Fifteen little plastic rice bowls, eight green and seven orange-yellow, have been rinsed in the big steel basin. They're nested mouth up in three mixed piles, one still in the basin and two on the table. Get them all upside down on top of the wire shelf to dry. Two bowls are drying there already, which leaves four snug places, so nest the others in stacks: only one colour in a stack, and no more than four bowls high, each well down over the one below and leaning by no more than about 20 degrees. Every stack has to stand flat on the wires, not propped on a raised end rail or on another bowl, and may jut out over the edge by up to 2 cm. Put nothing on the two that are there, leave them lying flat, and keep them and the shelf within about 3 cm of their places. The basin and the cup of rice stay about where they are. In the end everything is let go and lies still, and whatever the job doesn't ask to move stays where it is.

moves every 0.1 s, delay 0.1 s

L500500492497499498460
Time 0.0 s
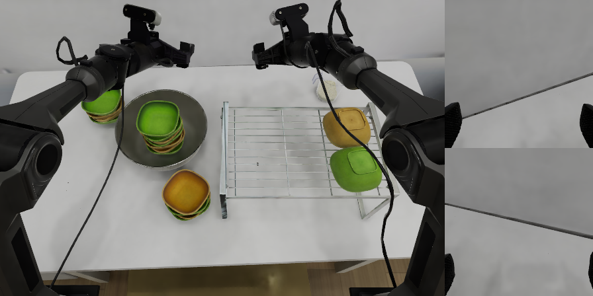C561 R532640394471566570594506533100 L471636396537551578592491462101

L499499483494498496460
L498496460486495489460
L499489441481493484460
L501486422474489480469
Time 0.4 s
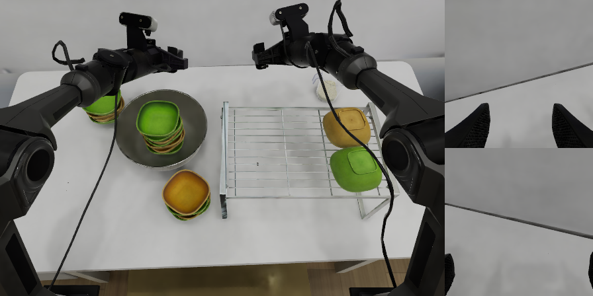C561 R532640394471566570594506533100 L469638388536557574593482468045

L501487410469485479486
L502493403466480480500
L502499400465477482500
L501506401465472486500
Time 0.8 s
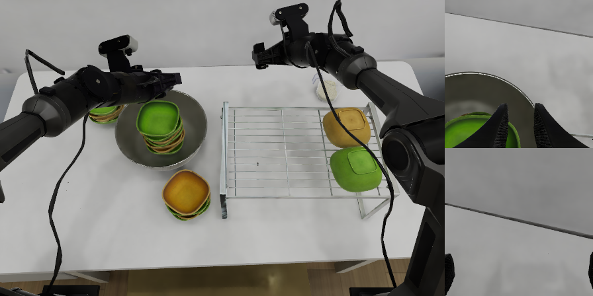C561 R532640394471566570594506533100 L470634359539570559589455496022

L500511402465469489500
L499517403466466492500
L497522404468464495500
L497524413473466499500
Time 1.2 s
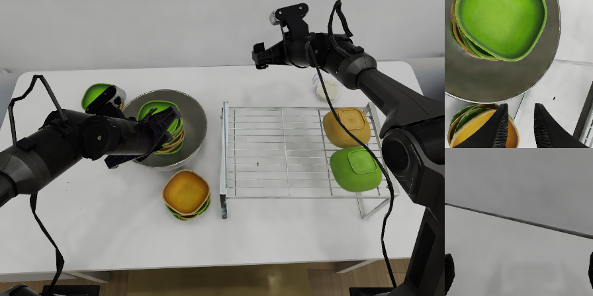C561 R532640394471566570594506533100 L471638326531585541576451543022

L497524422477468502500
L497518444485476503500
L497512462490483502500
L498505481496491501500
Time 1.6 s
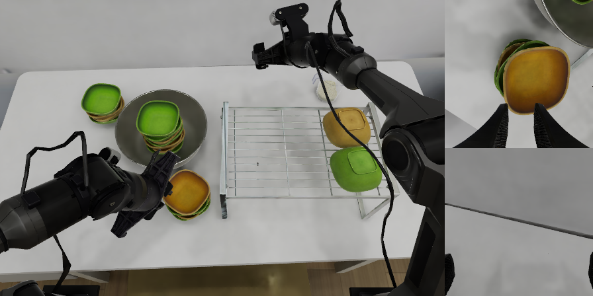C561 R532640394471566570594506533100 L472645303520594528558465574022

L499501491498497501500
L499500496
L499499497
L499499498
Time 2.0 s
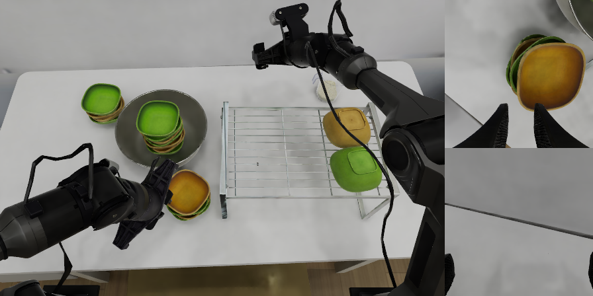C561 R532640394471566570594506533100 L471647299517595526552469579022

L500499498
hold
hold
hold
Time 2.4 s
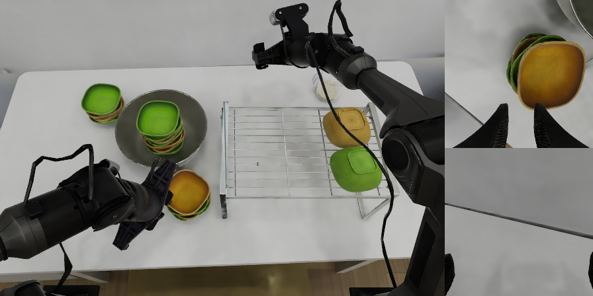C561 R532640394471566570594506533100 L472647299517595526553469579022

hold
hold
hold
L500505501501501499500
L501510502502503498500
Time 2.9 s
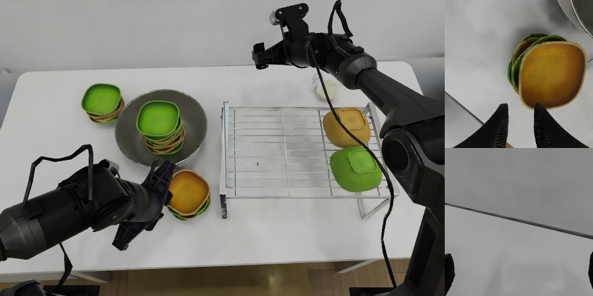C561 R532640394471566570594506533100 L471647299517595526553469579022

L503519505502503498500
L506526509503503498500
L508531511
L508534512
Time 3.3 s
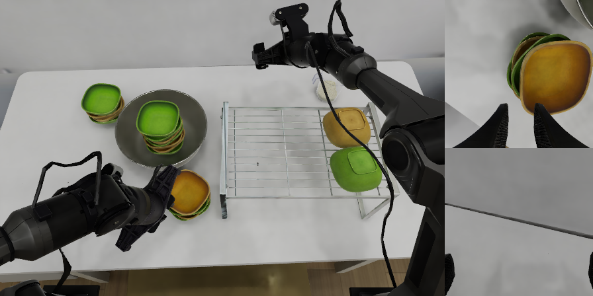C561 R532640394471566570594506533100 L472652299519594527555466576022

L506528510
L505522508
L502514506
L500509504
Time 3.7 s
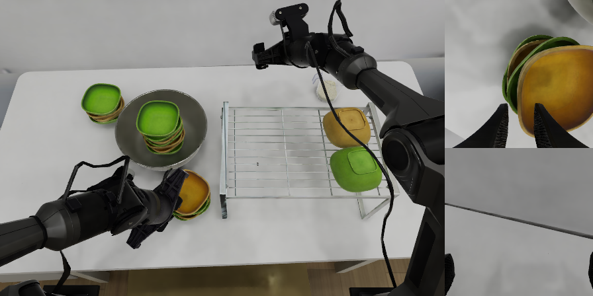C561 R532640394471566570594506533100 L475660302520594528557466575022

L499505503
L498505502
L498505501
L498505501
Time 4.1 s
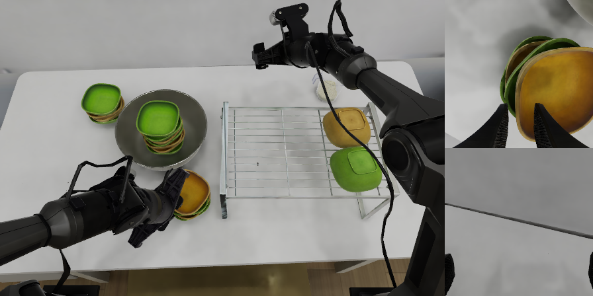C561 R532640394471566570594506533100 L475661302520594528557465575022

L499504501
L500502501
hold
hold
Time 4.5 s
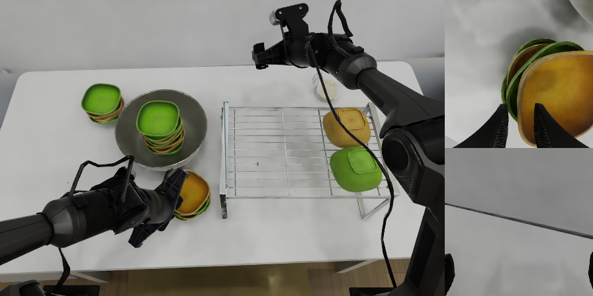C561 R532640394471566570594506533100 L474662303520594528556466575022

hold
R499498498499501503462 L500500500500500500478
R498495496498502505462 L500500500500500500478
R494488491496506513477 L500493500500500500492
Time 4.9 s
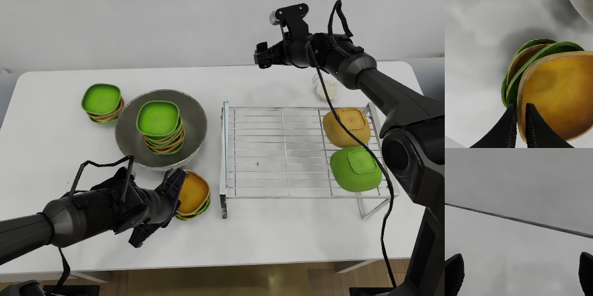C561 R531640394471566569594508533076 L474662303520594528556466576005

R491479487494508519500 L500486500
R488468480491512528500 L499466501499497498500
R485461476488514534500 L499447503499494494500
R485456471484515539500 L499438510496480482499
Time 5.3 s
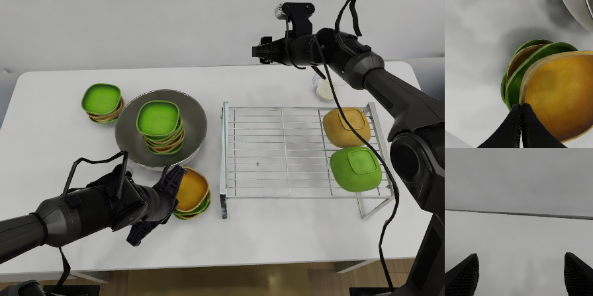C561 R528635389463565566593530522063 L474657303519594528554466577002

R485455469482514541500 L499439515493468471499
R484454467481512542500 L505441522490461463499
R484454466480510542500 L511441527488461460499
R483454464479508542500 L518439535486464457499
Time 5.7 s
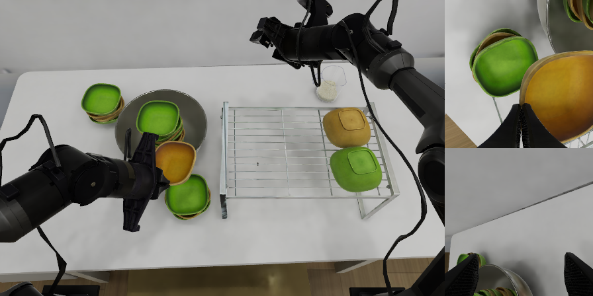C561 R522620379445559560571570496062 L473639309536588532511462592002

R483453462478505541500 L523436541485467455499
R483454462478502539500 L530434548483473453499
R483454462479500537500 L534436552482478452499
R485460467482499531500 L535435553482484450499
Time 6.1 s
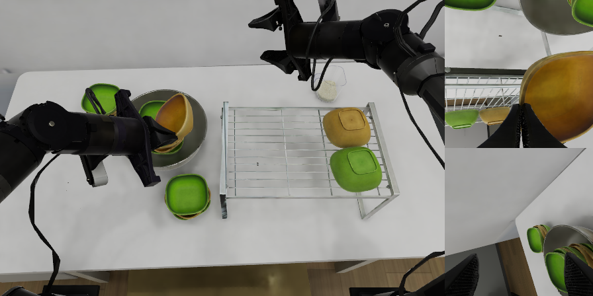C561 R517606367426545551534589471062 L479621324561569539459486590002

R488465471485498527500 L535433553483488450499
R492474479489498519500 L531436547487492454499
R496481486493498513500 L526440540490496458499
R499488492497499507500 L519453527494499469499
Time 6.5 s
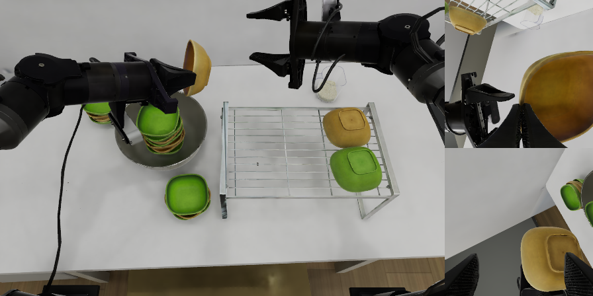C561 R513596359416532544511589456062 L488606341580542542446523581002

R501493496499499504500 L514464518497501477499
R502495498 L509475508500502487499
R502495498 L506482502502502493499
R501496498 L504486498503502496499
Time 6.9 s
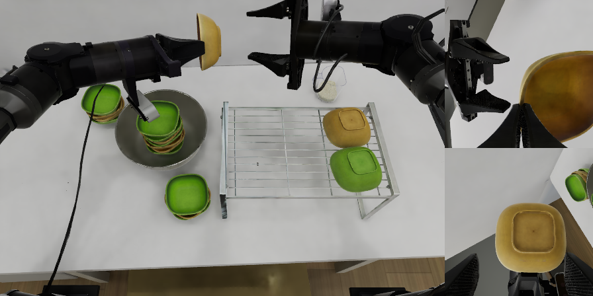C561 R513594357414529542507588453062 L493597350588522543452543576002

R501496498 L503487497503502497499
R501496499 L503488497502502497499
R501497499 L503488497502502497499
L502490497502502497499
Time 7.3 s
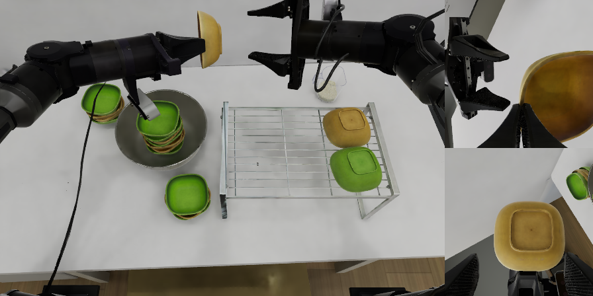C561 R513594357414529542506588453062 L493595351588520543453543577002

L502493498
L501496498
L500498499
hold
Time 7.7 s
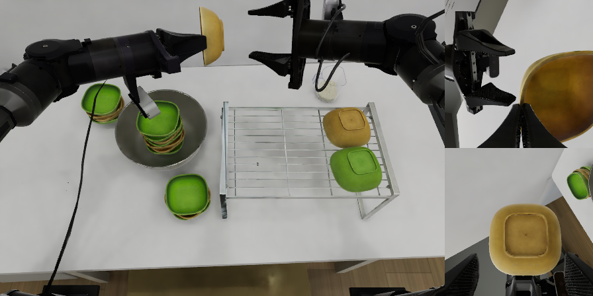C561 R513593357414528542506588453062 L493594350589518542455543578002

hold
R496503501500501500500
R492505502499502500500
R484508506499503500500
R478511511499503500500
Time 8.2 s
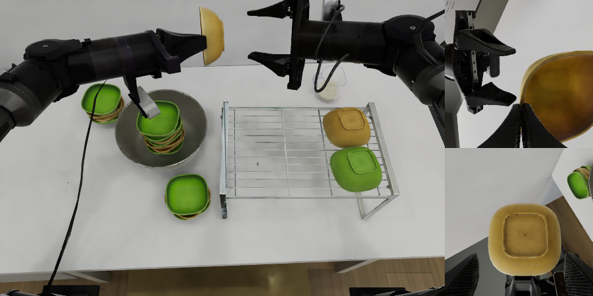C561 R512594357414528542506588453062 L493594350589518542455543578002

R474513515
R474513518
R478510516
R483508513
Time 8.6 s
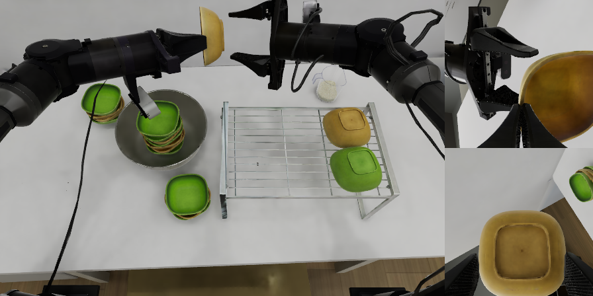C561 R504597360414528543505588452062 L493593350589518542455543578002

R489505509
R494503506
R497502504
R497503504
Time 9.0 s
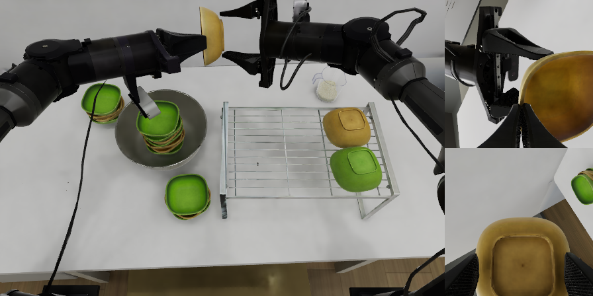C561 R502598362414528543505588452062 L493593350589518542455543578002

R497503504
R497502504
R498502503
R499502502
hold
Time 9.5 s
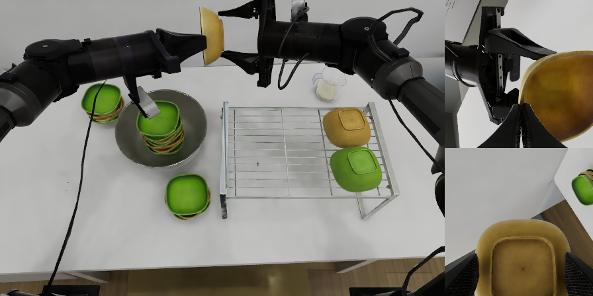C561 R501598362415528544505588452062 L493593350589518542455543578002

hold
hold
hold
hold
R500500500500500500460
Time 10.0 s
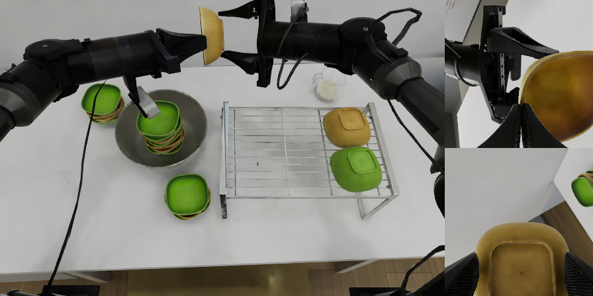C561 R501599363415529544505588452062 L493593350589518542455543578002

R500500500500500500460
R500499500500500500460
R500500500500500500460
R500500500500500500460
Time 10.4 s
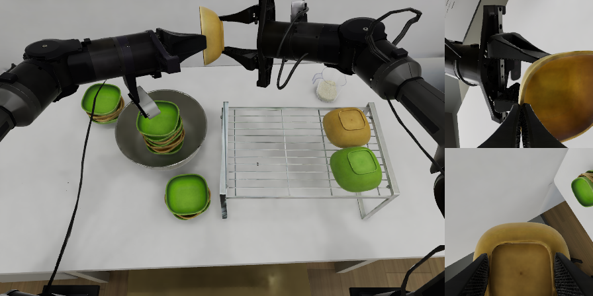C561 R501599363415529544505588452048 L493593350589518542455543578002

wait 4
R505500500 L494499497500500500521
R510500500 L488498495500500500521
R521503497502501493490 L479508487506502508513
R532507494505501486490 L473519480512504516500
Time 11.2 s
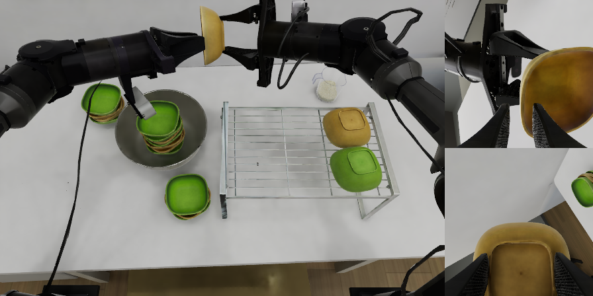C561 R502599363415529545505588452048 L491593349589517542455542579021

R539511488509501474490 L475538473522510529500
R542513483513500466490 L479551471529515538500
R542515481515498459490 L482559470532520542500
R543516483516497456490 L481561471533524542500
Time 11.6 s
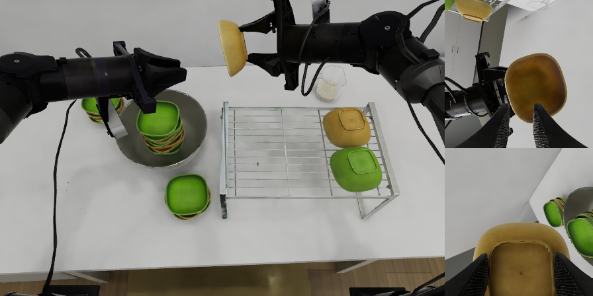C561 R512602359425546548529588462048 L483603340586535538457508590021

R543517483514496455490 L481561472532528541500
R542518483513494455490 L482560472532531540500
R541520481510493454490 L482559472530535539500
R541521480508492454490 L482558473529538538500
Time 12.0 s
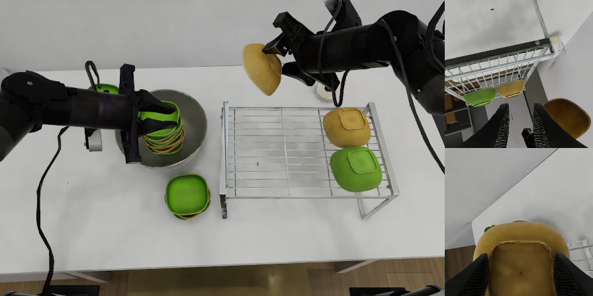C561 R526607355450567555570568480048 L478622329575561527495465594021

R542522478505492454490 L482557474527541535500
R542522478504492454490 L482556476525544534500
R537519481502493460490 L483553477523547531500
R533515484501495466490 L483553478521549530500
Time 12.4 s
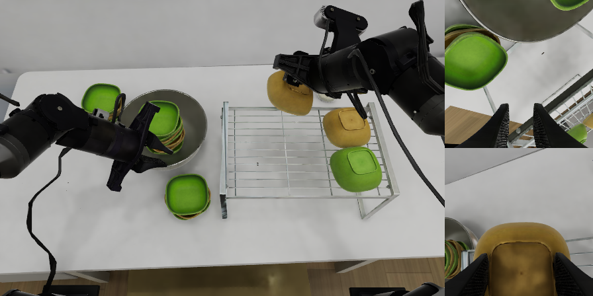C561 R537614348482580557596527492048 L473639319557581514552451570021

R525509489500497476490 L484549481517546526500
R518506492500498483490 L485544484513542522500
R512502495500499490490 L489533490509532516500
R508501496500500494490 L492524494506523511500
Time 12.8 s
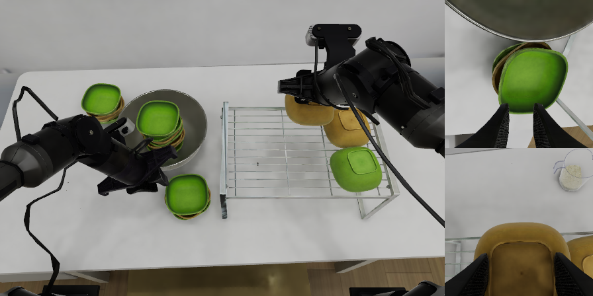C561 R544618345500582557600502498048 L469652311539592504589462526021

R506500497501500497490 L495515498504512507500
R505500497 L497510501502506504500
R505500498 L498507502502503503500
R504498499 L499506502501502502500
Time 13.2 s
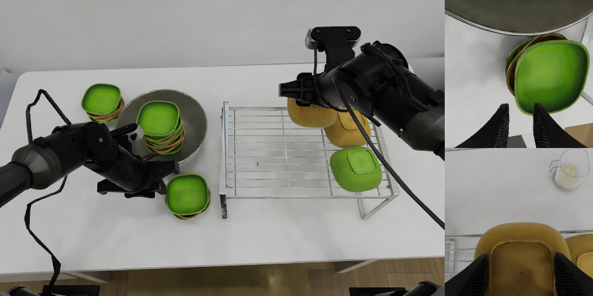C561 R544618345502582557600500498048 L468655310534594502593466513021

R503498499 L499506503501502502500
R502499499 L499506503
L499504502
L499502501
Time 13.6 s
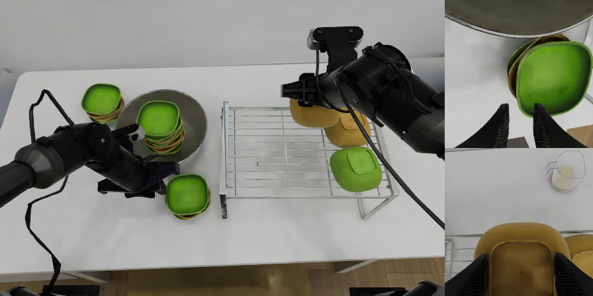C561 R545618344503582557600498498048 L467656310532595502594468511021

hold
hold
hold
R498504500 L501506500501500499500
R495509498502499501490 L502511501502500498500
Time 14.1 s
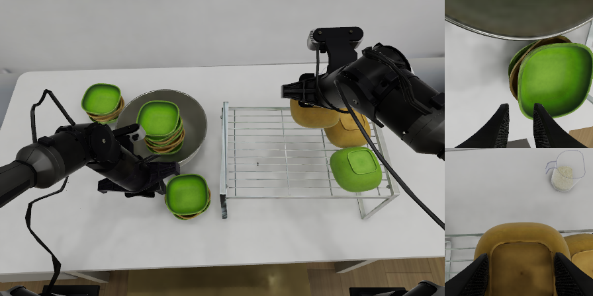C561 R545618344503582557600498498048 L467657310532595502594468511021

R493517497503499502490 L506518501502500497500
R492524498503499502490 L509522502
R492527499 L510520502
R492528499 L509516502
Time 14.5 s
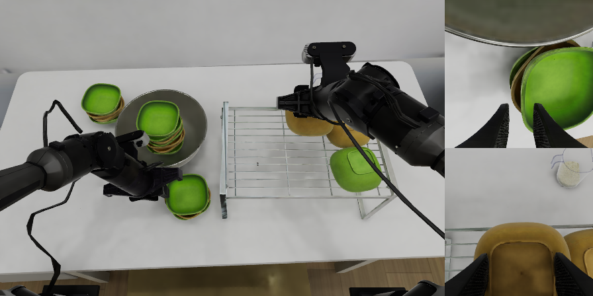C561 R544624343501581559600500499048 L468663311533594503594467509021

R493524500 L506509501
R495521500 L503504501
R497514501 L502500500
R498508501
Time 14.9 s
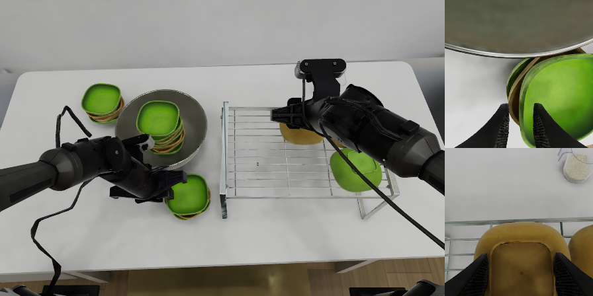C561 R542631342500580560600500499048 L470666311534594504594466508021

R499505501
R499504501
R500504501
R500504501
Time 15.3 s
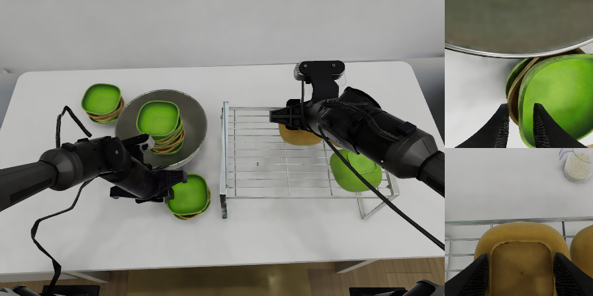C561 R542631342500580561600501499048 L470666311534594504594466509021

R500503501
R500502501
hold
hold
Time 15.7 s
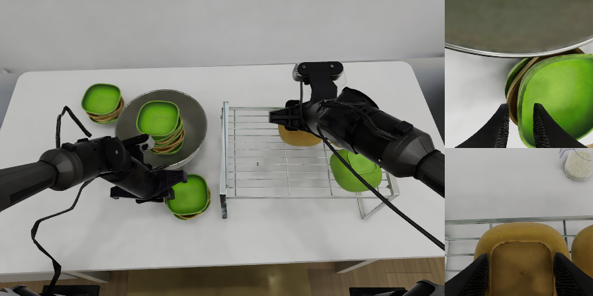C561 R542632342501580560600500499048 L470666311534594504593466509021

hold
hold
R499496499500500500515 L500500500500500500479
R499492497500500500515 L500500500500500500479
R497481496500501504512 L500493500500500500492
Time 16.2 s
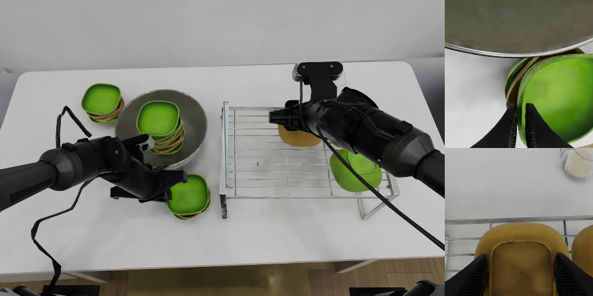C561 R542632342501580560600500499055 L470666311534594504593466509005

R495471495500502507500 L499485500
R487465500499505518500 L498465497499497498500
R481465505498507528500 L497448494499494496500
R477467509496509536500 L499439491494478488499
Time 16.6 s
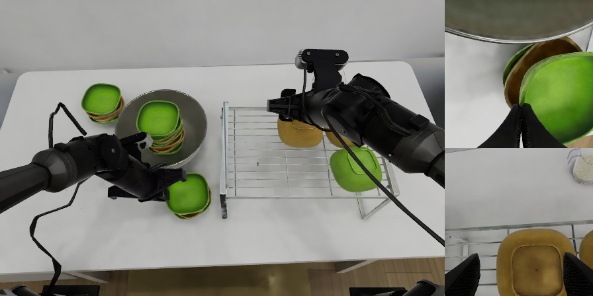C561 R538624342493580560599512496061 L470660310535593503593464511002

R476468512495510540500 L500438490489464480499
R474467515495510541500 L507440502484455474499
R473469517493510542500 L514441515482451470499
R473472517491509541500 L519441531479452469499
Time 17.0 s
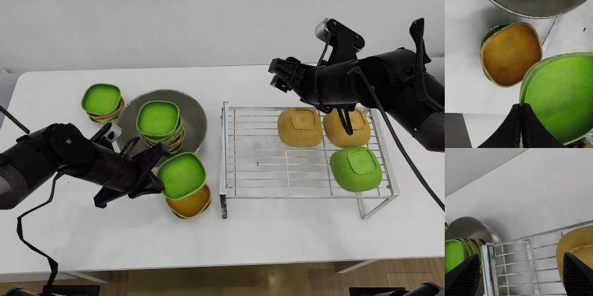C561 R531615345469576557587547484061 L471643308549587510577452542002

R472473517490507541500 L522438543477453467499
R471472517489504541500 L524438550474456466499
R469472516489502541500 L526442552470459464499
R469472515489499539500 L526447550467464462499
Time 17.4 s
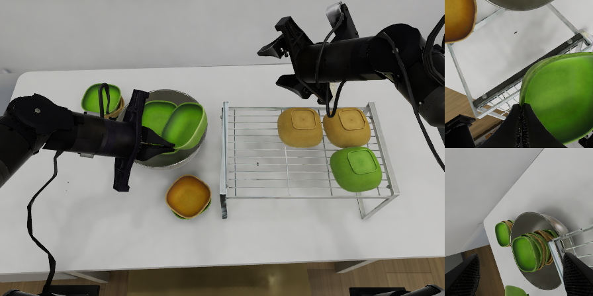C561 R522607352443563553555577468061 L477625319568569524522448583002

R469472514490497537500 L525449548465467460499
R474475511493495531500 L524450545463472459499
R478478508495495527500 L523450543463475458499
R485482505497495519500 L520453539466480461499
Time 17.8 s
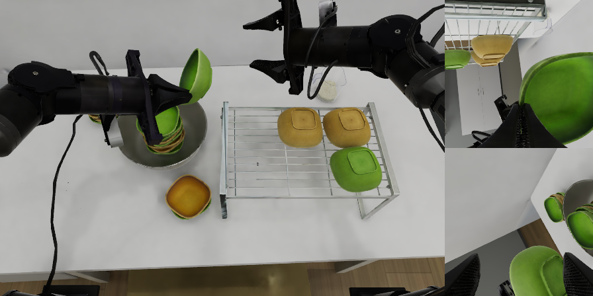C561 R512600358421540546518588455061 L487608337583543535465492593002

R490485502498496514500 L517456535469484464499
R495489500500497508500 L512465528477489473499
R498491498501498505500 L510473521484493480499
R499492498501498503500 L506484513492497489499
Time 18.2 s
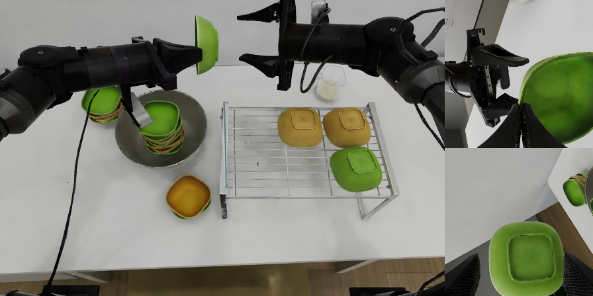C561 R509598360415531543508587452061 L491597347588524541453532582002

R499493498501498502500 L503491507497498495499
R500494498501498502500 L502494504
R500495498 L501495503
R500497499 L501495502
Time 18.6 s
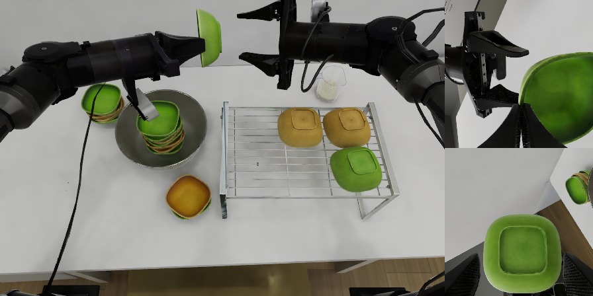C561 R509596359414529542507588453061 L493595350588519543453542578002

R499498499 L501495502
L501495502
L500497501
hold
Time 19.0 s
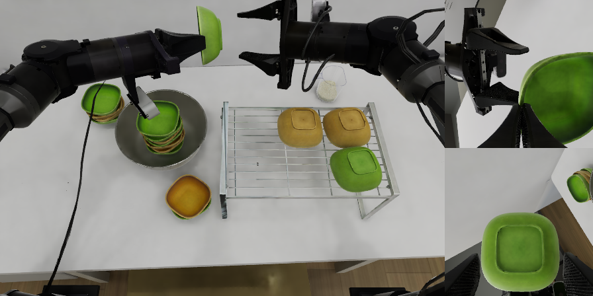C561 R509596359414529542506588453061 L493593350589518543454542578002

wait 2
R494499500499501500500
R488498501
R482501506
R477505510
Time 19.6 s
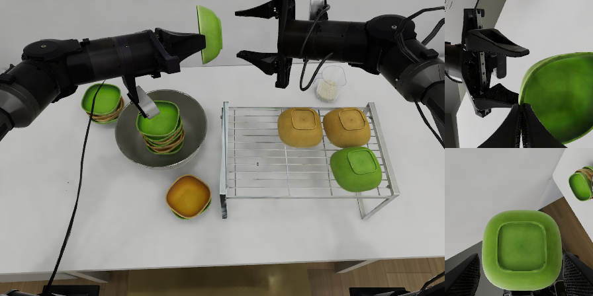C561 R507595359414528542506588453061 L493593350589518543454542578002

R479509512498502499500
R483509511498502499500
R491506507
R496505504
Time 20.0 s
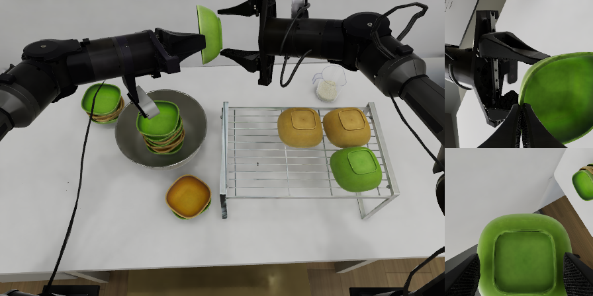C561 R501596361413528541506588452061 L493593350589518543454542578002

R499504502
R499504502
R499504502
R499503502
R499503501
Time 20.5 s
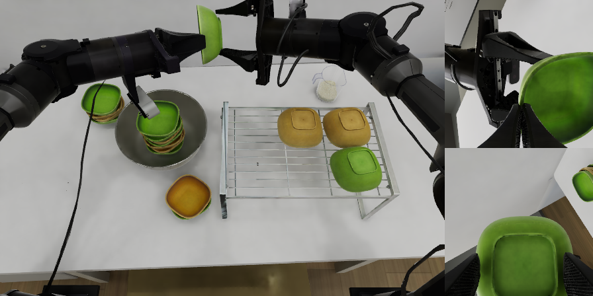C561 R500597362414529542506587452061 L493593350589518543454542578002

hold
hold
hold
hold
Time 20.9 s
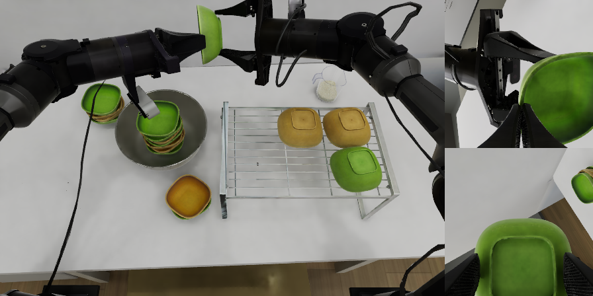C561 R500597362414529542506587452061 L493593350589518543454542578002

R500500500500500500460
R500500500500500500460
R500500499500500500460
R500499500500500500460
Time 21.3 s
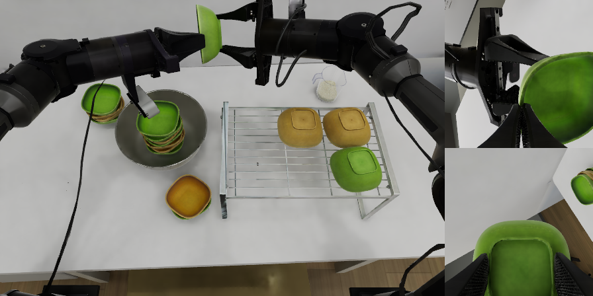C561 R500598363415530543506587452048 L493593350588518543453542578002

R500499500500500500460
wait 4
R505500500 L495499497500501500521
R510499501 L488498494500501500521
R521501493501501495490 L479510483501501507513
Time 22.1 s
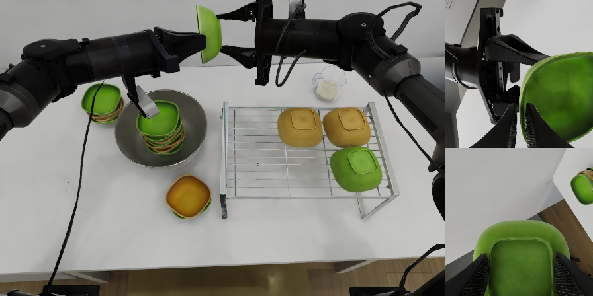C561 R500598363415530543506587451048 L493593350589518543454542578014

R532503485502502489490 L472521473501500515500
R540508469505502478490 L474543461505502529500
R543511456507502469490 L478559454508503539500
R544514449510501462490 L480570453512507545500
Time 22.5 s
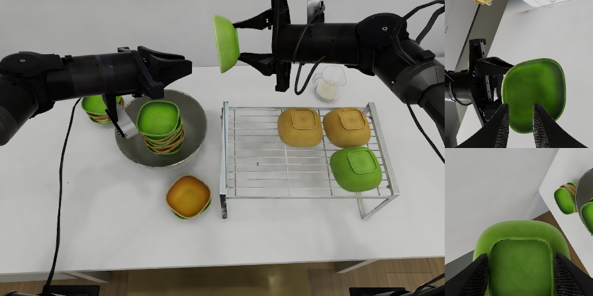C561 R507599359419538545515587453048 L486599342586529542450535579021

R545516449513500459490 L481573453515511548500
R543519450513497457490 L481572456518518547500
R542521451513494457490 L480570458519523546500
R541524452511492456490 L481566462520530544500
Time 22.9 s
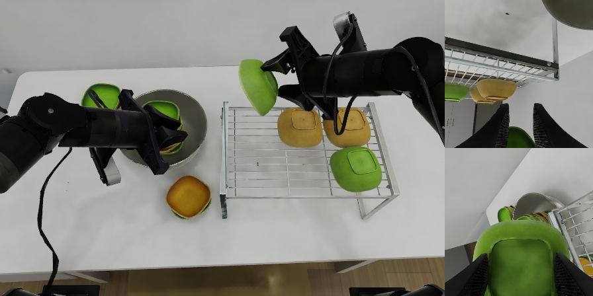C561 R523604339444565552558575468048 L481625323564569535457495590021

R541527451510490456490 L482563464520534543500
R540531454508490456490 L483559468520539540500
R539533459507489456490 L484556470519542538500
R533532470506490462490 L487549475515540533500
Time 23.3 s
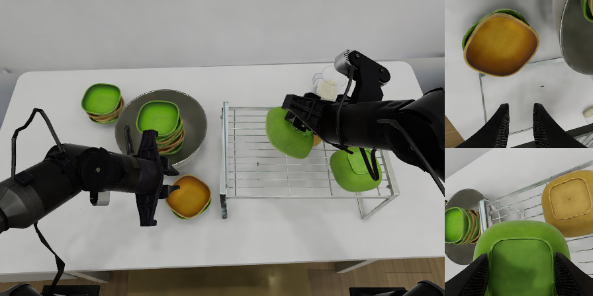C561 R535612323472578556590542486048 L476646309539588528505468595021

R528529478504492467490 L489544478512538529500
R520521487503494477490 L492531486508528520500
R514515492502496484490 L495522491506520514500
R509508496501498491490 L497511497504511507500
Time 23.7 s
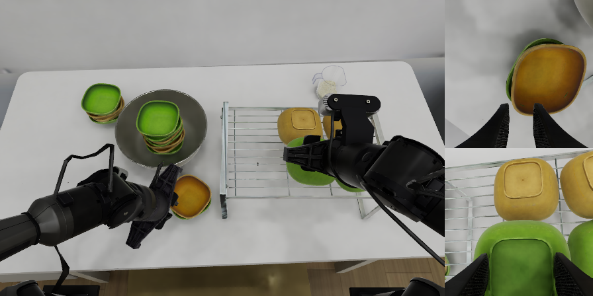C561 R542621316493581559599510498048 L473659301521595524550468581021

R507504498500500495490 L498506500502506503500
R505502499500501497490 L499503501502503501500
R505502499 L499502501
R504502499 L499502501
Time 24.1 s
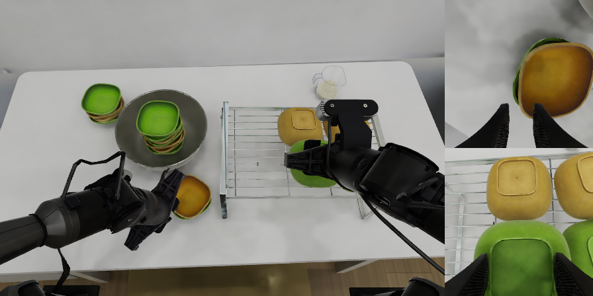C561 R543622315496580559600506499048 L473660301519595525555469577021

R504502499 L499502501
R504502499 L499502501
R503502499
R502501500
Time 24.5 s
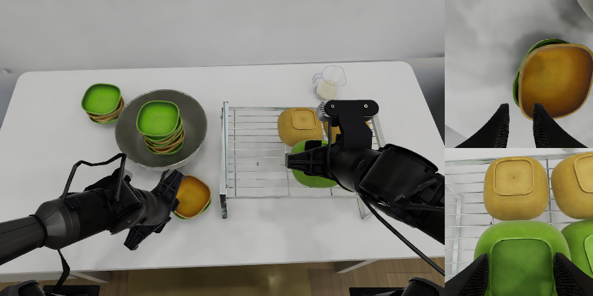C561 R544622315497580560600504499048 L473661301519595525556468576021

R501501500
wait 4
R498505501501499499490 L501505501501501499500
R496510502501499498490 L501509502
R493519503 L503517505502501499500
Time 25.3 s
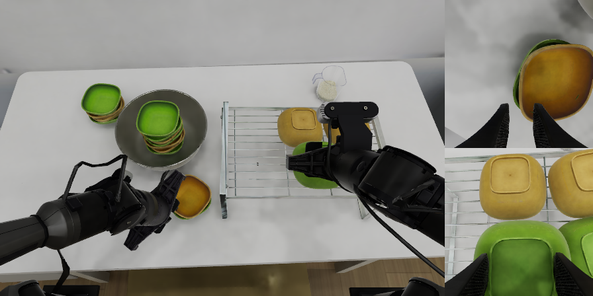C561 R545623315499580559600502499048 L473662301519595526557468576021

R490525505501499499490 L505521507
R490525506 L505520508
R491521505 L505516507
R493512504 L503509505
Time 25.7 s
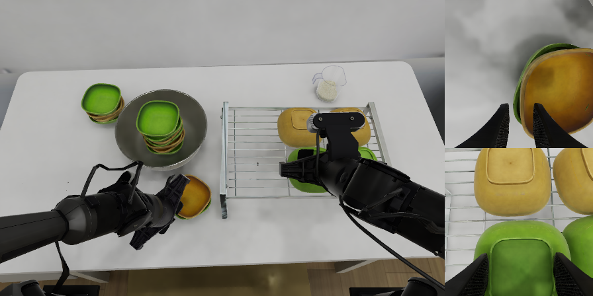C561 R544631316501580560600500498048 L474669302520594527559467574021

R494506503 L501503503
R495503502
R496502501
R497502501
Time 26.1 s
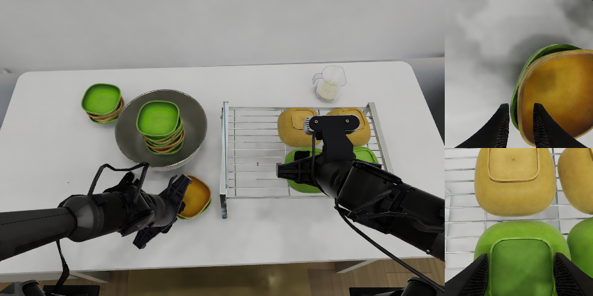C561 R543632316500580560600501499048 L475670303520594527559466574021

R497502501
R497502501
R498501500
hold
hold
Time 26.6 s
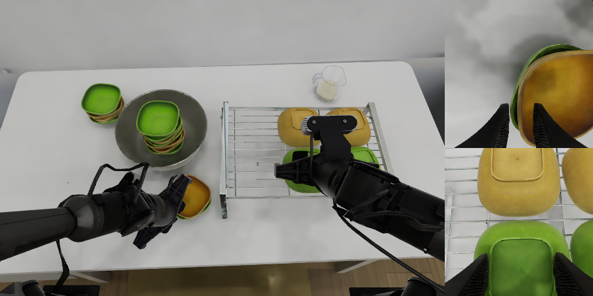C561 R542633317500580560600501499048 L475670303520594527558466574021

hold
hold
R500496499500500500515 L500500500500500500479
R500492497500500500515 L500500500500500500479
R498481497500501503512 L500492500500500499492
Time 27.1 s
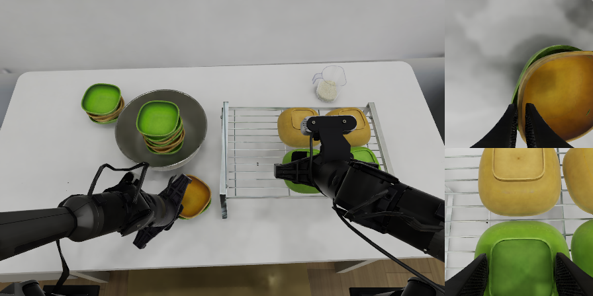C561 R542633316499580560600501500055 L475670303520594527558466574005

R496469498500502506500 L500485500
R489461508498505517500 L497466494499499496500
R482459519497508527500 L496450488498497493500
R477461529495510536500 L501442493495485480499
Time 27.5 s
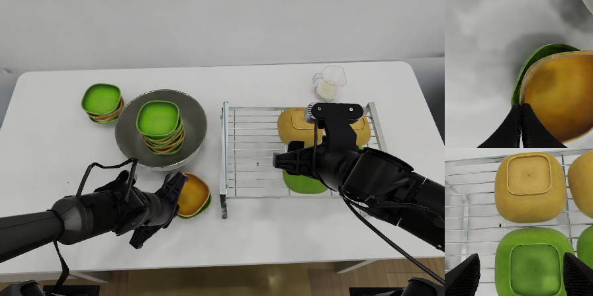C561 R540626317495580560600508498061 L474667303521594527557466575002

R473463534494511540500 L507442499493473468499
R472468537493512542500 L517436520491465461499
R473470538492512542500 L523430536489462459499
R473471539491511542500 L526425549486464458499
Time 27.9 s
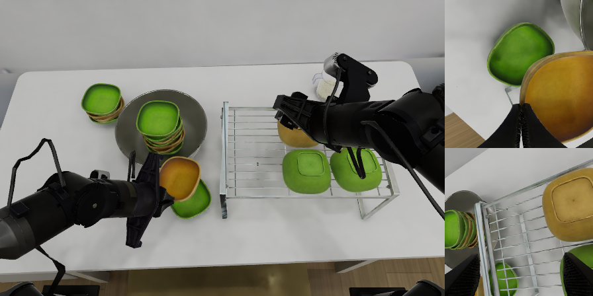C561 R531614328467577555584551479061 L475647304542585531516460590002

R472470539490510542500 L527421554484466458499
R470469541490507542500 L528422555480472456499
R469468542490504541500 L528426554477475454499
R469468542492500539500 L527430553476481451499
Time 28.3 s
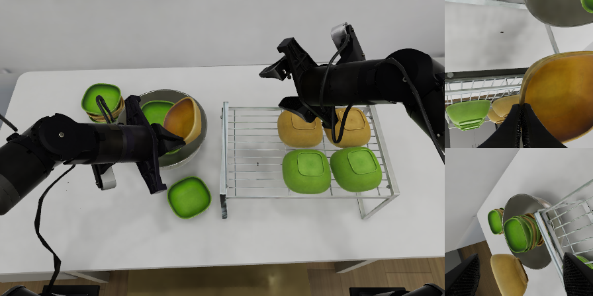C561 R521606342441564550550577461061 L482623323564566540463480591002

R469469540494497538500 L527431552476485449499
R474472533497495532500 L524436549480491453499
R478475528499495528500 L523439545485495457499
R485479518500496520500 L517451533491498469499
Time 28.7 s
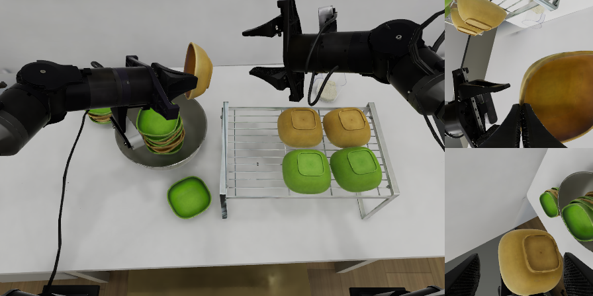C561 R512600355421542545519586453061 L489604342583537543447526581002

R490482511501496514500 L513462522496500478499
R496485505502497508500 L508476510499501487499
R499486501502498505500 L505484503500502493499
R500488500502499503500 L503488500501502496499
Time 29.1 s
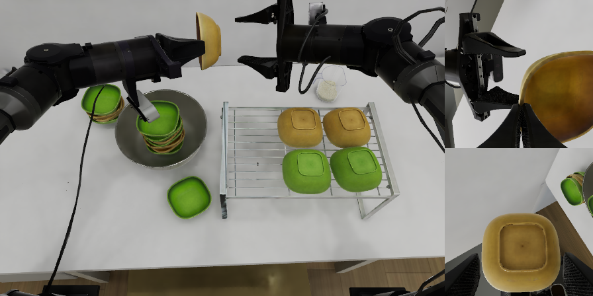C561 R508598359415532542509587451061 L493596350587521544452541577002

R501489499502499503500 L503489499501502497499
R501489499502499503500 L503490498501502497499
R501489499502499503500 L503490498501502497499
R500491499502499502500 L502492498501501497499
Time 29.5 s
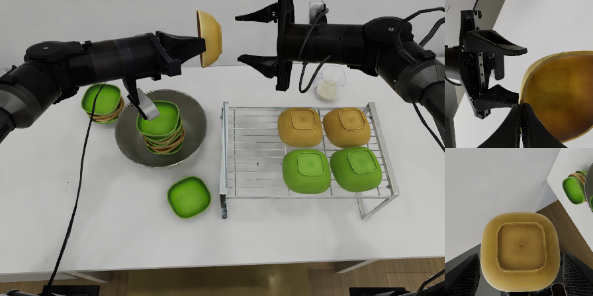C561 R508598359415531542508587451061 L493595350588520543452541578002

R500493499 L501494499
R500496499 L501497500
R500497500
R500498500
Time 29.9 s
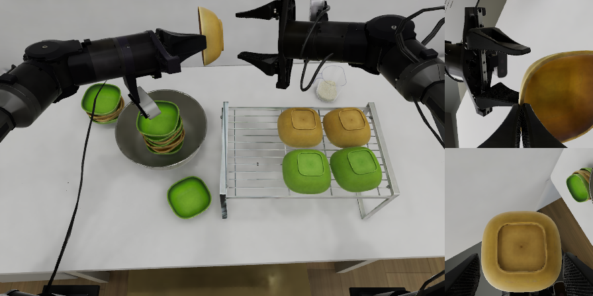C561 R508596359414529542507588452061 L493593350589518543454543578002

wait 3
R496501501
R491503502500501501500
R484505505
R478508510
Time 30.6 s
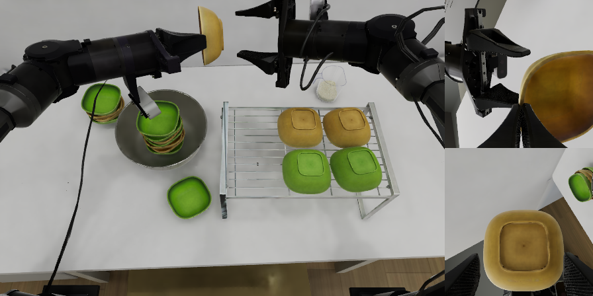C561 R507595359414528542506588453061 L493593350589517543454542578002

R479511511
R483512511
R490509508
R494507506
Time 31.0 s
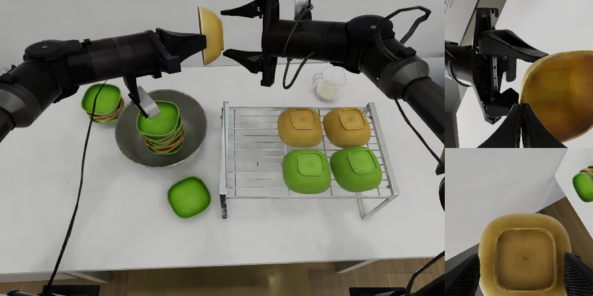C561 R502597361414527542505588453061 L493593350589517543454542578002

R496505504
R497505503
R497505503
R497506503
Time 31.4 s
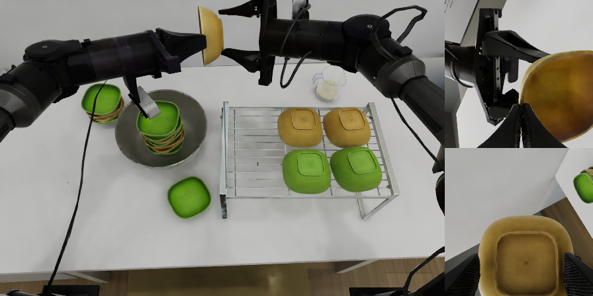C561 R501597362414527542505588453061 L493593350589517543454542578002

R498505502
R499503501
hold
hold
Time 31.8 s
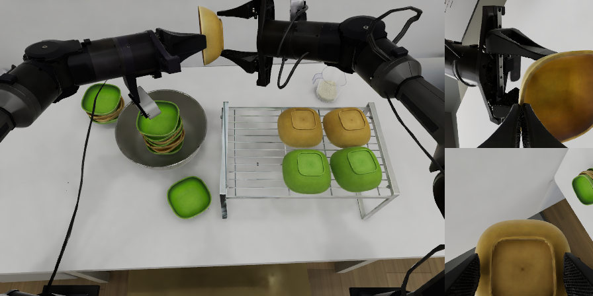C561 R500598363414528543505588453061 L493593350589517543454542578002

hold
hold
R500501500499500500460
R500501500499500500460
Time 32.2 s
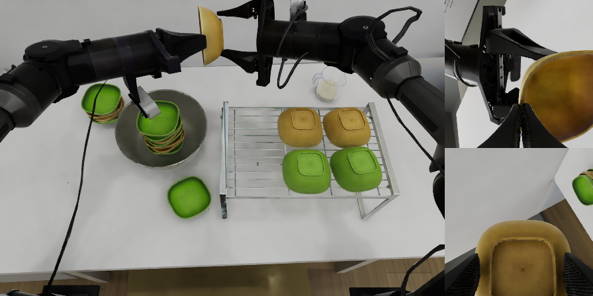C561 R500598363414528543505588453061 L493593350589517543454542578002

R500500500500500501460
R500500500500500500460
R500500500500499500460
hold
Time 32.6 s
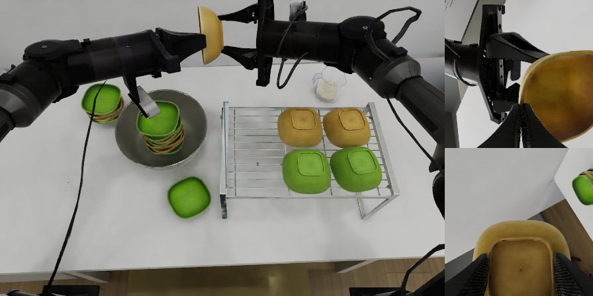C561 R500598363414528543505588453048 L493593350589517543454542578002

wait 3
R505500499 L493499497500501500521
R510500499 L486498494500501500521
R516504497502501493490 L478512482504502510513
R521508495504502485490 L472526472509503519500
R522512490508502474490 L474550463517508533500
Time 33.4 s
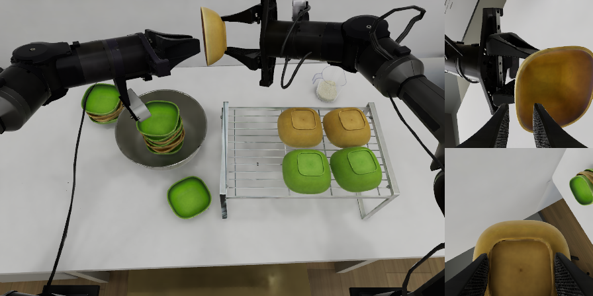C561 R502599362415531542508588453048 L489594347588520543453539579021

R522513488512502466490 L477566459523512542500
R521515487516500460490 L479575458526518546500
R518515485518497457490 L480576460527521548500
R517515485518494456490 L481574461527527546500
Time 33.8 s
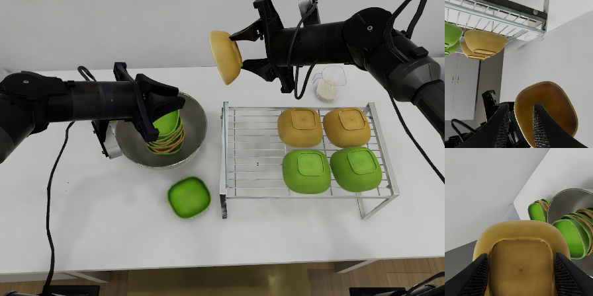C561 R508605357430555545542584464048 L481615333579549537457500591021

R517513486518493457490 L481572462527531545500
R517514486516492457490 L481569465526537543500
R517515485515492456490 L481566467525540542500
R517518483512492457490 L482562469523544539500
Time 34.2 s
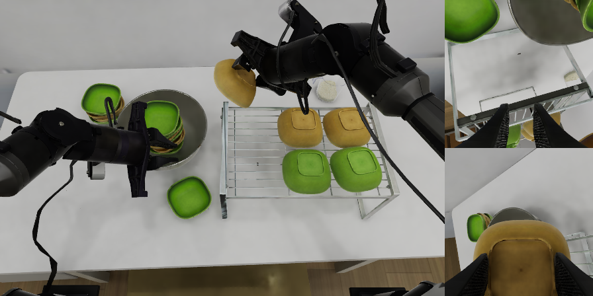C561 R512612351456574551580558484048 L476638319559576526503465594021

R518520482510493457490 L482560471521547537500
R516518483508495463490 L484553475518546532500
R514515486507497468490 L485548478514543528500
R511511491505498477490 L489535485510532520500
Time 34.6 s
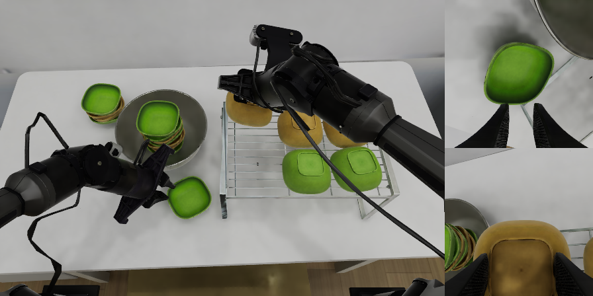C561 R516619345487581557598518496048 L472656309538591517562461569021

R509509495503499484490 L492525491507523514500
R506505498502500491490 L496514497504513507500
R504502500502500495490 L497508500503507504500
R503501501 L498505501502504502500
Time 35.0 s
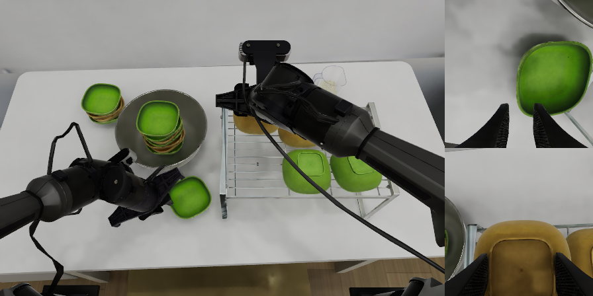C561 R518622342500581559600502498048 L470663305529595514581468550021

R502501500 L498504501501502502500
R502501500 L499504501
R502501500 L499504501
L499502501
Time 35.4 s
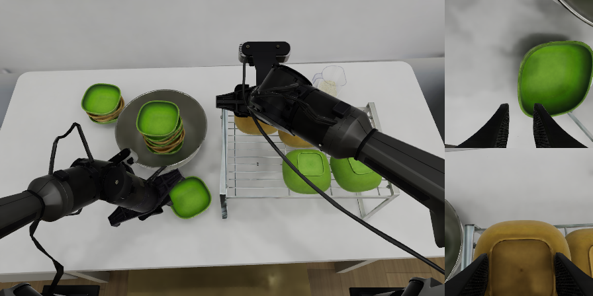C561 R518622342501580560600501497048 L470663305528595514582469548021

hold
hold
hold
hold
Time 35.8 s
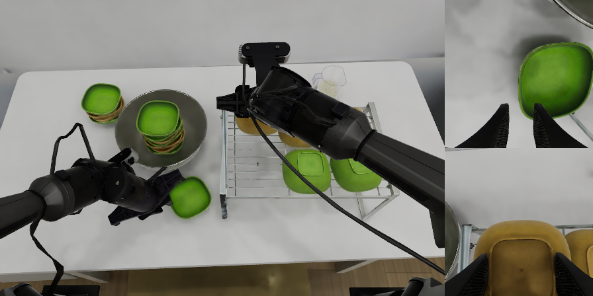C561 R519622342502580560600500498048 L469664306527595515583469547021

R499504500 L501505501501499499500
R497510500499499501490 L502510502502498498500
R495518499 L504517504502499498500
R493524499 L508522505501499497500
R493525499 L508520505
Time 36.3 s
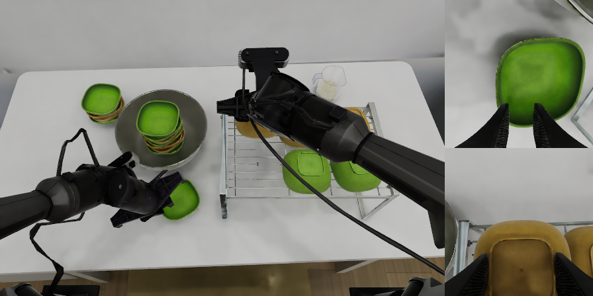C561 R519625342501580559600500498048 L469667306528595516582468548021

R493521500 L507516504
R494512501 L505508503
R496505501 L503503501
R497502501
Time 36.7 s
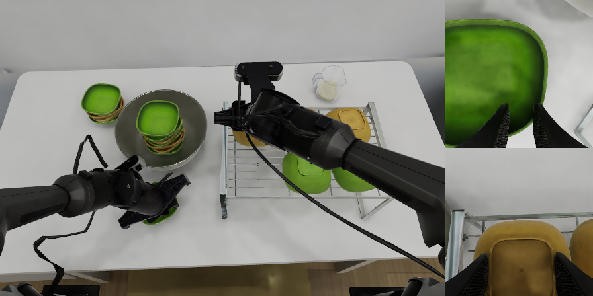C561 R517632341501581559600500498048 L471673307529594517581466548021

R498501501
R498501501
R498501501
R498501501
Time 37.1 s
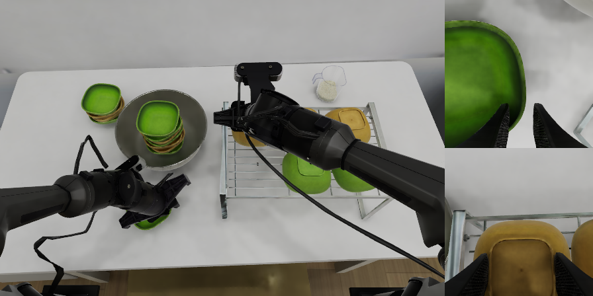C561 R517632341501580559600500498048 L472673307529594517581466548021

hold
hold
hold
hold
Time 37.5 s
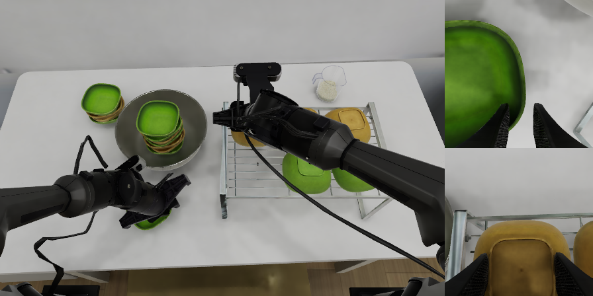C561 R517632341501581559600500498048 L472673307530594517581466548021

R500492498500500500515 L499495500
R500484495500500500515 L498490499
R498468500499501514512 L490479496
R496455506497503527500 L483469494501499500500
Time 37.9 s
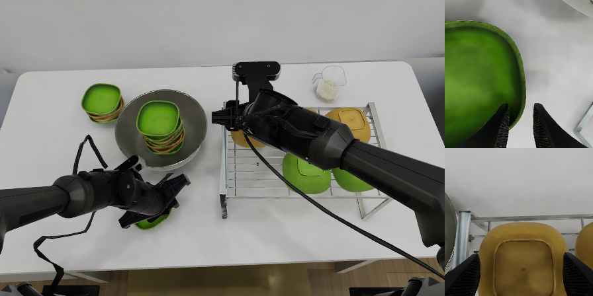C561 R516630341499580559600502499061 L472672307530594517581466547021

R495449515494507542500 L464472488501498501500
R493449522493510552500 L447480482501496501500
R491453524490513556500 L445491481500494501500
R489455523487514558500 L451497482500493500500
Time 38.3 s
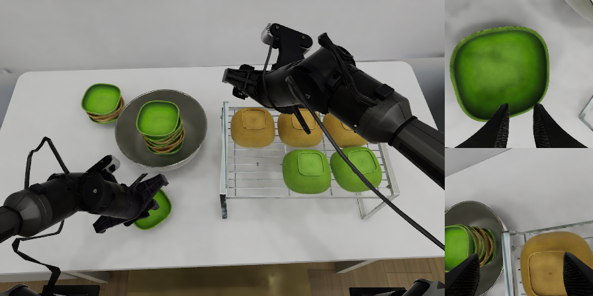C561 R515617346469579553589544487061 L460664302529594519579466550021

R487455523485511558500 L467500488499493499500
R486455523484509558500 L478502492499494499500
R486459522486504553500 L489501496500497499500
R488464518488500549500 L495499499
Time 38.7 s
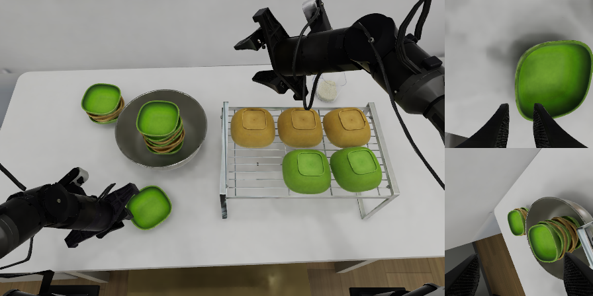C561 R511604354432557547543582463061 L449665298527594520576466556021

R491472512492498536500 L499497500
R494478507496497526500 L500497501
R496487502498497514500 L499497501
R498492499499498508500 L499497501
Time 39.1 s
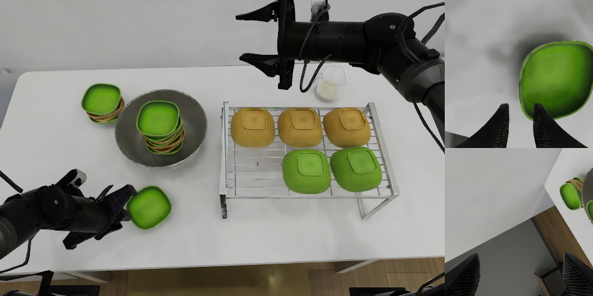C561 R509597359416533544510588453061 L448665297527594520575466556021

R500495498500498504500 L500498500
R500495498500498503500
R500496498
R501496498
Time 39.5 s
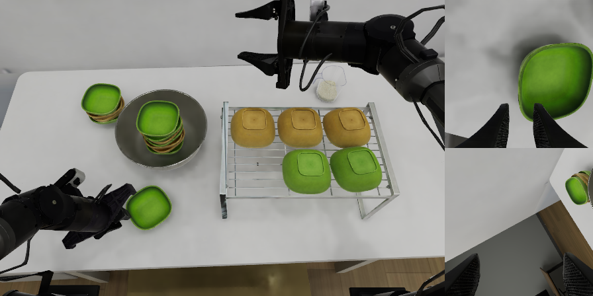C561 R508596359415530543507588453061 L448664298528594521575465556021

R501496499
R500497500
hold
hold
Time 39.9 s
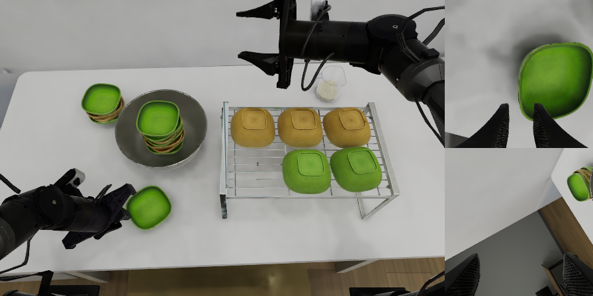C561 R508596359414529542506588452061 L448664298528594521575465556021

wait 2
L501504501
L502509503499499500500
L504517504
L505523506
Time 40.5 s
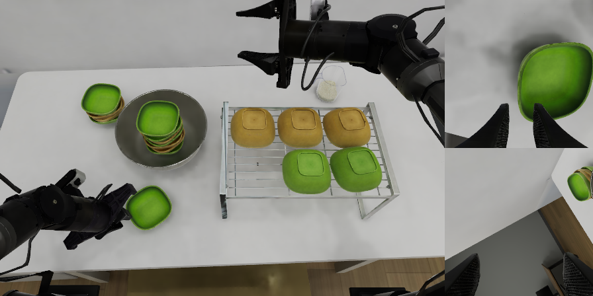C561 R508595359414529541506588453061 L449665298528594520574465558021

L505522505
L504519505
L502512503
L501507502
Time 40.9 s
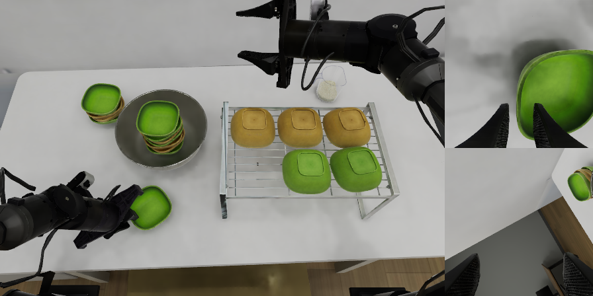C561 R508595359414529541506588453061 L450671300529594520573465558021

L500505500
L499504499
L499504499
L499504499
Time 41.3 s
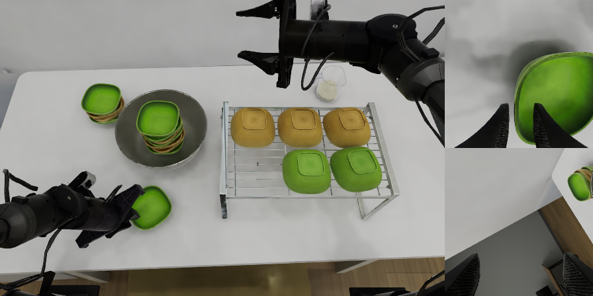C561 R508595359414529541506588453061 L451672300529594521573465558021

L499503499
L499502500
hold
hold
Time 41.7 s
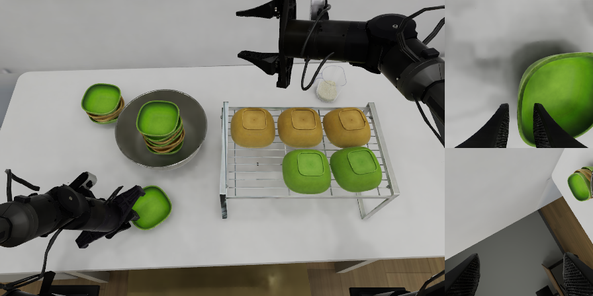C561 R508595359414529541506588453061 L450673300528594520574466558021

hold
hold
L500500500500499500479
L500500500500499500479
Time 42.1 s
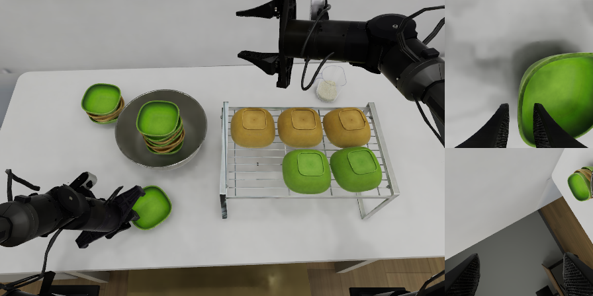C561 R508595359414529541506588453061 L450673300528594520574466557015

L500500500500499500492
hold
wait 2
L500492499
L500483499
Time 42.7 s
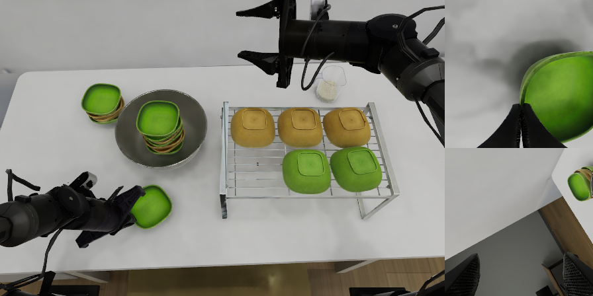C561 R508595359414529541506588453061 L450673300527594520574466558002

L505463494499498497499
L511445490499497493499
L529433499496484480499
L544429510493473469499
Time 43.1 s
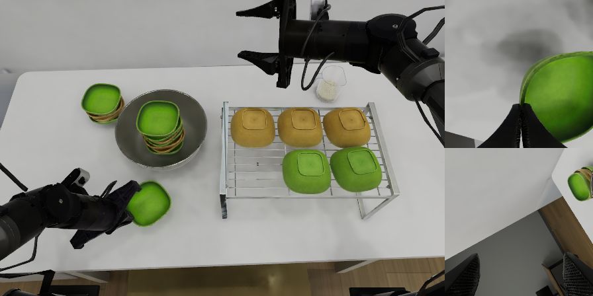C561 R508595359414529541506588453061 L452661298532593521569462562002

L550426529490465463499
L549423544488462461499
L545423554484463460499
L541425558480464459499
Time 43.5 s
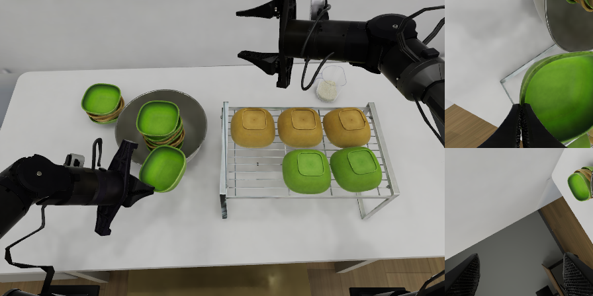C561 R508595359414529541506588453061 L467639308555578530524451584002

L539428558474466457499
L538429557470469455499
L536432555467474452499
L535433553466478450499
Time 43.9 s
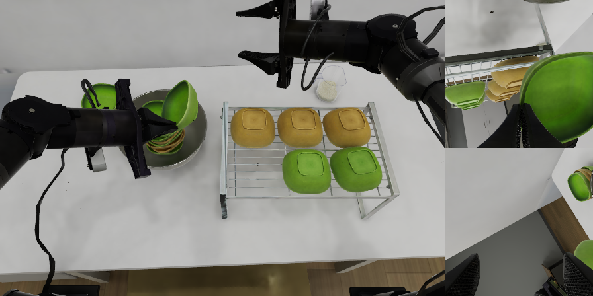C561 R508595359414529541506588453061 L480618328574556538468478592002

L532436548469484453499
L529438545473488457499
L522450533481493468499
L516461522488497478499
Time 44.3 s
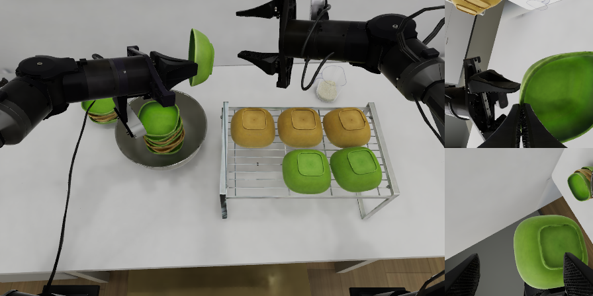C561 R508595359414529541506588453061 L490601346586528543450529581002

L510475509495501488499
L506483501498502493499
L504488498500502496499
L503489497501502497499
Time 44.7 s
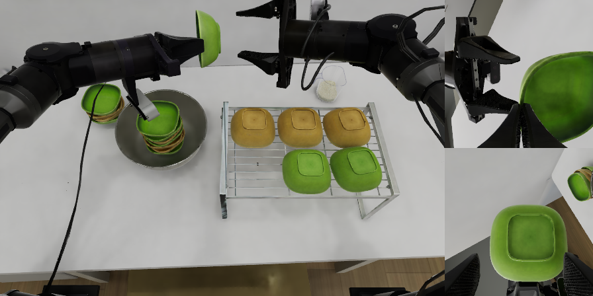C561 R508595359414529541506588453061 L492596351587521544452542577002

L503489497502502497499
L503489497502502497499
L502491497501502498499
L501494498
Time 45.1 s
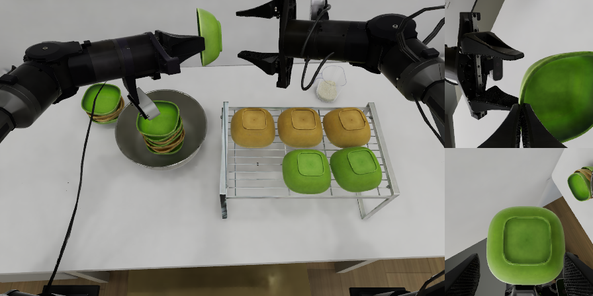C561 R508595359414529541506588453061 L493594351588519543453543577002

L501496499
hold
hold
hold
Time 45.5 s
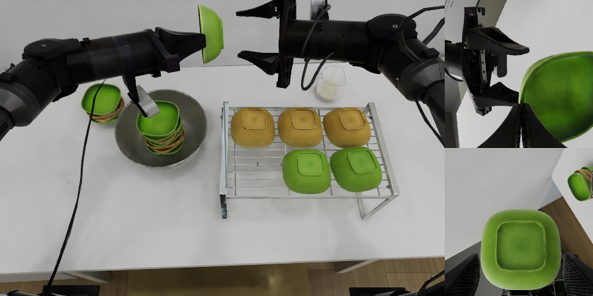C561 R508595359414529541506588453061 L493593350589517543454543578002

hold
R496501501500501500500
R491502502499502500500
R484505506
R478507510498502500500
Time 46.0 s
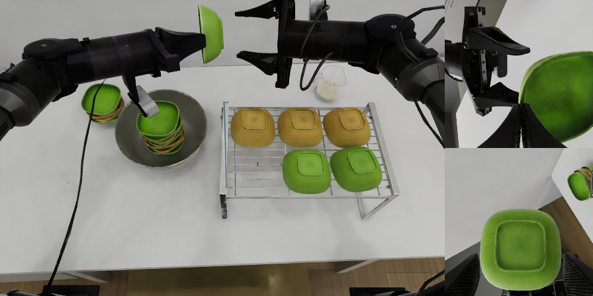C561 R507596359414529541506588452061 L493593350589518543454543578002

R480507511
R483505510
R490503506
R495502504
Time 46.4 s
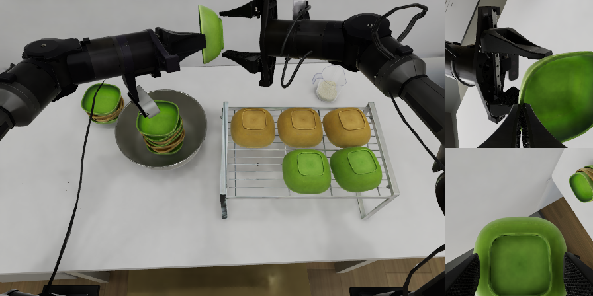C561 R501598362414529542506587451061 L493593350589518542454543578002

R498501502
hold
hold
hold
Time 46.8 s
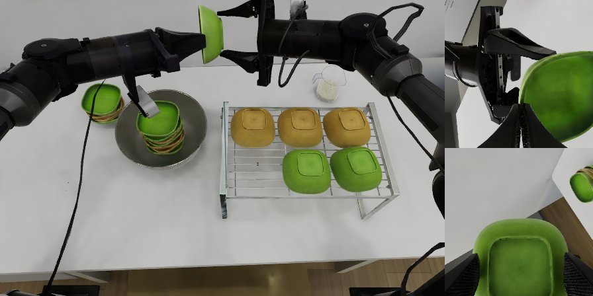C561 R500598362414529542506587451061 L493593350589518542454543578002

hold
hold
hold
hold
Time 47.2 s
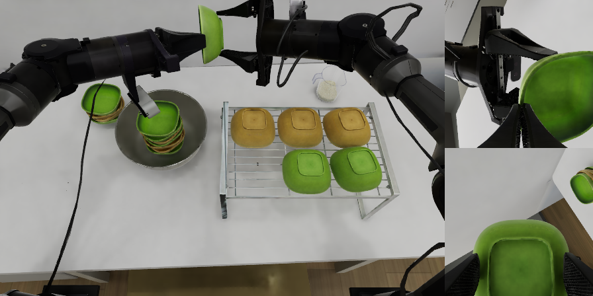C561 R500598363414529542506587451061 L493593350589518542454543578002

hold
R500500500500500500460
R500500500500500500460
R500500499500500500460
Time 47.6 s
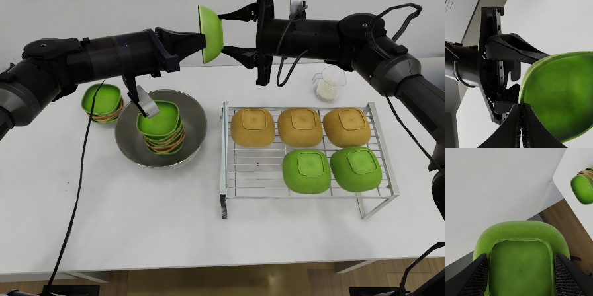C561 R500598363415530543505587451048 L493593350589518543454543578002

R500500499500500500460
R500500499500500500460
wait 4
R506500500 L493499497500500500521
R512500500 L486498494500500500521
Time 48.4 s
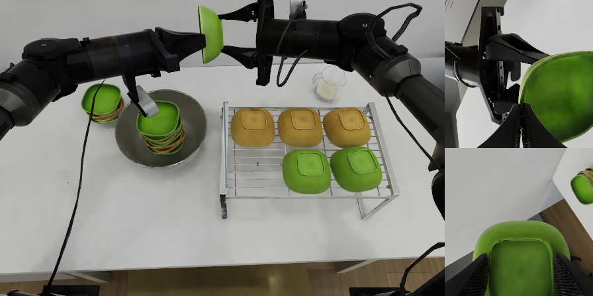C561 R500598363415530543505587451048 L493593350589518542454543578005

R520504489502501491490 L475508489503500510513
R526505476504501481490 L466518485506499520500
R526507462509500468490 L464532485511501534500
R525509455512499459490 L466541487514503544500
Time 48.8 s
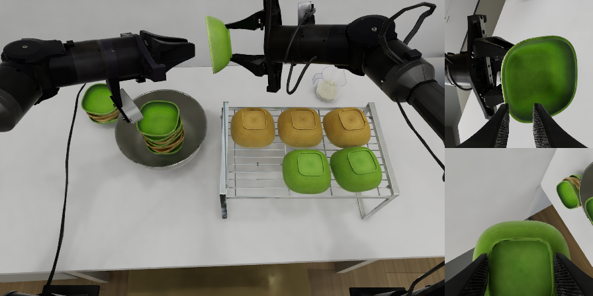C561 R505600358419539543516587453048 L486595347586527542450533580021

R521513451516496454490 L467546489515507549500
R519515450517493452490 L467545492516510551500
R520519452516490451490 L469543492515514551500
R520521453515489451490 L469543492514517550500
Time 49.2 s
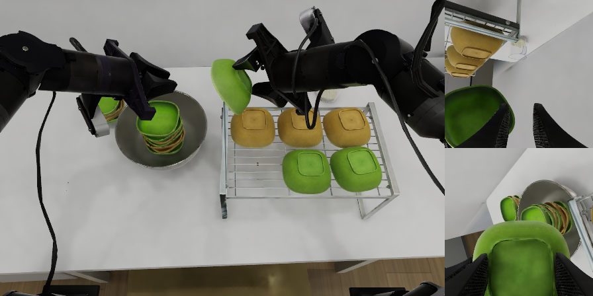C561 R511604340442566547561574472048 L477610341566564539454494588021

R521527452513489451490 L469544493512520550500
R522532451512490451490 L469545493509521550500
R520532461511494456490 L473543494505521545500
R517531470511497461490 L475541495502519541500
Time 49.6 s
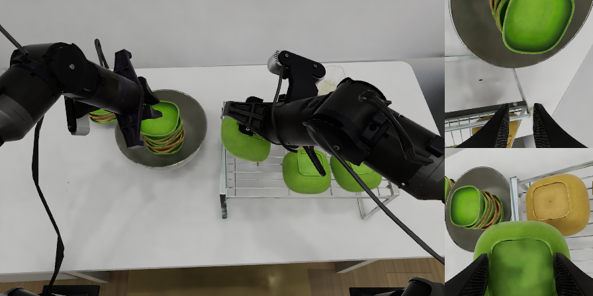C561 R515613322474581552594534494048 L468624337532588535488468594021

R513522483509500473490 L481531496501514530500
R510518492506501481490 L485522497500510521500
R507510499503502489490 L490513498499505512500
R506505502502502494490 L493509499499502507500
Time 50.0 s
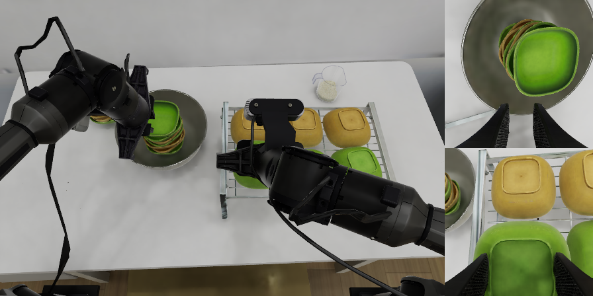C561 R517621314494581559600507500048 L463632336509594532512467594021

R505502503502502496490 L495506499499501504500
R505501503501501497490 L496505500
R505501503501501497490 L496505500
R505501503501502497490 L497505500
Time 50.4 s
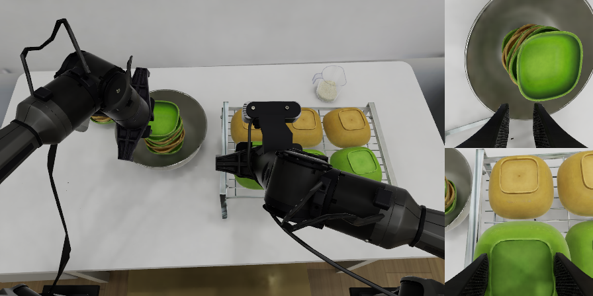C561 R518621314497580560600505499048 L463633335506595531515468594021

R504501503 L497504500
R503501502 L498503500
L499502500
hold
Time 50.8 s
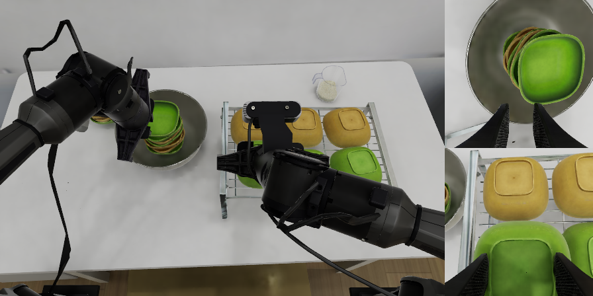C561 R519622315499580560600502498048 L462634335505595531515469594021

hold
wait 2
R500506501500499499490 L499505502501498498500
R499511502 L498511503502496496500
R496520503500499498490 L499520507503496496500
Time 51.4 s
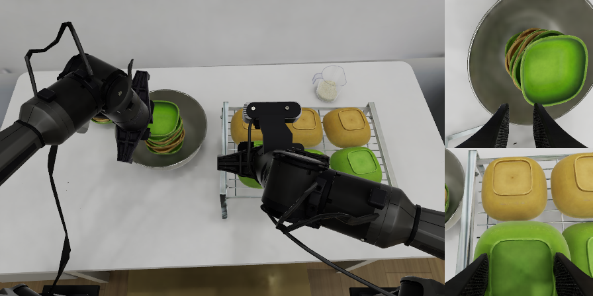C561 R519623315501580560600501498048 L462635335504595530515470594021

R492526505 L501525511503496495500
R491524505 L503528514502497496500
R491520504 L504530515502497497500
R493511503 L504524513501498498500
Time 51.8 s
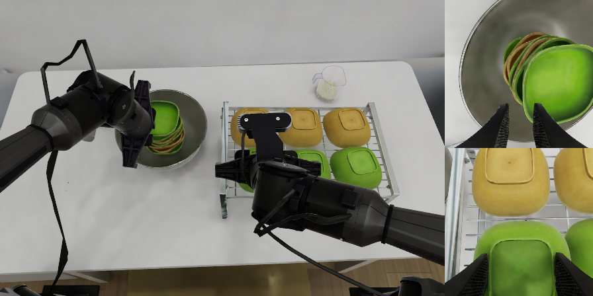C561 R519631316503580560600497498048 L461644337506595532513468594021

R495504502 L503518510501498498500
R496501502 L502509507
R497500501 L501503505
R497500501 L500500503
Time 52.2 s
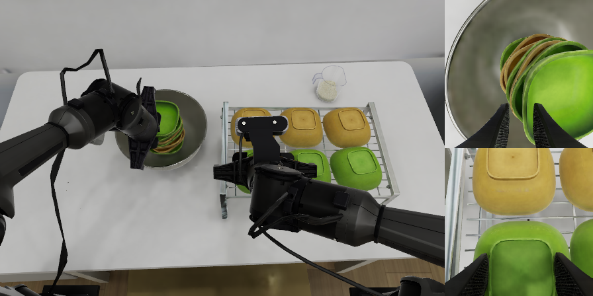C561 R518633316503580560600498498048 L462651339506595532512468594021

R497500501 L500499503
R498499501 L500499503
L500499502
L500499502
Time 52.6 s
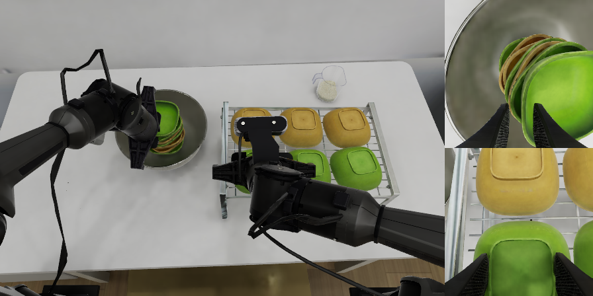C561 R517633316501580560600499499048 L462651340506594532512467594021

hold
hold
hold
hold
R500495498500500500515 L500499500500500500479
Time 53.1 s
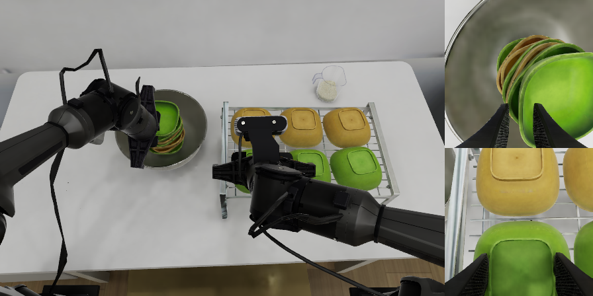C561 R517633316501580560600499499048 L462651340507594533511467594021

R500490497500500500515 L500499500500500500479
R498476500499500506512 L500492500500500500493
R497464504498500511500 L500484500
R496457517496502523500 L503462501501498495500
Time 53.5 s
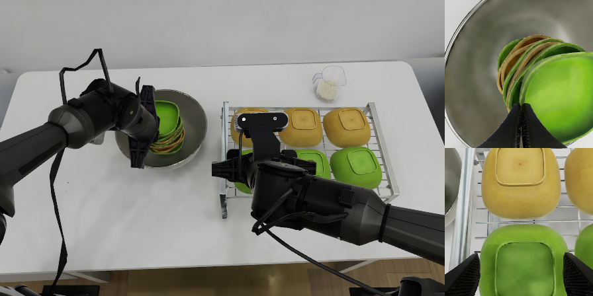C561 R516629317498580560600503499061 L462650340507594533511467594002

R497457529493504532500 L506442502502496491500
R494459537492507540500 L517432504503490475499
R490460539491509545500 L526432506502485462499
R488463539490511546500 L532437508499481453499
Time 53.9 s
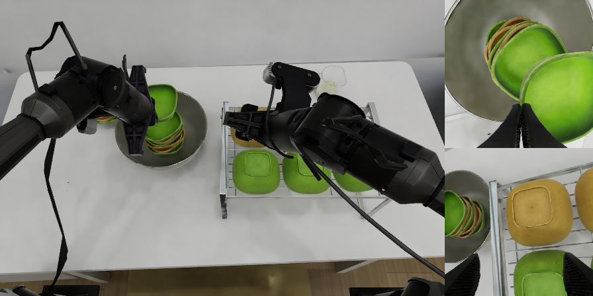C561 R517617327476581554593536488061 L465635342519592535495465594002

R486464539489512547500 L534440509496481450499
R484468540488510546500 L536440510494482449499
R484470541487509546500 L537438510492484448499
R484470542489505545500 L539436510490487448499
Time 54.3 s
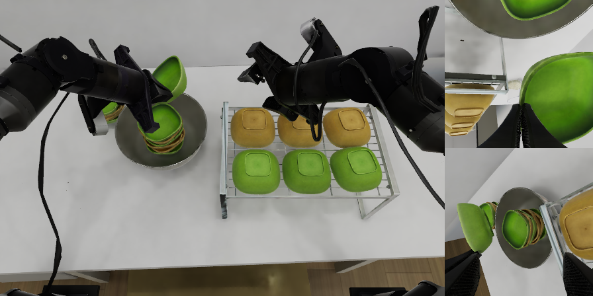C561 R514607341445568548561572467061 L476619345556573539457485589002

R485468542491502544500 L539436509489490447499
R487472536494499538500 L536443506488494452499
R488475529496497533500 L533452505487497456499
R490480518498496524500 L524466502490500468499
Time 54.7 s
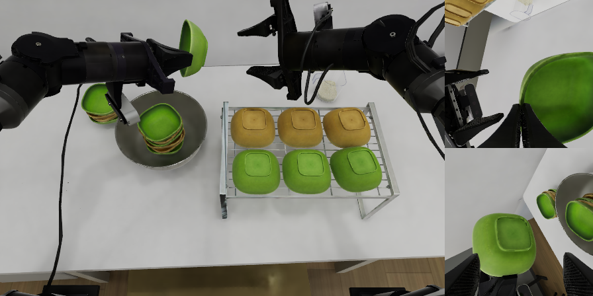C561 R511600354424547545525585455061 L486602349580541544445519581002

R492484510500496517500 L517476500493502477499
R494488503501496510500 L511486497497503488499
R495490500501497506500 L508492495499503494499
R496491499501498504500 L507495494500503497499
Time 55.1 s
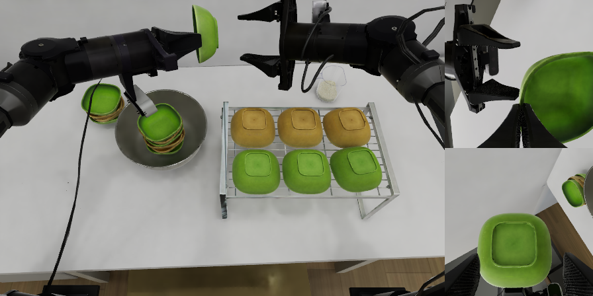C561 R509598359416532543508587452061 L491594352587520545451542577002

R496492499501498503500 L506497494501503498499
R497493499501498502500 L506497494501503499499
R497493499501498502500 L506497494501503499499
R497494498 L505497495
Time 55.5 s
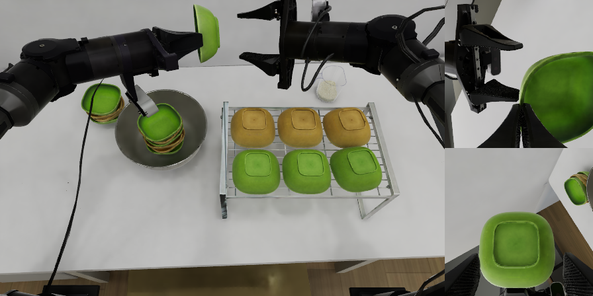C561 R509596360415530543507587452061 L492594351588519544452542577002

R498497499 L503498496
L501498498
hold
hold
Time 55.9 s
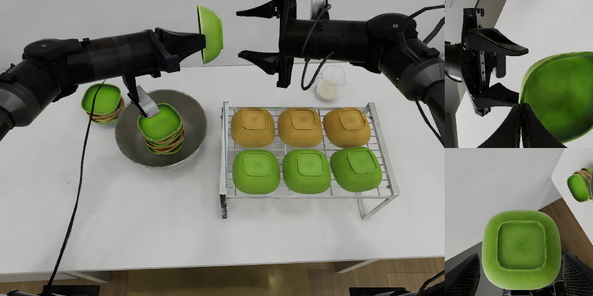C561 R508595359414529542507588452061 L493593350589518543454543578002

hold
R495501501
R490503502499501501500
R483505506
R478507509
R479507511
R483506510
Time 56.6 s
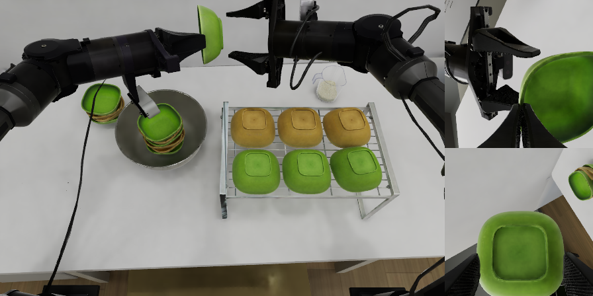C561 R503597361413529541506587452061 L493593350589518543454543578002

R490503507
R495501504
R498500502
hold
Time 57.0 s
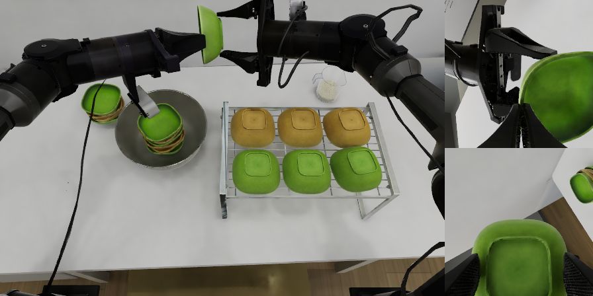C561 R500598362414529541506587452061 L493593350589518543454543578002

hold
hold
hold
hold
hold
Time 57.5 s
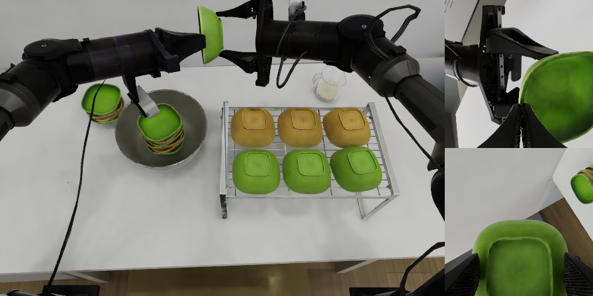C561 R500598363414529542506587452061 L493593350589518543454543578002

hold
R500499500500500500460
R500500500500499500460
R500500499500499500460
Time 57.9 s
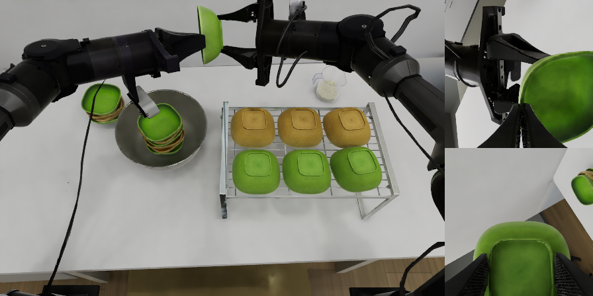C561 R500598363414529543505587452048 L493593350589518543454543578002

R500500499500499500460
R500500499500499500460
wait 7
R504500499 L494499497500500500521
R510500500 L488498494500500500521
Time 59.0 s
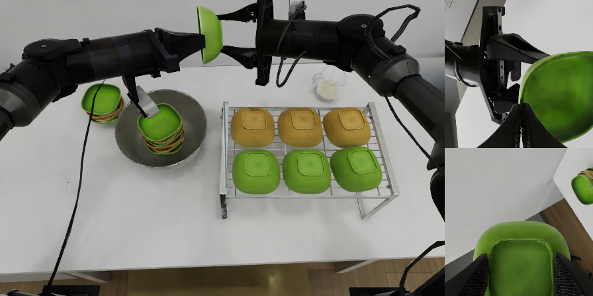C561 R500598363414529542505587452048 L493593350589518543454543578005

R521502493501501494490 L475507491506501508513
R534503489503504488490 L464518491511502517500
R542507475508504476490 L461536494520506531500
R545508464512504467490 L463549496526509540500
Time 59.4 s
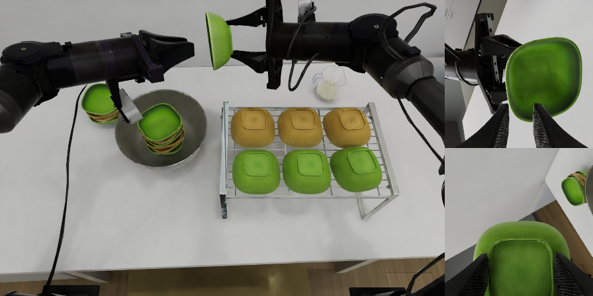C561 R506599359416535542513587453048 L486595347588523542453532582021

R545510459515502461490 L464555498529514545500
R545512459516501458490 L464556499529518546500
R543514460517498457490 L463555500527522546500
R542514460516496456490 L463554502526525546500
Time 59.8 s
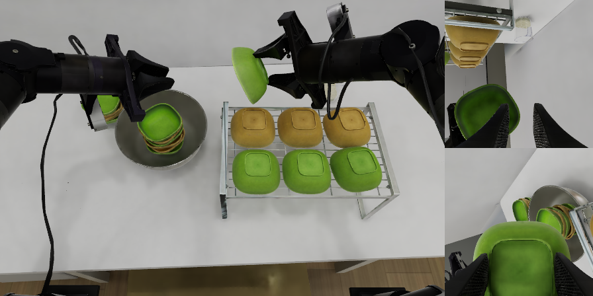C561 R518601346432556546545582465048 L477609344579548538462490592021

R541516460515493456490 L463554504524529545500
R540518458513492456490 L463556505521532544500
R539523458511491456490 L465556505518535543500
R539526459510491457490 L466555505517537542500
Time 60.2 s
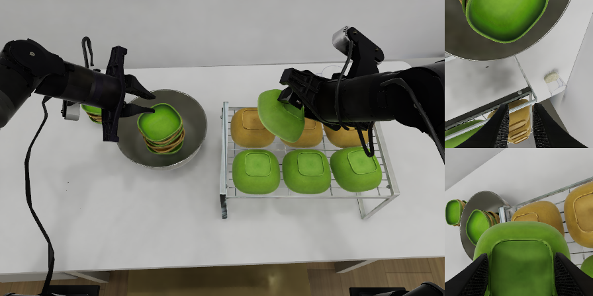C561 R532608329464577552586550486048 L464627342557578528514457589021

R533528467508493463490 L469548505513536537500
R527528474507495469490 L472542506510534532500
R517521485506497479490 L478532506507525523500
R510515492505498487490 L484522507505518516500
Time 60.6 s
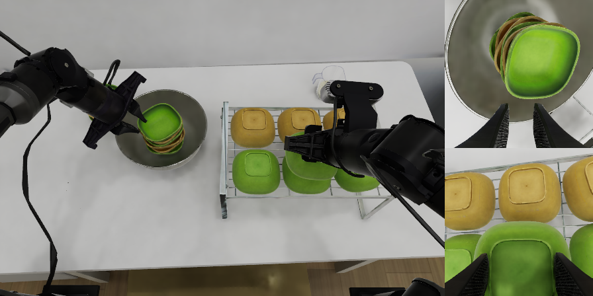C561 R541617317490583555599514497048 L457640341535592519559462571021

R504506498504499494490 L490512507504510509500
R502502501503499498490 L494508506503505505500
R500499502503499500490 L496505507502501503500
L497505507
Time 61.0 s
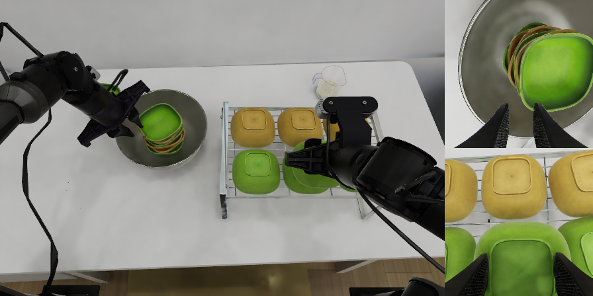C561 R544621315499582557600502498048 L454644341527595517574468559021

R500499502 L497504506
R500499502 L497504506
R499499502 L497503506
R498499502 L498501504
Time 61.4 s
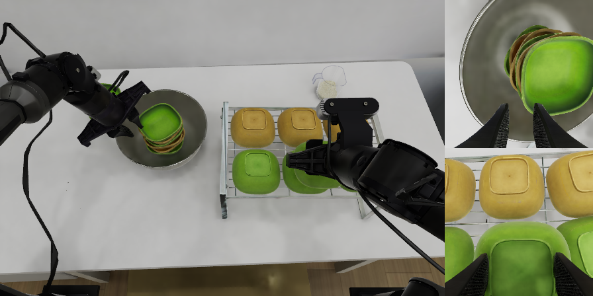C561 R545621315500581558600501498048 L453646342526595517575469559021

R498499502 L499500503
R498499501
hold
hold
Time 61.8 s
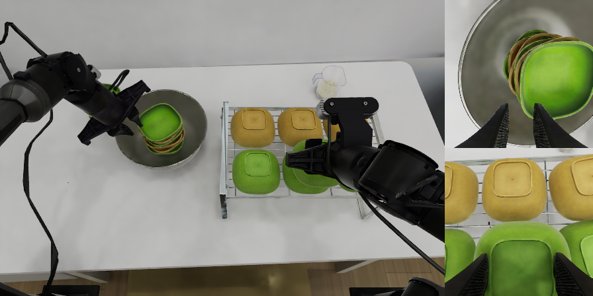C561 R544621315499581559600502499048 L453646343525595518575469559021

hold
R498505501500500499490 L500505502501499497500
R497510501501500499490 L501510503502498495500
R495520503 L504518504502499495500
R494527504 L506524504501499496500
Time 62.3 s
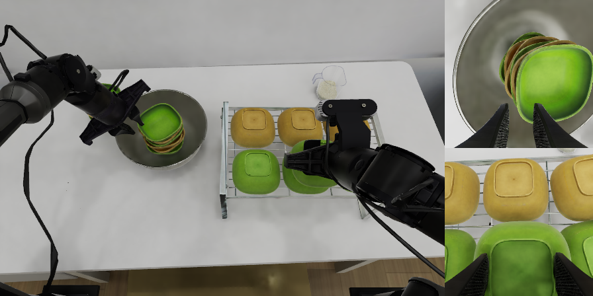C561 R544622315499580560600502499048 L453647344527594520573466559021

R494527504 L506523503
R495523504 L506520502
R497514503 L504512499
R498508502 L503507497
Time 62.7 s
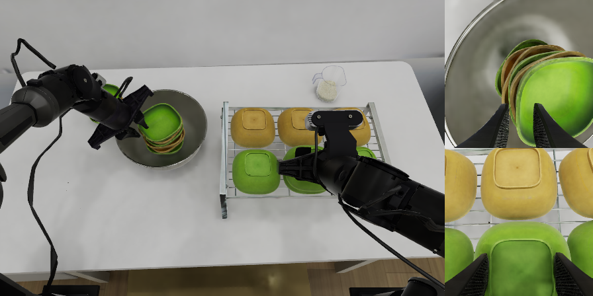C561 R542630317499580561600502499048 L454653346529593522572464560021

R500504501 L502504496
R500504500 L502503496
R501504500 L502503496
R501504500 L502503496
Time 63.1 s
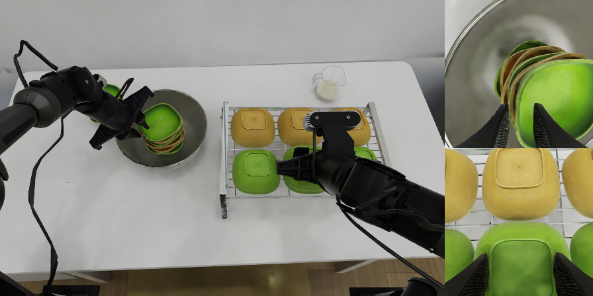C561 R542630317498579561600503499048 L454654346529593522572463560021

R501503500 L502503496
R500502500 L502502497
hold
hold
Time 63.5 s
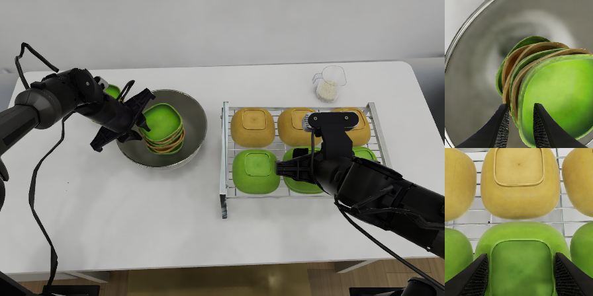C561 R542631317499580560600502499048 L455655345530593521572464559021

hold
hold
R500496498500500499515 L500500500500500500478
R500492497500500499515 L500500500500500500479
R499480497500501502512 L499492500500500500493
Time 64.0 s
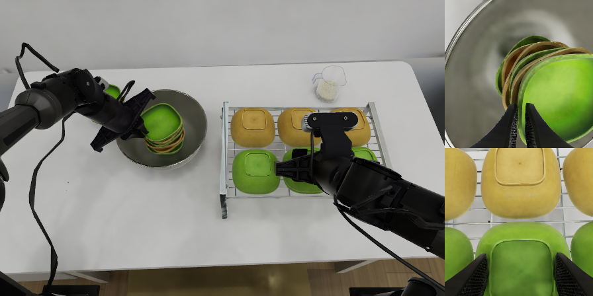C561 R541631317499580560600502500055 L455655345530593521572464559005

R497469498500501505500 L499485500
R488462508499504517500 L502465500499497497500
R480461518497507528500 L504445501500494495500
R476463529495510536500 L515435503497480483499
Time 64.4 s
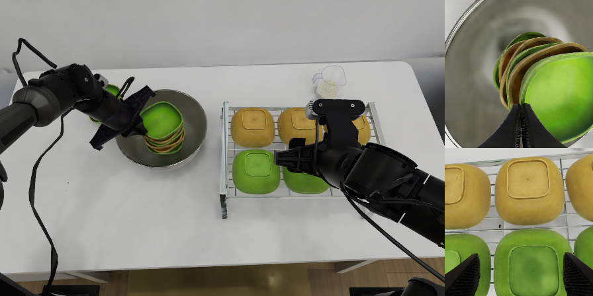C561 R539622318493580559599511496061 L456650345531593520571463560002

R472465535495511541500 L524435503494468471499
R471469537493511542500 L531440503489462463499
R472470538492512542500 L534441504486461458499
R471471539491510542500 L535442504481463456499
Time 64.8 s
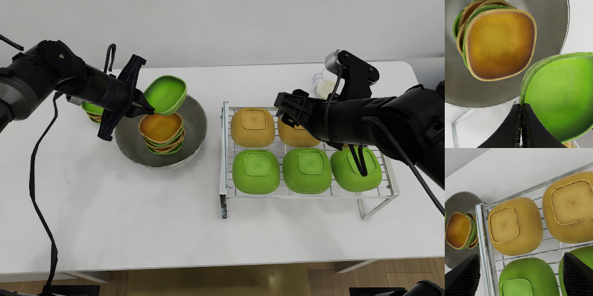C561 R532614327471578555587546482061 L463635346546585527542453578002

R471471539491509542500 L535442504479465455499
R469471541491506542500 L535443503475469455499
R468469542491504542500 L535443502473473454499
R468469542492501540500 L535444502470476454499
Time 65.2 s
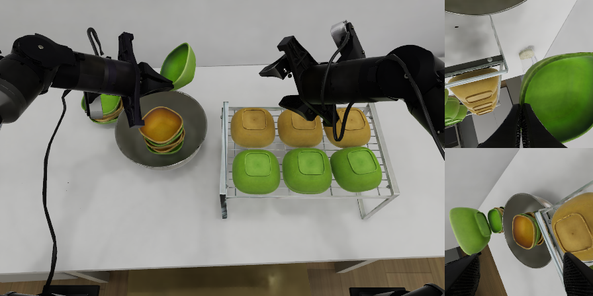C561 R523607340444566550556575464061 L475618348570562535484465592002

R469469541494498538500 L536444502468479453499
R474473533496496532500 L533448501469484457499
R478476527498496527500 L528453500471488461499
R485480517500496519500 L520464500479493471499
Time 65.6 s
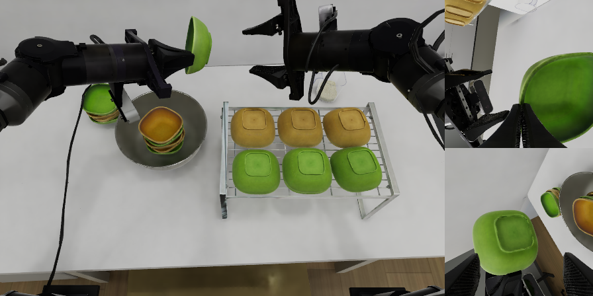C561 R512600356421541545518586453061 L488601350585532542452517586002

R490483511501496514500 L514475499484496479499
R495486505502497509500 L507485499491498488499
R498488502502498505500 L503492499495499494499
R499489500502499503500 L501496499498500497499
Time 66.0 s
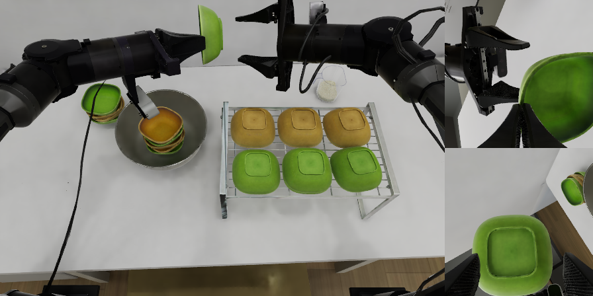C561 R508598359415532542508587451061 L493594350588519543453540579002

R500489499502499503500 L500497499
R500490499502499503500 L501497499
R500490499502499502500 L501497499
R500491499 L501497499
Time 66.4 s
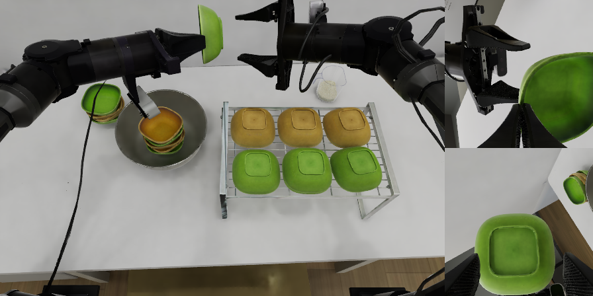C561 R508598360415531542508587452061 L493594350588518543453541578002

R500494499 L501498499
R500496499 L500498499
R501497499
R500497499
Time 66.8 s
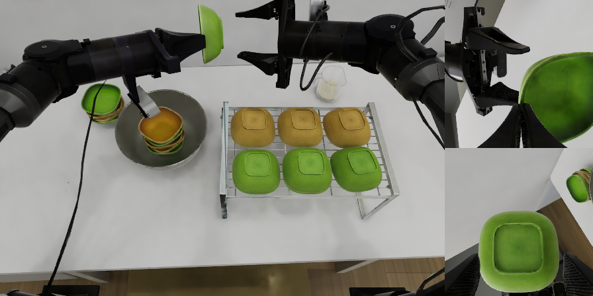C561 R508596360414529542507588452061 L493593350588518543454542578002

R500498499
R500498499
hold
hold
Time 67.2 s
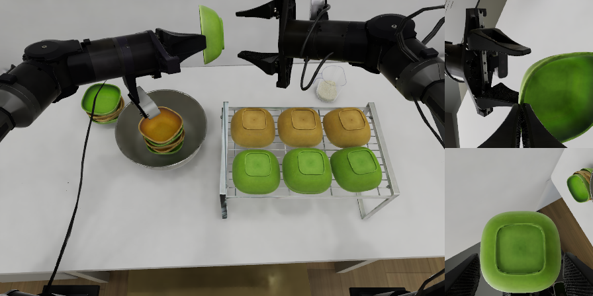C561 R508596359414529542507588453061 L493593350589518543454542578002

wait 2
R495501501500502500500
R490501501500503500500
R485504506500504499500
R480507509499503499500
R482509510
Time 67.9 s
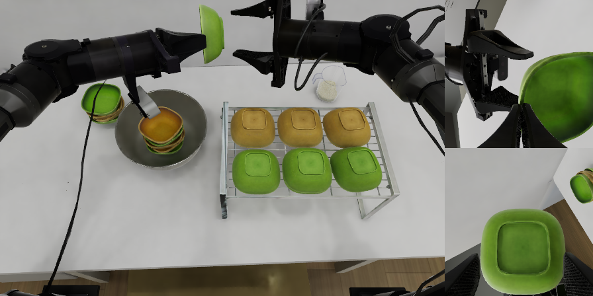C561 R505595359415528543506589454061 L493593350589517543454542578002

R485510511
R491510508
R495508506
R497506504
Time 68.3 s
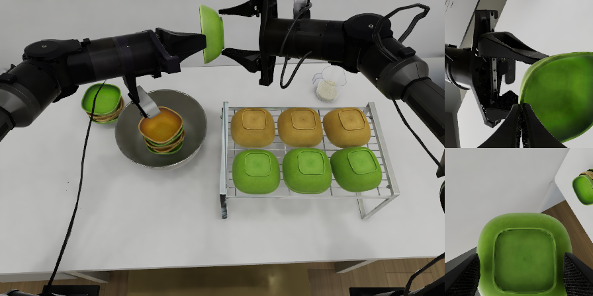C561 R501596361415529544506589454061 L493593350589517543454542578002

R498506503
R498506503
R498506503
R498505503
R499503502
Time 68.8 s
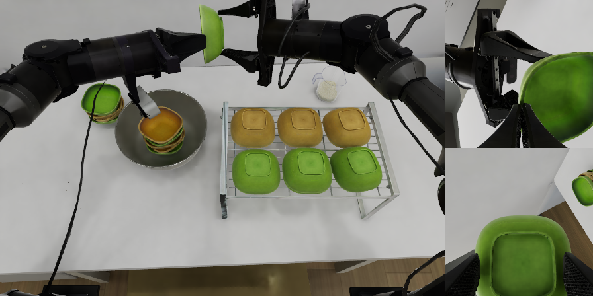C561 R501597362415529544506588453061 L493593350589517543454542578002

hold
hold
hold
hold
R500501500500500500460
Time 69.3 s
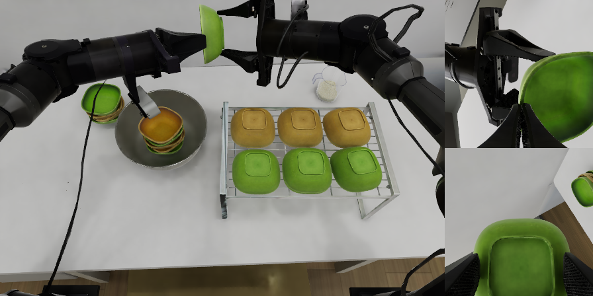C561 R501597362415530544506588452061 L493593350589517543454542578002

R500501500500500500460
R500500499500500500460
R500500499500500500460
R500500499500500500460
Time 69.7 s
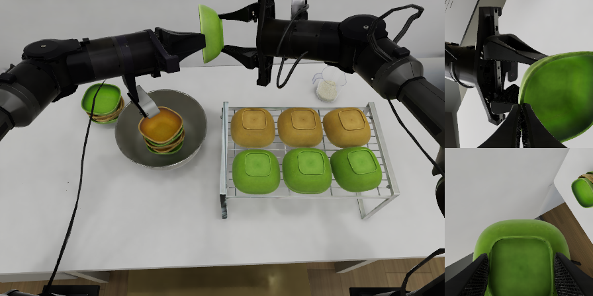C561 R501597362416530545506588453048 L493593350589517543454542578002

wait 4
R506500500 L493499496499500500521
R513500500 L486498493500500500521
R520503490502500490490 L473512489505501511513
R526505479504500481490 L464526486511501523500
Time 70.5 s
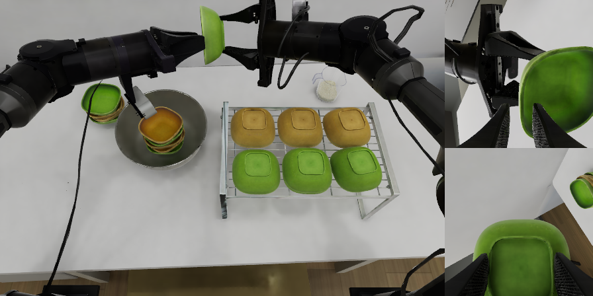C561 R502598362416531545507588452048 L491593349589518543454542578021

R525507465509499468490 L461545487518505537500
R524510458513498460490 L463558489523509547500
R521513454515495454490 L464564491524515551500
R519515454516492452490 L463565494524518553500
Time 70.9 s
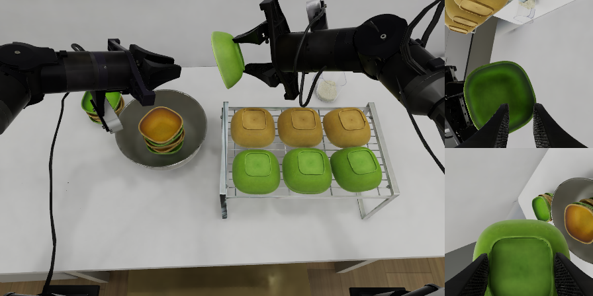C561 R509601350429553547539585463048 L479606345580544541451509586021

R519519454515491452490 L463564495523523552500
R520522454514489451490 L464565495521527552500
R520528451512490451490 L466565495518533551500
R520530451511491451490 L467567496515536550500
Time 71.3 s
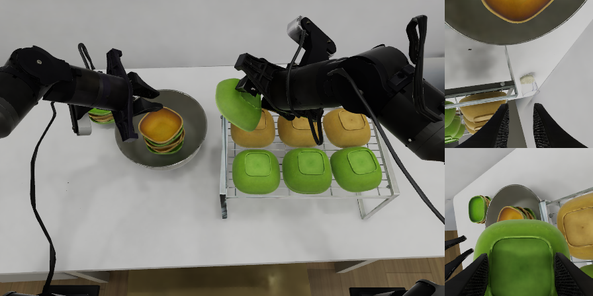C561 R513607333457575550581556486048 L468626342555576535483469594021

R519531457510495456490 L470561497512537545500
R517529464510497462490 L473554498510536540500
R513521477508500473490 L480538499506528529500
R510515486506501481490 L485526500504521521500
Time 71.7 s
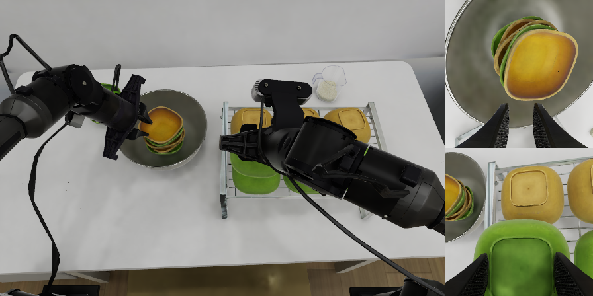C561 R517618317489582557599514500048 L459644340527593526536465587021

R507508496504502490490 L491514501503512512500
R506504501503502494490 L496507502503507506500
R505501503502502497490 L498504502502504503500
R504501503501502497490 L499504501502503502500
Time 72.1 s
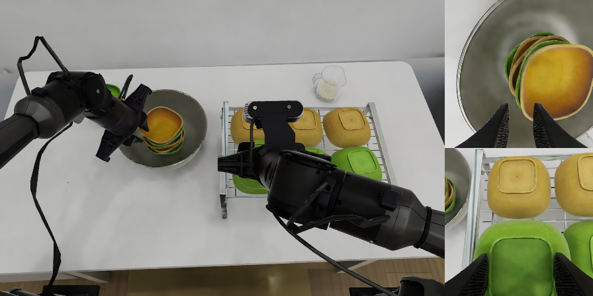C561 R518620314497580560600503501048 L456648340518595524550470581021

R504501503501502498490 L499504501502503502500
R504501503501502498490 L500503501502502502500
R503500503 L500502501
R502501502
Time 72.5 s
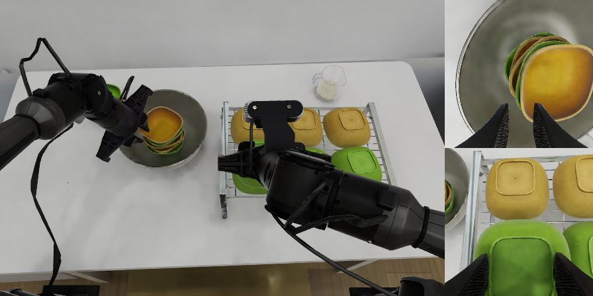C561 R519621314498580560600502500048 L456649340518595525552469580021

hold
hold
hold
hold
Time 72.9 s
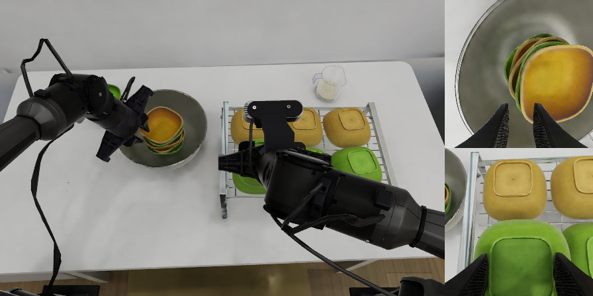C561 R519621315499579561600502499048 L456649340517595526552469579021

R499505501 L500504502499501499500
R497510502500499499490 L501508504498502498500
R495519503 L502514507499502498500
R493525504 L504517509
R491524504 L504515509
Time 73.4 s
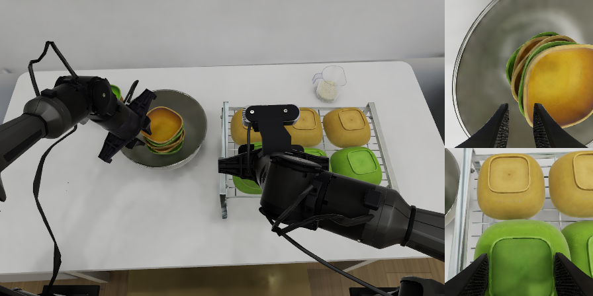C561 R520624315502580560600499499048 L456652340518596523555471579021

R491520504 L503513506
R494511503 L502507503
R495504502 L501503502
R497501501
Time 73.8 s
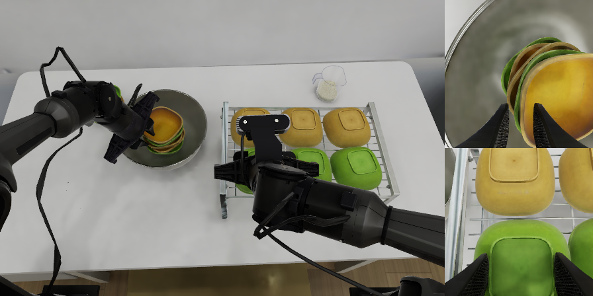C561 R518631316502580560600499499048 L457657342518595524554470578021

R497500501
R497500501
R497500501
R498500501
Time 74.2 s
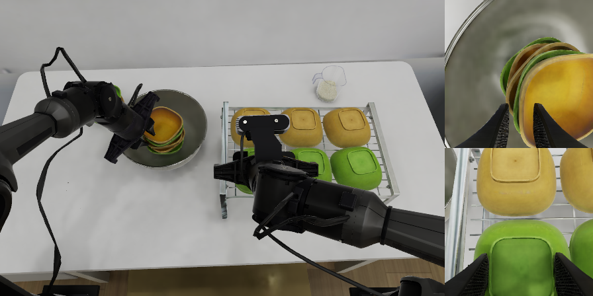C561 R517631316501580561600499499048 L457657343519595524554469578021

hold
hold
hold
hold
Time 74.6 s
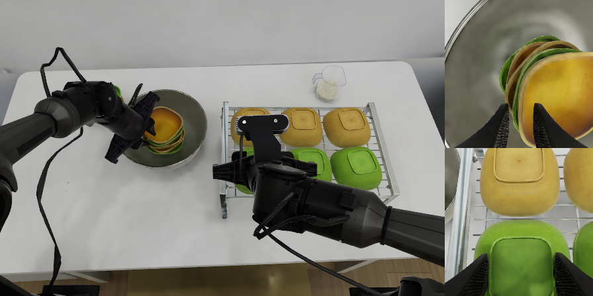C561 R517631316500579561600500500048 L458657343519595524554469578021

R500496499500500500515 L499500500500501500479
R500492497500500500515 L499500500500501500479
R499480498499500503512 L499493500500500500492
R498469499499500506500 L499486500
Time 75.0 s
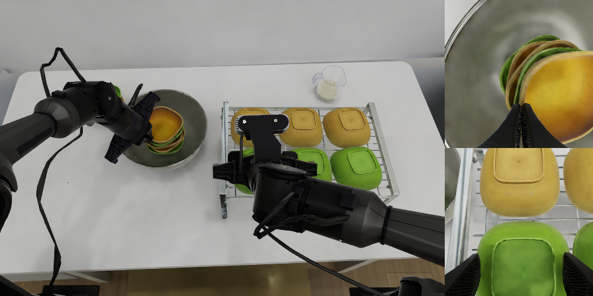C561 R517631316499579561600501500060 L458657343520595524555469578002

R498461511497502517500 L501466501499498498500
R498460523494503526500 L503447502500496495500
R497462532492506534500 L514435504500484482499
R491462535493507539500 L525433505499473470499
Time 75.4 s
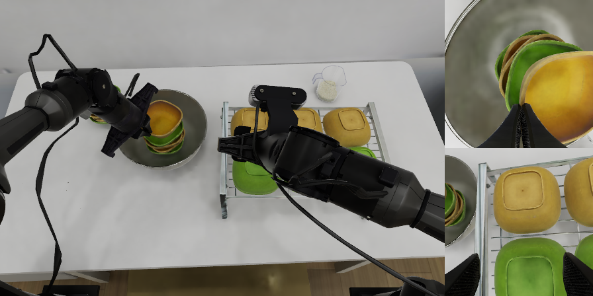C561 R517620321487581557598519495061 L459649343522595523551468580002

R489465535492509542500 L532436505495467461499
R489466535491510542500 L535438505492466457499
R488467535490510542500 L535439505488468455499
R486470536489510542500 L535439505486471454499
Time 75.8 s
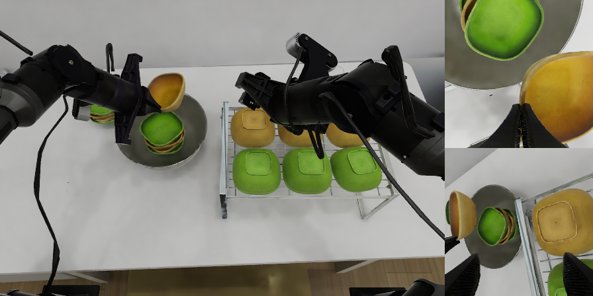C561 R516610334459576551579557478061 L468631345548581532504461592002

R485472537489507542500 L536438505483475453499
R485471538489506542500 L537437504481478452499
R486471538492503540500 L537436503478481452499
R487471536493500538500 L537436502476484452499
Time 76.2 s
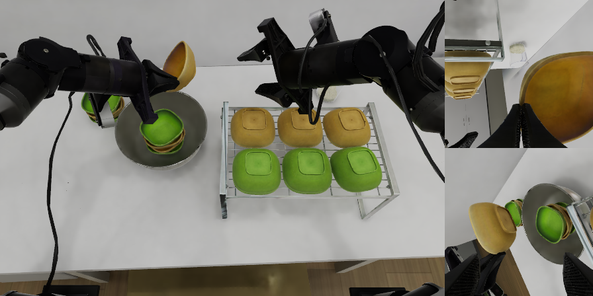C561 R513604345437562547548579461061 L478617348570560539464482592002

R488475529496497533500 L533441501477488456499
R490477523498496528500 L530447500479492460499
R491481514500496520500 L524461498484497470499
R493483508501496514500 L518473497488500479499
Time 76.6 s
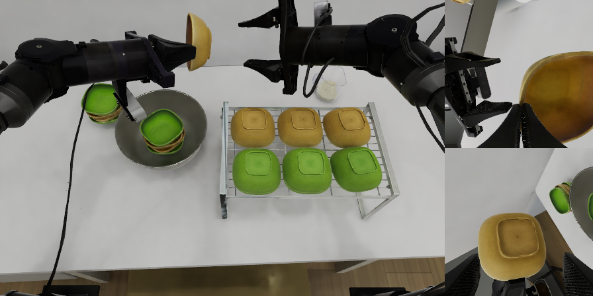C561 R510599358418537544514587452061 L489598351585527545449529581002

R494486502501497509500 L511484496493502488499
R495488499502498505500 L508490495496502493499
R496490498502498503500 L506492495499502496499
R496491498502498503500 L505493495499503497499
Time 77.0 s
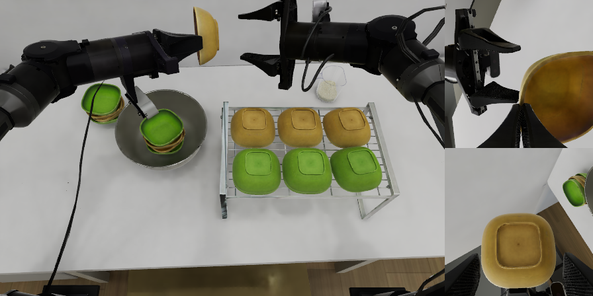C561 R509597360415531543508587451061 L492595351587520545451541577002

R496491498502498503500 L505494495499503498499
R496491498502498503500 L505494495499503498499
R497493498501498502500 L504494496
R498495498 L502495497
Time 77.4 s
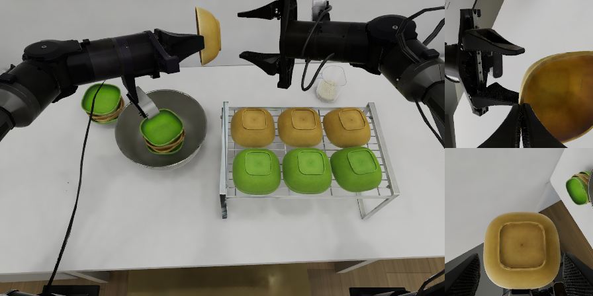C561 R509596360415530543507588452061 L492594351588519544453542577002

R499498499 L501497498
hold
hold
hold
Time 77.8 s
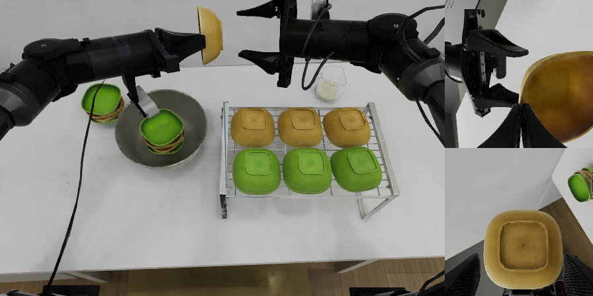C561 R509595359414529542507588453061 L493593350589518542454543578002

R495502501
R490503501499502500500
R482505505
R477507509
R479508511
R483507511
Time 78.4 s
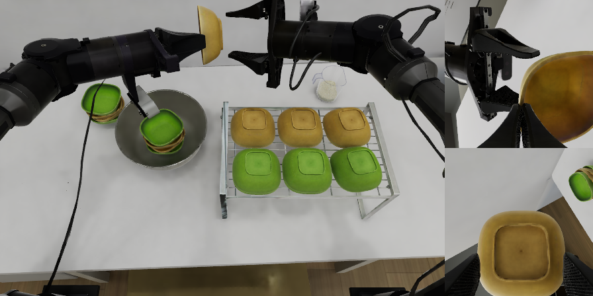C561 R504596360414529542506588452061 L493593350589518542454543578002

R490503507
R496501504
R498500502
R499500502
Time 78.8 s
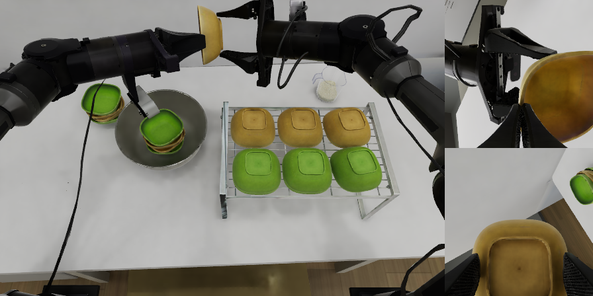C561 R500598362414529542506588452061 L493593350589518542454543578002

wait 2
R499500501500501500460
R499500500500501500460
R499500500500500500460
R499500500500500500460
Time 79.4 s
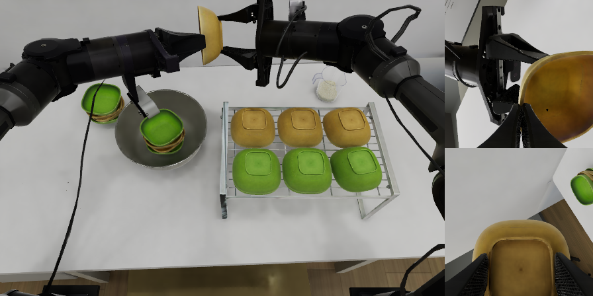C561 R500598363414529543506588452048 L493593350589518542454543578002

R499500500500500500460
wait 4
R505500500 L494499497500500500521
R510500500 L488498495501500500521
R522502497502501494490 L476508491505500508513
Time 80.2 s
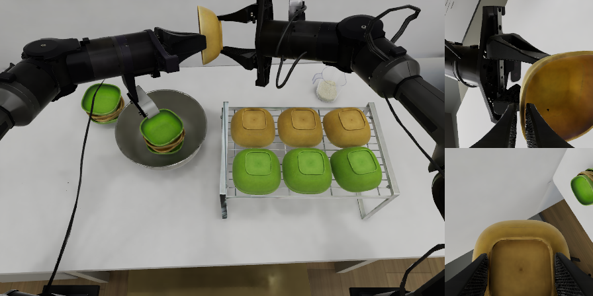C561 R500598363415529543506588452048 L493593350589518542455543578014

R533505494505501487490 L465520489509500516500
R541508487510501475490 L462539491517504529500
R544511481514500467490 L463554494522507539500
R544513479516498460490 L465561496525512545500
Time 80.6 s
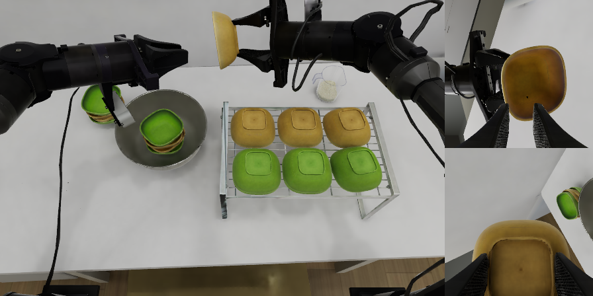C561 R508600361420539546520589458048 L483599346586530542451524584021

R545514480517497457490 L464563497525515547500
R545515481516496455490 L463563499524519547500
R544517480515494455490 L463563500523523546500
R543519479512493454490 L464564500521527545500
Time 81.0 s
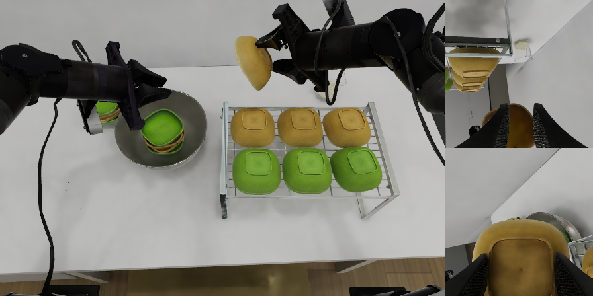C561 R522604354441562553560577478048 L473617344570561537469479593021

R543521479510492454490 L466566500518530545500
R543525479507492454490 L468565499515534544500
R543528478505493455490 L468564499514536542500
R538528482502495461490 L471556499511535537500
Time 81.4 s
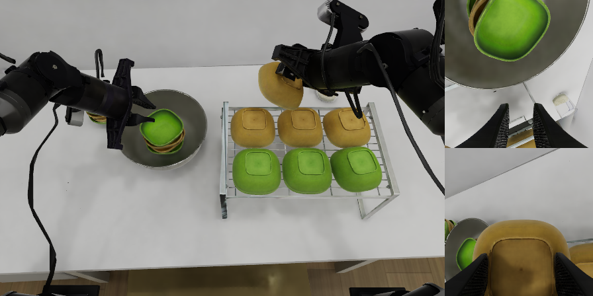C561 R533611348470576557591540494048 L463636343546584529518459589021

R533526485501497466490 L474549500508533532500
R525520490500499476490 L481536501505525523500
R519515493500500483490 L486526501503518516500
R514508496500500490490 L491516501502510509500
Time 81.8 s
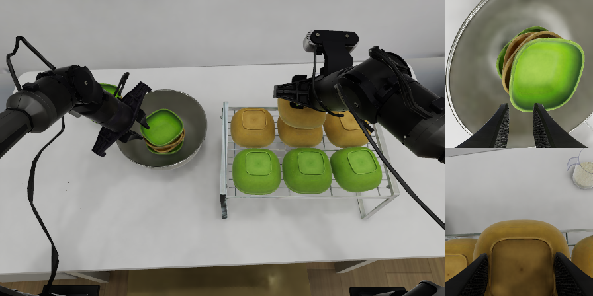C561 R541619344494581558600508499048 L456649342526594522559466574021

R510504497500501494490 L494510501501505505500
R509502498500501496490 L496507501501503503500
R508502498500501497490 L497507501501502502500
R508502498499501497490 L498507500
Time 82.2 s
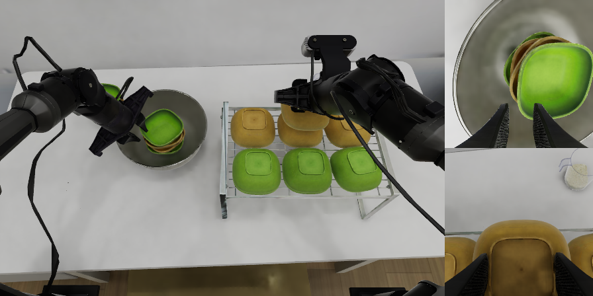C561 R542620343497581559600504500048 L455651342523595521564469570021

R508501498499501497490 L498506501
R507500498 L498505500
R505500499 L499503500
R502500499 L499502500
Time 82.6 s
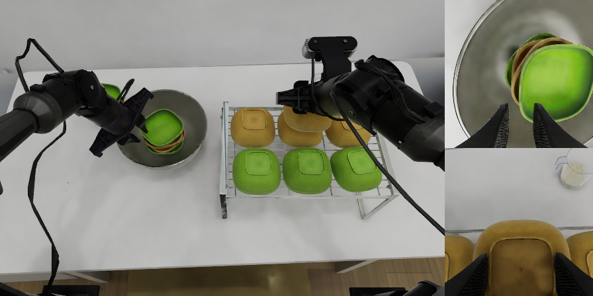C561 R543621343499581558600501499048 L454652342523595522565469569021

hold
hold
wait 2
R499505499501499500490 L500504502500502499500
R498510498502499499490 L500508505500505498500
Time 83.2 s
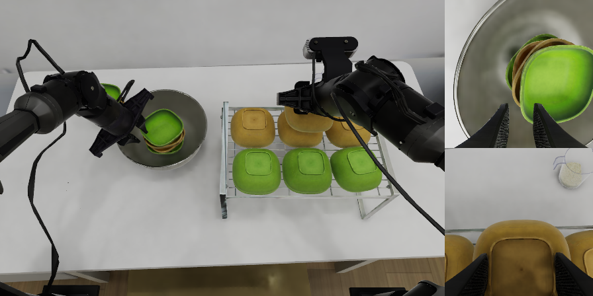C561 R543621343500581558600501499048 L454652342522595522566469569021

R495519499 L502514506500504498500
R492523500 L504518507501502497500
R491522501 L504516507
R492520502 L504514506
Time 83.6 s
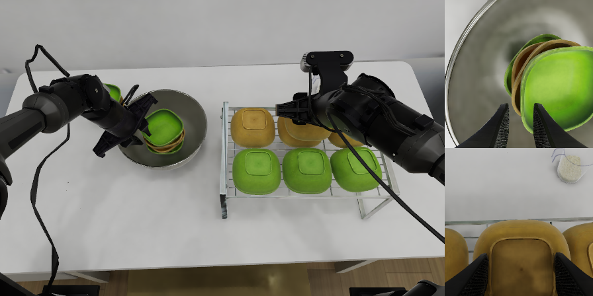C561 R544627341501581559600499499048 L455658343525595520570468564021

R493513503 L502507504
R495508503 L501502502
R495504503
R496503503
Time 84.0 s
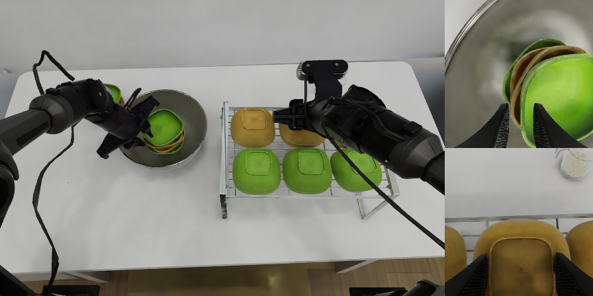C561 R543630341501580560600500498048 L455661344525595521569467564021

R496503502
R496503502
R496502502
R498502501
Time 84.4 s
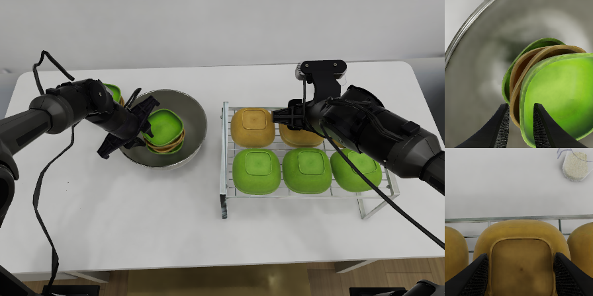C561 R543631341501580560600500499048 L456661344525594521569467565021

hold
hold
hold
hold
R500496499500500500515 L500500500500500500479
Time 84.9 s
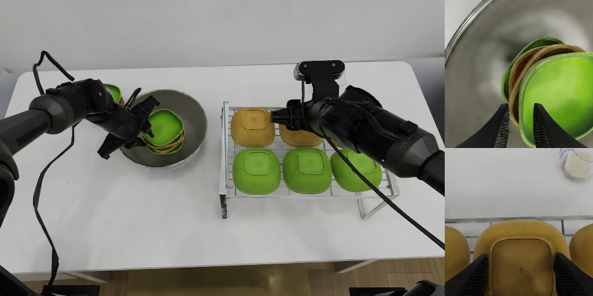C561 R542631342500580560600500499048 L456660344526594521568467565021

R500492497500500500515 L500500500500500500479
R497481496500500503511 L500492501500500500493
R495470496500501507500 L500485500
R487464501499504519500 L502465501499497497500
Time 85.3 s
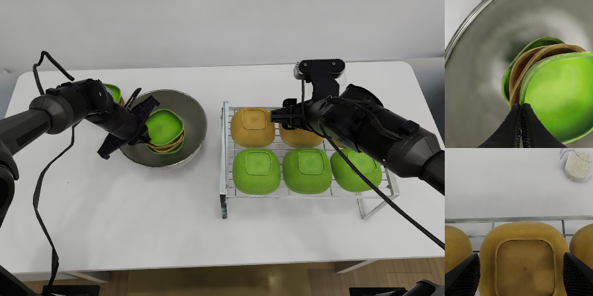C561 R542630341500580560600500500061 L456661344526594521568467565002

R480464506499507528500 L504446502500494495500
R477466511497510536500 L515435503498481483499
R475467514496511540500 L526434503496469472499
R474467517495511542500 L533437504491463462499
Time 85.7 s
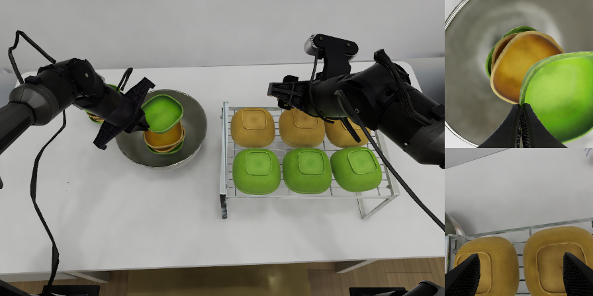C561 R535619343480579558595531491061 L459646345533591523557461573002

R472469518493510542500 L536439504487462458499
R471471519491508542500 L537439504483464456499
R471471519490507542500 L537438504481467455499
R470470519489504541500 L538437503478471453499
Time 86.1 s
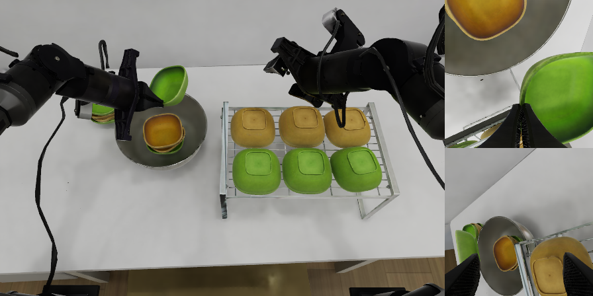C561 R527611348456571555573564476061 L468631346555577532508457590002

R469470517489502541500 L539436503476474452499
R469471516489499539500 L539436502473478452499
R469471516490497537500 L539436501471481452499
R474473513493496532500 L536441499472487456499
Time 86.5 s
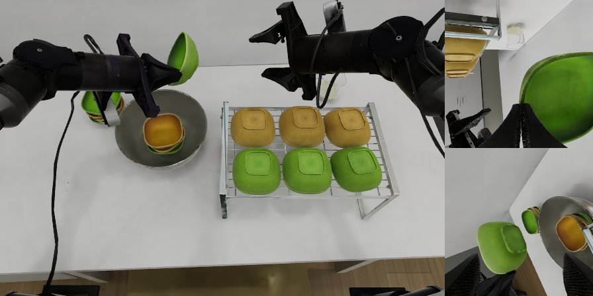C561 R517603354431553549537584461061 L480613349576551541460488591002

R479476510495496527500 L533446498474491460499
R486480506497496520500 L525458497481496470499
R490483503498496514500 L519468497487499478499
R495486501500497508500 L512480497493501487499
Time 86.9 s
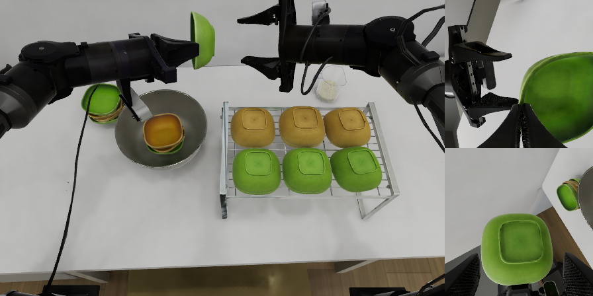C561 R509599359416534543511587452061 L490597351586524544450535579002

R498489500501498505500 L508488497496502493499
R500490499502498503500 L506492496498502496499
R500491499502498503500 L506493496499503497499
R500491499502498503500 L506494496499503498499
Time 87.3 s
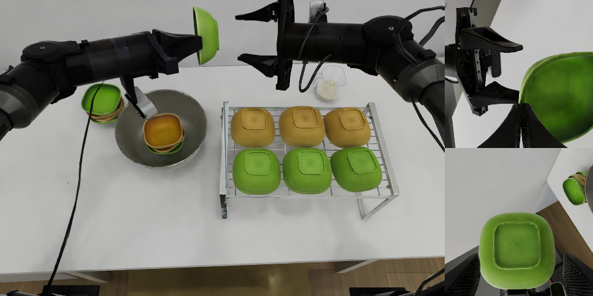C561 R508598360415531542508587451061 L492595351587519545451541577002

R500491499502499503500 L505494496499503498499
R500493499 L505495496500502498499
R500495499 L503497497
R500497499 L502499499
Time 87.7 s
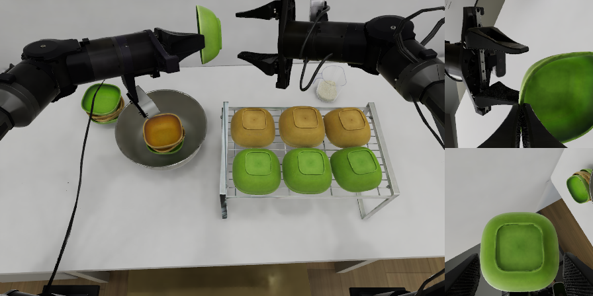C561 R508596360414529542506588452061 L493593350588518543453542578002

R500498499
R500498499
hold
R495499500
R490500502499501500500
R483502505
R478505510
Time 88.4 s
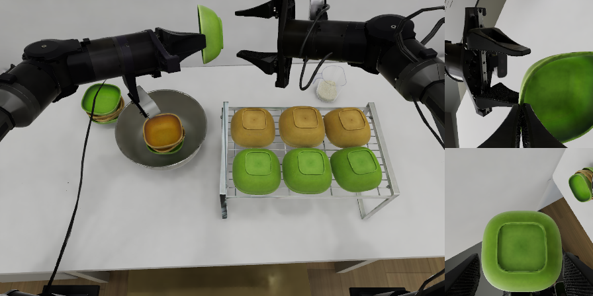C561 R507595359414528542506588453061 L493593350589518543454542578002

R479509512
R482510511
R489508508
R494506505
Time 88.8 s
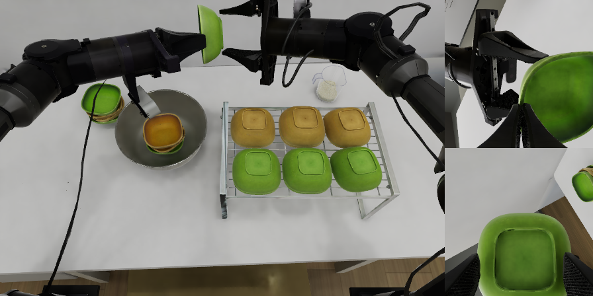C561 R501596361414528542506588453061 L493593350589518543454542578002

R497504504
R497504503
R497504502
R497504502
R498504502
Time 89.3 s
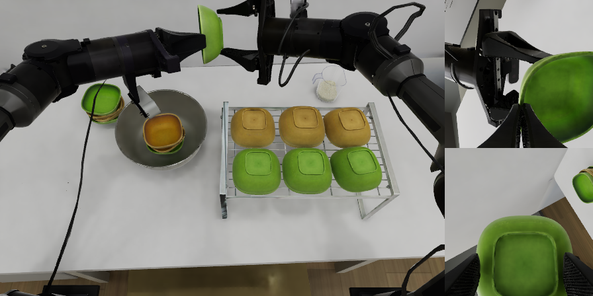C561 R500597362414528542506588453061 L493593350589518543454542578002

R499503502
hold
hold
hold
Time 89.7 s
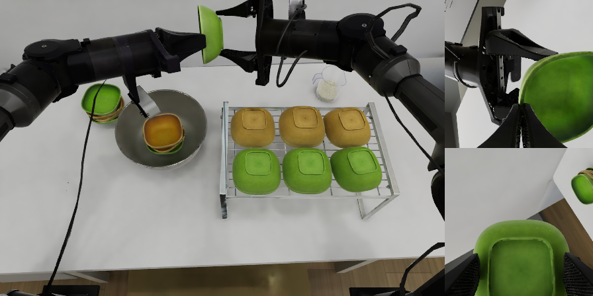C561 R500598363414529542506587452061 L493593350589518543454542578002

hold
R500500499500500501460
R500500499500500501460
R500499499500499500460
R500500499500500500460
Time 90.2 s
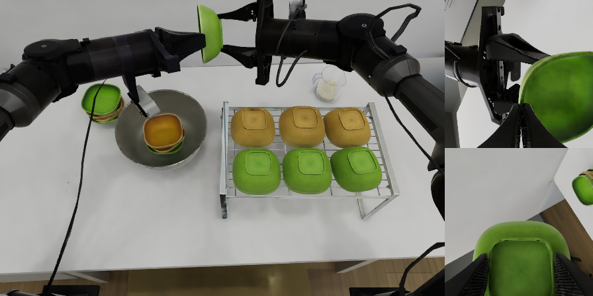C561 R500598363414529543505588452048 L493593350589517543454542578002

R500500499500500500460
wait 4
R506500500 L493499496499500500521
R513500501 L485498493499500500521
R525501489502500491490 L467509494503499509513
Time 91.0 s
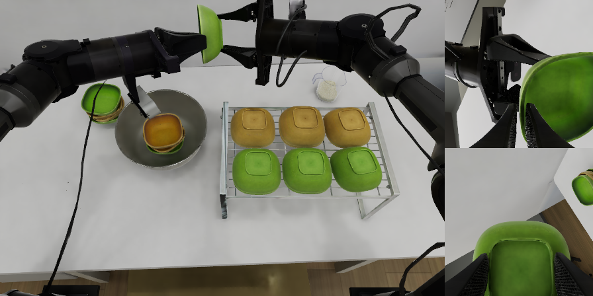C561 R500598363414529543505587452048 L493593350589518542454542578014

R538502478505502483490 L450519497507498518500
R545505463510502469490 L437538504512498532500
R548509453514501460490 L431553510515500542500
R548512451517499454490 L427561514516504550500
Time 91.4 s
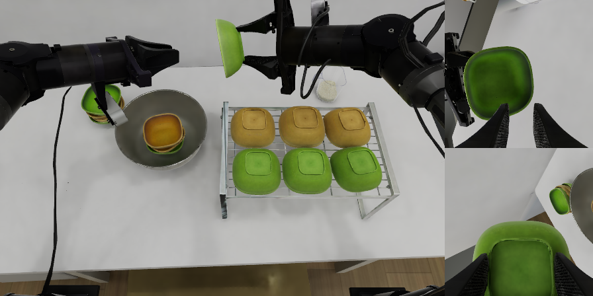C561 R511599354422543545524587458048 L478602349583534545446528579021

R548514452518497451490 L425563516516508553500
R546516451517493450490 L423564520514512554500
R546518451515492449490 L422565522511514554500
R546524451512491449490 L421565523509518554500
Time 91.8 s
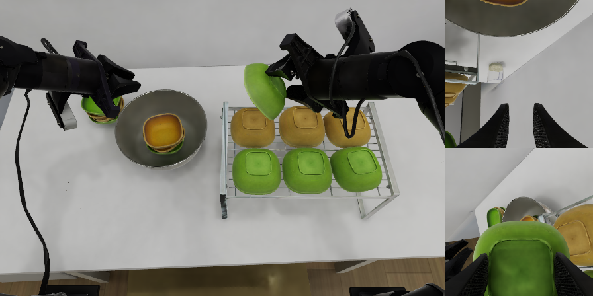C561 R524602339445565552563573476048 L458620351562566543450491586021

R547529450510491448490 L421564522507521553500
R542533458509492454490 L427556521504523548500
R537534466508495459490 L433549520502523543500
R526526479506498471490 L449533516502519532500
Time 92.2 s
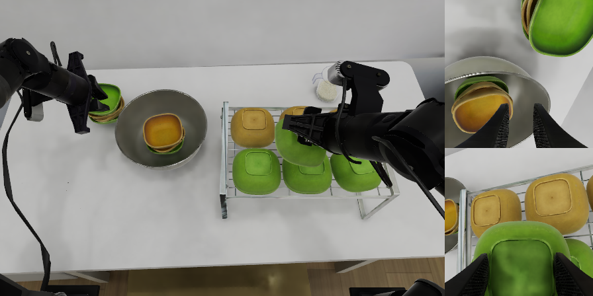C561 R537612321478579557595530494048 L435642355527590534484470594021

R518519489505500481490 L463520514502514523500
R511508497504501490490 L477507511502508513500
R507501501503501495490 L486499509503504507500
R505498503502501497490 L491496508504502504500
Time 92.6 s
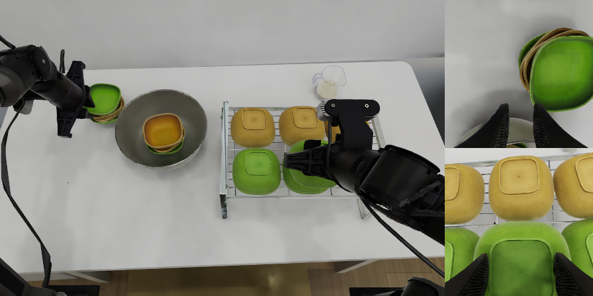C561 R543620314497580560600505498048 L422653357506596527510472596021

R505497503 L493496507504501503500
R504497503 L494496507503501502500
R504497503 L494496506503501502500
R503498502 L494496505503501502500
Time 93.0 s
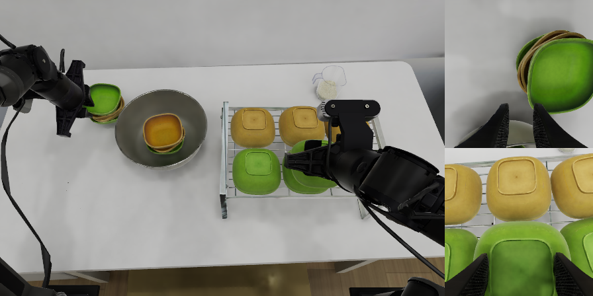C561 R544620314498580561600504498048 L422653358506596528511471595021

R501498502 L496497504
L497498502
L498498501
hold
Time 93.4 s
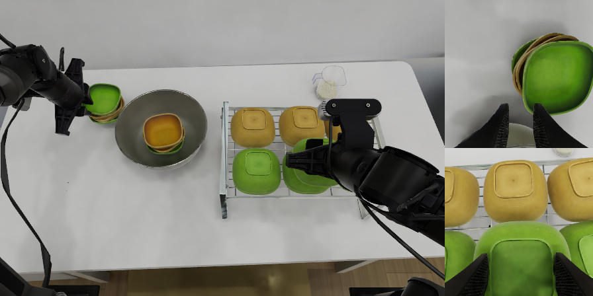C561 R544620315499579561600503498048 L421652359505595530512470594021

hold
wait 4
R499506501 L500505503502501500500
R497511502499499499490 L499511506503502500500
R495520503 L500521509503502500500
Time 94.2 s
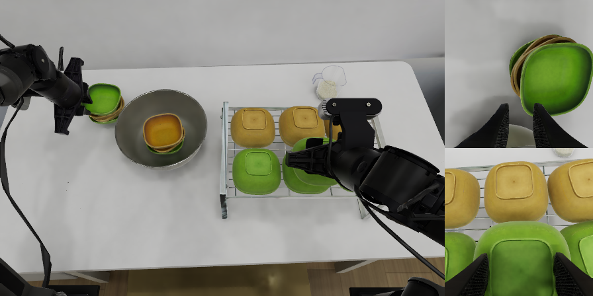C561 R544620315499579562600503497048 L420652360504595532513468594021

R493528504 L501532509
R493527504 L503534506
R493523504 L504530504
R495514502 L504520501
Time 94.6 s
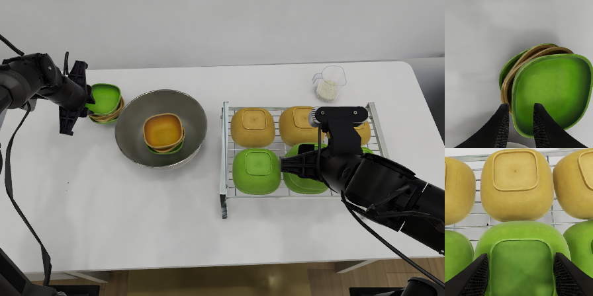C561 R543627316500579561600501497048 L419659364504594535515465592021

R497509501 L504513498
R498505500 L504508497
R498504500 L504508497
R499504500 L504508496
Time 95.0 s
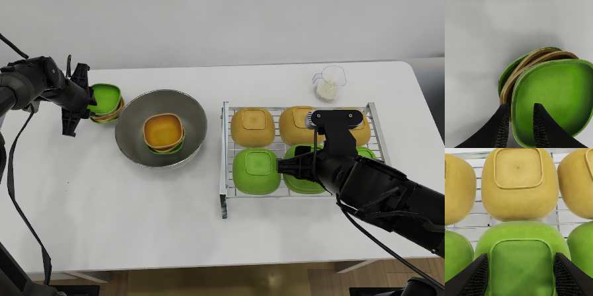C561 R542629317500579561600502497048 L419661365503594535515465592021

R499504500 L504507496
R499504500 L503507496
R499503500 L503505498
L502503499
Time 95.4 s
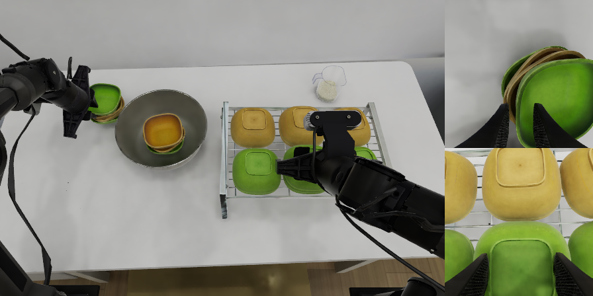C561 R542630317499579561600502498048 L420662364504594534514466593021

hold
hold
hold
hold
R500496498500500499515 L500500500500500500479
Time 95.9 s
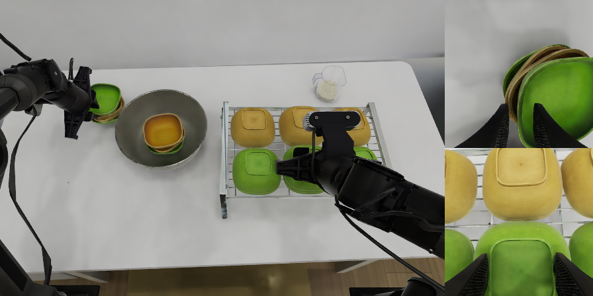C561 R542630317499579561600502498048 L420663364504594533514466593021

R500492497500500499515 L500500500500500500479
R498480497500500502512 L500493500500500500492
R497469498500501506500 L500485500
R488462508498504517500 L504466498501499498500
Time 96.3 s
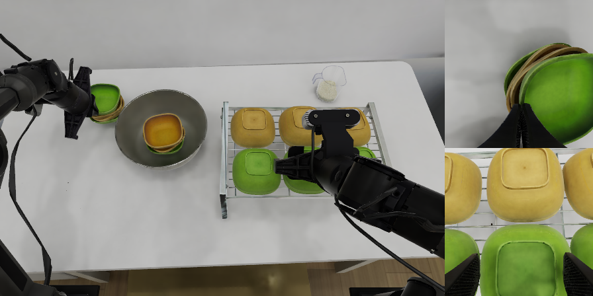C561 R541627317498579561600503499061 L420663363505594533514467593001

R481461518496507527500 L507447499502497495500
R477463528495509536500 L529434495504490482499
R473467534494510540500 L549431491506482469499
R471470537493511542500 L564433486503478459499
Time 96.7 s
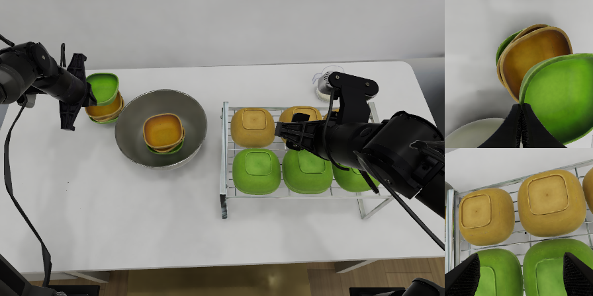C561 R537616321484579559596526491061 L423652363509594534510465593001

R471471538492511542500 L571435484501478454499
R471472538491510542500 L573437481496481452499
R471472539490509542500 L572437481494484451499
R469472540490506542500 L573436481491487451499
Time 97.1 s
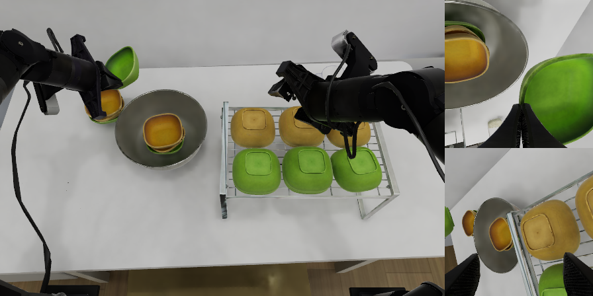C561 R526608335454571553569566470061 L448630359545577545465468588001

R468470541490503542500 L573436481489490451499
R468470542492500539500 L573436479486493451499
R469470540494497538500 L572436478484495451499
R473474533496496532500 L565440479483498455499
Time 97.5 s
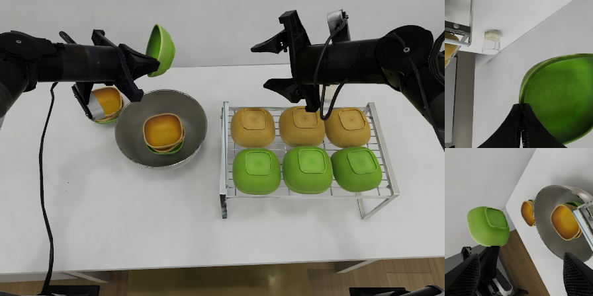C561 R516602349429552547533584456061 L472611355573550547445502583001

R478476526498495527500 L557445481483500460499
R484480517500495520500 L540457485487501470499
R489482510501496514500 L528468488490502478499
R494485504502497509500 L514480492494502487499
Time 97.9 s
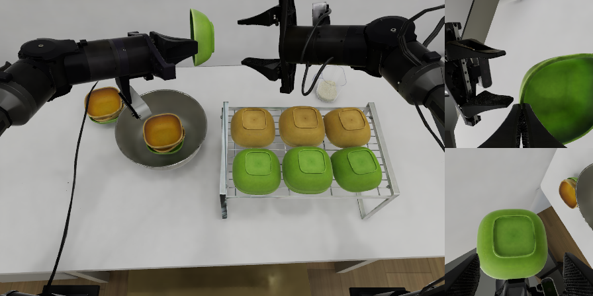C561 R510599358417536543512587451061 L489598352586525545449533579001

R497486500502498505500 L507487494497502493499
R499488499503498503500 L503492495498502496499
R500489499502498503500 L502493496499502497499
R500489498502498503500 L502494496499502498499
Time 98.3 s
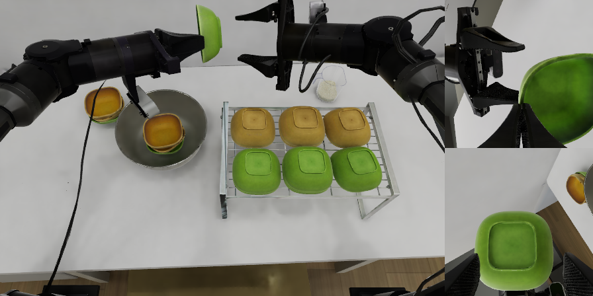C561 R508598360415532543508587451061 L492595351588519544452540578001

R499489498502499503500 L502494495
R499491499502499502500 L502494496
R500493499 L501495498
R500495499 L501495499
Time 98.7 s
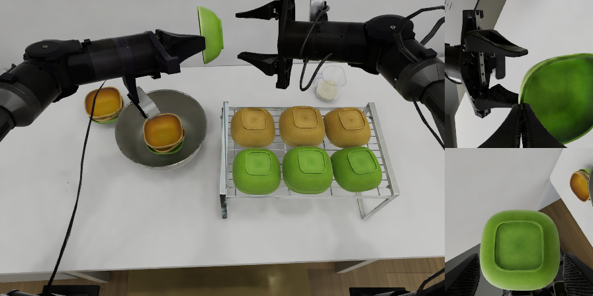C561 R508597360414530542507587452061 L493594351588519543454542578001

R500498499 L500496499
L500497500
L500498500
L500498500
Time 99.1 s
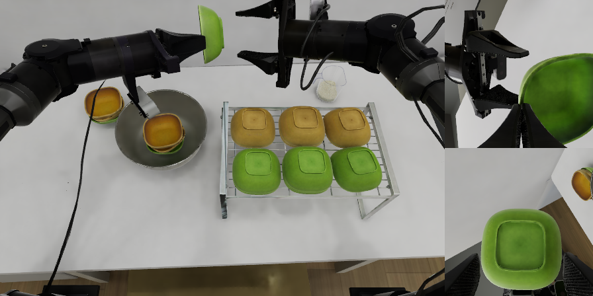C561 R508596359414529542507588453061 L493594350589518542454543578001

hold
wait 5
R496501502498501499500
R491501504496502498500
R485503508496502497500
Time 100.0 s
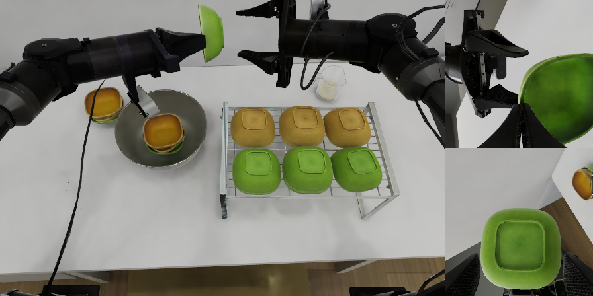C561 R508595359414529542506588452061 L493593350589518542454542578001

R479507512497502497500
R481511513498502498500
R484512512
R490509509
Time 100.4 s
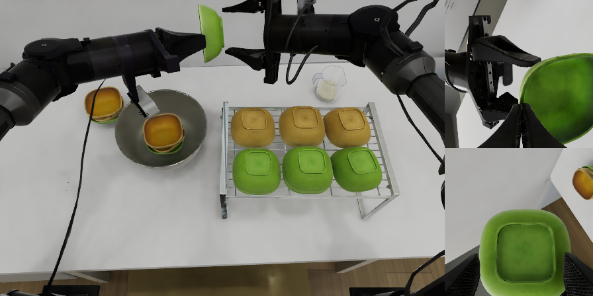C561 R502596361415531542508586450061 L493593350589518542454542578001

R495506506
R497504504
R498503504
R498503504
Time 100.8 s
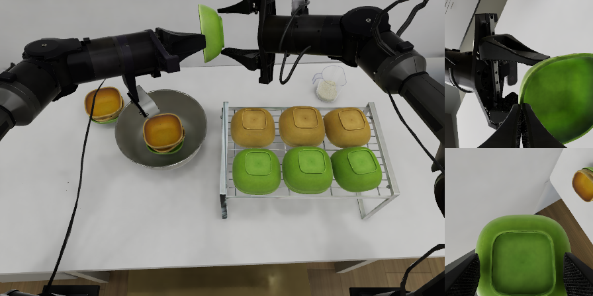C561 R501597362415532542508586450061 L493593350589518542454542578001

R498504504
R499504503
R499503501
hold
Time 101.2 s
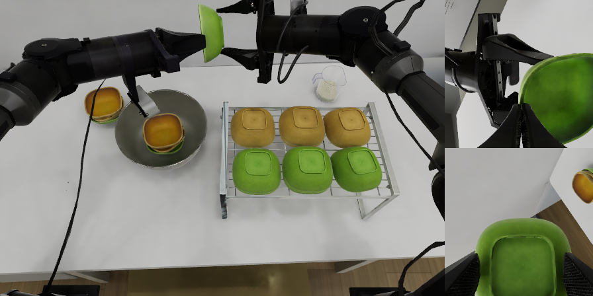C561 R500597363415532542507586449061 L493593350589518542454542578001

hold
hold
hold
R500500500500500500460
R500500500500500500460
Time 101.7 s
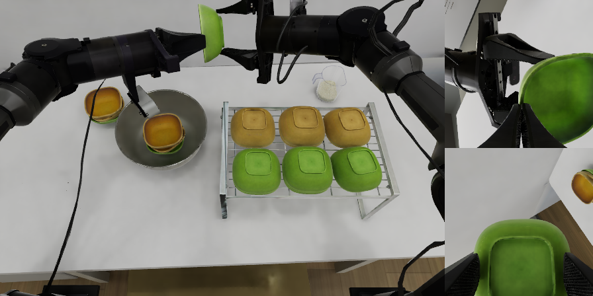C561 R500597363416533543508586449055 L493593350589518542454542578001

R500500499500499500460
R500500499500499500460
R500500500500499500460
hold
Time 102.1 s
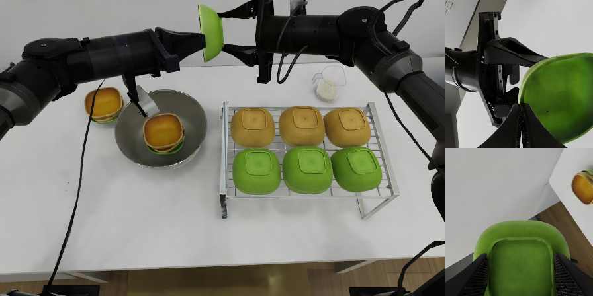C561 R500598363416533543508586449048 L493593350589518542454542578001

hold
hold
hold
R504500499 L494499496500500500521
R509499499 L487498493500500500521
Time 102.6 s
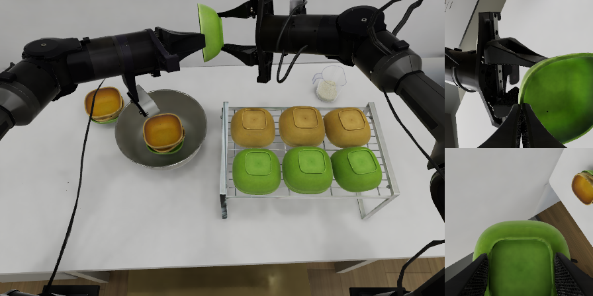C561 R500597363416533543508586450048 L493593350589518543454542578005

R517501492501500494490 L474505493509500508514
R525503485502502488490 L463516497517500517500
R525506471506502477490 L459529503529503530500
R523507461509501470490 L459537507537506539500
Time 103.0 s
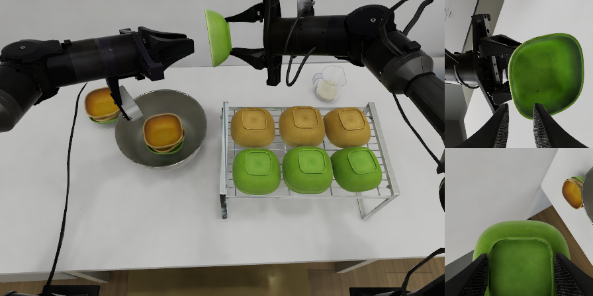C561 R504598362417537542513586450048 L487592348588520543453534581022

R521509456513499464490 L461541509541511544500
R518510455515497461490 L462541511542514546500
R517512455516495459490 L462539513541517547500
R518514456516493459490 L461537515540519548500
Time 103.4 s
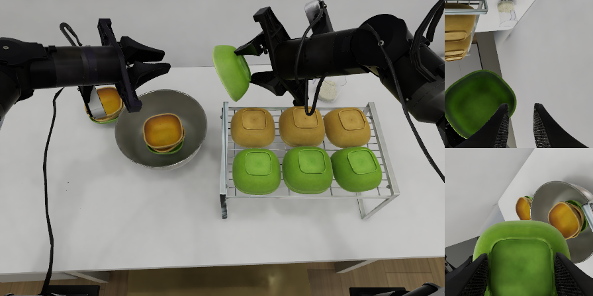C561 R511602345437562547552578465048 L474605349579542545466470589022

R518517456515491458490 L460538517537523548500
R518520455513490458490 L460539518535525548500
R518524454512491459490 L460540518532529548500
R518527456512492460490 L460540517530531548500
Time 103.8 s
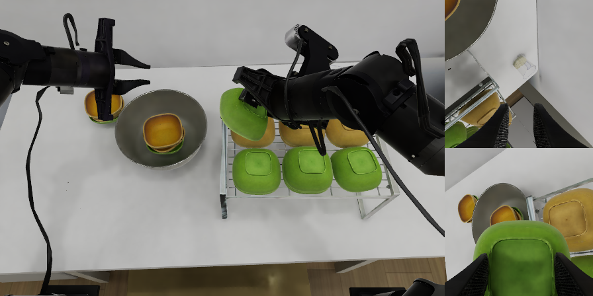C561 R515608329464577552586550486048 L464615352564562545517432571022

R515526464511494466490 L460539517527535547500
R512524472510496471490 L460539517525537547500
R509517482508498480490 L460539517522540547500
R507512489506500486490 L460539516520541546500
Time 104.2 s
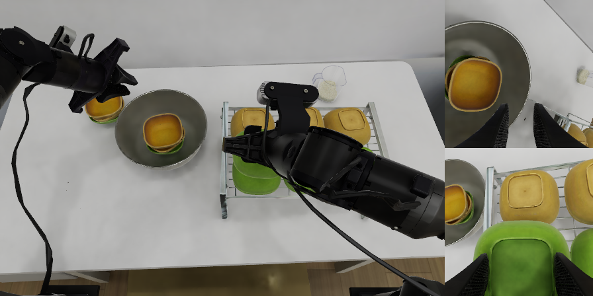C561 R519616316489579560599515499048 L453626355546579541574440532022

R505508496503501492490 L461539516517544545500
R504506499501501496490 L464539515514546545500
R503504500 L466539515511548544500
R503504500 L467538515508549543500
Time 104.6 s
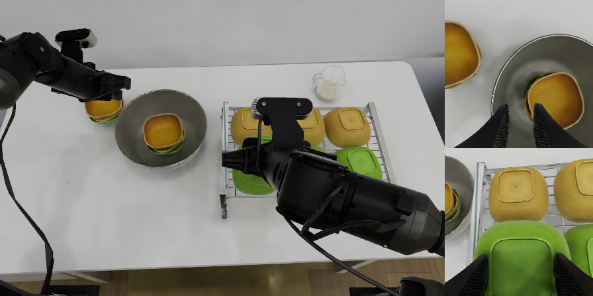C561 R519618315495578563600508499048 L442638358524590536596482481022

R503504500 L469538514505551541500
R503503500 L470537514502552540500
R502502500 L474534513500548536500
L478531512498544532500
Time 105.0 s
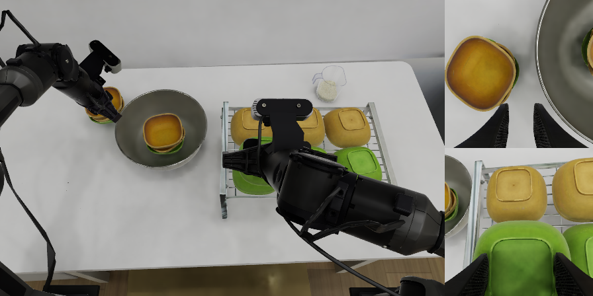C561 R520618315495578563600507499048 L433650360503595530569520431022

L484524510498533523500
L489517508498524516500
L493510506499513509500
L496506506500507505500
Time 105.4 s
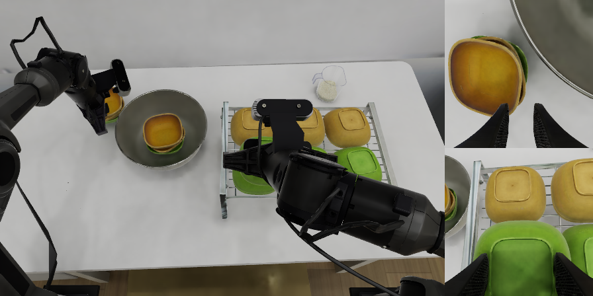C561 R520619315496578563600506499048 L429657361491596527535528411022

L497504505501503503500
L497504504
L497504503
L498504503
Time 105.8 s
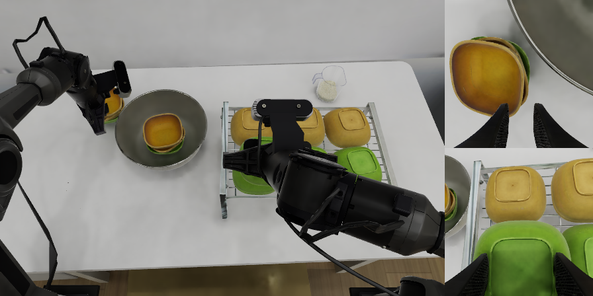C561 R520619315496578563600506499048 L428657362489596527531529410022

L498504503
L499503502
L499502501
hold
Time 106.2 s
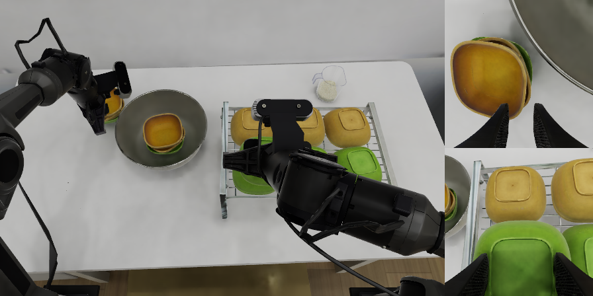C561 R520619315496578563600506499048 L428658362489595528530530410022

hold
hold
R497506501498500497490 L499505500500502499500
R495511503497500495490 L499510500500505498500
R493520505497500496490 L499518502499505498500
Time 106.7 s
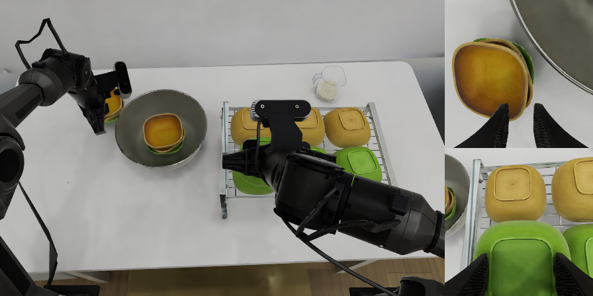C561 R520619315496578563600506499048 L428658363489595528529531409022

R492524505498499497490 L498525503499503498500
R493523505 L497524504
R493520505 L498520503
R494511504 L498511501
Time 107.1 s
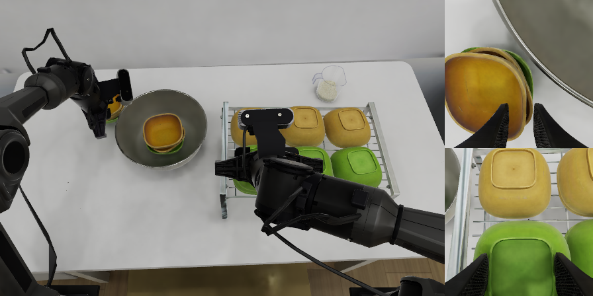C561 R518628315501580560600499500048 L428665364491595529524530408022

R496505503 L499505499
R498501502 L499503498
R499500502 L499502498
R498499502 L499502498
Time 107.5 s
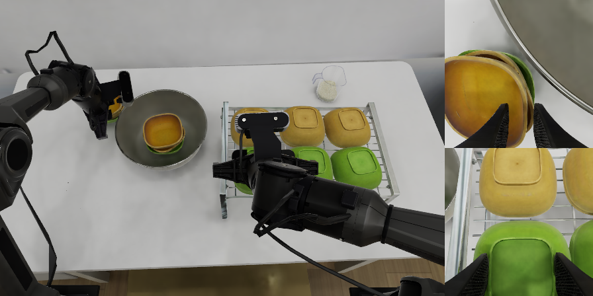C561 R517630316501580560600499500048 L427666365491595529524531408022

R498499502 L499502497
R499499502 L499502498
L499501498
hold
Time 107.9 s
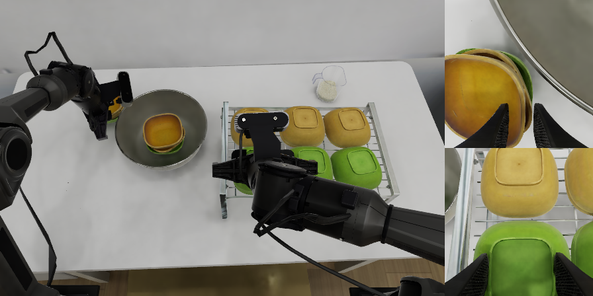C561 R517630316500580560600500500048 L427667365492595529525530408022

hold
hold
hold
R500496499500501500515 L500500500500500500478
R500492497500501500515 L500500500500500500478
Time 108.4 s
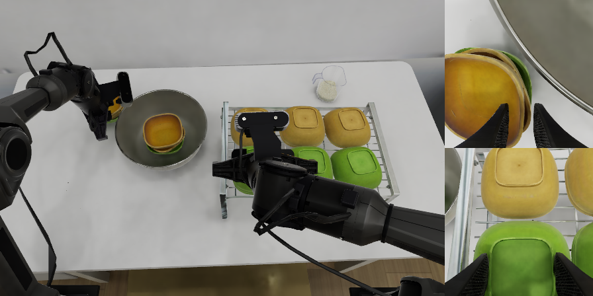C561 R517630316500580560600500500048 L427667364492596528525530408022

R499480498499500503512 L500493500500500500492
R499471499499500506500 L500486500
R498464510496501517500 L503467499500499499500
R499462522494503526500 L507448500502499497500
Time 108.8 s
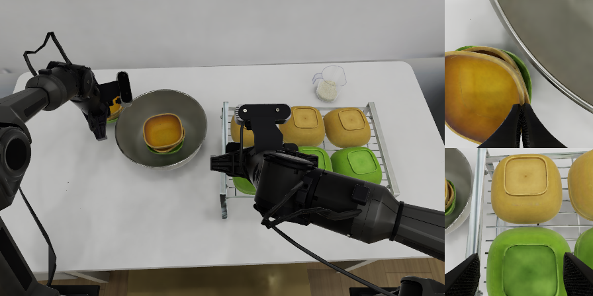C561 R516624317496580560600506500061 L427666364492596528526529408002

R497464531493505534500 L527434497506494483499
R492465534493506539500 L547429493510491471499
R490467535492508541500 L560429488509489460499
R489468535491510542500 L565430485508488456499
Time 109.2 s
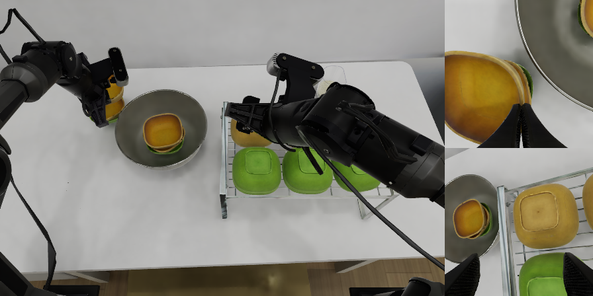C561 R516614328472580553591540488061 L436647363509594534539528412002

R488470535489510542500 L567433482504490454499
R487474536488510541500 L568433482502493453499
R486475537488507541500 L568433481500496454499
R486474537489506541500 L568432481500498454499
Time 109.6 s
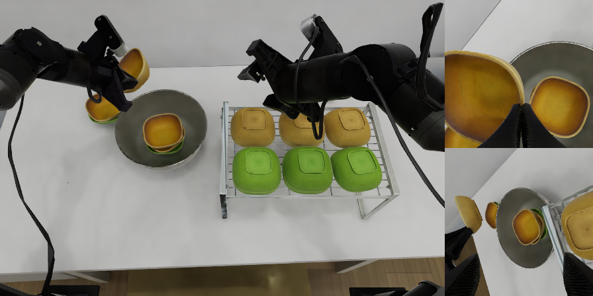C561 R514606340445569548562572468061 L458626359548576543560508420002

R486474537491503540500 L568432480498500454499
R487474535493500538500 L570432479498502454499
R488477528495497532500 L564438479497504459499
R490480522497496528500 L557443480496504463499
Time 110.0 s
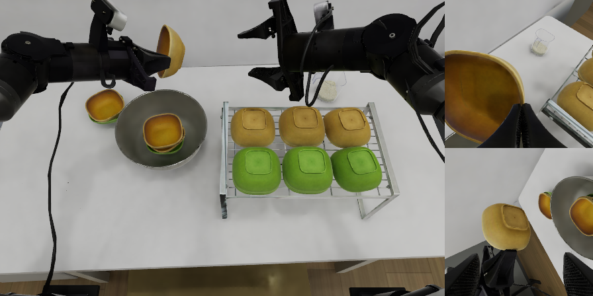C561 R511600354424547546526586455061 L478607356577544546559477423002

R491484513499496520500 L541456484497504473499
R492486507500496514500 L529466487498504480499
R494488502501497508500 L516478490500504489499
R495490499501497505500 L510486492501503494499
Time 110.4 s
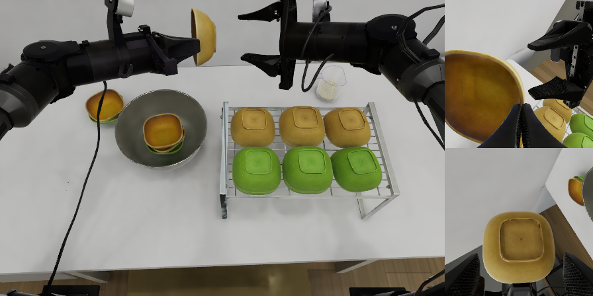C561 R509597360416532543509587452061 L491595353587522544549458424002

R496492498501498504500 L506492493501503498499
R496493497501498503500 L505494493501503499499
R497493497501498503500 L505494493501503499499
R497494497501498502500 L505494493501503499499
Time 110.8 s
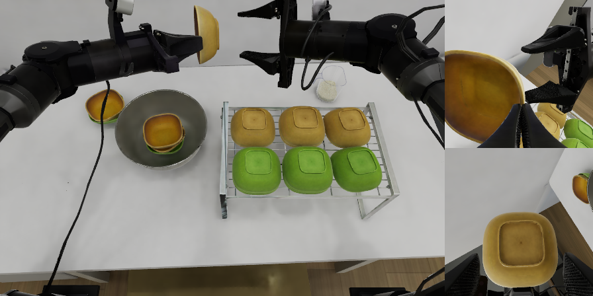C561 R509597360415531543507587452061 L492594353588519544548457423002

R497495497 L504494494
R498496498 L503495496
R499497499 L501495498
R499497500 L501496499
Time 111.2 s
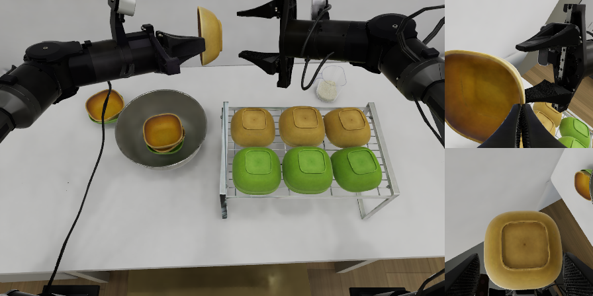C561 R509596360414529542507588452061 L493593351589519542546457422002

L500497500
hold
hold
hold
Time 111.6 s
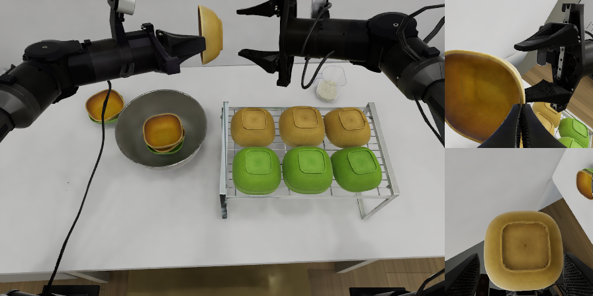C561 R509595360414529542506588453061 L493592351589518542545457422002

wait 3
R495503500501501502500
R490505501502502505500
R483508505503502504500
R478510509502502503500
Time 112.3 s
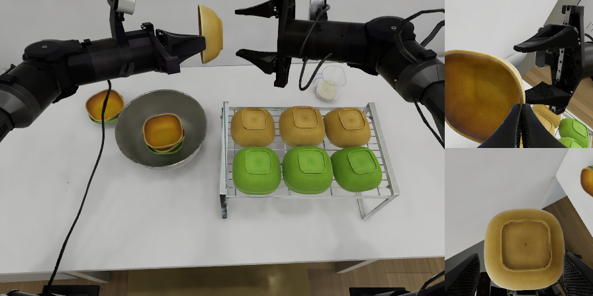C561 R507595360413525543503589454061 L493592351589518542545457422002

R480510511
R484508511
R491503507
R496501504
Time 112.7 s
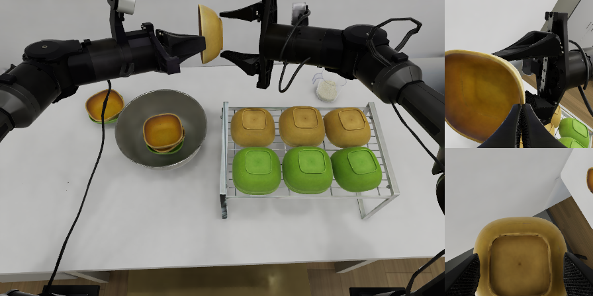C561 R501598362413523544501589454061 L493592351589518542545457422002

R499500503
R499500503
R499501502
hold
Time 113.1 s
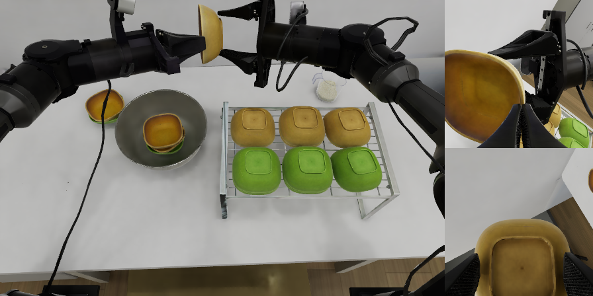C561 R500598363413523544501589455061 L493592351589518542545457422002

hold
hold
hold
hold
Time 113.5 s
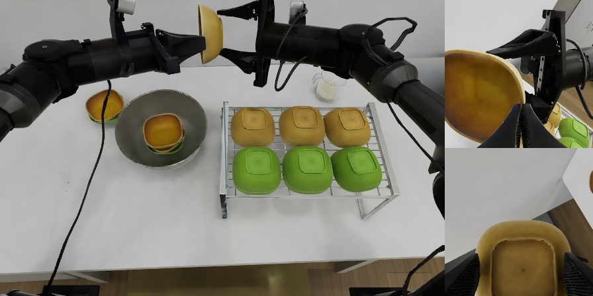C561 R500598363414523545501590456061 L493592351589518542545457422002

R500501500500500500460
R500501500500500500460
R500500500500500500460
R500500500500500500460
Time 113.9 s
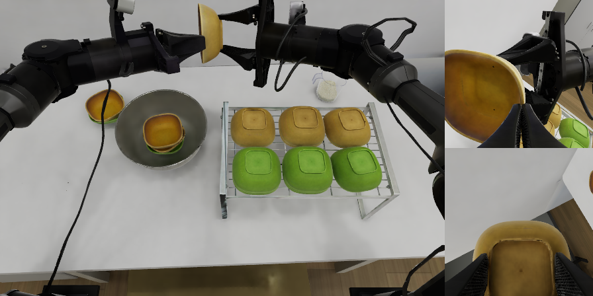C561 R500598363414523545501590456048 L493592351589518542545457422002

R500500500500500500460
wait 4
R505500500 L493500497500500500521
R510501500 L486498494500500500521
R516504497502500492490 L469510495493497502513
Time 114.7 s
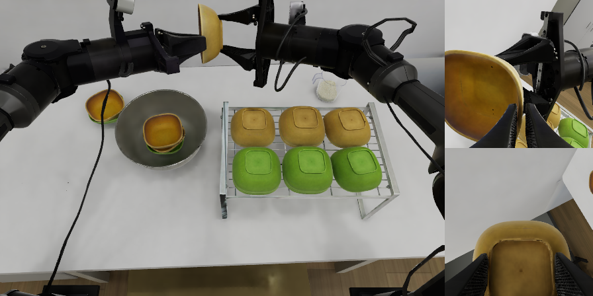C561 R500598363414523545501590455048 L492591351589518541545458421014

R521506493503500485490 L454523499486493505500
R522507488508500474490 L442545509475487508500
R522508484511500466490 L436559515467483511500
R521510484515498460490 L432567519463480512500
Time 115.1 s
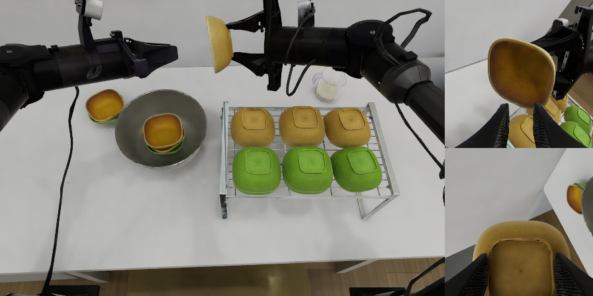C561 R504601361417533545514590458048 L480596350586526544551450430021

R519509484517497457490 L431571521462478513500
R517509484517494456490 L430572523463475513500
R517509485516493456490 L429570524466473513500
R518512485514493456490 L428569526469471514500
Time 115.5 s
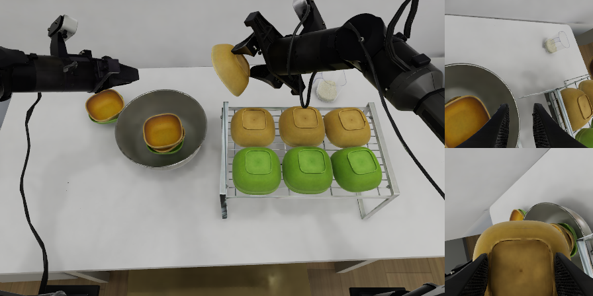C561 R510608354440563549562576479048 L455620355568558545572436474021

R518514483512493456490 L427569527472470515500
R518516481510494457490 L427569526476469516500
R519517482509496458490 L426569525478468517500
R517516485507498463490 L432563522483471517500
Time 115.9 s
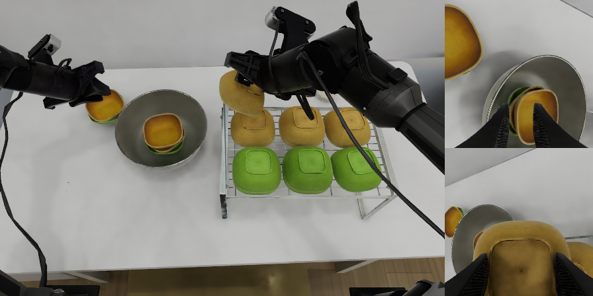C561 R514614349465577553589544494048 L436639361547579540582445514021

R516515487505501468490 L437556520486474516500
R513511492504502477490 L453541516491482512500
R511509496503503484490 L465529512495488509500
R508505499502502491490 L480516508499493505500
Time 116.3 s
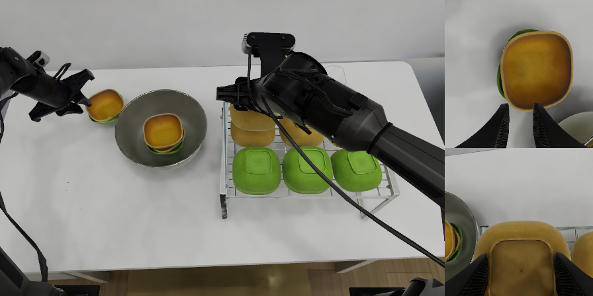C561 R517619343494581558600508500048 L415658365521593532581465548021

R506501501501502496490 L488508506501496503500
R505500502501502498490 L492505505501498502500
R505499502 L493504505
R505499502 L494504504
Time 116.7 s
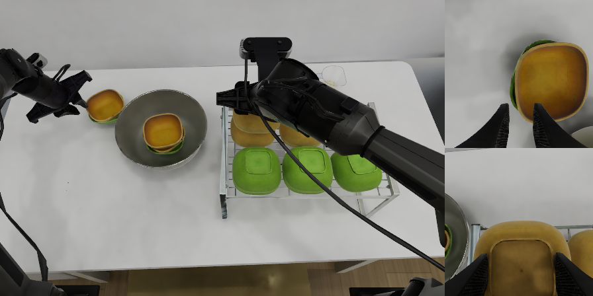C561 R518620342497581559600504500048 L413660366518593531580468551021

R505499502 L494505503
R504500502 L495504503
R502500501 L497502502
L498501501
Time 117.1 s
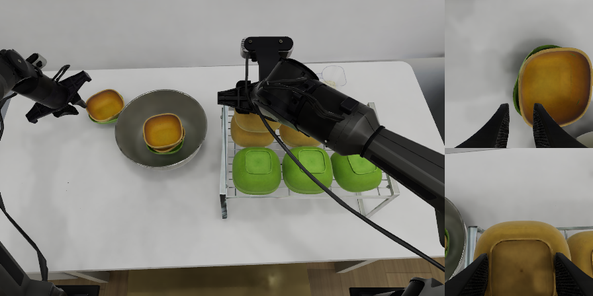C561 R519620343499581559600503499048 L412661367516593531580469551021

hold
hold
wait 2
R499506500 L501503501494501495500
R498511499500499499490 L502505501489501491500
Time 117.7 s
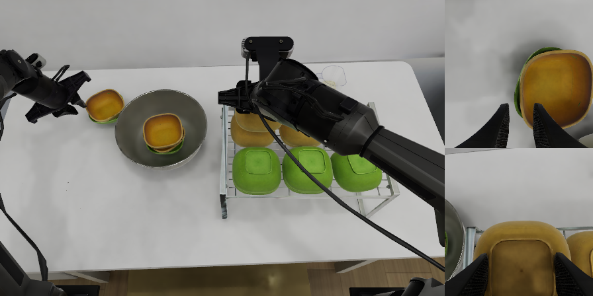C561 R519620343499581559600502498048 L411661367516593532580469551021

R496520499 L505511500487501489500
R492525499 L509515497487501490500
R491523500 L510517498491501493500
R491519500 L510517500495500495500
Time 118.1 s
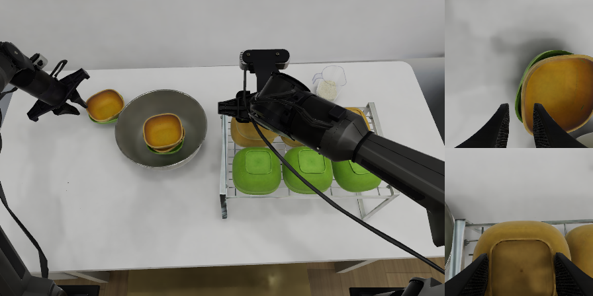C561 R519627342501581558600500498048 L411665368525595521578468554021

R494511500 L509513500498500497500
R495504501 L509509500
R495499501 L507505501
R495498501 L507503500
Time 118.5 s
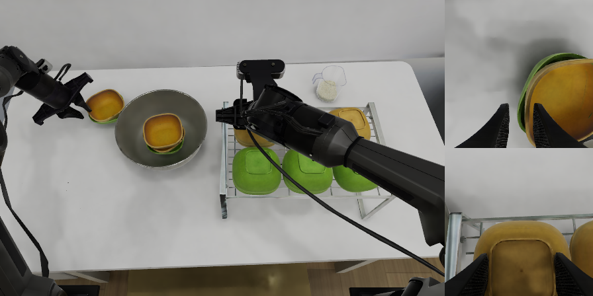C561 R518631342501581559600500498048 L411669369526595519577468556021

R495498501 L507502498
R496499501 L507502498
R498499501 L507502498
L507502498
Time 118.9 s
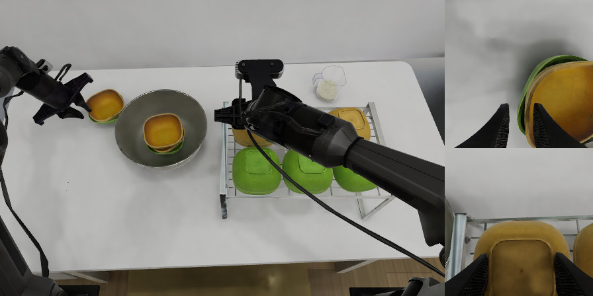C561 R517631342500581559600501499048 L412670369526595519576467556021

L506501498
L504501498
L502501499
hold
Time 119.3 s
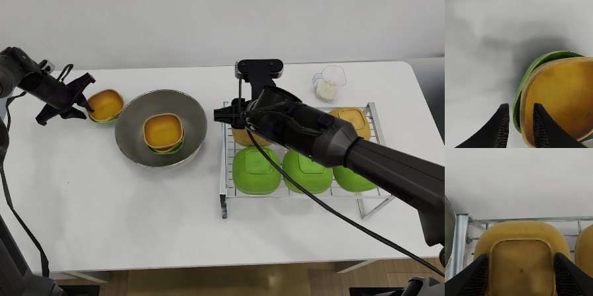C561 R517631342500580559600501499048 L413670369528594519576467556021

hold
hold
R500495498500500500515 L500500499499500500479
R500490496500500500515 L500500499499500500479
R499478497499500506512 L500492499500500500493
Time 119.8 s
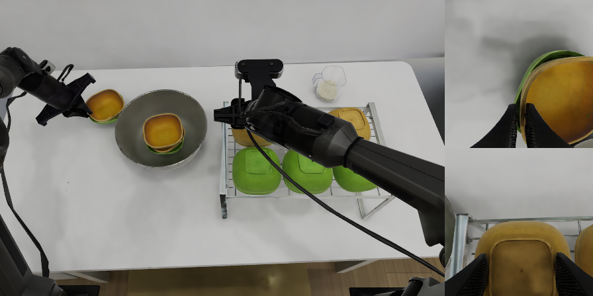C561 R517631342500580559600501499049 L413670369528594518576467556008

R498467499499501511500 L500483500
R496461505497503523500 L507462499500496496500
R498461512495505533500 L515441498501491493500
R497463516493508540500 L538429493501476482499
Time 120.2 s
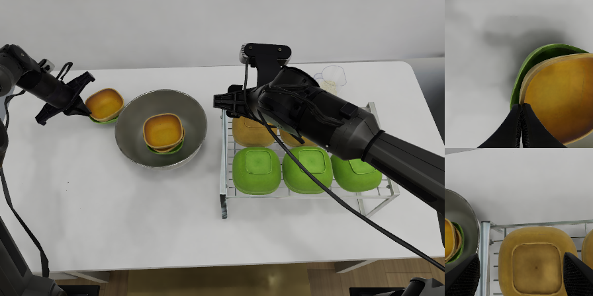C561 R515622343488581557599517497061 L414666368529594517574466558001

R493463518493509544500 L559427488500463472499
R491464518491510545500 L573431482493457462499
R491465519490511546500 L576434481489456457499
R489465518489509546500 L574432482484461456499
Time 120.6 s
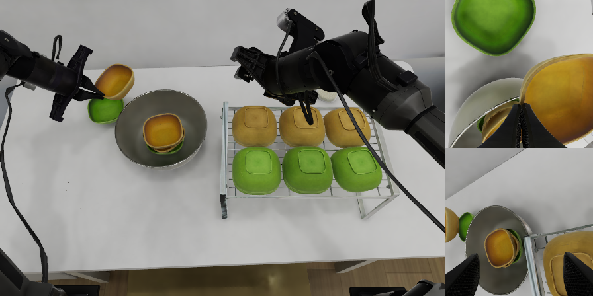C561 R514612348457575551579558481061 L433644363547583530534452581001

R488466519488508545500 L573430482482465455499
R488468519488505544500 L573429482479471455499
R489470518488502543500 L573429481477476454499
R490474514490499537500 L573430480473479453499
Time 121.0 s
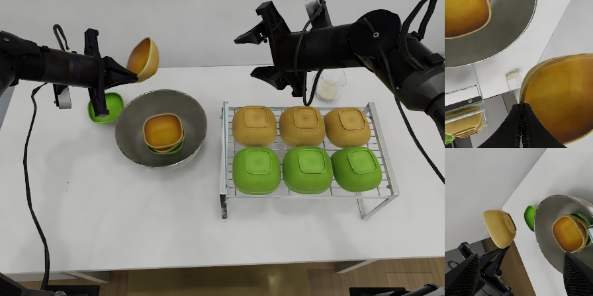C561 R511602355430554547540584463061 L459624358570560539478467592001

R491477511492498532500 L573430479470481452499
R493482506495497523500 L566436480469484455499
R495486503497497517500 L558441482469487459499
R497490500499497510500 L541455487476492469499
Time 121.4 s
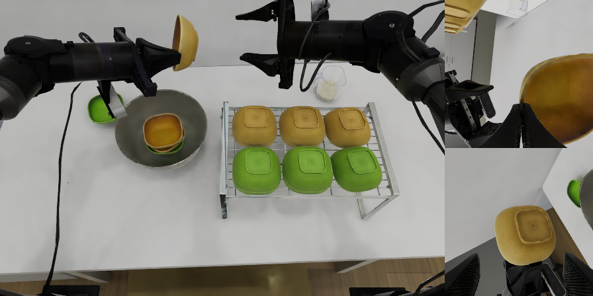C561 R509597360417534544511588453061 L483604353585532541452515587001

R499494499500498505500 L527466491482495478499
R500496498500498503500 L513479495490497488499
R500497498 L504488498495498494499
R500497498 L500491498499499497499
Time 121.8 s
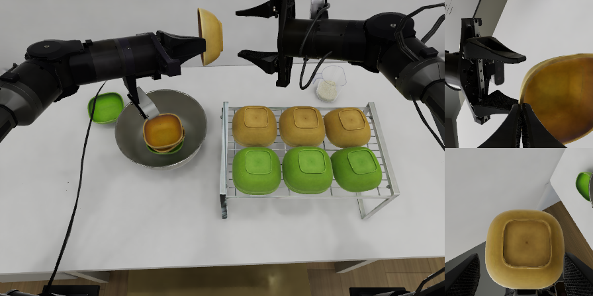C561 R508596360415530543507588453061 L493595351589520542454541578001

R500498499 L500492498
R500499499 L499492498
L499492498
L500494498
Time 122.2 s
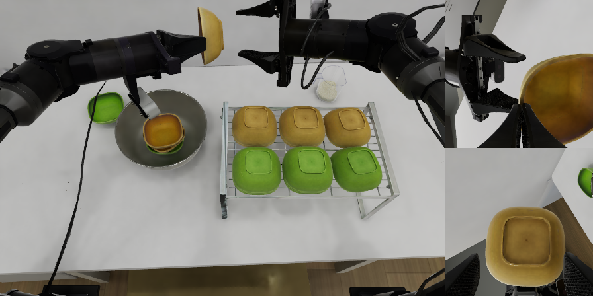C561 R508595360414529542507588453061 L493595351589519542454542578001

L500496499
L500498500
hold
hold
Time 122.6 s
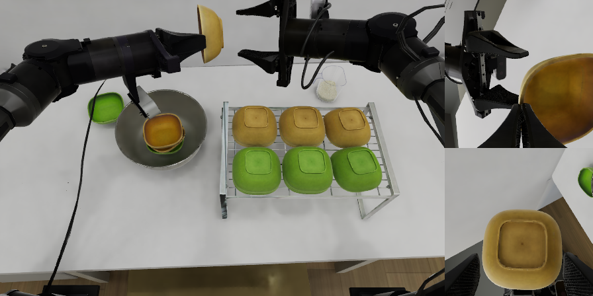C561 R508595360414529542506588453061 L493593350589518543454542578001

R495502502498500500500
R491503503495499501500
R483505506495499501500
R477506508496499500500
R477505507
R481504508
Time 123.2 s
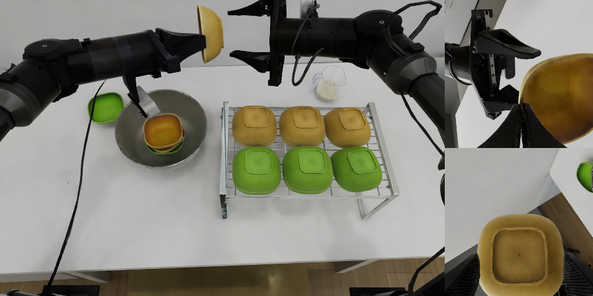C561 R505597361413529539506585448061 L493593350589518543454542578001

R489502507
R495500505
R497498503
R498498502
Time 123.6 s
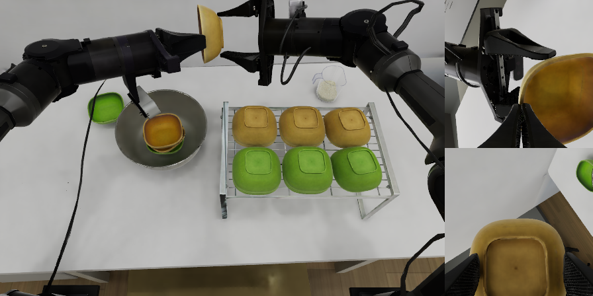C561 R501599363413530538506585447061 L493593350589518543454542578001

R498498502
R498498502
R498498501
hold
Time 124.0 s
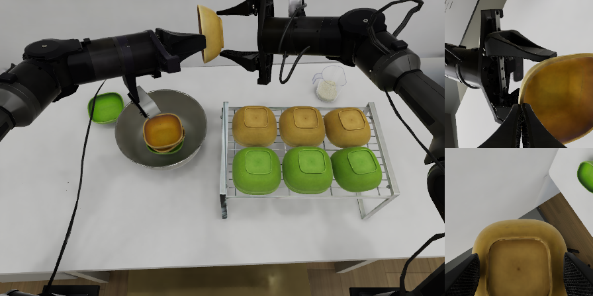C561 R500598363413530539506585448061 L493593350589518543454542578001

hold
hold
hold
R500500500500500500460
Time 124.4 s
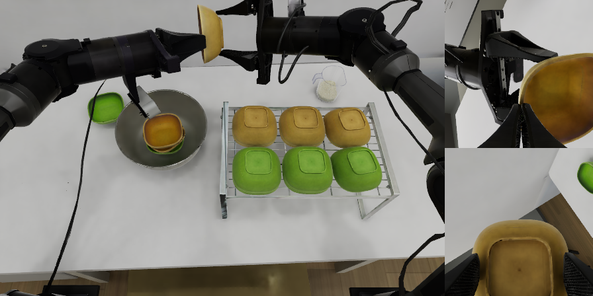C561 R500598363413531539507585448061 L493593350589518543454542578001

R500500500500500500460
R500500499500500500460
R500500499500500500460
R500500499500500500460
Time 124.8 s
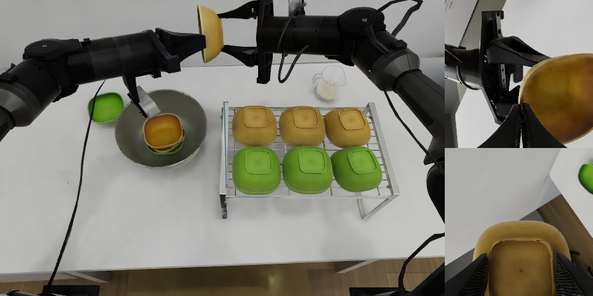C561 R500598363413531540506585448048 L493593350589518543454542578001

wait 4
R505501500 L494498497500500500521
R510500500 L488497494500500500521
R522502498503501494490 L472507494501499505513
R532502494507501488490 L458520495501497510500
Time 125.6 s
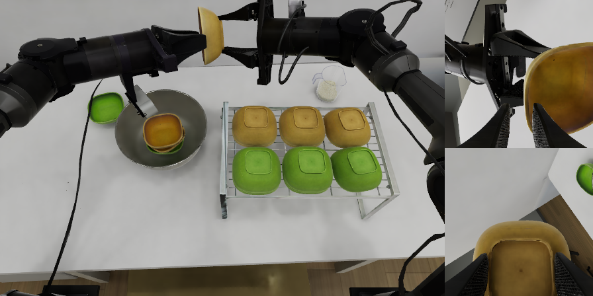C561 R501599363414532540507585448048 L491592349589517543454542578020

R540504488512501476490 L447543503501496522500
R542506483516500468490 L441559509502495531500
R543508481518499462490 L438568513503497537500
R544510483519498459490 L435572515503498539500
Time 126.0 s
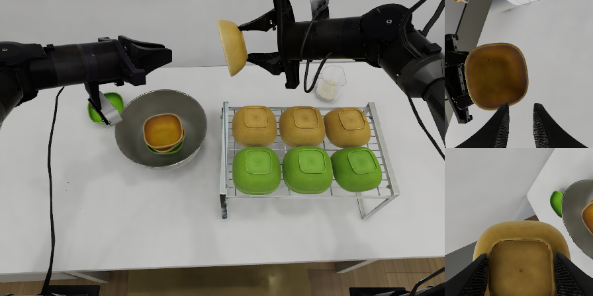C561 R512601358423547544530587460048 L475602350581535547443529577021

R543511484517496458490 L434574517502500541500
R542512483516495457490 L433575519501501542500
R540515482513493456490 L433574520501504542500
R540517481511493456490 L434574520501506542500
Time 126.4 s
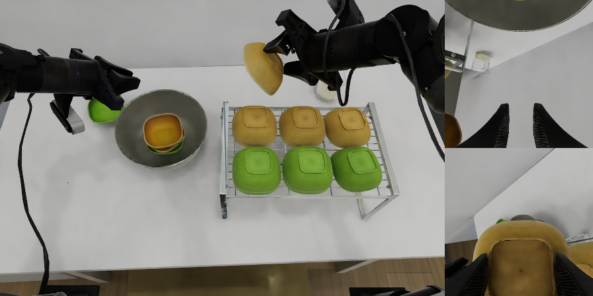C561 R524604353444565552565573479048 L457621353563562547437505577021

R540521481508493456490 L437576519501510542500
R540524480506493457490 L439577518500513542500
R535526484504495463490 L448571515499515538500
R530526488503497468490 L456564512499516534500
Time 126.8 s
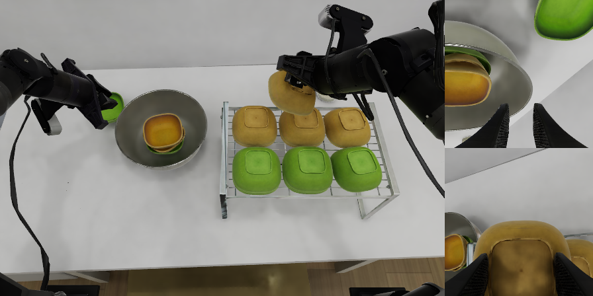C561 R536611346475579556594534494048 L438644358534584541448480583021

R521520493501499478490 L470547509499514525500
R514514496501500485490 L480533506500512518500
R508506499501501492490 L488519504500508511500
R505503500500501496490 L493510503501505506500
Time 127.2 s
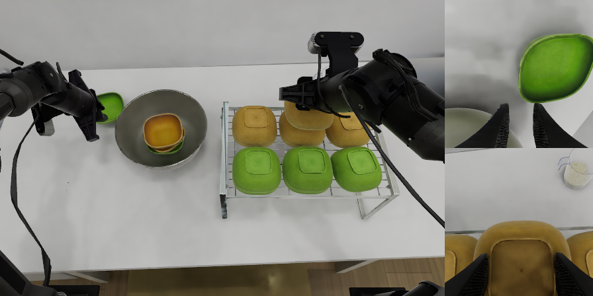C561 R543619343496581558600505500048 L426661360513593535468471590021

R504501500 L496506502500503504500
R503501500 L497505502500503503500
R503500500 L497506501500502503500
R503500501 L497506500500502502500
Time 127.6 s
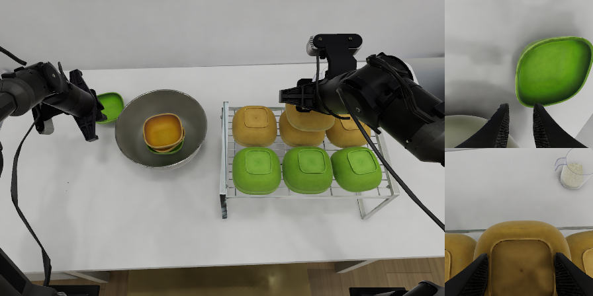C561 R544619343498581558600503500048 L426662361512593535471470591021

R502500501 L497505500
L498504499
L499503499
L499502499
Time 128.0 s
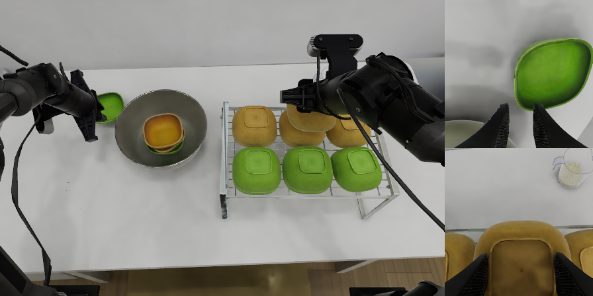C561 R544619343499582558600502499048 L425663361511593535473469591021

L499502498
L499501498
hold
hold
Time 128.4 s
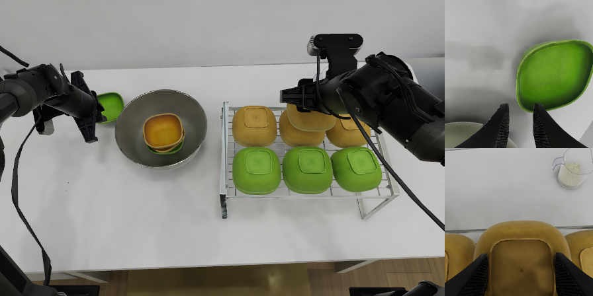C561 R544619343499581558600502499048 L425663361511593535473469591021

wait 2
R498505499501500500490 L502505501502499501500
R495510498502500499490 L504510501504499501500
R493520498 L504518505504499501500
R492526498 L505523508
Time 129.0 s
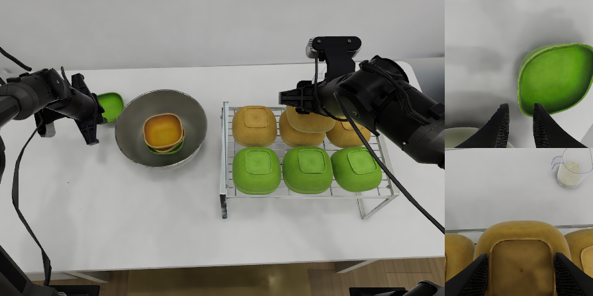C561 R544621342500581559600501498048 L425665361510593537473467590021

R493525499 L506521510
R493522499 L506518508
R495513499 L505509506
R496507500 L504502505
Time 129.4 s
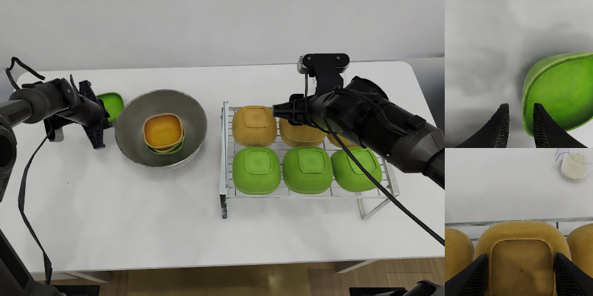C561 R543628342501581559600501498048 L426673362509593537473467590021

R497503500 L503498505
R498502500 L503498505
R498502500 L503498505
R498502499 L503497505
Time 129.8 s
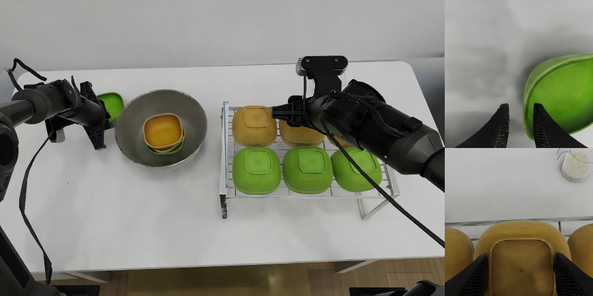C561 R542629342501581559600501498048 L426674362509593537473467590021

R498502499 L503498504
L502498502
hold
hold
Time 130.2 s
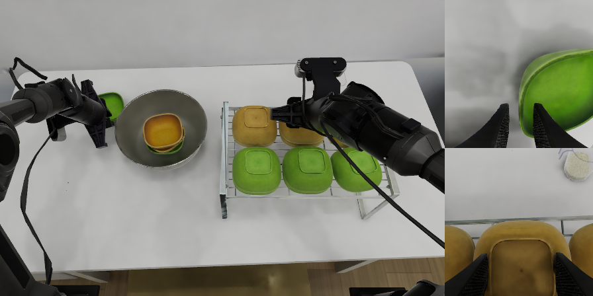C561 R542630342500580559600501498048 L426673364509592538473466590021

hold
R500495499500499500515 L500500500500500500479
R500491497500499500515 L500500500500500500479
R496480497500501505512 L500492500500500500493
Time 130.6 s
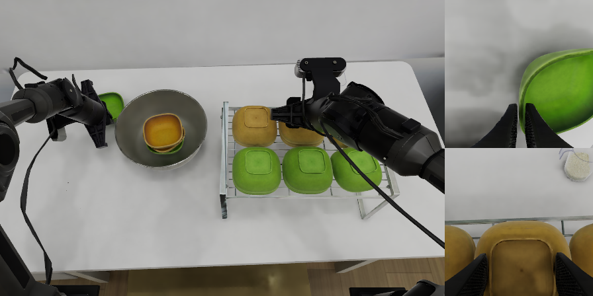C561 R542630342500580559600501499055 L426673364509592538473466590005

R493469496500503510500 L500485500
R486465501499507522500 L503464499501497497500
R480466506497510531500 L506444498501495494500
R478470512495513538500 L522427496503487481499
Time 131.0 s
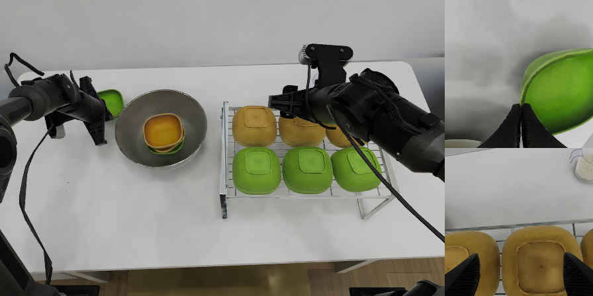C561 R538621342490580559599516495061 L427668364511592538471466590002

R475470515494514542500 L536421493504480469499
R474472518492514543500 L550422488502478459499
R474474519490513544500 L558424485500479455499
R473475519488511544500 L563429481497485454499
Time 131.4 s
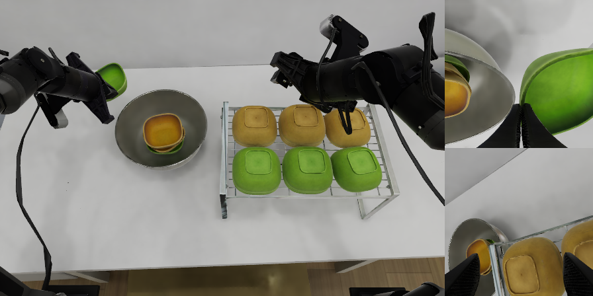C561 R530613346464575556580556476061 L440643364530582548445474579002

R472474519487510543500 L566432478495490455499
R471473519486507543500 L570434477495496456499
R470473518485504542500 L571434476495499458499
R469474517485501541500 L570433475494501459499
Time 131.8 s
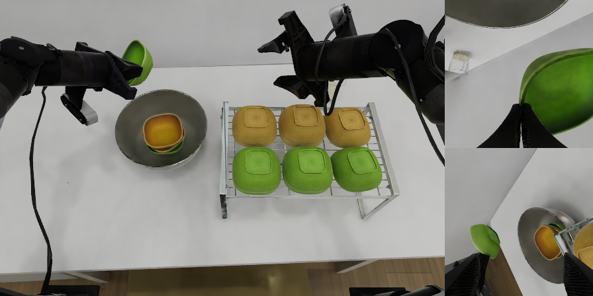C561 R521605352438561551542579456061 L461620360559560554430505571002

R469474516486499540500 L568432475493502459499
R474476513489497534500 L561437476492504462499
R478478511491497529500 L554442478492505465499
R485482507494496521500 L539455483493504474499
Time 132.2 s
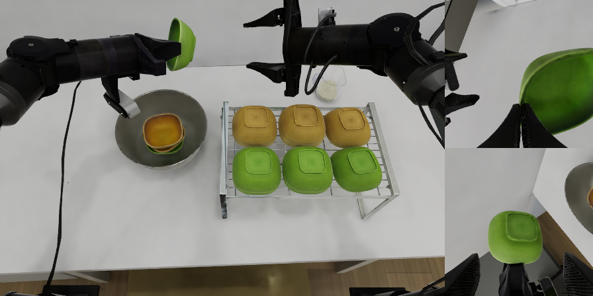C561 R511600358419540543508580441061 L484601355580532551439537570002

R491485504497497515500 L527465487495504481499
R496488502499497509500 L514477491497503489499
R498490500501498506500 L506485493499502494499
R500491499501498504500 L503491494499502496499
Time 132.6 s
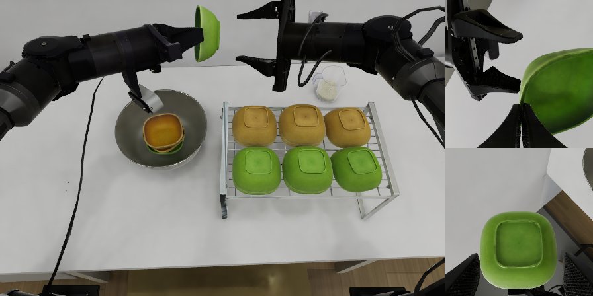C561 R508598360414531540498577436061 L492592353585519549449550570002

R500492499501498503500 L502493495499502497499
R501493499501498502500 L502493495500502497499
R501493499501498502500 L502493494
R500494499 L501494495
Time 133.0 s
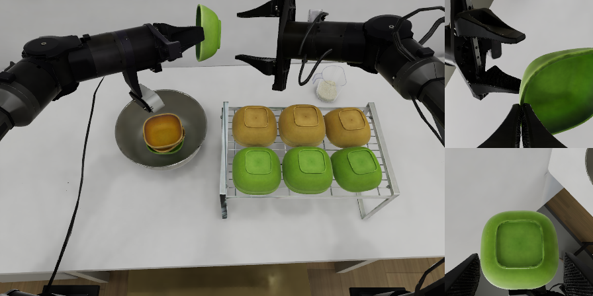C561 R508597360413530540497577436061 L492592353586518548450551570002

R500496500 L500496497
R500498500 L500497498
hold
hold
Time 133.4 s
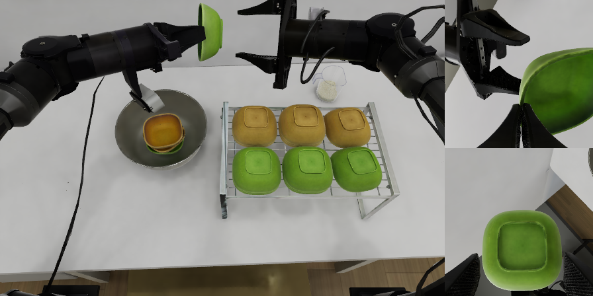C561 R508596360412528539497577437061 L493591352587517547452552571002

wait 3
R495500501500501501500
R489501501
R482503505
R477506508
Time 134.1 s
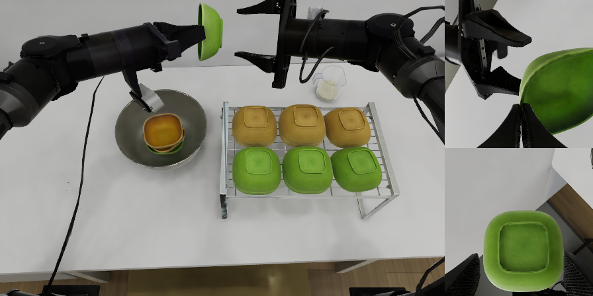C561 R508596360412527539496577437061 L493590352587517547452552571002

R479506509
R483505508
R490503506
R494501503
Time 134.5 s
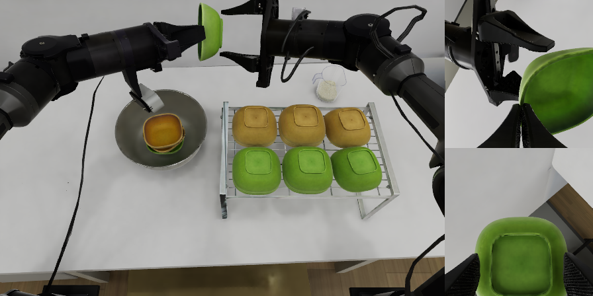C561 R501598362412527539496578437061 L493590352587517547452552571002

R497500502
R498500501
R498500501
R498500501
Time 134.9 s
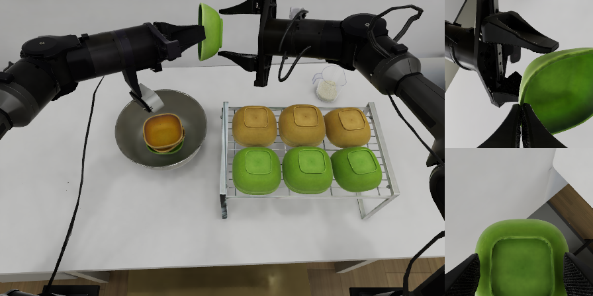C561 R500598363412527539496578437061 L493590352587517547452552571002

R498500500
hold
hold
hold
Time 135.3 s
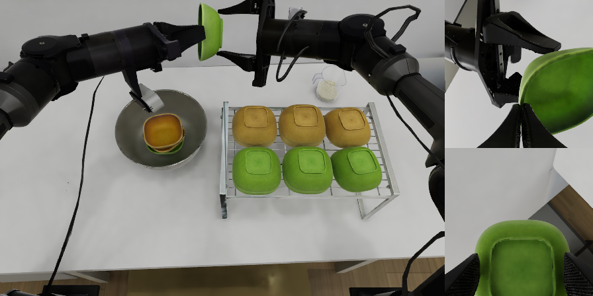C561 R500598363413527540496578437061 L493590352587517547452552571002

hold
R500500500500501500460
R500500500500501500460
R500500500500501500460
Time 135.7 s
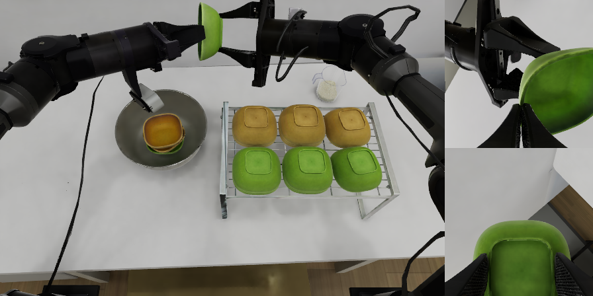C561 R500598363413528540495577437048 L493590352587517547452552571002

R500500499500500500460
R500500499500500500460
hold
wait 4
R505500500 L493499496499500500521
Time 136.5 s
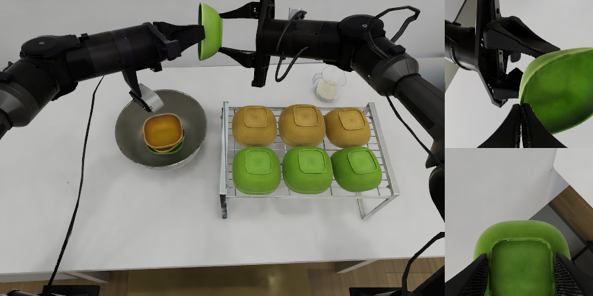C561 R500598363413528541495577437048 L493590352587517547452552571002

R509501500 L487498493499500500521
R520502495503500495490 L480506489509502510513
R530501489505501490490 L475517488518503521500
R537502477510500479490 L478530490530508534500
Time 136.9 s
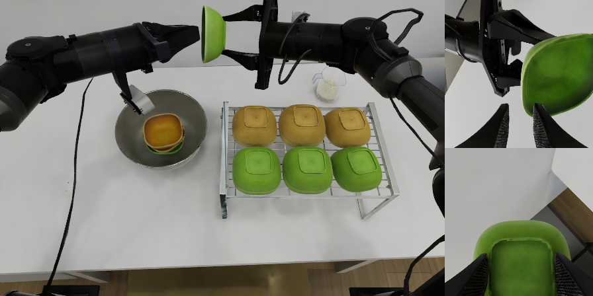C561 R503599362414529542496578437048 L489589349586518547450548573021

R538504467513499470490 L483537492538512542500
R538506462516497463490 L486541495541517546500
R539508463517497460490 L487542497542520547500
R538509464518495459490 L486540499542523547500
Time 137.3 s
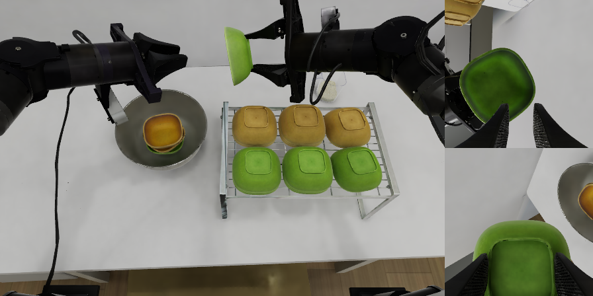C561 R514599351425548545524584451048 L483599346581538545454494588021

R537510464517493458490 L487537500542526547500
R536511464515491458490 L488535500541530546500
R536512463513490457490 L488534501539533545500
R536516461511489457490 L489535501537537544500
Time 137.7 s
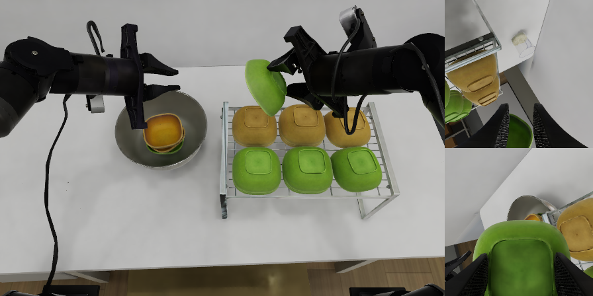C561 R525601338446567552563572472048 L479611344570559541499444583021

R537519460509489456490 L489537502534540544500
R537523462507490457490 L489539503531543544500
R537526464507491458490 L488539503529544543500
R532528472505494464490 L488539502527547542500
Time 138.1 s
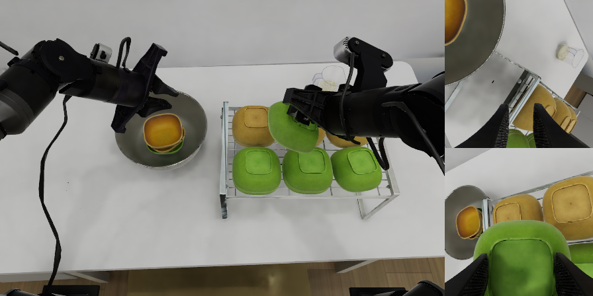C561 R534607325469578554590542490048 L476620343557574536553433553021

R526528479504496469490 L489539501524549541500
R519521488503499478490 L489539502521552540500
R514514494503500485490 L489539502519553539500
R509506499503501492490 L490539501516555538500
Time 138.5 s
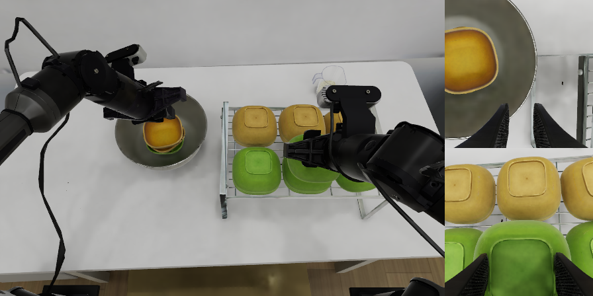C561 R542617315494582556600507500048 L473633342536589528593465490021

R507501501502502496490 L490539500513556537500
R505498502501502497490 L490539500509557536500
R505498502501501498490 L490539500506558536500
R505498503 L491536499503554532500
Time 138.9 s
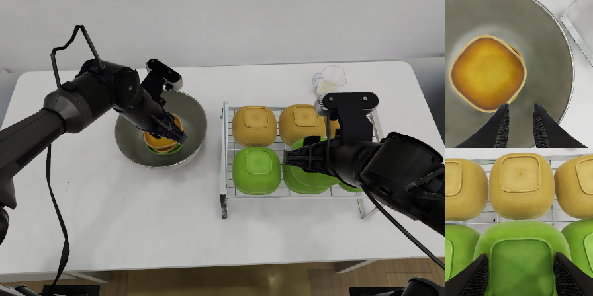C561 R543619315497582557600503500048 L470645340515596522575504434021

R505497503 L492531500501549529500
R504498503 L494523501500537521500
R503499502 L496517502499527515500
R502499501 L498510503500515509500
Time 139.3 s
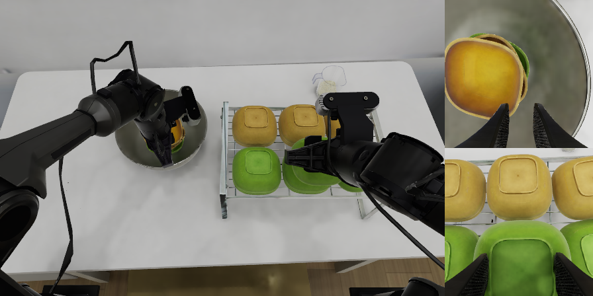C561 R543618315498582558600502500048 L468654339499598518534517408021

L499506503500509505500
L500503503501505503500
L500503503501504503500
L500503503501503502500
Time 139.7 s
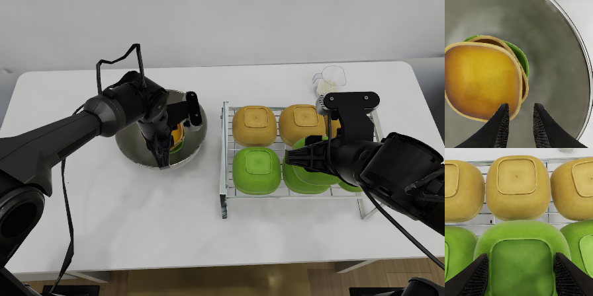C561 R544618315499582558600502500048 L468655339496598518523518404021

L500503503500503502500
L500503502
L500502501
hold
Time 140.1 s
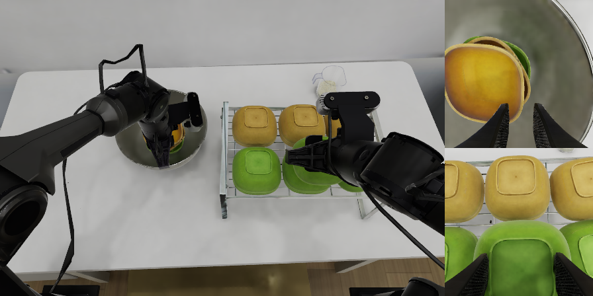C561 R544618315499582558600502500048 L468656340495598518521519404021

hold
hold
R499505501501501499490 L501504500505500500500
R498510502 L500509499510499500500
R495520503502500499490 L500516500510498499500
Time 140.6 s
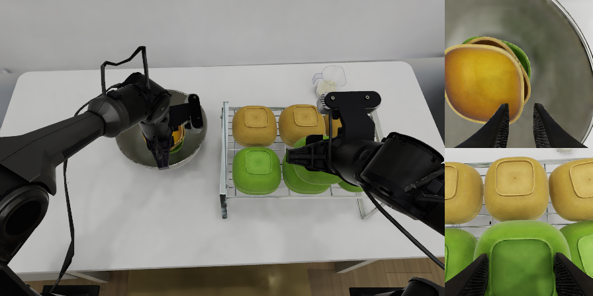C561 R544618315500581559600502498048 L467657339493598520519521404021

R492528504 L500517504508498498500
R490528504 L500513506505498498500
R490525503 L500512505503499498500
R492516502 L499510502
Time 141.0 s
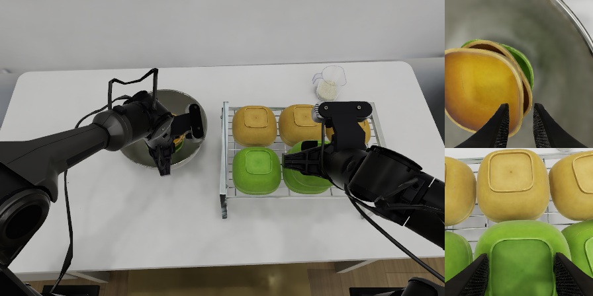C561 R544624316501580560600501497048 L467661340493596527519528406021

R494510501 L499506501
R495507500 L498504500
R496506499 L498503500
R496506499 L498503500
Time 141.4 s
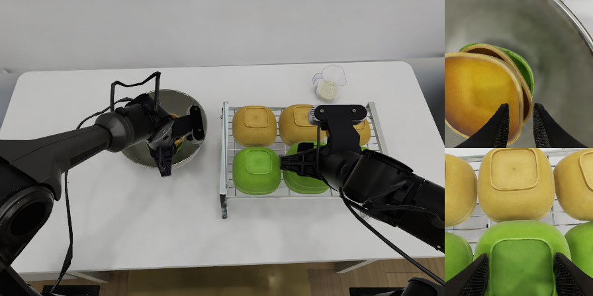C561 R543627317501580560600501497048 L468663341494596528519529406021

R496505499 L498502500
R497503500 L498502499
L499502499
hold
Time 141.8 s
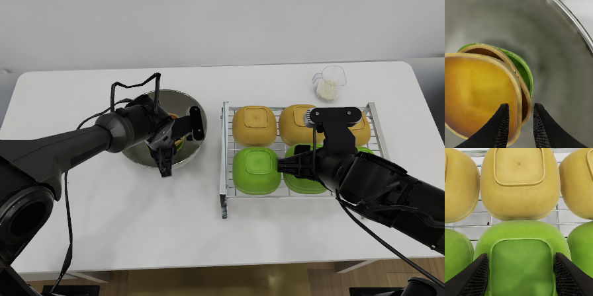C561 R542628317500580560600501499048 L468664340494596528520529406021

hold
hold
R500495498500500499515 L499500500500500500478
R500490496500500499515 L499500500500500500478
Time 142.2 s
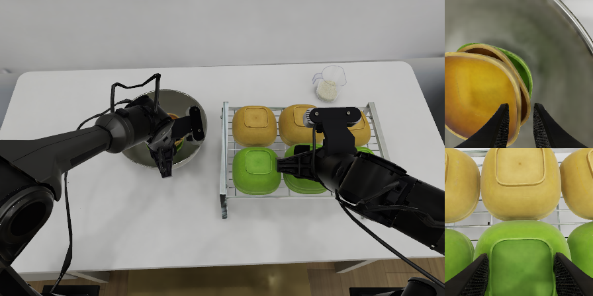C561 R542628317500580560600501499048 L468664340494596528520529406014

R497477499499502505512 L499491500500500500492
R494465503499503510500 L500483500
R485459515498506524500 L502461501501499496500
R478460526496509534500 L506439503502498491500
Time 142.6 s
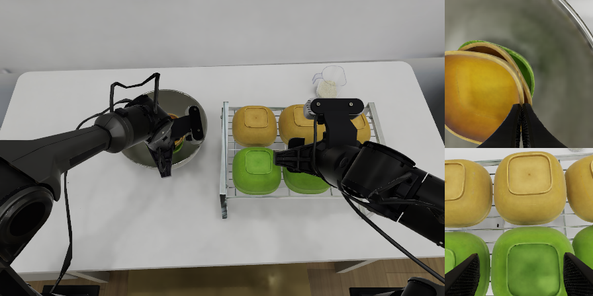C561 R540623317497580560600505498061 L467664340494596528520529406002

R473463535495511542500 L516424507504494475499
R470466541494512545500 L525420508505490462499
R469470543491512546500 L530422509504487452499
R469471543490511547500 L532424510502486449499
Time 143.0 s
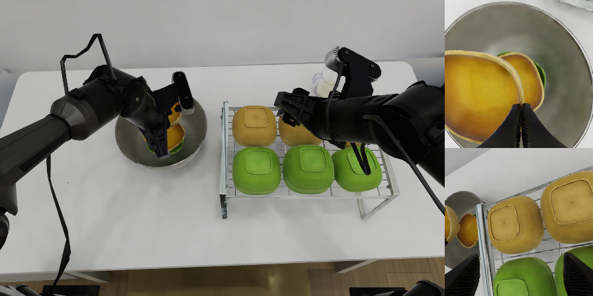C561 R531611329468577555585548481061 L471642342517593531537524410002

R467471543489509547500 L534424511500487447499
R467470544489507546500 L535422511499488446499
R466469546490503545500 L537420511499492446499
R466468548492500544500 L538418509499495446499
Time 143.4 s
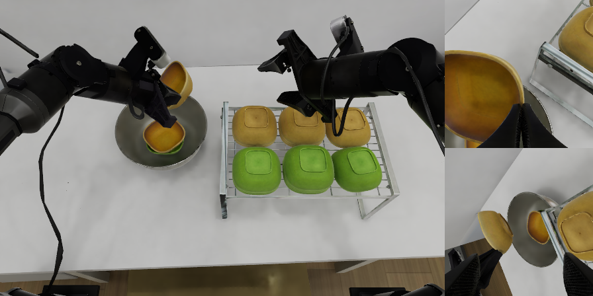C561 R520604343439562548549578462061 L480621347559571538559494420002

R470471541494497538500 L535423506500499451499
R474474534496496533500 L531429504501501455499
R482478522499496524500 L523447501502502467499
R488481513500497517500 L516463500501503476499
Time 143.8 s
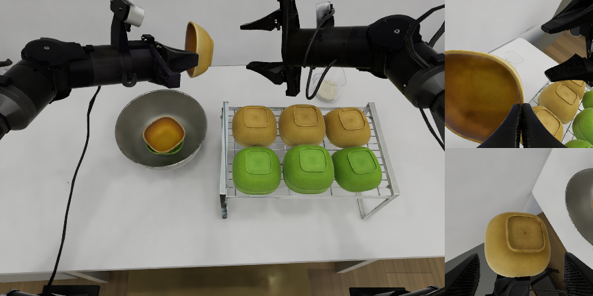C561 R511599357419539544516587452061 L490599351584532543553464423002

R494484505501498510500 L509479499501503487499
R498486502502498506500 L506488497501503493499
R500488500503498504500 L504492497502502496499
R501489499503498503500 L503493496502502497499
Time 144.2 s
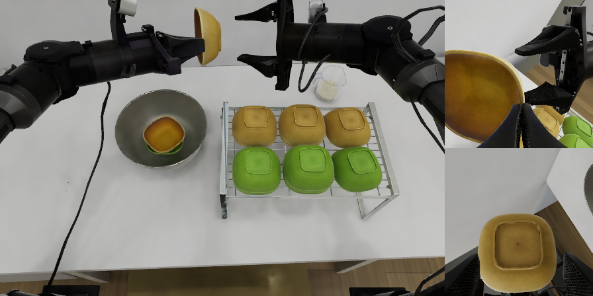C561 R508598360415532542508587451061 L492594352588521543548457423002

R501489499502499502500 L503493496502502498499
R501490499502499502500 L503493496502502498499
R500491499 L503494497502502498499
R500493499 L502494498
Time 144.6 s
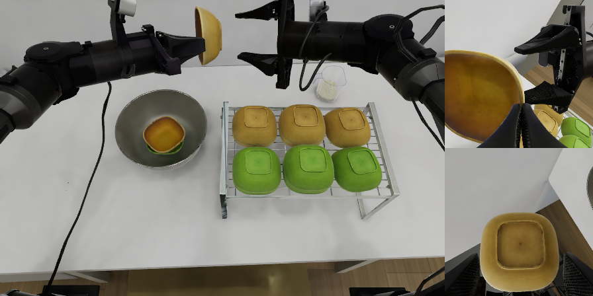C561 R508597360414530542507587452061 L493593351588519542546457423002

R500495499 L501496499
R500497500 L500498500
R500498500
hold
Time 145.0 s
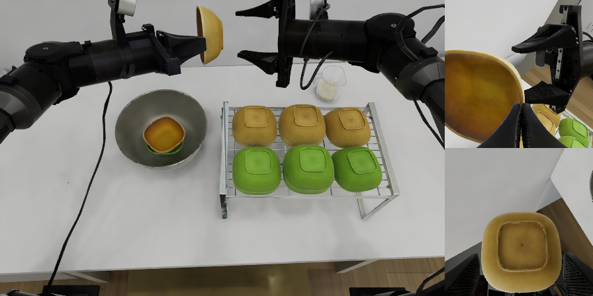C561 R508596360414529542507588453061 L493593351589518542545457422002

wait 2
R496502501501498503500
R491504502502497506500
R484507506501497506500
R478513509499497504500
R478515509498498502500
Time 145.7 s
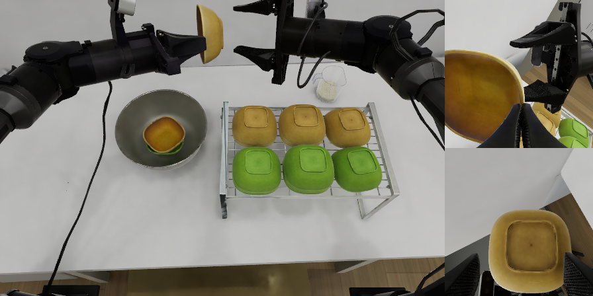C561 R506595361412523541503590456061 L493592351589518542545457422002

R479512508
R487508506
R493506504
R497506503
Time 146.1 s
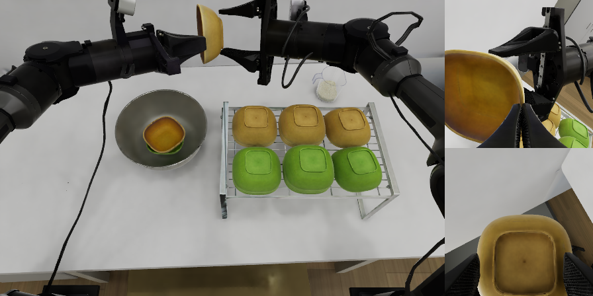C561 R501597362410522539502589455061 L493592351589518542545457422002

R497506503
R497506503
R497506503
R498505502
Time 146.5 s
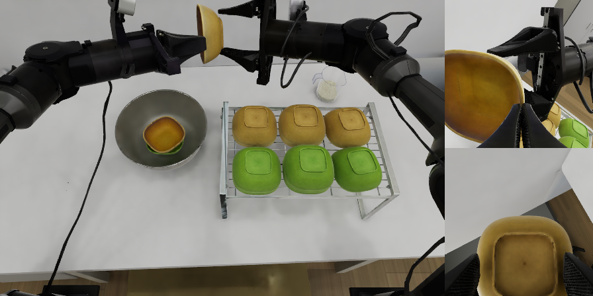C561 R500597363411522539502589455061 L493592351589518542545457422002

R499503501
hold
hold
hold
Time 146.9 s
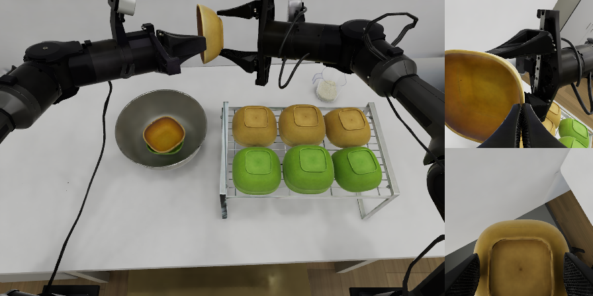C561 R500598363411522539502589454061 L493592351589518542545457422002

R500500500500500500460
R500500500500500500460
R500500500500500500460
R500500500500500500460
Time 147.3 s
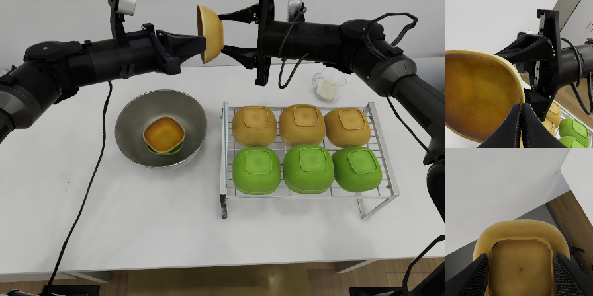C561 R500598363411522539502589454048 L493592351589518542545457422002

R500500500500500500460
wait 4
R507501501 L494499497500500500521
R513501501 L489498495500500500521
R518505496503501489490 L477508493498500505513
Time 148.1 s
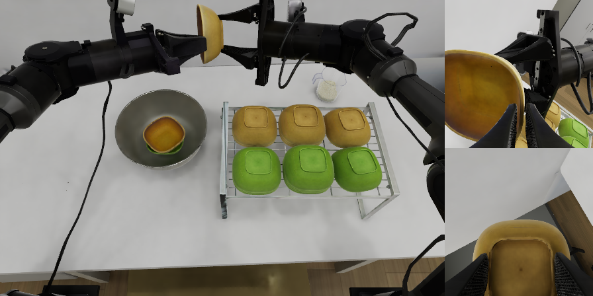C561 R500598363411522540502589455048 L492592351589517542545457422014

R523510491505502478490 L468519492495500510500
R523512484510501466490 L464545498490500521500
R524512482515501458490 L463566504486500529500
R522513480518498453490 L463578510484501535500
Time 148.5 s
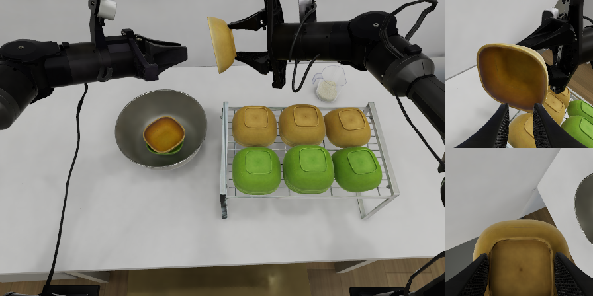C561 R506602360419541542525589461048 L483598350586531540550460423021

R520512480519495451490 L462583514484502538500
R520513481518493450490 L461584515484502539500
R521515481517493450490 L461584514484502539500
R522519480514493450490 L462583514485502538500
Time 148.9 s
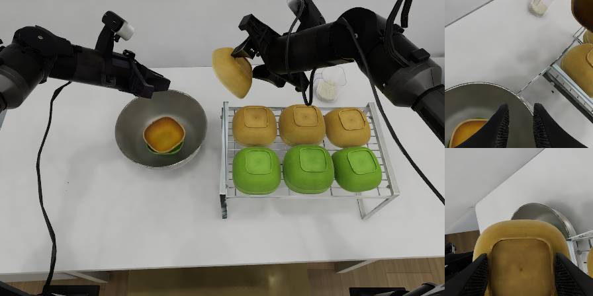C561 R511608353446569548571568483048 L471624354567569529562470428021

R522521478512494450490 L464582512485502538500
R522522480509497455490 L469572510488502534500
R521521482507499460490 L472563509490502530500
R517515489505501471490 L479544507493502521500
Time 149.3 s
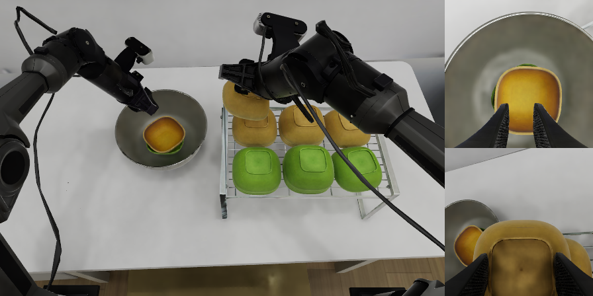C561 R514614346477581554596529498048 L461647357539591514568482429021

R514512494503502480490 L485530505496501515500
R510508497502502488490 L491515502498500509500
R508504499501502494490 L496507501499500505500
R507502501501502496490 L498503500
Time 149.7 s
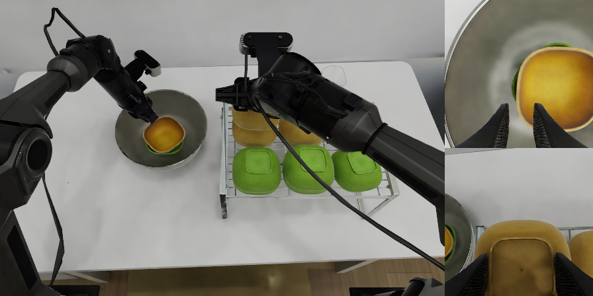C561 R517618343496581558600505500048 L456659359522597506569489428021

R506502501500501497490 L499503500
R506502501 L499503500
R506501501 L499503500
R505501501 L499503500
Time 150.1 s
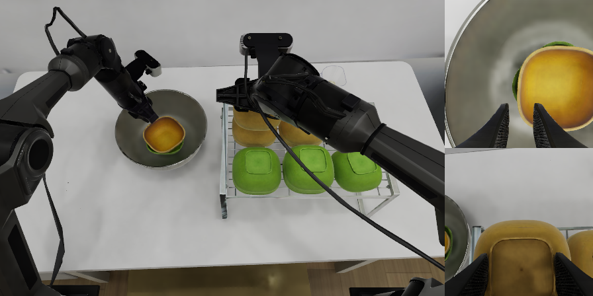C561 R518619343498581559600503499048 L456659359521598506569489428021

R504501500
R502501500
hold
hold
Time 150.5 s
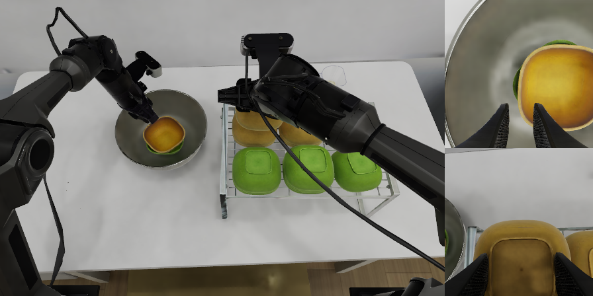C561 R519619343500581559600501499048 L455659359520598505569490428021

hold
R498505499 L502504502501502498500
R497510499 L503508504501504496500
R495518499499499500490 L505516505501504496500
R491523499 L506521505501503497500
R490521499 L505520504
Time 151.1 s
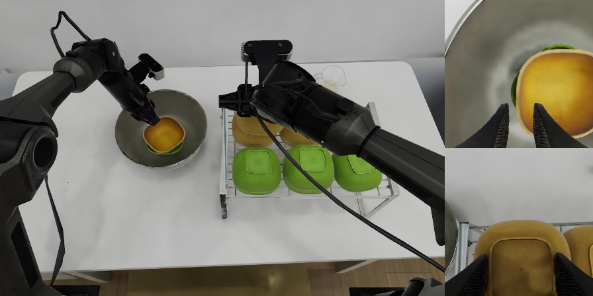C561 R519623342502582557600499498048 L457663360522597505566489426021

R491517500 L504517503
R493509501 L503510502
R494502501 L502504501
R495499501 L502501500
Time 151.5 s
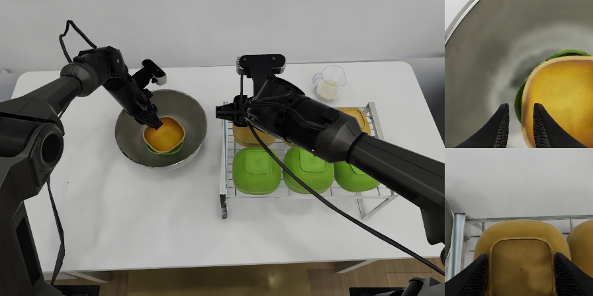C561 R518629341501582557600499498048 L457668361522597505566489426021

R495498501 L502501499
R495499501 L502501499
R496498501
R496499501
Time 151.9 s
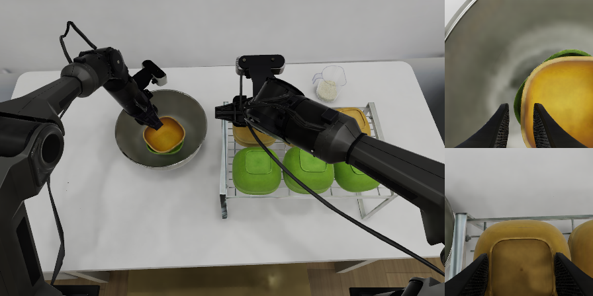C561 R518629341501582557600500499048 L457668360523597505566488426021

R498499501
hold
hold
hold
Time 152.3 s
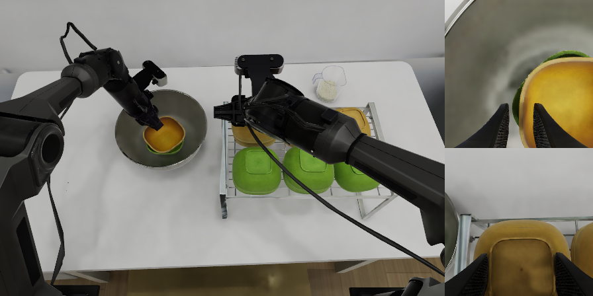C561 R517629342500582558600501499048 L458668360523597505566488426021

R500495499500500500515 L500499500501500500479
R500491497500500500515 L500499501501500500479
R499480498500501505512 L500490501500500500492
R499471498499502510500 L500482501
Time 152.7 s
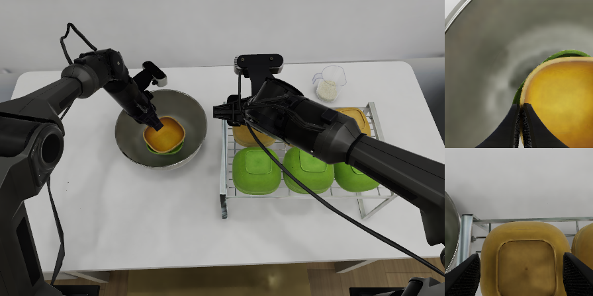C561 R517628342499581558600501499061 L458668360523597505566488426003

R497466504497505522500 L501460500501498498500
R498466509495508532500 L503439500502495497500
R497468515493511539500 L513435497501480485498
R494467517492512542500 L523440494500465474498
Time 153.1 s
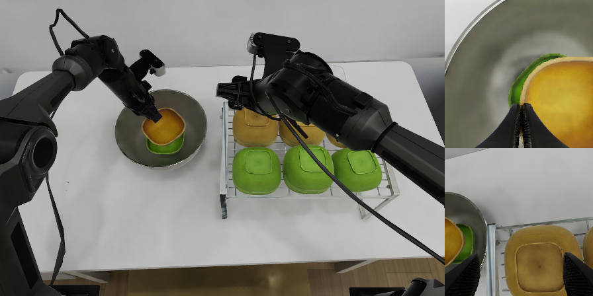C561 R516620342487582555598520494061 L459660360525597506566488426003

R493468518490513544500 L528449492493456465498
R493469517489513544500 L527455494488453462498
R492469517487513544500 L526454496481455460498
R491470517486512543500 L526452497477458458498
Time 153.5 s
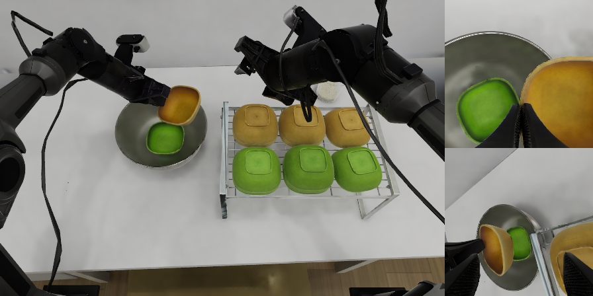C561 R514612348458577549577559474061 L467642358549585518582461459003

R490472517485509543500 L528448496473463456498
R489474517484507543500 L530445496470468455498
R490475516485504541500 L532444494467472455498
R490476514485502540500 L532444492465476454498
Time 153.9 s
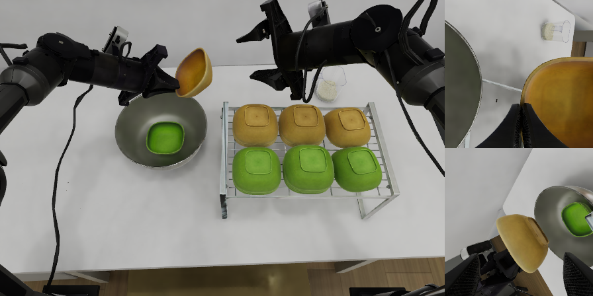C561 R511604355429556543533580450061 L478625357577558529556418515003

R492478512488499535500 L529450491466480457498
R493481509490498531500 L526455492468485460498
R495486505494497522500 L520466493476491470498
R497489502496497516500 L514474494483496479498
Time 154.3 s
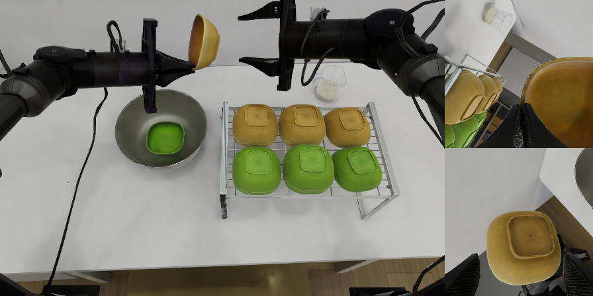C561 R509599360414534539502578437061 L487612356589529535507416554003

R499492500498498509500 L508483495491499488498
R500494499499498505500 L505489495496501494498
R500495498500499503500 L503492495499501497498
R500496498500499503500 L502493495500502498498
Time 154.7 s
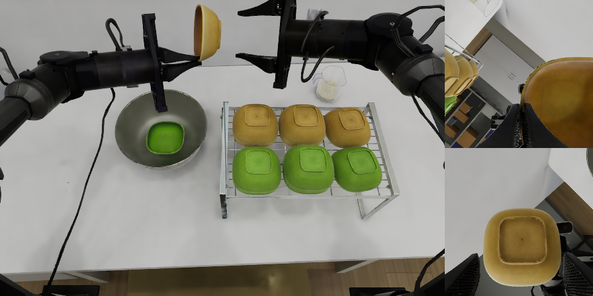C561 R508597361411528537496576435061 L490608356591522536494422562003

R501495498500499503500 L502493495
R501496498 L501494496
R501498499 L501494497
L501496498
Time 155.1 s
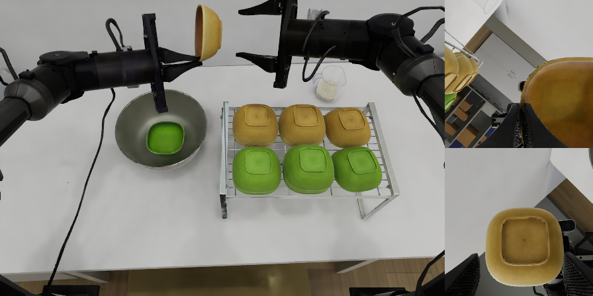C561 R508596360411526537495575435061 L490608355591521535494422562003

L500497499
L500498500
hold
hold
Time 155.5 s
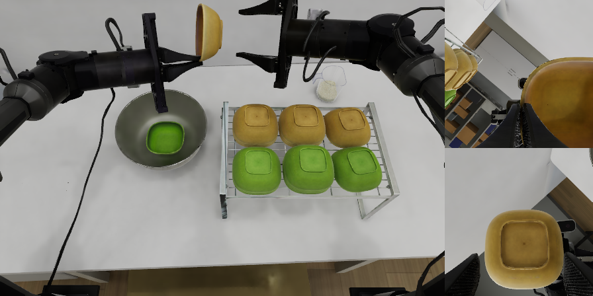C561 R508596360410526536495575435061 L490607354592520535493422563003

hold
R494501500
R489503501501499501500
R481505504
R475508508
R476507510
R480503510
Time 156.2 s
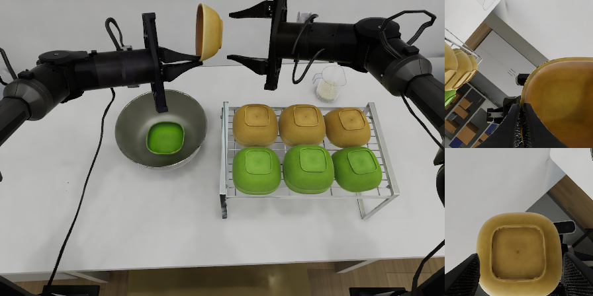C561 R504598361410525535495575434061 L490607354592520535493422562003

R488500508
R493498505
R496498504
R497498503
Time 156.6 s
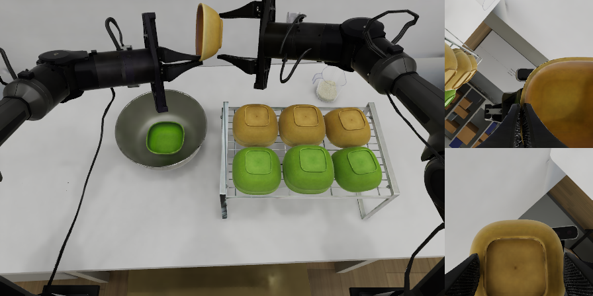C561 R500600362410525535495575434061 L490607354592520535493422562003

R497498503
R497498502
R498498502
R499499501
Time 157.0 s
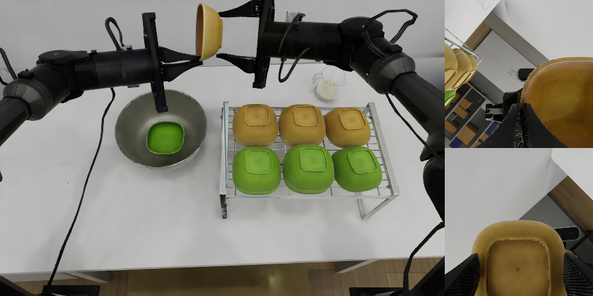C561 R500600363410525536495576435061 L490607354592520535493422562003

hold
hold
hold
R499500500500500501460
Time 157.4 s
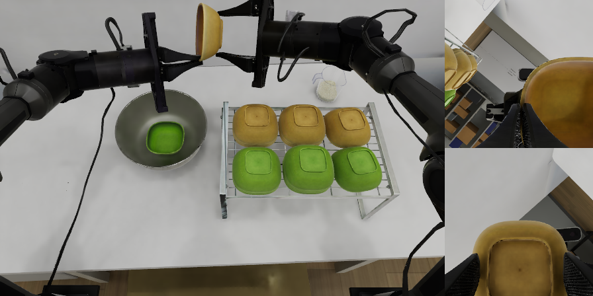C561 R499599363410525536495576435061 L490607354592520535493422562003

R500500500500500501460
R500500500500500500460
R500501499500500500460
R500501499500500500460
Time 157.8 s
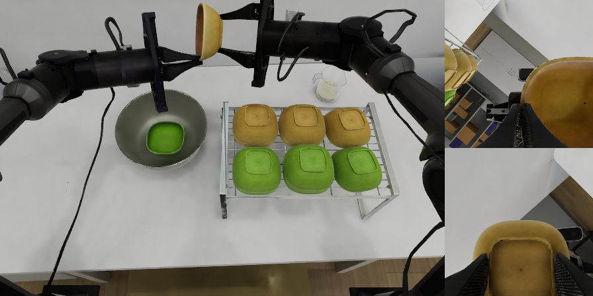C561 R499599363410524536494576435048 L490607354592520535493422562003

hold
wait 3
R507502500 L493499497500500500520
R515503500 L486498495500500500520
R528505494506501488490 L474510492502501509513
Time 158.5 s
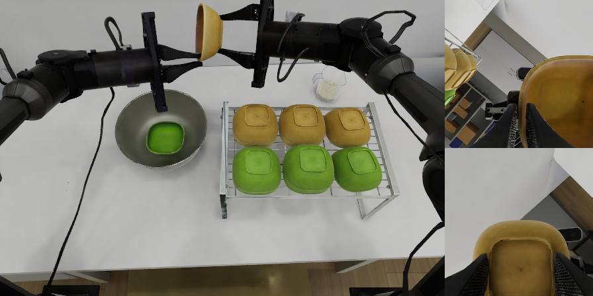C561 R499599363410524536494576435048 L490607354592520535493422562009

R540504489513502477490 L465526492504502519500
R546502483521500464490 L463547494509507533500
R548502481526499455490 L464560497512512543500
R548504481527497450490 L465566500514518547500
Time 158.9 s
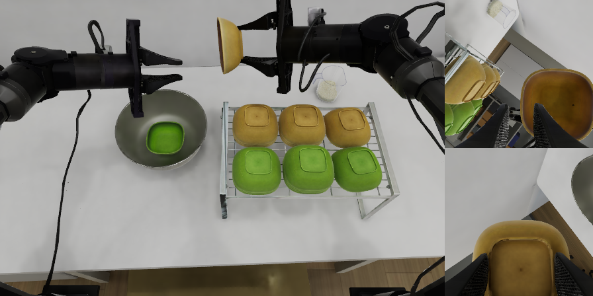C561 R509602360416537540510582444048 L481611352588532534507419559022

R548505482527495448490 L463568505513521548500
R547508482523492447490 L462571506510525548500
R545510481520489447490 L462572504508528547500
R546515480516489446490 L463572503505530546500
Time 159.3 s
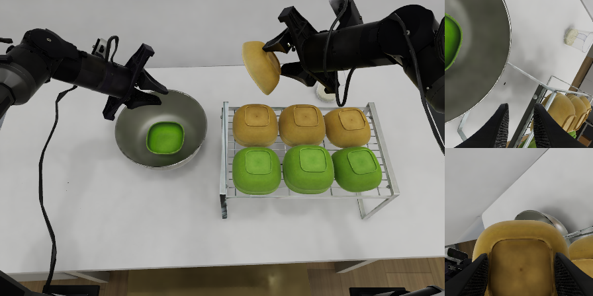C561 R523603353441563550559576474048 L470629352568570522559430541022

R546519478513489445490 L463572501502532545500
R542525480508491449490 L466566501499530540500
R539527484505494455490 L469559501498529535500
R529523490503498467490 L476543501498522526500
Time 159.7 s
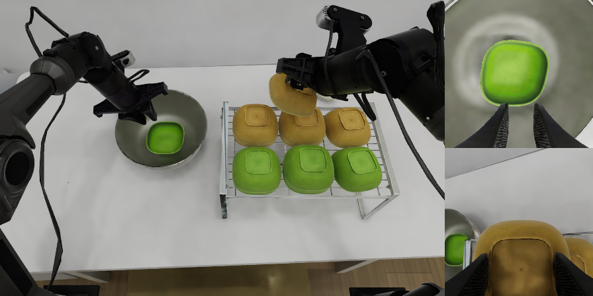C561 R536610345476579556595531497048 L459651352532595505594467513022

R521518494502500477490 L483530501498516518500
R513507499502502488490 L489517502499509511500
R508501501502502495490 L494510502499505506500
R505498502502502498490 L496506501500503503500
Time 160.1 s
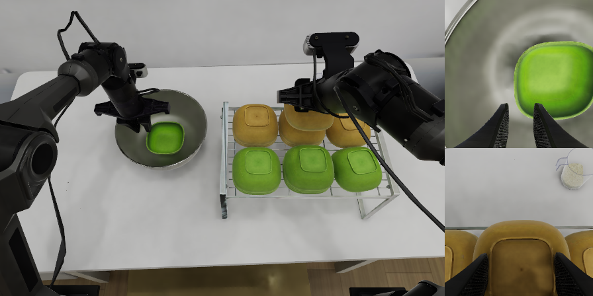C561 R543618342499582558600501501048 L453661352511599498599489495022

R504498502 L497505500500502502500
R504497502 L497505500500502502500
R504496502 L497505500500502502500
R503497502 L498505500
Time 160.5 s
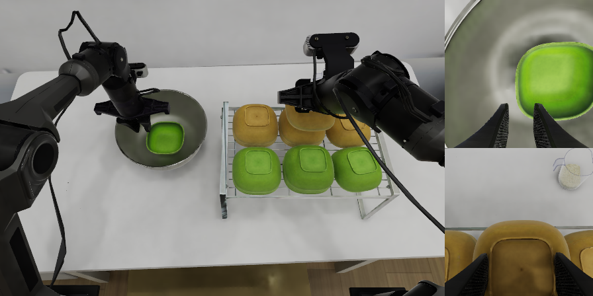C561 R543619342500582558600500501048 L453662352510599497599490494022

R502498501 L499505500
R501498501 L500503499
R500498500 L500502499
hold
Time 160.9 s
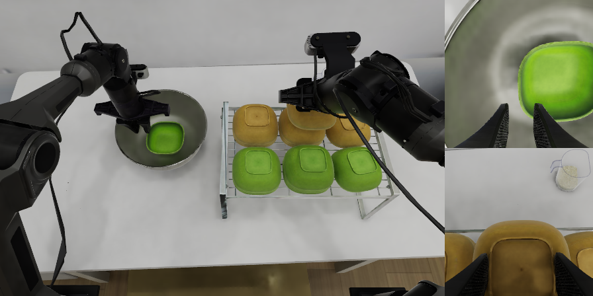C561 R544618343501581558600499500048 L453662352509600497599491493022

hold
hold
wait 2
R498505499 L500505501500498498500
R495510499501499500490 L499510502501495496500
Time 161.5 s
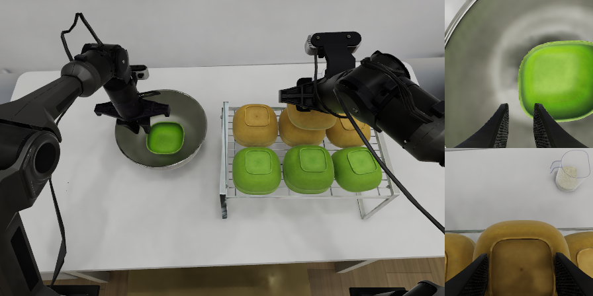C561 R544618343501581559600499500048 L453663352509600497599491493022

R494519498 L499519502501495496500
R492525498 L501524502500496496500
R493524499 L502523502500497497500
R494521500 L502519502500498498500
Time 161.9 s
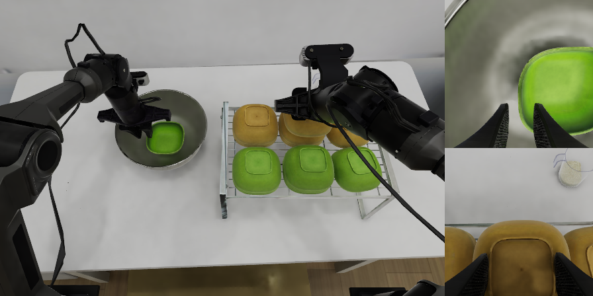C561 R543623341501581559600499500048 L453668351511599498599489495022

R496514501 L501510502
R497509502 L500504501
R497506502
R498506501
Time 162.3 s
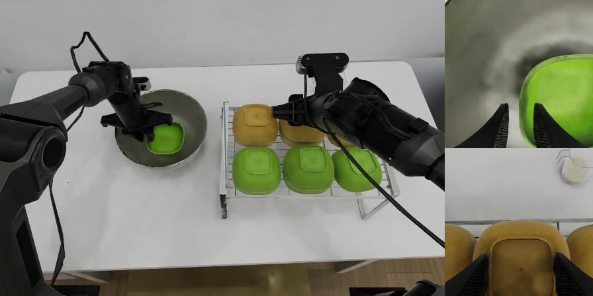C561 R542626341501580560600499500048 L453673352511599498599488495022

R498506501
R498506501
R498505501
R499503500
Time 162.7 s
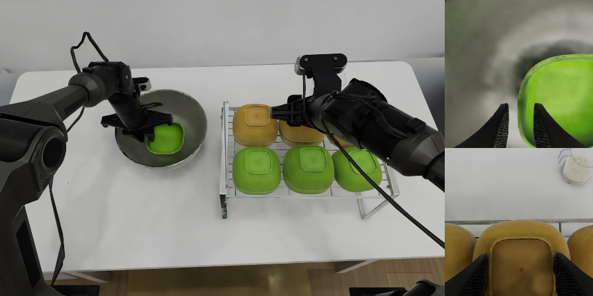C561 R542627341500580560600499500048 L454673352512599498599488496022

hold
hold
hold
hold
R500496499501500500515 L500499500500500500478
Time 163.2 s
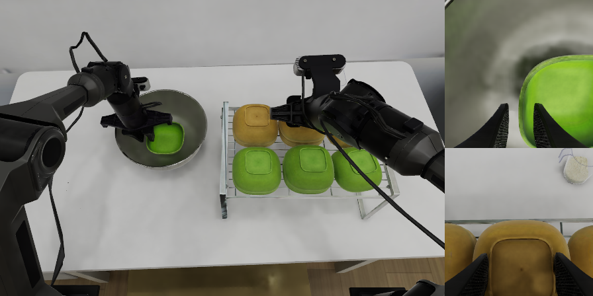C561 R541628341501580560600499500048 L453673352513599498599487497022

R500492497500500500515 L500499500500500500478
R497481496500501505512 L500492500500500500492
R494471496500502509500 L500485500
R487465501499504521500 L500464500500499499500
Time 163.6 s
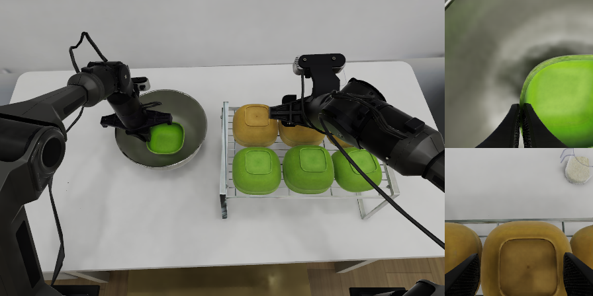C561 R541627341500580560600500500061 L453673352513599498599487497003

R481465506498507530500 L501444501501498499500
R478467510496509538500 L512435500504482489497
R476467513495510541500 L524437497505466480497
R475467516493510543500 L530444495500454473497
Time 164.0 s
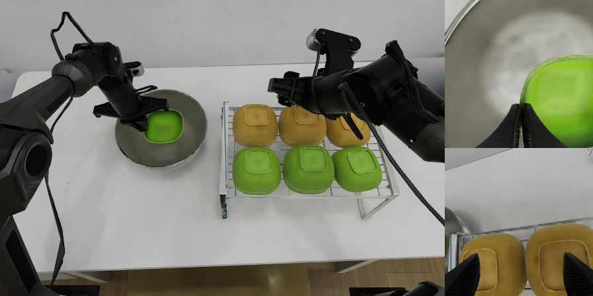C561 R534616343478579557594533491061 L455658351519598501598481505003

R474470517491509543500 L531450495496450469498
R473473518489507542500 L530452496490451467498
R473473517488505542500 L529451497486452465498
R471473516488502541500 L529448497481455464498
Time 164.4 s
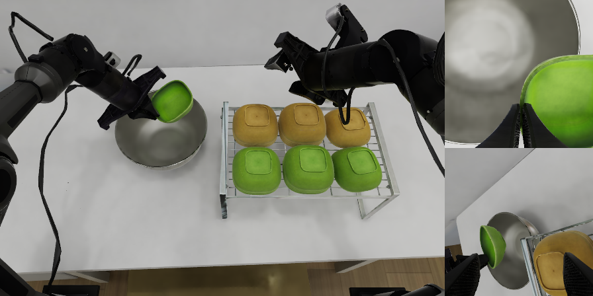C561 R526608348449568552567570474061 L465642349545588515570455555003

R470472514488499541500 L530445497478458462498
R470472514489497539500 L532442497474463461498
R470471514490495538500 L533440495471467459498
R475474512493494533500 L534438494467472458498
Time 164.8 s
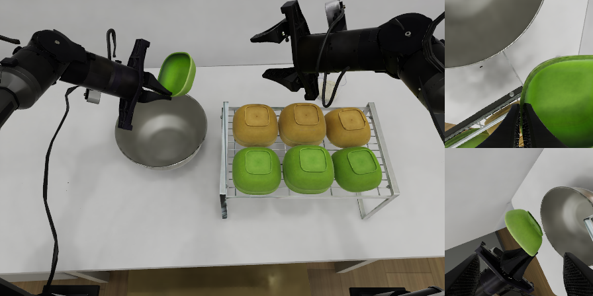C561 R516602354424548544531586460061 L474626350568568525514453587003

R480476510495494528500 L535437492465475457498
R486480506498494520500 L535438491463479458498
R491482503500495515500 L534439491461481458498
R496485501502497509500 L532445490463486461498
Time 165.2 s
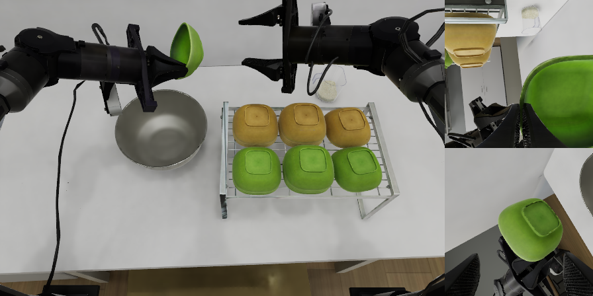C561 R509598357412530537509587452061 L485608350586541531469492595003

R499487499502498505500 L529451490466491464498
R501489499502498503500 L521463492475495474498
R501490499502498503500 L514472493483498481498
R501490499502498503500 L509482494491500489498
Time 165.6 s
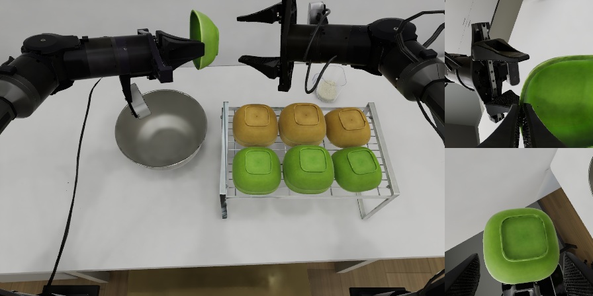C561 R509597358411526536506588452061 L493596349592520533462533586003

R501491498502499503500 L506489494496501494498
R501492499 L505492494498501497498
R500495499 L504493494
R500496499 L504493494
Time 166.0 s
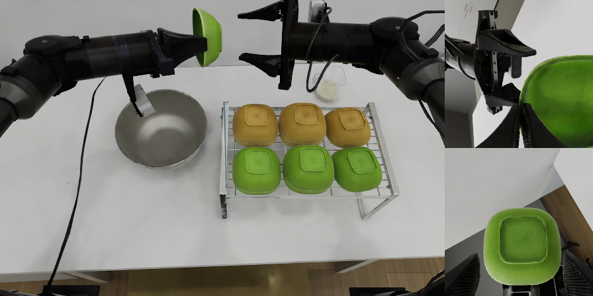C561 R509595358410524536505588453061 L494593349593515534463542583003

R500497499 L504493494
R500498499 L503495495
L502496497
L501498498
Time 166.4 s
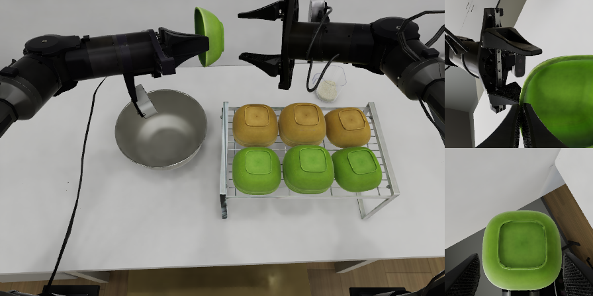C561 R509595358410524536504588453061 L495592348593514533464543583003

hold
hold
hold
hold
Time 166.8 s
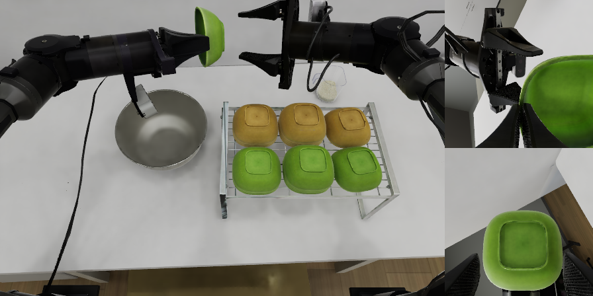C561 R509594358410523536504589454061 L495592347593514533464543583003

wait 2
R495502501500498501500
R490504502499497503500
R482505505499497504500
R476508508499498503500
R476508507
R480507508
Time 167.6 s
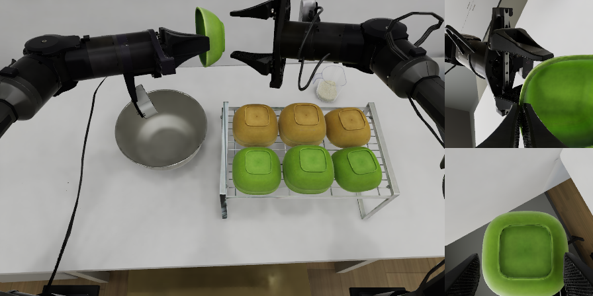C561 R504595359408520534502588453061 L495591347593514533465543583003

R488506507
R493505506
R496504504
R497504504
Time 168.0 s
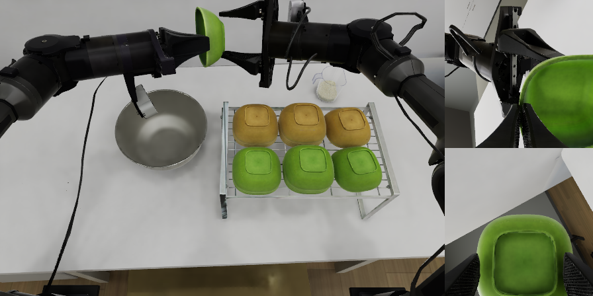C561 R501596360408519533502589454061 L495591347593514533465543583003

R498504503
R497504503
R498504503
R499502502
hold
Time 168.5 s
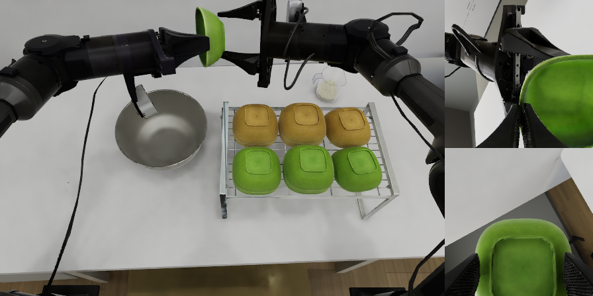C561 R500597360408520534502588453061 L495591347593514533465543583003

hold
hold
R500500500500500500460
R500500500500500500460
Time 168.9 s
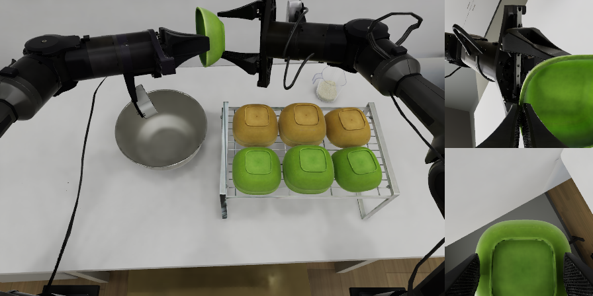C561 R500597360408520534502588453055 L495591347593514533465543583003

R500500500500500500460
R500500500500500500460
R500500500500500500460
hold
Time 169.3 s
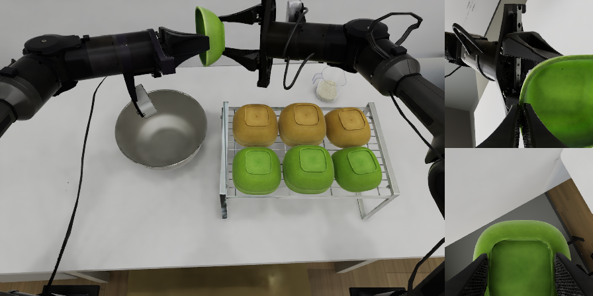C561 R500597360408520534502588453048 L495591347593514533464543583003

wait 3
R507501501 L497500499500500500520
R513501502 L493500498500500500520
R519504490501501490490 L484499498500499501512
R525506478501503480490 L476499500500497501500
R525508462506504467490 L468501514500492501500
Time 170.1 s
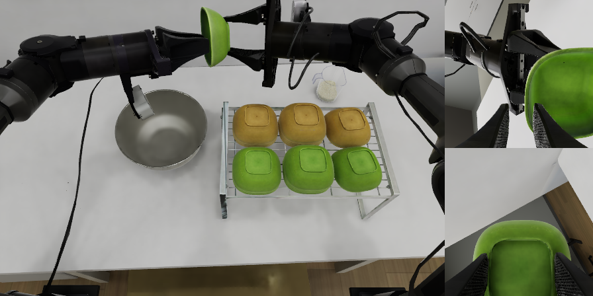C561 R503598360409525535506588454048 L493590346594513532465543583021

R524509455510505459490 L466503526500488501500
R522512452515502454490 L468504530500487501500
R520514452517499451490 L471504531500488501500
R521519452518495450490 L478504526500490501540
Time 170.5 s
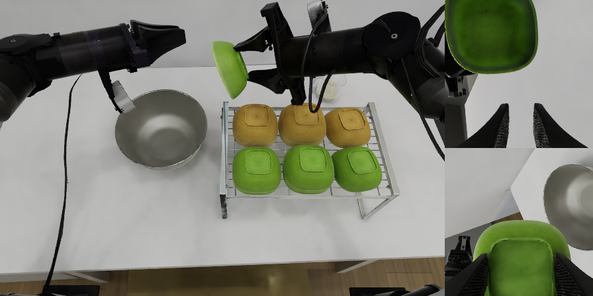C561 R509599347425552540538585463048 L485590350591513540459543581021

R521521453519492450490 L483504522500492500540
R522526454518491450490 L489504516499495500525
R523529453517491449490 L492503512500496500506
R521531460516494454490 L493503510500497501500
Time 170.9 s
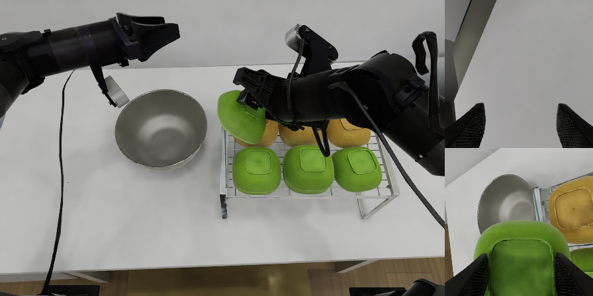C561 R514607327460577550585551489048 L480590355588513546454543578061

R520529467515497460490 L494504509500497501500
R515521480512499471490 L494504509500497501500
R512514489509501480490 L494504509500497501500
R509508497505502489490 L495503508
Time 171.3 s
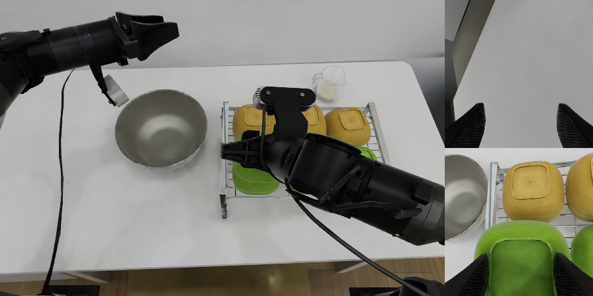C561 R518616315488579560599514501048 L479590355588513546453543577061

R507505500503502493490 L497502505
R506503501502501496490 L499501502
R506503502501501497490
R506503502501501497490
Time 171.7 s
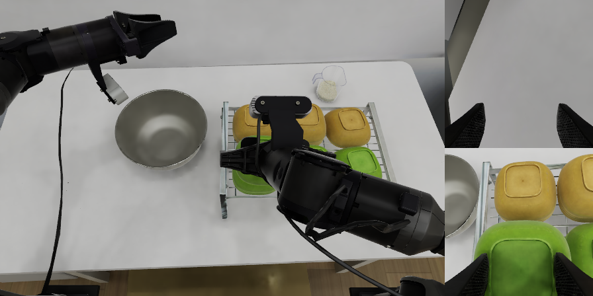C561 R519617314493578562600509501048 L478590357587513548451543576061

R505502502501501497490
R504502501
R503501501
R502501501
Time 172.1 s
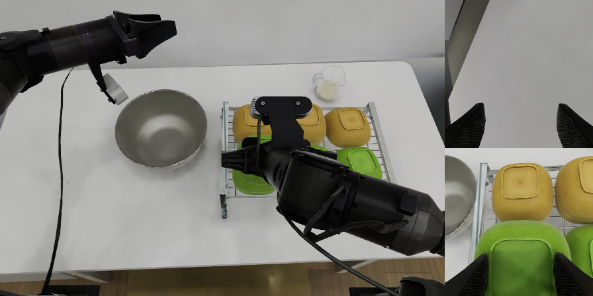C561 R519617315494577563600507500048 L478590357587513548451543576061

hold
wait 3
R498506502498500498490
R496511503496500496490
R494520505496500496490
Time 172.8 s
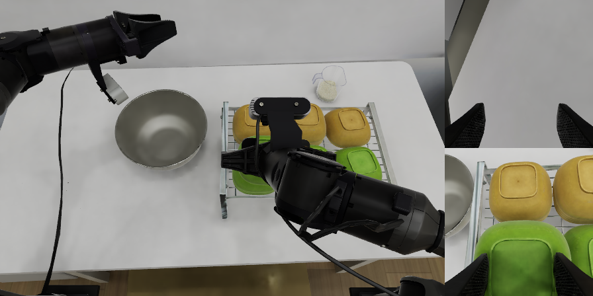C561 R519618315496578563600505500048 L478590357587513548451543576061

R493524506496501498490
R493523505
R493521504
R495512503
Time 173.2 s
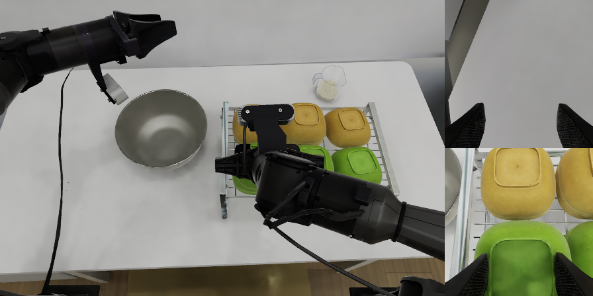C561 R518626316501580559600499500048 L478590357587513548451543576061

R497505503
R498500503
R498499503
R498499502
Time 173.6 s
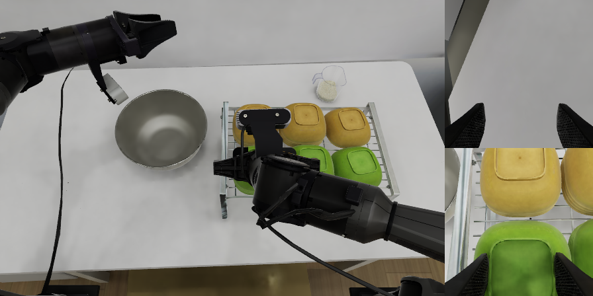C561 R518629316501581559600499499048 L478590357587513548451543576061

R498499502
R498499502
R499499501
hold
hold
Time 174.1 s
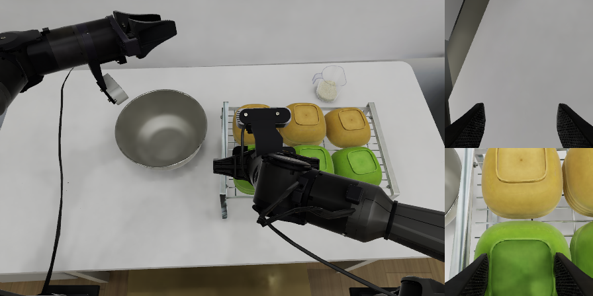C561 R517629316500581559600501499048 L478590357587513548451543576061

hold
R499492498500500501515
R500484495500500500515
R509469508501491501512
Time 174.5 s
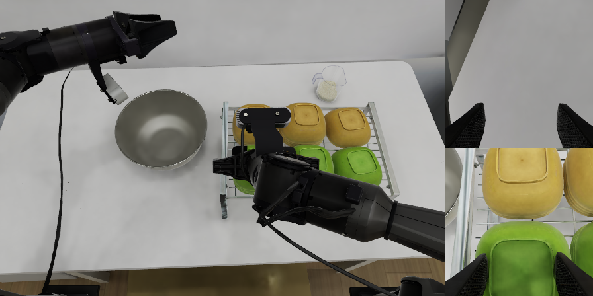C561 R517628317500580559600501499055 L478590357587513548451543576061

R520458520502482501500
R533454542506473503500
R535457554509470505500
R523468542509476505500
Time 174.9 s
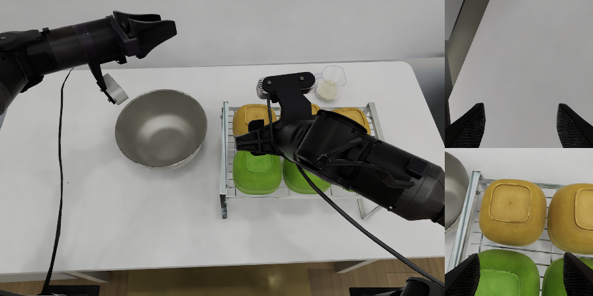C561 R523618324490580560599502513061 L478590357587513548451543576061

R521469546514478507500
R512477531511486507500
R517472541514485508500
R512477533512489507500
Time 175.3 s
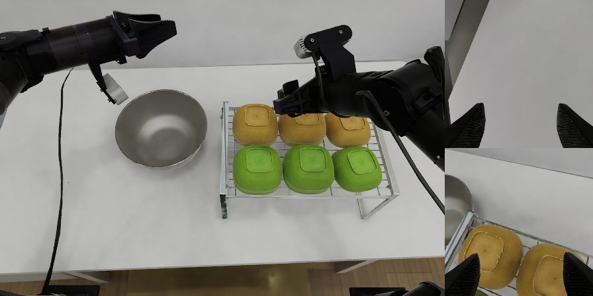C561 R533610339471572562593507536061 L478590357587513548451543576061

R517475542517486505500
R521473548521485505500
R519476544521487504500
R513479533518490503500
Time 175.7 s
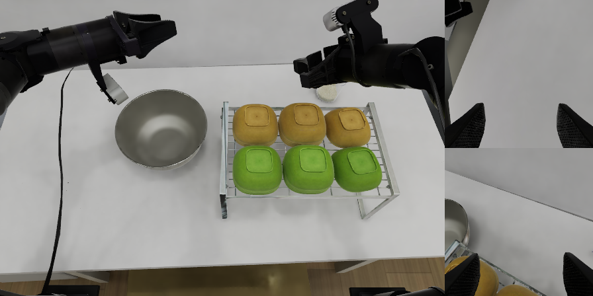C561 R539604353457561567586506550061 L478590357587513548451543576061

R505485518511495502500
R500489508506497502500
R498492504503499502500
R498493502
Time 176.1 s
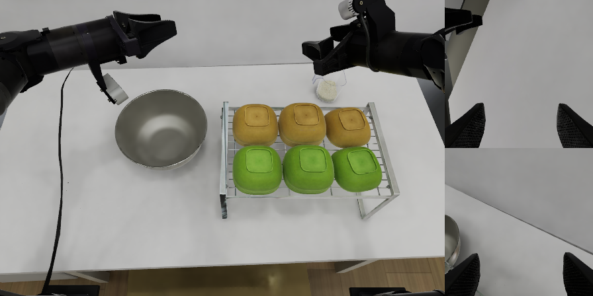C561 R543601361450550571582501557061 L478590357587513548451543576061

R498494502
R498494502
R498495502
R499497501
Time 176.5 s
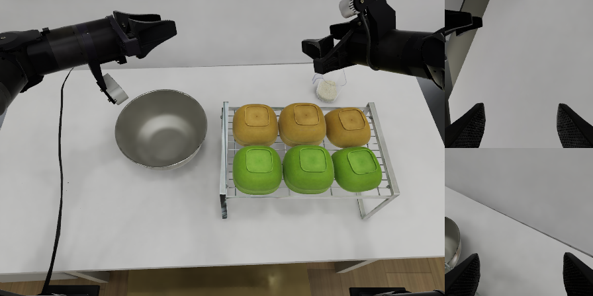C561 R543600361449549571582501557061 L478590357587513548451543576061

hold
hold
hold
hold
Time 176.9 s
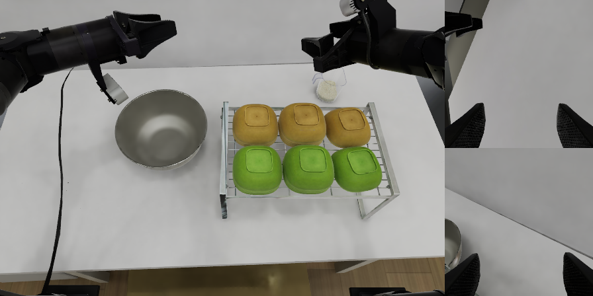C561 R542599361449548571582501558061 L478590357587513548451543576061

hold
hold
hold
hold
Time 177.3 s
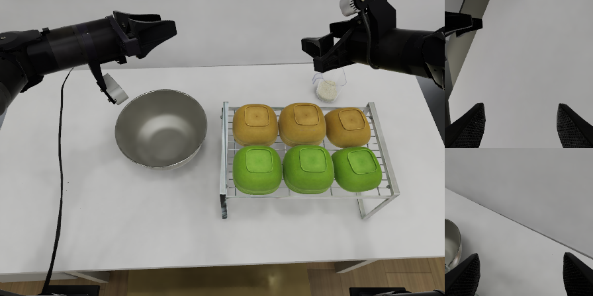C561 R542599361449548571582501557061 L478590357587513548451543576061

hold
hold
hold
hold
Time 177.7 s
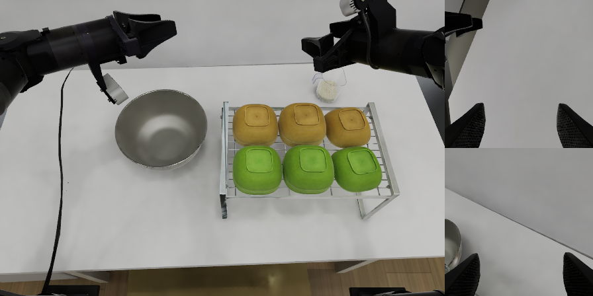C561 R542599361449548571582501557061 L478590357587513548451543576061

hold
hold
hold
hold
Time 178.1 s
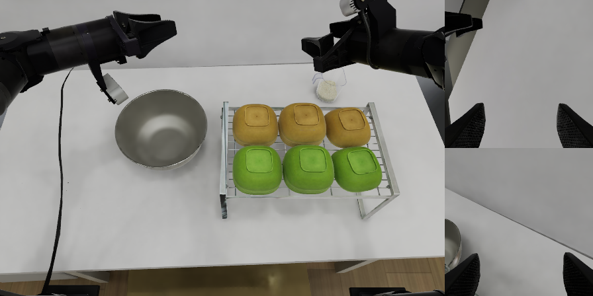C561 R542599361449548571582501557061 L478590357587513548451543576061

done
